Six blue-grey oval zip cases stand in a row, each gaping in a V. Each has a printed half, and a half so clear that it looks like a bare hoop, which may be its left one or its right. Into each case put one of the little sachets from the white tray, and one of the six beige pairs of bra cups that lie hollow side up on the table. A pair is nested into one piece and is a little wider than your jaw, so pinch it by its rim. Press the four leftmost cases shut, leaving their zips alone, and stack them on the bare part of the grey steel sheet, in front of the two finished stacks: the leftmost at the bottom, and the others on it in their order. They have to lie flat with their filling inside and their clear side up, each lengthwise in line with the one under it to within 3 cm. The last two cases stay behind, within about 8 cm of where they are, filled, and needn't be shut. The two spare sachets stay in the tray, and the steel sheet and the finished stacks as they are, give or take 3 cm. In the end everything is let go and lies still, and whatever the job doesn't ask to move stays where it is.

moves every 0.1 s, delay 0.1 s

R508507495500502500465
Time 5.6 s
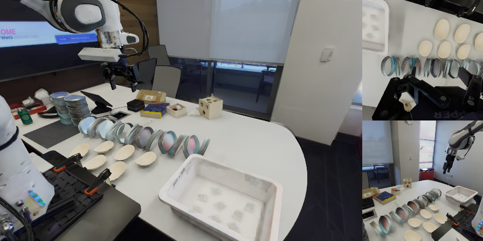C528 R442557419502600510405498532088e367458323

R517513490500504500465
R533525481499508500468
R547535474499511500478
R560545467498514500488
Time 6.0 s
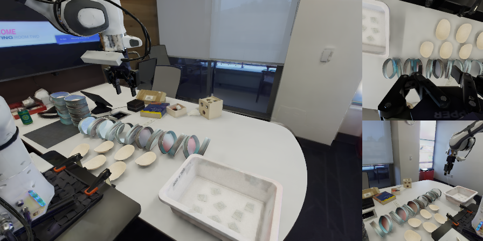C528 R447562415501600510408497538056e370457326

R567551463497515500500
R571554462497515500500
R574554462496515500500
R576553464496515500500
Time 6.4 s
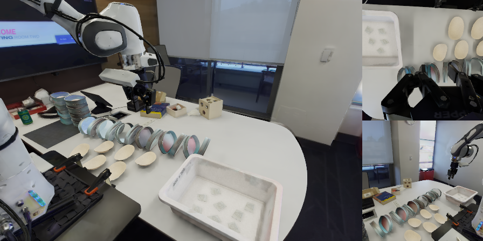C528 R465577404501600508415497553053e379456337

R577552465497515500500
R577553466497515501500
R578554465497515501500
R579555465497515500500
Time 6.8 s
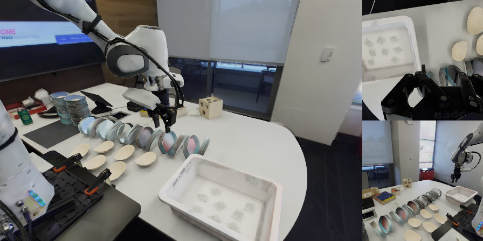C528 R484592394500600506426496567053e395459353

R580556464496515500500
R580557464496514500500
R580557464497514500500
R580558465497514500500
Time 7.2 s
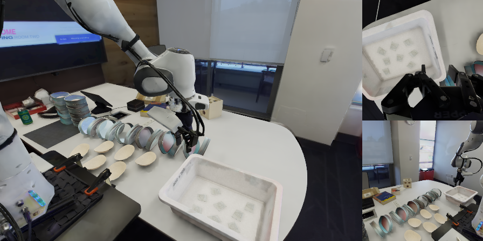C528 R504607383500600502438498579053e413469366

R580558466498515500500
R574564470499513501500
R569569474500512501500
R554570483501508502500
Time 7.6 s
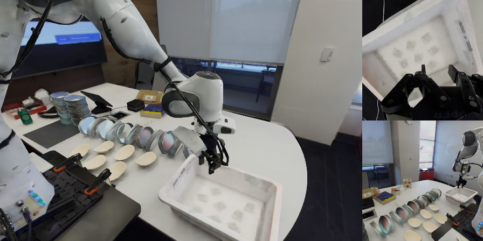C528 R524623372501600499450502587053e430485373

R542569490501506502500
R530555498502503501500
R522540503502502501500
R517521505503501500500
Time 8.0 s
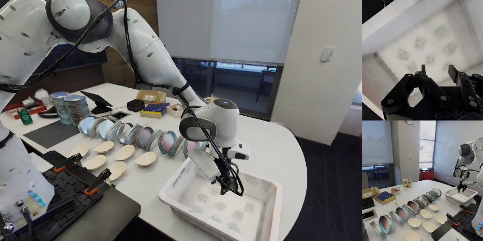C528 R532643368499600497453502588053e442500374

R514508506503501499500
R511500506503502499500
R509498505503502499500
R507498504503502500500
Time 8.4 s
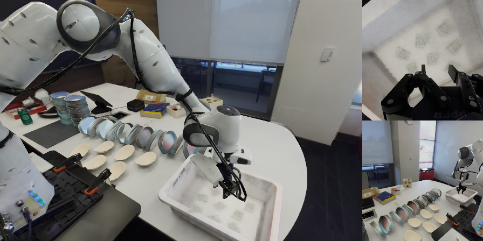C528 R534644368500600497453502588053e443504374

R505499504503502500500
R504500503
R502501502
hold
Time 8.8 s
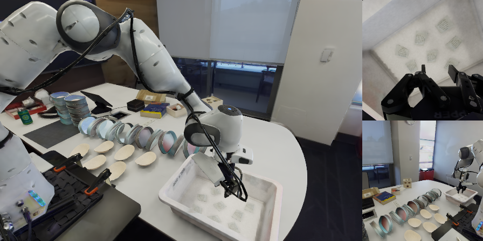C528 R536643369500600499455501589053e444504373

hold
hold
hold
hold
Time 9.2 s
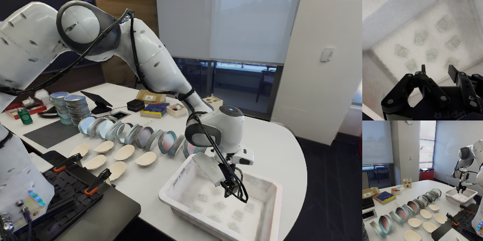C528 R535644370499600500455500589053e445505373

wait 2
R500509500
R500519500
R501532500
R503542500
R505545499
R508544498
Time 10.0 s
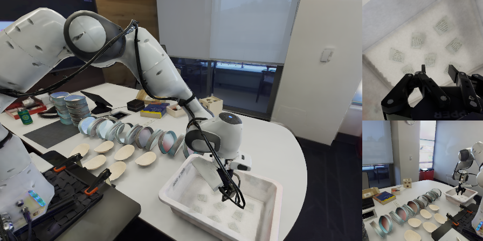C528 R534653370497600500455498589053e447511373

R509536498499500497500
R510527498499500496500
R510516499500500496500
R509507499500500496500
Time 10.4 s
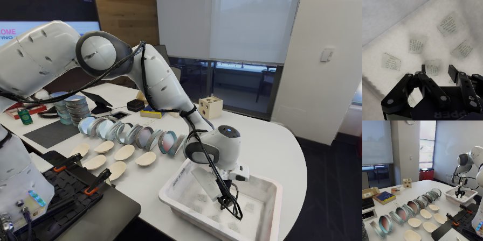C528 R534664370496600500455499589053e449518373

R508502499500500496500
R508499498500500497500
R506499498499500497500
R505500498499500497500
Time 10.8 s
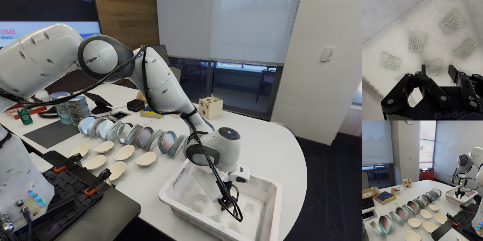C528 R535664370497600500455499590053e449520373

R504501499
R502501499
hold
hold
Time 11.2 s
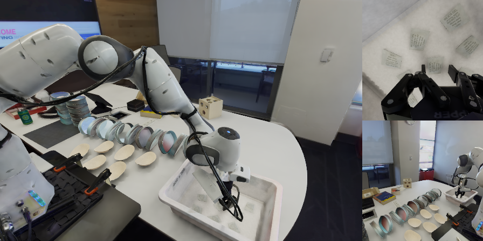C528 R536664370500600500455500589053e449520373

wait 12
R499500500
R499501500
R499502500
R500503500
R500504500
R500505500
R501506500
R501507501
R502508501
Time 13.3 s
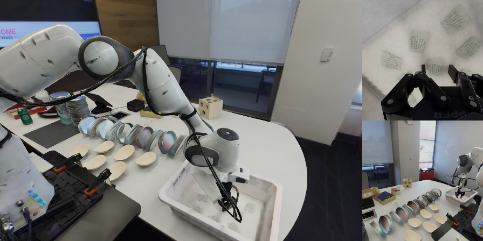C528 R535665370499600499456500590053e449520373

R502508501
R503508500
R503508500
R504508500
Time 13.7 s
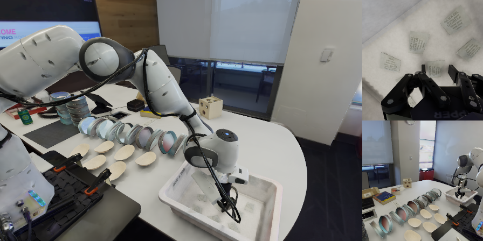C528 R535666370499600499456500590053e450521373

R504508501
R504510501
R504511501
R504512501
R500500500
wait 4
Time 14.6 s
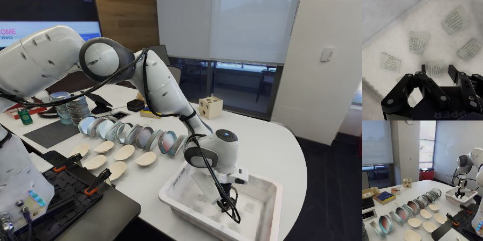C528 R535666369499600499456501590053e450521373

R499500500500500500486
R499500500500500500486
R499499500500500501488
R497498500
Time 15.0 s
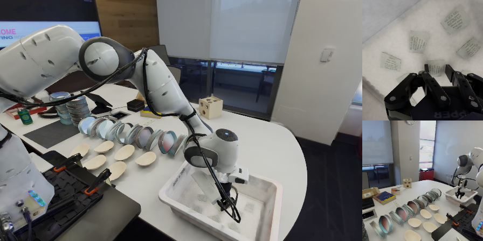C528 R535665370500600499456501590039e449520373

R497498500
R497498500
R497498500
R497498500
R497498500
R498498500
R498498500
R498498501
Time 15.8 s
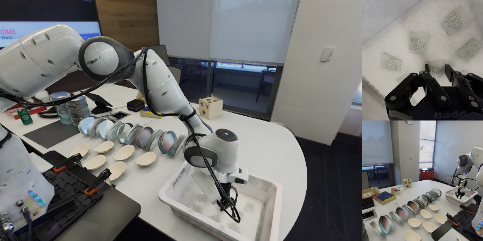C528 R534665369499600499456501590039e449520373

R499498501
R499498501
hold
hold
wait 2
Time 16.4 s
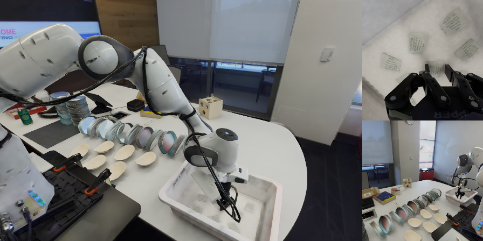C528 R534665370499600499456500590039e449520373

hold
hold
R501501499500500499461
R501501500500500499461
R501501500500500499464
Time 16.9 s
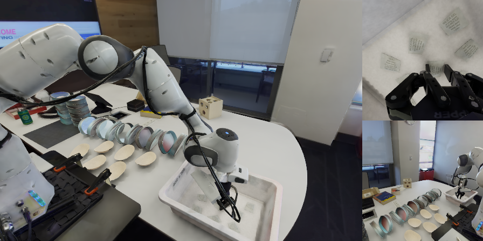C528 R535664370499600499456500590027e449519373

R499503500500500500474
R498504500500500500483
R498505500500500500493
R498505500
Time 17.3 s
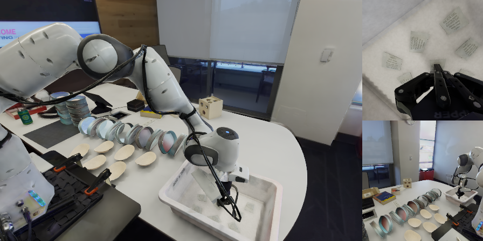C528 R535664370499600499456500590000e449519373

R498505500
R499504500
R499504500
R499504500
R499504500
R499504500
R499504500
R499504500
R499504500
R499504500
R499504500
R499504500
R499504500
R499504500
R499490500500500500540
R499476500500500500540
R499455500500500500540
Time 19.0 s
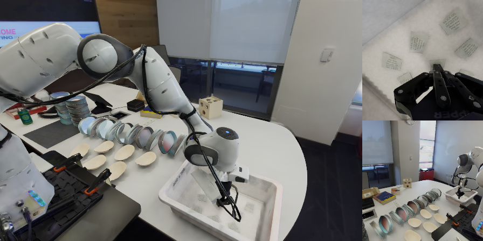C528 R534663369499600499456500590012e449517373

R501434500500500500540
R502431499500500500532
R499438499500500500522
R497457498500500501513
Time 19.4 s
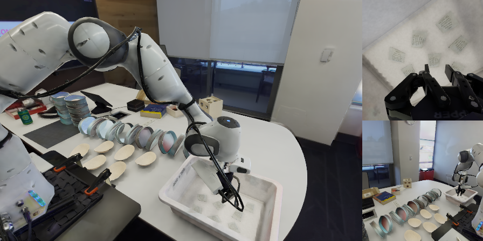C528 R536649370500600500455500590049e446510373

R495474497
R497486497
R499490497
R501490497
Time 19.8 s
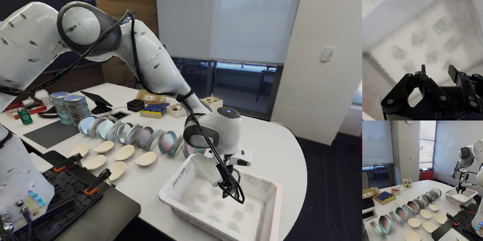C528 R534646370499600500455499589053e444504373

R503489497
R503489498
R503491499
R502495500
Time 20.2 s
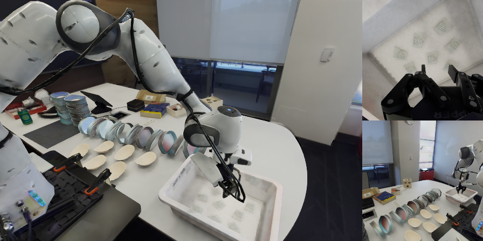C528 R534643369499600499455500590053e444504373

hold
hold
R500502500
R500502500
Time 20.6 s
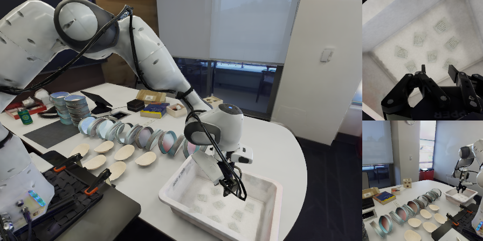C528 R534643369498600499455500590053e444504373

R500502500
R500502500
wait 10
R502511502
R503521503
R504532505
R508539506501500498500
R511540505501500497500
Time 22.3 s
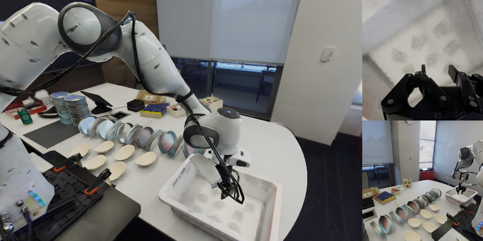C528 R532649370497600498455500589053e445507373

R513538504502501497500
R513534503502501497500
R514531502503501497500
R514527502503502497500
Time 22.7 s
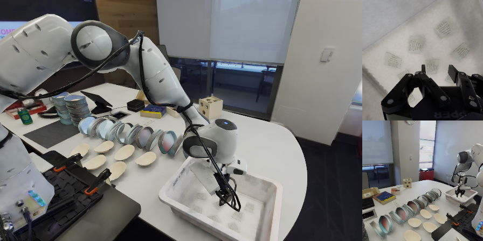C528 R532659370497600497454502589053e447514374

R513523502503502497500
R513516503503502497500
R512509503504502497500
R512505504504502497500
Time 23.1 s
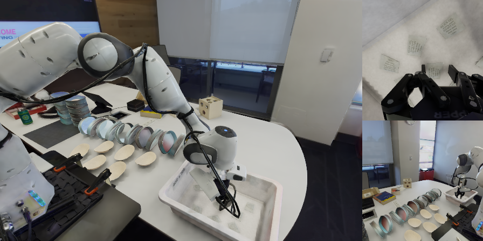C528 R532665370497600496454502589053e449519374

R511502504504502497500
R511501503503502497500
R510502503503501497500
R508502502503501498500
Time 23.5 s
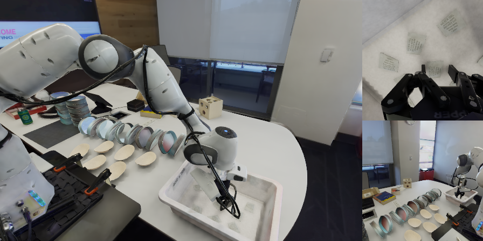C528 R534665371499600498456501590053e449520373

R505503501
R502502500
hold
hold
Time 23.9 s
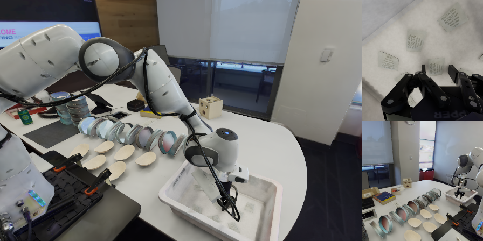C528 R535665371500600500457500590053e450520372

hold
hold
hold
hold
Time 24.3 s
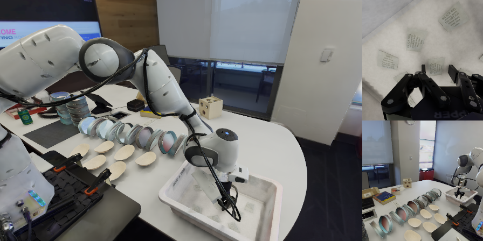C528 R535666371500600500455500589053e450521372

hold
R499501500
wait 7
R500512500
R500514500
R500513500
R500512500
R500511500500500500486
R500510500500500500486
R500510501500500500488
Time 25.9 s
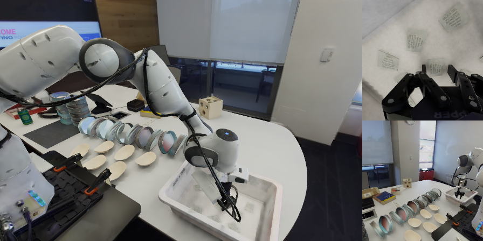C528 R536665370500600499456501590041e450521372

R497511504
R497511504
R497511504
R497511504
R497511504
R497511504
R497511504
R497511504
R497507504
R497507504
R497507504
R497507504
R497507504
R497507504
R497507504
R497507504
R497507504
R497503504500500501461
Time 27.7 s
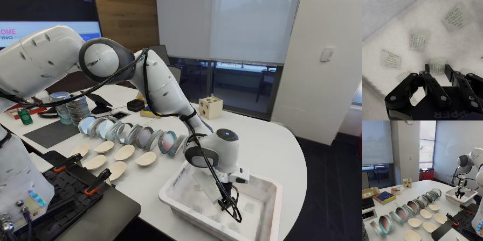C528 R536665370500600499456501590039e450521372

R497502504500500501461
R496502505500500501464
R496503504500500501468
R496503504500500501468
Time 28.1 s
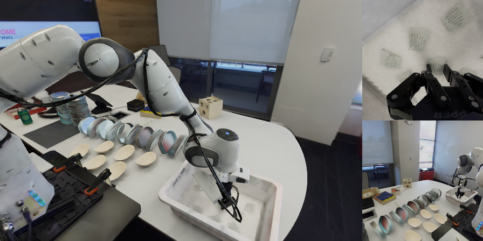C528 R536665370501600500455501590032e449519372

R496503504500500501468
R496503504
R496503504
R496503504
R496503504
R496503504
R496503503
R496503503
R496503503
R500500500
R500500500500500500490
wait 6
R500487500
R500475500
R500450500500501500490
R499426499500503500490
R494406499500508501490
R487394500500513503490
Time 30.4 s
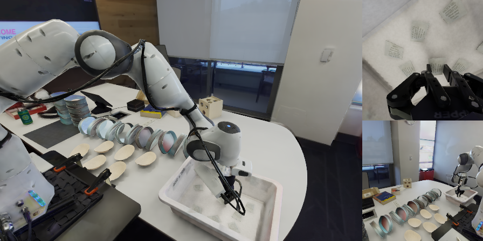C528 R541649372504600501458501591032e446510373

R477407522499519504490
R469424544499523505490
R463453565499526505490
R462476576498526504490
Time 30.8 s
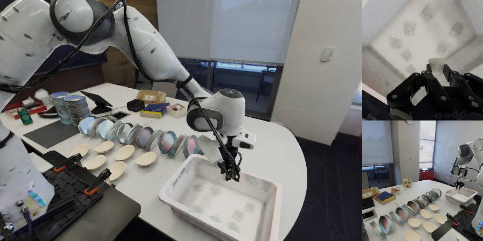C528 R538629384503600503474498597032e438499378

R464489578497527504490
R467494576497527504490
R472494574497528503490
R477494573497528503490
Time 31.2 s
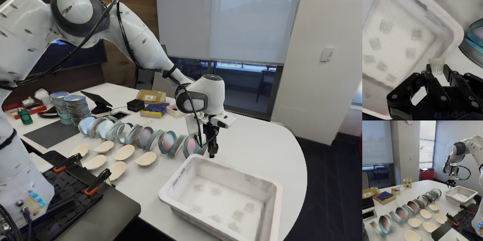C528 R526628413501600502498498600032e430497389

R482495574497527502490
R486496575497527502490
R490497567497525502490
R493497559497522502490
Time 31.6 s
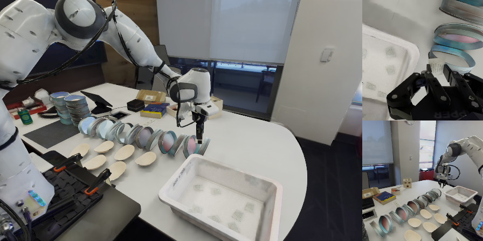C528 R518627438500600502523498597032e423499398

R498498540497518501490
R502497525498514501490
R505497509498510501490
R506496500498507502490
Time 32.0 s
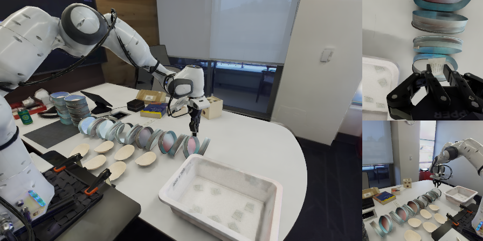C528 R516628451501600502535498594032e421504403

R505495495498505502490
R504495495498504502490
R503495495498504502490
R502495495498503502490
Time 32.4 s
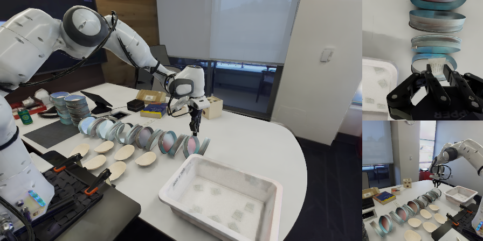C528 R516628450500600501536499593032e421505404

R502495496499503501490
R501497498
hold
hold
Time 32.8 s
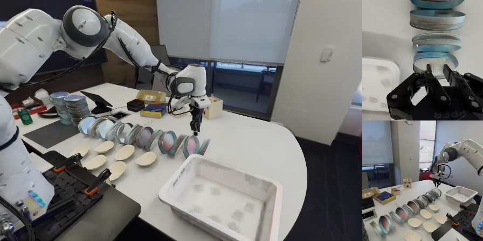C528 R517627449500600500539500592032e421505404

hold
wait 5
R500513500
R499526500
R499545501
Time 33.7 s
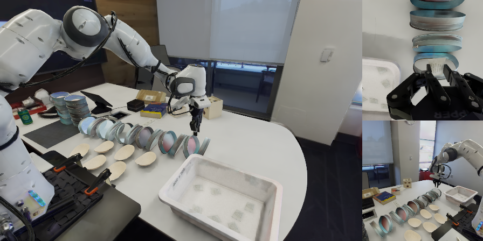C528 R516628449499600499539501592032e421507404

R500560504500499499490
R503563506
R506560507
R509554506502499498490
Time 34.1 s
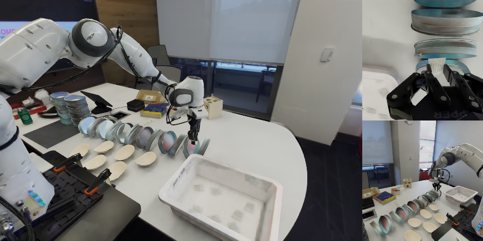C528 R513645448498600497539504592032e423516407

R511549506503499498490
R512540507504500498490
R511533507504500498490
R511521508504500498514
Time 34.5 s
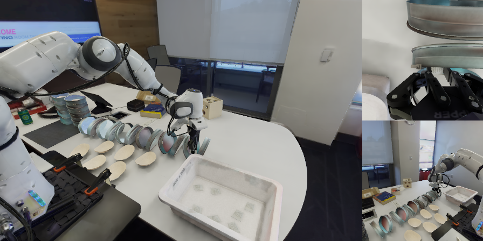C528 R514658448498600496538504592032e425525407

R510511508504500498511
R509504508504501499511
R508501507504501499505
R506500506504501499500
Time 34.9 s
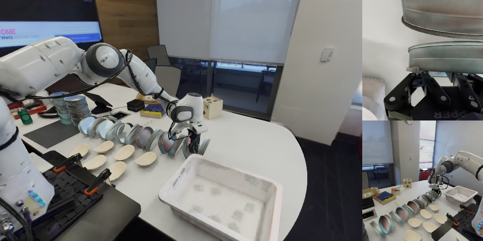C528 R515661448499600496538504593043e427529407

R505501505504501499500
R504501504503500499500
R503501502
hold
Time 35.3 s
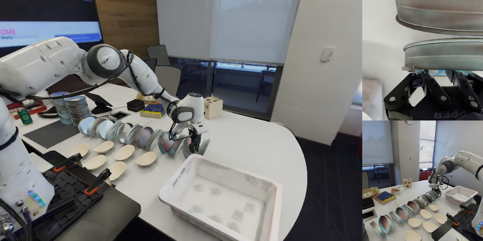C528 R516661450499600500539501592043e428529406

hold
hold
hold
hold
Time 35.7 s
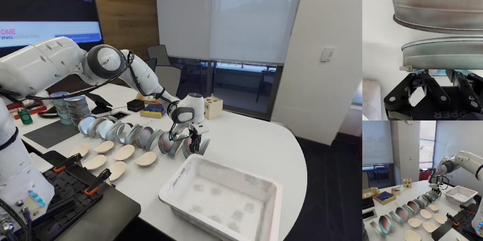C528 R516661450499600500539500592043e428529406

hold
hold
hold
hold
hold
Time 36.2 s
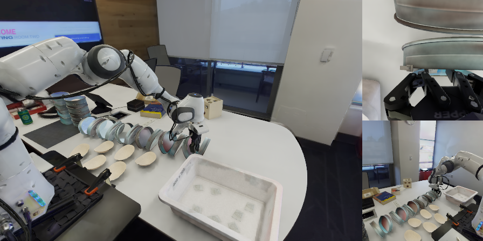C528 R516661450500600500538500593043e428529406

R499488499
R499476499
R499453499
R498433498
R493416491
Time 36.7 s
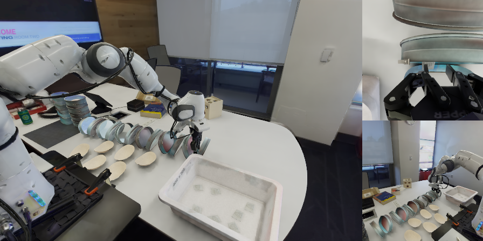C528 R519654452502600501537498593043e427524405

R487407485498501503500
R482424459498498504510
R479444435498495505510
R477470413498493505509
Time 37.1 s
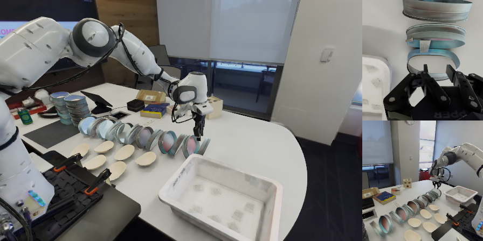C528 R522631446504600500534498594053e425509402

R477485403499492505500
R480492403500491503500
R482493405501491502500
R482492409501490502500
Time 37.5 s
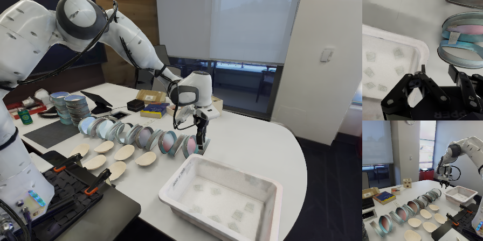C528 R522630417501600498525502597054e426497394

R483491413502490502500
R484500418502491502500
R485511423503492501500
R486526443503495501500
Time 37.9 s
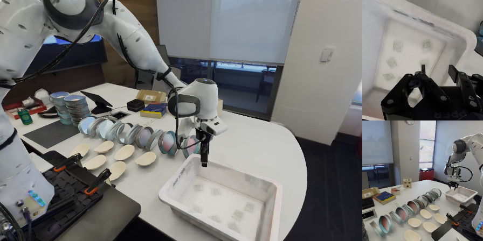C528 R521631390500600497515503599054e430493385

R488538461503497500500
R491536481
R495531492
R497520498
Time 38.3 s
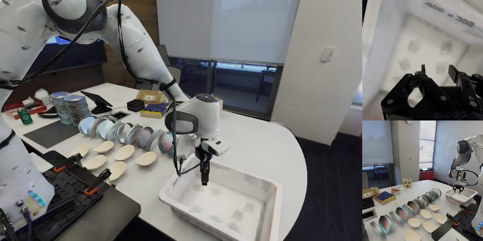C528 R519641379499600498511502599054e434494380

R500510501
R502503501
R503500501502502499500
R503500500502502500500
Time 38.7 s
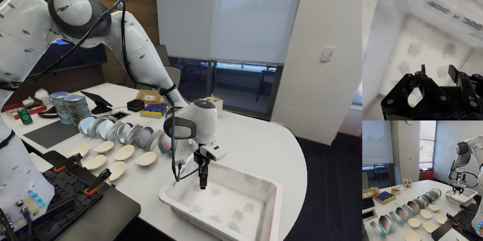C528 R518643380499600498510502599054e436496380

R502500500502503500500
R502500499
hold
hold
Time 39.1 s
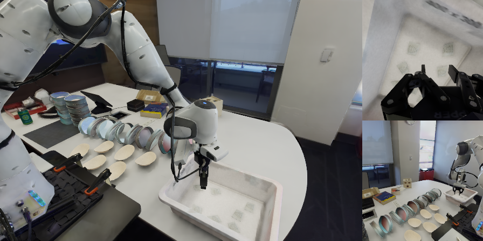C528 R519643379500600499512501599054e436496380

hold
hold
R499501501
hold
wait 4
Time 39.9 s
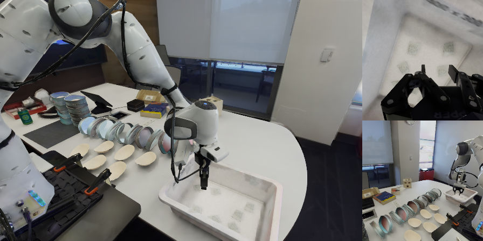C528 R519643379500600499513501599054e436496380

hold
hold
hold
R498507509500497500500
R496514519500495500500
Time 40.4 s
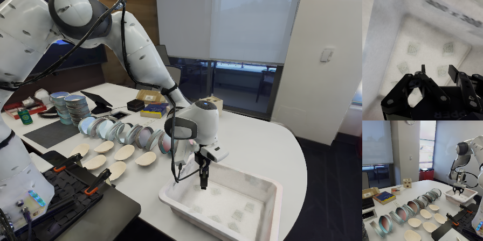C528 R519644380499600500512501599054e436497380

R494524531500492500500
R493532539499490499500
R496536532499491498500
R500537523498493497500
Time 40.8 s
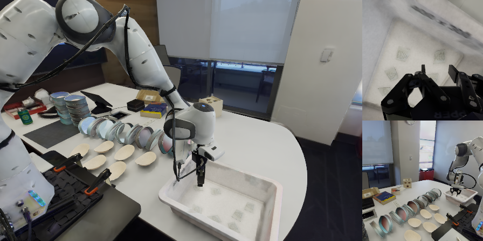C528 R515650390496600501505499600054e437501383

R504537510498495496500
R507535502498497496500
R508531498498498496500
R508527498499499497500
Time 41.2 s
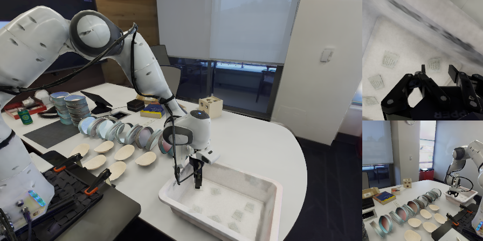C528 R513661393497600499501501600054e439508386

R509518499500500497500
R509510499500500497500
R509504499500500496486
R508501499500500496486
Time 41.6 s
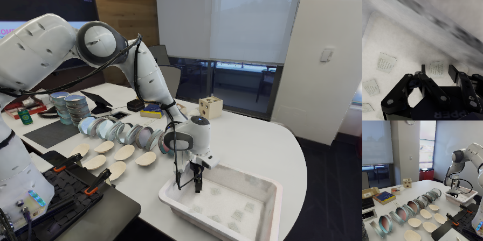C528 R514665393496600499501501600052e440512386

R506501499500500497488
R505501499500500497500
R504501499
R502501499
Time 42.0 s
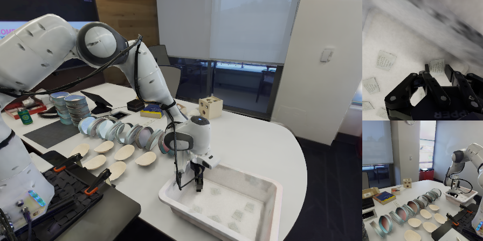C528 R515665393499600499501501600039e441512386

hold
hold
hold
hold
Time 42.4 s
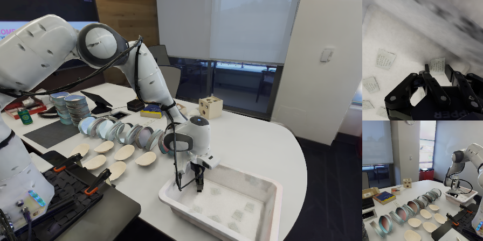C528 R516665393500600499501501600039e441513386

hold
R499500500500500500495
R499500500500500500495
hold
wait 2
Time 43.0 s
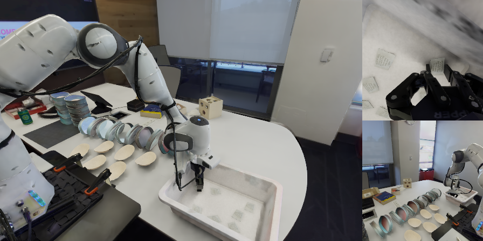C528 R516665393500600499501501600035e441513386

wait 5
R499500499500500500466
R499500499500500500466
R499500499500500500467
hold
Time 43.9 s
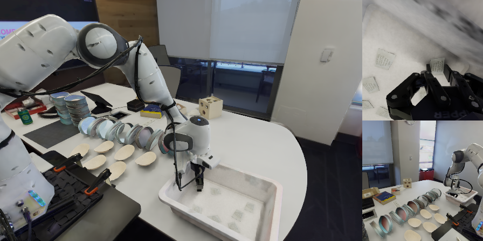C528 R516665393500600499501501600033e441512386

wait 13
R499488499
R499476499
R499452499
R499430500
R496410502500502501490
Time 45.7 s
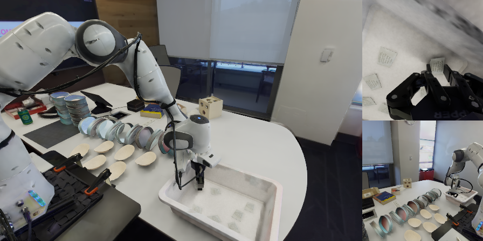C528 R518656393502600500501500600033e437505385

R489399504500504503490
R476407523499508504490
R465420541499512504490
R454448561498513503490
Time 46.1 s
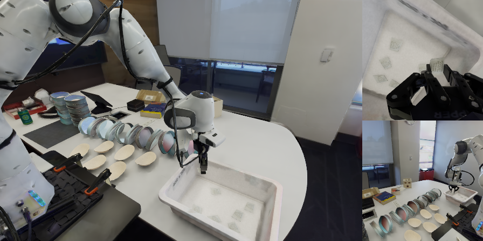C528 R518634397502600502506498600033e430493385

R449471573498514503490
R449487577497514503490
R453494575496514503490
R458494573496514502490
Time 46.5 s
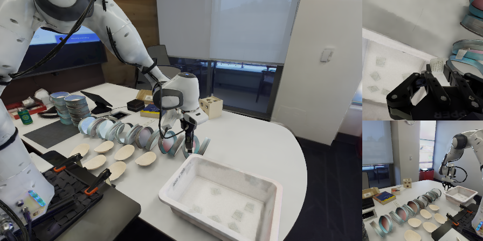C528 R503628422501600503517497598033e418486392

R462494572496515502490
R465494573496515502490
R468495574496515501490
R474497568496513501490
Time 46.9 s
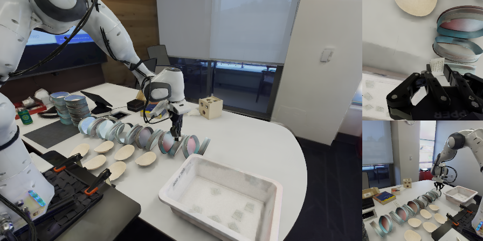C528 R487627448500600504531497595033e409487400

R479498561495512500490
R487499544495509500490
R494499530495507500490
R500498515495505500490
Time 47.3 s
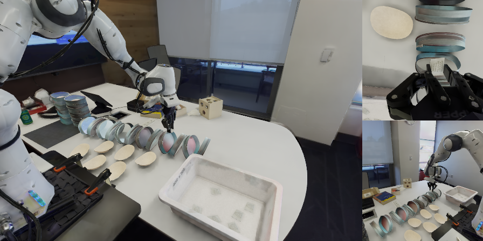C528 R480627461500600504537497593033e404490404

R504497505495504500490
R504496501495503501490
R503496500495503501490
R502496501496503501490
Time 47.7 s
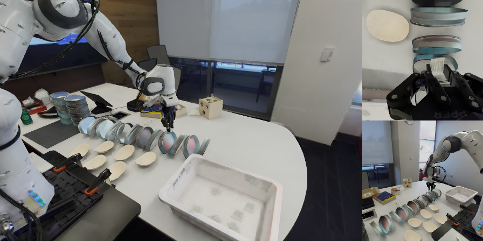C528 R481627462499600502539498592033e404491406

R501496502497502500490
R500498502
hold
hold
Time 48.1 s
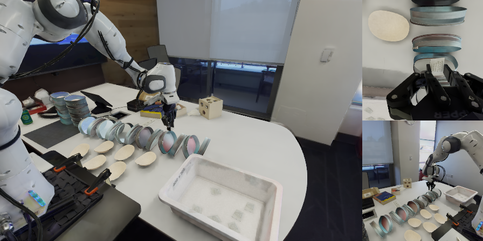C528 R481626463500600500540500592033e403492406

hold
hold
hold
hold
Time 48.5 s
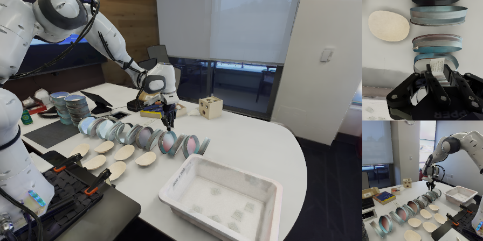C528 R481627462500600499541501591033e403493407

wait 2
R500513500
R500526500
R501545501500499500490
R502561503501498500490
R505564506502498499490
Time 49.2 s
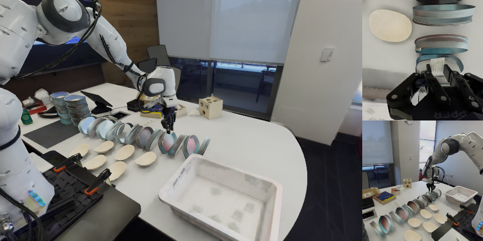C528 R480637461499600496540504592033e405498410

R507563507503499499490
R507557508504499499490
R507553509505499499490
R507543509505499499490
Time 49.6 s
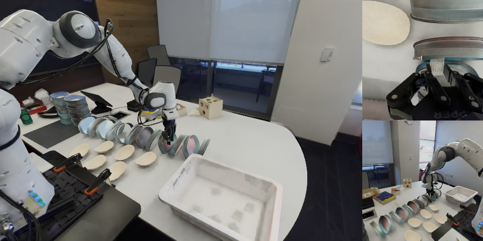C528 R480652460499600495540505591033e408508413

R507536509505499499490
R507523509505498499514
R506513509505498500511
R505506509505499500511
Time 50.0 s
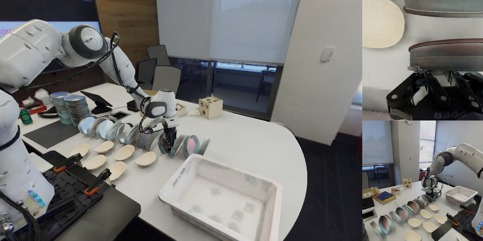C528 R481660460500600495540505592038e410514414

R504502508505499500505
R503502507505499500500
R502503506505499500500
R502503504504499500500
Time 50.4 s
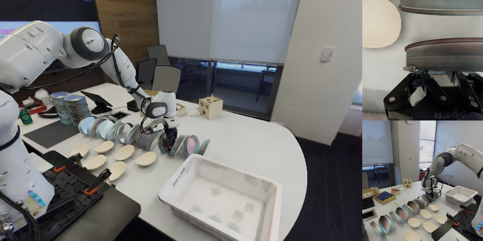C528 R481660462499600497539503592044e411515414

R502502502
hold
hold
hold
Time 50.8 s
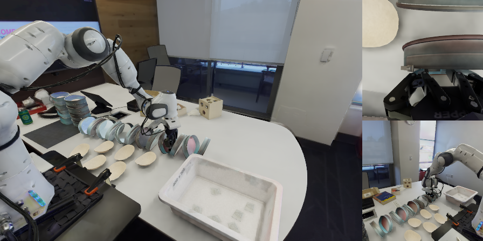C528 R482661462499600500539501592044e412515414

hold
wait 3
R500488499
R500476499
R499452499
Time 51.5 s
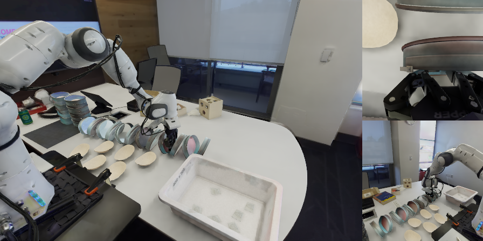C528 R482660463499600500539500592044e412514413

R498430498
R495412488498500501510
R491403478497500503510
R493421449496501503508
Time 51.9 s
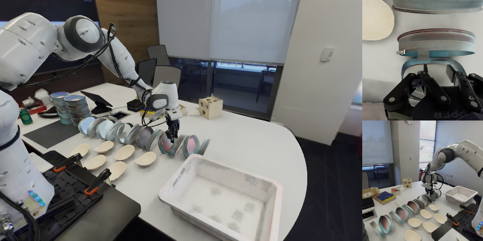C528 R486642466503600503538497592054e409504410

R497444424496502504500
R500470404496502504500
R502485396496501504500
R505491397498501503500
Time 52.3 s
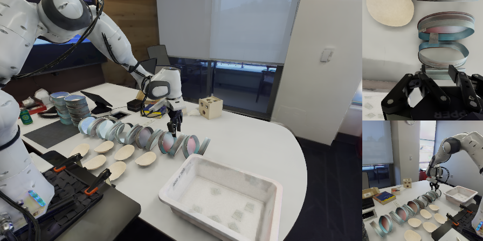C528 R492630445501600500540499591053e409491402

R507492401
R508491405
R508489408501501501500
R508489411
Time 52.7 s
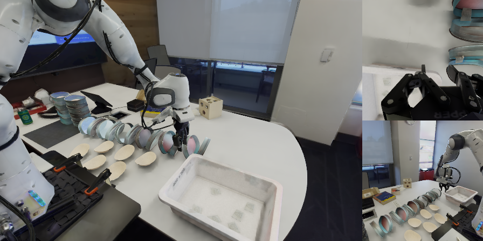C528 R500630416501600498541501591053e416486394

R508489412501502501500
R509489413
R510490414
R510500417502502501500
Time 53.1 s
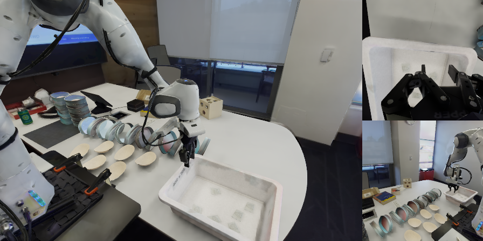C528 R507630389500600498542502591053e422484384

R509509420
R505526439
R503542458
R501543479
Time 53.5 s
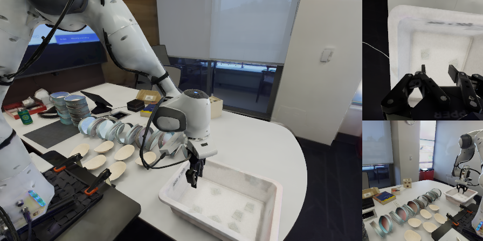C528 R511634367500600500544500590053e430486377

R502539492
R503524500
R504512502
R504503502
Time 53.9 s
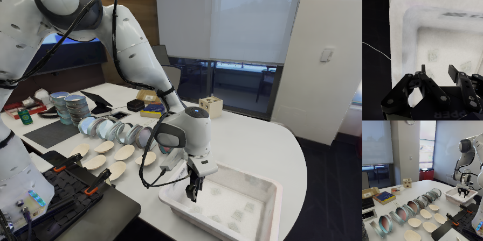C528 R511644365499600499544501590053e435492376

R503499501
R502498500
hold
hold
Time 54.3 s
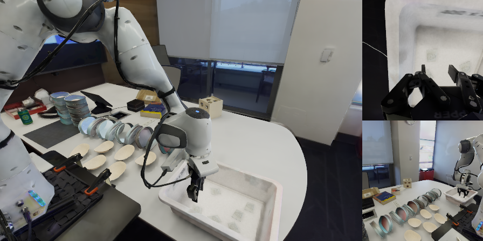C528 R512644365500600499544501590053e436492376

hold
hold
hold
R499498501
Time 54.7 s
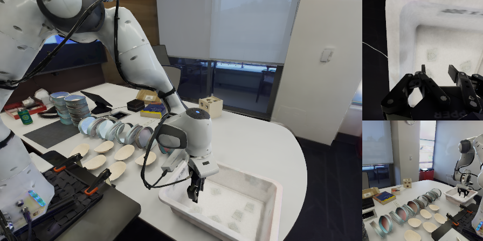C528 R512644365500600500544500590053e436492375

R499498501
R499498500
R499498500
R499498500
R499498500
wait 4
R498500500
R498500500
R498500500
R498500500
R498500500
R498510500
R498520500500501500500
R499531500
R502540498
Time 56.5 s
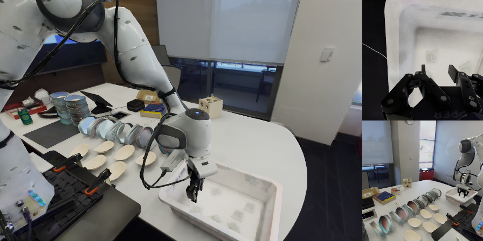C528 R510646366499600501544500590053e437494375

R505544497
R509544497
R511542497
R512541498
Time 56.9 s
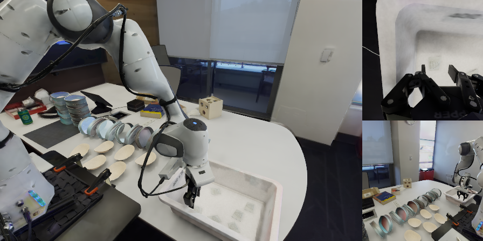C528 R508655366498600501545500589053e440499375

R512536498
R512533498
R511525498
R511518498
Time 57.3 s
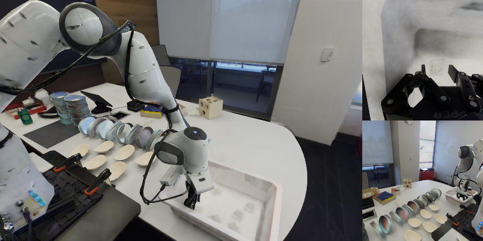C528 R509662365498600501545500589053e443504375

R510514498499501498486
R510511499499501498486
R509510499499501498489
R508511499
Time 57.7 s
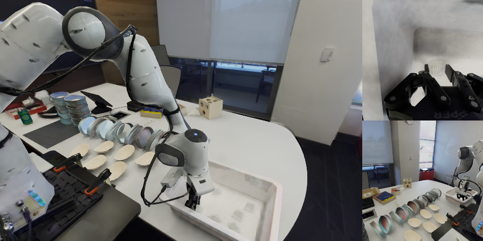C528 R510663365499600501545500589039e444506375

R507510498
R505509498
R503505499
R502502500
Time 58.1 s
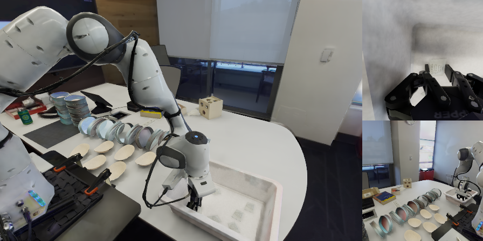C528 R511665365500600500545500589039e445508375

R500500500
R500500500
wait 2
R500500500500500500495
R499500500500500500495
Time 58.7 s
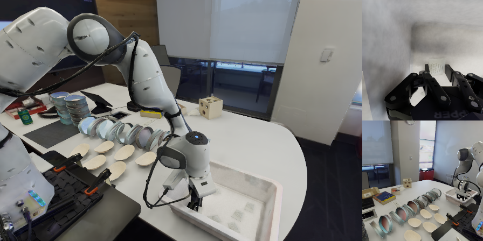C528 R512665365500600500545500589039e445508375

hold
hold
hold
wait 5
R499496501500500500466
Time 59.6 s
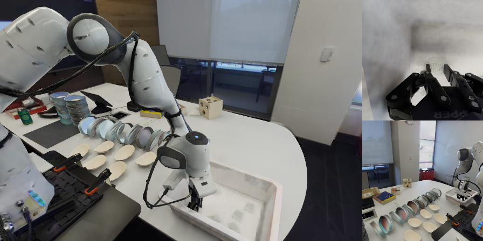C528 R512665365500600500546500589034e445508375

R499496501500500500466
R498496501500500500467
R498496501500500500468
R498496501500500500469
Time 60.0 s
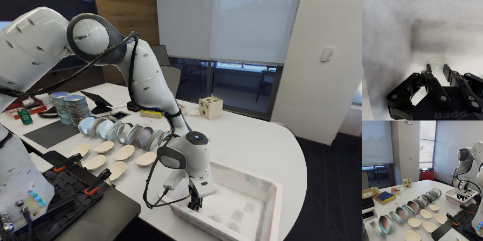C528 R512665365500600500546500589032e445508375

R498496501500500500469
R498496501
R498496501
R498496501
R498496500
R498496500
R498496500
R498496500
R498497500
R500500500
R500500500
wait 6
R501487499
R501474499
R500449499
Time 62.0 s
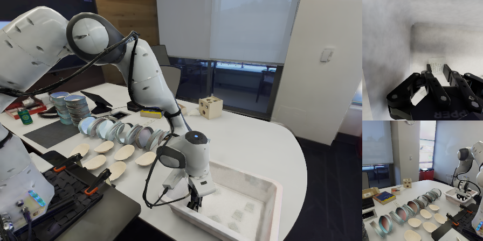C528 R513662365502600500546499589032e443504375

R498428499
R492411504500499502490
R486401508501499503490
R471417530501499504490
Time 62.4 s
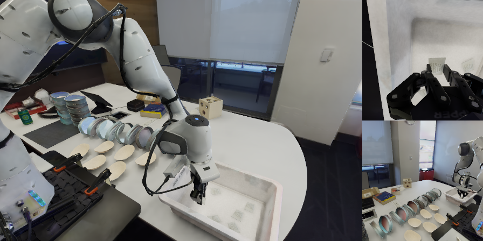C528 R515642366504600499544499590032e435493376

R457436550501499505490
R446464569500499505490
R442484577499499504490
R443495578498499503490
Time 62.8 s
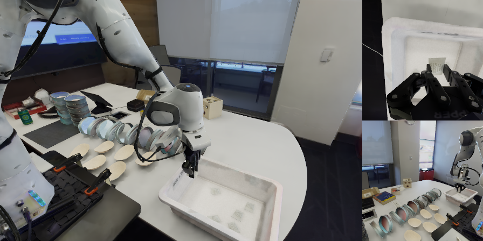C528 R503627385502600502542497591032e421480379

R448498575497499502490
R454498573497499500490
R458496573
R459496573498499499490
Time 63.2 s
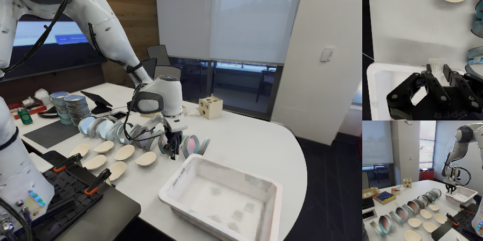C528 R485627410499600501540499592032e410477387

R460496574
R460496575498499499490
R461497578
R463498580498499500490
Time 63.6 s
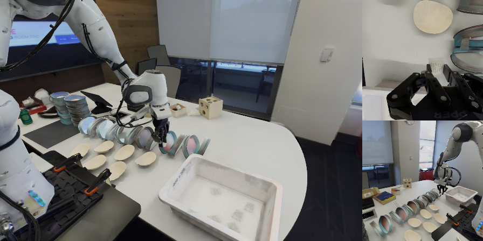C528 R470627432500600501538499592032e401477393

R464499582
R465502581
R466505581497500501490
R471508574496499500490
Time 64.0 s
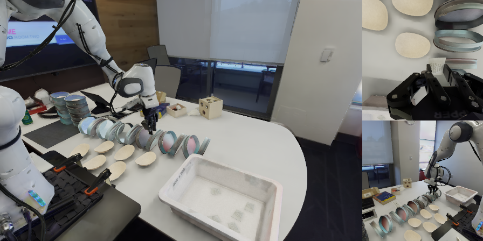C528 R454624457500600503537497593032e392478399

R475509567496499500490
R484509551495500500490
R491509538495500500490
R500508522495501500490
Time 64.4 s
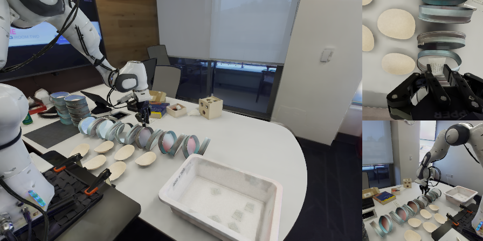C528 R444625475500600503535497594032e387483404

R505507511496501500490
R507506504496501500490
R507506502496501500490
R507505501496501500490
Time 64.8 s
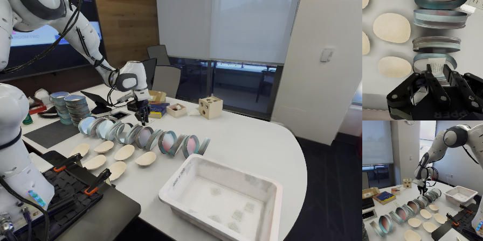C528 R444625477500600503535497594032e387484406

R507505501496501500490
R507504501497501500490
R506503501
R504502500
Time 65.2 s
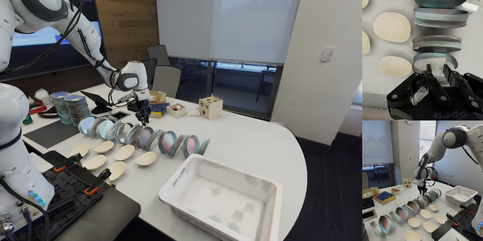C528 R445626477500600500536500593032e387486407

hold
hold
hold
R499498500
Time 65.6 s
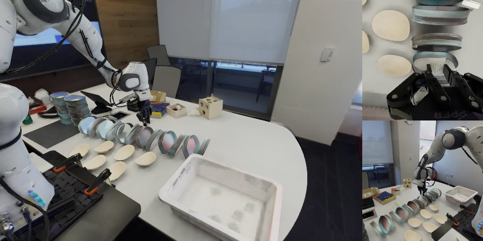C528 R445627477500600499536501593032e388488408

R499499500
R499499500
R499499499
R499499499
R499499499
R499499499
R499499499
R499499499
R499499499
R499499499
R499499499
R499499499
R498512500
R497525500
R496545500
R497562502501501500490
R501567504
R505567507
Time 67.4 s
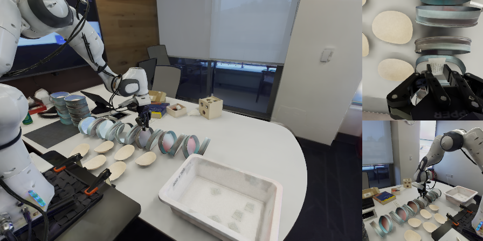C528 R443638474499600497537503593032e389492411

R507562510
R508558512503499499490
R507550513503499499490
R507543512503499499490
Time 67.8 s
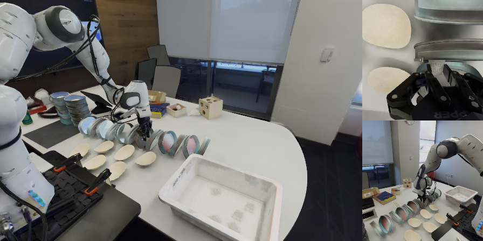C528 R443653474499600496538504593032e392502416

R507530512503499499514
R506520511504499499511
R506512511504499500511
R505509510504499500505
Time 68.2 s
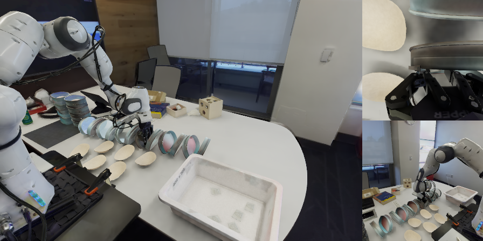C528 R443659475500600496538503593043e393507418

R504508508504499500500
R503509507503499500500
R503509505
R502507504
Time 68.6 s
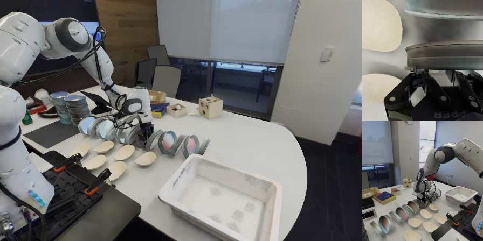C528 R444660476499600499537502593043e394508419

R502505502
R501502502
hold
R500498500
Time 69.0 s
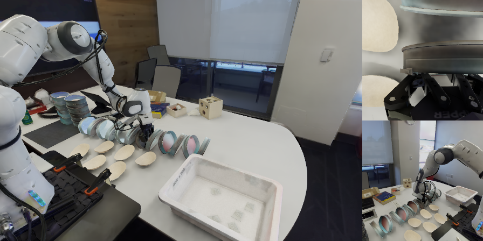C528 R444661477500600499537501593043e394510419

R499498499
R499498499
R499498498
R499498498
R499498498
R499498498
R499498498
R499498498
R499498498
R499498498
R499498498
R499498498
R499498498
R499498499
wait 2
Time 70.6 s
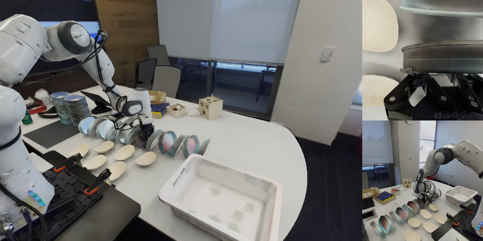C528 R444661477499600500537501593043e394509419

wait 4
R500488500
R500476500
R500451500
R499431498
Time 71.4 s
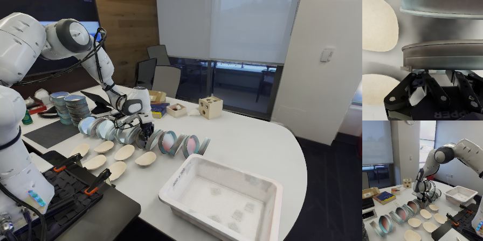C528 R445654478500600501537499593043e393503416

R501416489498498500511
R502409481498497500511
R515430456497495501509
R526454434497492501500
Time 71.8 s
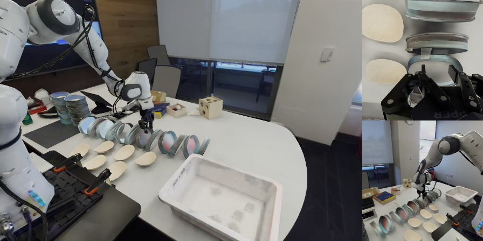C528 R448633477500600502535498594054e392491410

R537478418497489501500
R544493412497488500500
R548498414499487499500
R549498418500486498500
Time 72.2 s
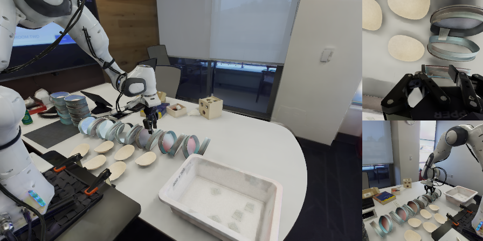C528 R463628449498600499525501597054e398481399

R548497422500486499500
R547496425501486499500
R548495427501486499500
R549496427501486498500
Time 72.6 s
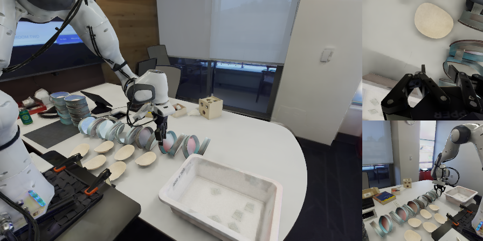C528 R477628428498600499514501599054e407479392

R550496427501486498500
R550497428501486498500
R551497428500486498500
R552497428500486498500
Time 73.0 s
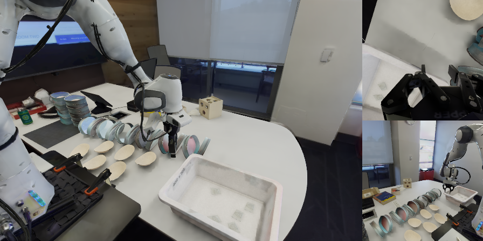C528 R491628404498600499502501600054e416478383

R554498429500486498500
R556499429500486498500
R558501428500486499500
R558504427499486500500
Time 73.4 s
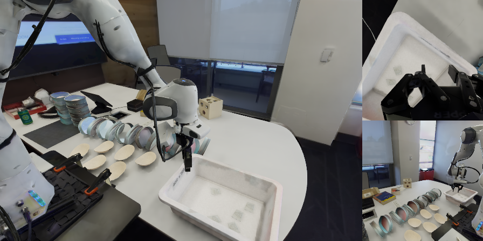C528 R506626381500600500489500599054e424479373

R558515428499486501500
R557525430499487501500
R548543446499490501500
R539558462498492501500
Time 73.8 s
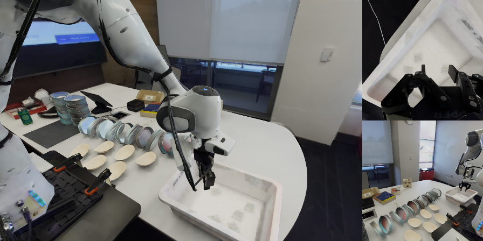C528 R520628359501600501478499598054e433484365

R528557481498495502500
R523550493499496501500
R520534500
R519520501
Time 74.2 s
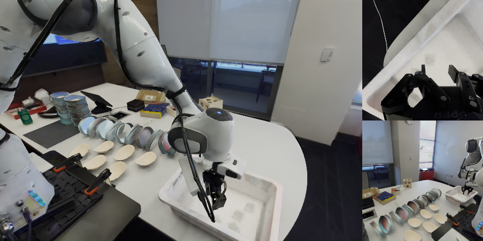C528 R523641354497600500475499597054e441493362

R517511500
R516507499
R514507499
R513508499
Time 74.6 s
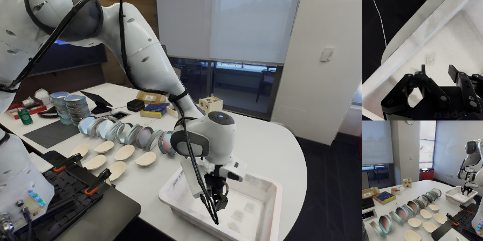C528 R525642355498600500474500597054e443495362

R511508499
R508507499
R505505499
R502502500
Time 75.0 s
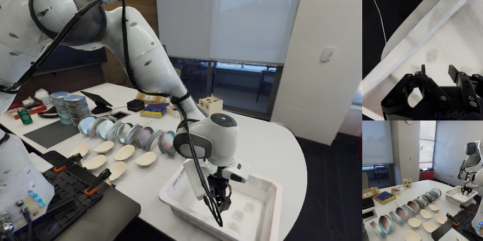C528 R527644354499600500474500596054e444497362

hold
R499498501
R499498500
R498498500
R498498500
R498498500
R498498500
R498498500
R498498500
R498498500
R498498500
R498498500
R498498500
R498498500
R498498500
R498499500
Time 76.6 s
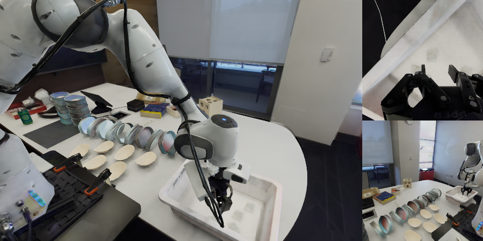C528 R528644354500600500474500596054e444498362

R498499500
hold
hold
hold
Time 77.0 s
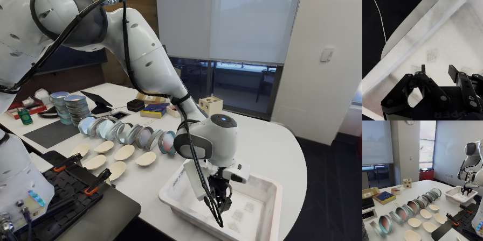C528 R527644354499600500474500596054e444498362

hold
R500511501
R500521501499501500500
R501532501
R503541500
R505544500
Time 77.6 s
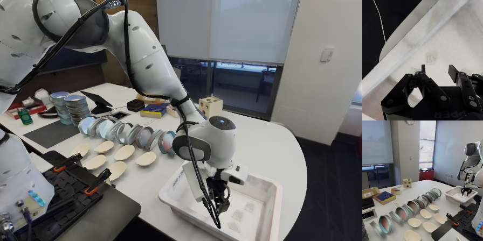C528 R525648355499600500474500597054e445500363

R509544499
R511541499
R513539499
R513535499
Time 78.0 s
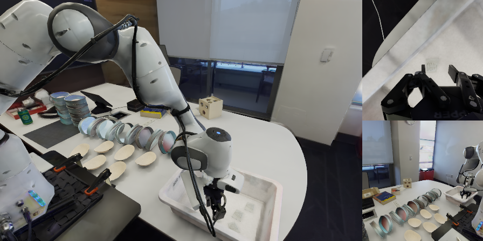C528 R524657355498600499474501597054e448506363

R513532499
R512524499
R512518499
R511513500501501499486
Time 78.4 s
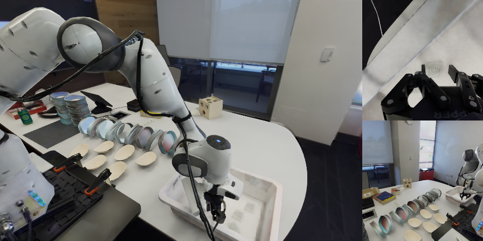C528 R525663355498600499474501597054e450510363

R510510500501501499486
R509510500501501499488
R508510500
R507510500
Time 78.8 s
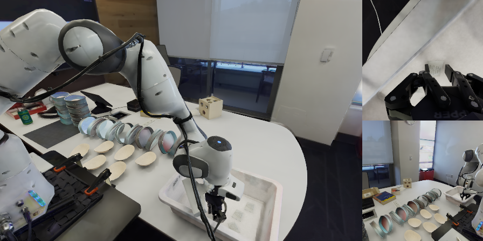C528 R526663355499600499475500597039e450512362

R505508500
R503505500
R502502500
hold
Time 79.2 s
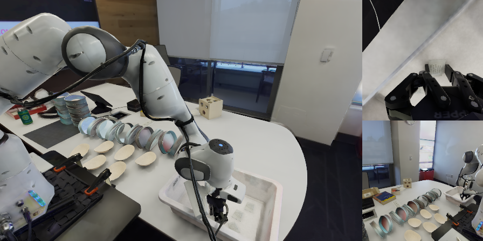C528 R527665355499600500475500597039e451514362

hold
hold
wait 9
R499500500500500500461
R499500500500500500461
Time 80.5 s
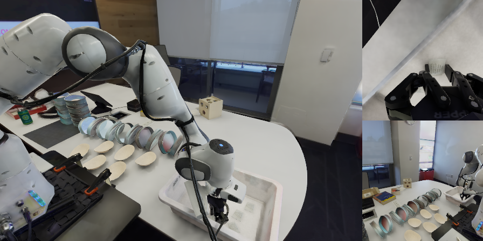C528 R528665355500600500475500597037e451514362

R498501501500499500464
R498501502500499500468
R498501503500499500468
R498501503500500500468
R498501503
R498501503
R498501503
R498501503
R498501503
R498501503
R498501503
R498501503
R498501503
R498501503
R498501503
R498501503
R498488503
R498476503
R498451503
R497426503500501500490
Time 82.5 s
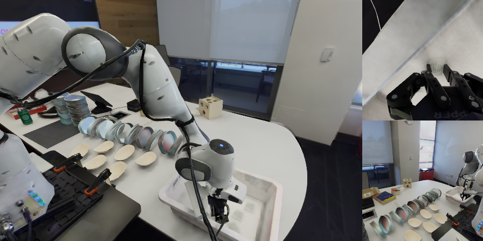C528 R529664354500600500475500597032e450511362

R493403504500504501490
R486389505500507503490
R467399523499511504490
R449414539499513504490
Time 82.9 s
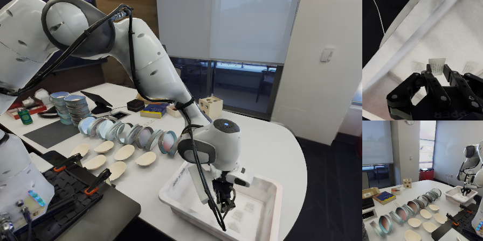C528 R532640356503600501479500598032e443498364

R432444557499512504490
R422467567498511504490
R419480569498511503490
R423485566497511501490
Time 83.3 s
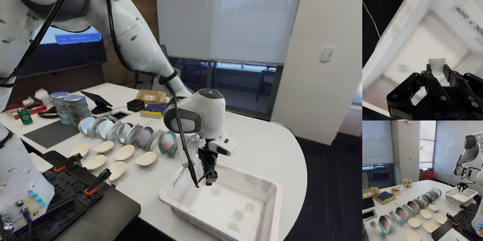C528 R515630376499600502488498599032e431484371

R427485563497511500490
R429484562498511499490
R432483561499511499490
R433483562499511499490
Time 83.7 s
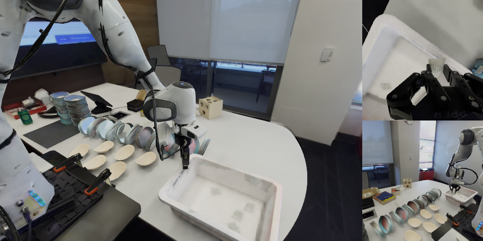C528 R495630398499600500496500600032e420479380

R434483562499511499490
R434483562499511499490
R435484562499511499490
R436485562499511499490
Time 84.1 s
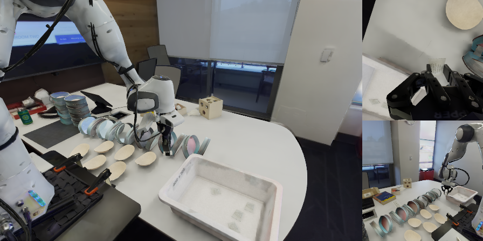C528 R476630419499600500504500600032e409477387

R438486561499511499490
R439486561499511499490
R440486561499510499490
R442487562499510499490
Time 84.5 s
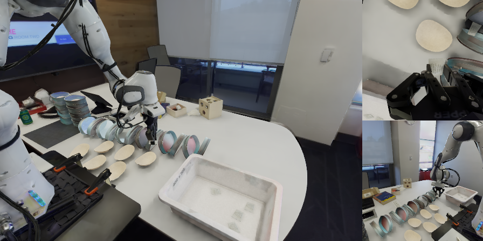C528 R456629440499600500512500599032e398476393

R444487564499511499490
R445489564499511499490
R446492564498511500490
R447495565497511500490
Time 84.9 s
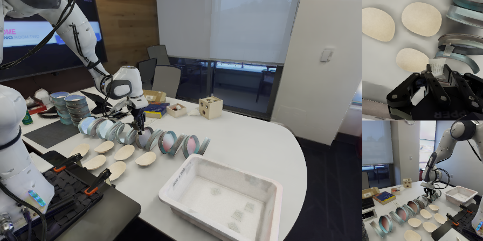C528 R437627461499600503520497598032e388477398

R449496565496511500490
R450497566496511500490
R458497558496510499490
R465496550496509499490
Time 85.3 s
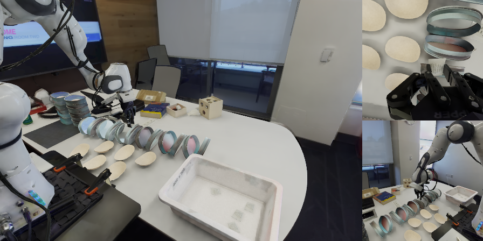C528 R418627481498600503528498596032e379481404

R476496537496507499490
R483495529496507499490
R493494516496505498490
R499493507496504498490
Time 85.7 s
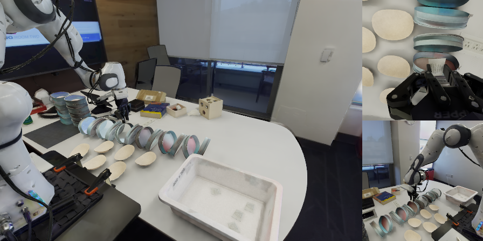C528 R409628492498600503532498595032e375486408

R503493500496503498490
R504492496496503499490
R503491496496503499490
R502491496496503499490
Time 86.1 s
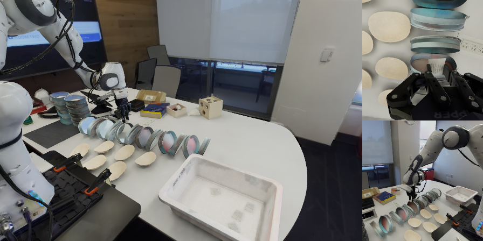C528 R410628493498600502533499594032e374487409

R500491497497503499490
R499493498
R498495498
R498497497
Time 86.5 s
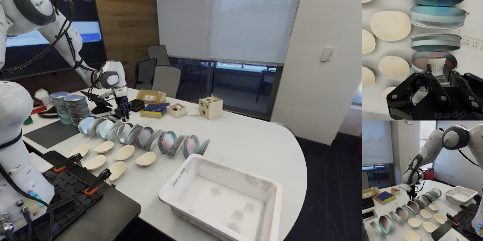C528 R410627492500600499535501594032e373487409

R499497497
R499497498
R499497498
R499498498
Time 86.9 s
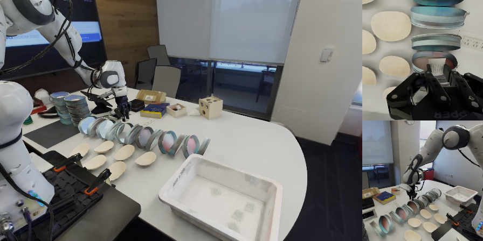C528 R410626492500600499535501594032e373487409

R499499497
R499500497
R500501497
hold
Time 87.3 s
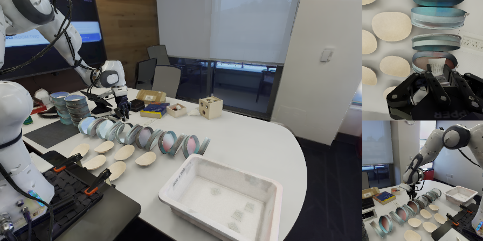C528 R410626492500600499535501594032e373486409

hold
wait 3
R500513501
R500527501
R500547501
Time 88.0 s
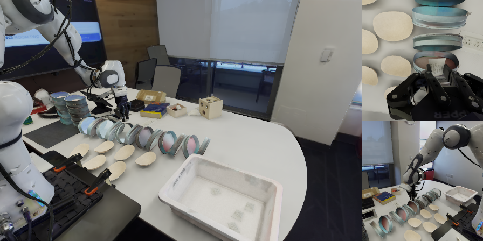C528 R410627491499600498535502593032e373488410

R502564503502501499490
R503570505
R504569508
R504564512
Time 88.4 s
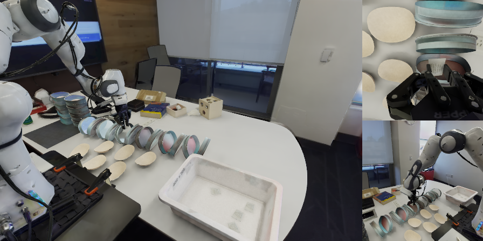C528 R409642488500600497536502593032e374494414

R504560515
R504551515
R505545515503500501490
R505532514503500501514
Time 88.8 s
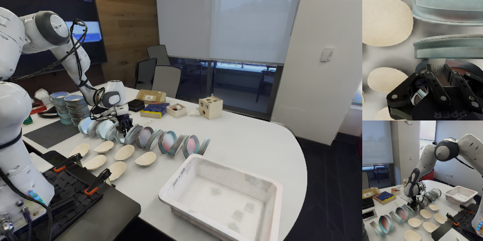C528 R409655488501600497537502593032e375503419

R504522514503499501511
R503515513503499501511
R502511512503499501505
R502511510503499502500
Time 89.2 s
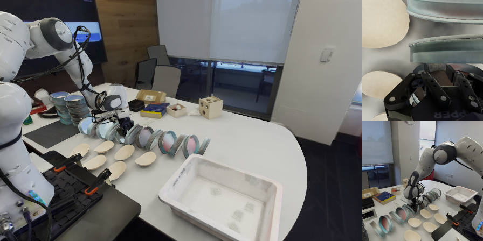C528 R410658489501600497537502593043e376507421

R502511509
R502511507
R503509505
R501506503
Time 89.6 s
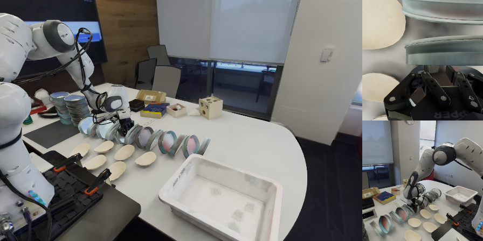C528 R410660491499600499536501593043e377509421

R500502502
R499499501
R499497500
R499497499
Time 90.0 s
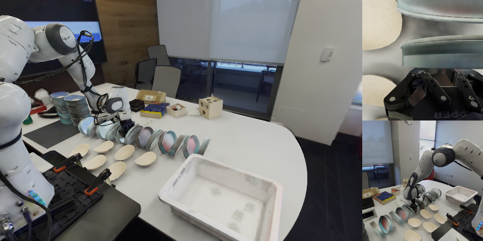C528 R410661492499600500536500593043e377510422

R499497498
R499497498
R499498498
R499498498
R499498498
R499498498
R499498498
R499498498
R499498498
R499498498
R499498497
R499498497
R499499498
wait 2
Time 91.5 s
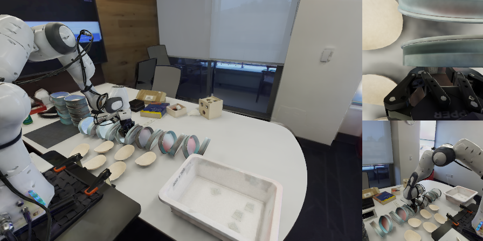C528 R410661491499600500536500593043e377509421

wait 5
R501487500
R501475500
R501450499
R501430497
R505415488498499500510
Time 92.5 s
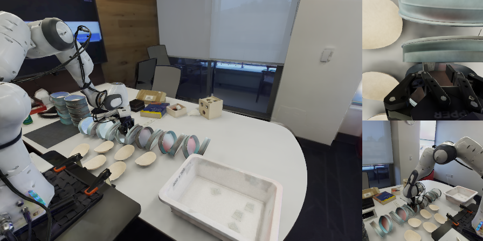C528 R410652493500600502536498593043e376502418

R510408480497497500510
R528431458497492500509
R544456440497488500500
R557480425497484500500
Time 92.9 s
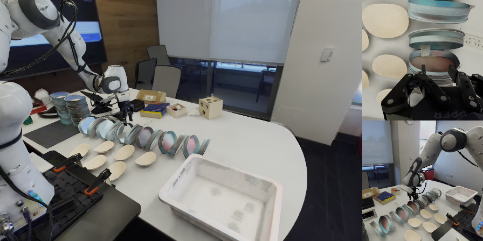C528 R417629488500600502531498595053e377488409

R565494421498482500500
R568498425499481499500
R567498430500480499500
R564496434501480499500
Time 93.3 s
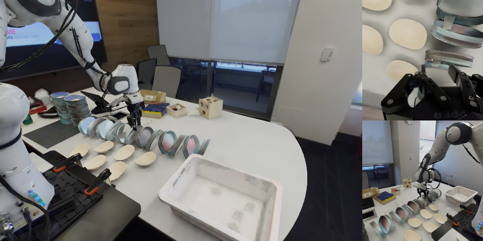C528 R438629465499600498515502599054e387480402

R563495437502479500500
R564495438502479500500
R565495438502479499500
R566495438502480499500
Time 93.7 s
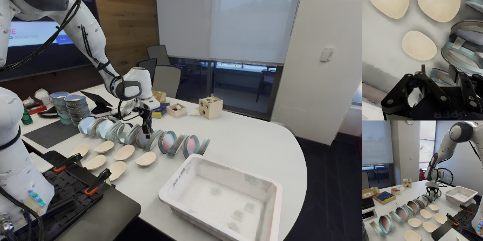C528 R461628442498600498493501600054e400478394

R566496439501480499500
R567496439501480499500
R568497439501479498500
R569498440501479498500
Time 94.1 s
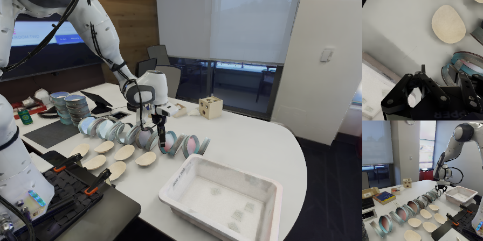C528 R477628424498600499477501597054e410477387

R572498441501480499500
R573499441501480499500
R574502441500480500500
R575505440500480500500
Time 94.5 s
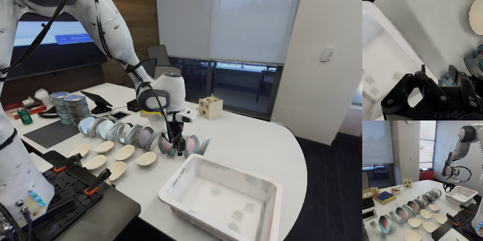C528 R500625403500600500457500590054e421478377

R576508440499480501500
R576510439499479501500
R577510438499479501500
R578511438499480501500
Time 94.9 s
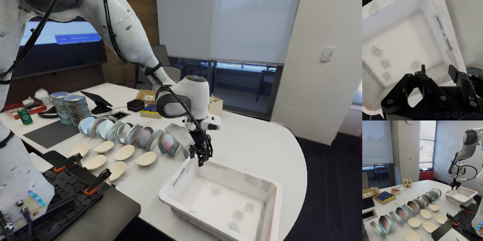C528 R517625386501600500442500582054e430483370

R579511437499480501500
R578519438499481501500
R577528439499481501500
R563546452499486501500
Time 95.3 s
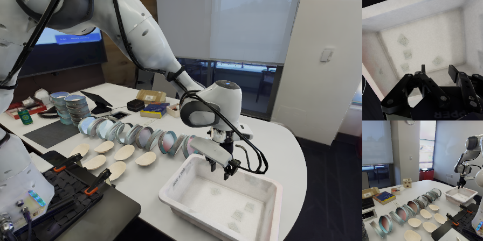C528 R537625368501600501428500570054e440492362

R551561465499490501500
R536560480499494501500
R526552491499496501500
R520533497499497500500
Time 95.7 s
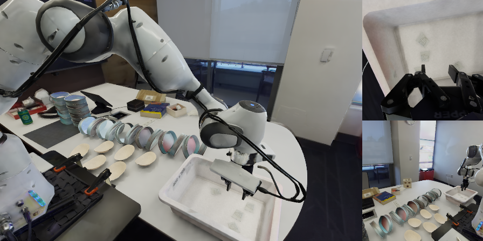C528 R546639359499600501424499565054e449505357

R517518498
R515508497
R512505496
R510505495
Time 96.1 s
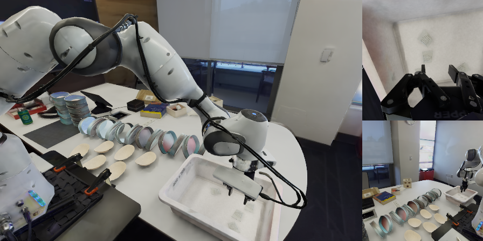C528 R549642360500600500423500564054e451510357

R508507495
R507507495
R505506497
R504503499
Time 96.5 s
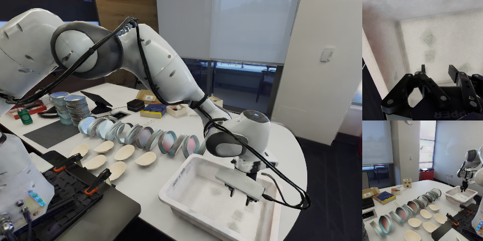C528 R550644359500600500423500564054e451512357

R502501501
R500499502
R499498502
R498498501
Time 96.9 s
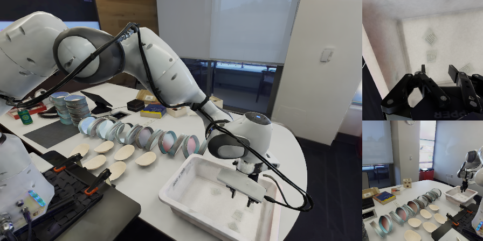C528 R551644359500600500423500563054e452513356

R498498500
R498499500
R498499500
R498499500
R498499500
R498499500
R498499500
R498499500
R498499500
R498499500
R498499500
R498499500
R499512500
R500525501
R501536501499499500500
R504544502
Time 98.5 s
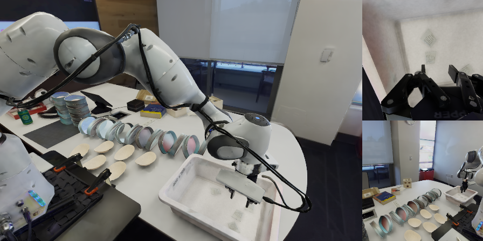C528 R548649359497600500422498563054e453516356

R509547502
R514546501500499497500
R516541501500500496500
R517537501500500496500
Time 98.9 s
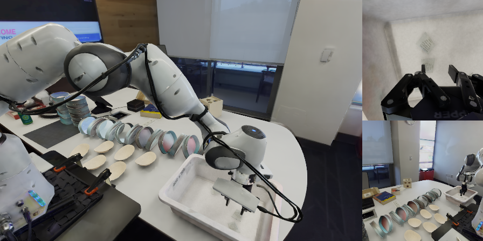C528 R547659359496600499422497562054e454522357

R518526501501500495500
R518518501501501495500
R517511500501501495486
R515508500501501496486
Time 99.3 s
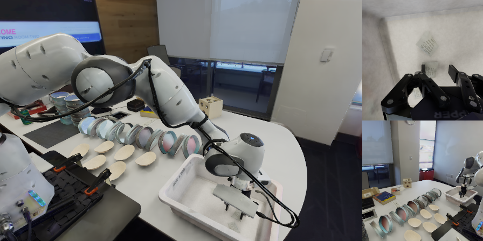C528 R547663359496600498421498562052e455527357

R514507500501501496488
R513508500501501496500
R511508500501501497500
R507507500
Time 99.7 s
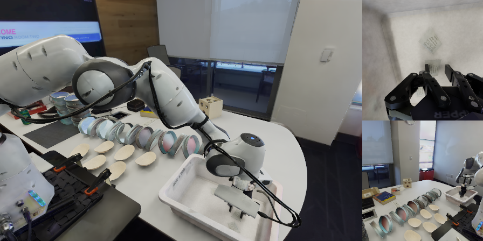C528 R550664359499600499422500562039e455529357

R505504500
R503501500
R500500500
R500500500
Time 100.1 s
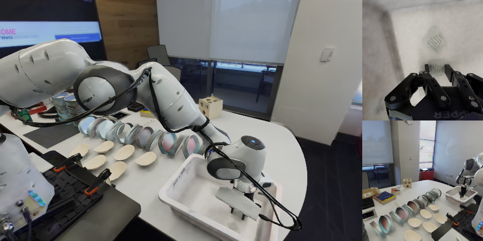C528 R551665359500600499422500563039e455531356

hold
hold
R498500501
R497500501
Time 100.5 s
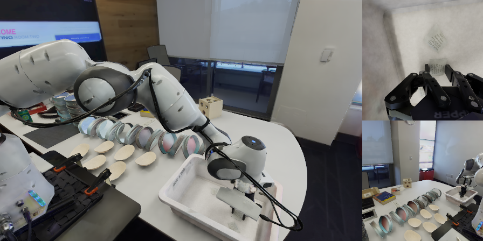C528 R552665359500600499422500563039e455531356

R497500501
R497500501500500501495
R497500501500500501495
R497500501
R497501501
R497501501
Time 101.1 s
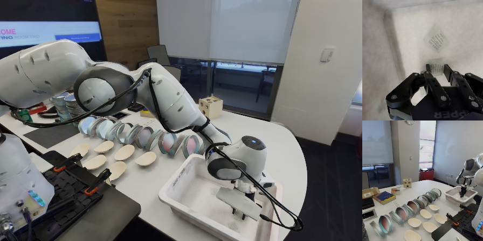C528 R552665359500600499422501563034e455531356

R497501501
R497501501
R497501501
R497501501
R497501501
R497501501500500501466
R497501501500500501466
R497501501500500501467
R497501501500500501468
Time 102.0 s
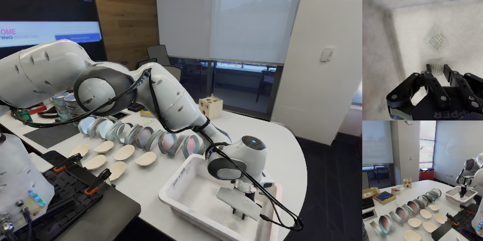C528 R552665359500600499422500563032e455530356

R497501501500500501468
R497501501
R497501501
R497501501
R496501501
R497501501
R497500501
R497500501
R496500501
R500500500500500500490
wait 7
R500487500
R500474500
R500449500500502500490
R499424499500504500490
R495402500500511500490
R489390501499516501490
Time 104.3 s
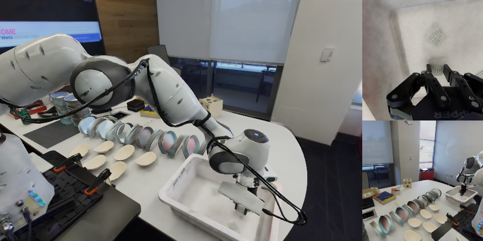C528 R555649360501600501426500567032e453519357

R466404517499519501490
R445424532499520501490
R425453547499519501490
R416473554499517501490
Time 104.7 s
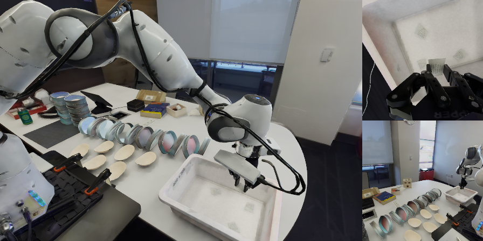C528 R546630369499600500438499578032e446503361

R415484555499516499490
R417487552499516497490
R420486550500516497490
R422484549500515496490
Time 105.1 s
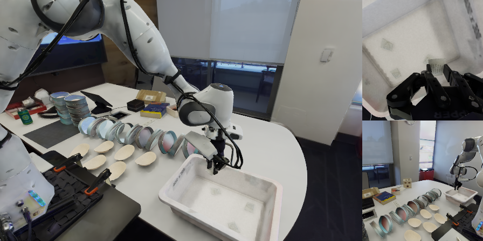C528 R522631388497600499449499586032e435490371

R424482549500515496490
R426481549500515496490
R427482550501516496490
R428482550501516496490
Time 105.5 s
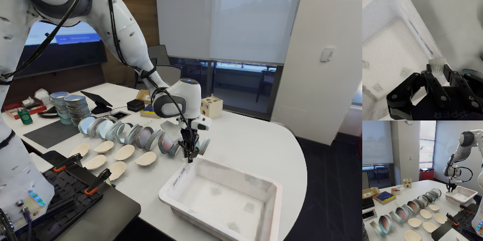C528 R498630406496600498461501592032e424482379

R430483550501516496490
R431484551501516496490
R433485552502516496490
R434485552502516496490
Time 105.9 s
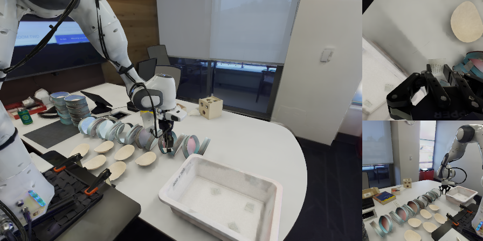C528 R475630424496600497474502596032e411477386

R435486552502516496490
R436486552502516496490
R437487554503516496490
R438487555503515496490
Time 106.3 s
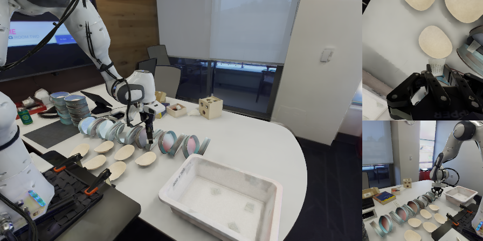C528 R451629442497600497487503599032e399476392

R439488555503515497490
R440488556503516497490
R442488558503516497490
R443489561502516498490
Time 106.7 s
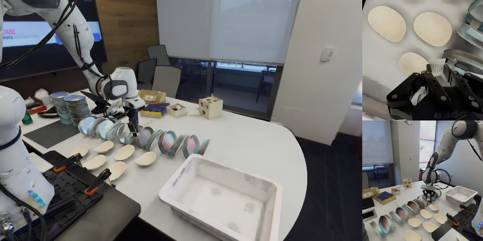C528 R428628458499600498500502600032e387476397

R443492563502516498490
R443495564501516499490
R444497565501516499490
R444498566500515499490
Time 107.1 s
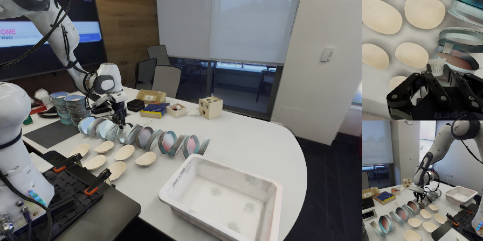C528 R406627475499600499514501599032e376478401

R445499566500515499490
R445499567500515499490
R454499560501514499490
R463499554501512499490
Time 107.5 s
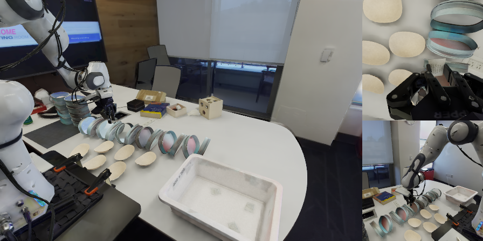C528 R383627493499600499528501596032e366485407

R474498545501510499490
R480497539500508499490
R491496528500506500490
R499495519501504500490
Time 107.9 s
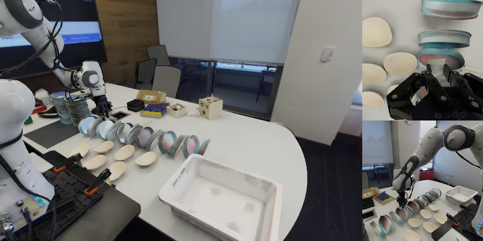C528 R374628501500600499534501594032e361489410

R505495512501503500490
R506494508
R505493507
R504493507
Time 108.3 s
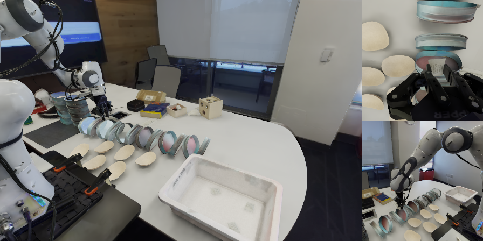C528 R375628503500600499535501594032e361491411

R503493506
R502496503
hold
hold
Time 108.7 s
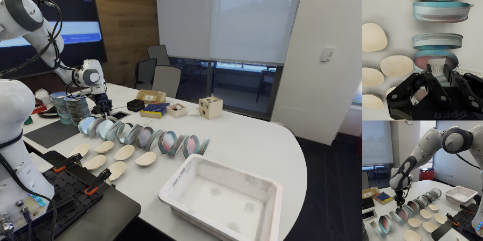C528 R375626505500600500537500593032e360491411

hold
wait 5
R500513500
R499526500
R499545501
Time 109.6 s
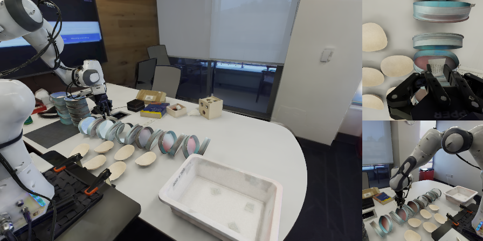C528 R376628504500600498537502593032e360493412

R498560505
R497564508
R498562510
R500556511503500501490
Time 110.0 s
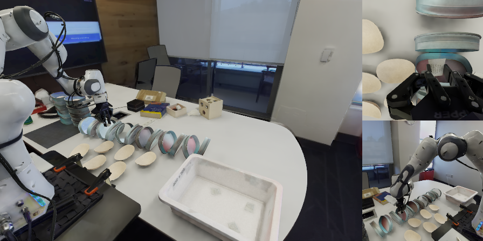C528 R375645502501600497536503593032e358502416

R501551512503500501490
R501541513504500502490
R500534513504500502490
R499521512504500502514
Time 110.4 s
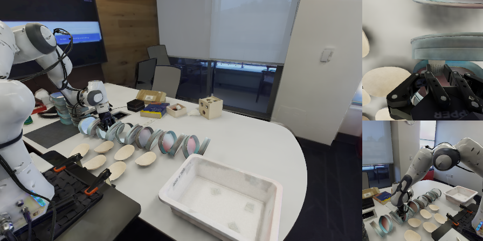C528 R376659502502600497536503593032e358512421

R498511511504500502511
R497504511503500502511
R497501510503500502505
R498501508503500502500
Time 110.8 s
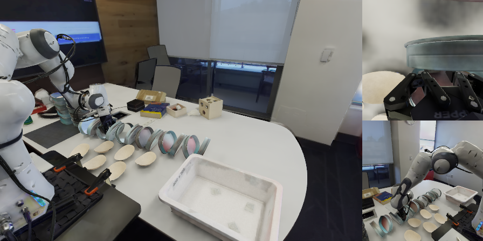C528 R375661503502600497536502593043e359515422

R498502506503501502500
R499502505502501502500
R500502503
R500501502
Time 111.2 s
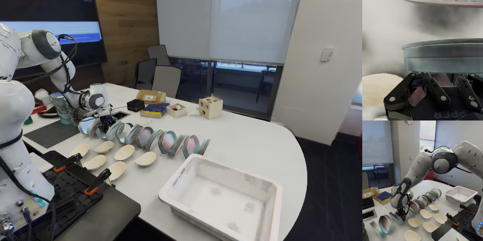C528 R375661504500600499537501593043e360515422

hold
hold
hold
hold
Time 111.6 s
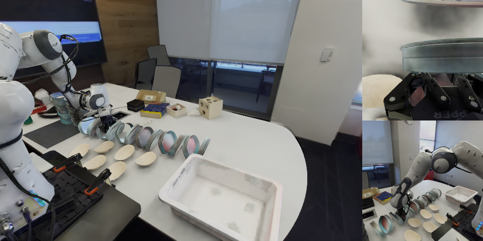C528 R375661505499600499537501593043e361515422

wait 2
R501487500
R501475500
R501450499
R502428496
R506411486498498499510
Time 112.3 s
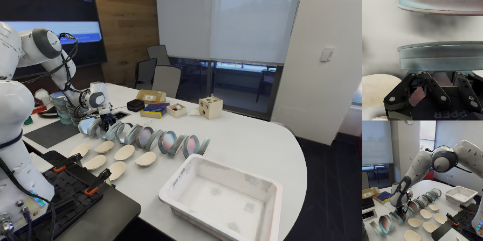C528 R375654509499600503536498593043e361510420

R508401473497496499510
R526421449496490500508
R541445428495484500500
R555471412494480500500
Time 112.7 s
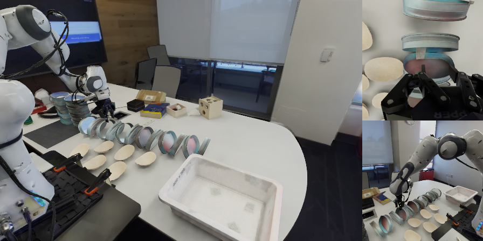C528 R384631503500600503526497597053e364493412

R562486408495477500500
R564491410497476500500
R561491413499475501500
R556489416499475502500
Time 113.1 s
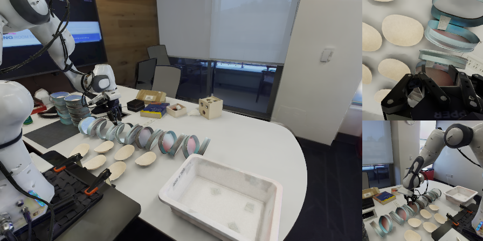C528 R404631484502600500505500600053e373484406

R553488418500475502500
R552487420500475502500
R552487421500475502500
R552487422500475501500
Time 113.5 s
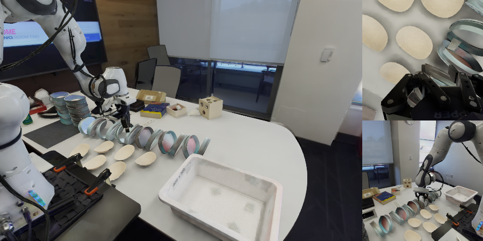C528 R425630464501600499480501598053e385478400

R553488423500475501500
R552489424501475501500
R552490426501474501500
R552490427501474501500
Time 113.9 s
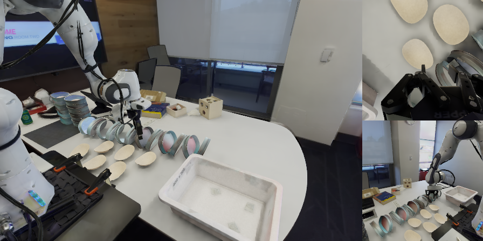C528 R448630441501600499453501588053e399474391

R553490428500475501500
R553491429500475501500
R553491430500475501500
R552492430500475501500
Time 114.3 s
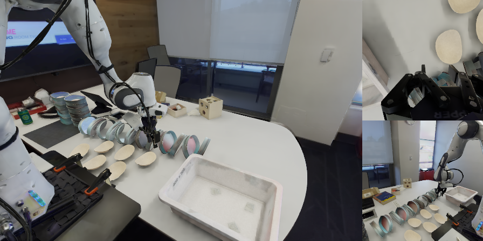C528 R466629423501600499435501576053e409473383

R553492432500474501500
R555493434500474501500
R556494435500475502500
R556497436499475503500
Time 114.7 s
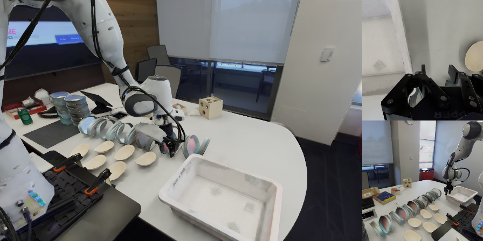C528 R488627401503600500416502555053e419474371

R557500436499475503500
R558502437499474503500
R559504438499474503500
R560504438499475503500
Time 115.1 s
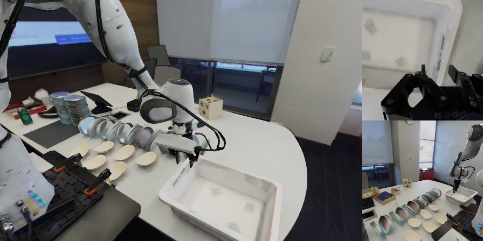C528 R505626384503600500406503535053e427477363

R561504438499475503500
R562505438499475503500
R563505438499475503500
R562514440499476503500
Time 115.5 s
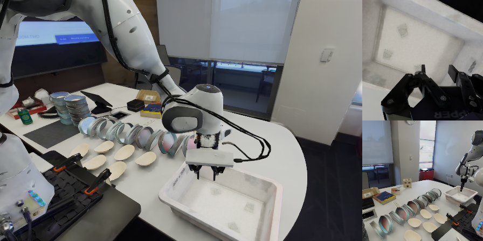C528 R525626365503600500401503510053e436484353

R561523442500477503500
R548540456500483503500
R536554469500488503500
R522552485500493503500
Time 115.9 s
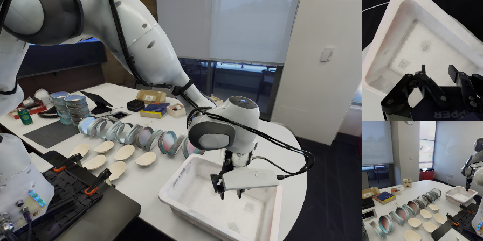C528 R541633349503600500400503492053e445496346

R513543495499496503500
R508525501499498503500
R506510501
R503500501
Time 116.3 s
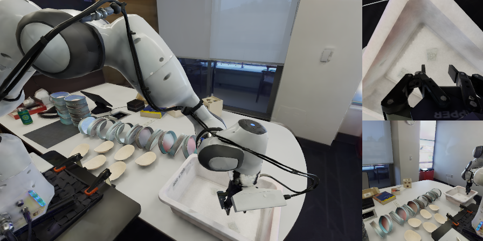C528 R544644348502600501401502489053e450506345

R500497500
R497497500
R496499500499499503500
R496499500
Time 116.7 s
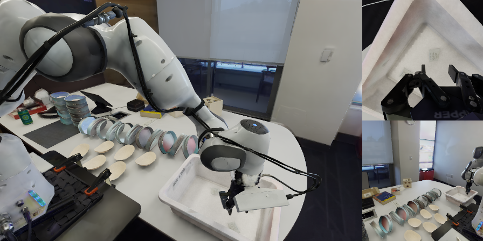C528 R545644347501600500401501489053e451507345

R497499500
hold
hold
hold
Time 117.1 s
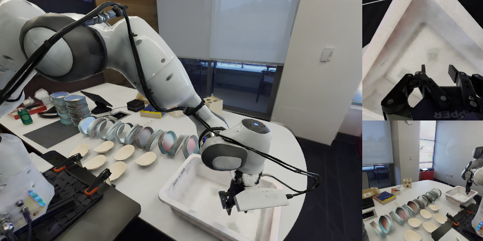C528 R544644347500600500401500488053e451507345

hold
R499513500
R498527500
R498538500
R501545499
R505545499
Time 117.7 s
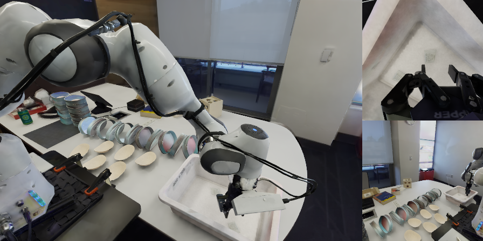C528 R541651347497600500401497488053e452511345

R509543499500501497500
R510537499500500496500
R511532499500500496500
R511522499500500496500
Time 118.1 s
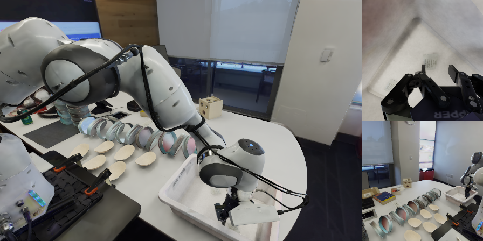C528 R541662347497600500401497488053e454519345

R510513499500500496500
R510507499500500496486
R509503499500500496486
R508502499500500496489
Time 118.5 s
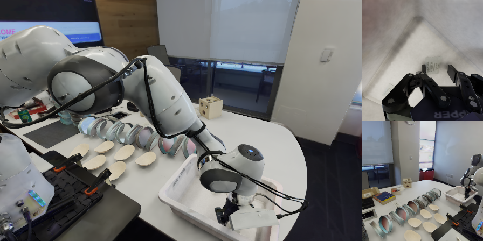C528 R542664347497600500401497488041e455522345

R506503499500500497500
R504504499
R502504499
R502502499
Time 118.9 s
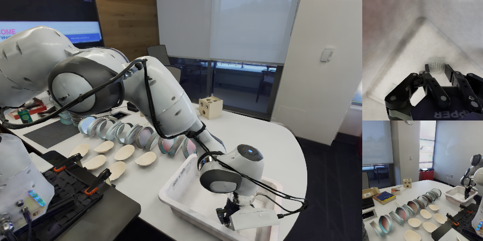C528 R543665347500600500401500488039e455523345

hold
hold
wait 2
R499500500500500500495
hold
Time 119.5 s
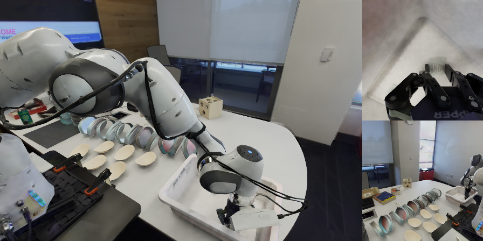C528 R544665347500600500401500488039e455523345

hold
hold
hold
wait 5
R498500500500500500466
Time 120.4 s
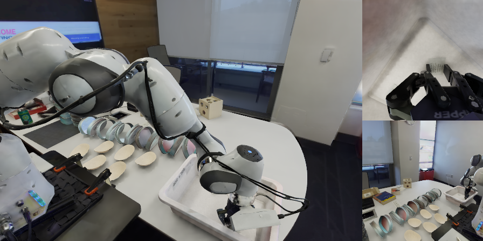C528 R544665347500600500401500488034e455523345

R498500500500500500466
R498499500500500500467
R498500500500500500468
R498500500500500500468
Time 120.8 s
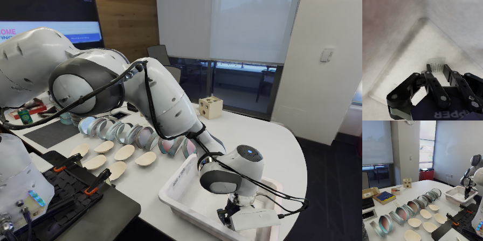C528 R544665347500600500401500488032e455522345

R498500500500500500469
R498500500
R498500500
R498500500
R498500500
R498500500
R498500500
R498500500
R498500500
R498500500
R498500500
R498500500
R498500500
R498487500
R498474500
R498448500500499500490
R499424500500497500490
R495404502500491501490
R488393504500486502490
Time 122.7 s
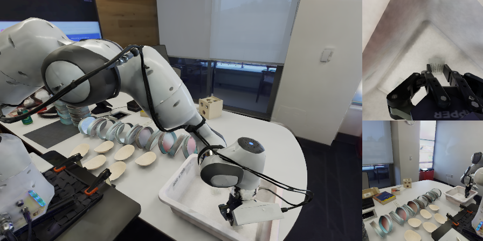C528 R546649347503600499401503484032e451511345

R465406521500484503490
R445424536500483503490
R426453551500485504490
R416473559500487504490
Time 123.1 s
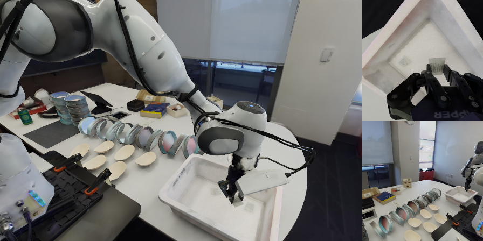C528 R538630355502600500404502471032e444495346

R415484561499488502490
R417488561499489500490
R420488559499491499490
R423486557499492499490
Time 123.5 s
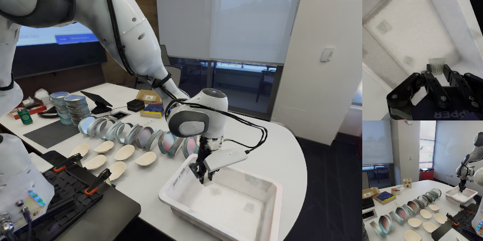C528 R513630375499600501410500457032e435483352

R425484556499493498490
R427484555498494498490
R428484555498494498490
R429485556499494498490
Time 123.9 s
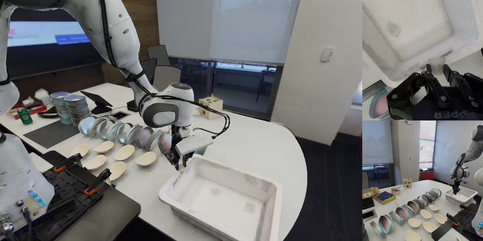C528 R490630393499600501414499448032e427476359

R431485557499494498490
R433486556499494498490
R434486556499494498490
R435487557499494498490
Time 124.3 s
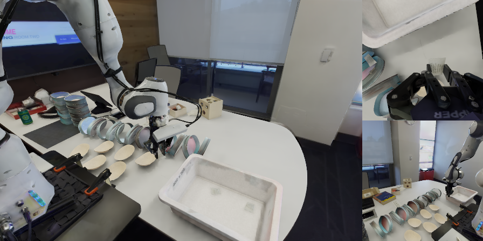C528 R467629412498600500420499440032e418472367

R436488558500494497490
R437488558500494497490
R437489559500494497490
R438489559500494498490
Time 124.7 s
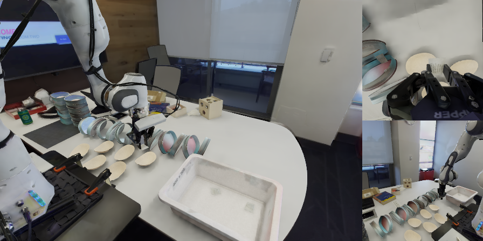C528 R444629429499600500426499432032e411470374

R439490561500494498490
R440490562500494498490
R442491564500494498490
R442492566500494498490
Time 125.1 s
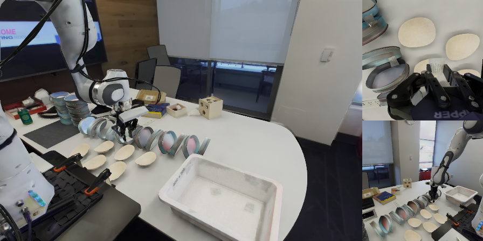C528 R421627446499600501433500425032e403470382

R442495567499494499490
R442498567498494499490
R442500568497494499490
R442501569497494499490
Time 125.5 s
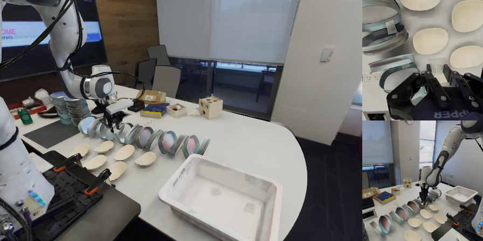C528 R400625464500600503441502419032e396472390

R441502571497494499490
R440503572497495499490
R440503573497495499490
R440503573497494499490
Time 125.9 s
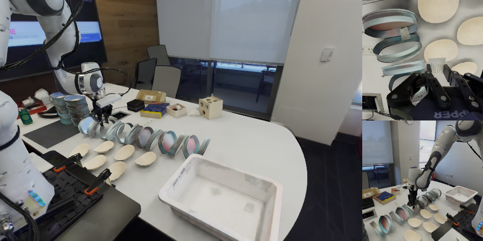C528 R376625484499600502450501413032e388479400

R440504574497494498490
R439504574497494498490
R439504574498494498490
R439505573498494498490
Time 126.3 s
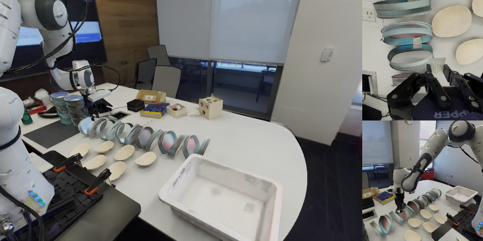C528 R357625499499600502458501409032e382487408

R449505565498496498490
R458505557498497498490
R468505548498498498490
R473504543498498498490
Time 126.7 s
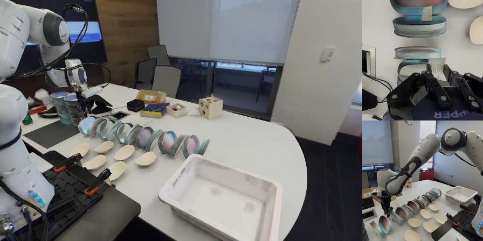C528 R341626514499600502464501407032e375498416

R483502531498499498490
R491501521
R498500513
R501499508498501498490
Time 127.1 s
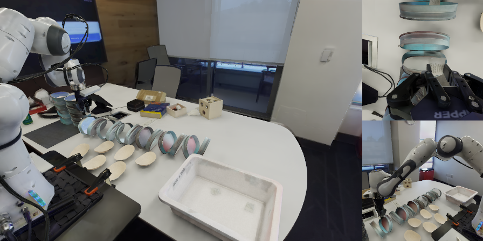C528 R336627520499600502465502406032e372504419

R501498506498501498490
R500497505
R499497504
R500498502
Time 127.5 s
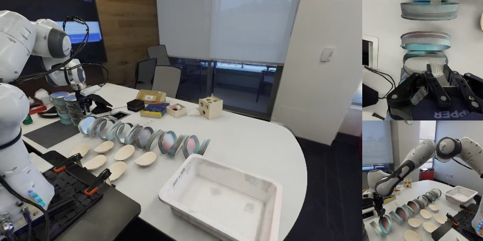C528 R336626521500600500465500406032e371506420

hold
R502500500
R502501499
hold
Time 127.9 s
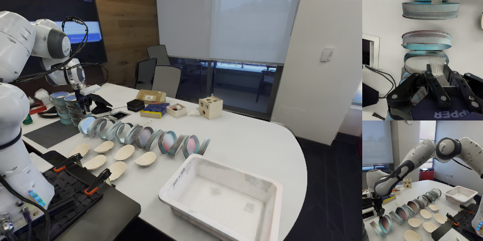C528 R336626521501600500465501406032e371507420

hold
hold
hold
R500512498
R502526497
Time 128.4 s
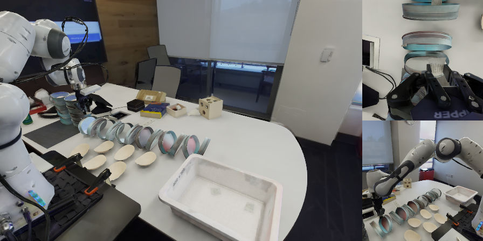C528 R336627521501600500464501407032e371508421

R503545497
R503559499
R502562502
R500558506
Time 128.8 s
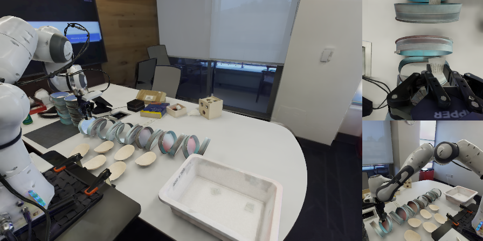C528 R338641518501600498464498407032e370514422

R499552509503499501490
R499548511503498501490
R499540512503498501490
R499533512504498501490
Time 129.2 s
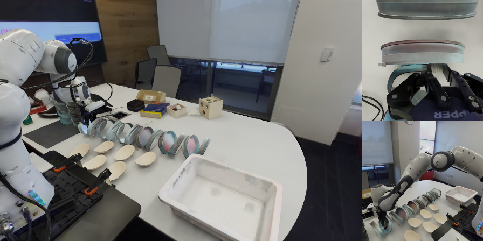C528 R338657517501600497463497407032e369525425

R499521512504498501514
R499511512504497500511
R500504511503497500511
R500500510503497500505
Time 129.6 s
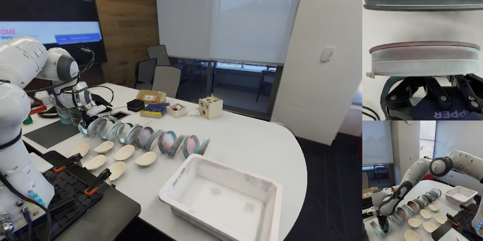C528 R338661518501600498463498407043e368529426

R500500508503497500500
R501501506502497500500
R501502505502498501500
R500502503
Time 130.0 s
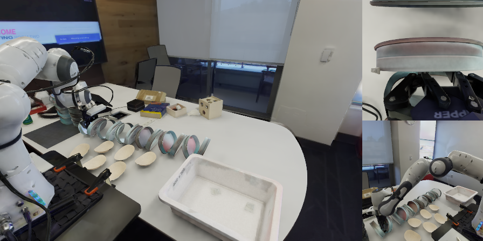C528 R338660520501600499464499407043e368530426

R500502502
hold
hold
hold
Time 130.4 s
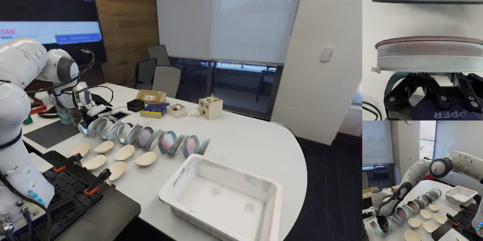C528 R337661520501600500465500406043e368531426

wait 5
R499499499
R498499499
R498499499
R498499499
hold
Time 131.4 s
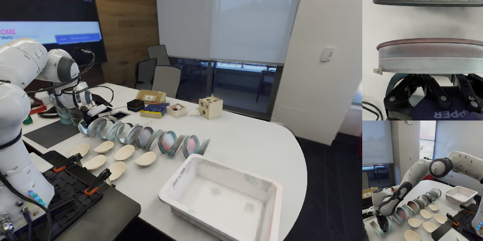C528 R338661520500600500465500406043e369530426

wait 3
R501488499
R501476499
R501453498
R502433496
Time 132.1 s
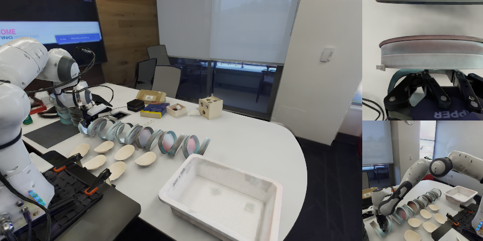C528 R337658522499600502464501407043e369527425

R503415491498500498537
R504405484496500497537
R502421463494507487535
R499440443492515478525
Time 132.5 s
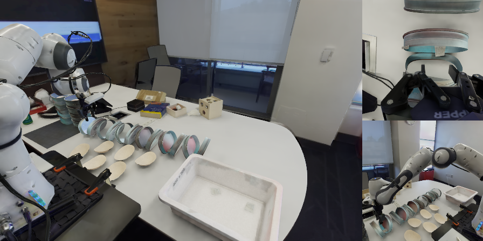C528 R337634524501600503465503406064e368514422

R495466426493525473517
R494482421496531470507
R497490422502537471500
R502492425506541473500
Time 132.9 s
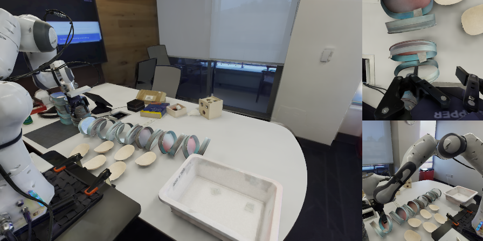C528 R332628505524597495445509417080e359500415

R506494430510543476500
R507496434513544478500
R507501437516544479500
R506506440517544479500
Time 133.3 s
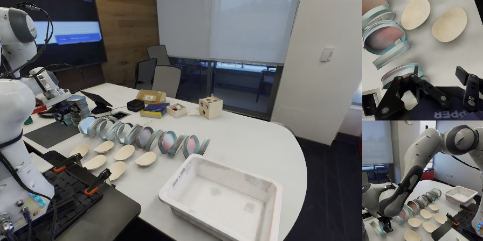C528 R330632484542590491418533452080e346495408

R504510443519543480500
R503512446521542481500
R503510455520538483500
R504509463519533485500
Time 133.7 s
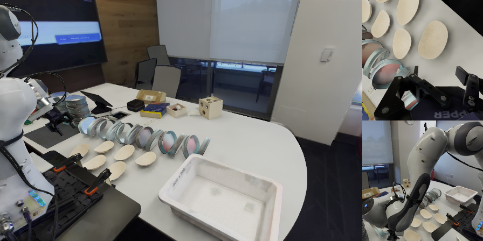C528 R330637469550586489414549488080e339494404

R504505475515525488500
R505503483511520491500
R506499492508513494500
R506497497505510496500
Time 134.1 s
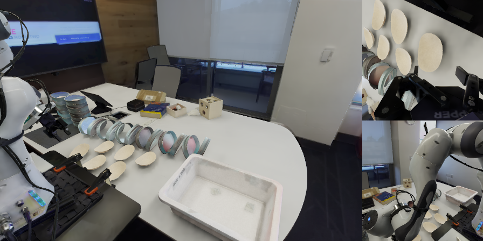C528 R330640463555583489418556510080e334495402

R506495499503507497500
R504495499503506497500
R503495499502505497500
R503495498502505497500
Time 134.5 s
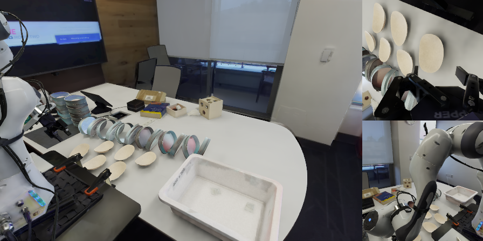C528 R331640463555583489418556513080e334495401

R502496498501504498500
R501496498501503498500
R500497499
R500498500
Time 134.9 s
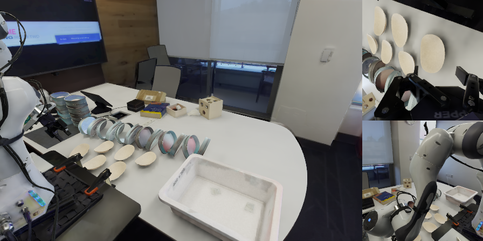C528 R331639462556582488420558517080e333495401

hold
hold
hold
hold
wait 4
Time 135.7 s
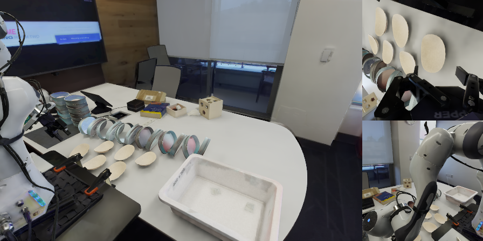C528 R331639462557581488420558517080e332495401

hold
R507510498
R513520496
R522536494
R529549492
R525555495
R519555497
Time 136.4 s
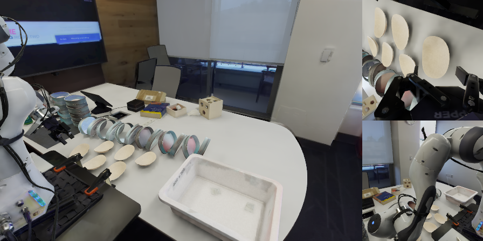C528 R338648460558580486421559517080e332500403

R510546501502498502500
R503537505502497502500
R508524506503497501500
R515515505503498501500
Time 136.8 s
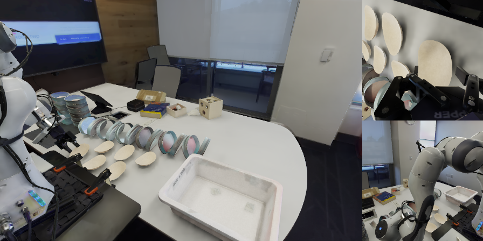C528 R341659458557581485421559516080e331506406

R517505505503498501500
R516498503503498502500
R512493501502498502500
R508488499502498502500
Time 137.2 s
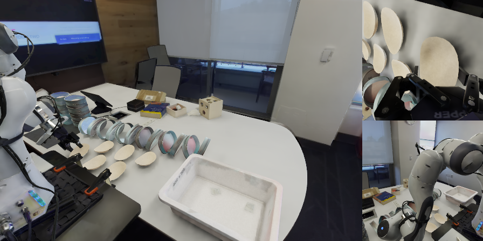C528 R345659459558580485422560517080e331507407

R504489499502498503500
R503491498502497503500
R503494498502497503460
R503497498501497502460
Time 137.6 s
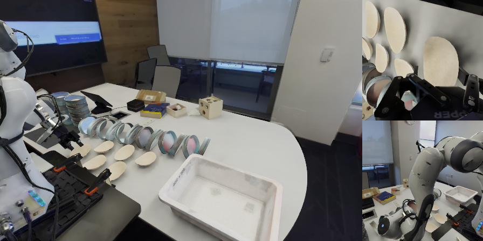C528 R345657459558580486422560517073e332505406

R503498498501498502460
R503499499501498502460
R502499499501498502460
R502498499501499502460
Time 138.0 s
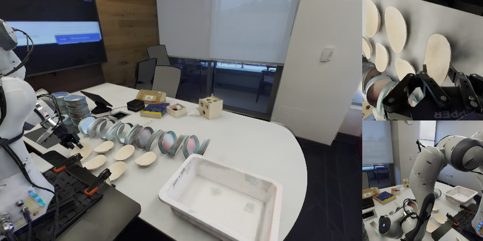C528 R346657459557581487421559516038e333504406

R501498499501500501462
R499499499501500501471
R498500499500500500476
R498501500500500500476
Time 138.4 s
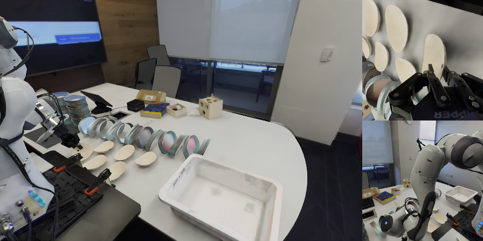C528 R347656459556582488420558516024e333503406

R498501500500501500476
R498501500
hold
hold
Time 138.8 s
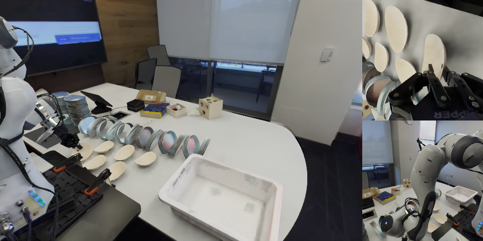C528 R346656459556582488420557516024e334502406

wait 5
R500487501
R500474501
R502453500
R504436498
R524429500499500500490
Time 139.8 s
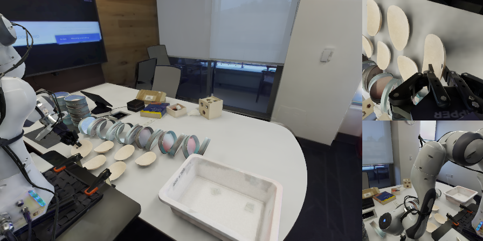C528 R345649461556582489420557519024e336497404

R543428502499500501490
R566435505500500502490
R581443506500501502490
R588451505500501503490
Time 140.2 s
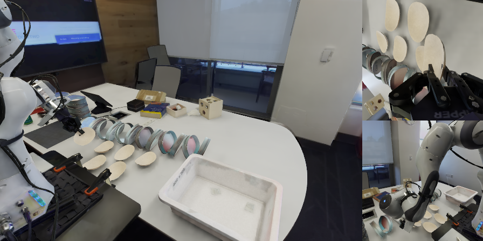C528 R363627467556582488421557523024e347483399

R587457505501500505490
R586463504502499506490
R585468503503498507490
R585474500503498508490
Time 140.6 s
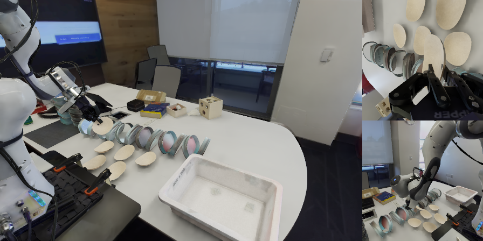C528 R388617471553584488420554527024e358476396

R585478498503498509490
R586485495504498510490
R587490494504498510490
R587495491504498511490
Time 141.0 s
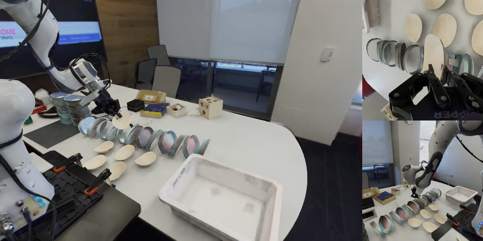C528 R416612472546588490417547530023e371473395

R586498490504498512490
R585499489505498514490
R585499490506498514490
R586500491507498515490
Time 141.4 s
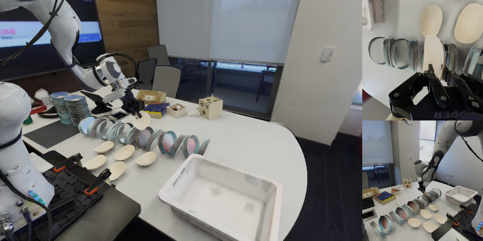C528 R445611468534594492412535533023e385473393

R586501492507498515490
R588504493507498515490
R589507493507498516490
R588510491506498518490
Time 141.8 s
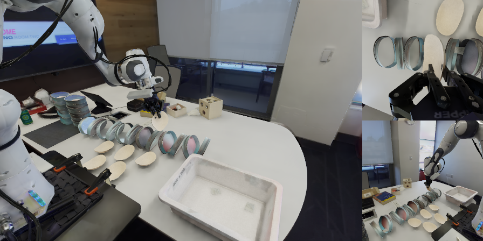C528 R472609463519598498409518537023e402475390

R588513491506498520490
R587517492507498522490
R587523494508498523490
R579527497508498522490
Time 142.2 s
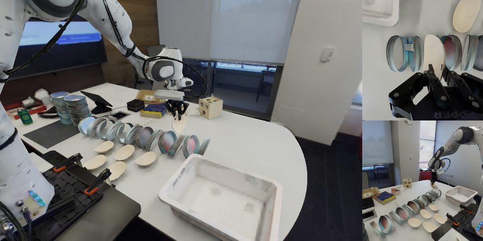C528 R501610454495600503408495540023e422487387

R571530501508498520490
R553529508507498515490
R538526513506497511490
R521520518504496506490
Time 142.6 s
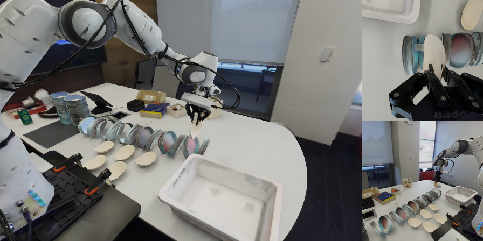C528 R517614450481598507411480541023e435500385

R509514520503496504490
R502510518502496502490
R499507515502496501490
R498507512501497501490
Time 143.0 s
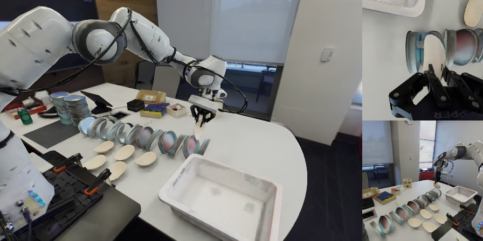C528 R520616453479597508411477540023e439508386

R497507510501497501490
R497508508
R498507506
R500504502
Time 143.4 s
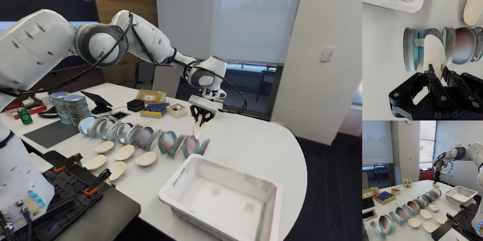C528 R519618456477597509411476538023e439510387

hold
R502499497
R501498497
R500498498
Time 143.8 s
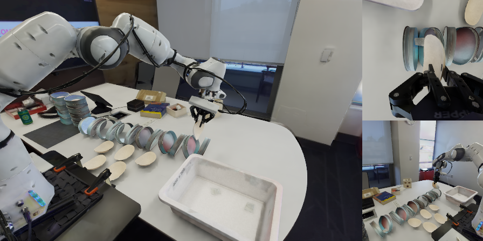C528 R519618456478597509410476537023e439512387

R499499499
R498499499
R498499500
R498499499
R498499499
R499499499
R499499499
R499499499
R498499499
R498499499
R498499499
R498499499
R498512501499501499490
R498525503498501497490
R498540506498501495490
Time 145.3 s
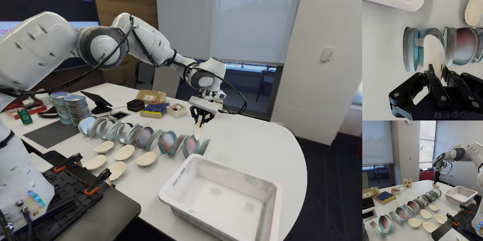C528 R518619455477597508410476537022e439512388

R501551509498502493490
R502554509498502493490
R503552507498502494490
R504548506499502495490
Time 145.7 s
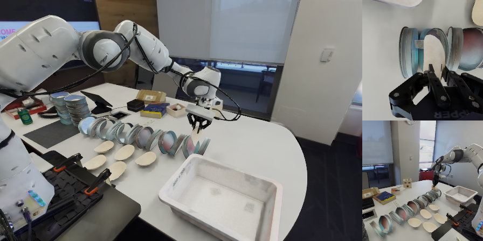C528 R516632456480598506409479537022e439515390

R506545506499502496490
R507540506500502496490
R508535507500502496490
R510525508501502496490
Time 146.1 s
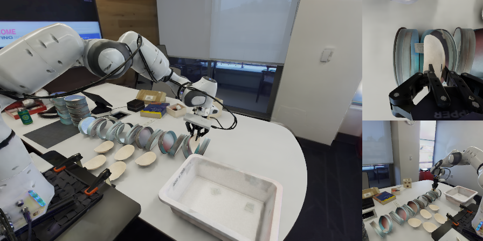C528 R514643456481598505409480537022e439520392

R511517509501502496490
R512510509501502496514
R512508509501502497506
R511507509501502497506
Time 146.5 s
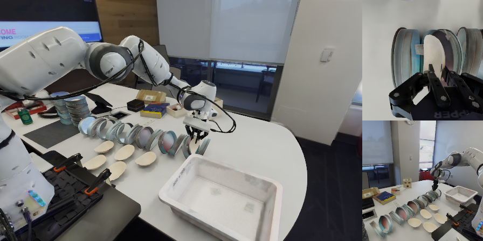C528 R514645456481598505409481538029e440523392

R511508508501502497500
R509509507500501497500
R506507505
R504505503
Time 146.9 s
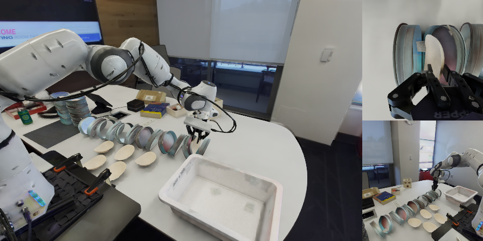C528 R516646458483598506410482539028e440525392

R503502501
hold
hold
hold
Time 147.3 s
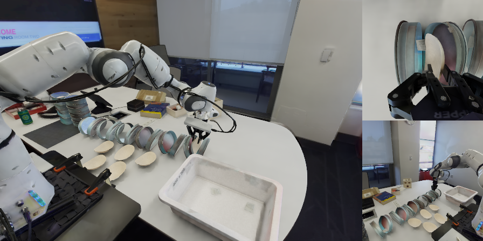C528 R517647458485599506409484539028e440526393

hold
hold
hold
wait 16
R501497498500500500512
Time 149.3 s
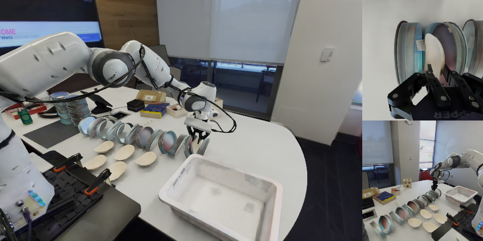C528 R517647458484599506409483539029e440526392

R503495497500500500512
R504490497500500500509
R505485497
R506472497
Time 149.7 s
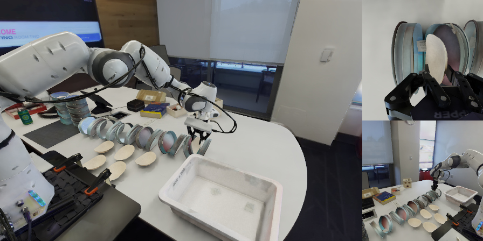C528 R518647457485599506409484539039e440526392

R506460497
R504442496500500502540
R500429494500500503540
R471440484506504510539
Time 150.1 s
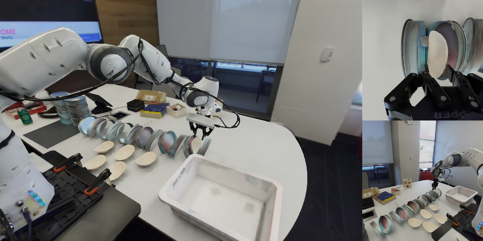C528 R522636458487599508409485539051e440519390

R442457475512508516529
R415475467515511520520
R402485462515510519511
R396491460513509516500
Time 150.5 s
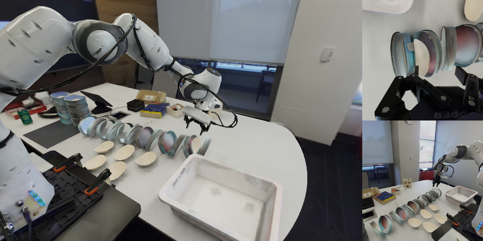C528 R507628451473594520417466545080e438504383

R393493460512508514500
R397502461510508511500
R403512461509508510500
R416518465507507508500
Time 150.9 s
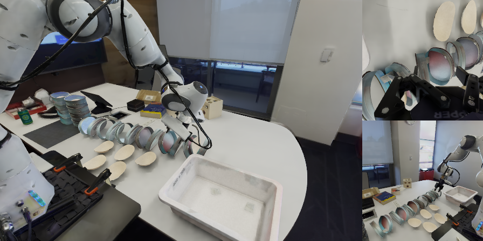C528 R478632440461587532427450548080e435491374

R429522469506506506500
R451516478505504504500
R468509486505504502500
R487500495504503500500
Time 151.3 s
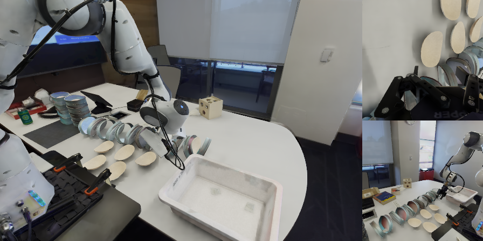C528 R459640431457583535433444549080e435488370

R498495500504502499500
R504492503503502499500
R506491504503502499500
R507491503503502499500
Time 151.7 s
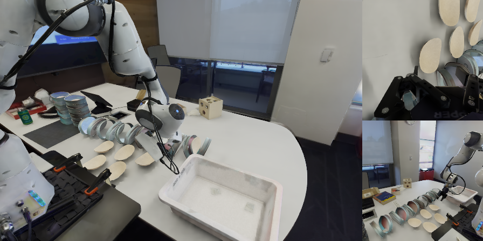C528 R456641430457583536433444549080e435487369

R507491503503502499500
R506492502502502499500
R503495501
R500497500
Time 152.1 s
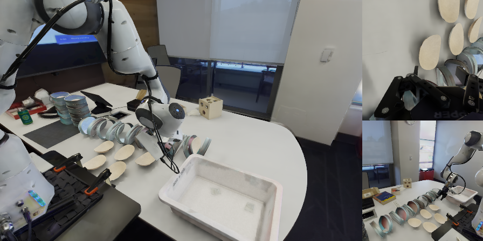C528 R458639431459582539434444549080e434487369

hold
hold
hold
hold
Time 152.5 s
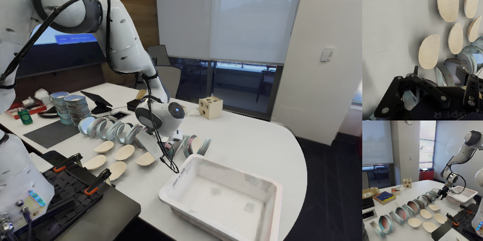C528 R458639431459582539434443549080e434486368

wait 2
R496506502501504501500
R492512504501508501500
R485524508500515500500
R480534511499520500500
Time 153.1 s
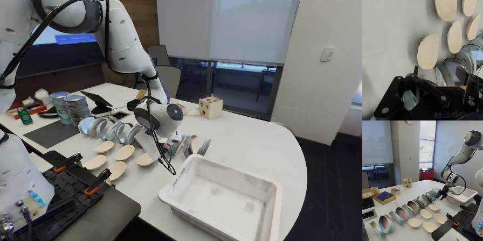C528 R456640432461581543438442553080e435487368

R477542512499521500500
R477546512499520500500
R486547508499515500500
R493547506500510500500
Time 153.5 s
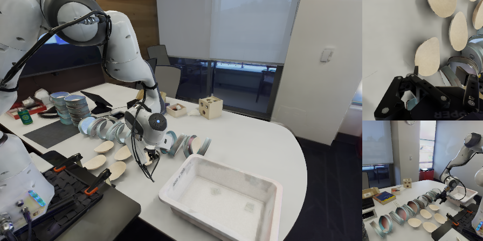C528 R448650434470582549450443565080e439493368

R502541505500506500500
R507535507501504500500
R505525514
R499517521
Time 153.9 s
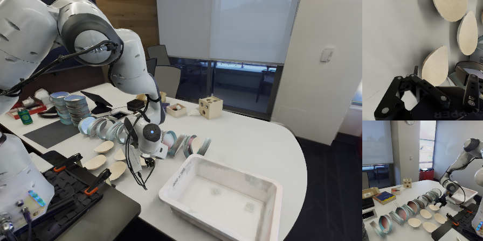C528 R447658434471582550453442567080e444500368

R497508523
R497501521
R500496515
R502493510
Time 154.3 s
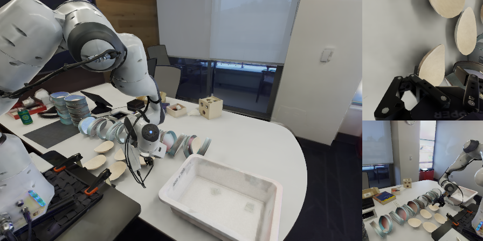C528 R444658439471581551453441566080e445502368

R504495506
R504497503
R503499502498502499460
R501500501498502500460
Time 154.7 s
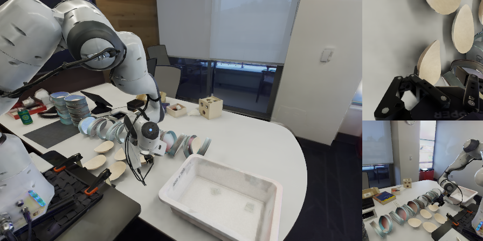C528 R445656440472581552453441566078e444502368

R501500501498501500460
R501501501498501500460
R501501501498501500460
R500500501498501500460
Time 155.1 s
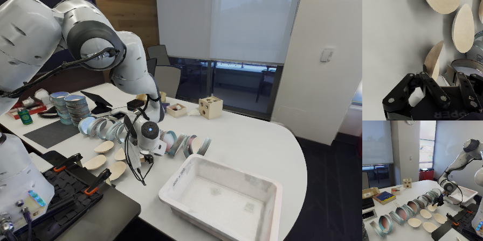C528 R445656440472581552453442566038e444502369

R500500502498501500462
R499500501499500500472
R500501500499500500479
R501501500500500500481
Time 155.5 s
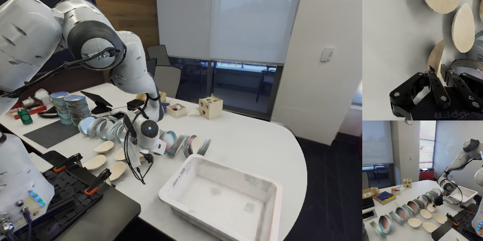C528 R445656441473582551453443567020e444501369

R501500499500500500481
R502500499500500500481
hold
hold
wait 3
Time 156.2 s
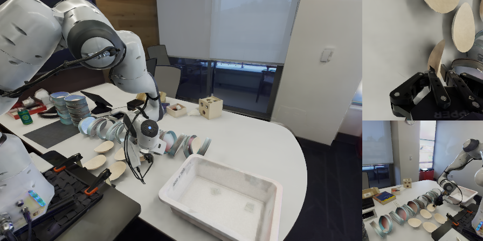C528 R445656440473582550453443568020e444501369

hold
hold
hold
hold
hold
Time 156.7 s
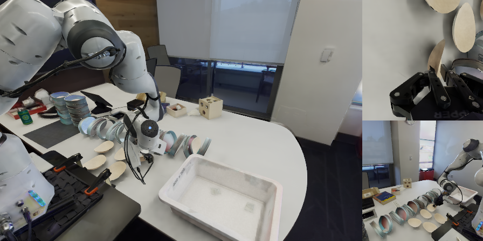C528 R445656440473582550453443568020e444501369

hold
R499487501
R499474501
R499452501
R497435499
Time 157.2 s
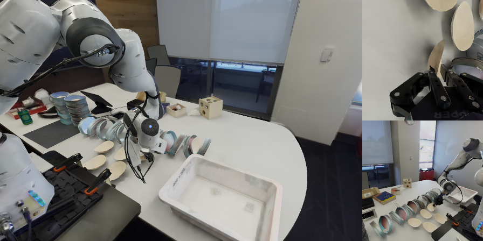C528 R446653441473582551454443568020e441496369

R493422498
R490416497
R475422513497497496490
R462430528495495493490
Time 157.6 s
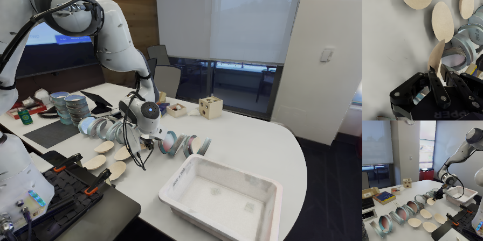C528 R447632444474582551453443567020e429482369

R446442545493492490490
R439452554491491487490
R438464557490491485490
R438472558490492484490
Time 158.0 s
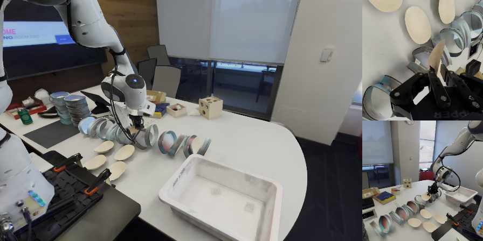C528 R430616461478587544442452566020e410470375

R439482558490492484490
R443489554491492485490
R462495537494495489490
R465499537495496490490
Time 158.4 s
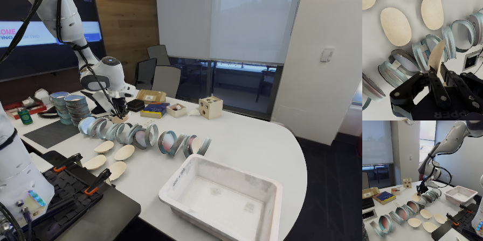C528 R408610478487593533429468563020e395468383

R481501526496497492490
R474503534495496491490
R479505527496496493490
R463507537493494492490
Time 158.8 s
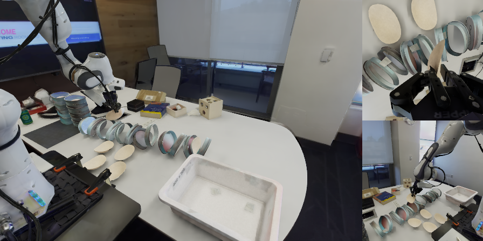C528 R398608486495595530424477561020e383469388

R451510545490492491490
R441512555488490489490
R434513561487489488490
R433516563486489487490
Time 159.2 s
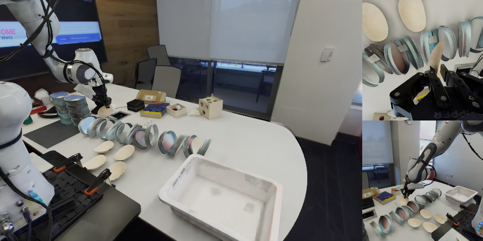C528 R375606499502598519416491554019e369473395

R436518563486489486490
R438524564485488485490
R439529564485488485490
R445535560486489487490
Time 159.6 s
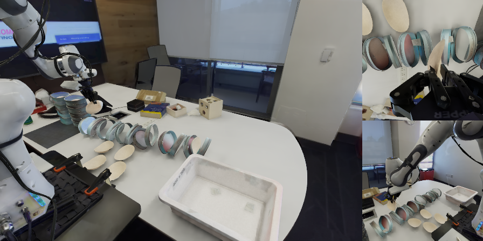C528 R354606511512599509411507545019e357483402

R452539555487490488490
R466538544489492491490
R478536535491494494490
R490530524494496497490
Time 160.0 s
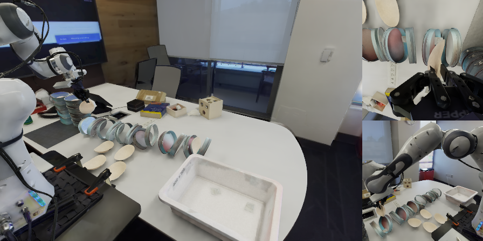C528 R339611522523597501409521537019e348498411

R499524516496497499490
R503519509497498500490
R506516505497499501490
R506515502496499501490
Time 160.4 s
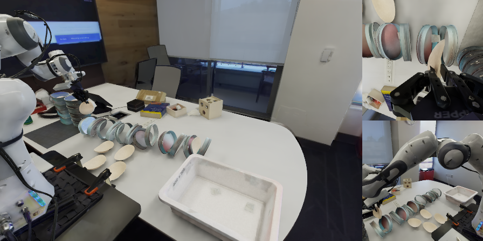C528 R337613526524597501409522536019e346506415

R506516501496499501490
R504515501497498501490
R501512501498498502490
R499506501499498502490
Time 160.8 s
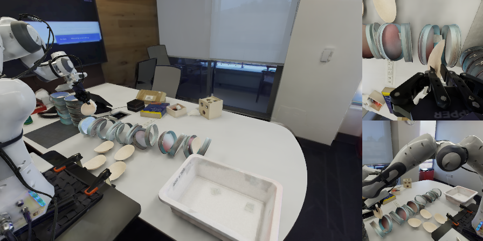C528 R340617526525597498410524536019e347509416

R497501500
R497497500
R498497499
R499498498
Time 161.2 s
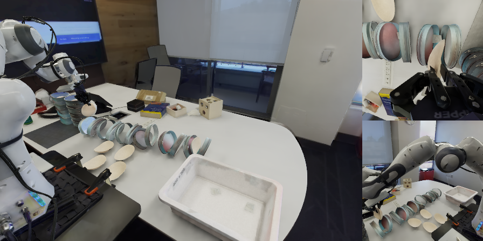C528 R339617527524597499409523534019e348510417

R500498497
R500499497
R500499497
R500499497
R500499497
R500499497
R500499497
R500499497
R500499497
R500499498
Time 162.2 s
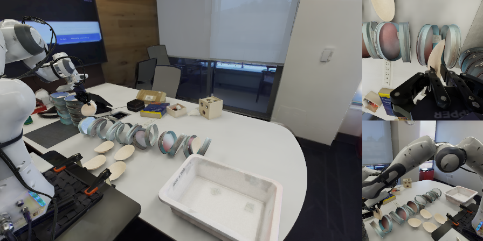C528 R339617527524597498409523534019e348510417

hold
hold
hold
hold
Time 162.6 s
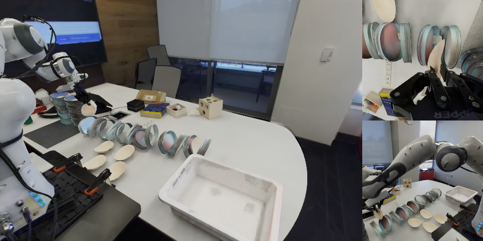C528 R339617526523597498409523534019e348509417

hold
R500513500500501500490
R502526499500503501490
R503539499501505501490
R505550502502506501490
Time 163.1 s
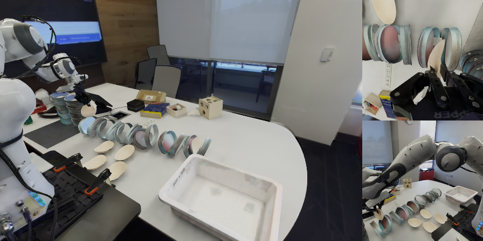C528 R340622524523597496409523535019e348511417

R506552505503505501490
R507551507503504501490
R506547508503504501490
R506544509503503501490
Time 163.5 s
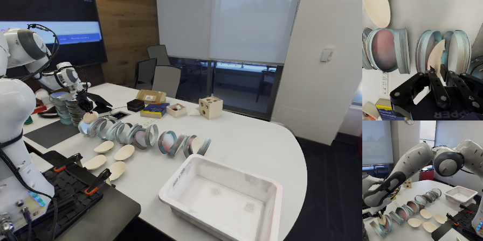C528 R341634522523597495410523536019e348516419

R504538511503503501490
R502534512503503501490
R501525514504503501490
R500517515504503501490
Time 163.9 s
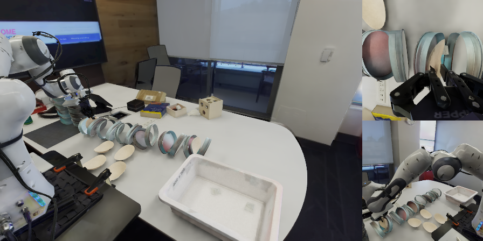C528 R343642521523597495410523537019e348520420

R499511514504502501514
R499508514503502501506
R499507513503502501506
R500508513503502501500
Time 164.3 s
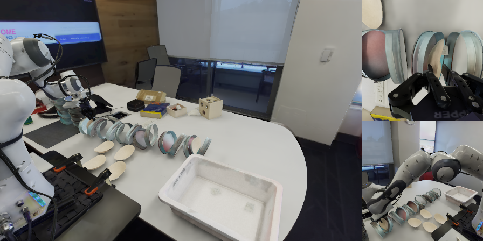C528 R343643522523597496410523537024e348522420

R500508511503502501500
R500506510
R499503507
R498501504
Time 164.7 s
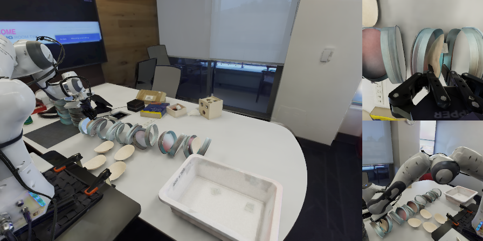C528 R343645524522598497411521539025e349524421

R498501502
hold
hold
hold
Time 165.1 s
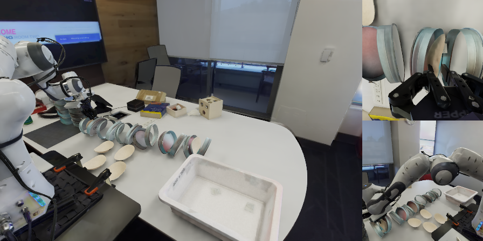C528 R342645525521598498410521540025e349525421

hold
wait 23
R499496500499500500511
R498494501499500500511
R496490501499500500509
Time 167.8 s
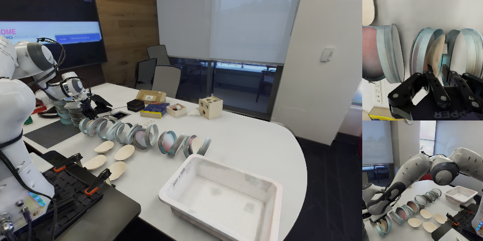C528 R342645525522598498410521539036e349525421

R495486502
R493473503
R492462503
R493447502
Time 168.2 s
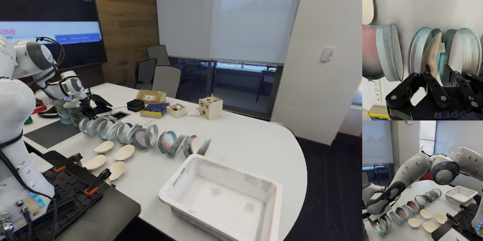C528 R340640526521598499410520539036e348522420

R494435499
R493443491491491500486
R493455482484481501486
R492475477480468503489
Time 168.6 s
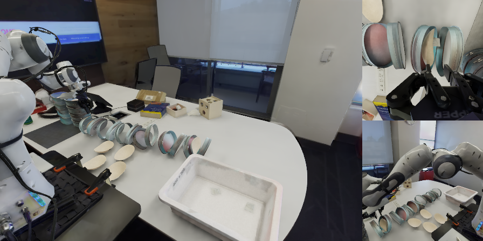C528 R338626526522598496408522532024e348517419

R491489478479461506500
R493497482481456508500
R495498486482454509500
R496497488483453509500
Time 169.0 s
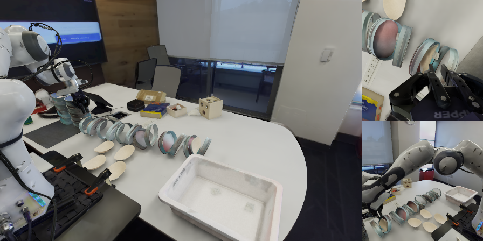C528 R335625519522597487403520488022e350515419

R496496489483453510500
R495495489484453511500
R496494491484453511500
R497494491485453511500
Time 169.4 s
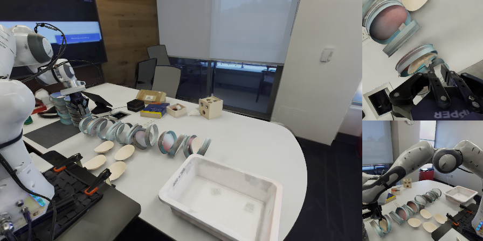C528 R333626515521596482419507442022e352515420

R497494492485453512500
R498495493486456512500
R499495494487459511500
R501495496490469509500
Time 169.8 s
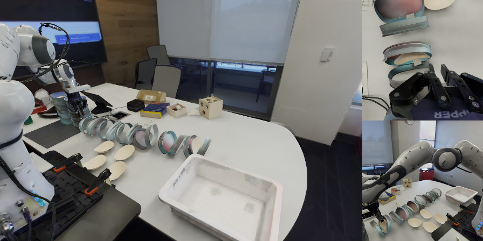C528 R331627511521596479454491412022e354515420

R501495498492477507500
R502496500494486505500
R503496501496493503500
R504496502497497502500
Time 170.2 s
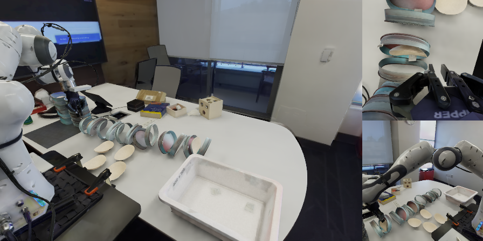C528 R330626510521595479471485405022e354515420

R505496503497498502500
R505496502497499502500
R505496503497499502500
R503497504
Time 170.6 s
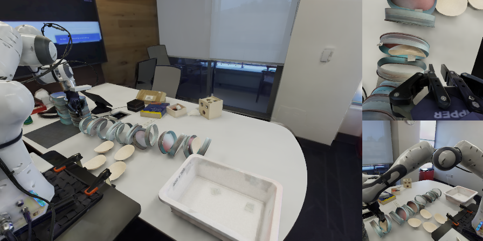C528 R331626510521595477473483405022e355515421

R501499504
R499501503
R498502502
R498502501
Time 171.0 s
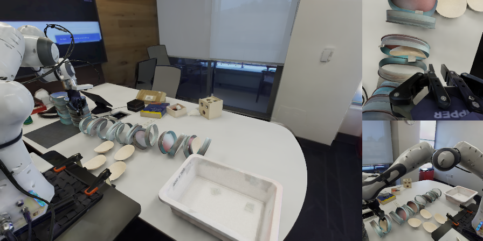C528 R332625511520595476473482405022e356516421

hold
hold
hold
hold
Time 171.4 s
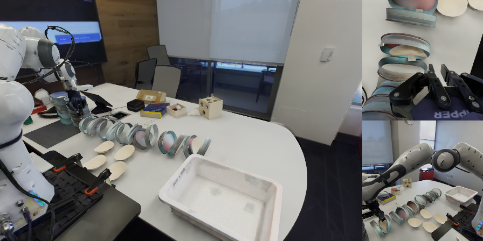C528 R331626511519595476473482405022e356517421

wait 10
R504498506502505498500
R508498513504509496500
R514497527510514493500
R518498539515518491500
R520500550524518489500
R521504558531517488500
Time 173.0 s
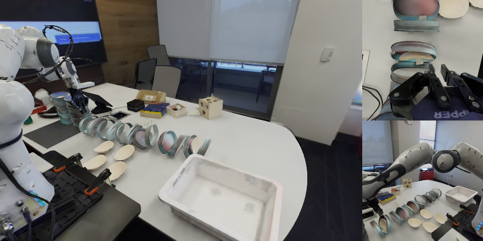C528 R337622519524596484459495409022e355517421

R518506553533513488500
R515507542531510489500
R511506527524507492500
R507502516518505494500
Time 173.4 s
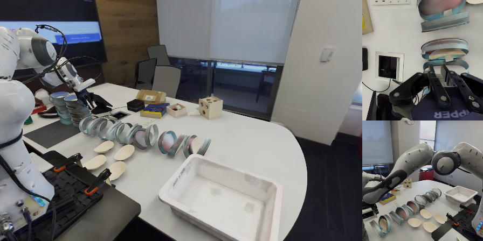C528 R341624535534594511452527417022e352517421

R504499507511503497500
R503498502507502499500
R501498499504502500500
R501499498503502501500
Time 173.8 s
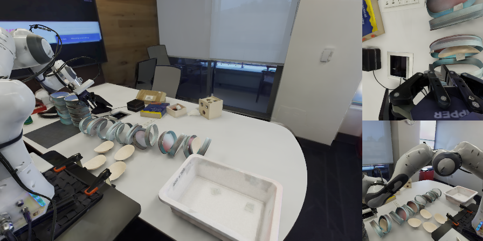C528 R342624537536592517451534420022e351517420

R500500498503502501500
R499501498503501501500
R499501498
hold
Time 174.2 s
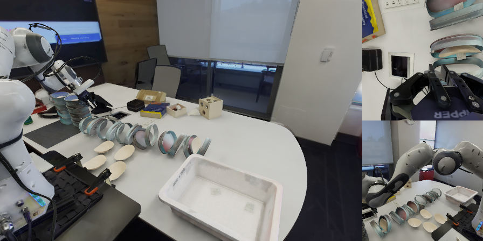C528 R343624537536591518450535421022e351515420

hold
hold
hold
hold
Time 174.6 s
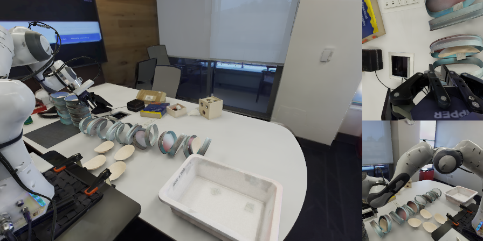C528 R343623536536591519450536421022e351514419

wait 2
R504510503
R508520504
R513531507
R516539510
R517543512
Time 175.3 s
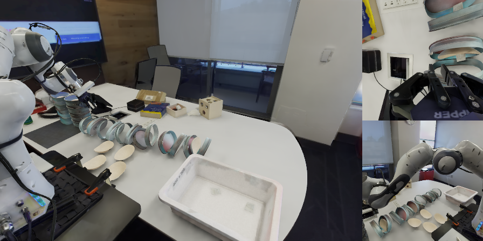C528 R345628535536591518450535421022e351517420

R517542516
R515540518
R514538520
R513534519
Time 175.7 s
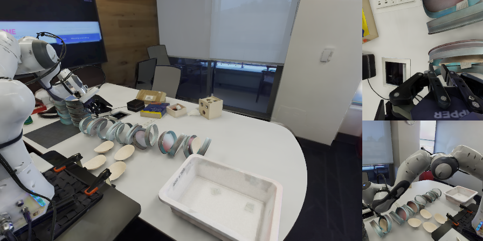C528 R349639536536592517449535421022e353524422

R512530517
R511526515
R510522514
R508515513
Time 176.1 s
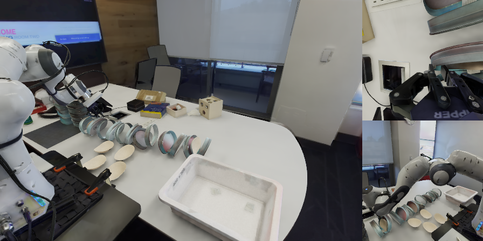C528 R352646538537591518449536422022e354530423

R505511511
R503508511500498500478
R502506510500498500478
R502506509500498500481
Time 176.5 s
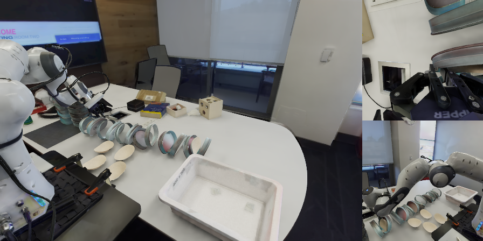C528 R353647539536591518449536422010e355533424

R503507508500498500491
R503505508500498500495
R501500508
R499497507
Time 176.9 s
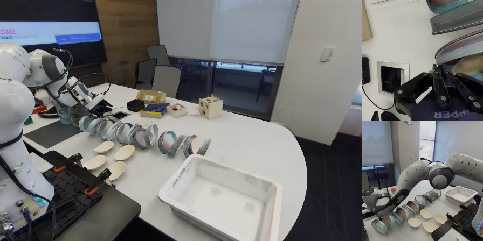C528 R354649540537591519450536421005e355535424

R498497504
R498497502
R498497500
R498497499
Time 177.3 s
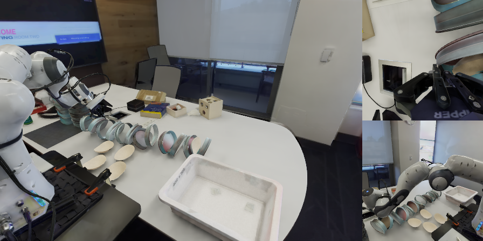C528 R354649541537591519451537421005e355537424

R498497499
R498497498
R499498498
R499498498
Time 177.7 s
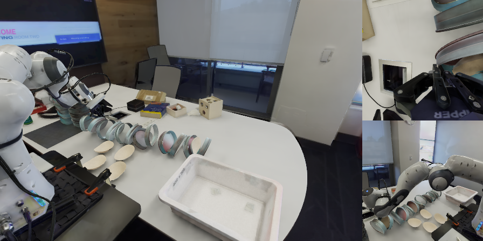C528 R353649541536591519450536421005e355537424

R499498498
R499498498
R499498498
R499498498
R500498498
R500498498
R500499498
R500499498
R500500498
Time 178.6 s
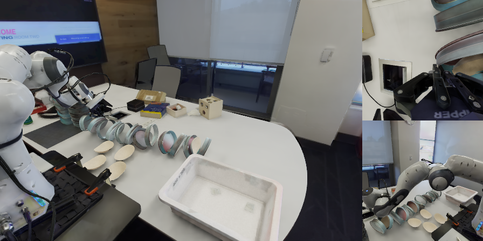C528 R353648541536591519450536421005e355537424

R501500498
hold
hold
hold
hold
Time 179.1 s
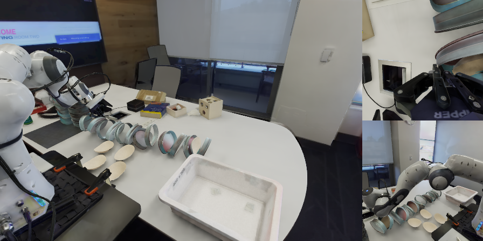C528 R353648540536591518450536421005e355536424

hold
hold
hold
R499501501500500500514
R499501501500500500508
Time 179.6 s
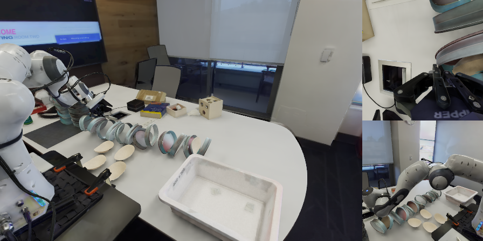C528 R353648540536591518450536421005e355536424

R499501501500500500507
hold
hold
hold
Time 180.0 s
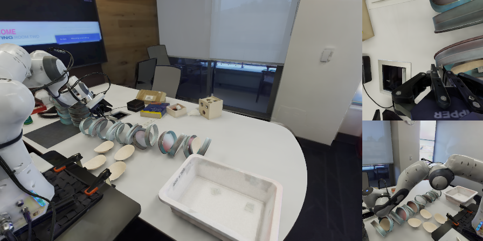C528 R353648540536591518450536421012e355536424

hold
hold
hold
hold
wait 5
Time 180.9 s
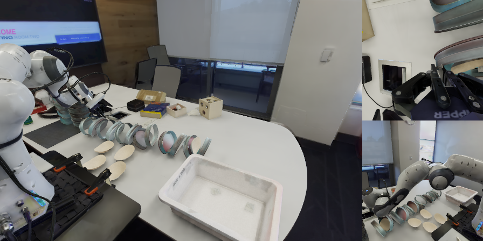C528 R353648540536591518450536421012e355536424

hold
hold
hold
hold
hold
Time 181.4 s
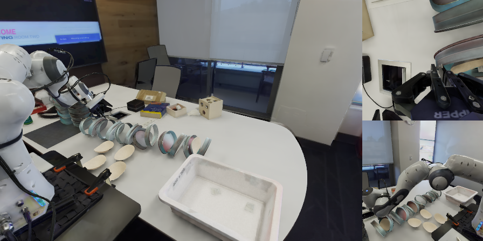C528 R353649541536591518450536421012e355536424

hold
hold
hold
R502500499500495500500
R503501498500491500500
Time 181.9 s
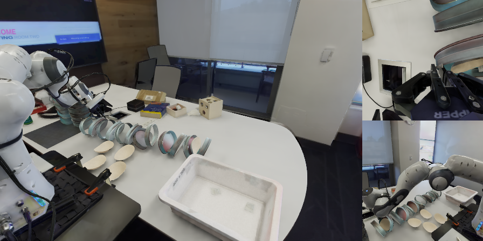C528 R353649541536591518451536420012e355537424

R503502498501489500500
R504502497501489501500
R505499496501492501500
R505496496501495500500
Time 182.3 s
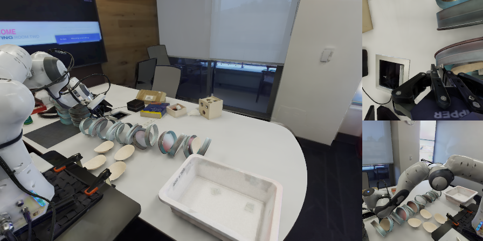C528 R353651541534592521458535416012e356536424

R503493496501497500500
R502492496
R501493496501498500488
R502496493500499500488
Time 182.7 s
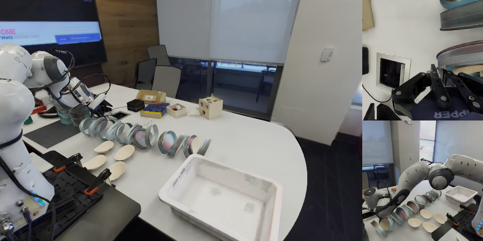C528 R353648543533591524460537416010e356535424

R503502489499500500490
R504509487
R504512488
R503511492
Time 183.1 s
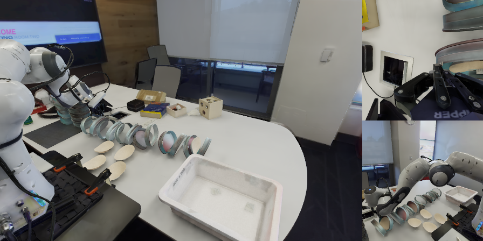C528 R354648541533591524461536415003e356532424

R501506496
R501506497
R500506498
R500506498
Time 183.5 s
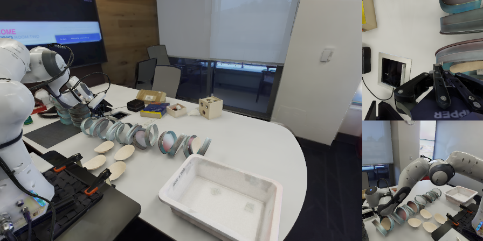C528 R354648541533591524461536416003e357531424

R500506498
R500506498
R500506498
R500506498
R500506498
R500506498
R500506498
R500506498
R500506498499501500519
R500506498499501500519
R500505499499500500518
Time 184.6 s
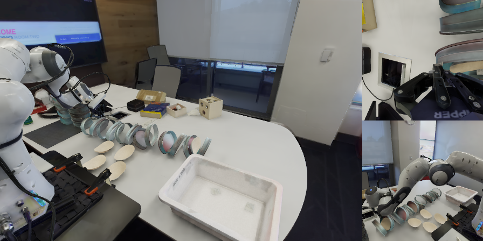C528 R354649539533592523460535416014e357531424

R500501503500500500508
R500498506
R500497506
R500497506
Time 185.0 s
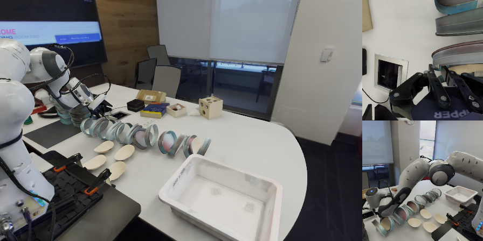C528 R354650539533592522460535415022e357531424

R499498505
R499499504
R500501502
hold
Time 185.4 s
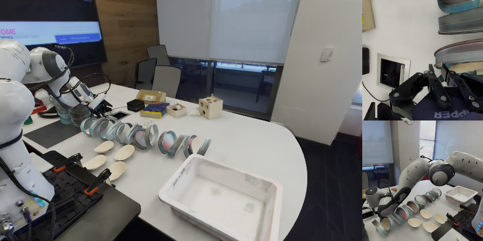C528 R354649540533591523460536416022e357532424

R498496499
R494490498498500500500
R493482497493498503500
R492476496487497506500
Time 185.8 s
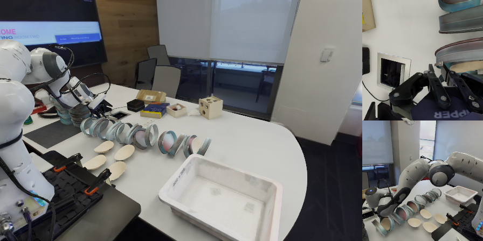C528 R353648540533592522460535416022e357532424

R494474496486496507500
R497475498486496507500
R498484498491496505500
R496492498494497504500
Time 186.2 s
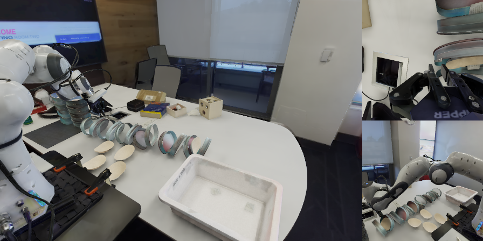C528 R353640540528595510460522411022e359532425

R494500498497497503500
R494503498498497502500
R494503498498498501500
R495502498
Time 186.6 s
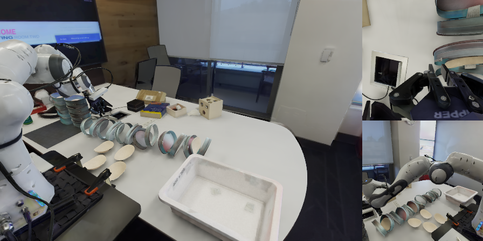C528 R352641540527596509460519410022e360533425

R496500499
R497499500
R498499500
hold
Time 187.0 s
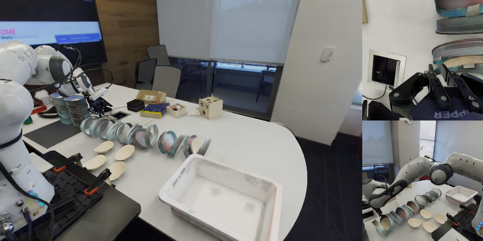C528 R352641540526596508461518410022e360534425

hold
hold
hold
hold
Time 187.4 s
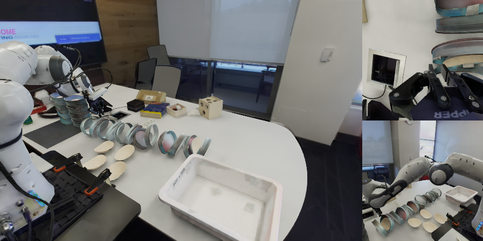C528 R351641539526596508461518410022e360534425

hold
R502499500
R504506500501500499500
R507513501
R508519501502499499500
R509522503503498499500
R509521505503498499500
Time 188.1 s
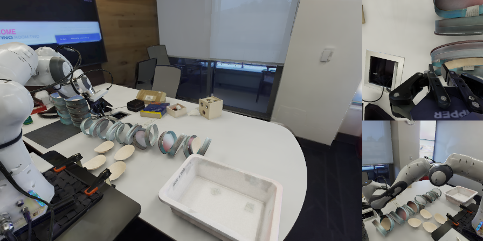C528 R353645538527596507461517409022e360536425

R509519507503498499500
R508515508503499500500
R508513509504499500500
R506509509504499500500
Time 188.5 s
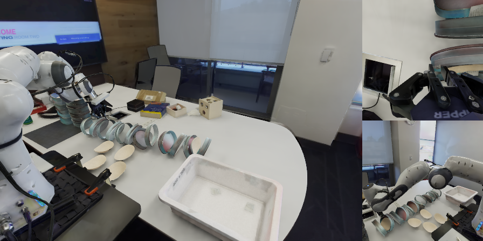C528 R354650538528596507462518409022e360540425

R505505509504498500500
R504502508503499501500
R503501508503499501500
R503501507503499501500
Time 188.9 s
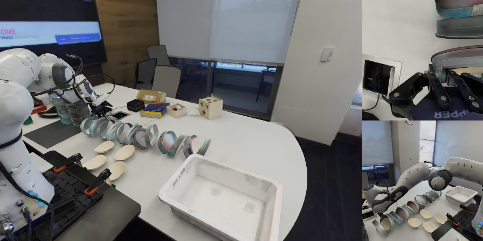C528 R355651538528596508462518409022e361541425

R504501506503499501500
R503502505
R503502503
hold
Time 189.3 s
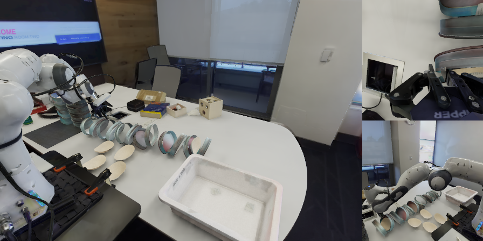C528 R356651540527596510462520410022e361542425

hold
hold
R499499499
R499499498
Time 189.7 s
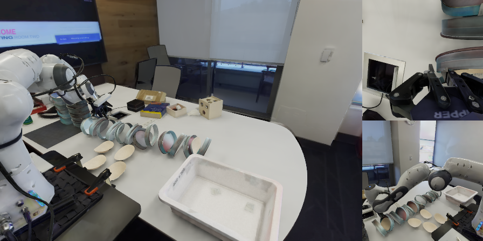C528 R356651540527596511462521410022e361542425

R499499498
R499499498
R499499498
R499499498
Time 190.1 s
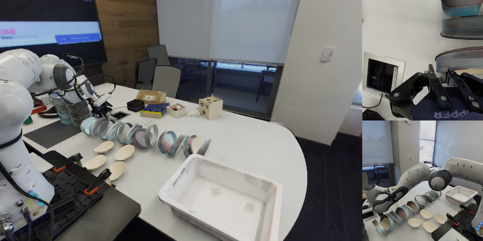C528 R356651540527596511463521409022e361542425

R500498499
R500498499
R500498499
R500498499
R500498499
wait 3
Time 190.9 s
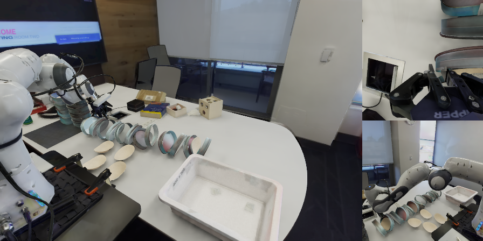C528 R356651540527596511463520409022e361541425

hold
hold
hold
R501500500500500500478
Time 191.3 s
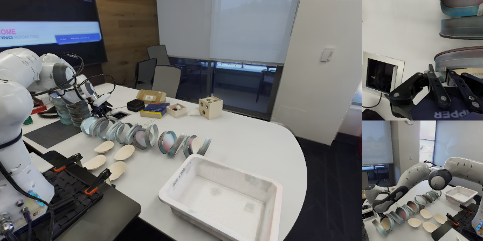C528 R356651540527596510463520409022e361541425

R501500500500500500478
R500500500500500500481
R500500500500500500491
hold
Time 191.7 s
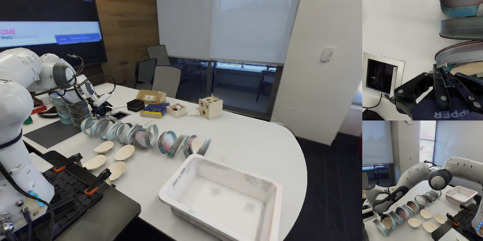C528 R356651540527596510463520409003e361541425

hold
hold
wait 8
R495489501
R490478501
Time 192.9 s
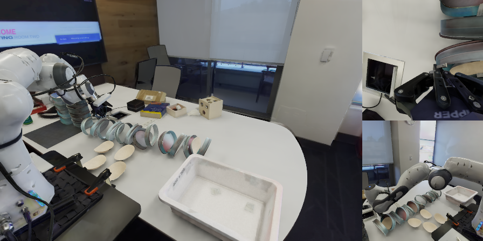C528 R356651540527596510463520409003e361539425

R481465492
R474457481500501500498
R468459463500501502498
R465463449500502503498
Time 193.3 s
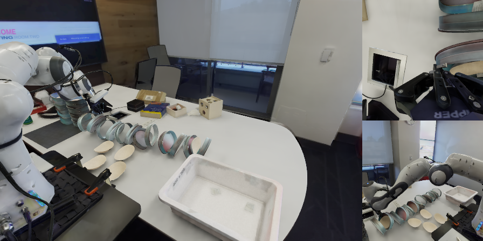C528 R349641539525596512462521410003e360530424

R460471441500503504498
R458478439500504505498
R450488450502506507498
R445495462503507509498
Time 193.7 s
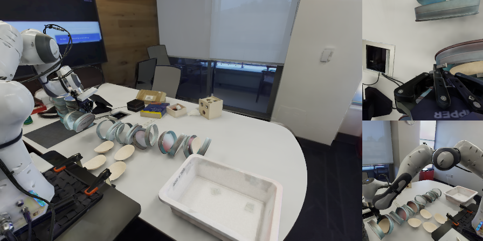C528 R334634525519597513458520411003e356512420

R441501476505508511498
R439504486506509514498
R440504497508509518498
R441503505510509521498
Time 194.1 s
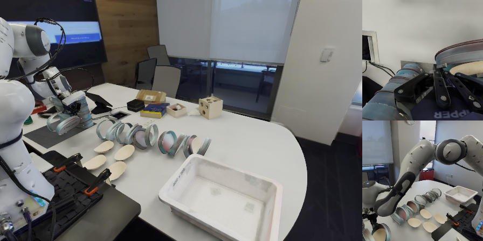C528 R314634518506598518450519415002e353507417

R446505516514513525498
R449510523516517528498
R459519528518521528498
R468528531519524527498
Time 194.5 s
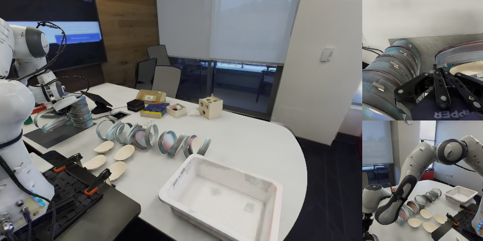C528 R295634521483593534435515426002e350510418

R476541532521528526498
R479551533522530524498
R482554531522529519498
R481551531521525515498
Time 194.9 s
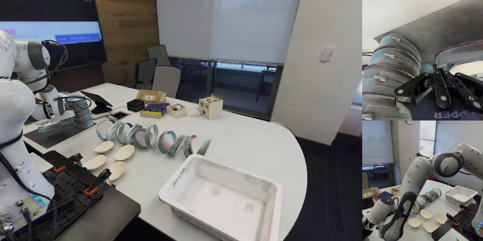C528 R290645526473579555413505450002e343525418

R482538528518518510498
R484525526515512507498
R489512524511507504498
R495504522508504502498
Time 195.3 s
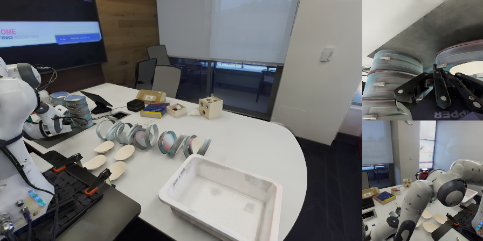C528 R286655528476570568406501466002e332542414

R498499519506502501498
R499498516505501500498
R499500512504500500498
R499502510504500500498
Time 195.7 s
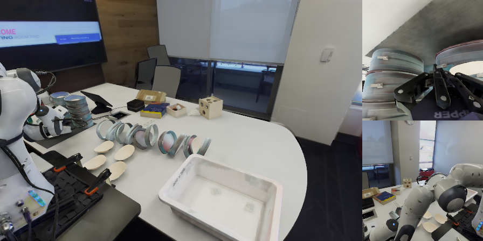C528 R285655531476568570405501467002e331547413

R497502508503500499498
R496499508503499500498
R493494507503499500498
R494493506
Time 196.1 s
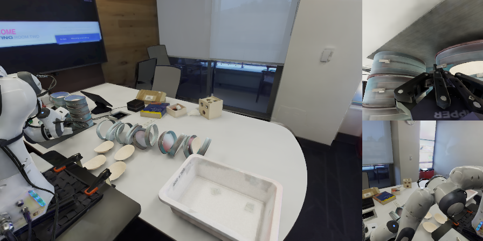C528 R286657532477566571405501468002e331550412

R497493504
R499496502
hold
R502501499
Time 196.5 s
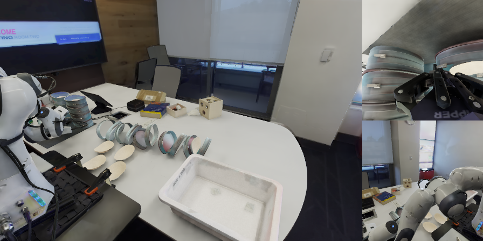C528 R284655533476565572405501467002e331551412

R502501498
R502501498
R502501498
R502501498
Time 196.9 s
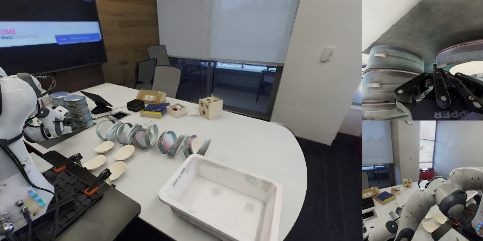C528 R284655533476565572406502467002e331551412

R502501498
R501501498
R501501498
hold
hold
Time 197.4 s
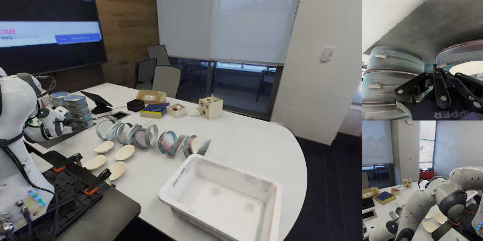C528 R285656533477565572406502467002e331551412

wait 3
R499505500499496500498
R499512500499493500498
R500516500499493500498
R503518503500495501498
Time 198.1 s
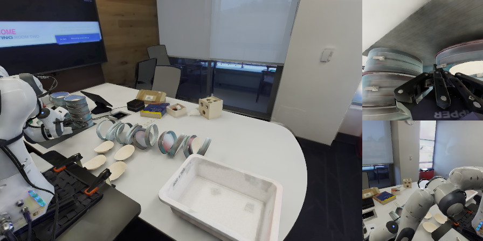C528 R284658531474567570407502463002e333552413

R502514504501497501498
R499512504501497501498
R498511503501497500518
R498510502501498500518
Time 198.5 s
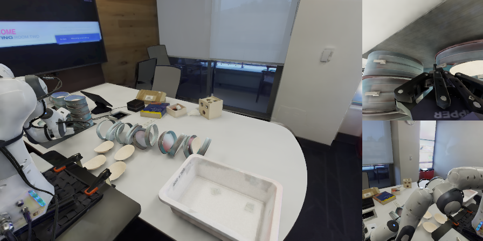C528 R285659532473566570407502462004e335553414

R499510502501498500516
R498508503501498501507
R498504504
R499500506
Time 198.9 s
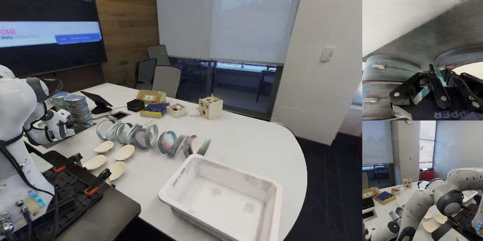C528 R285662531472567569408502460021e336556414

R499497506
R498496504
R497497501
R497499499
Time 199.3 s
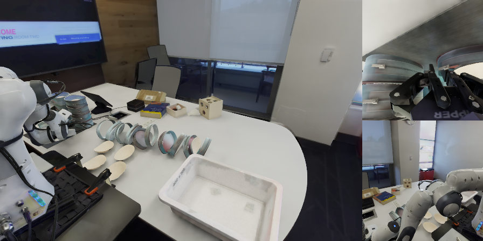C528 R285661533471565570408502460021e337557414

R499501498
R500501498
R500501498
R500501498
R500501498
R500501498
R500501498
R500501498
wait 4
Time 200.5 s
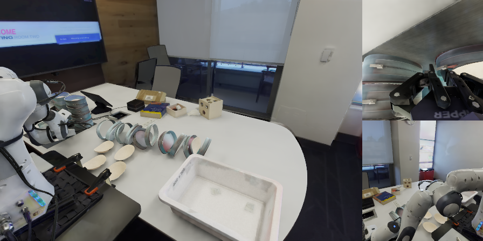C528 R284661533471566570408502460021e337557414

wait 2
R501498500
R504493494
R506487488
R508480482
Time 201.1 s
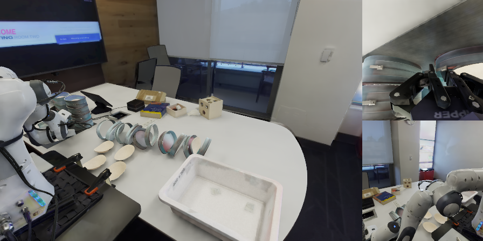C528 R285662532471566569408502460021e337555414

R508475477500500500500
R510469469497500498500
R512464461494500496500
R505453456490498495480
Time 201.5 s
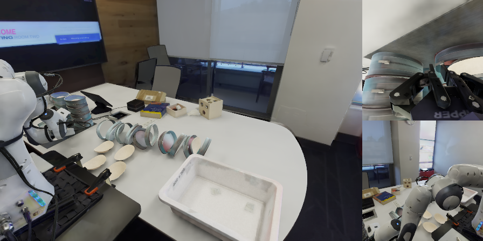C528 R287656526472567569408503460021e335543415

R499442453488497494480
R480434459487493495483
R463431464485489495493
R453440483487489496500
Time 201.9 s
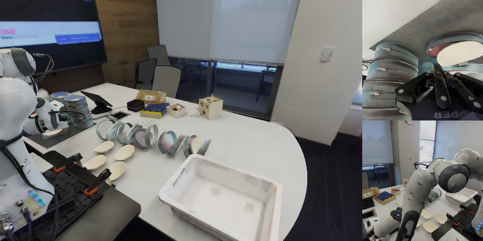C528 R282640518472575560410502457000e333523413

R451452502490490497500
R458472522495492498500
R463490538498494499500
R472502541501496499500
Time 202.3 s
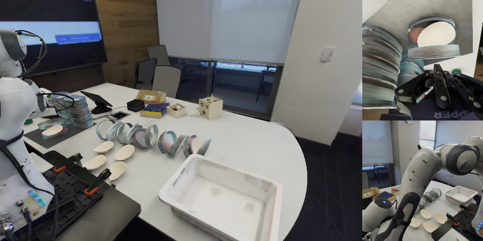C528 R269627518471581551413499451000e334512411

R477508539502497500500
R484518529503497500500
R489525521503498500500
R494529514503498500500
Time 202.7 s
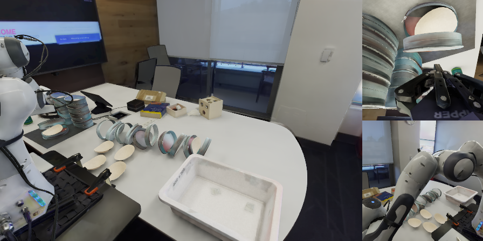C528 R265629524471581550413499450000e333519412

R496530510503498500500
R501528502503498500500
R506525495504498501500
R509525491504498501500
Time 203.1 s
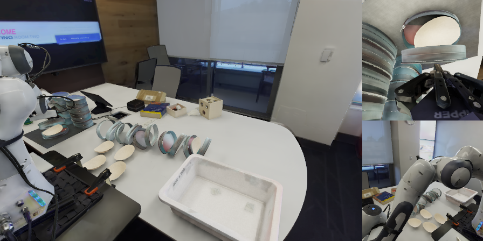C528 R266638522471582549413500450000e332524413

R512526487504498501500
R512528488504498501500
R511528490504498501500
R508524495504498501500
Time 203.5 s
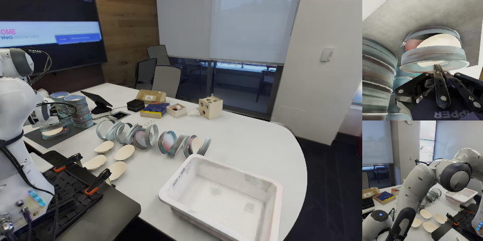C528 R270648516472582549413500450000e332527413

R505520499504498501500
R502511503504498501500
R500505506504498501500
R501505505503498501500
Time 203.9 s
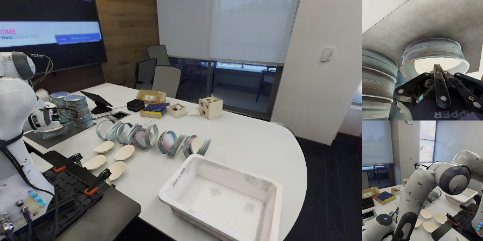C528 R271651515471582550413500450000e332529414

R501505505503498501500
R501505505503498501500
R501505505503498501500
R500505505502498501500
R500505504
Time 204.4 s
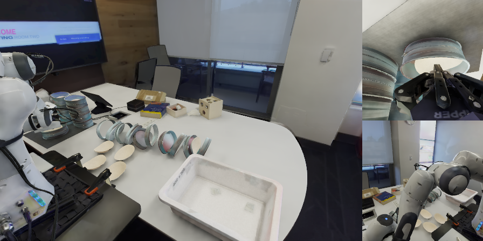C528 R271651516470580551414500449000e332530414

R500505504
R500505503
R500505502
R500505502
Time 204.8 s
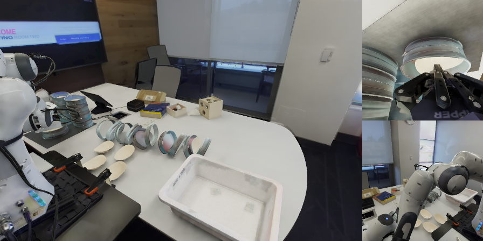C528 R271651516470580551414500449000e333530414

R500505502
R499494503
R499484503
R503466498499500499540
R507448493499500499540
R529438480491504495540
R552436467484508490540
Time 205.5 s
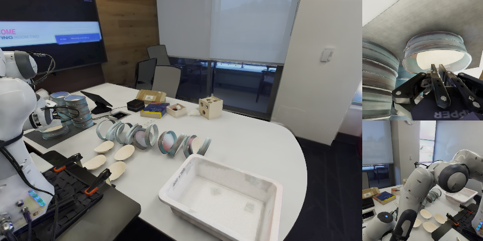C528 R272644518470580552414500449022e334523413

R573442456477513486540
R584446448474517485540
R588456441473523485540
R588464437474527485531
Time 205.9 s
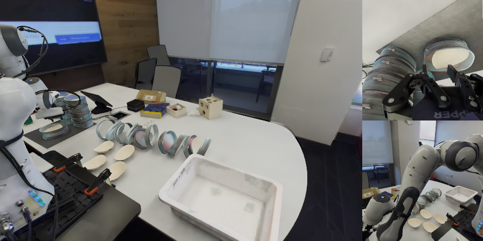C528 R294632512488592537409505458058e337504409

R586474437476530485522
R582480439478532485513
R579485443481534484500
R576487447483535483500
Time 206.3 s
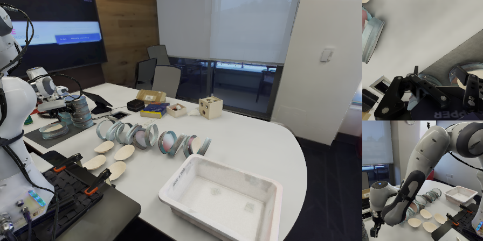C528 R321629498513598515403516481080e337493402

R574493450486535481500
R573498452488535480500
R572508456491535478500
R570517460494534476500
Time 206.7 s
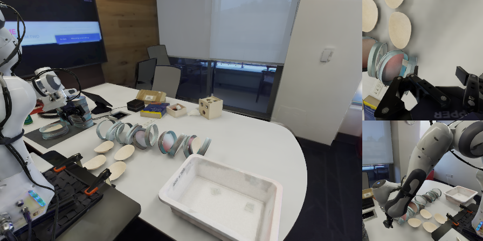C528 R344631485533594493406534508080e335493400

R561521467496530477500
R551520474498526478500
R535512485499519482500
R522504493501515486500
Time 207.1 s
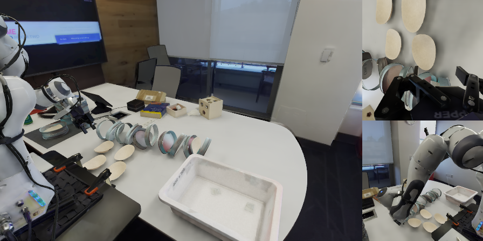C528 R364641475548585477420553528080e331501403

R510496499502510491500
R502489502502507494500
R498486503502506495500
R497484503502505496500
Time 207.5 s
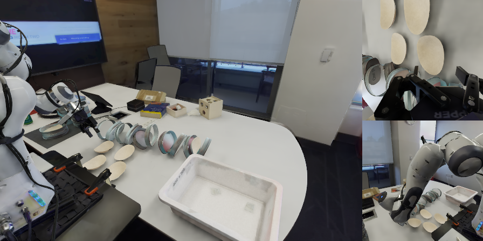C528 R366643475551583475423556531080e330504405

R497485502502505496500
R498486501502504497500
R498488501501503497500
R498492500
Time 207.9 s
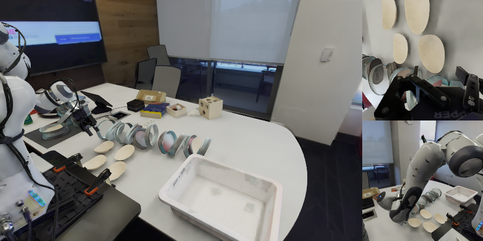C528 R366641476552582475426558534080e329504404

R498495499
R499498499
hold
hold
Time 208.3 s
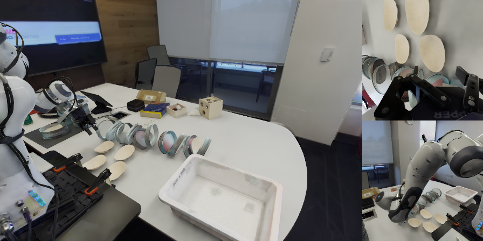C528 R366640476553581475427559535080e329505404

hold
R506509496500501501500
R511519492
R519535488
R524549486501502502500
R519556490502502502500
R514558494502501502500
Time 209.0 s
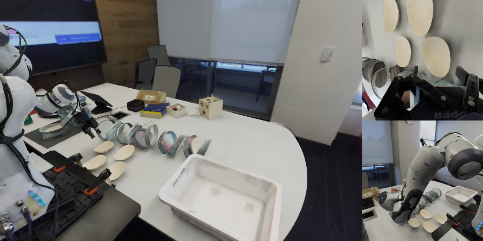C528 R372647472554580473428560535080e329508406

R505550499502501503500
R499542503502500503500
R503530503503501503500
R509522500503501503500
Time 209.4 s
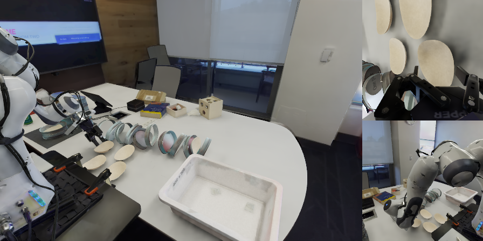C528 R375657469554579472429561535080e330514409

R511512498503501504500
R511505497502501504500
R508498497502501504500
R505493497502500504500
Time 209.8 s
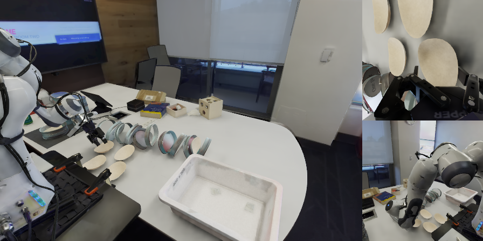C528 R378659469554579472429561536080e331515410

R501493498502499504500
R500496498502499504500
R499498498501499504460
R500500498501498503460
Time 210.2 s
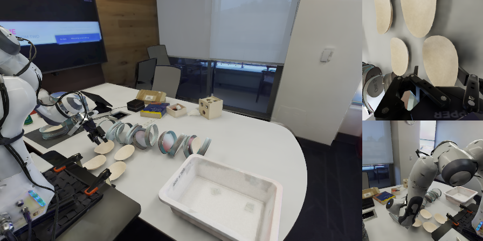C528 R379657469553580472429560537078e331514410

R500502498501498503460
R500502498501498503460
R500501498501498503460
R499500499500499503460
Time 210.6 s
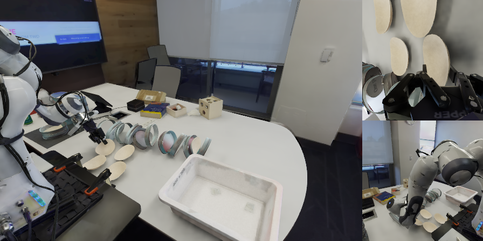C528 R379657469553581474428559537039e331513409

R498500499500500502462
R498500500500500502471
R498501501500501501477
R499501500500501501477
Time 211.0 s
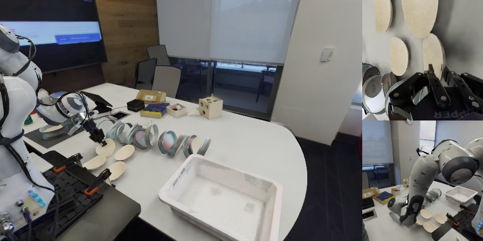C528 R379657468552582474427558536023e331512409

R499501500500501500477
R500501501
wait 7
R496489500
R492477499
R490458496
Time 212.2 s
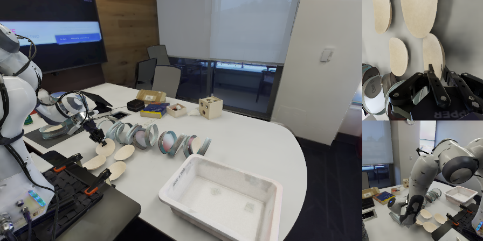C528 R378656469551582474427557537023e332510408

R490442491
R496424484
R503413478
R509407474
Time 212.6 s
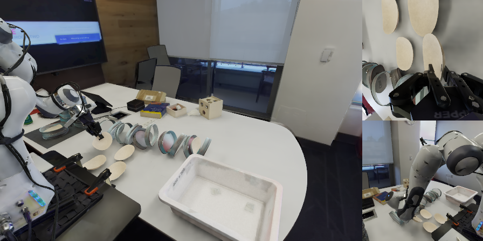C528 R376640470551582474427557539023e333499403

R513405471
R534419477498498502490
R553434484499497503490
R574454490500497505490
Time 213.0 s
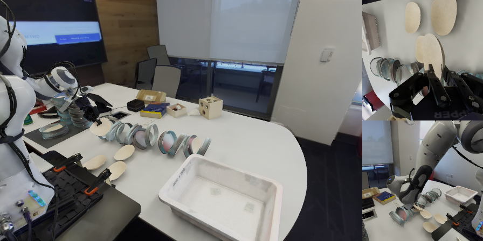C528 R384615468550583475427556538023e340483395

R586470495500497507490
R591485499503496510490
R593494502505496511490
R592498501507495513490
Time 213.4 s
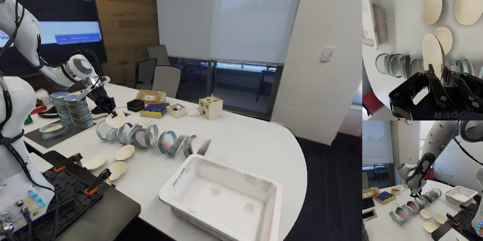C528 R412608469543587476422550538023e354477395

R588499500508496515490
R583500499510496518490
R581500501512496520490
R581498503514496522490
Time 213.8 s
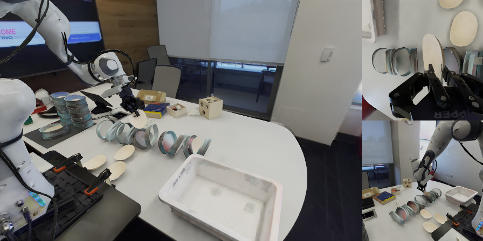C528 R442609468528594482415533540023e372476398

R582498503515496524490
R581506503516496525490
R579514502516496527490
R567525503513496525490
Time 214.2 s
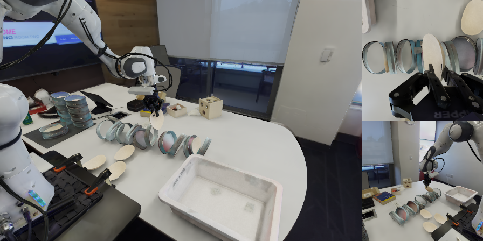C528 R468608466502600498409503542023e395478397

R557535506511496522490
R538537511507497516490
R524535514505497512490
R509527516502497507490
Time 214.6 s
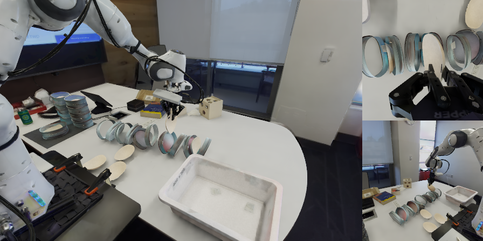C528 R485614464483598509411481540022e412486397

R501518515500497504490
R497512512499497502490
R495508508
R496508505
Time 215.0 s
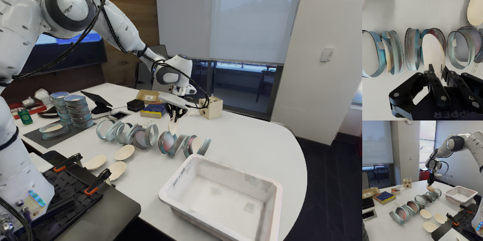C528 R486616467481598510410479539022e416491398

R496509503
R497509502
R498507502
R499504501
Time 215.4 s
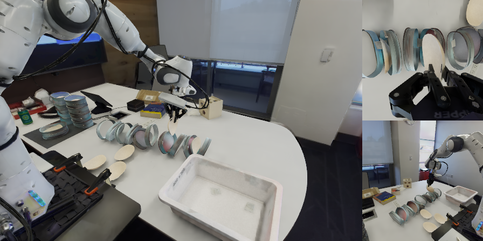C528 R485618468479597508410478538022e416492399

hold
hold
R500498499
R500498498
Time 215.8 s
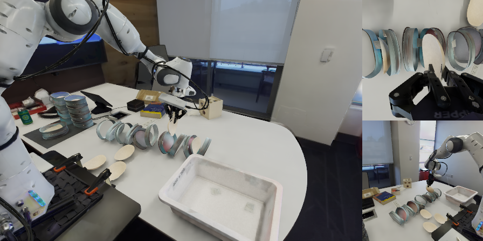C528 R485618468479598508410478538022e416493399

R500499498
R500499498
R500499498
R499499498
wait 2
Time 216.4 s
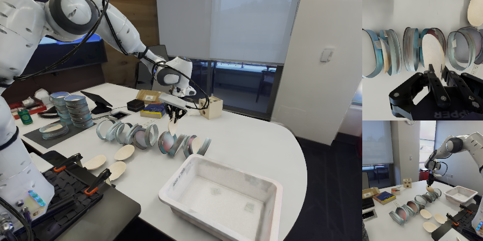C528 R485619468480598508410478538022e416493400

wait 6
R498512502500501499490
R497525505499501498490
R498539508499500497490
R500551512499500495490
R502555512500501495490
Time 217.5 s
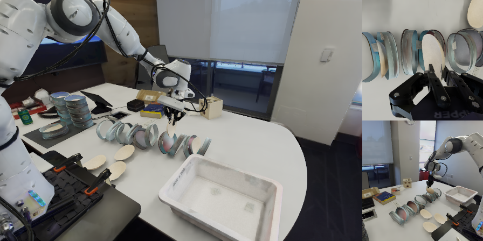C528 R482625468480598506410479538022e416496401

R502553512500501496490
R504549512501501497490
R506545513501501497490
R507539514502501497490
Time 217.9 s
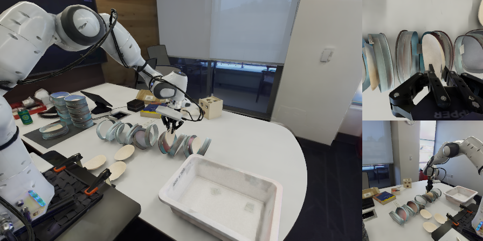C528 R480639468481598504410481538022e417503405

R508535514502501497490
R509525513503501497490
R510517512503501498490
R510511512503501498514
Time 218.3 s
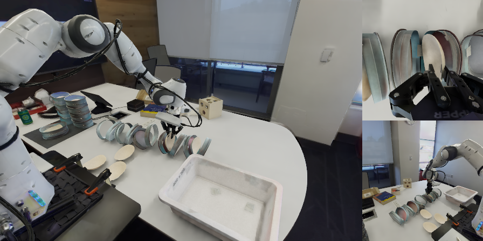C528 R479645468482598504410482538022e418507407

R510507511503501498506
R509507511503501498506
R509507510503501498500
R507508508
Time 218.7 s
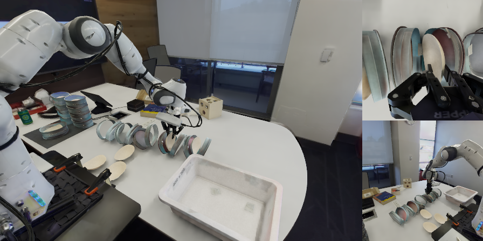C528 R480645470483598505409482538028e418508407

R505507505
R503505502
R502503501
R500502499
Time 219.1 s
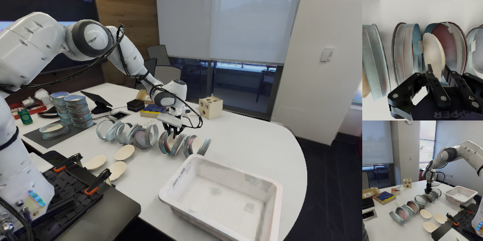C528 R482647471484598507410482539028e419509407

hold
R499501498
R499501498
R499500498
R499500498
R499500498
R499500498
R499500498
R499500498
R499500498
R499500498
R499500498
R499500498
R499500498
R499500498
R499500498
R499500498
R500498498499499500511
R502496497499499500511
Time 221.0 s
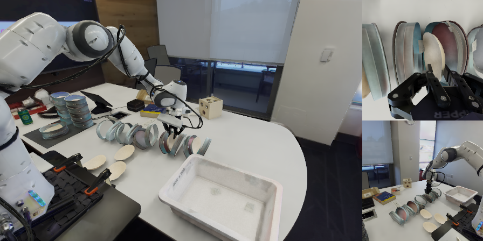C528 R482647472484598507410482539030e420510407

R503492496499499500509
R505487497
R507474497
R508462497
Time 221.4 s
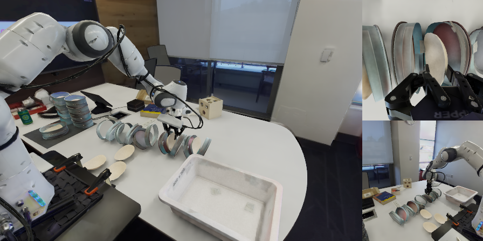C528 R483647470484599506409483538039e420509407

R507446498
R504433497500501502500
R492436497497512500483
R481443497493522498483
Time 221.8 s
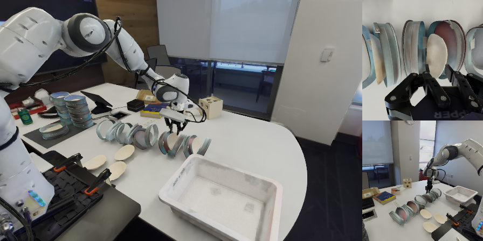C528 R487635470486599507410484540036e417503405

R466461497489533495486
R455475499487539494500
R448485501487542491500
R447489501489544489500
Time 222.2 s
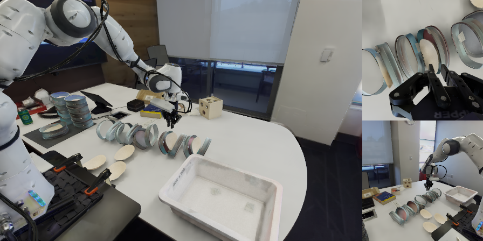C528 R477628470492600499429496570022e406495407

R444489500491545488500
R442488500493545487500
R439486500495544487500
R437485500496544487500
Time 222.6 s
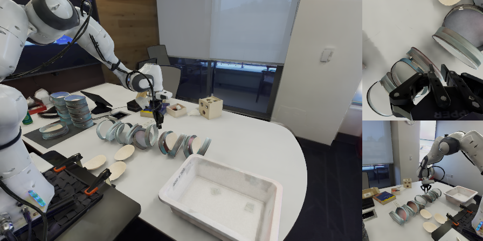C528 R460629470503599490466511594022e388492411

R435486501497542487500
R434487501498541486500
R441490501500535487500
R449492501500531489500
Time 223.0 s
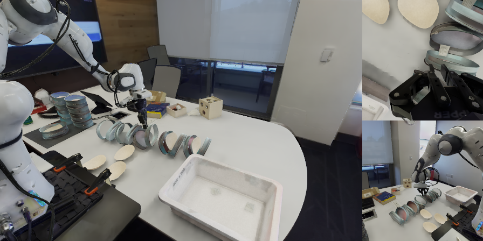C528 R439628470512598483508516598022e371491412

R465494501501523492500
R479495501501517494500
R492495501501511497500
R498494501501507498500
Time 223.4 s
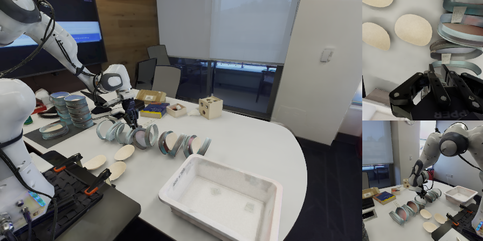C528 R429628469516597481527514595022e361490410

R501494502501504500500
R500493504
R499494505
R498494505
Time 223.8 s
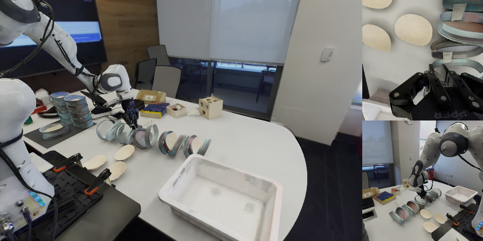C528 R430628469516597481529514595022e360490410

R497494505
R497495505
R496495504
R496496503
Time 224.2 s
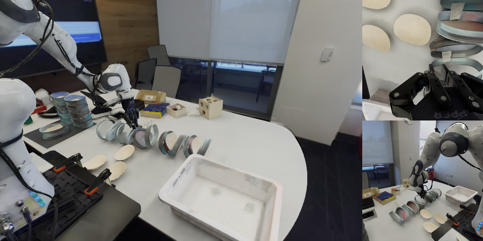C528 R430627470516597482530513595022e360490410

R497497501
R497498499
R498499499
hold
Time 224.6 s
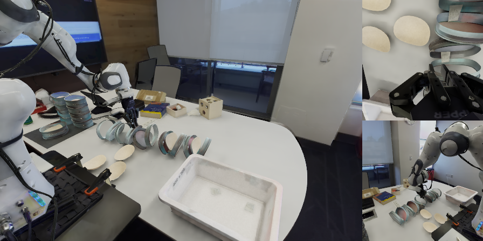C528 R430626470515597482530513594022e360490410

hold
hold
hold
R502511498
R503522495500501501500
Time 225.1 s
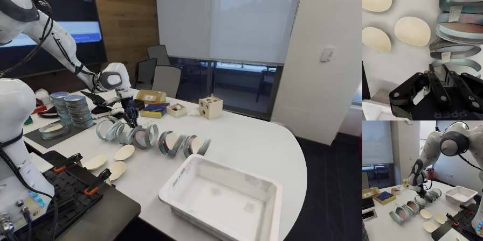C528 R429626470515597482530513594022e360490410

R505533493
R508542491500500501500
R511546493
R514547496
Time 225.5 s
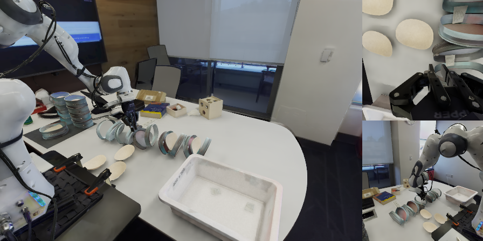C528 R429634467512597480533515593022e362493412

R514546498502497499500
R513545500502497499500
R511541501502497499500
R510537502502497498500
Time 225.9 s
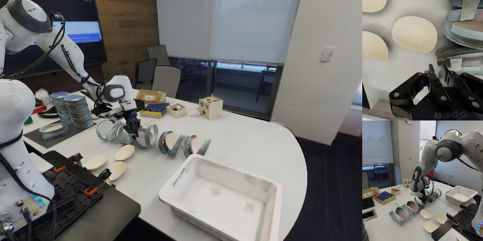C528 R430644464511597480534515593022e364498416

R509532504502496498500
R507529504502496498500
R507523505502496499500
R507517504502497499500
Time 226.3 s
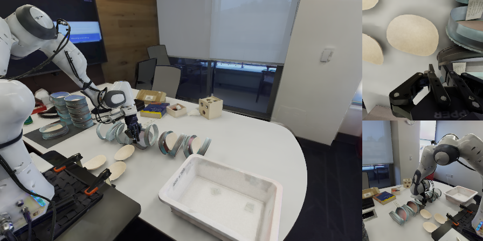C528 R430650464512597480534515593022e365502418

R508513504502497499478
R508511504502497499478
R508511504502497499481
R507511504502497499491
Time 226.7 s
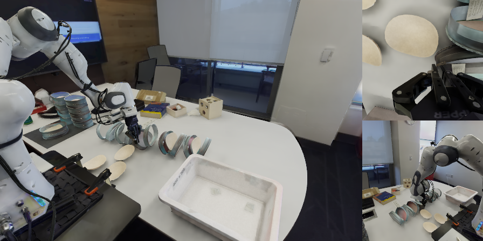C528 R431651465512597481533514593002e365503418

R506510502501497499500
R505508502
R503506501
R502504501
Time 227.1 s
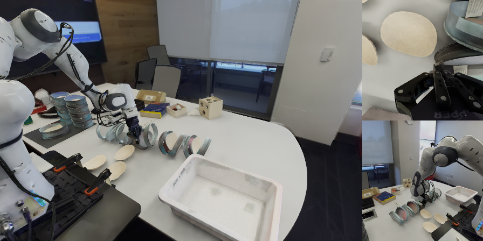C528 R432652465513597482531513594002e366504419

R501504500
R501503500
R501503500
R501503500
R501503500
R501503500
R501503500
R501503500
R501503500
R501503500
R501503500
R502500500501501505499
R502497500502503509499
R502495499503504513499
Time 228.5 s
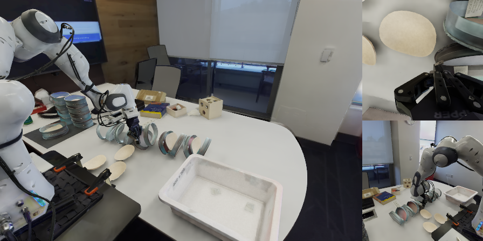C528 R432653466511598483531513594002e369504419

R501491498503505516499
R498488498504505519498
R496485498504506521498
R494485498504505519498
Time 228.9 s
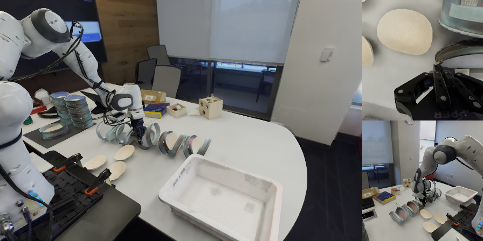C528 R435653466497599487534513593002e378503419

R492486498503504516498
R489488498501503512498
R487489498500501508498
R485489499499500505498
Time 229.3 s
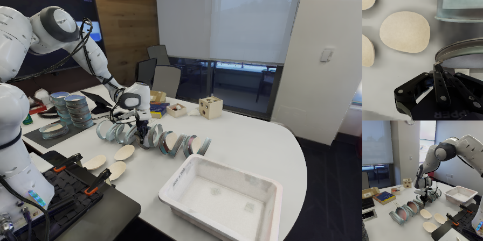C528 R437652466486599490535514592002e386501417

R485490498499500504498
R485490498499500504498
R489490497499501503498
R494491496
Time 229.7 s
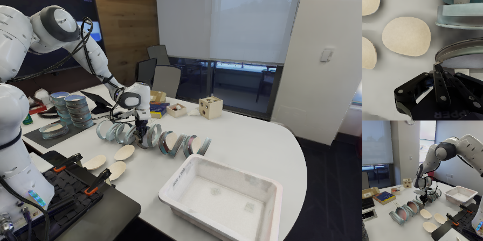C528 R434651467483598490534516593002e387501417

R497494495
R499497494
R500499495
R501500497
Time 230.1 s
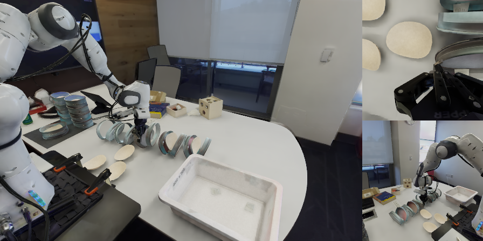C528 R433649466481598490535516592002e387499416

R502500499
R502500500
hold
hold
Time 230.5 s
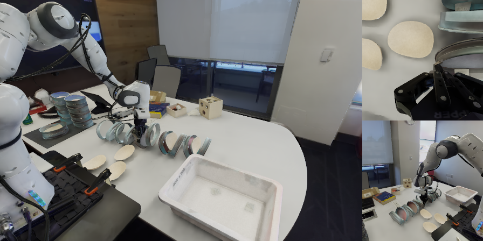C528 R433649465482598489535517592002e386499416

hold
hold
R501502500
R501502500
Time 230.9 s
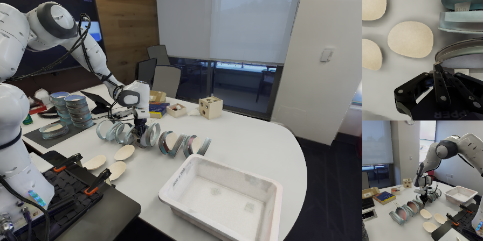C528 R433649465482598489535517592002e387499416

R501502500
R501502500
R501502500
R501502500
R501501501
R501501501
R502500500502500505498
R503498500504501510498
R504497499506501515498
R503496501507501518498
R503495504509501519498
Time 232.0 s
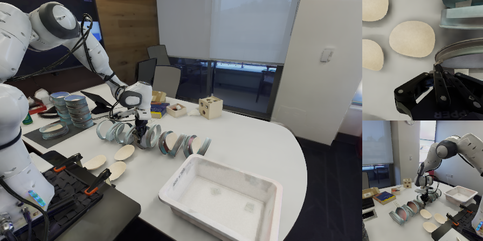C528 R435650463473596492537518591002e392499415

R502494506509501520498
R500496507510500520498
R500497507511500521498
R501500508510500519498
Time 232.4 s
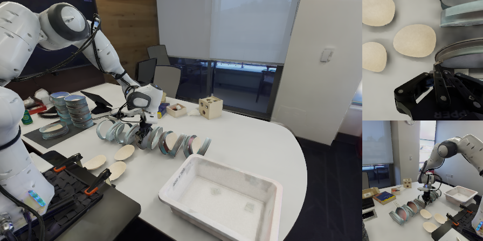C528 R435648462458591497536519591002e400500413

R502503508509500517498
R501504509507499512498
R499503510506499508498
R498502510505498505515
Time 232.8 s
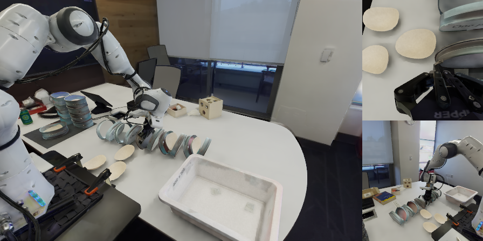C528 R436649461448586502535519592002e407502411

R497501510504498504515
R497500509504498503514
R498500508504498503500
R500501506503499503500
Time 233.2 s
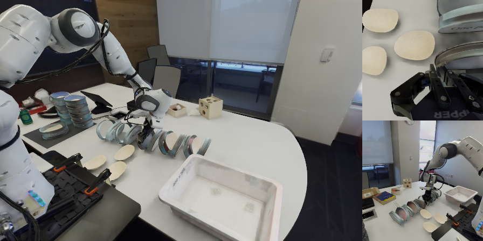C528 R435649463447585503534518592017e408503411

R501501503502499502500
R502501501
hold
hold
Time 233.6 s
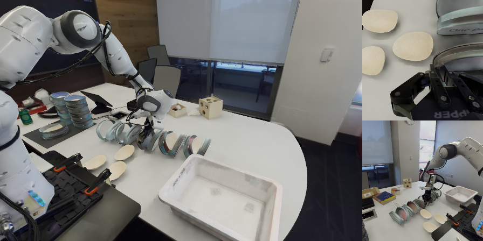C528 R436649464445584504533517593017e409504411

hold
hold
hold
hold
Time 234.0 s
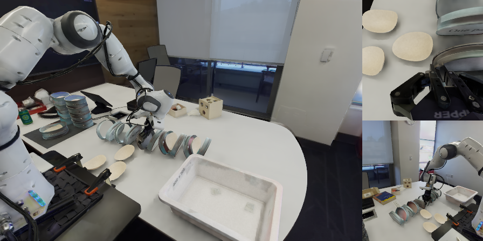C528 R436649464445584504533517593017e408503411

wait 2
R501494499497501494500
R502489499494501488500
R504481497491501481500
R504473494489500476500
R501457485490500478500
R499444478492501482500
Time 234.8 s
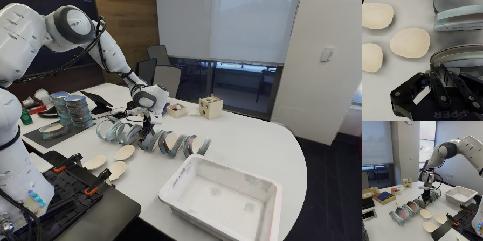C528 R437645466460592498535517592017e401498411

R495440464499498491540
R493440454505495498540
R488453440513486505540
R483466431520477509540
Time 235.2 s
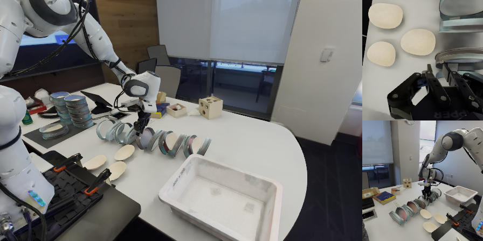C528 R436630458464593498530514594038e395486404

R479479430524470510540
R476487434527466509533
R475496442529463505524
R475502448530462503515
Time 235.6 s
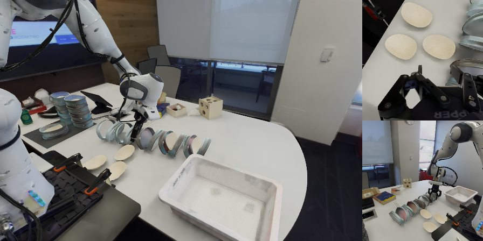C528 R432628437451587506493489599078e402477393

R477510452530461500505
R480515453530461498500
R483519455530462497500
R485521457530462496500
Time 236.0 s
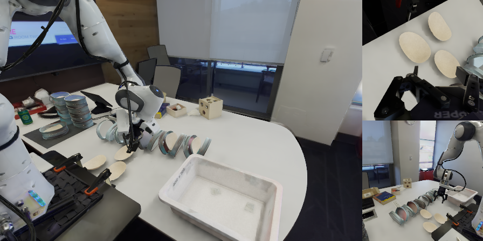C528 R427632425445583511461463584080e407476388

R488521462527466495500
R491521466524470494500
R493517474518478494500
R495514481513484495500
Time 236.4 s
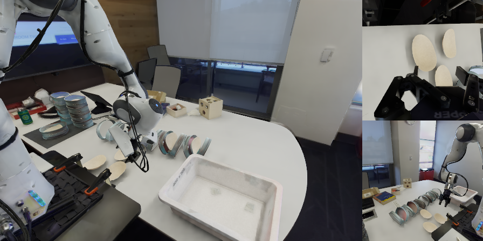C528 R424637415441579515438444555080e412477386

R498509488507490496500
R500506493503494496500
R501504495501497496500
R501503496500498496500
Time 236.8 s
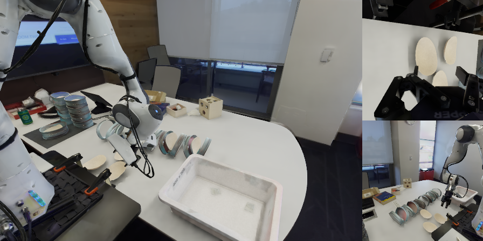C528 R423638413440579516434441547080e415478385

R502503495500499497500
R502503495500499497500
R501503495
R500502496
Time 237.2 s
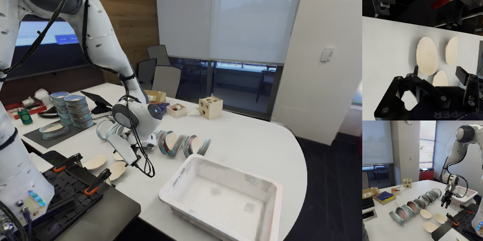C528 R423639412442580515432442546080e415478385

R500500497
hold
hold
R500498501
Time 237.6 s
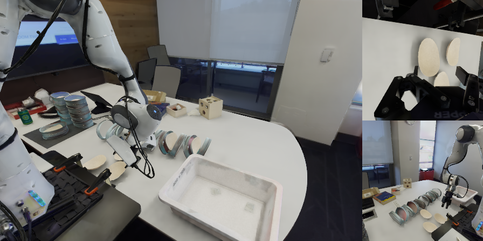C528 R423639411443580515432443545080e415478385

R500498501
R500498501
R500498501
R500498501
R500498501
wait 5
R493510502
R487520504
R479535506
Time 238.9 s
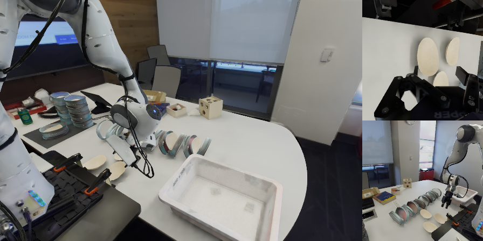C528 R422639412443580516432442546080e415479386

R474549506
R479556504
R486558501
R496551501
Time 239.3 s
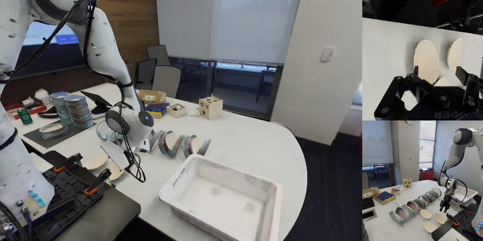C528 R413650413443581516432443546080e417485390

R503544502
R500533507
R494523512
R491512514
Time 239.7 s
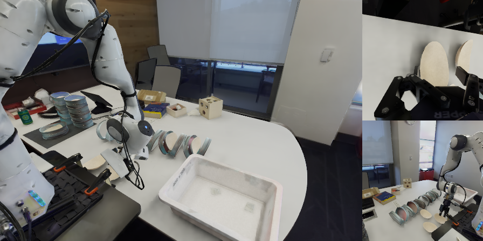C528 R412658414442580516433442546080e421492394

R491504513
R495499508
R498494505
R500494503
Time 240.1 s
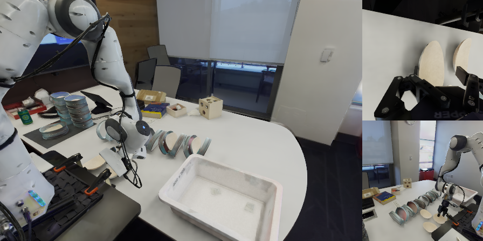C528 R409657417442580516432442545080e421492395

R500496501
R499498500498501499460
R498500499498501500460
R498501499497501500460
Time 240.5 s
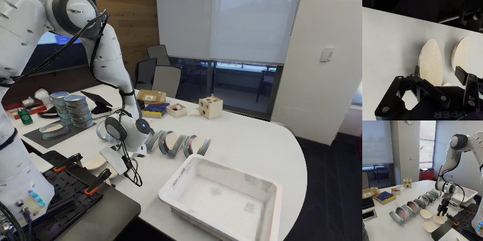C528 R410656418442580517432442545068e420491394

R498501499498501500460
R498501500498500500460
R499501499498500500460
R500501499498500499462
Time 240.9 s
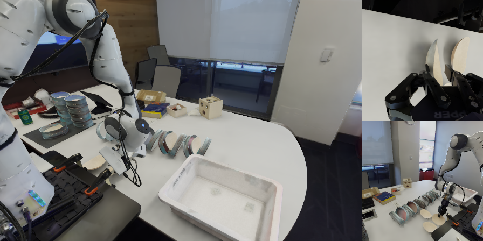C528 R409656418442580516432442546029e420491395

R501501499499500499472
R502501498499500500479
R502500498500500500479
R502500498500500500479
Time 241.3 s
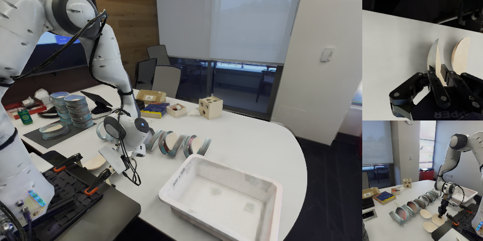C528 R409656418443581515432443546021e419491395

hold
hold
hold
hold
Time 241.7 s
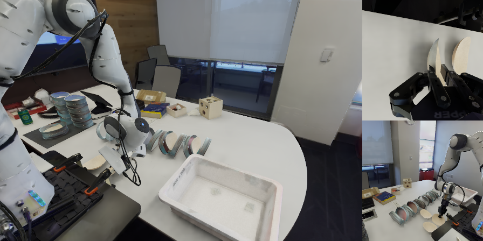C528 R409656417443581515432443547021e418490395

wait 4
R501487500
R503475500
R502457502
R499442505
R490426511
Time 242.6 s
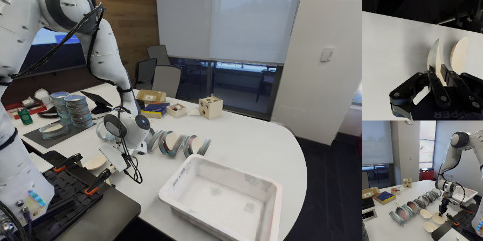C528 R411650417444581515431444546021e415484391

R482416515
R475411521
R472410525
R471421542500498498490
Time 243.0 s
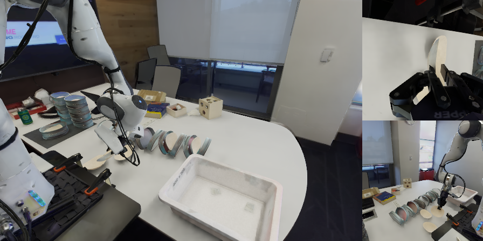C528 R407627424443581515431443545021e403470381

R472433556500497496490
R471450570498496493490
R470464579495495491490
R473479586493495487490
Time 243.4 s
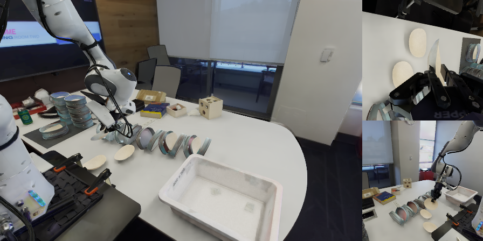C528 R397609441447584513427447542021e390462373

R478492591491496484490
R480501594490496481490
R481509596488496479490
R482515598486497477490
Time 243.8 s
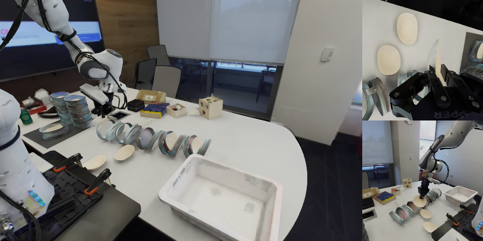C528 R388603465464593502415466541021e384464379

R482520600485497475490
R484528598483497474490
R486535594481497473490
R491541583482498475490
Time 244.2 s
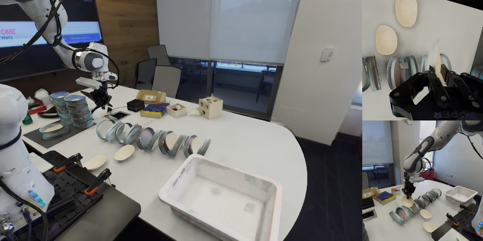C528 R379605490490599489408495539021e378475396

R495544574484498477490
R500540557487499482490
R503534543490500486490
R506524529494500491490
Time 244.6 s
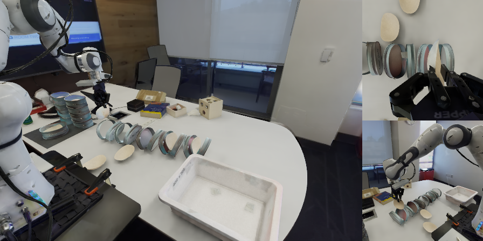C528 R375613505510597477408518535021e370491412

R507515519496501495490
R506509511497501497490
R505506506497501498490
R504506504
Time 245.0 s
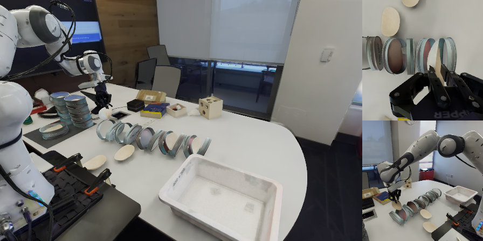C528 R376615509513596476409521535021e368499416

R503508503
R502509503
R501507503
R501504503
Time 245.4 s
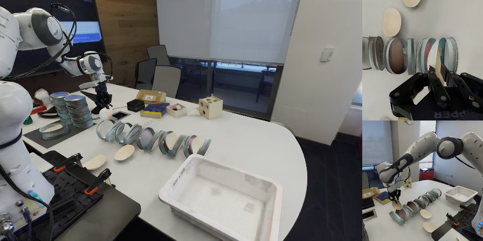C528 R376617510514595473409523535021e368501418

hold
R500497501
R500497499
R499498498
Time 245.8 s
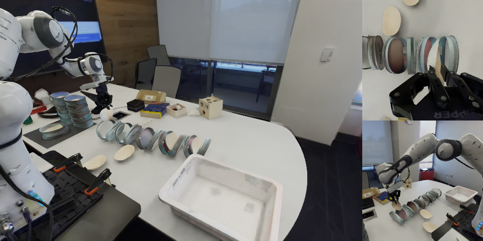C528 R377618511515595473409524535021e368503418

R499499498
R498499497
R498499497
R498499497
R499499497
R499499497
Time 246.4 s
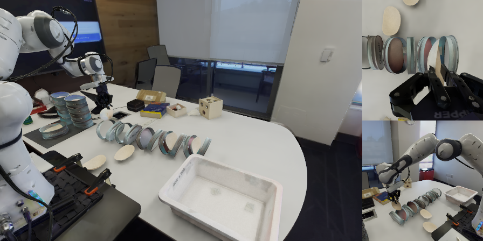C528 R376618511514595473409523535021e369503418

R500498498
R500498498
R500498498
R500498498
R500499498
hold
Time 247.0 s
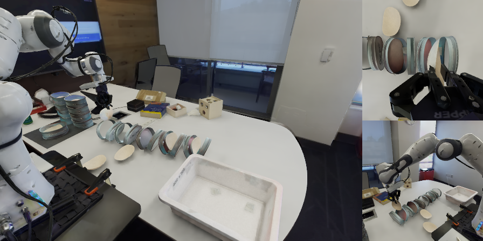C528 R376617510514595473409523535021e369502418

hold
hold
hold
hold
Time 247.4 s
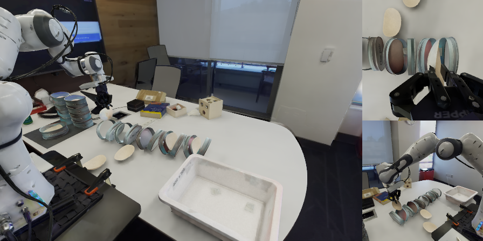C528 R376617510514595473409523535021e369502418

R502510501504501499490
R503519501506502498490
R505533500509503496490
R507542498511504495490
R507543497510503496490
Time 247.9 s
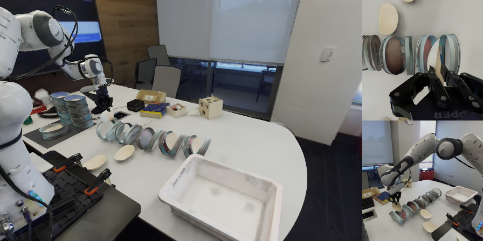C528 R377624510515597479410522538021e369501418

R507539497508502496490
R507535500505502497490
R508534503503501497490
R509535505503501497490
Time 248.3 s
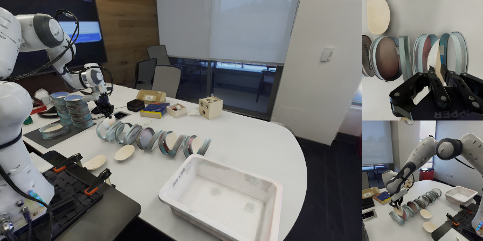C528 R378634507515597483411521540021e369503418

R509537506502501497490
R509535507502501497490
R509531508502501497490
R508522511503501497490
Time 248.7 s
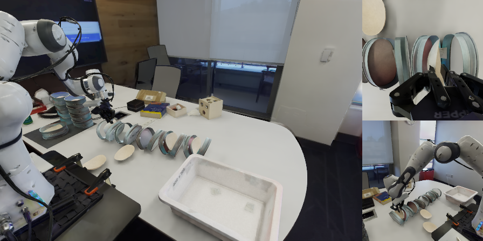C528 R379643505515597483411521541021e369506420

R507514513503501497490
R506508514502500498514
R506506514502500498506
R506506513502500498506
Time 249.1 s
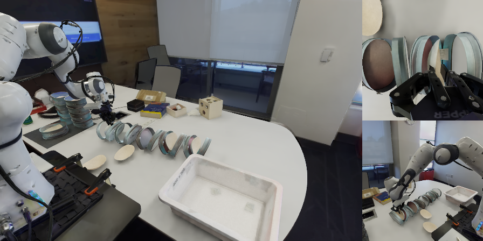C528 R379645506516597484411521541027e369508421

R506507511502500498500
R505507509
R503507507
R501505505
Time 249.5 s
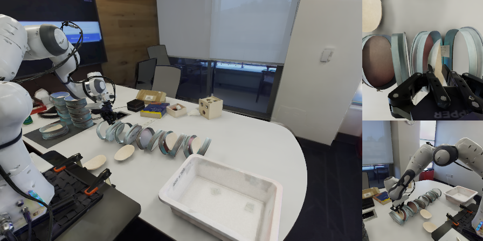C528 R381646508517597485412522541026e368510421

R499503503
R499502501
hold
hold
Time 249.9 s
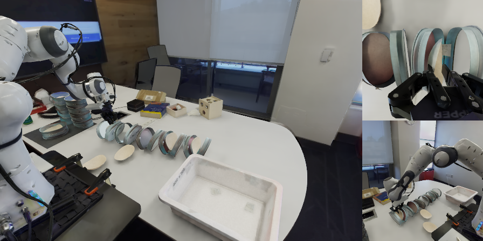C528 R381646509518597486411522541026e368511422

hold
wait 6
R497498499500500500511
R495496500500500500511
R494492500499500500509
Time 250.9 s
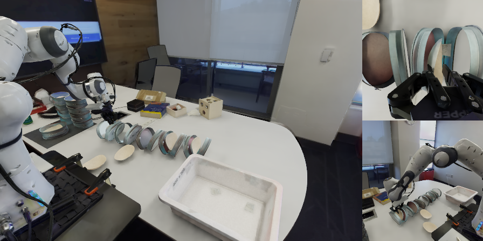C528 R380647509517597486412522541037e368511422

R493487500
R492474501
R491463501
R491445500
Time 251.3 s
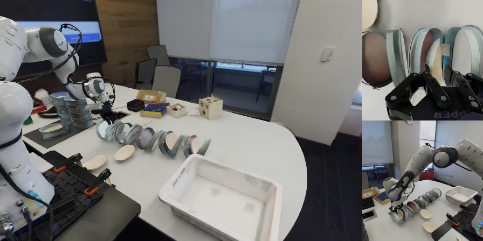C528 R378644511517598488411521541037e367509421

R491431497
R490434487493490502485
R489443478489480503485
R488462470486467506488
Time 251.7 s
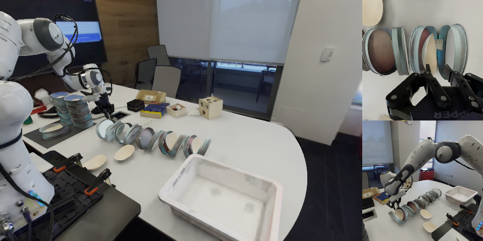C528 R376630513517598487409520536025e367504419

R490477467485459507500
R493485468485454508500
R496488469485452509500
R498486472486451509500
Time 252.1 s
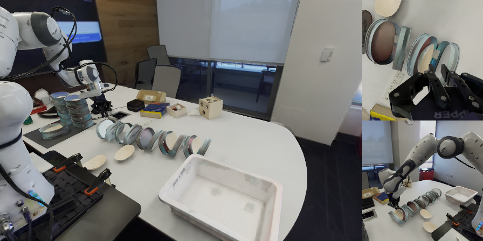C528 R371629507516597482401515494022e368500417

R498484474487450509500
R498482475487450510500
R498482475487449510500
R499482476488449510500
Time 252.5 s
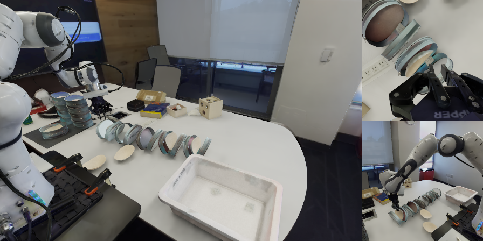C528 R369630503515597480415503448022e371499417

R500482476488450510500
R501482477489453509500
R502482478490456508500
R503482481492465506500
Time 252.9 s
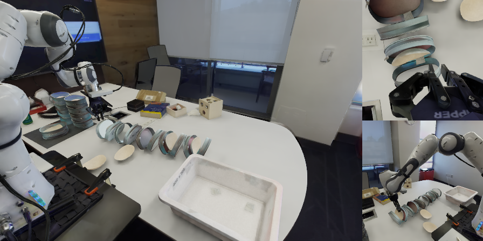C528 R367630500515597478447489416022e374498416

R504482483493473504500
R506481485494483501500
R507481487496489500500
R507482489497493499500
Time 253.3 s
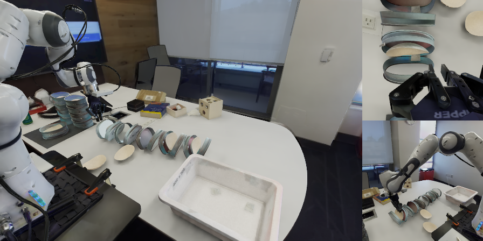C528 R366630498514596478463484408022e376498416

R508482489497494499500
R508482489497495498500
R508482489497495498500
R506484491498496499500
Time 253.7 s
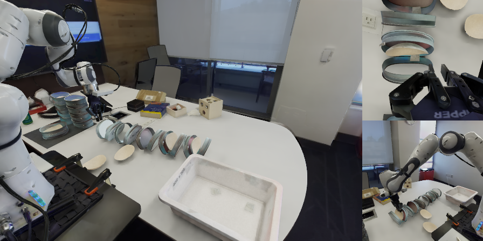C528 R367628497516596477466483407022e376497415

R504488493
R502494495
R501499497
R499503500
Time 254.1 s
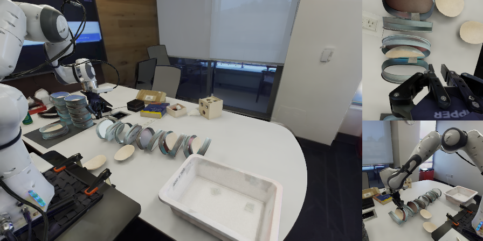C528 R368624495517596476468482407022e377494414

R499504501
R499503503
R499503504
R499502504
R499502504
R499502504
R499502504
R499502504
R499502504
R499502504
R499502503
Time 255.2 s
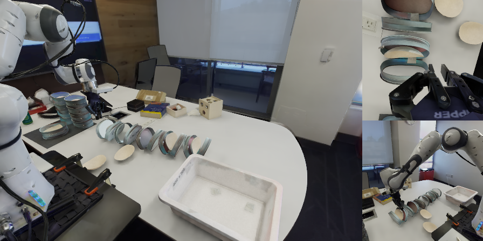C528 R368625495517596476468482407022e377494414

R499502502
hold
hold
hold
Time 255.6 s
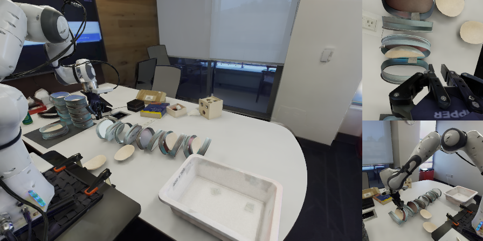C528 R368625496516596476468482407022e377495414

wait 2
R502510497500499499500
R505520495
R507531493500498498500
R510539492500498498500
R511541491
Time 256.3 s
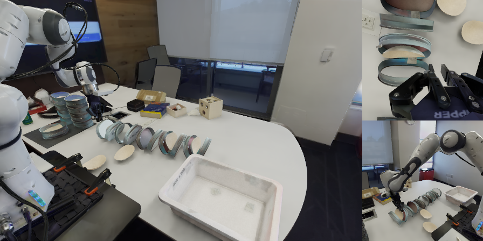C528 R369632495517595475470481407022e378498416

R511539490
R511536490
R511534490
R511529491
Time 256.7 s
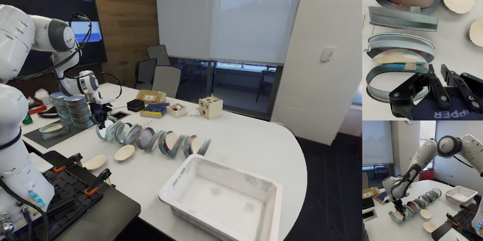C528 R371643492517595475471481406022e378503419

R511525491
R510519492
R510516493
R509511495
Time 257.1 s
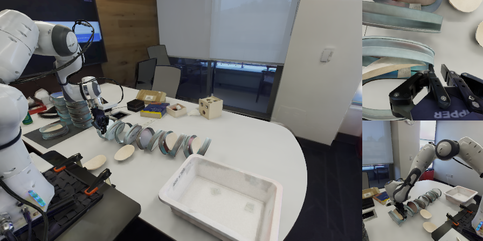C528 R373650490517595475471481406022e379506420

R507506496
R506502497502500498478
R505500497502500498478
R505500497502500498480
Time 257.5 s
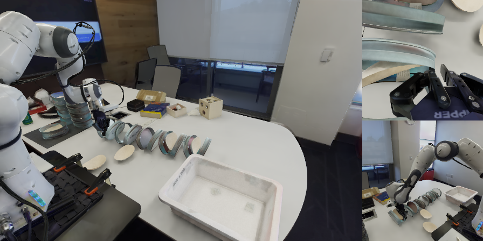C528 R374652490518595476471481406010e379507421

R504500496501501498491
R504499495
R503498496
R503498496
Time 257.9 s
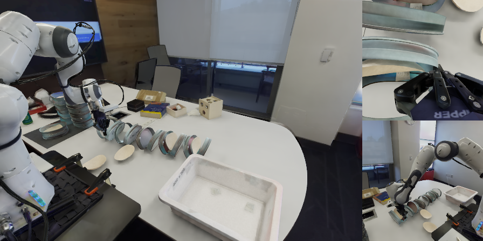C528 R374652490518595476470482406003e379507420

R503498497
R502498498
R501497499
R499497500
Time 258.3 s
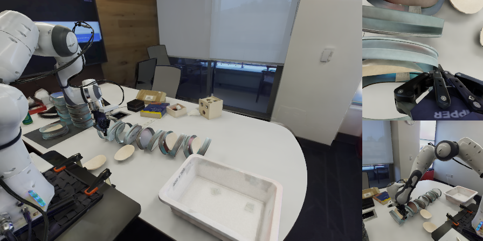C528 R375652489519595476470483406003e378507420

R498497501
R498498501
R498498501
R498499501
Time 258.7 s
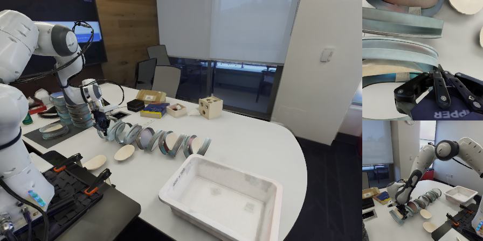C528 R375652489519595476470483406003e378506420

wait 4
R496488499
R492476498
R484459496500500502498
R477445492
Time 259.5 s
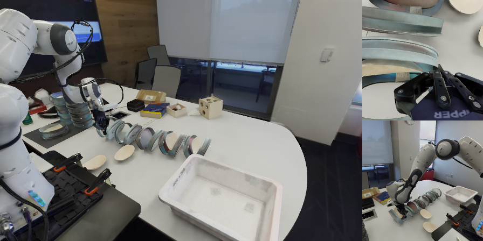C528 R373648491519596478471484406003e378503418

R464436485500501505498
R453431480500502507498
R438445477500502509498
R428460476500502510498
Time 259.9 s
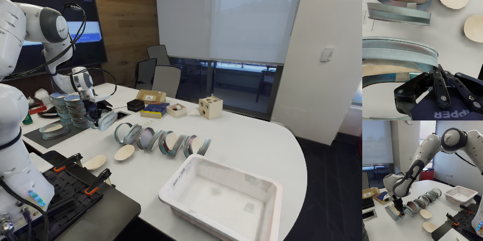C528 R360630489514597481472486405003e376492413

R420477478501502511498
R416489483501502512498
R413496491503502515498
R413499497505502516498
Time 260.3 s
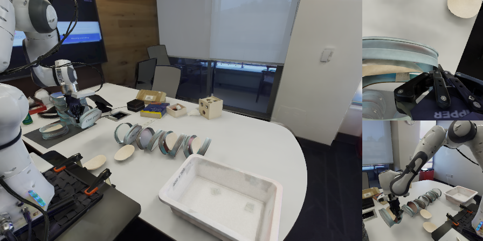C528 R335624482503598482473483405003e372486408

R414500504507502519498
R415501510508502521498
R415504518509504524498
R415507525511505526498
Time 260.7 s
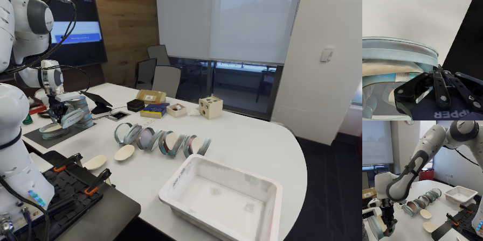C528 R309622482485598490474486404003e369487409

R418511532513507528498
R421513537514509529498
R425519544515513529498
R427524550517516529498
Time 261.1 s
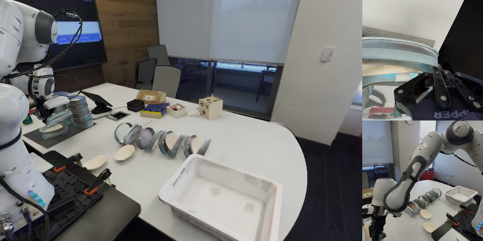C528 R284624487460592505469492405003e368496414

R429532555518519528498
R432540557519521526498
R442544554517520522498
R451546551515519519498
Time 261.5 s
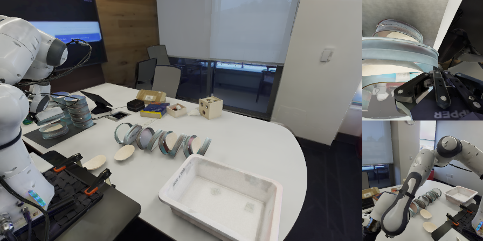C528 R263630497441576528453497412003e365515422

R466539544512515513498
R479531539510512509498
R492521533507508505498
R499513527505505503498
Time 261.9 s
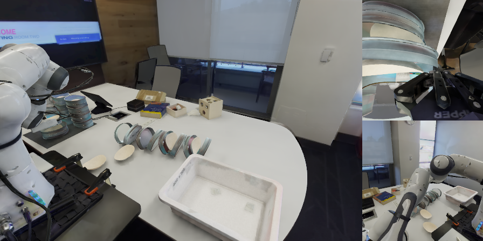C528 R252639502437566541443497418003e359533424

R503508522504503501498
R505506518504502500498
R505507514504502500498
R504508512503501500498
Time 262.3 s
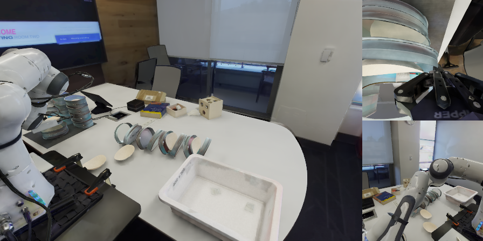C528 R252639505437565543442498419003e357538424

R504509510
R503507507
R502503504
hold
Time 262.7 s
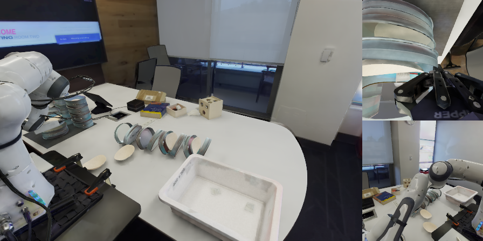C528 R253641508438564545441499419003e357540424

R500498500
R500497499
R500498499
R501499498
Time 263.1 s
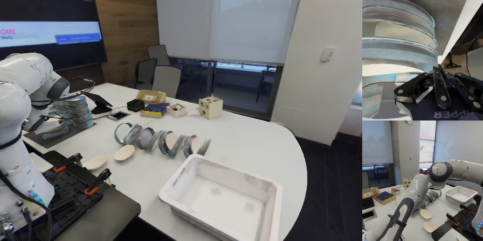C528 R252641508437563545441499419003e357541424

R501499498
R501499498
R501499498
R501499498
R501499498
R501499498
R501499498
R501499498
R501499498
R501499499
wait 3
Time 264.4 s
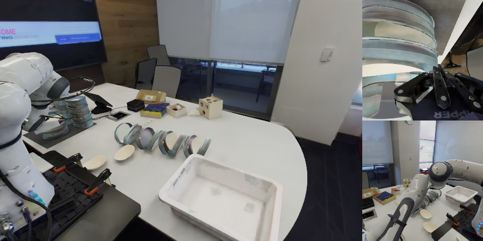C528 R252641508437563545441499419003e358541424

hold
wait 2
R500509499
R500516499500501499498
R500521499
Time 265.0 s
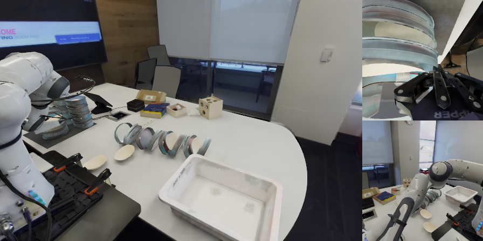C528 R253641508437564545441499419003e358541424

R500524500
R498519501
R497514504
R496509507501502501518
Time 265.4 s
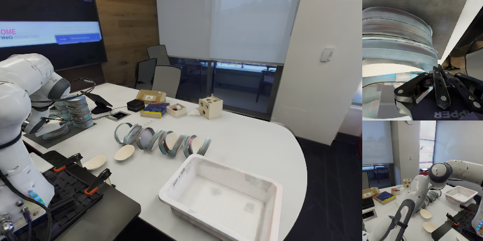C528 R253645506438565544442499419003e358542424

R496507508502502501518
R496506508502502501516
R496507507501502501506
R496507506
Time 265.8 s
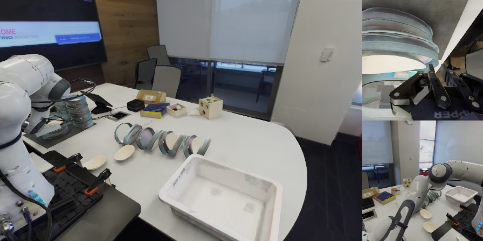C528 R253646506438565544441499419020e357544424

R496505506
R497502505
R499499504
R500497502
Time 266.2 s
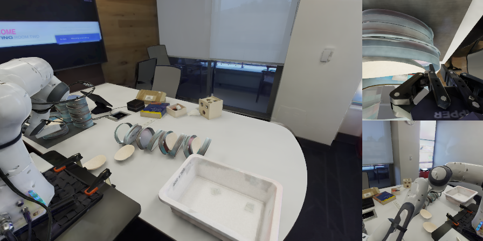C528 R252648507438564545440499420020e356546423

R501497501
R501497499
R501498498
R501499498
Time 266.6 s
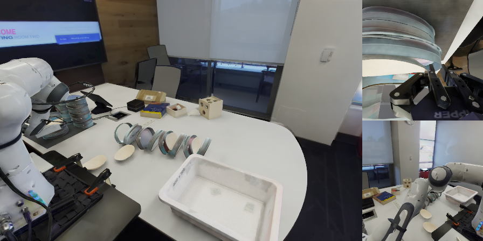C528 R252647508438564546440499420020e356546423

R501499498
R501499498
R501499498
R501499498
R501499498
R501499498
R501499498
R501499498
R501499499
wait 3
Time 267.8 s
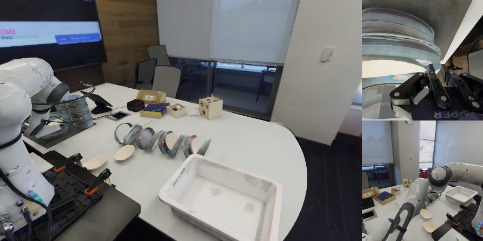C528 R252647508438564546440499420020e356546423

hold
hold
hold
hold
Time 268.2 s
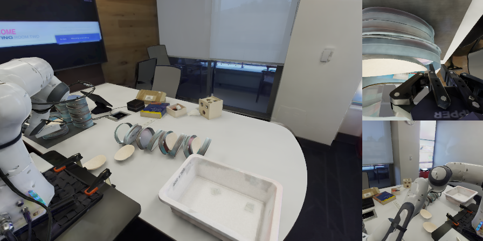C528 R252647508438564546440499420020e356546424

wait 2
R506495495
R511490491
R517484488
R520480486
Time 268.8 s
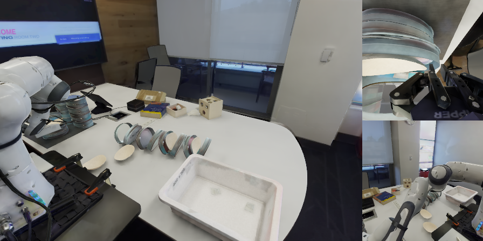C528 R254645506438564546440499420020e358543424

R527473483496500497500
R532468481493499495500
R538463480490500493500
R543462479488499491500
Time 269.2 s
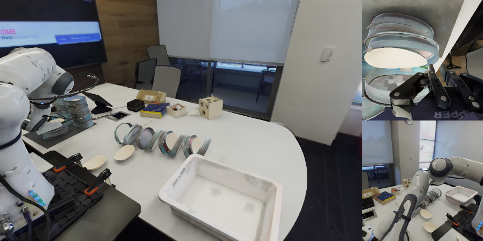C528 R262637504439566544440498420020e364532425

R537469480488499491500
R530475482490499492500
R519486486493499494500
R509494489495500496500
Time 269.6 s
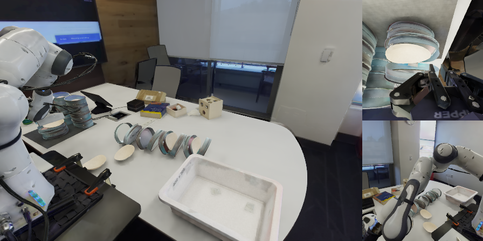C528 R272629501444573538440496420020e368517423

R502499493496500498500
R499501496497500499500
R497500498
R497499500
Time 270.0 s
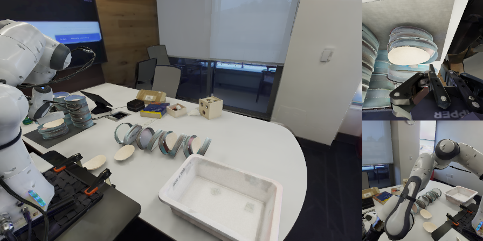C528 R273629499445575537440495420020e368513422

R496498501
R496498502
R496498502
R497500502
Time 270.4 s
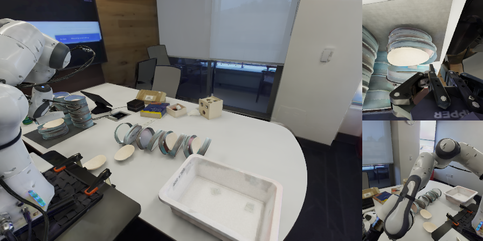C528 R273628498445576536440494420020e368512422

R498501502
R499502503
R500502503
R500501503
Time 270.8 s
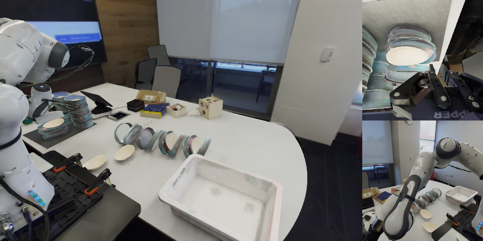C528 R272628498445576536440494420020e367511422

R500501502
hold
hold
hold
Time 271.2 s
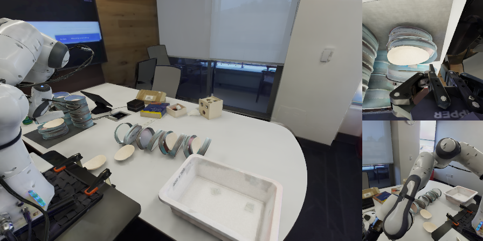C528 R272628499446576536440494420020e367512422

hold
hold
hold
hold
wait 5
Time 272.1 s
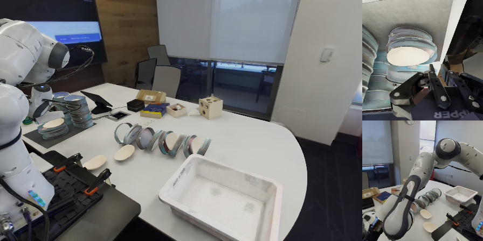C528 R273629499445576536440494420020e367512422

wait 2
R506500507502502501514
R514501514503504501514
R526503526506508502512
R537504535508511503500
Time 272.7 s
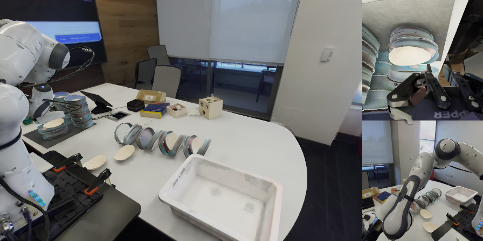C528 R274629502446575538438495422034e368514422

R544506541509513504500
R546507543510513504500
R536510542510512504500
R525513539509510504500
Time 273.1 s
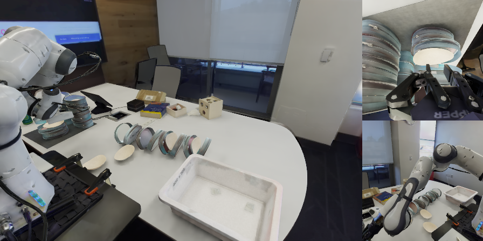C528 R288631514450571550428498430034e372520424

R506518534507507503500
R493521531505504502500
R486520527504502502500
R483519524504501501500
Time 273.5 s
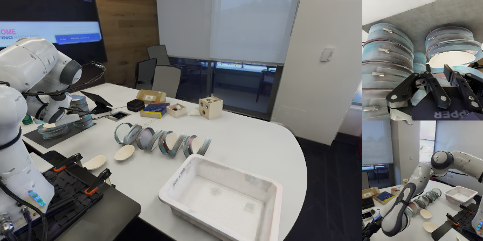C528 R289637522451568555424498435034e372529426

R485517521503500500500
R488515519
R490510512
R490506506
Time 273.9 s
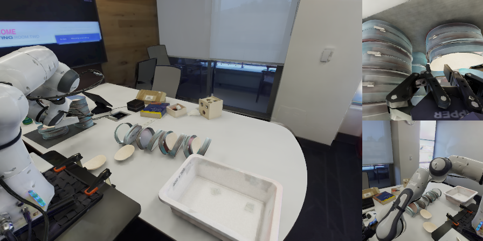C528 R285641526451566556424498436034e368536426

R490503501
R490502498
R491501496
R491501495
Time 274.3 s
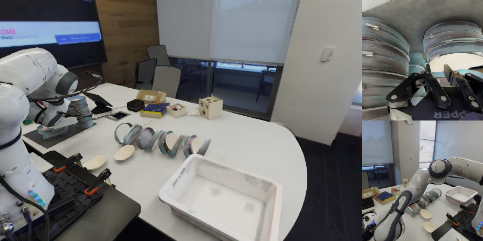C528 R281642526450566556424499435034e365538426

R492501495
R493501495
R496500497
hold
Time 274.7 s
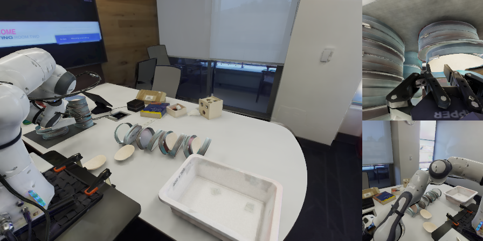C528 R278642524450566555425499433034e364538425

hold
R503499500
R503499501
R502499500
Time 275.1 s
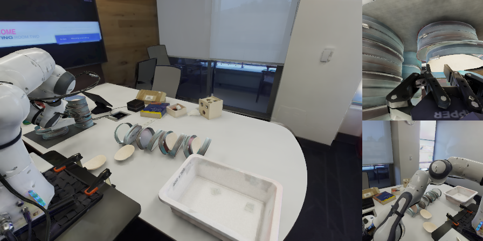C528 R278642524450566556425500434034e363538425

hold
hold
hold
R501498500
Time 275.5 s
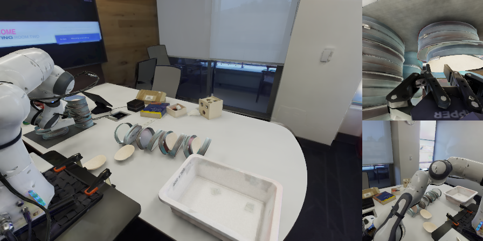C528 R279642524451566557424500435034e363538425

R501498500
hold
hold
hold
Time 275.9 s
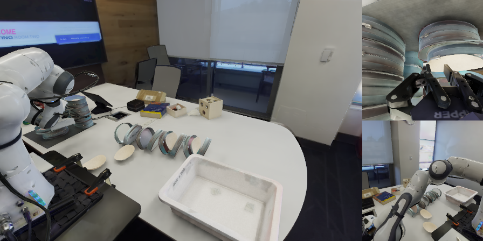C528 R279642524451566558424500435034e363537425

R499500498
R499500498
R499500498
R499501498
R500501498
R500501498
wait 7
R504495498
R509490496
R515482490
R520476484
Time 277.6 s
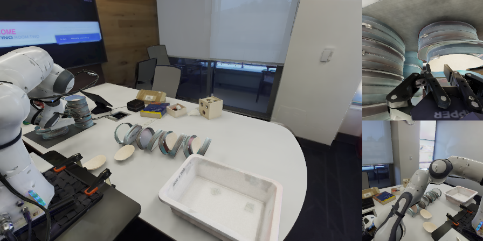C528 R281640523451567556424500435034e365534425

R520474481
R517473480
R510478484
R503484489
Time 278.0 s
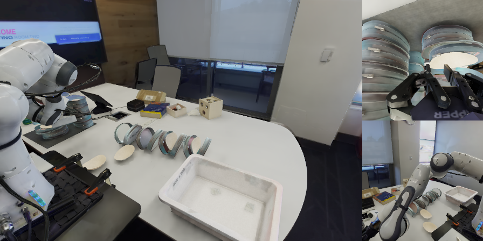C528 R286636519452568556424500435034e369528425

R499488494502500502500
R496490498503500502500
R496491501503501502500
R496491502504501502500
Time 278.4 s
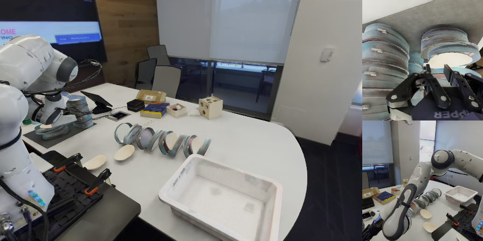C528 R287635517452568555425500434034e370525425

R496492502503501502500
R498495502
R499498502
hold
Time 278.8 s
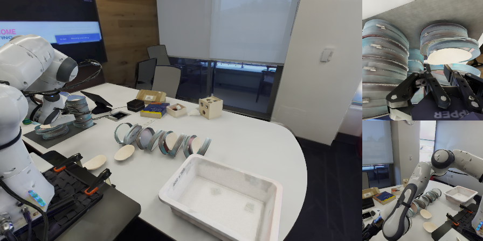C528 R286632518451566557424500435034e371525425

R500502501
R499503501
R499503500
R499503501
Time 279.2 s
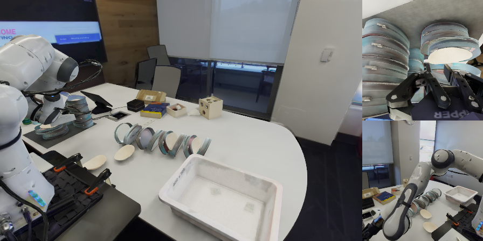C528 R286632518451566557424500435034e371525425

R499502501
R499501502
R499500502
R500500502
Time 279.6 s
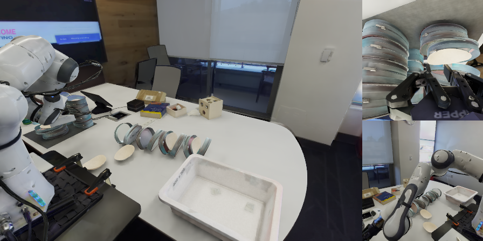C528 R286633517451566557424500435034e371525425

R500500503
R500500503
R500500502
hold
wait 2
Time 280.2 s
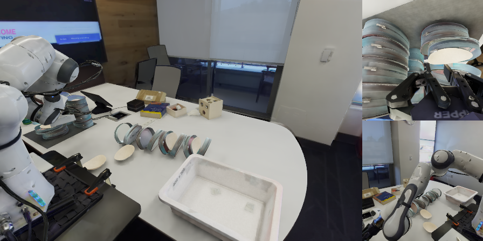C528 R286633518451566557424500435034e371525425

R494492497498499498466
R489484494496499496466
R478467487491499493469
R470453480487498489479
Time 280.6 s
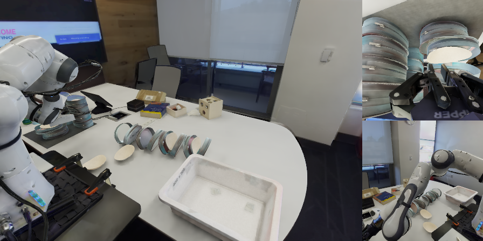C528 R282631516452569555424499435007e364519422

R462445488486498487488
R459440498487499487500
R464452518491502492500
R469468533495503496500
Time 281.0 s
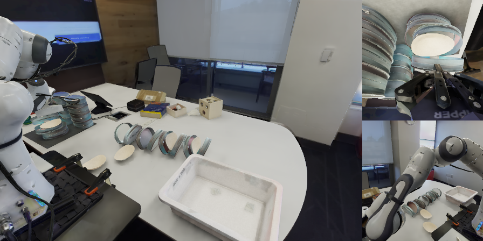C528 R269618515458578546427501431000e349508416

R481487534497504498500
R491502531497504499500
R497514521497504500500
R498520513498503501500
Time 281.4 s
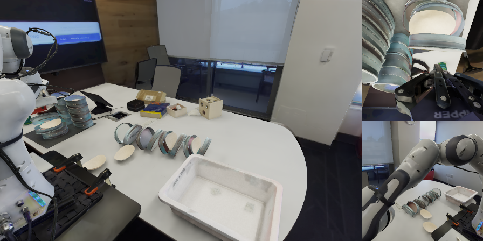C528 R264616523460580545426502432000e339509413

R499523505498503501500
R500524502
R504521495
R509518489
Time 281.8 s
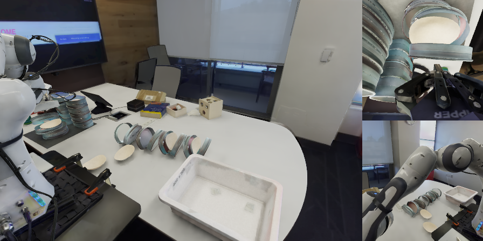C528 R265624522461581544426501433000e339514414

R512519484
R516521481
R516523481
R514523483
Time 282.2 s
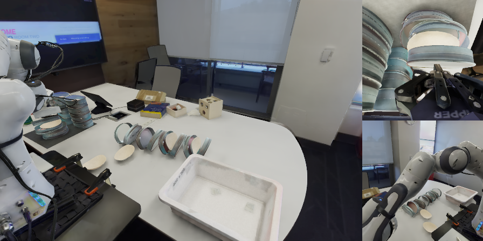C528 R268632518461580545425500434000e341517416

R511519487
R508515490
R506508494
R505504495
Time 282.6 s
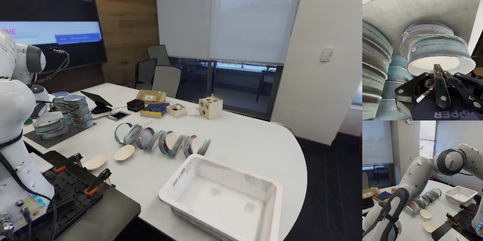C528 R270637516461580546425500434000e343519418

R505504495
R505504495
R505504495
R505504495
R505504495
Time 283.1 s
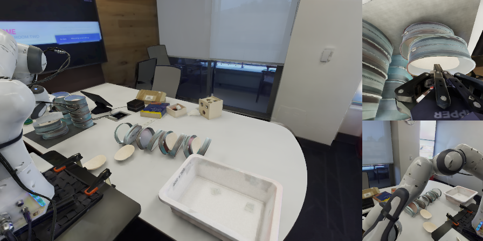C528 R270637515460579546425500434000e343519418

R504504495
R504504495
R504504496
R504504496
R504507496
R503507496
R503507496
R503507496
R503507496
R503507496
R503507496
R503507496
R503531495
R504534495
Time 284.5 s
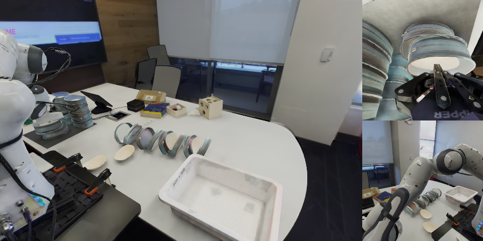C528 R270637515460579546425501434000e344520418

R504535495
R504535495
R504535494497499499500
R504535494496499499500
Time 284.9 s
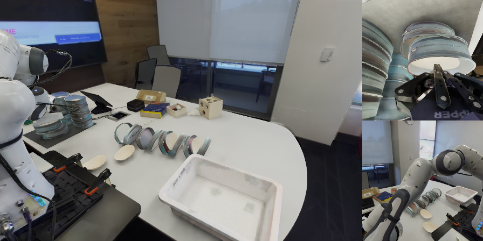C528 R270637516460578548425501434000e344521418

R504535494496499498500
R504535494496500498500
R504535494496500498500
R504535494496500498500
R504535494496500498500
R504536494496500498500
R504536494496500498500
R504536494496500498500
R504536494496500498500
R504536494496500498500
R504536494496500498500
R504536494496500498500
R504536494496500498500
R504536494496500498500
R500500500500500500500
hold
R500500499
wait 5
R499491498
R497482498
R482481491499501499500
R467481484498502499500
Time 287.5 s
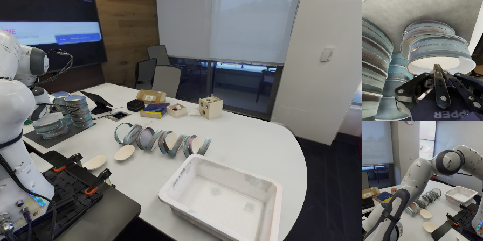C528 R269637516459578548425501434000e342520418

R454483478497503499500
R446484476497505499500
R444484478497506499500
R445483482497506500500
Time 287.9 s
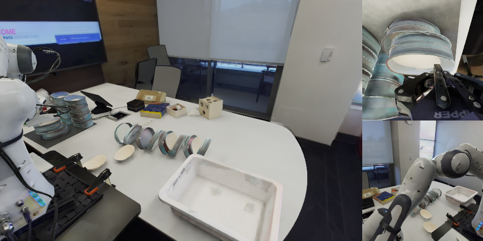C528 R257637507461579547424502435000e332519412

R455482489497506500500
R465482494497505501500
R480491502498504501500
R489500507498504502500
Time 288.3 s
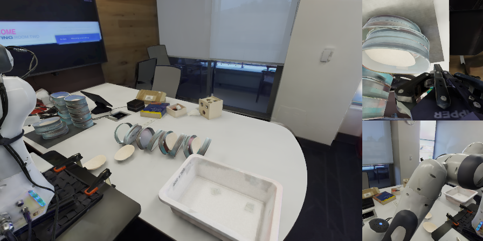C528 R246636501464580547423503436000e321520404

R495509510498504502500
R496515510499504502500
R495511511499503503500
R495505513500503503500
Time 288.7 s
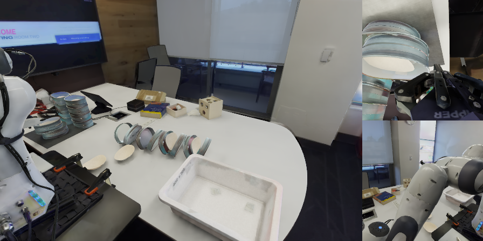C528 R248642500465581546423503437000e320523404

R495496516500503504500
R495490517500502504500
R496487517500502504500
R497486517500501503500
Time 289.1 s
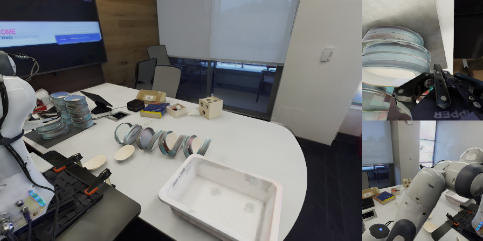C528 R250644503465581547421502438000e321526405

R497487516
R497488514
R496489513
R497489513
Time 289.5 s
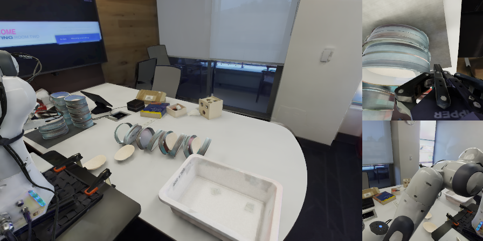C528 R252644505466581547421502439000e323526407

R496489513
R496489513
R494489511
R492490509
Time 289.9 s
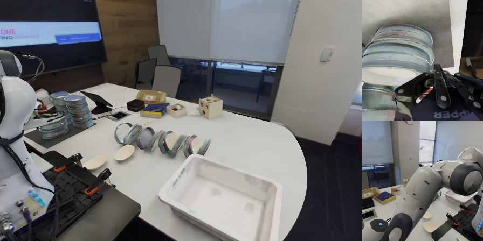C528 R254644507466581547421502439000e324526408

R490490508
R489490507
R489490507
R489490507
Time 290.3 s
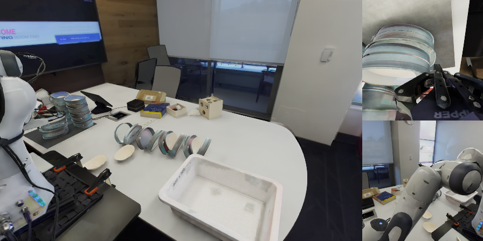C528 R254644508465581547421502439000e324526408

R491491506
R494494504
R497497502
hold
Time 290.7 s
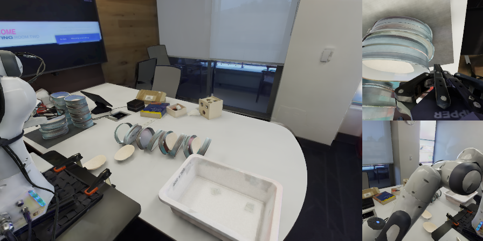C528 R251641509464581547421500438000e324526408

hold
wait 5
R502500491501500501500
R504500482
R517499469504500502500
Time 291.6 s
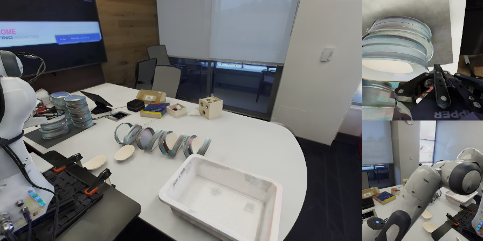C528 R251642508463581546421499438000e326526409

R531497458506500503500
R547497458506499503500
R559495462506498503500
R565495483505497502500
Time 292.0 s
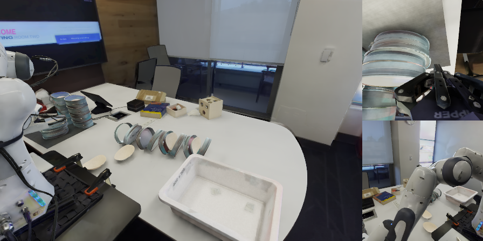C528 R260644501459575551421499438000e336525415

R566497500505497502500
R562499512504497502500
R557502517504498503500
R542504513504499503500
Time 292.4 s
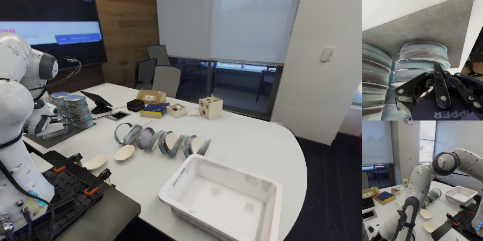C528 R280644506456572553423501436000e354525422

R528506507503499503500
R511504499502499502500
R499502494
R493500493
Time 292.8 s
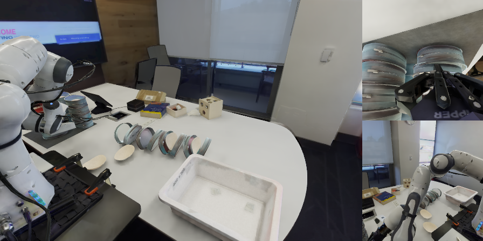C528 R288646510455571554423500436000e364528425

R493500493
R495500494
R497501494
R498502494
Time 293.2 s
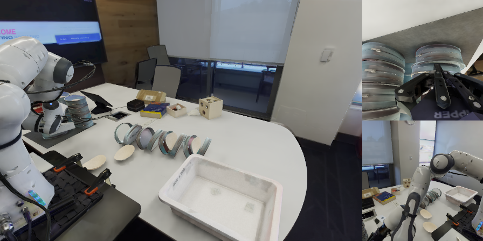C528 R287645510454570554423499436000e364528425

R499501495
R499501496
R501500498
hold
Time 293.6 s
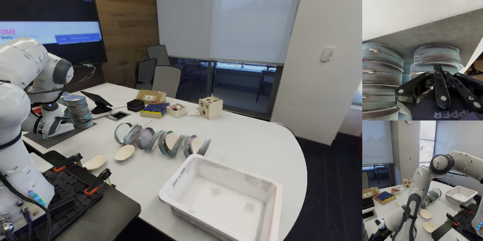C528 R286646508454570555424500436000e364529425

R502499500
R502500500
hold
hold
hold
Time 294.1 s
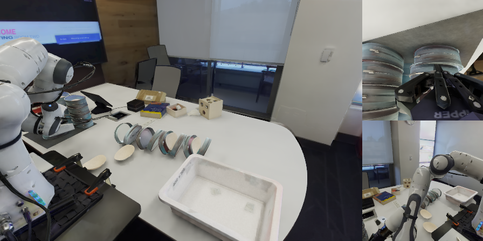C528 R287646508454570555424500436000e364529425

hold
R500498500
R500498500
R501498500
R501498500
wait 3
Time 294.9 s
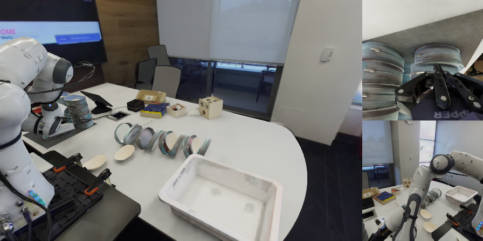C528 R287646509454570555424501435000e364528425

hold
hold
hold
hold
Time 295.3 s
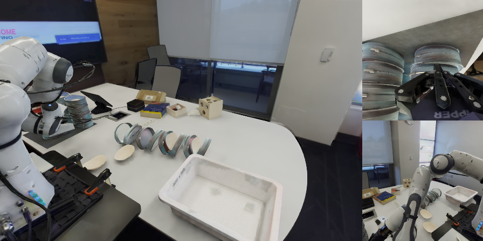C528 R287646508454570555424500436000e364528425

hold
R496502504
R493503508
R491504511
R489505514
R490506515
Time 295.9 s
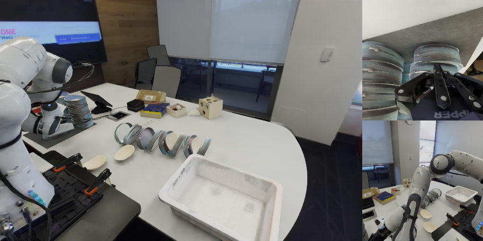C528 R285645509454570555424500435000e363528425

R492508514
R493509513
R494511512
R495511510
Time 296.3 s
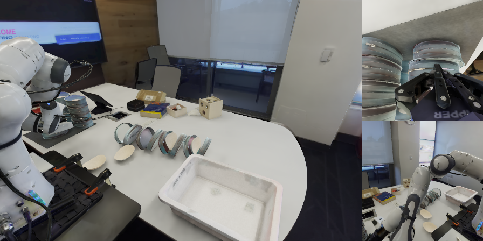C528 R283644511454570555424501435000e361528425

R496511509
R497508508
R497504509
R497501509
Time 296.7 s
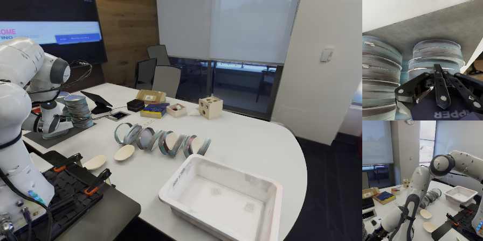C528 R283644512454569555424501435000e361529424

R496498509
R496495508
R495493507
R495492507
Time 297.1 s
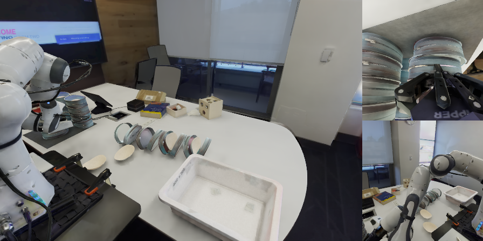C528 R282642513454569556424501435000e360528424

R496491507
R496492506
R497493505
R498497503
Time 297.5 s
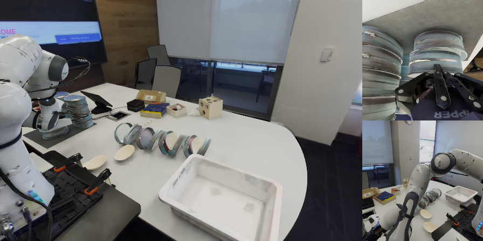C528 R281639515453569556424501435000e360526424

R499500502
R499503500
R500504500
R500504500
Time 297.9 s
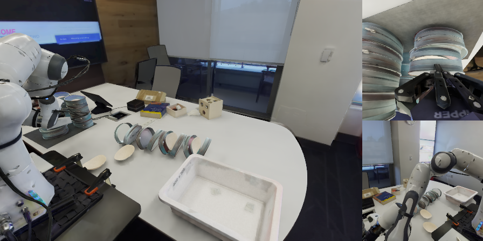C528 R281637515453568556424501435000e360525424

R500504500
R499503500
R499501501
hold
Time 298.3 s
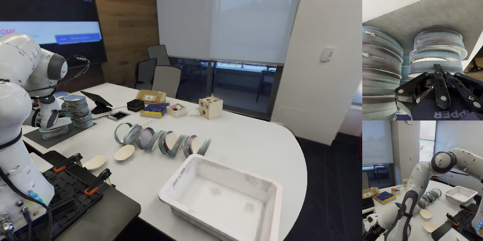C528 R281638515454570555423500436000e359525424

hold
hold
hold
hold
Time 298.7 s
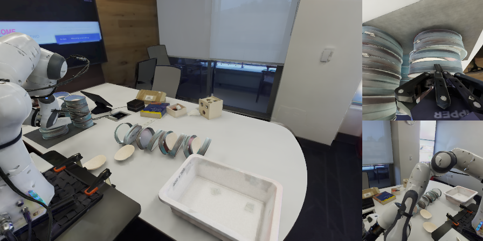C528 R281638515454570555423500436000e359524424

hold
hold
hold
hold
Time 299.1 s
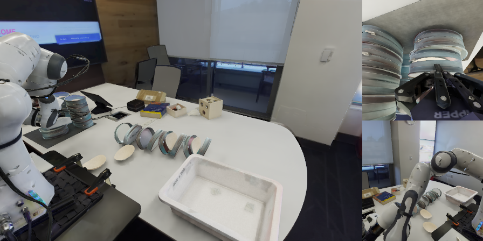C528 R281638515454570555424500436000e359524424

hold
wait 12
R503495496
R506491492
R506481492
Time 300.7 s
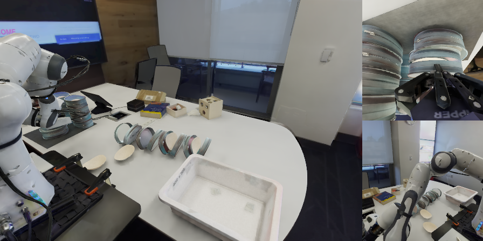C528 R281638515454570555423500436000e360524424

R505471491
R499469496
R492470501
R485481506
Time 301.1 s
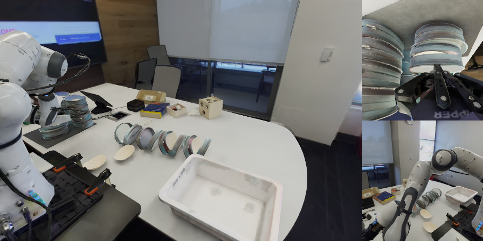C528 R280632517453569556423500436000e360522423

R478491510
R477501512
R479509513
R489517508
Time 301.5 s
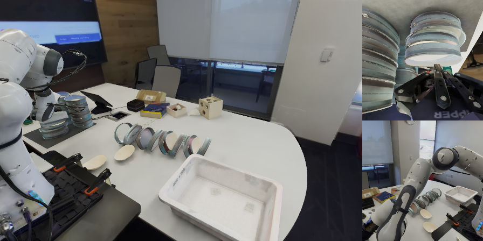C528 R274630519453570554424499435000e357521423

R497524503
R502524500
R504521499
R502512501
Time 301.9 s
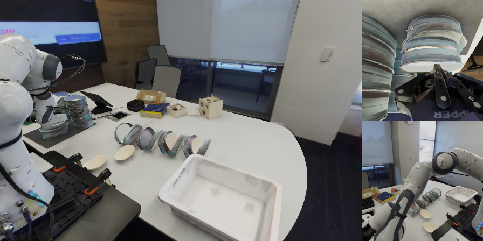C528 R273637518453571553424498436000e354525423

R501504502
R501504501
R500505501
R500505501
R500505500
R501505500
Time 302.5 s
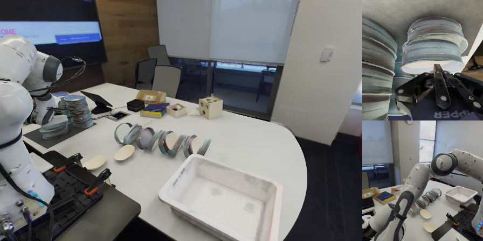C528 R273637519453570554424499436000e354527423

R501504500
R501504499
R501504499
R501504499
R501504499
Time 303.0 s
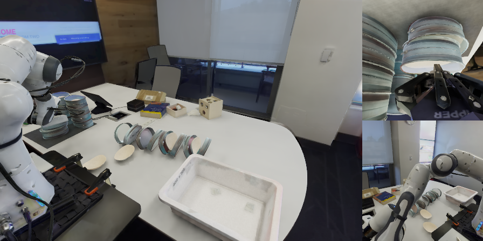C528 R273637519454570555424500435000e354527423

R501504499
R501504499
R500494500
R500483500
R505466495499502500540
R511450488498502499540
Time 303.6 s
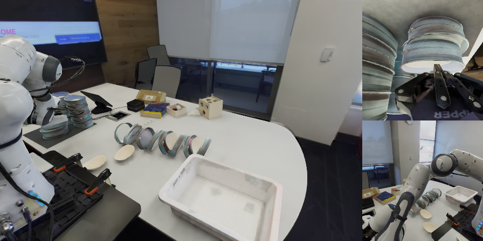C528 R273636520454569555424501435003e354524422

R532456469488506495540
R553468449479510490540
R570481433471514487540
R578484425468517486540
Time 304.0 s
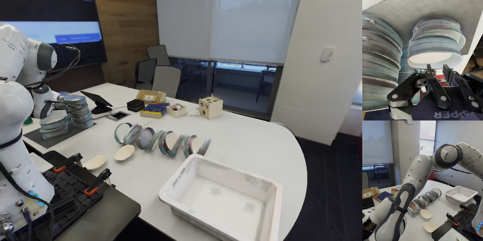C528 R282630514462579549420499439040e352511418

R582483420467522486540
R583482417467526486531
R580482416469530485522
R575482417471532486513
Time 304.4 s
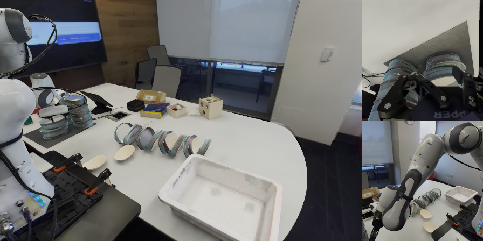C528 R306630498485595527410498457077e345492405

R571485418474534485500
R570488419476535485500
R572492420478536482500
R573495420479537480500
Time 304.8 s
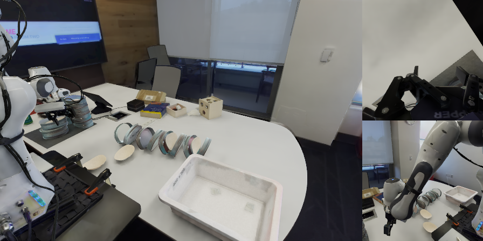C528 R327628480508600505401509486080e338483394

R570500422482537479500
R566504425485536478500
R563513426488535477500
R562522428489534475500
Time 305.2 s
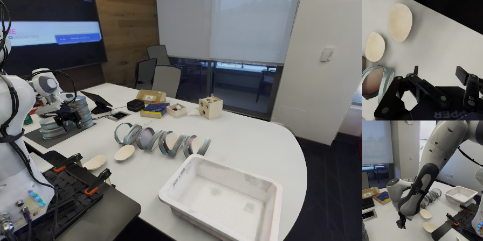C528 R348630461529594484406531516080e333483390

R556527436491530476500
R549527445493526477500
R536520458495520482500
R526513468496515486500
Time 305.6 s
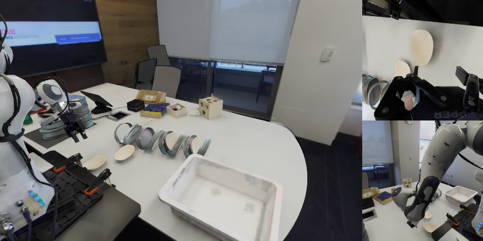C528 R364639447542585469422551535080e328489391

R514504479498511492500
R506498486498508495500
R502495489499507497500
R500494490499506498500
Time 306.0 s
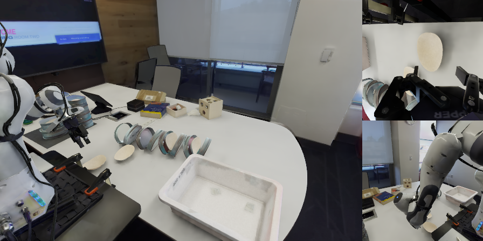C528 R367641445546582466427556538080e325493393

R500494489499505499500
R500494489498505499500
R500495490498504499500
R499495493499503500500
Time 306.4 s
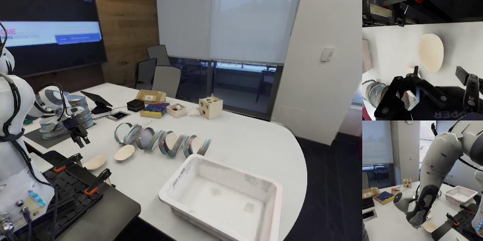C528 R368641443546581464429558540080e325493393

R498496496
R498496498
R498497498
R499498498
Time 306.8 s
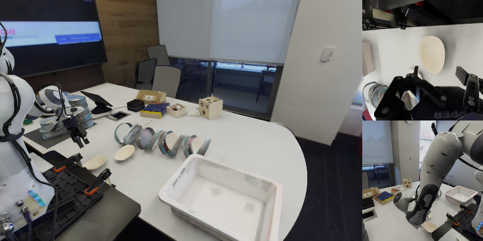C528 R367640442546581463430558541080e325493392

R500499498
R501500497
R502501498
hold
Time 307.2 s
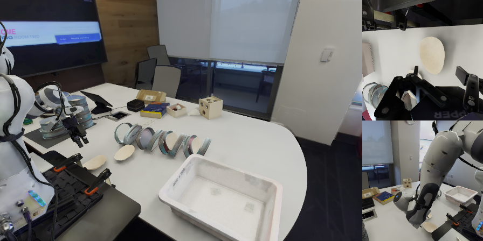C528 R367639442545581463429558541080e326492392

hold
hold
hold
hold
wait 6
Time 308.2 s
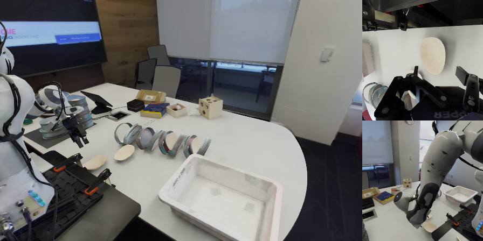C528 R367639442545581463429558541080e326492392

hold
hold
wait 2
R504511495
R509521491500501500500
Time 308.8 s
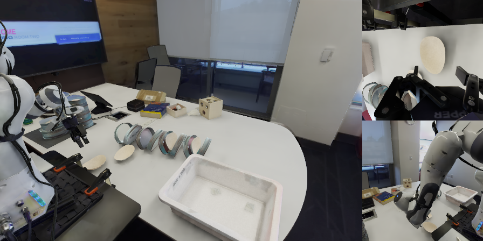C528 R368640442545581463429557541080e326492393

R515535486500502500500
R521546483500503499500
R519551486500503499500
R514552490500503499500
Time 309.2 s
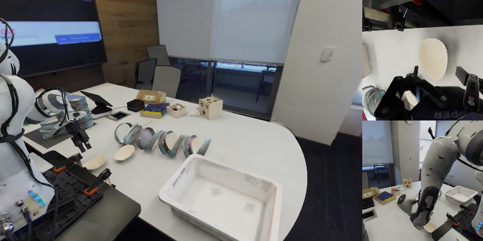C528 R372649437544582463429557542080e327496397

R508545496
R504538501
R508526500
R514518497
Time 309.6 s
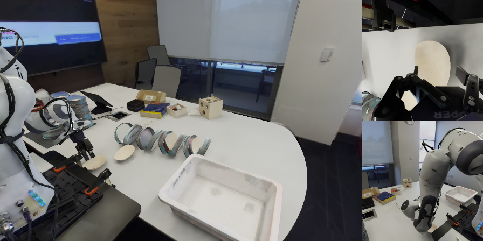C528 R374659435544582463429557542080e327503401

R516508495
R515500494
R512494494
R509489495
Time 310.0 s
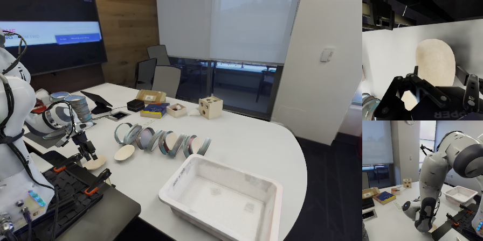C528 R378660434544582462431557543080e327504402

R506489497
R504491498
R503493499499500500460
R504495498499499500460
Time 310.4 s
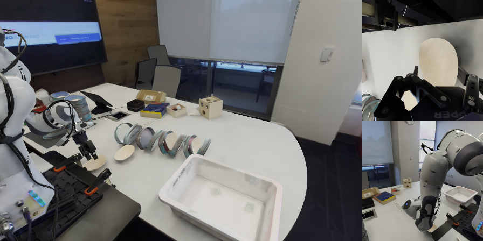C528 R378658434543582462431557544078e328503402

R505496498499499499460
R505496498499499499460
R504496498499500499460
R502497499499500500460
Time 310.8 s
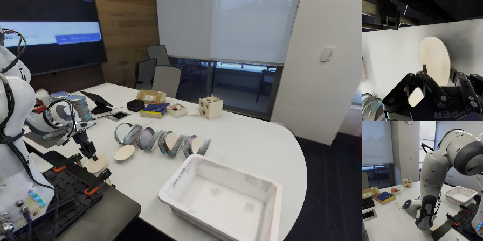C528 R379658434544582462430557543039e328503402

R499498498499500500462
R499499498499500500471
R499499499499501500476
R499500499499501500476
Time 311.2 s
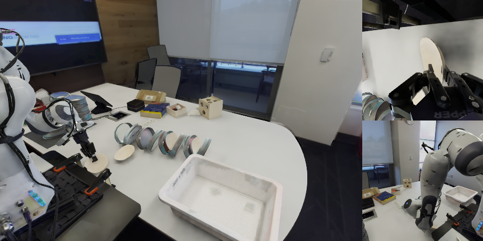C528 R379657433544582462430557543024e327503401

R500500500500501500476
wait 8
R497488501
R495475502
R496456502
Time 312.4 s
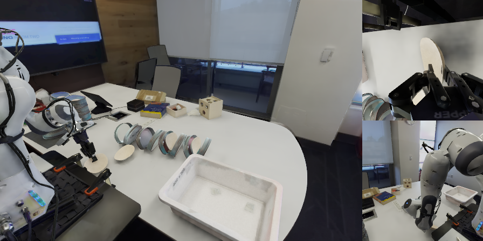C528 R379656434544582462431557544024e327500400

R497441501
R505426496
R511416492
R521414494499498502490
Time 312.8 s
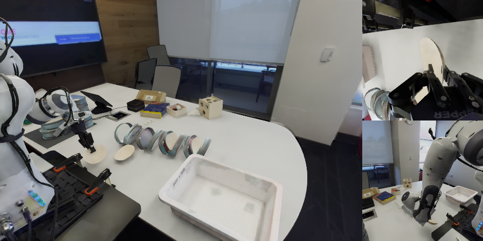C528 R380638437545581462432558544024e330489393

R528416498499497504490
R542429511499494508490
R555441523500492511490
R566458534502491515490
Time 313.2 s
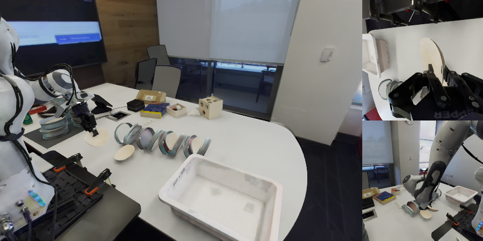C528 R392615441543582463427556540024e341475386

R574469542504491517490
R578481550508491520490
R580490556511491521490
R576500559515492524490
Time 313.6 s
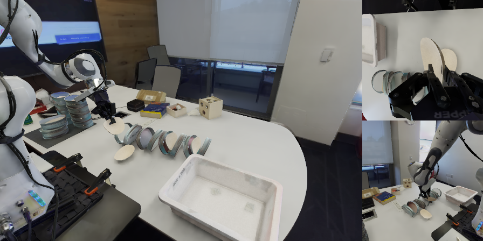C528 R414607452527591468415538537024e358471389

R574505561517493526490
R571514561518493527490
R571523560519494526490
R562533552516494524490
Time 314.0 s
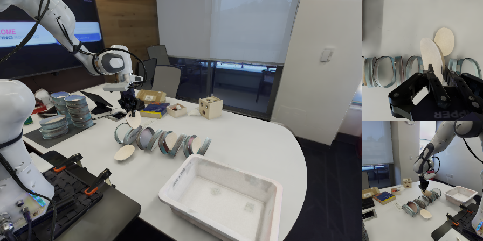C528 R435607468498599486407504537024e377475397

R552539546513495521490
R537538537509495516490
R525533531506496511490
R513525523503497506490
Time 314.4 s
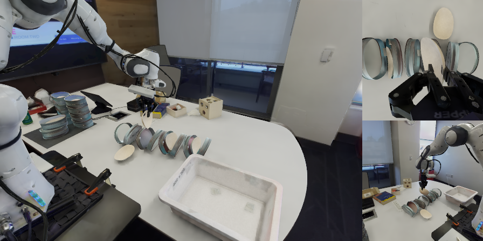C528 R448614477479598497407481532024e392483404

R505518517502498503490
R501513512
R500510508
R501509506
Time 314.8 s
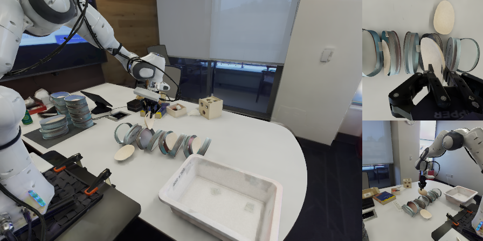C528 R449616480476597499407478531024e396488406

R502509504
R503509503
R503508502
R502505501
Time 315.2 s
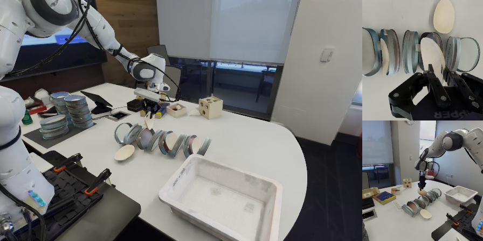C528 R449618481476597499408477531024e396489407

R501502501
hold
R499498500
R499498500
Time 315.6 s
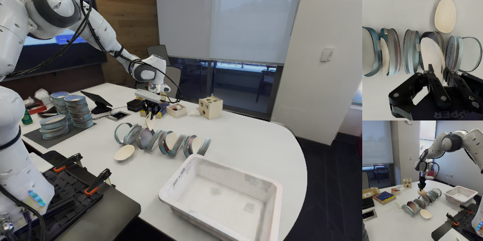C528 R450619481476597498407477530024e397490407

R499498499
R499498499
R499498499
R499498499
R499498499
R499498499
R499498499
R499498499
R499498499
R499499499
R499499498
R499500498
R499500498
R499500498
R498509498496500501490
R497518498493500501490
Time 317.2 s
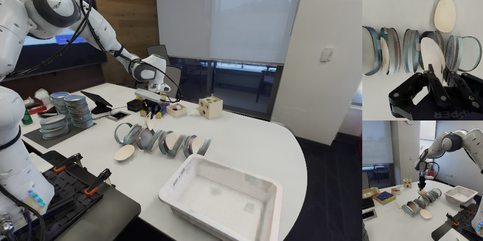C528 R449618481475597498408477530024e397490408

R496532498489501502490
R499545501486501502490
R502549504487501501490
R505550507489501500490
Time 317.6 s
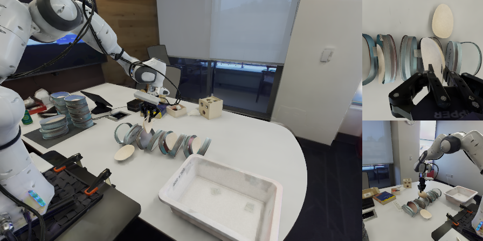C528 R446625479472595490408477532024e397495410

R506547508492501499490
R506543508495501499490
R506540507497501499490
R506539508
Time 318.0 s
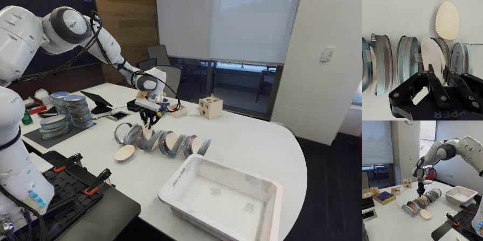C528 R444638479471595484408478533024e399504415

R507535509
R508533510
R508525510500502498490
R509519510500502498490
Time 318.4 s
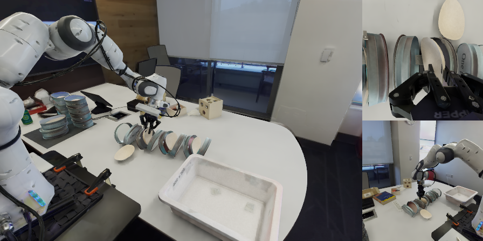C528 R444643479471594483408478532024e400508417

R509514510500502498514
R509511509500503498506
R508510508500503498506
R507511507500502498500
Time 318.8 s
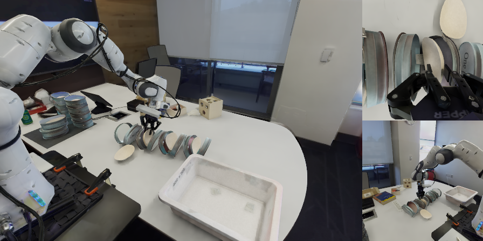C528 R444644480471594483408478533029e401510417

R506510506
R505509504
R504506502
R503503501
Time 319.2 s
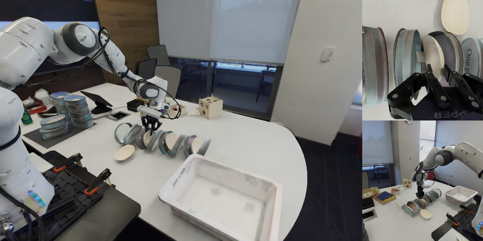C528 R445647481472595484409479534029e401512418

hold
R501499498
R500499498
R500499498
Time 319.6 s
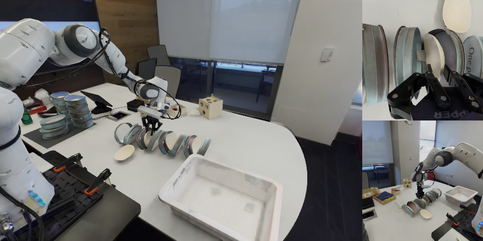C528 R446647482473595484408479534029e402513418

R499499498
R499499498
R499499498
R499499498
R499499498
R499499499
R499499499
R499499499
R499499499
R499499499
R499499499
R499499499
R499499499
R499498499
R499498499
R499498499
R499498500
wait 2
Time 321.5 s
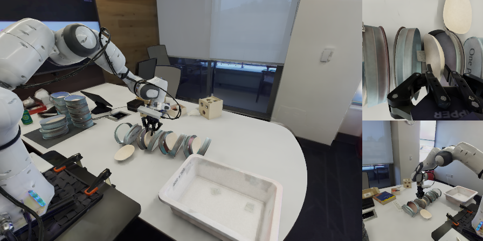C528 R446647481472595484408479534029e402513418

hold
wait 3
R502498500500500500511
R504495499500500500511
R505492499500500500509
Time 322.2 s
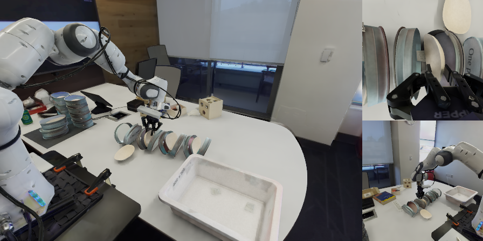C528 R446647481473595484408479534041e402512417

R506488498
R506477497
R507467495
R506451494
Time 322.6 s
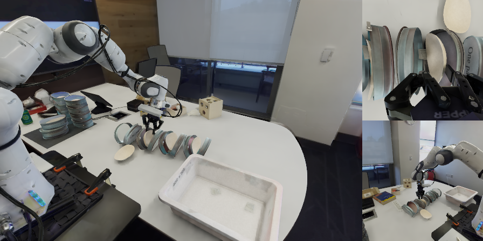C528 R448642482474595485408480534041e402509416

R504439492
R494441483505503505540
R484449474512505509540
R466475455518508513537
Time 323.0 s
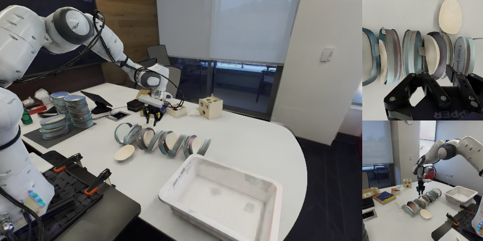C528 R450627481472595489409477535052e402498411

R454498443524511515528
R445519433523513515519
R442530428521514514510
R448532435516513511500
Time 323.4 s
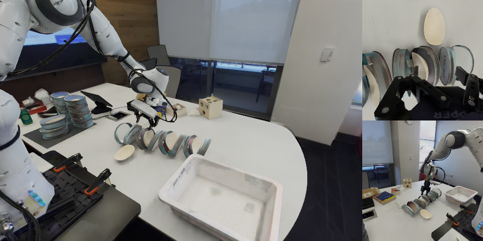C528 R437630464457589513419455538080e404486401

R456530445513513509500
R470520463509510506500
R482512477507508504500
R495504492506505501500
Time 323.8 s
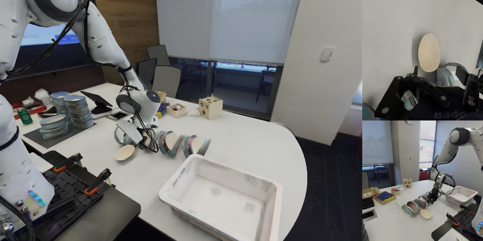C528 R424639447450583524429444543080e408483396

R502499502505503499500
R506497506504502499500
R508496507504502499500
R508497506503502499500
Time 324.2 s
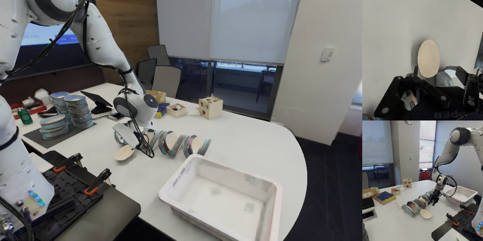C528 R422640446449582525429443542080e409483395

R508498505503502499500
R507499504503502499500
R506500503
R504501502
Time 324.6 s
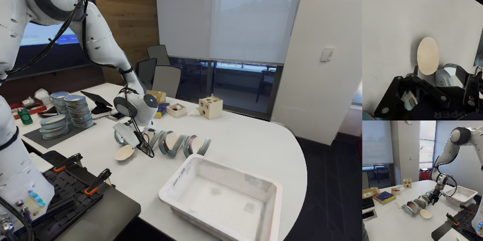C528 R424639447450582529430443542080e409482395

R503501501
R502501501
hold
hold
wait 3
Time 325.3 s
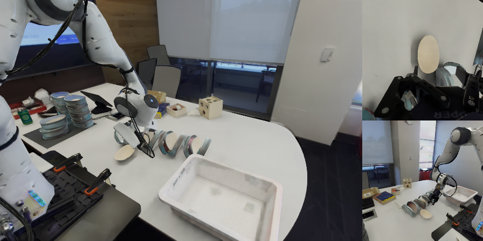C528 R424639447451582529430443542080e409483395

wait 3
R499502500
R493512504499501500500
R487522507499502500500
R480537511499503500500
R475550514499504500500
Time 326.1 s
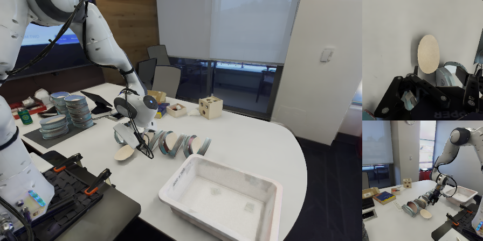C528 R423642448451582531431442544080e410485397

R479554512
R485555509
R494546507
R499538506
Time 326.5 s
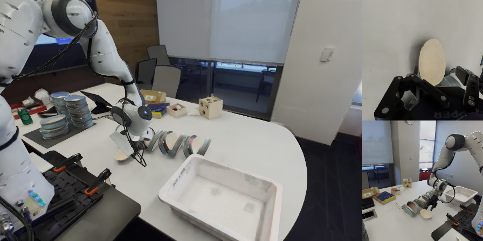C528 R416656450451582531432442546080e412494403

R495524511
R489514515
R485502515
R485494511
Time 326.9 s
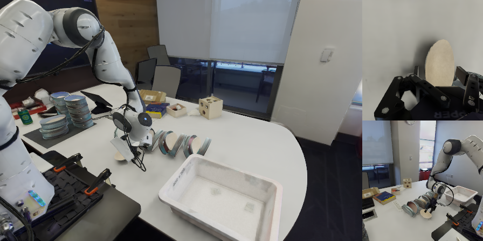C528 R414661452451582531432442546080e413499406

R488489506
R491485502
R493485499
R494487498
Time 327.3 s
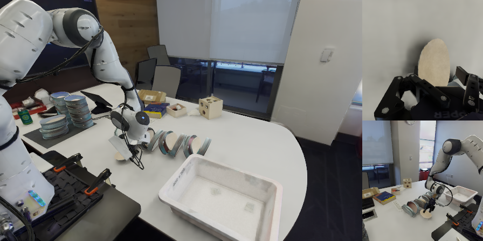C528 R412660454451582531432442545080e412499406

R494489497499501499460
R494491496499501499460
R494492496499501499460
R493492497499501499460
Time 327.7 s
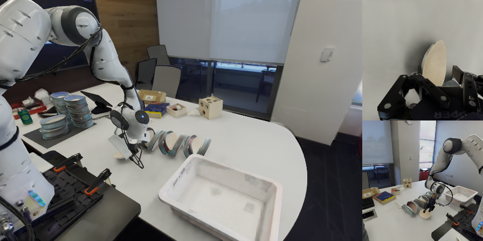C528 R412659454452582532432443545058e411497406

R494493498500501500460
R496494499500500500460
R499496499500500500462
R501499499500500500471
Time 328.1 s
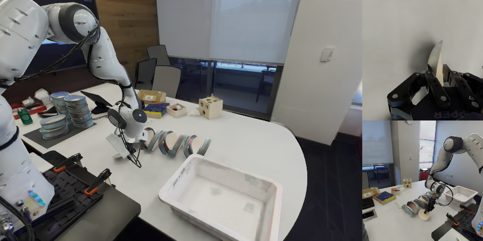C528 R411657453452582531432443546024e411496405

R501501500500500500476
R501502500500500500476
R501502500500500500476
R501502501
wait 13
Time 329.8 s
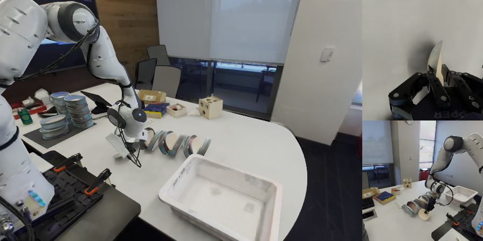C528 R411657453453582531432443546024e410495405

hold
hold
hold
hold
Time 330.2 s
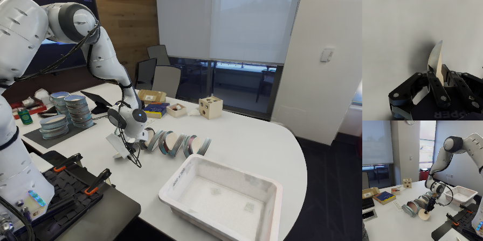C528 R411657453453582531432443546024e410495405

hold
R499488495
R499477491
R497460487
R495445483
R492426485
R488414487
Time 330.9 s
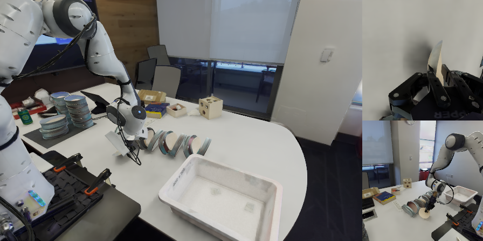C528 R411649452453583532431444545024e408488400

R484405492
R479401495
R480411516497500499490
R483422535495499495490
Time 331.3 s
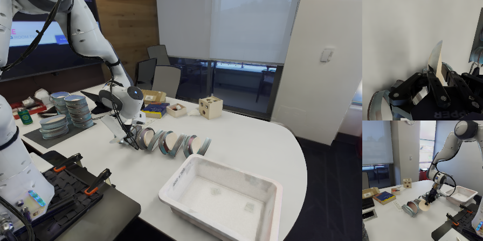C528 R411625455455583532430445545024e400474389

R487440552490498488490
R492455560486498481490
R496476564481498474490
R499492565479498470490
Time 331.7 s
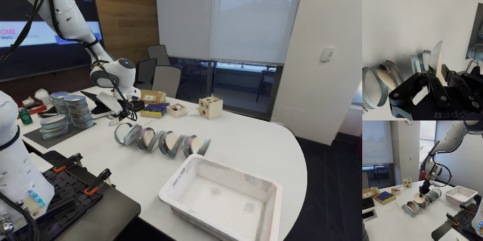C528 R409609472469593521420463547024e389468386

R503512560477499467490
R508527558477499466490
R511534549478500468490
R513535541479500472490
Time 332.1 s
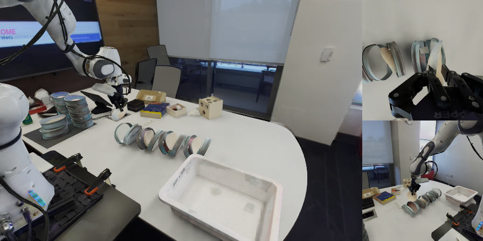C528 R406611489501600503412500548024e379474396

R516526529483500478490
R516516521486501483490
R515507511490502489490
R512500504493502492490
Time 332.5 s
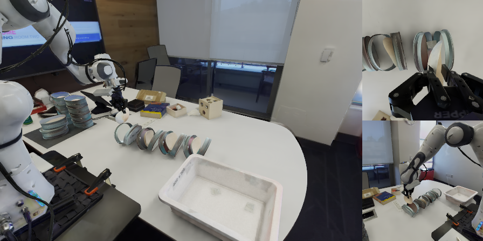C528 R407619497519598491413520545024e371485407

R510496498495502495490
R507494495496502496490
R505494493496502497490
R503494493496502497490
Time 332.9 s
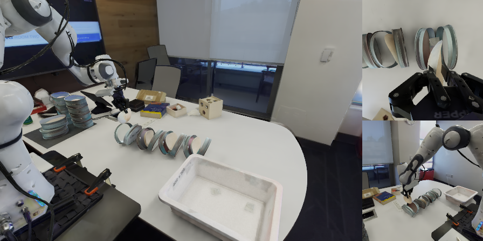C528 R409619499521597490414523545024e370488409

R501495494496501498490
R500497496497501498490
R500499498
hold
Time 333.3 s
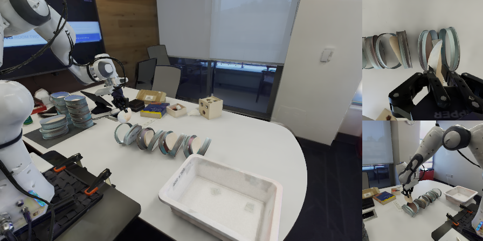C528 R409618497523596487415527546024e369487409

hold
hold
hold
hold
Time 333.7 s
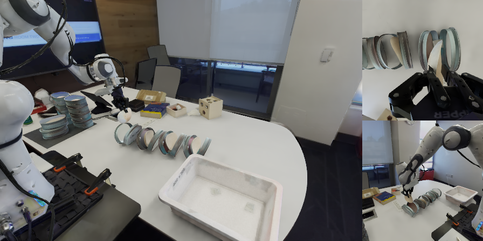C528 R410618497523596486415527546024e369488410

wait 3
R500513498
R500526496
R500540495
R501549496
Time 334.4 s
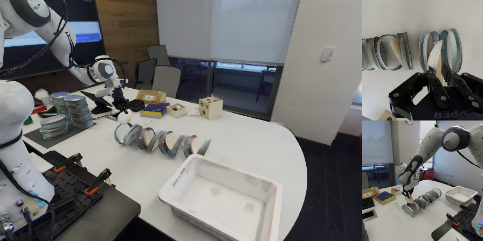C528 R410622496524596485415529545024e369490411

R501549499
R501547501503500501490
R502542503503501502490
R502540505504501502490
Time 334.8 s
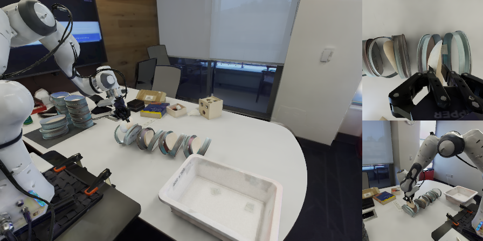C528 R411636493526595484416531544024e368497415

R501535506504501503490
R501531507504501503490
R499521507504501503490
R498512508504501503490
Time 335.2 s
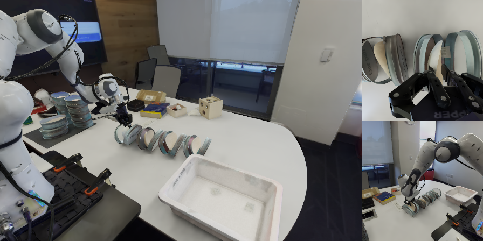C528 R413645493527595484416531544024e369502418

R496506508504501503514
R495503507504502504506
R496503506504502504506
R496503505504502504500
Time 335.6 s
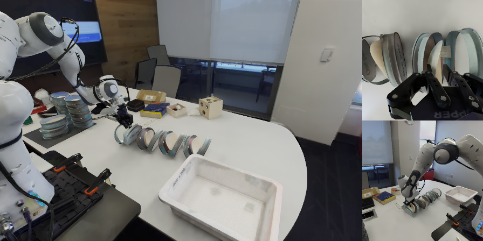C528 R413646494526595485416531544029e370504419

R497503503503501503500
R497502502
R497501500
R497500499
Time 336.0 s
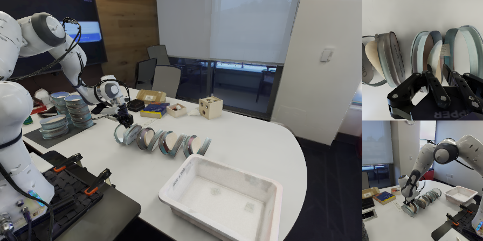C528 R412646495524596487416527547029e371504419

R498500499
R499500498
R499499498
R500499498
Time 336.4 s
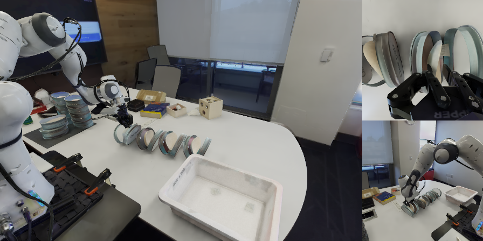C528 R412646495524596487416527546029e371504419

R500499498
R500499498
R500499498
R500499498
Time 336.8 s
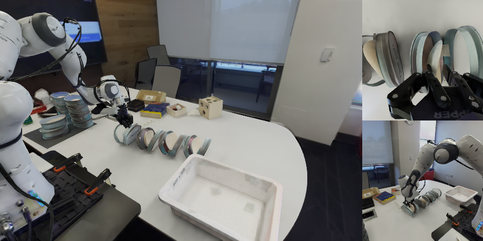C528 R412647495523596487415527546029e371504419

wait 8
R498497501500500500511
R496495502500500500511
R494493502500500500509
R493493502
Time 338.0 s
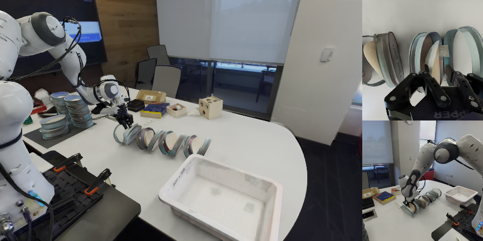C528 R411646495523596487415527546041e371503419

R493486502
R492479501
R493467500
R493457499
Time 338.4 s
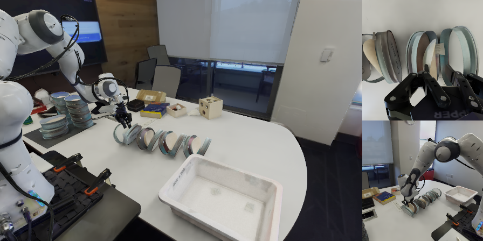C528 R409642497523597489414525545041e370500417

R495442495496500499479
R496430492495498499479
R496447485489484501482
R495469478484471503492
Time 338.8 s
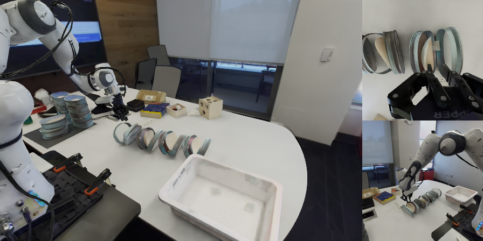C528 R406625498522597488412525541019e369492413

R496490476482462505500
R496503478482457506500
R498506481483455507500
R500504483484455508500
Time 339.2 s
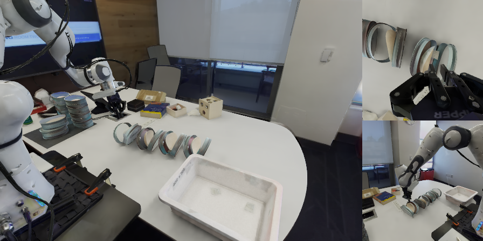C528 R403624492523596482403523498019e371488410

R501501485484455509500
R502498486485454509500
R502497487485454509500
R502498487485454509500
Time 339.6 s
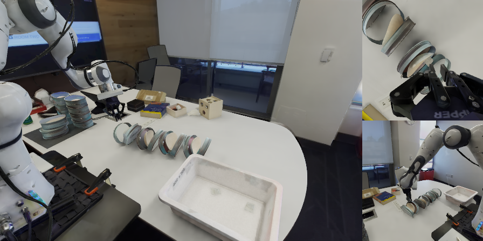C528 R401625488523595479414510451019e374487409

R502498487485454510500
R502498488485454510500
R504498489487458509500
R505498490488461508500
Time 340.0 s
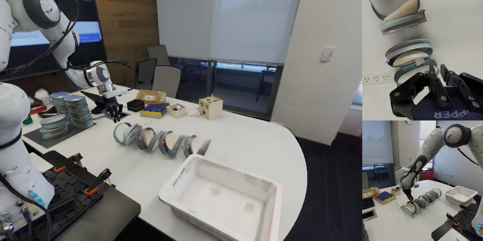C528 R399626485522595477446493416019e378487409

R506497492490470506500
R506497493492478504500
R507496495495488501500
R508496496496494500500
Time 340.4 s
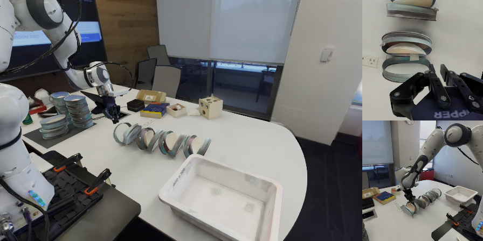C528 R398627484522595477471484406019e380486409

R508496497497497499500
R509496498498499498500
R509496498498500498500
R509496498498500498500
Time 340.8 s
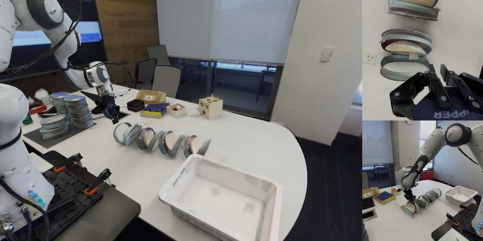C528 R398626483522595476473483405019e380486408

R508497499
R505498501
R503499502
R500500503
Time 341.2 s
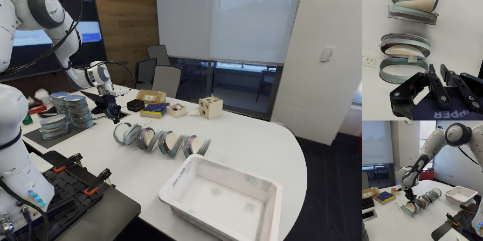C528 R401625483523594475473482405019e381486408

R499501503
R499501502
R500502502
R500502501
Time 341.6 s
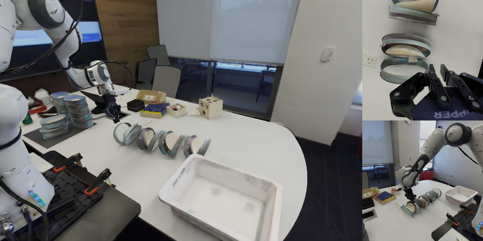C528 R400625483523594475473482405019e381486408

R500502501
R500503501
R500503501
R500503501
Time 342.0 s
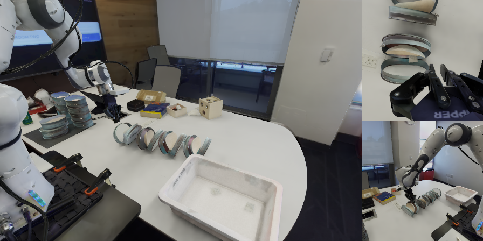C528 R400625483524594475472482406019e381486408

R500502501
hold
hold
hold
hold
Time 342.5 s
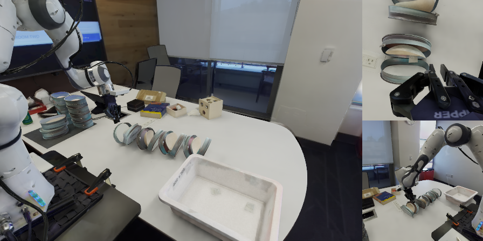C528 R400626483524594475472482406019e381487409

hold
R502509496
R504518493500499498500
R507528490
R509535488
R510537489
R510536489
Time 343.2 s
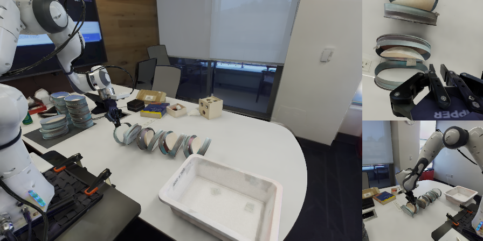C528 R402634480526593473473480406019e382490411

R509529492
R508522494
R505513496
R504506499
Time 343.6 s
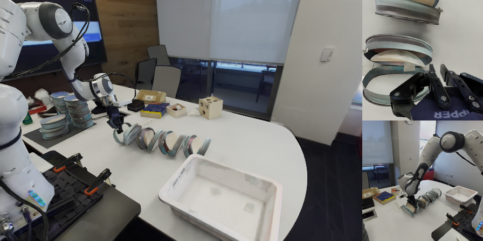C528 R404642478526593473473480406019e382494414

R503502500
R502501500
R502500500
R503500500
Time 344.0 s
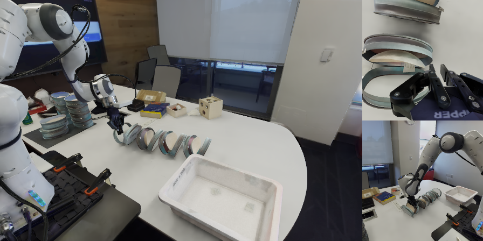C528 R404642478526593473473481406019e383495414

R502500498
R501500497
R500499497
R500497498
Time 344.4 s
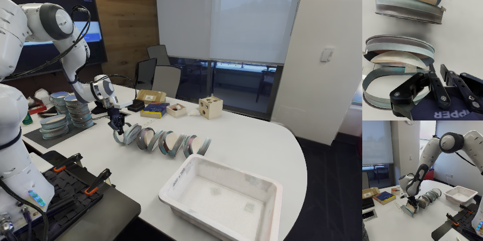C528 R405643478526593475473482405019e383495414

R500496499
R500496499
R500496499
R500498499
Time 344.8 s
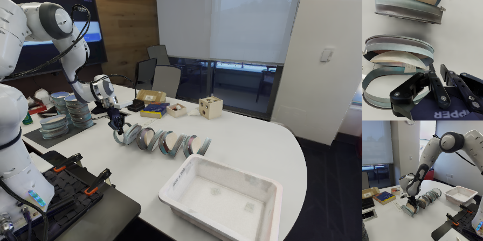C528 R405642478525594475473483405019e383494414

hold
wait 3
R502508499
R505515497
R507521497499500499500
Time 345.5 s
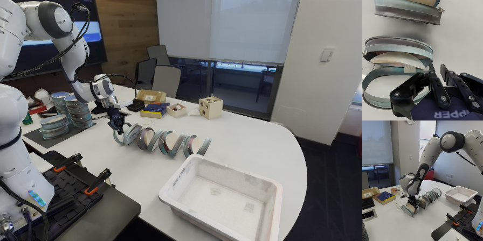C528 R405642477526593475473482405019e383494414

R508525497
R508527499
R507526501
R506520503
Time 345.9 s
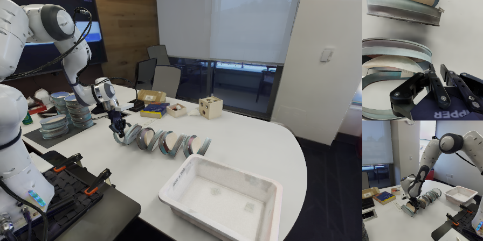C528 R407647474526593474473481406019e384496415

R505514506
R504510508501500500481
R504508509501500500481
R503508508501500500483
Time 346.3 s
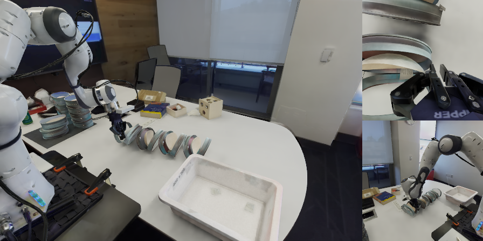C528 R408649474526593474473482406007e384497415

R503508508501500499493
R502507507
R502506505
R501504503
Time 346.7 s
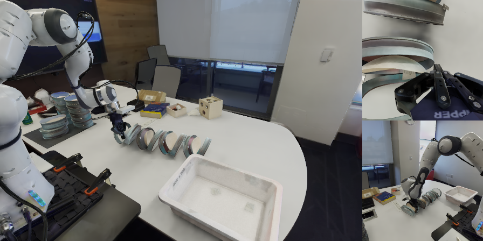C528 R408650476526593475473482405000e384498416

R501502501
hold
hold
R499498500
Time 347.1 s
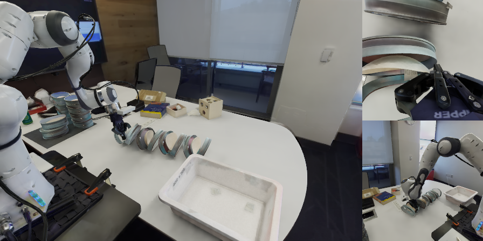C528 R408651476526593475473483405000e384500417

R499498499
R499498499
R499498499
R499498499
hold
R500498499
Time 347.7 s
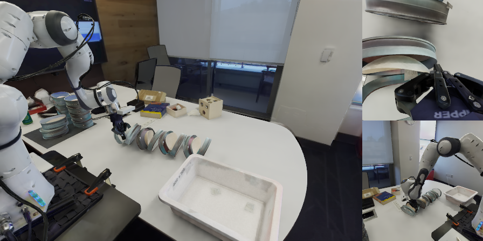C528 R408651476527593475473483405000e384500417

R500498499
hold
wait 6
R500499498
R500500498
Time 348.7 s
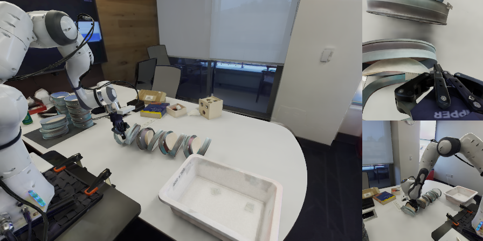C528 R408651476527593475473483405000e384499416

R500500498
R500500498
R500500498
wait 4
R499498500500494501500
R498497501500488502500
R497496501500485502500
R496496501500484503500
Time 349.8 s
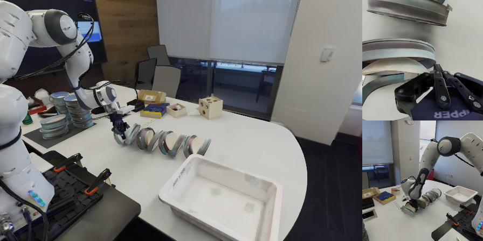C528 R409650476528593477479482404000e384498416

R495497501500488502520
R495499502500492502520
R496500502500495502517
R497500503500496502508
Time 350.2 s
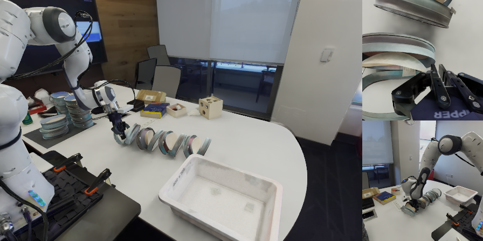C528 R408649475529593478486482403021e384497415

R497501503501496502500
R497501503501497502500
R497501502
R498501501
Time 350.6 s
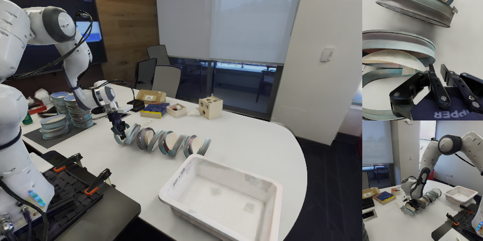C528 R408650476529594479488482402020e384497415

R500500501
hold
hold
R506502499
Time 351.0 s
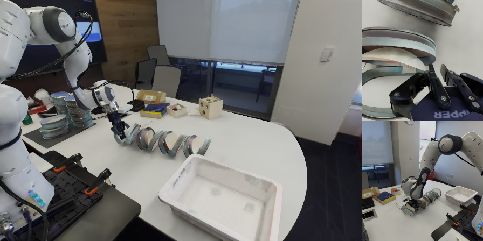C528 R407650476528594480489482402020e384497415

R510503499
R512504498
R513505499
R509505499
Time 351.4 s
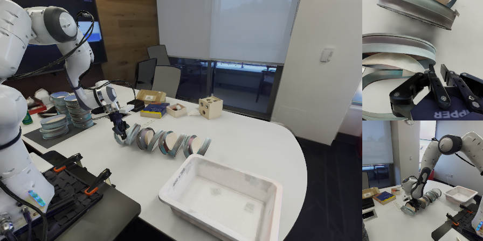C528 R410650476528594480489482402020e385497415

R505505500
R502505501499500499480
R501505501499499499480
R500505501499500499483
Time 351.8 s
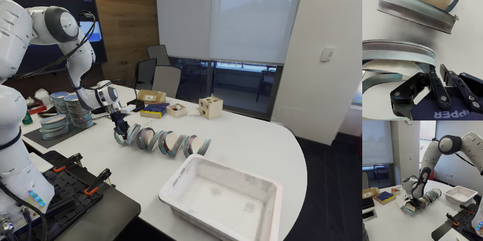C528 R412650475527594480489482402008e386497415

R500505501499500499493
R500505501
R500504502
R501503503
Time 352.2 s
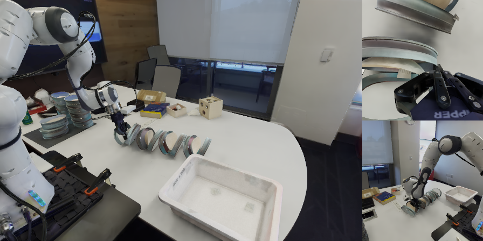C528 R412650475527594480489482402002e386497415

R501503503
R501503503
R501502502
R502502501
R502502500
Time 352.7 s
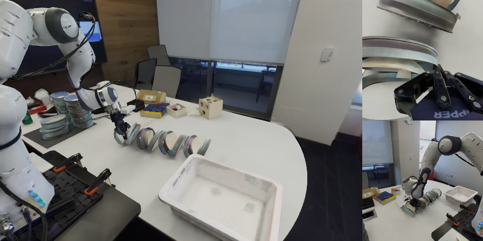C528 R411650476528594480490482402002e386498415

R502502500
R502502500
R502502500
R502502499
R502502499
R502502499
R502502499
R499494499505501499498
R497486500511501498498
R490470500520501497498
R482453495526501497498
R469436490529502499498
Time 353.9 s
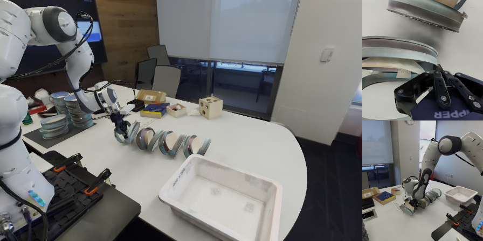C528 R411649480531595495491497400002e382494413

R458426486530503501498
R438431484526505505498
R422440484521506510498
R408457485515506514498
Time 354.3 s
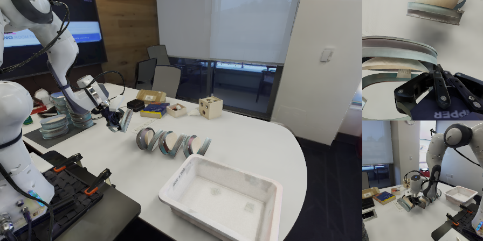C528 R397633481530593521491525404002e370483406

R404469488511506517498
R406476491508506518498
R409479494507507519498
R409481498506507519498
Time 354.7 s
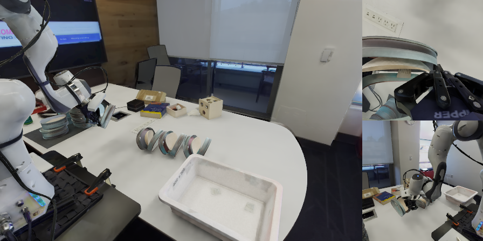C528 R368627480516594529484531406002e362478399

R409481500506507519498
R408482503505507520498
R409483507505507520498
R411484514504507521498
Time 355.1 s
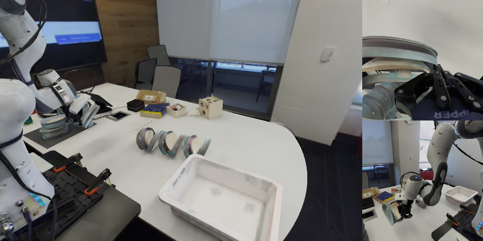C528 R339625480500595532475531408002e359478399

R413485520504507522498
R415488526504508523498
R417490531504509524498
R417491535503509526498
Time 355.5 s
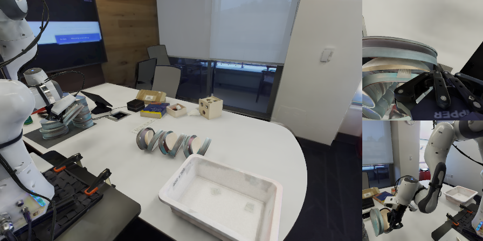C528 R307621485480591535464527411002e358482403

R417492539502509527498
R418495544502510528498
R419498549503511529498
R420506551503511530498
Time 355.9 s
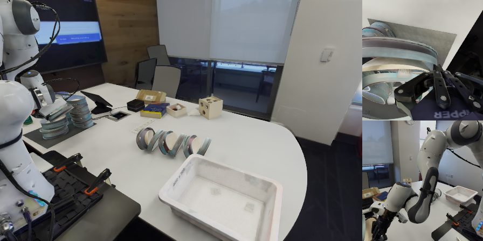C528 R285620493463585538453518413002e357492410

R420512552503511531498
R430515549503511528498
R440516548503511526498
R457511540503509520498
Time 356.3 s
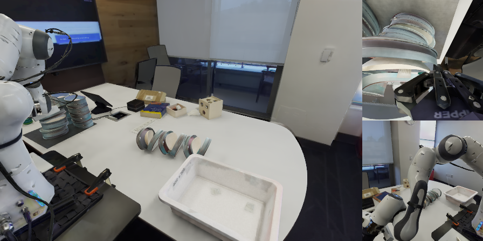C528 R263626502446574541444506417002e355511419

R469505534503508516498
R483497526502506511498
R492491519502504507498
R497487513502503505498
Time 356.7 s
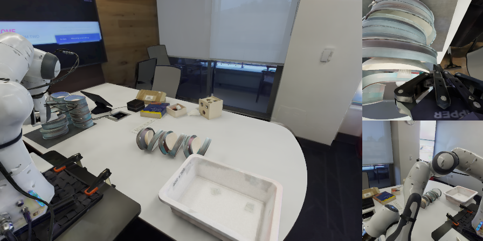C528 R255631508441567544440500420002e353524422

R499485509502502504498
R499486507501502503498
R499487505501501503498
R500489503
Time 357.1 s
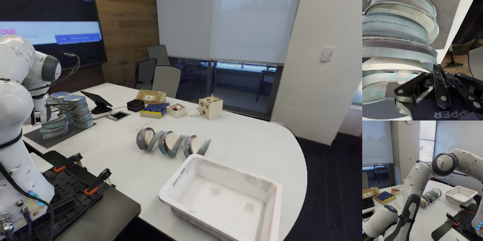C528 R254629510440566546439500421002e353526423

R501493502
R502497500
R501499498
R500500497
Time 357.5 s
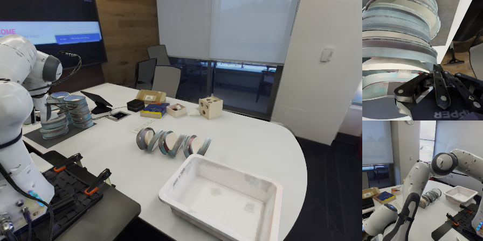C528 R255627511440565547438499422002e354526423

R500500497
R500500497
R501501497
R501500497
R501500498
hold
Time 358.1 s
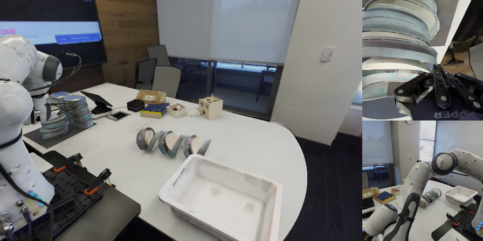C528 R254627510439565546438498421002e354526423

hold
hold
hold
hold
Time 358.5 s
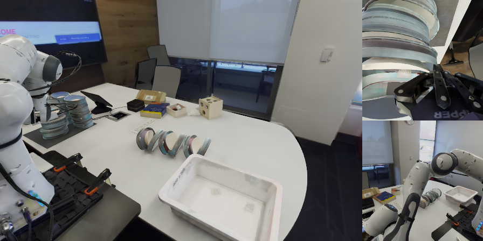C528 R255627510439565546439499421002e354526423

hold
R500504504500501500498
R500510509500502500498
R500515509
R500519509
R499518509
R498515509
R497511510501502500514
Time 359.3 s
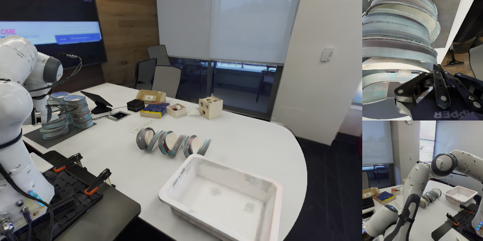C528 R255630510440565546438498421003e354528423

R497509510501502500513
R496508509501502500512
R496508508
R497506506
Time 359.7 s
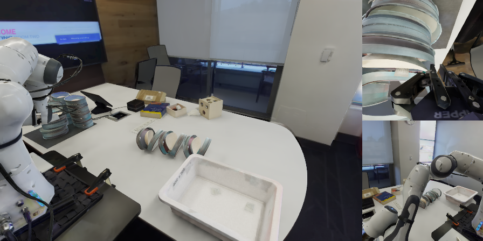C528 R255631512440565547437499422016e353529423

R498503505
R499500503
R500498502
R501498500
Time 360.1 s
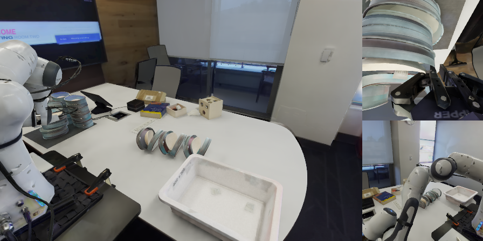C528 R254632513440564548437499423016e352531423

hold
R502500499
R501499498
R501499498
R501499498
R501499498
R501499498
R501499498
R501499498
R501499498
R501499498
R501499498
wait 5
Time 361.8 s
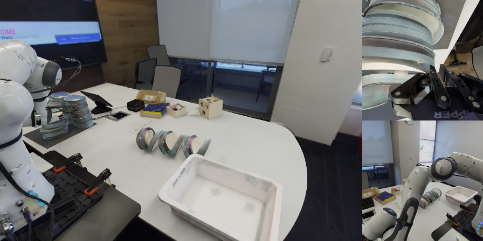C528 R254632513441565548437499422016e352531423

hold
hold
hold
hold
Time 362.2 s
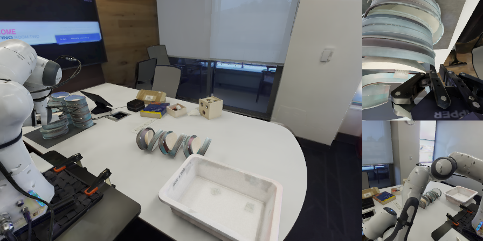C528 R255632513441565548437499423016e353530423

hold
R505494496
R510488491
R516482486499500499500
R520478483
R527471477495500497500
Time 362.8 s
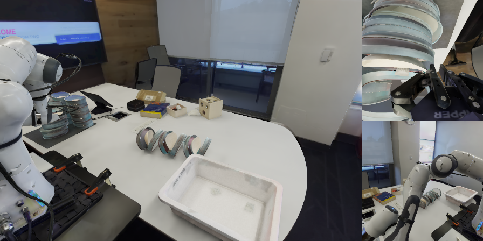C528 R257629511441565548437499422016e355525422

R532464472492500495500
R538453479489507493485
R541444486487513491485
R538437507487522489487
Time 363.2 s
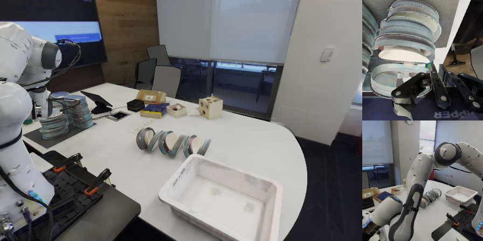C528 R268618508446570547433498426003e356509418

R533432524488529489500
R511441540491527491500
R488453548494521495500
R468476553497513498500
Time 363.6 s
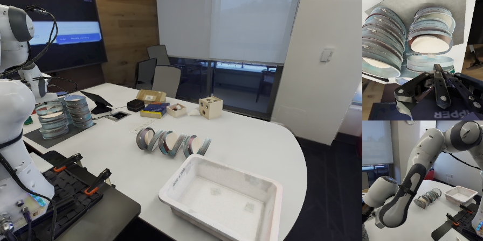C528 R277599518467579551416501445001e347493408

R459498558498507500500
R462512552499503500500
R465518546
R473525532
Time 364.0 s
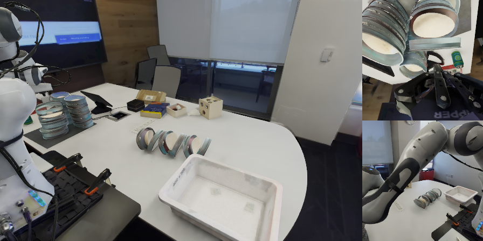C528 R270595530471581552413501450001e340497407

R478529520
R482532511
R484534506
R490530499
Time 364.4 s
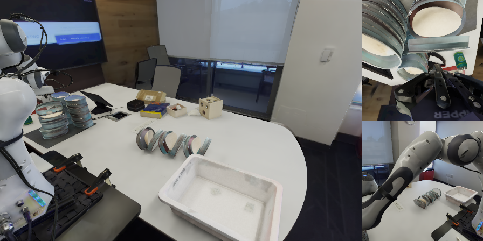C528 R269603532471581551413501450001e338504410

R494527492
R499526486
R503527479
R504530477
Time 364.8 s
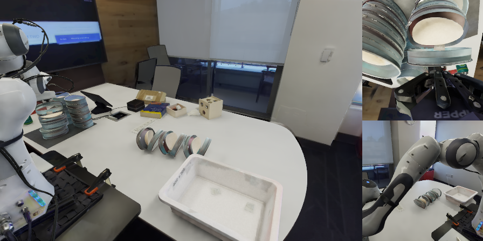C528 R271610530471581552413501450001e338506411

R505531476
R503530479
R501529483
R498525488
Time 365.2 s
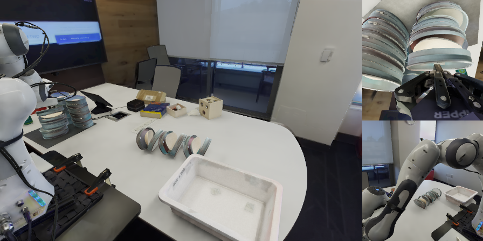C528 R275618523472581552413502450001e338506411

R496523492
R493517496
R491512499
R490508501
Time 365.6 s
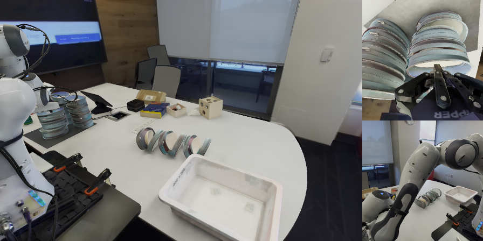C528 R277622521472581551413502450001e338507411

R490506502
R490506502
R490506502
R490505502
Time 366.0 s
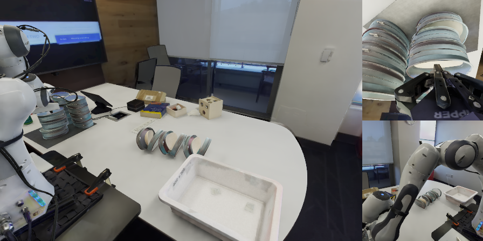C528 R276623521472581552413501450001e338508411

R491503502
R493503502
R496503501
R498503500
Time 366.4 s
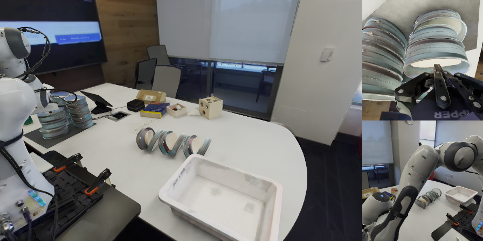C528 R274623522470580552413500451001e337509412

R500503499
R501503498
R501503498
R501503498
R501493498
R501482499
R506466495499500500521
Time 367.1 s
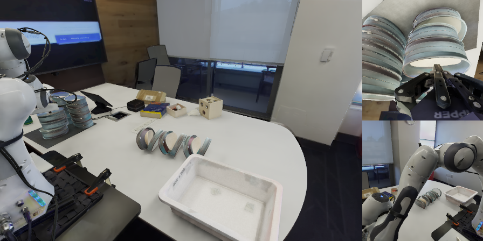C528 R273623522470580553413500450001e337509412

R511450490498501500521
R538455485493505503518
R565468478488510506509
R590483473483514508500
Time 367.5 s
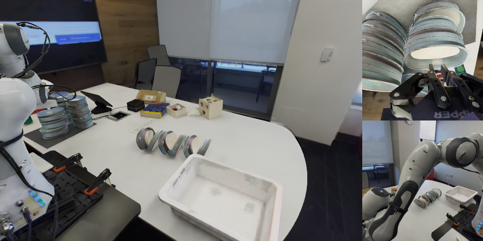C528 R277615523469580552411496454022e344504412

R602492470481516509500
R600495467481518510500
R594495464481519511500
R589495462481521512500
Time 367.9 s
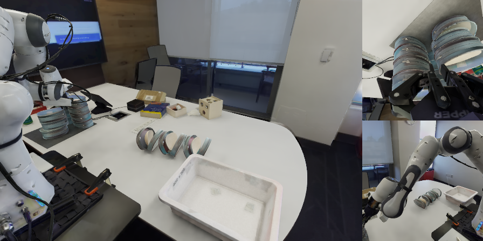C528 R308617521470585544405479475022e364496414

R586495460480522512500
R585495459480524512500
R584494459479525512500
R583494458479527512500
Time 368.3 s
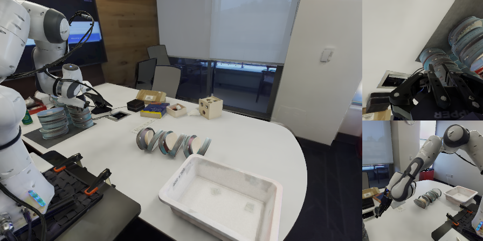C528 R335619516469588535406465504022e382492412

R581494457479528511500
R581494455479529511500
R580494453479531511500
R577493453479531510500
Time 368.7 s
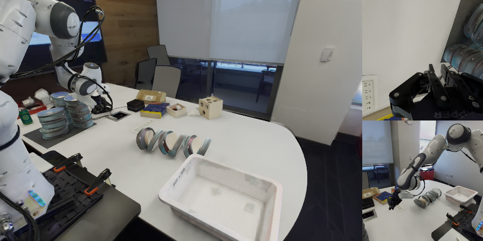C528 R362621510468591527418459539022e394488407

R576494452480531509500
R576493451479532509500
R576493449479534509500
R575493447478535509500
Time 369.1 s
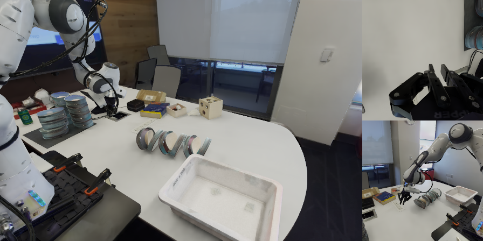C528 R388624500468593518439465571022e400486403

R574492447479536508500
R569491449479536508500
R565490451480536507500
R564490450479539507500
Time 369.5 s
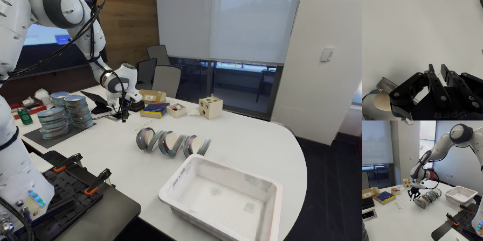C528 R413626486469595509471481594022e404484399

R564490449479541507500
R561491449479541506500
R558491450480540505500
R546491458483535505500
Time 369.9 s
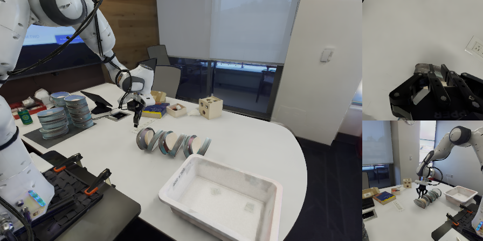C528 R435627472468595502512502599022e407484398

R537493466485529504500
R524494476489522504500
R516495484492516504500
R507494491495510503500
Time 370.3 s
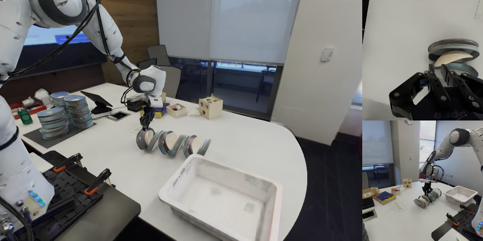C528 R446628463467595498537515592022e409485397

R502493495497506503500
R498491498498503503500
R497491498499502503500
R498490498
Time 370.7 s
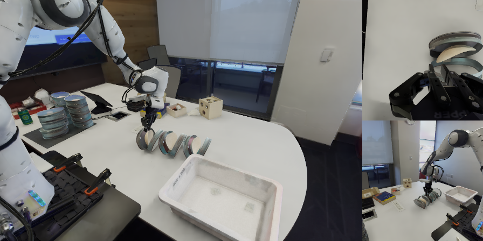C528 R447628463467594497540517590022e410486398

R498491498
R498491498
R498493499
R497494499
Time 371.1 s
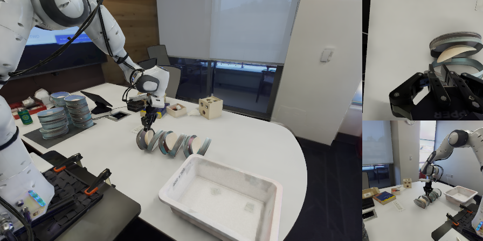C528 R447627462465594496541519589022e410486397

R497495499
R497495499
R498497499
R498498498
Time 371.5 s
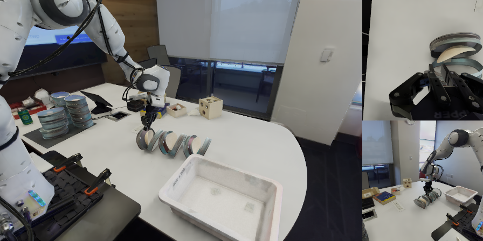C528 R447626463465594497541519589022e410485397

R498500498
R498501498
R499501498
hold
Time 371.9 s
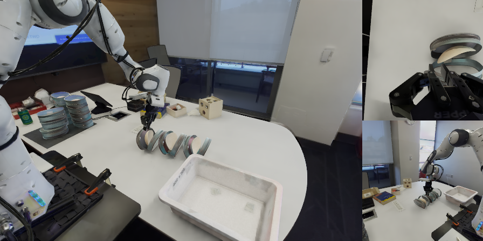C528 R447626462464593497541519589022e410485397

hold
hold
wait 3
R496512500501499498500
R491523499
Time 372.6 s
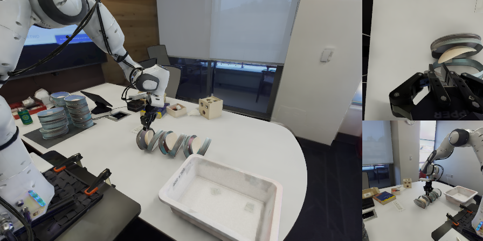C528 R447626462464593497541519589022e410485397

R487535499502499498500
R484544501502498498500
R485548503501498498500
R487549505
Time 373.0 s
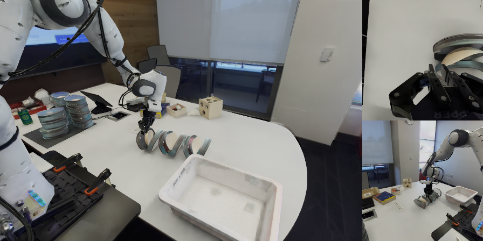C528 R442634460465594498542517589022e410487399

R489545507
R491541508
R492535509
R493531511
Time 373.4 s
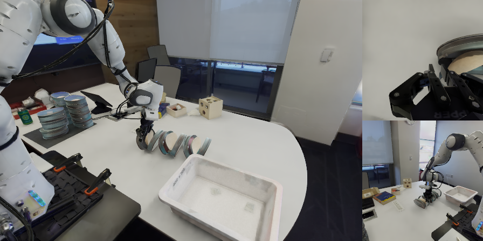C528 R439645459466594497542518589022e411492402

R494527512
R494524513
R497519512
R499515511
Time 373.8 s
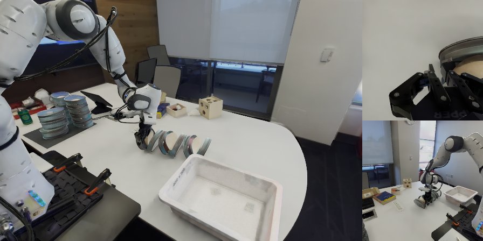C528 R436649459466594497541518589022e412495404

R501512511501499499479
R502511510501499499479
R502511510501498499481
R502511510501498499491
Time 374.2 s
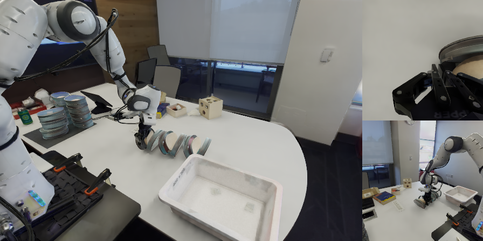C528 R436650460466594497541518589000e412496405

R501510509
R501508506
R501505504
hold
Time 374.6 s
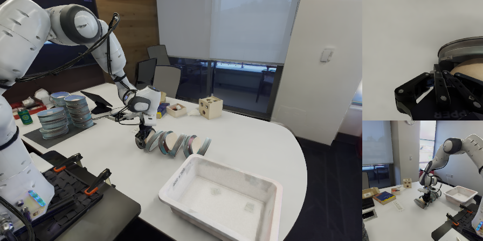C528 R436652462467594497540517590000e412498406

hold
hold
R500499498
R499499498
R499499498
R499499498
R499499498
R499499498
R499499498
R499499498
R499499498
R499499498
R499499498
R500499498
R500498499
R500498499
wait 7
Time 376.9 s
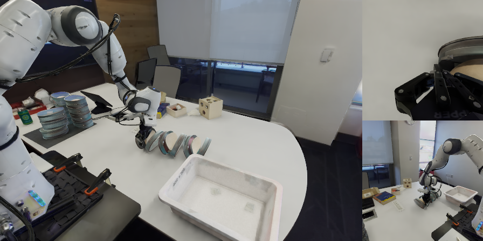C528 R436652462467594497540517590000e412498406

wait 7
R500499500500505500500
R500498500499510500500
R501498500499512500500
R501498500499513499500
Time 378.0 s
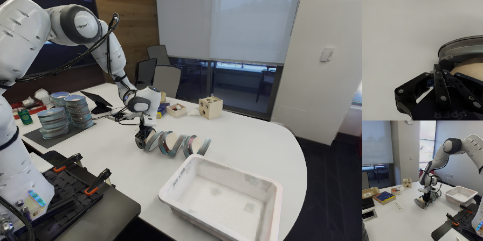C528 R436652462466594499544517588000e412497406

R501499501499510499520
R501500501499507499520
R501500501499505499517
R501500502499504499508
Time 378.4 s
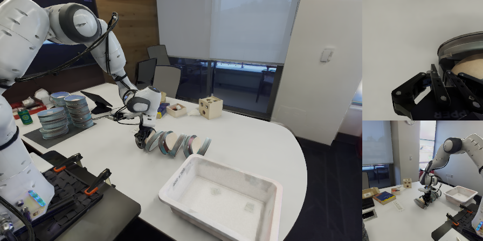C528 R436651461466594501549517585021e411497405

R501500502499504499500
R500500502500503499500
R500501501
hold
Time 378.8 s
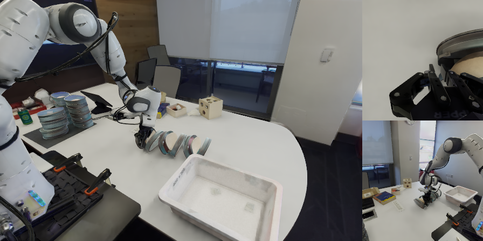C528 R437651462467594501552517584020e411497405

R498500501
R498500502
R498500502
R496501503
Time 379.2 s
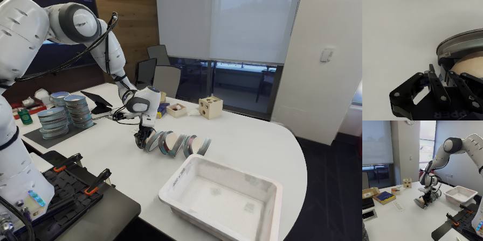C528 R436651462467594502552517584020e411497405

R494503504
R492504505
R491505506
R491506506
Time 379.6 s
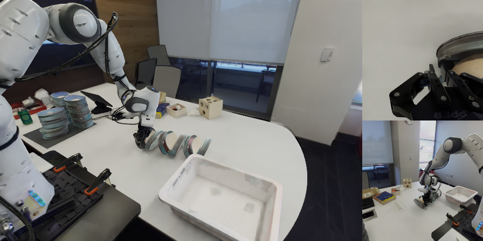C528 R435652463467594502552517584020e411497406

R492507506
R494507504
R497507503
R499507502499500500480
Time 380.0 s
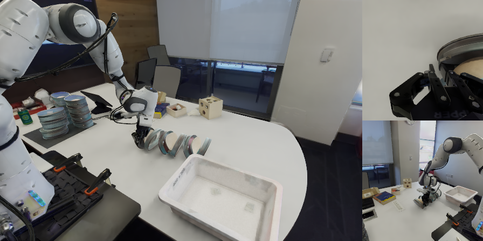C528 R432652464467594502552517584020e410497406

R501507501499500500480
R501507501499500500483
R501507501499500500492
R501506501
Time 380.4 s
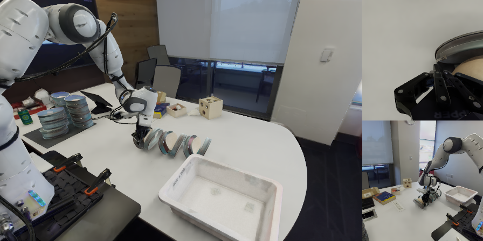C528 R432652464466594502552517583002e410497406

R502505502
R503504503
R504503502
R503503502
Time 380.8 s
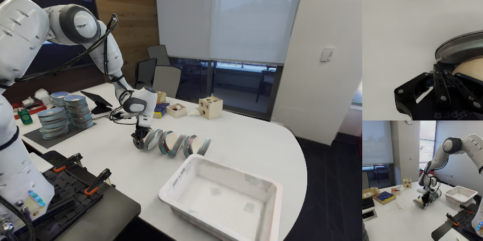C528 R432653464467594501552517583002e410497407

R503503501
R502503500
R502503500
R501502499
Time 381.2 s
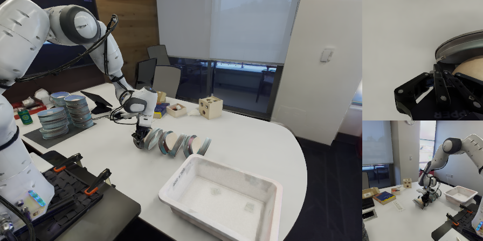C528 R432653465467594502552517584002e410498407

R501502499
R501502499
R501502499
R501502499
R501502499
R501502499
R501502499500500500514
R501502499500500500509
R501502499500500500507
hold
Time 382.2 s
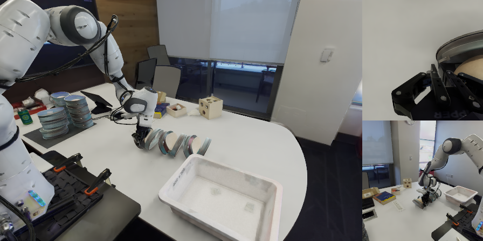C528 R433653465467594501552517583010e410498407

hold
R498499499
R498499499
R498499499
R498499499
R498499499
R498499499
R499499499
R499499499
R499499499500499500513
R499499499500499500513
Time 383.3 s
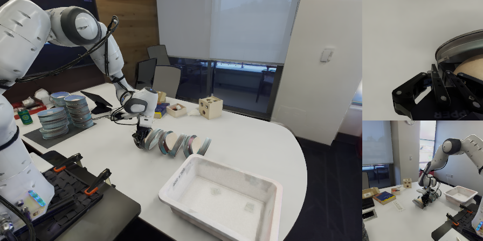C528 R432654465467594501552517583017e410498407

R499499499500499500511
hold
R501498500
R501498500
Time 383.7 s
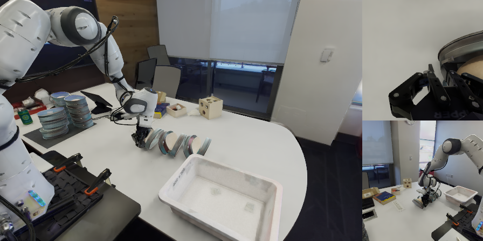C528 R432654464467594501552517584024e410498407

R501498500
R501498500
R501498500
R501498500
R501498500
R501498500
R501498500
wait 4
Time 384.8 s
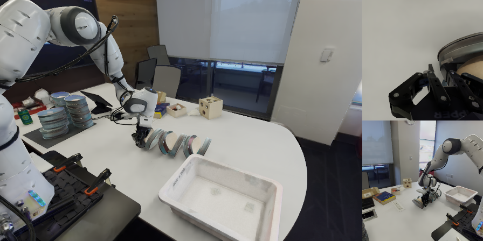C528 R432653465467594501552517584024e410498407

hold
hold
hold
R501500501501497500491
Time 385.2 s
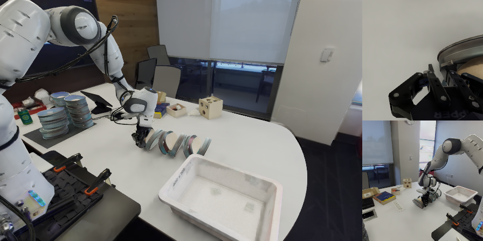C528 R432653465467594501552517584024e410498407

R503501503501494500491
R504501505502492501493
R505501507502492501500
R504501508502494501492
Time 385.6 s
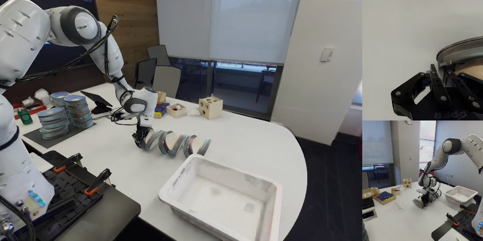C528 R433653465468595501547515587014e410498407

R503502507501496502492
R502502505501498502494
R501503504
R501503504
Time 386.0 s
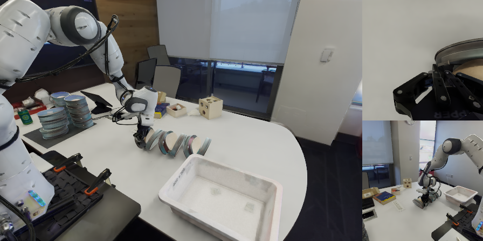C528 R433653466468595501544514589006e410498407

R501503504
R500503504
R500504504
R500505503
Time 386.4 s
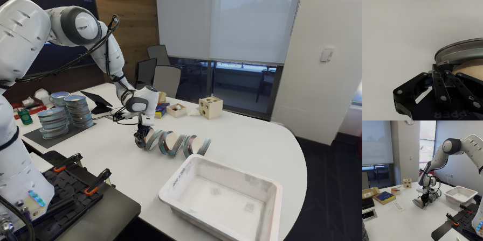C528 R434653466467594501544515589006e411499407

R500504502
R500503501
R499502501
R499501501499500500490
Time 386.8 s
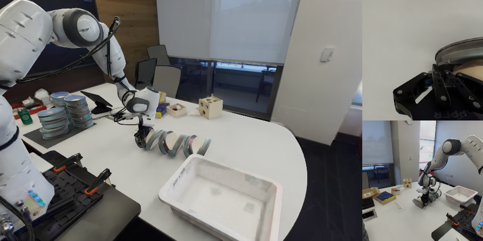C528 R434654467466594501544515589006e411500407

hold
hold
hold
hold
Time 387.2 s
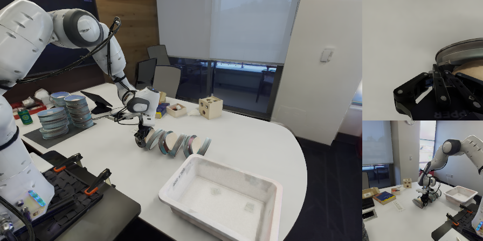C528 R434653467466594501543515589005e411500407

hold
hold
hold
hold
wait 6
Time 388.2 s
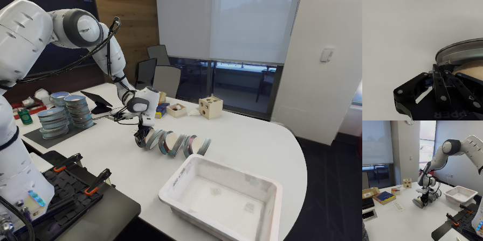C528 R433653467466594500544515589005e411500407

hold
R501500498
R501500498
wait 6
R498489498502500498496
R495477498504500496496
R490460497506499494496
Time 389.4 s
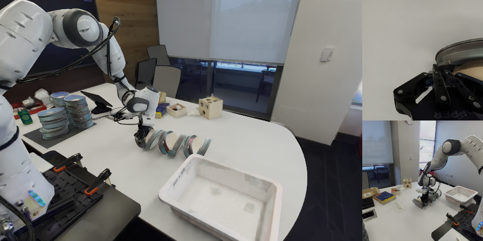C528 R433653467466594500544515589005e410498407

R484442497509498492496
R475425498510492490496
R468413498511487489496
R459414499511475489496
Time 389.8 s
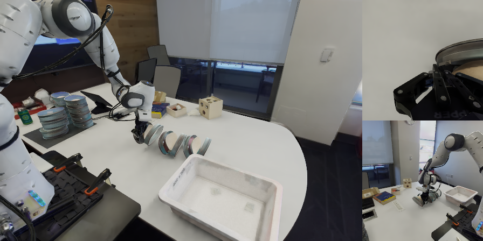C528 R430641467472596504541508591005e405488402

R455419499510464489496
R454434501509456490496
R454446504508452492496
R453456507507450494496
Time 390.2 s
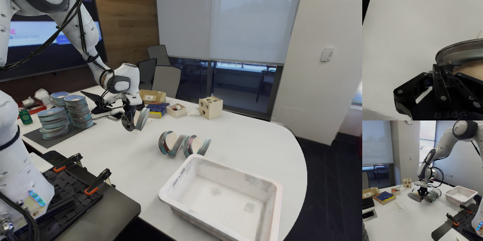C528 R418622469480598502505499600005e395475394

R453461509506449495496
R452463513506448494496
R450464516506448494496
R446465520507448494496
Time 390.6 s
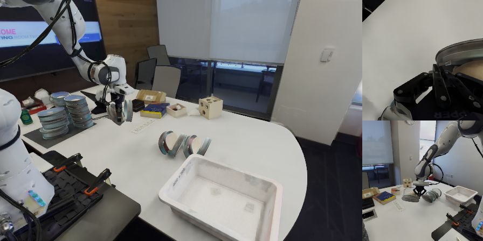C528 R405615473486599496457498590005e389471391

R443465523508448494496
R438468528510448494496
R435470532511448494496
R432475538513452494496
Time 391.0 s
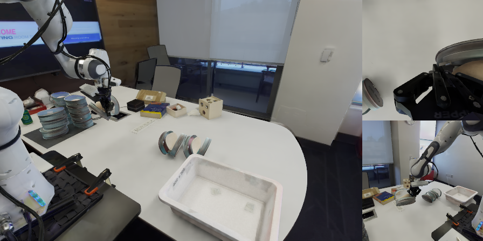C528 R387609479494600497419497558004e383469389

R431479544515455495496
R426483550517458495496
R423487554519459496496
R419491558520461497496
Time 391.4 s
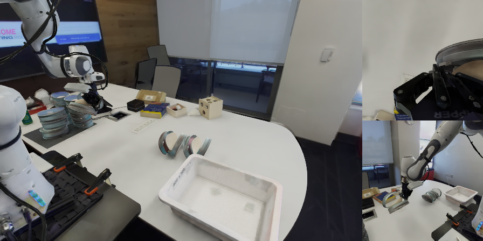C528 R363605491499600510401497516004e377470392

R416493560521463498496
R416493562522467500496
R415491562523470501496
R415492563524474502496
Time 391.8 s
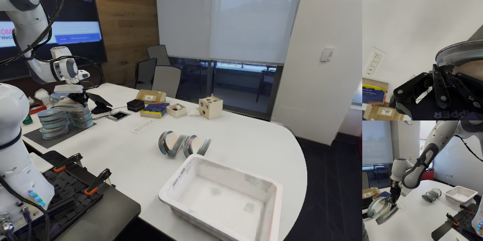C528 R342605503495597525401498488004e371475397

R415492563525476503496
R415497563526479504496
R415501563527482504496
R415506563527485505496
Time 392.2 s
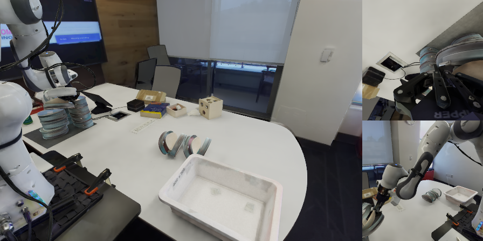C528 R318606517486589543405500469004e362485405

R414510563528488506496
R421510558526491507496
R430510553524493507496
R446504543519495507496
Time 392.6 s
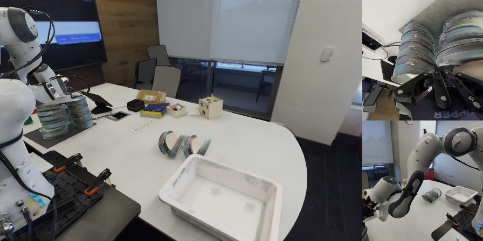C528 R297613529477578558409503460004e348500412

R459498536516497506496
R474490528512498506496
R484484521509499505496
R490481515507499505496
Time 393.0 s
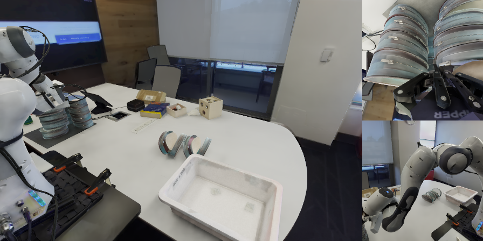C528 R288618535474572564410505457004e340511414

R493480512506500504496
R493481509506500504496
R493482508505500504496
R493486505504499503496
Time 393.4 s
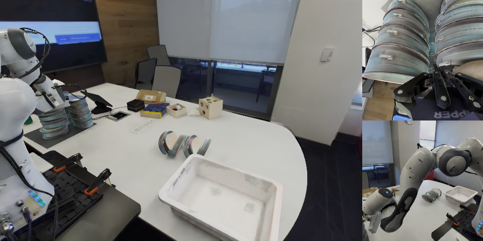C528 R287615537472570566409504458004e340512414

R495492502503499502496
R497496500
hold
hold
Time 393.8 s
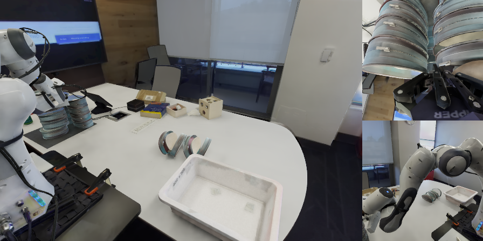C528 R286613538471567568409503458004e340513414

hold
hold
hold
hold
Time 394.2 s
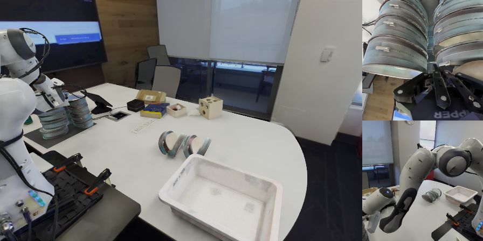C528 R286613538471567568410504457004e340513414

hold
R501506501499501500496
R502511503
R502514503499502500496
R501515504
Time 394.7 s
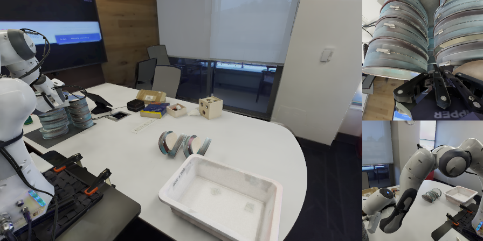C528 R287615538471568568409503458004e340514414

R499510505
R498505505
R498501505501500500514
R498499505501500500511
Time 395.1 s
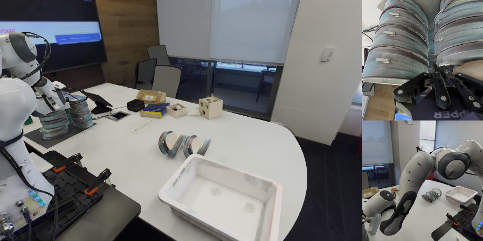C528 R287618538472568567409503459005e339516415

R499498505501500500510
R499499504
R500501503
R500502502
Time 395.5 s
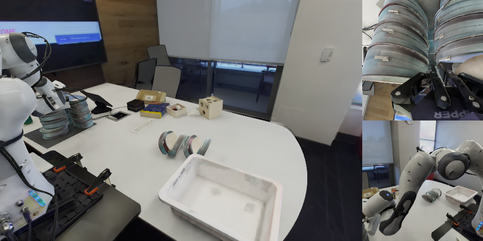C528 R286617538471567568409503459015e339516415

R501502501
hold
hold
hold
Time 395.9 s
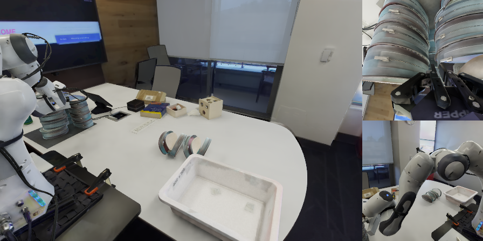C528 R287617539472567568409504459015e339516415

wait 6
R503493493
R505487487
R508480479
R510474472498501500500
R514465461494501498500
R516457452491501496500
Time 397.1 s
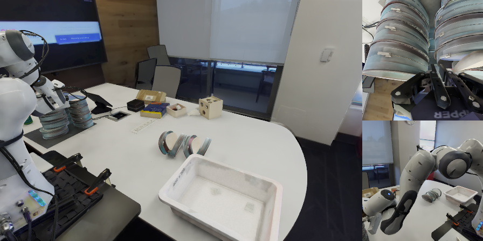C528 R288613536472567569409504458015e339510412

R507446445487501495485
R497439440485500494485
R475433444484499496488
R457431449485499498500
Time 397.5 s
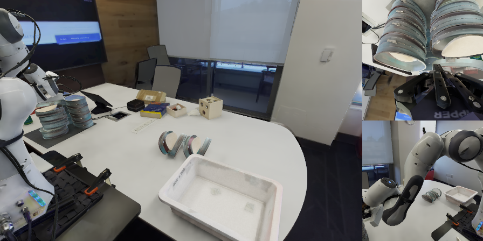C528 R284594526475575562409503460000e340493404

R453448476488498499500
R456467503491499499500
R464487529494500499500
R468501548497500500500
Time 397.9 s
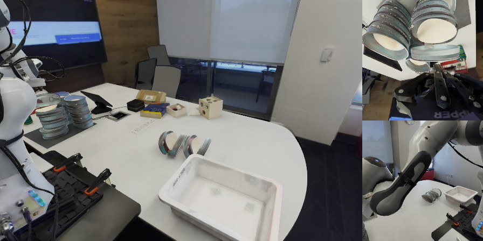C528 R272582523476579556409501459000e341487400

R475508549
R480511544
R488509531
R493505520
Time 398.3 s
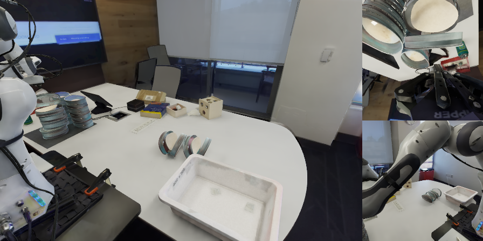C528 R265584534476580556408501460000e338496405

R496501511
R498499506
R499499503
hold
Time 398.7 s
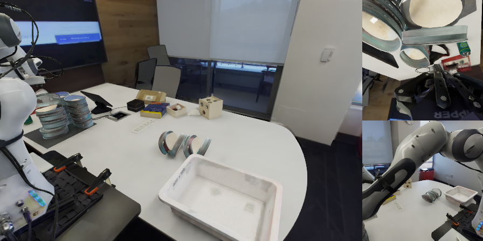C528 R264584536476579556409500460000e337499407

hold
hold
hold
hold
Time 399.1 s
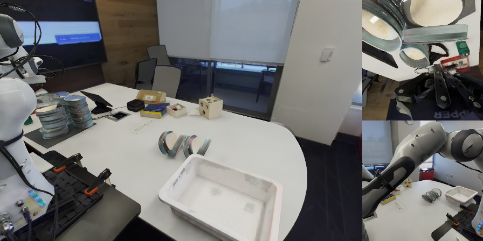C528 R264584537475580555409500458000e338500408

hold
hold
hold
hold
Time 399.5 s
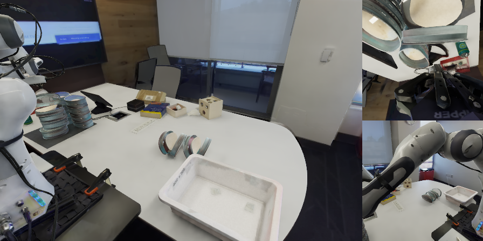C528 R264584536475580554409500458000e339499407

hold
R509499491
R518499482
R531499468
R543496456
R552494447
R556493440
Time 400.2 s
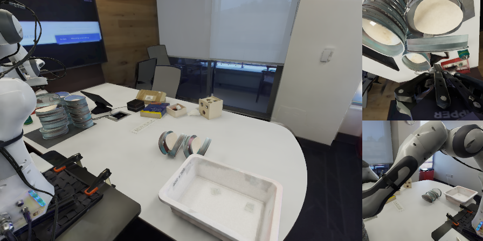C528 R271586531475580554409499458000e341494405

R553502441
R548513443
R535527455
R524537468
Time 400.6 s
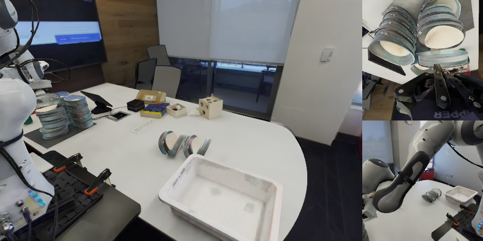C528 R283590520475581554409499459000e345486401

R514542479
R508544488
R503538494
R501531497
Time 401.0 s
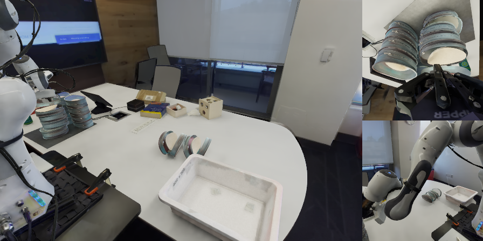C528 R287605515476582552409500458000e344488403

R500517500
R500505502503500500500
R500497503503500501500
R500494502503500501500
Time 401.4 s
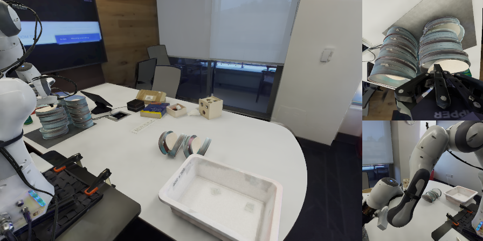C528 R287609515476582552409500458000e343491404

R500495501
R501496500
R501497500
R501499498
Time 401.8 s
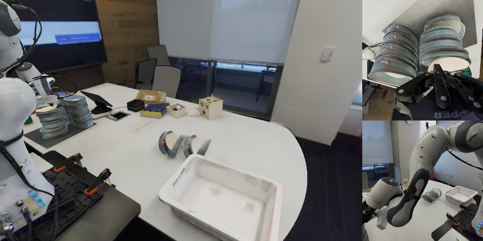C528 R287607516475581554409500458000e342491404

R501500497
R501501496
R501501497
R501500498
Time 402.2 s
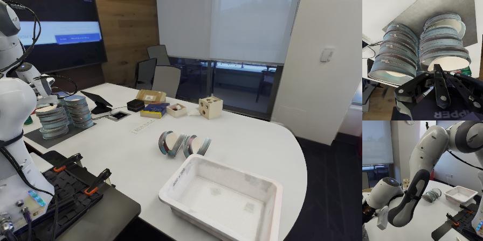C528 R287608515475580554409500458000e342491404

hold
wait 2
R498506502
R495512505
R493518507
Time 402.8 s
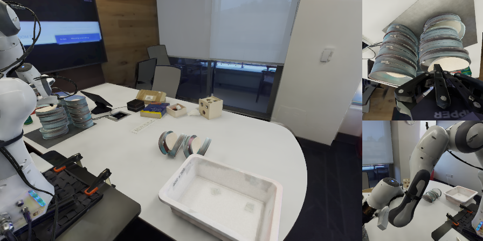C528 R287608515475580554409500458000e342492404

R491521510
R491520512
R492517514
R493515514
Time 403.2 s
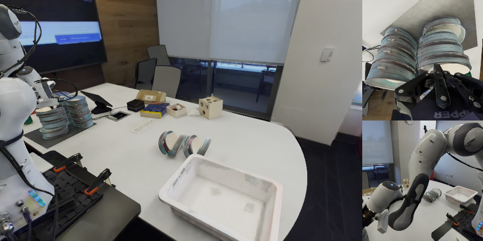C528 R286613515475581553409500458000e341495406

R493513514
R494509512
R494506511
R495503509
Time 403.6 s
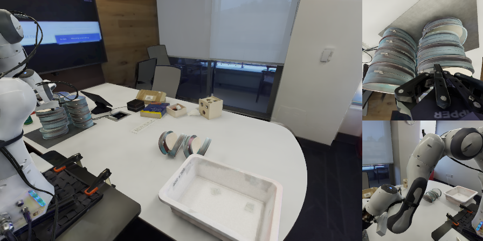C528 R285616516475581553409500458000e340498407

R496502509
R496501508
R497502508
R497502507
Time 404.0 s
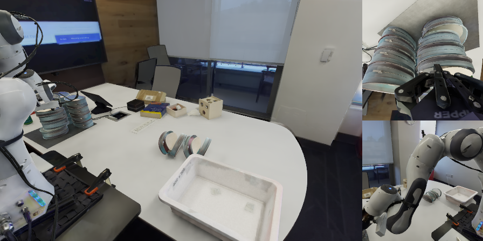C528 R284616517475580554409500457000e339499407

R498503505
R499502503
hold
hold
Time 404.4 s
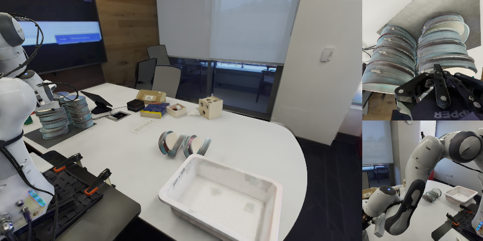C528 R284617518475580554409500458000e339500408

hold
hold
hold
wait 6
R501499498
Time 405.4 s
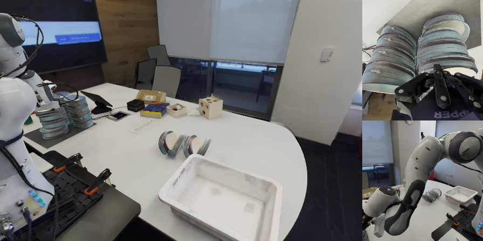C528 R284617519475580554409500458000e339500408

R501499498
R501499498
R500499498
R500499498
R502500500
R503501502
R504502503
R505502505
R506495502
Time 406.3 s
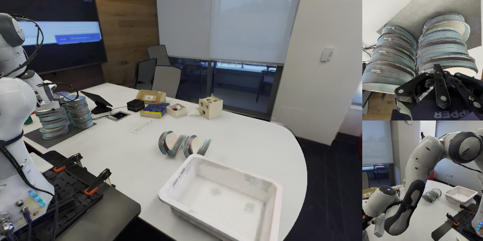C528 R284617519475580555409500458000e339500408

R505488498
R504478493
R504470487
R504471484
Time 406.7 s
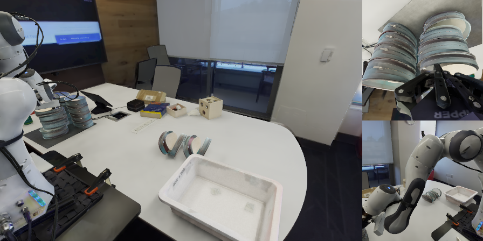C528 R284613519475579556409500458000e340497407

R504474482
R503484484
R503493487
R503499491
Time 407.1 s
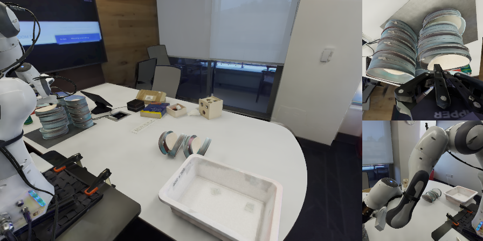C528 R285606516474579556409500458000e341492404

R502501493
R502501495
R501500496
R501500497
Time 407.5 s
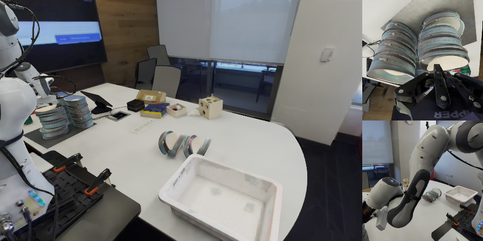C528 R285606515475580555409500458000e341491404

R500499498
hold
hold
hold
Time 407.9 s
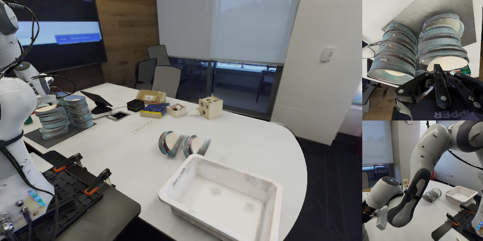C528 R286606515475580554409500458000e342490403

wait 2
R495491501
R491481502
R483463504
R476448505
R469442514
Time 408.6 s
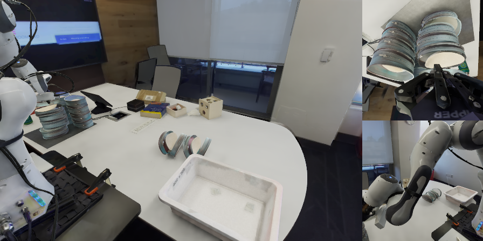C528 R282599515475580554410501457000e342487401

R465442521
R465461536
R466480549
R469497557
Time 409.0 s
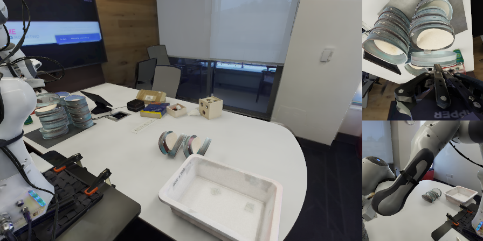C528 R272582521476581553409501458000e341486399

R469508563
R474514557
R479514549
R487521536
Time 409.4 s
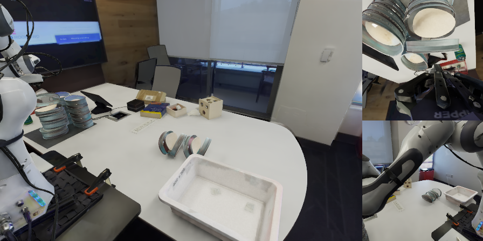C528 R266582530477581553409501458000e338493403

R492527525
R497532515
R499534508
R504530498502501503500
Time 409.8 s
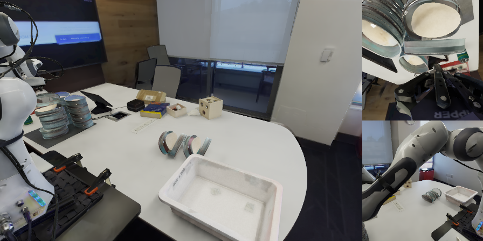C528 R265591532477582552409502458000e337499406

R509526490503501503500
R513526482503501503500
R517526478503501502500
R517526477503502502500
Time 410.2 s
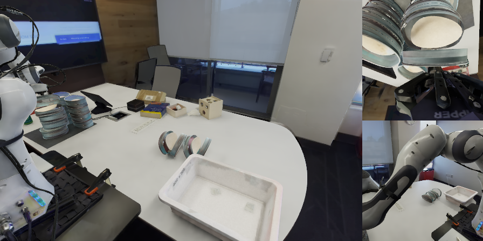C528 R267598528476582552410501457000e336500406

R515524478502502502500
R511520482502502502500
R508516488502502502500
R506512493502502502500
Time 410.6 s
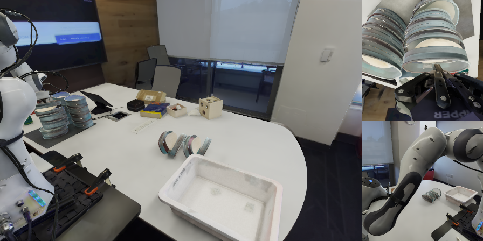C528 R271607522476582552410502456000e336499406

R504510495502502503500
R503509497503503503500
R502509499503503503500
R501507500503502503500
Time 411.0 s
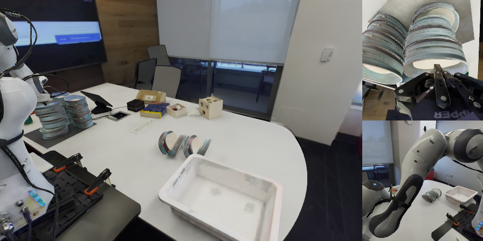C528 R273609520477582552410502457000e335499405

R500504502503502503500
R500504503502502503500
R500504503502502502500
R500504503502502502500
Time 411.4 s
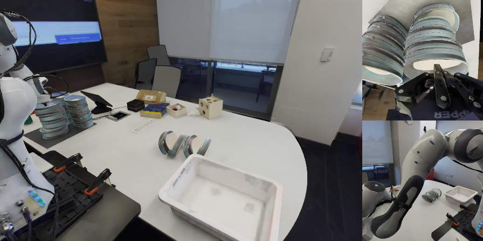C528 R273609520476582553410502457000e335499405

R500504503502502502500
R499504503502502502500
R499504503
R499504503
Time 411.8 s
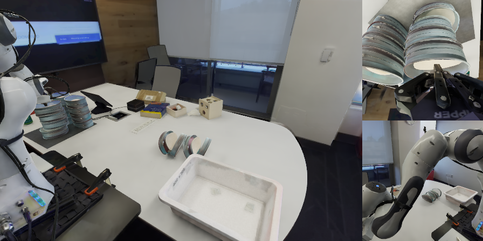C528 R273609520476581554409500459000e335499405

R499504502
R499504501
R499504501
R499503501
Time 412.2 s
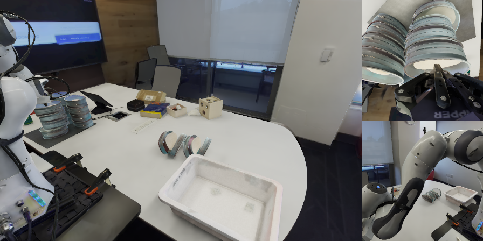C528 R273609521476580555409500459000e335499405

R499503501
R500494499
R502484496499501501500
R512476485497505506500
R522469474495509511500
R542475468492516520500
R557483465489521528500
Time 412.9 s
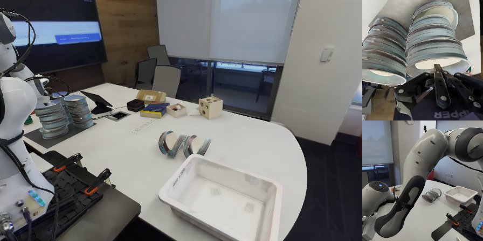C528 R278607517472579554406487469000e343496407

R565498469487525533500
R567509475486527535500
R557523485487528535500
R544534494487528536500
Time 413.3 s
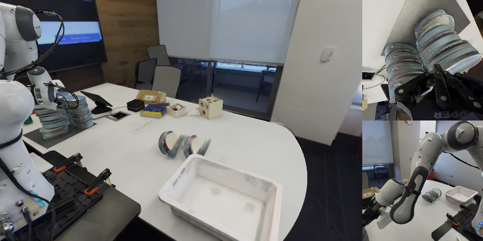C528 R297612513462577551409458497000e361496413

R527548505488528537500
R517557515489528538500
R508556525492526534500
R503551535494524531500
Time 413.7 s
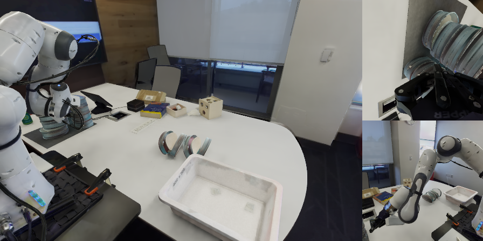C528 R307634512451571551434432532000e381515422

R494539541496519524500
R488529545498515519500
R482518548500511513500
R477512548501508510500
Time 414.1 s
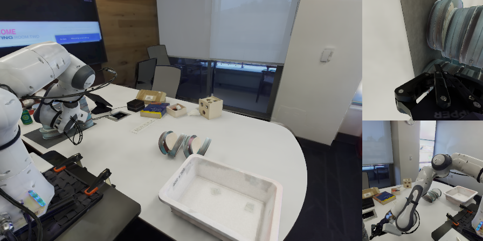C528 R305646518448566555451425544000e386535425

R478507543501504506500
R480503538501502504500
R487498529501501503500
R493493522
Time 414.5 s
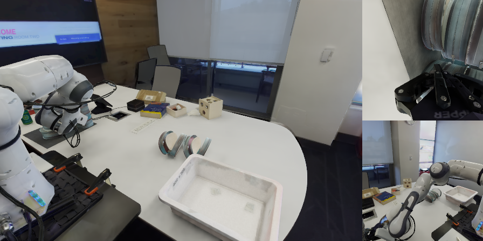C528 R299651525447563557456422545000e382545425

R496491517
R498489514
R497488512
R497487511
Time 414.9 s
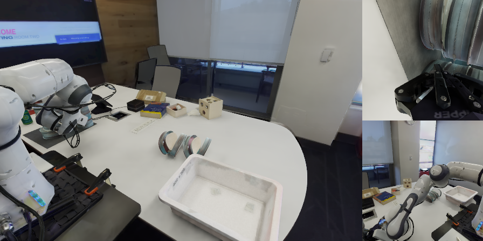C528 R299651527447562557458422546000e380548425

R497488509
R499492505
R500496502
R501499499
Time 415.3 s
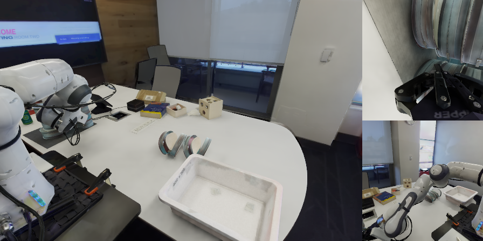C528 R298649530446562557458421545000e380548425

R501499498
R501499498
R501499498
R501499498
R501499498
R501499498
R501500498
R501500497
R501501497
R502501498
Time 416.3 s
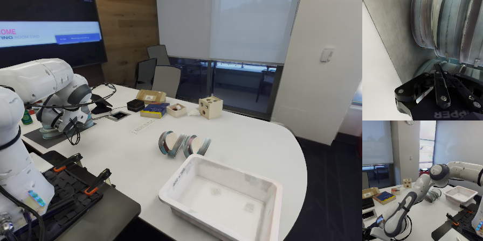C528 R297648530446562557458421545000e380547425

R502500499
hold
hold
hold
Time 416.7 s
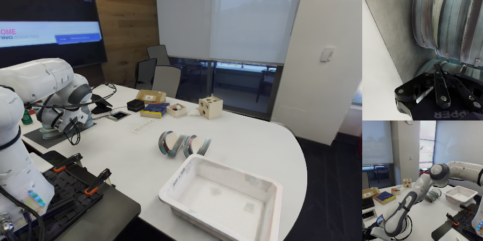C528 R298648530446562557458421545000e381547425

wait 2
R496501505
R492502509
R489502513
R485502518
R483503521
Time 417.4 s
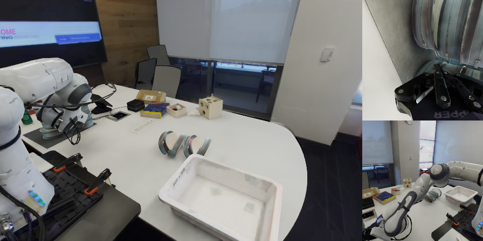C528 R297648530445562556456422545000e379547425

R483505523
R484507522500503500500
R487510521500504501500
R489510515501504501500
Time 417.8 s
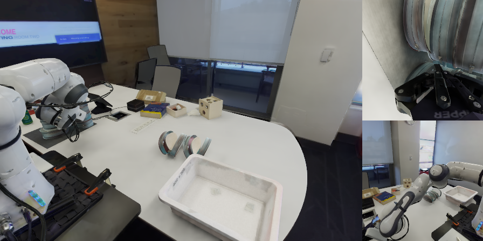C528 R292647534445563555455422544000e375548425

R491510509501504501500
R492511504500504501500
R493510501500504501500
R492508500500504501500
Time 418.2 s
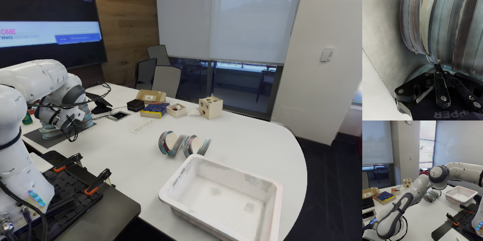C528 R290648534445563555455423545000e372549425

R491506499501504501500
R491505499501504501500
R491504498501504501500
R493503499501504502500
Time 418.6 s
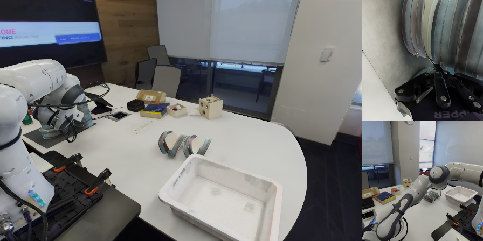C528 R288649533445564554455423545000e371549425

R495502500502504502500
R497502501502504502500
R498502502501504502500
R498502502501504502500
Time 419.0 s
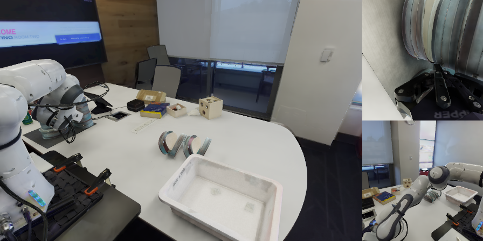C528 R287649532445564554455423545000e370549425

R498502502501504502500
R498503502501504502500
R498503501501503501500
R498503501
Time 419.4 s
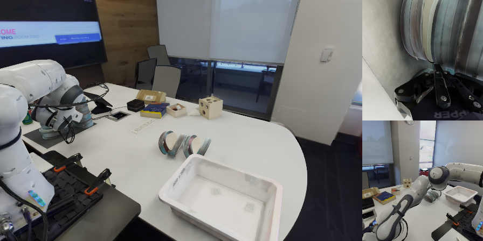C528 R287649532446562556457422545000e370549425

R499502503
R500500504
R501500504
R501500503
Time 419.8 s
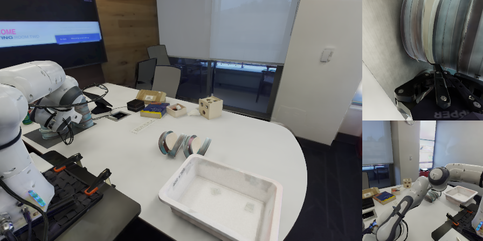C528 R287649533446562557458421545000e369550425

hold
hold
hold
hold
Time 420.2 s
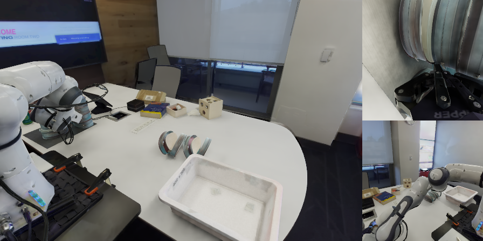C528 R287649533447562558458421545000e369551425

hold
R504501505500502502500
R508501510501504504500
R507501515501504505500
R504500518502504506500
R498500518502503505500
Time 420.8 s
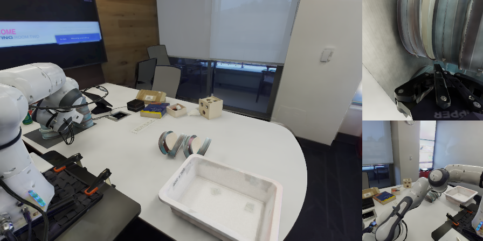C528 R289650536447560560462420546000e368553424

R493500517501501503500
R490500515
R487499514
R488498508
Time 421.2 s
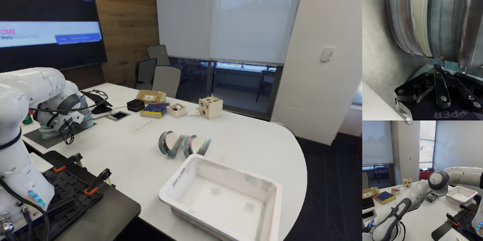C528 R286650540447559561463419546000e365557423

R490499501
R492501496
R494501493
R494500492
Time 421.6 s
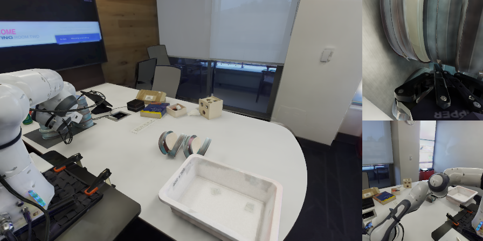C528 R284650540447559561463419546000e363558422

R493499490
R495499491
R496498492
R498498494
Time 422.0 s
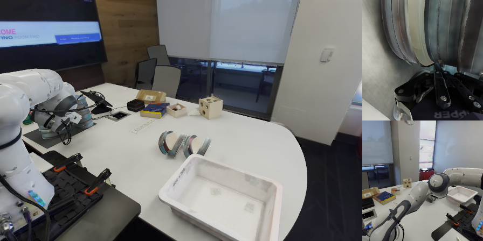C528 R283650539447559561463419546000e363558422

R499497495
R500497495
R500497495
R500497496
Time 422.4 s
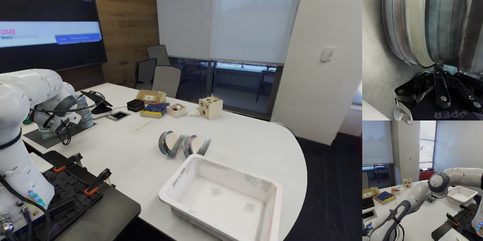C528 R282651538447558561464419546000e363558422

R500497497
R501497498
R501497499
R501497500
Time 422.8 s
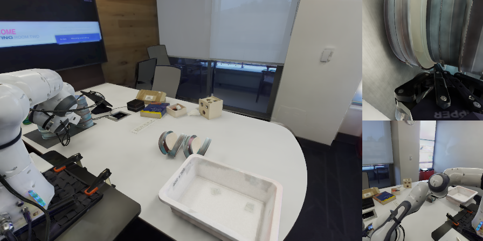C528 R282651537447558561464419546000e363558422

R501497500
hold
hold
hold
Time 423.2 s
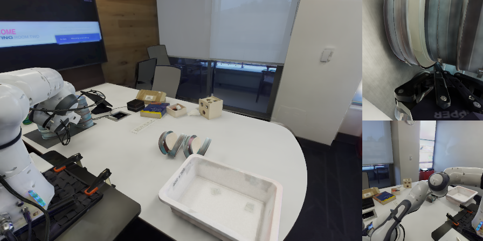C528 R283650537446558561464419546000e364557423

hold
hold
R501501503502495502500
R502500505503490503500
R502502507504487503500
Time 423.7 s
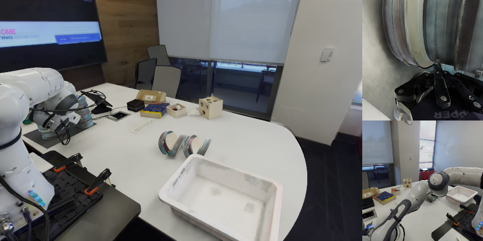C528 R281648537443557560464418545000e366558423

R505506510504487502500
R501509512504490501500
R493508514504494501500
R486507515504496501500e463507496
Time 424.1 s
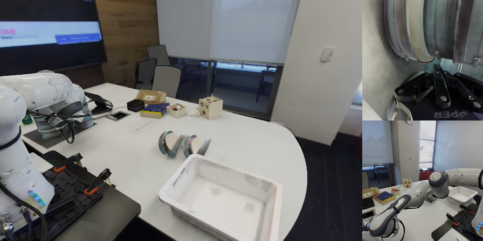C528 R283648539437556554462417541000e369559423

R485507516504497501500e458510494
R487509511504499499500
R492510506503500498500
R495512501503500498500
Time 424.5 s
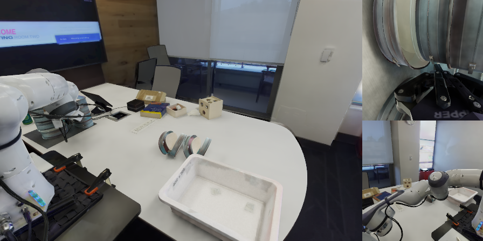C528 R277646540434554553462416539000e364558422

R497513498
R498512497
R499512496
R501512497
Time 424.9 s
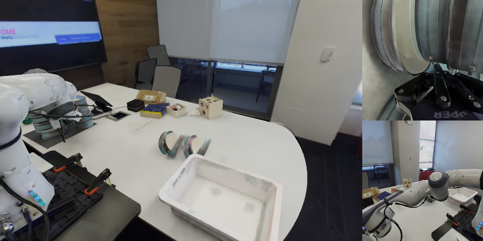C528 R275646539434553553462415538000e362559422

R503513499501502498500
R504513500501502498500
R505512500501502498500
R505512501501502497500
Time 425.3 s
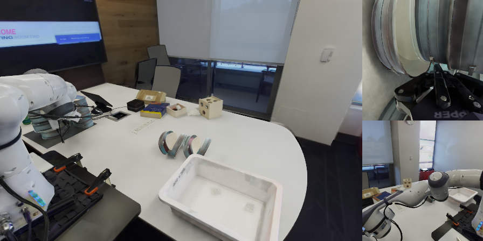C528 R274647538434553553463415538000e362559422

R505512501501502497500
R505511502501502498500
R504508503
R503504504
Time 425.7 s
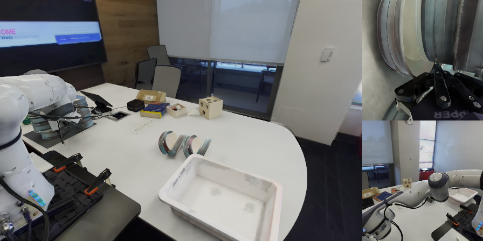C528 R275649538435554554462416538000e361560422

R502501504
R501498503
R500498502
hold
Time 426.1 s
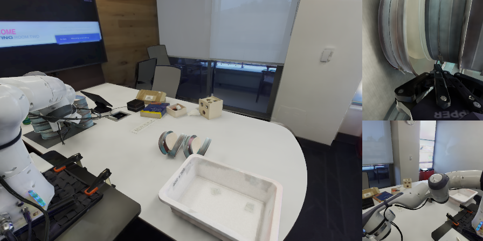C528 R276650539436554555462416538000e360561421

hold
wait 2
R506498494
R513496490
R518493485
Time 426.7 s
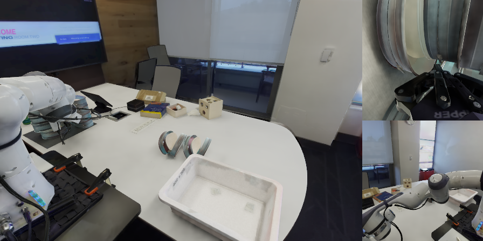C528 R277650539437554556462416538000e362561421

R521491482
R526485476500497500500
R528481470500497499500
R530474463501497498500
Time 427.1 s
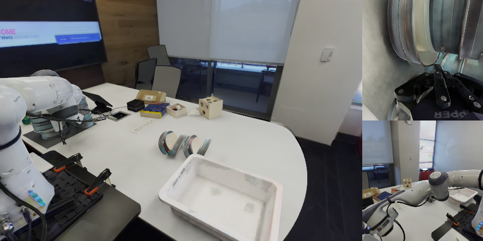C528 R284649536438554557462416539000e372560422

R531469459501496497500
R529465454502495494500
R527463450502494492500
R521461440503491485500
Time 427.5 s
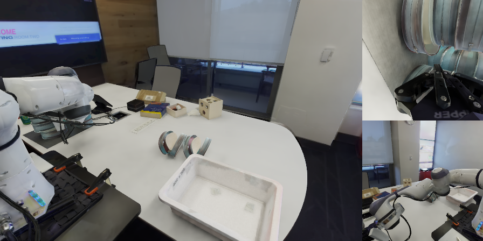C528 R295641527442557558456418537000e388554423

R516460432503488479500e532422501
R510460421503486472500e508398505
R510461414503485466500
R503465414504488464500
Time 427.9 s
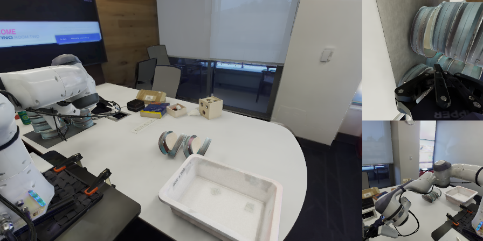C528 R293633511446565554438426528000e389540423

R499466420507491463500e354328465
R488460437512497466500e311349436
R473448451516503473500e287379401
R454443457519507479500e280419369
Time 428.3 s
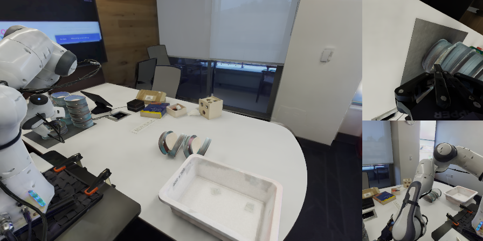C528 R289638490461577550415448514000e363514420

R436444458522507482500e293456351
R422449468525506484500e312491344
R408452478528506486500e329522336
R402457498529508488500e350551340
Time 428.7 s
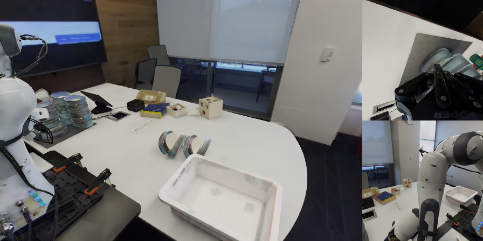C528 R281638480473578556409460512000e327506400

R395464516529508491500e371580345
R391474534528508494500e395611357
R390485549527508498500e421644371
R393496558525507500500e452670395
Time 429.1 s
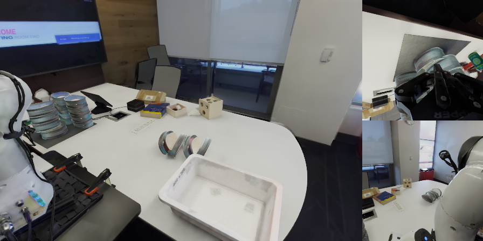C528 R266634480487571569406468515000e303518372

R400508562523505500500e484677432
R417524562520503499500e506647484
R445546563516504495500e521611533
R482558565513505493500e527577564
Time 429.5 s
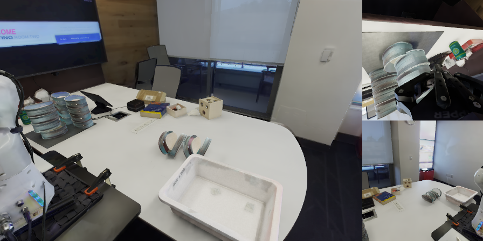C528 R234630487486559579408462512000e295545353

R500549570510507495500e531547580
R509532572507507498500e531523585
R512516572505508500500e533509585
R515507569504507502500
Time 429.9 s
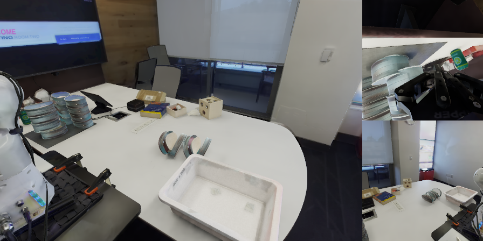C528 R230647497489555583406467509000e300560366

R517504564504507502500
R518507553502506502500
R519508546502506502500
R518502538502506502500
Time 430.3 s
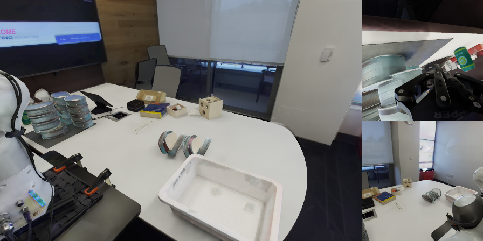C528 R229651508489554583406467509000e307562383

R519495533502506503500
R519490529503506502500
R521492524503506501500
R523495521503507500500
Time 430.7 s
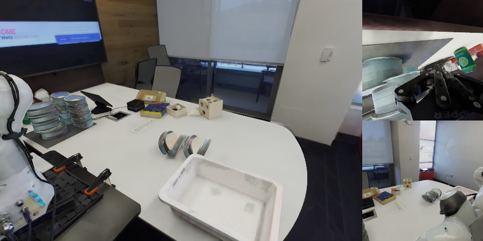C528 R228650511488554583407464509000e313563391

R525498520503507500500
R523499518502505500500
R516499513
R508499507
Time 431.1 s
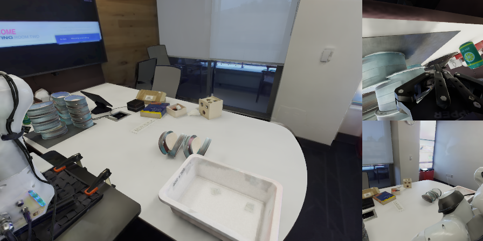C528 R233649516492552585408464514000e315564393

hold
R497500498
R498501497
R500501498
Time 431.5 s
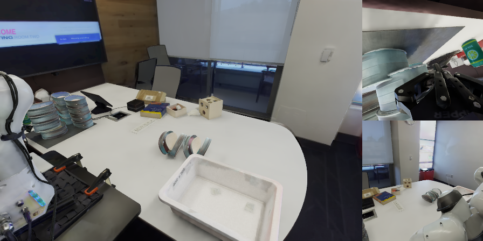C528 R234649517492552585408464514000e316564394

hold
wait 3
R504498500
R507497500
R509496500
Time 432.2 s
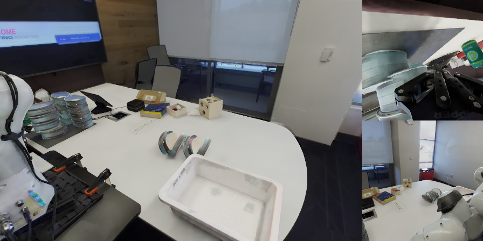C528 R234650516493552585408464514000e315564393

R510493501
R511491502
R512491502
R514492502e489478497
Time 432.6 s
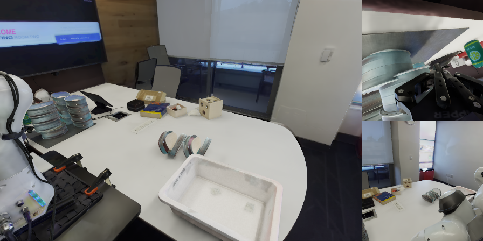C528 R236650516493551585407465514000e313562392

R514493502e490478498
R514494501
R513495500497500502500
R513497498497500501500
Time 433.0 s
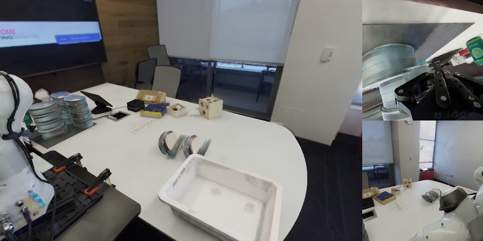C528 R240649518493550586407465513000e311559391

R513497497497500501500
R512497497
R512495498
R510494499e494484499
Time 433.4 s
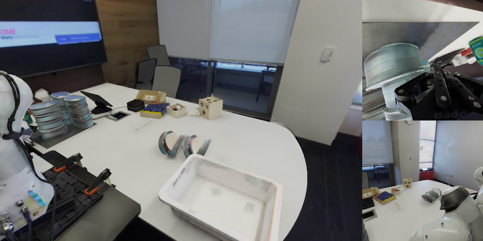C528 R242650517493551586407465514000e310558390

R507494500e496485500
R505494500
R503495499497500502500
R503496499497500502500
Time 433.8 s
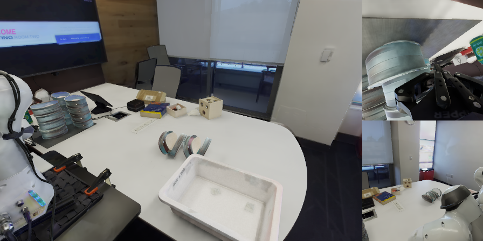C528 R244649517493550587407465513000e309556390

R503497499497500502500
R502497499497500501500
R502498499
hold
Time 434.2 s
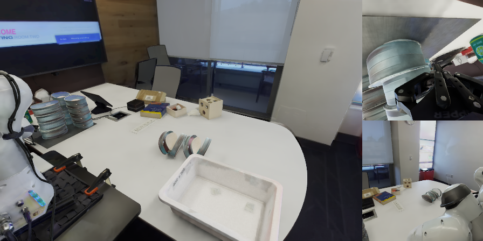C528 R244648517493551585408464514000e309555390

hold
hold
hold
hold
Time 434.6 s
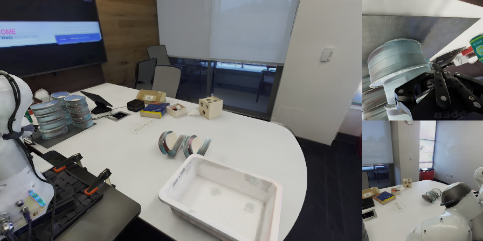C528 R244648517493552585408464514000e309554390

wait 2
R495498495
R490496489
R488491479
R489486471
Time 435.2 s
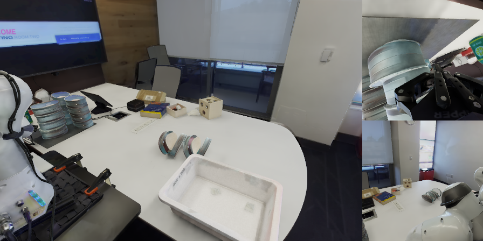C528 R243648515492552585407465513000e307552387

R496479461
R503473456500501501500
R518465453497500502536
R532459451494499502536
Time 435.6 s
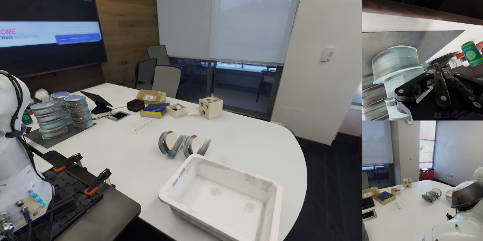C528 R240645503490554583406466510003e301546377

R547454451490498503534e473467432
R557450451488497504524e479472435
R564448454487498505515
R566447459487497505506
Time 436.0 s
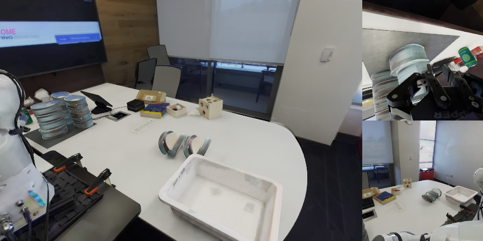C528 R254636489483566574406467509037e295537364

R570451473486498507500
R572453487485499510500
R572459505485500513500e555383577
R571464516483501516500e584378601
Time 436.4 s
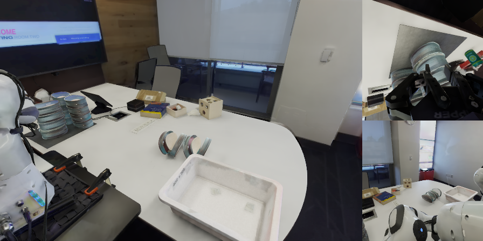C528 R277630482481576562408465515037e300524367

R561466530486500523500e620389621
R552463545490501529500e652414624
R534473556497505538500e692457625
R524491562500512545500e725517617
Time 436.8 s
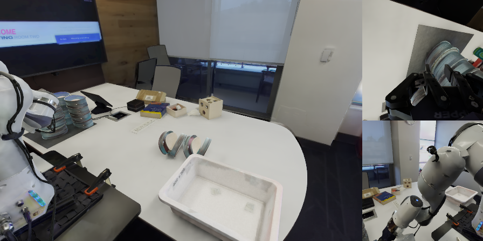C528 R292628487466581548415452521037e322504395

R514509564502516549500e740580600
R507520570504521554500e747643577
R503516578505523553500e724663556
R501505592507527553500e699672536
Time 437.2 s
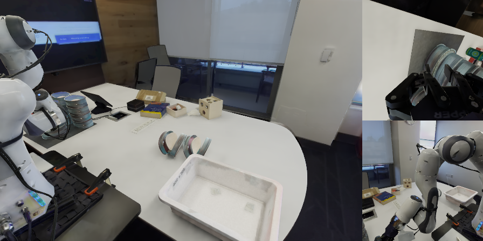C528 R291640483451577541424440523037e353508415

R503488610509529549500e667662520
R509477624510531543500e632647506
R519479625509530534500e593625496
R526498606505526523500e552602491
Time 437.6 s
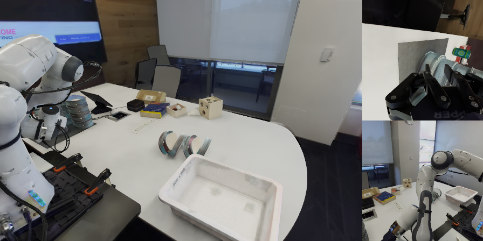C528 R281634498433555550450417525037e379531425

R520528567499518512500
R501550529494510505500
R489553506492505502500
R490548498492503501500
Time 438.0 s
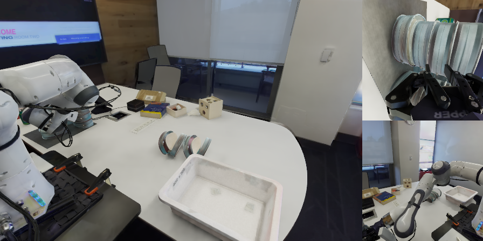C528 R285631516434545561464411526037e390547424

R496543496492503500500
R502539495492502500500
R504538494492502499500
R504538493492502499500
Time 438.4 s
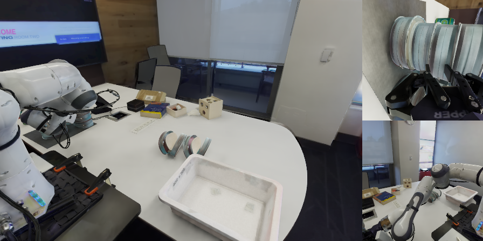C528 R284633517435545561464411527037e388551424

R503534493493502499500
R502525494495501499500
R500514497
R500504500
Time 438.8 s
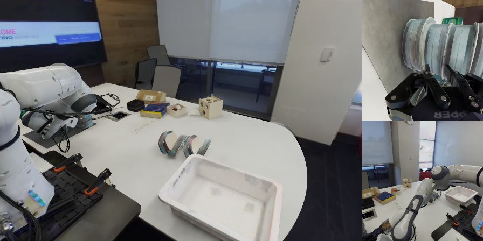C528 R284642515436549559464413533037e387553423

R500499501
R500497501
R500497500
R500497499
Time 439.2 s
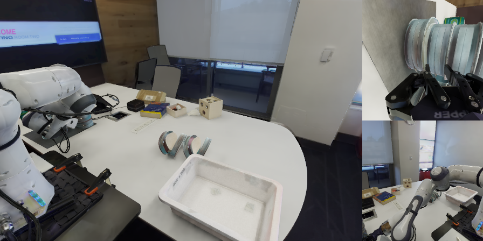C528 R284642516436549559464413533037e386554423

R500497499
R500497499
R500497499
R500498498
R500499498
R500500497
R500500497
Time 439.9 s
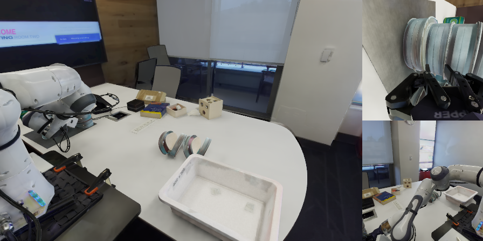C528 R284641516436549559464413533037e386553424

R501500497
R501500498
hold
hold
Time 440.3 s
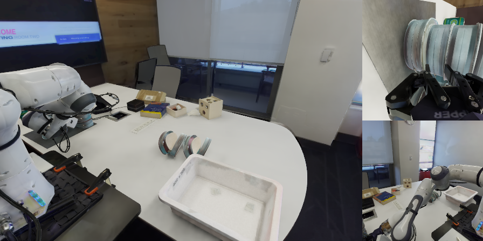C528 R284641515436549559464413534037e386553424

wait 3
R498499503
R496498505
R494497508
R492497510
R490498511
R489499512
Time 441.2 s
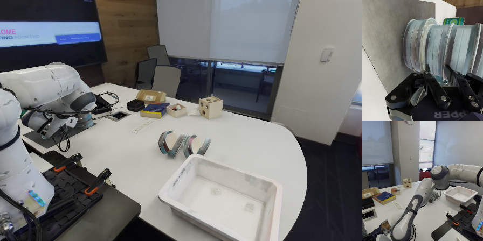C528 R283641516436549559464413533037e385552424

R489500513
R490501513
R490502513
R491503513e484506501
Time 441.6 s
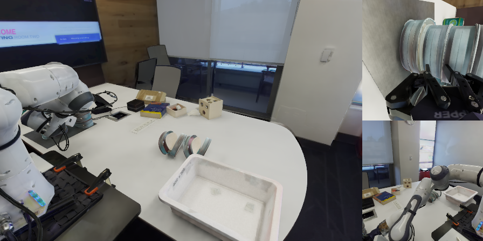C528 R281640517436550559463413533037e383552424

R492505511e486508500
R494508509
R496507507
R497506506
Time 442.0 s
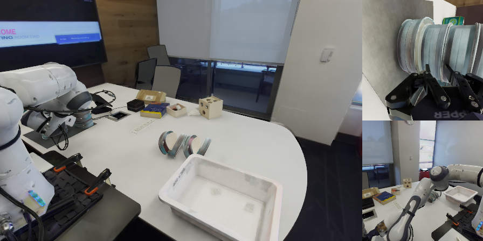C528 R280641519436550559464413535037e381552424

R497506506
R497506505
R497506505
R497506504
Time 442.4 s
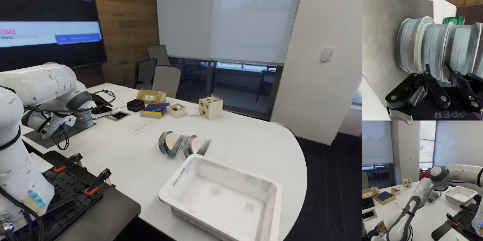C528 R280641520436550559464413534037e380553424

R498505503
R499504501
R499502501
hold
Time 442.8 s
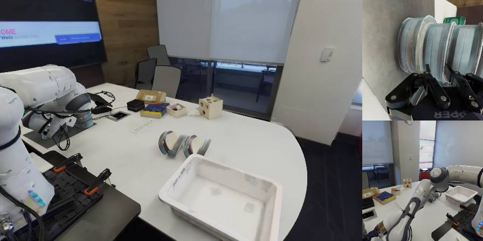C528 R279642520436549559463413533037e379554424

hold
hold
hold
hold
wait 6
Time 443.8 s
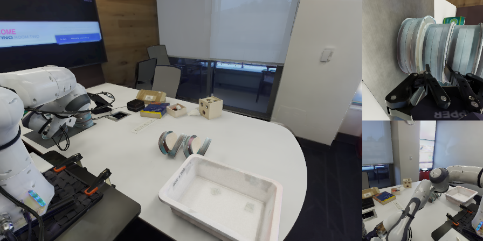C528 R279642520436549559464413534037e379555424

hold
R502501500
R502501499
R502502499
R501501499
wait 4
R500513499
R500515499
R500515500
R501515499
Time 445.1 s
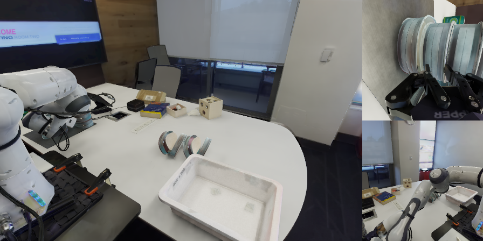C528 R279643521436548559466413534037e379556424

R501516497
R502516494
R502516492
R502516490
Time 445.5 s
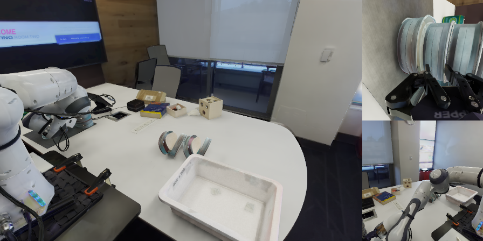C528 R279643521436548560466412534037e379557423

R502516488
R502516486
R503517484
R503517482
R503518481500498498500e499499500
R503518479500498497500e499498501
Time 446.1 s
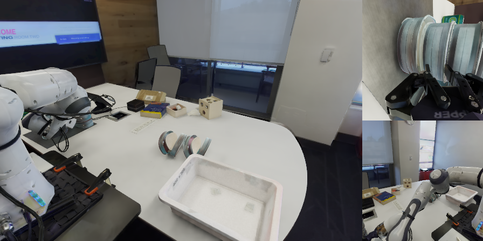C528 R279643520436547561467412533037e379557423

R503518479499498498500
R502518479498498497500
R502518478497498497500
R503518478497498497500
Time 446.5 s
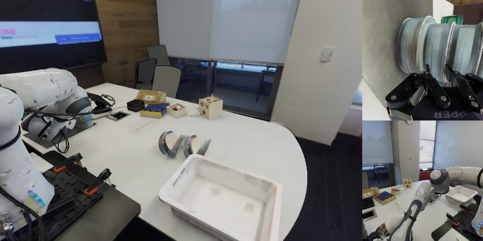C528 R279643518436546562467411532037e380557423

R503518479497497497500
R503518481497497497500
R503518482497497497500
R503518482497497497500
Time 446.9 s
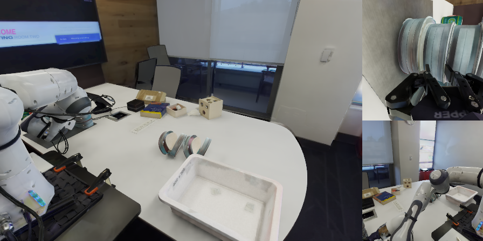C528 R279643518436545562467411532037e380557423

R500500500500500500500
hold
hold
hold
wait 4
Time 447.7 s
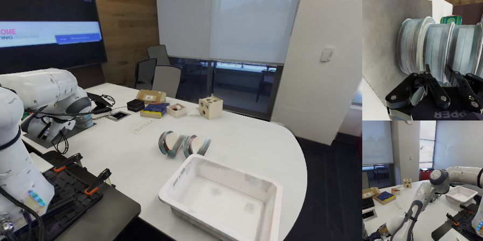C528 R279643518436545562468411532037e380557423

hold
hold
hold
hold
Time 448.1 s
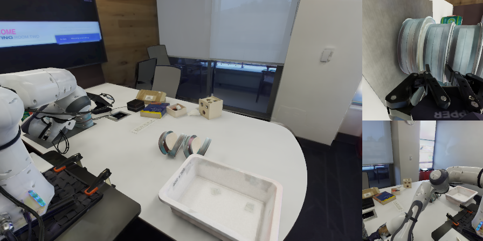C528 R279643518436545562467411532037e379557424

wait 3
R501500498
R501500496
R501500494
R502500493
R502500491
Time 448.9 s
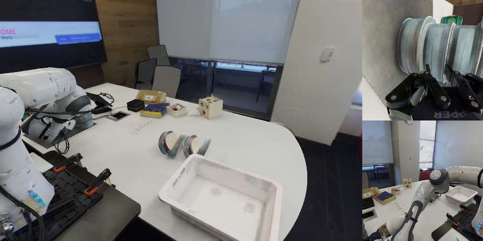C528 R280643518436545563467411531037e379556424

R502500489
R503500488
R503500487
R503500488
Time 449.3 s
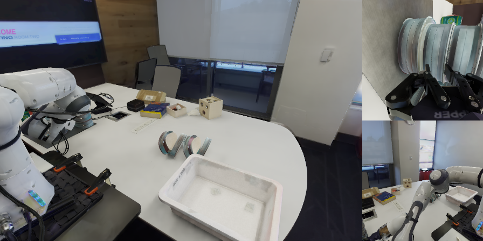C528 R280643517437545563468411531037e379557424

R503500489
R502500490
R502500491
R502500491
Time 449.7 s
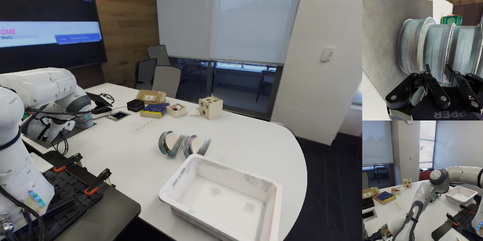C528 R280643516437545563468411532037e380556424

R501500492
R500500494
R499500497
hold
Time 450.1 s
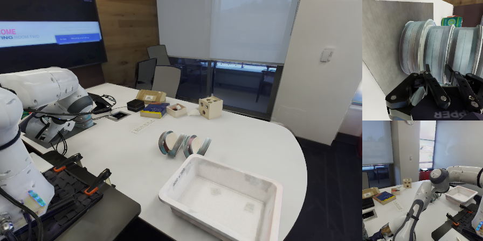C528 R281643514436546562468411532037e382556423

R498500501
R498500502
R498500503
R498501503
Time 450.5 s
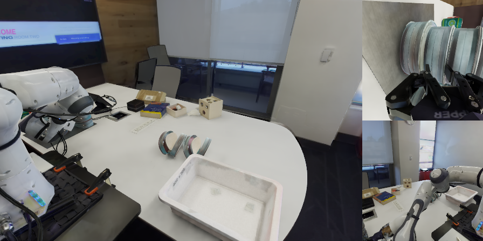C528 R281643513436546562467411532037e382556423

R499501503
R499501503
R500501503
R500501503
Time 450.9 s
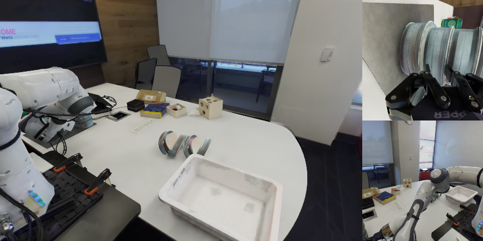C528 R280643513436546562467411532037e382557423

R500501503
R500501503
R501501502
hold
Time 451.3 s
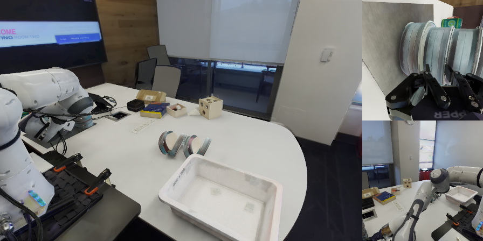C528 R280643514436546562467411532037e383557423

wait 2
R501500499
R501499497
R502499495
R502500493
R503500490
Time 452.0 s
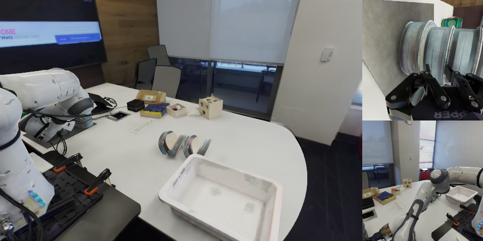C528 R280643514436545562467411530037e383558423

R503500488
R504499486
R504499485
R503499486
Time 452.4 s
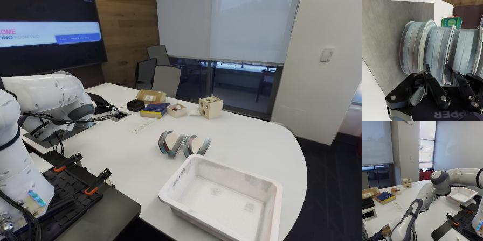C528 R281643513437545563467411530037e386562421

R502500487
R500500488
R499500489
R499500489
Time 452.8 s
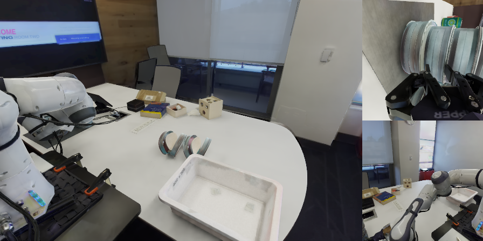C528 R282643513437545563467411530037e388563421

R499499489
R499499489
R499497494
R500494499
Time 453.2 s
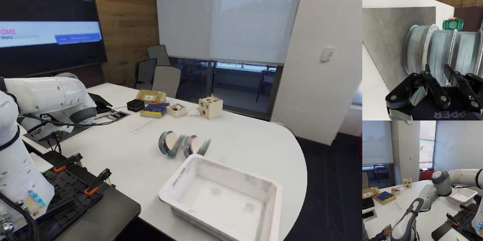C528 R281644509436546561467411532037e389563420

R501494502
R501495503
R501497503
R501499502
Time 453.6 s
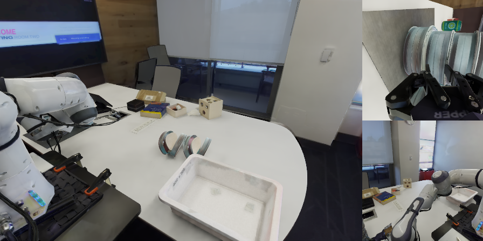C528 R281643510436545562468411532037e390563420

hold
hold
hold
hold
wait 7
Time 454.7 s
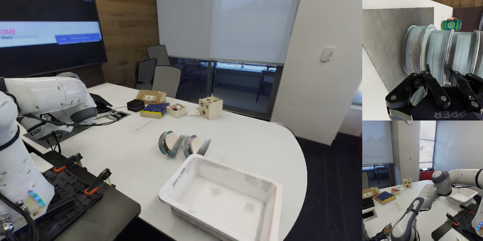C528 R282642510436545562467411532037e389562421

hold
R500499500497502497500
R500496500494503494500
R497491502492504492500
R493485503492505491500
R491487503493505491500e442422519
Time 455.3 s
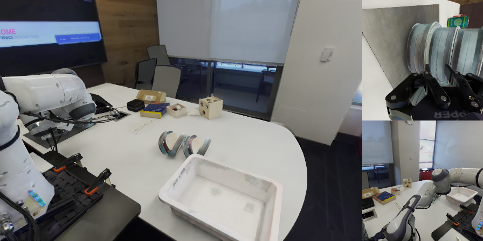C528 R282643511441554559463416540037e384554423

R493491504493506491500e437429513
R497495505496506494500
R499498505498504497500
R501504500498503499500
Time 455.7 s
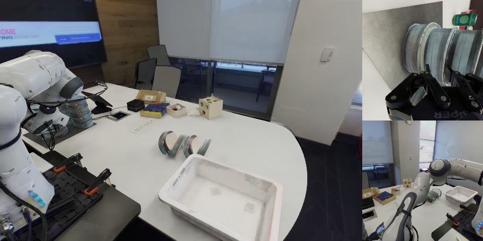C528 R279639513448561560458420544037e371539426

R505511496497502500500
R504513494497501501500
R500511494
R497509493
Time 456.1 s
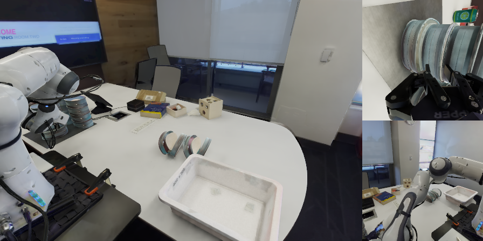C528 R281640514450561561458421545037e368536426

R496508493
R496508493
R496507494
R497506494
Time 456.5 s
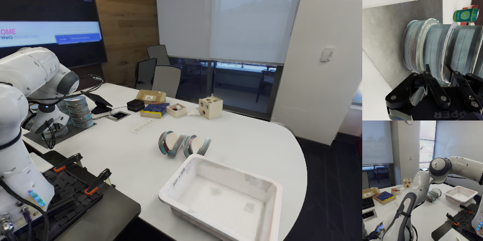C528 R281641513449562560459421546037e368537426

R498505496
R499504497
R500502499
hold
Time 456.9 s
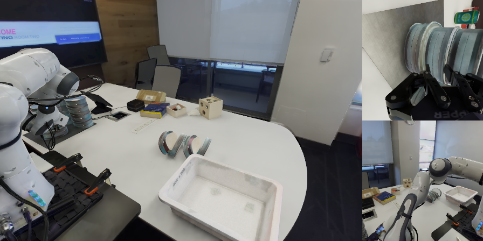C528 R280642512449562559459421546037e368537426

hold
hold
hold
R501502501
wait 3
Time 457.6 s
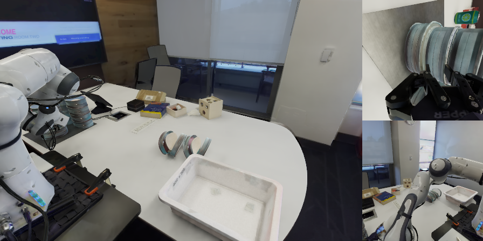C528 R281642512449562559459421546037e368537426

hold
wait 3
R500505500
R500505500
R500505500
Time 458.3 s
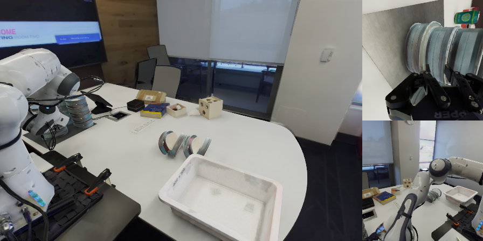C528 R281642512448562559459421547037e369538426

R500505500
R499505499
R499504497
R499504495e491494500
R499504493e489492500
R499504492
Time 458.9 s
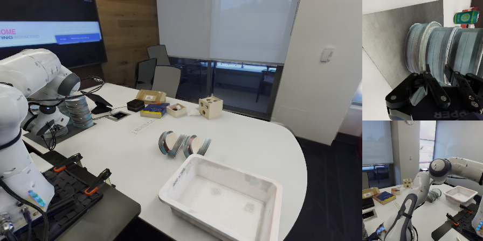C528 R280642512447561559461421547037e369538426

R499504490
R499503489498499497500
R499503489498499496500
R499502489498499496500
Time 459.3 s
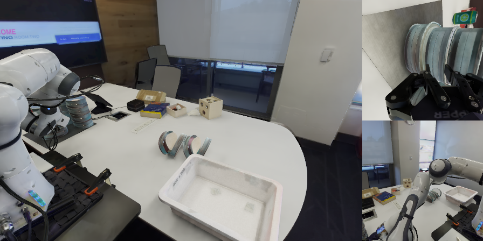C528 R280642512447561559461421547037e369538426

R499502489498499497500
R499502489498499497500
R500500500500500500500
hold
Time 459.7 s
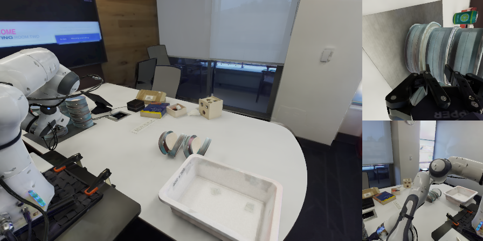C528 R280642512447561559461421547037e368537426

hold
hold
hold
hold
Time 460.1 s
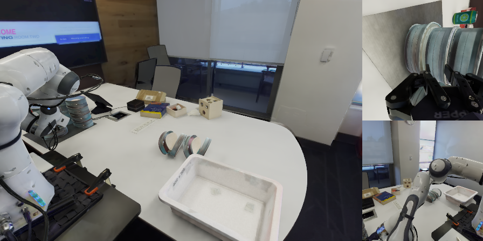C528 R280642512447561559462420547037e368537426

hold
hold
hold
hold
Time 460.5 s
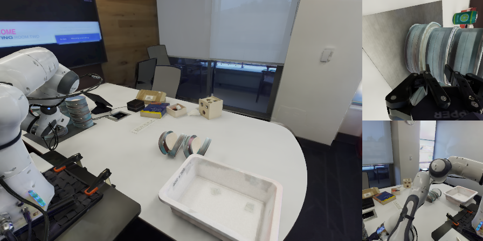C528 R280642512447561559461421547037e368537426

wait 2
R500500498499500499500
R500500496498500499500
R500500493497500498500
R500500491496500497500
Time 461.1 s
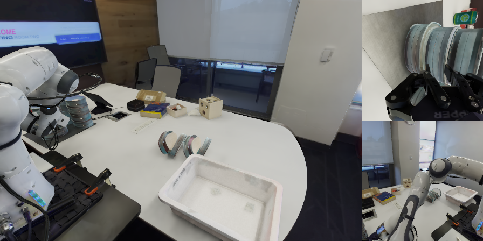C528 R280642512447561559460421547037e367536426

R500500489495500497500
R500500487495500497500
R500500485495500497500
R500500485495500497500
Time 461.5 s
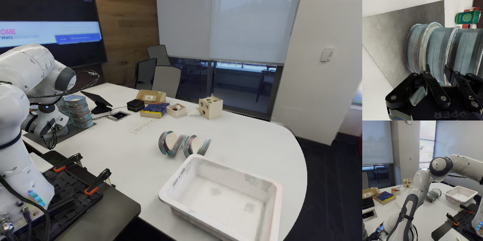C528 R280642511449564558459423549037e365533425

R501500484494500497500
R501500484494499497500
R501500484494499496500
R501500484494499496500
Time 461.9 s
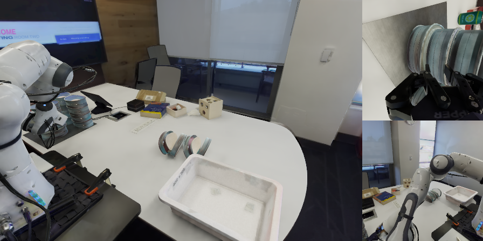C528 R281642509451567556457426551037e363529425

R501500485495500497500
R500500487497499498500
R500500489
R501500491
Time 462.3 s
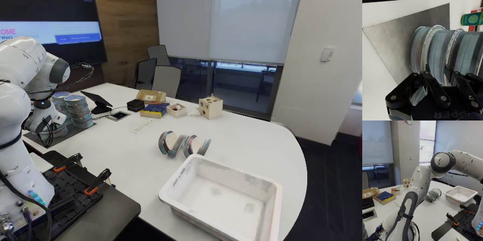C528 R281642507452569555455428553037e361527424

R501500492
R500500492
R500499494
R500496498
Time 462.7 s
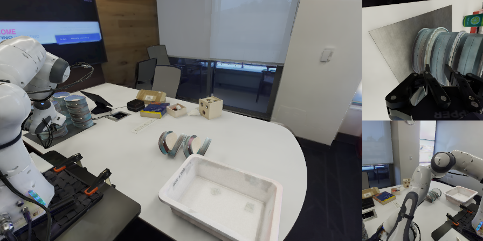C528 R281644505452570553455429554037e361526424

R500493502
R500494503
R500496502
hold
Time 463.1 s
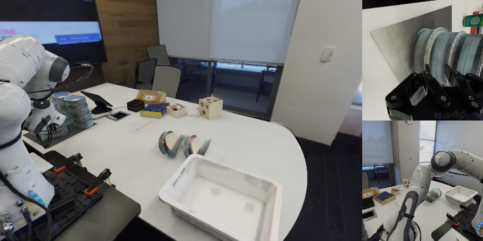C528 R281642505453570553455429554037e361525424

hold
hold
hold
hold
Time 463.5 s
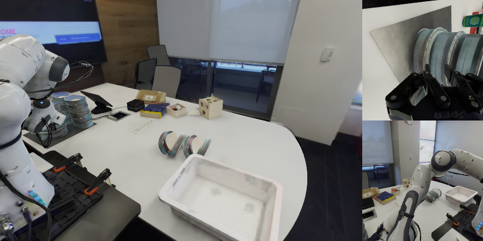C528 R281642505453570553454429553037e362525424

hold
hold
R499502501
R499502501
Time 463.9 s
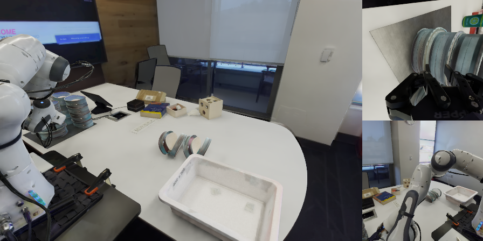C528 R281641505452570553454429553037e362525424

R502498498
R506493496
R515489494498500498484
R524485493496499496484
R534481499495498494466
R540479504495496494476
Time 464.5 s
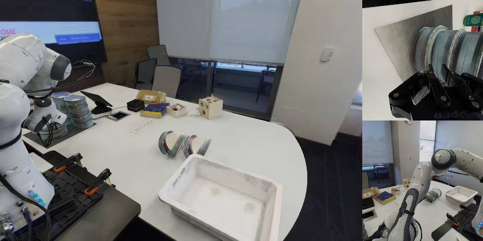C528 R285640504453572551453431555020e366522424

R542482517498496497480
R543488526501496499487
R537494534503495502500
R529499539504494505500
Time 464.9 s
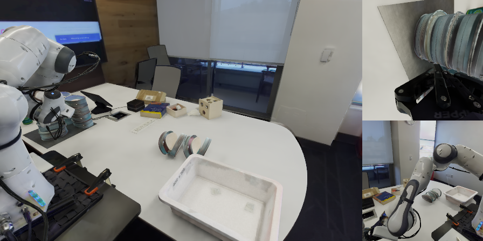C528 R297636511453574548450432554000e374518424

R515506542505495506500
R503512545506496507500
R490519543507497507500
R481522541507497507500
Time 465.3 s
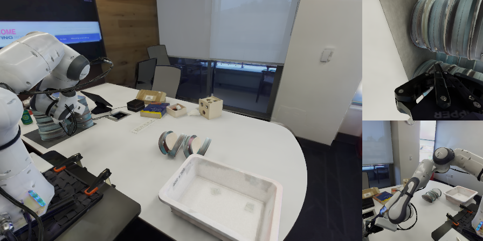C528 R301636523445569548451427549000e384528425

R478524538506498506500
R479524536506499505500
R482523532505500504500
R483521528505500503500
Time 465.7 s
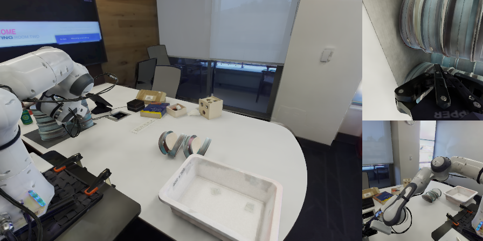C528 R295641530440563549455423545000e384541425

R483521525505501503500
R482520523505501502500
R481521521505501502500
R481522520505501502500
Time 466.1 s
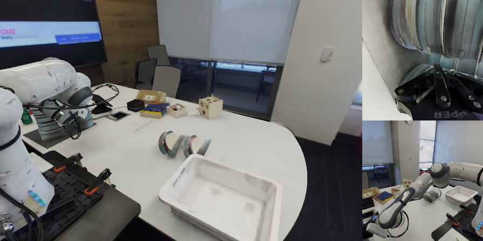C528 R291643534438560551458420543000e381550425

R482521519504501501500
R485521518504501501500
R488518511503501500500
R489515505
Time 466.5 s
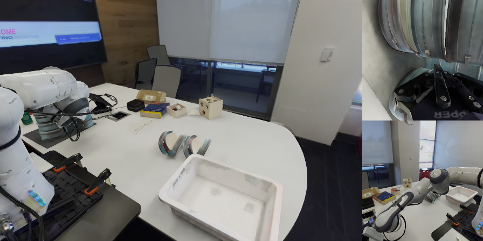C528 R287646538436556552461418541000e377557423

R490513499
R490510497
R490507496502500498500
R490506495502500498500
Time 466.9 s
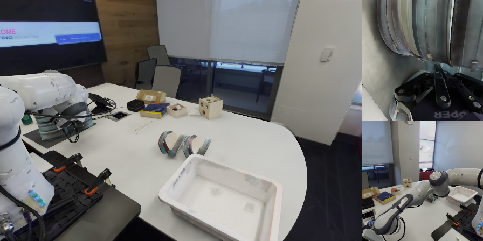C528 R285648537436556552461417541000e375560423

R492506496502501498500
R493506497502501498500
R494506497502501498500
R495506497502501498500
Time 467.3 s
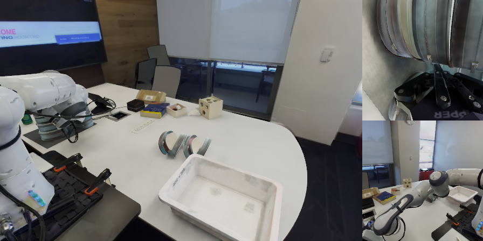C528 R284648537436556552461417541000e375560423

R495506497502501498500
R495506497502501498500
R495506498502501498500
R497506498
R500504500
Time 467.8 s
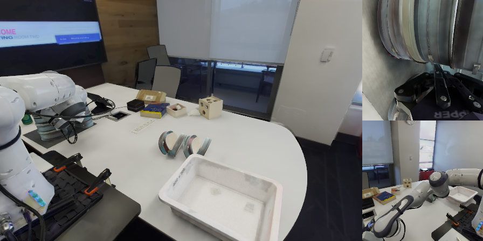C528 R283648536436556553460417539000e374561423

R502502502
R503500503
R503499503
R502499502
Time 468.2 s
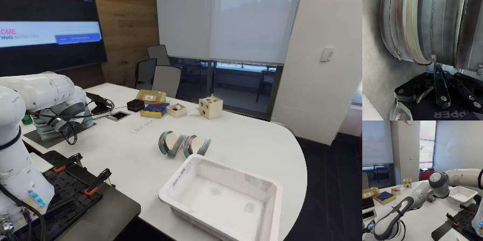C528 R283649536437556554460417539000e373561422

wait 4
R504498499
R509495498
R515492495499500499500
R520488492498500498500
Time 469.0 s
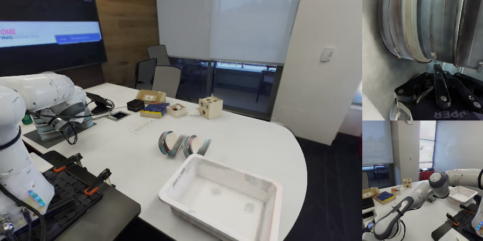C528 R284649537438556554460417540000e374560423

R525481484497499497500
R529475476495499495500
R532472469493499494500
R534471464492499493500
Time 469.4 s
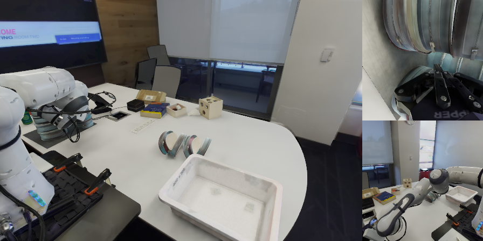C528 R290645536440559554457419541000e378552424

R536469459491499491530
R538469454491500490530
R541465447489500486527
R543461441488500483518
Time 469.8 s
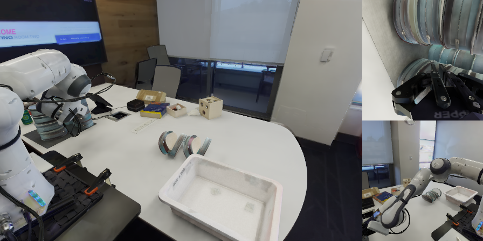C528 R299637530445566551451425545021e381532425

R546456437487500481540
R546452434487501481540
R548449431486501481540
R550448428485500482540
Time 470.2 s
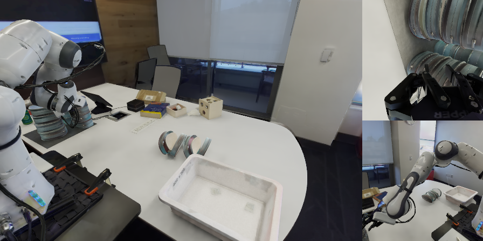C528 R311622519459579546439439551054e377503417

R553448426485500482536
R553448425485500483527
R549453427486501485517
R544458430487501487508
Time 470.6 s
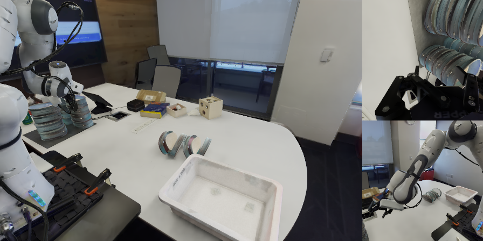C528 R323607509471587540432452556086e372483405

R533470440489500490500
R524482449491500492500
R514494459493499495500
R507504467494498497500
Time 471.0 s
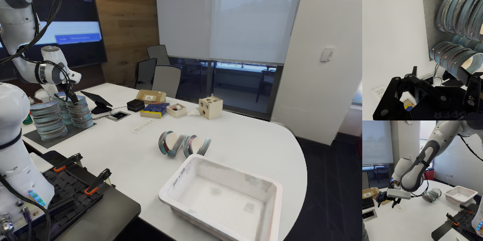C528 R332597500480591536430461559085e370471392

R504509473494498498500
R503511477495498499500
R503510479495498499500
R502509479495498499500
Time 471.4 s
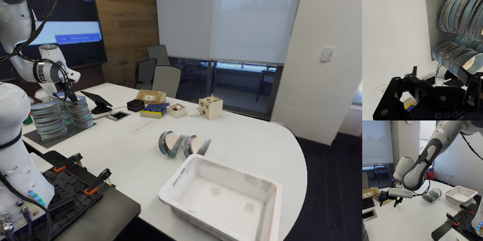C528 R332597498480592535430462560085e370469390

R502506483496498499500
R501502488498498499500
R501499494
R500499497
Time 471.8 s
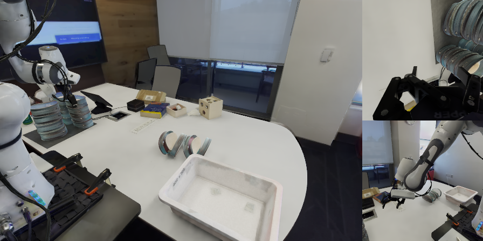C528 R333599493481593531429465561085e370468389

hold
hold
R499501502
R499501502
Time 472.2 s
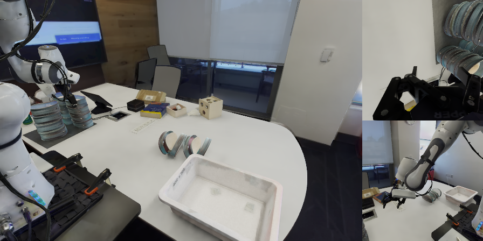C528 R333599493481593531428465560085e370468388

R499501502
R500501502
R500501502
R500501502
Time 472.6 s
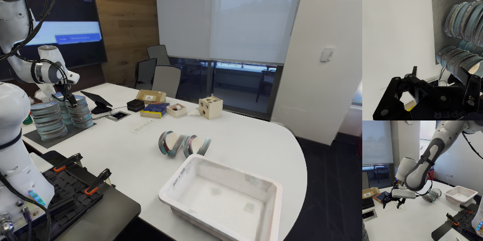C528 R333599493481593531428465560085e370468388

R500501502
R500501502
R500501502
R500501502
R499501502
R499501502
R499501502
R499501502
R499501502
R499501502
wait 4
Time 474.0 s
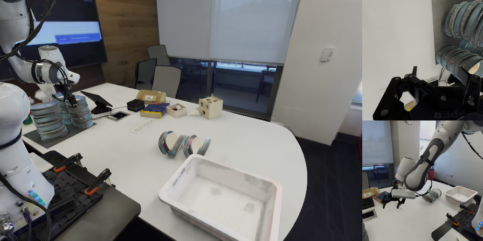C528 R333599494481593531428465560085e370468389

hold
hold
hold
hold
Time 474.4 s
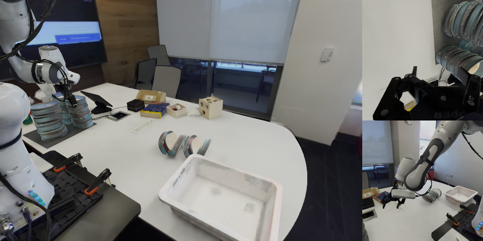C528 R333599494481593531428465560085e370468389

done
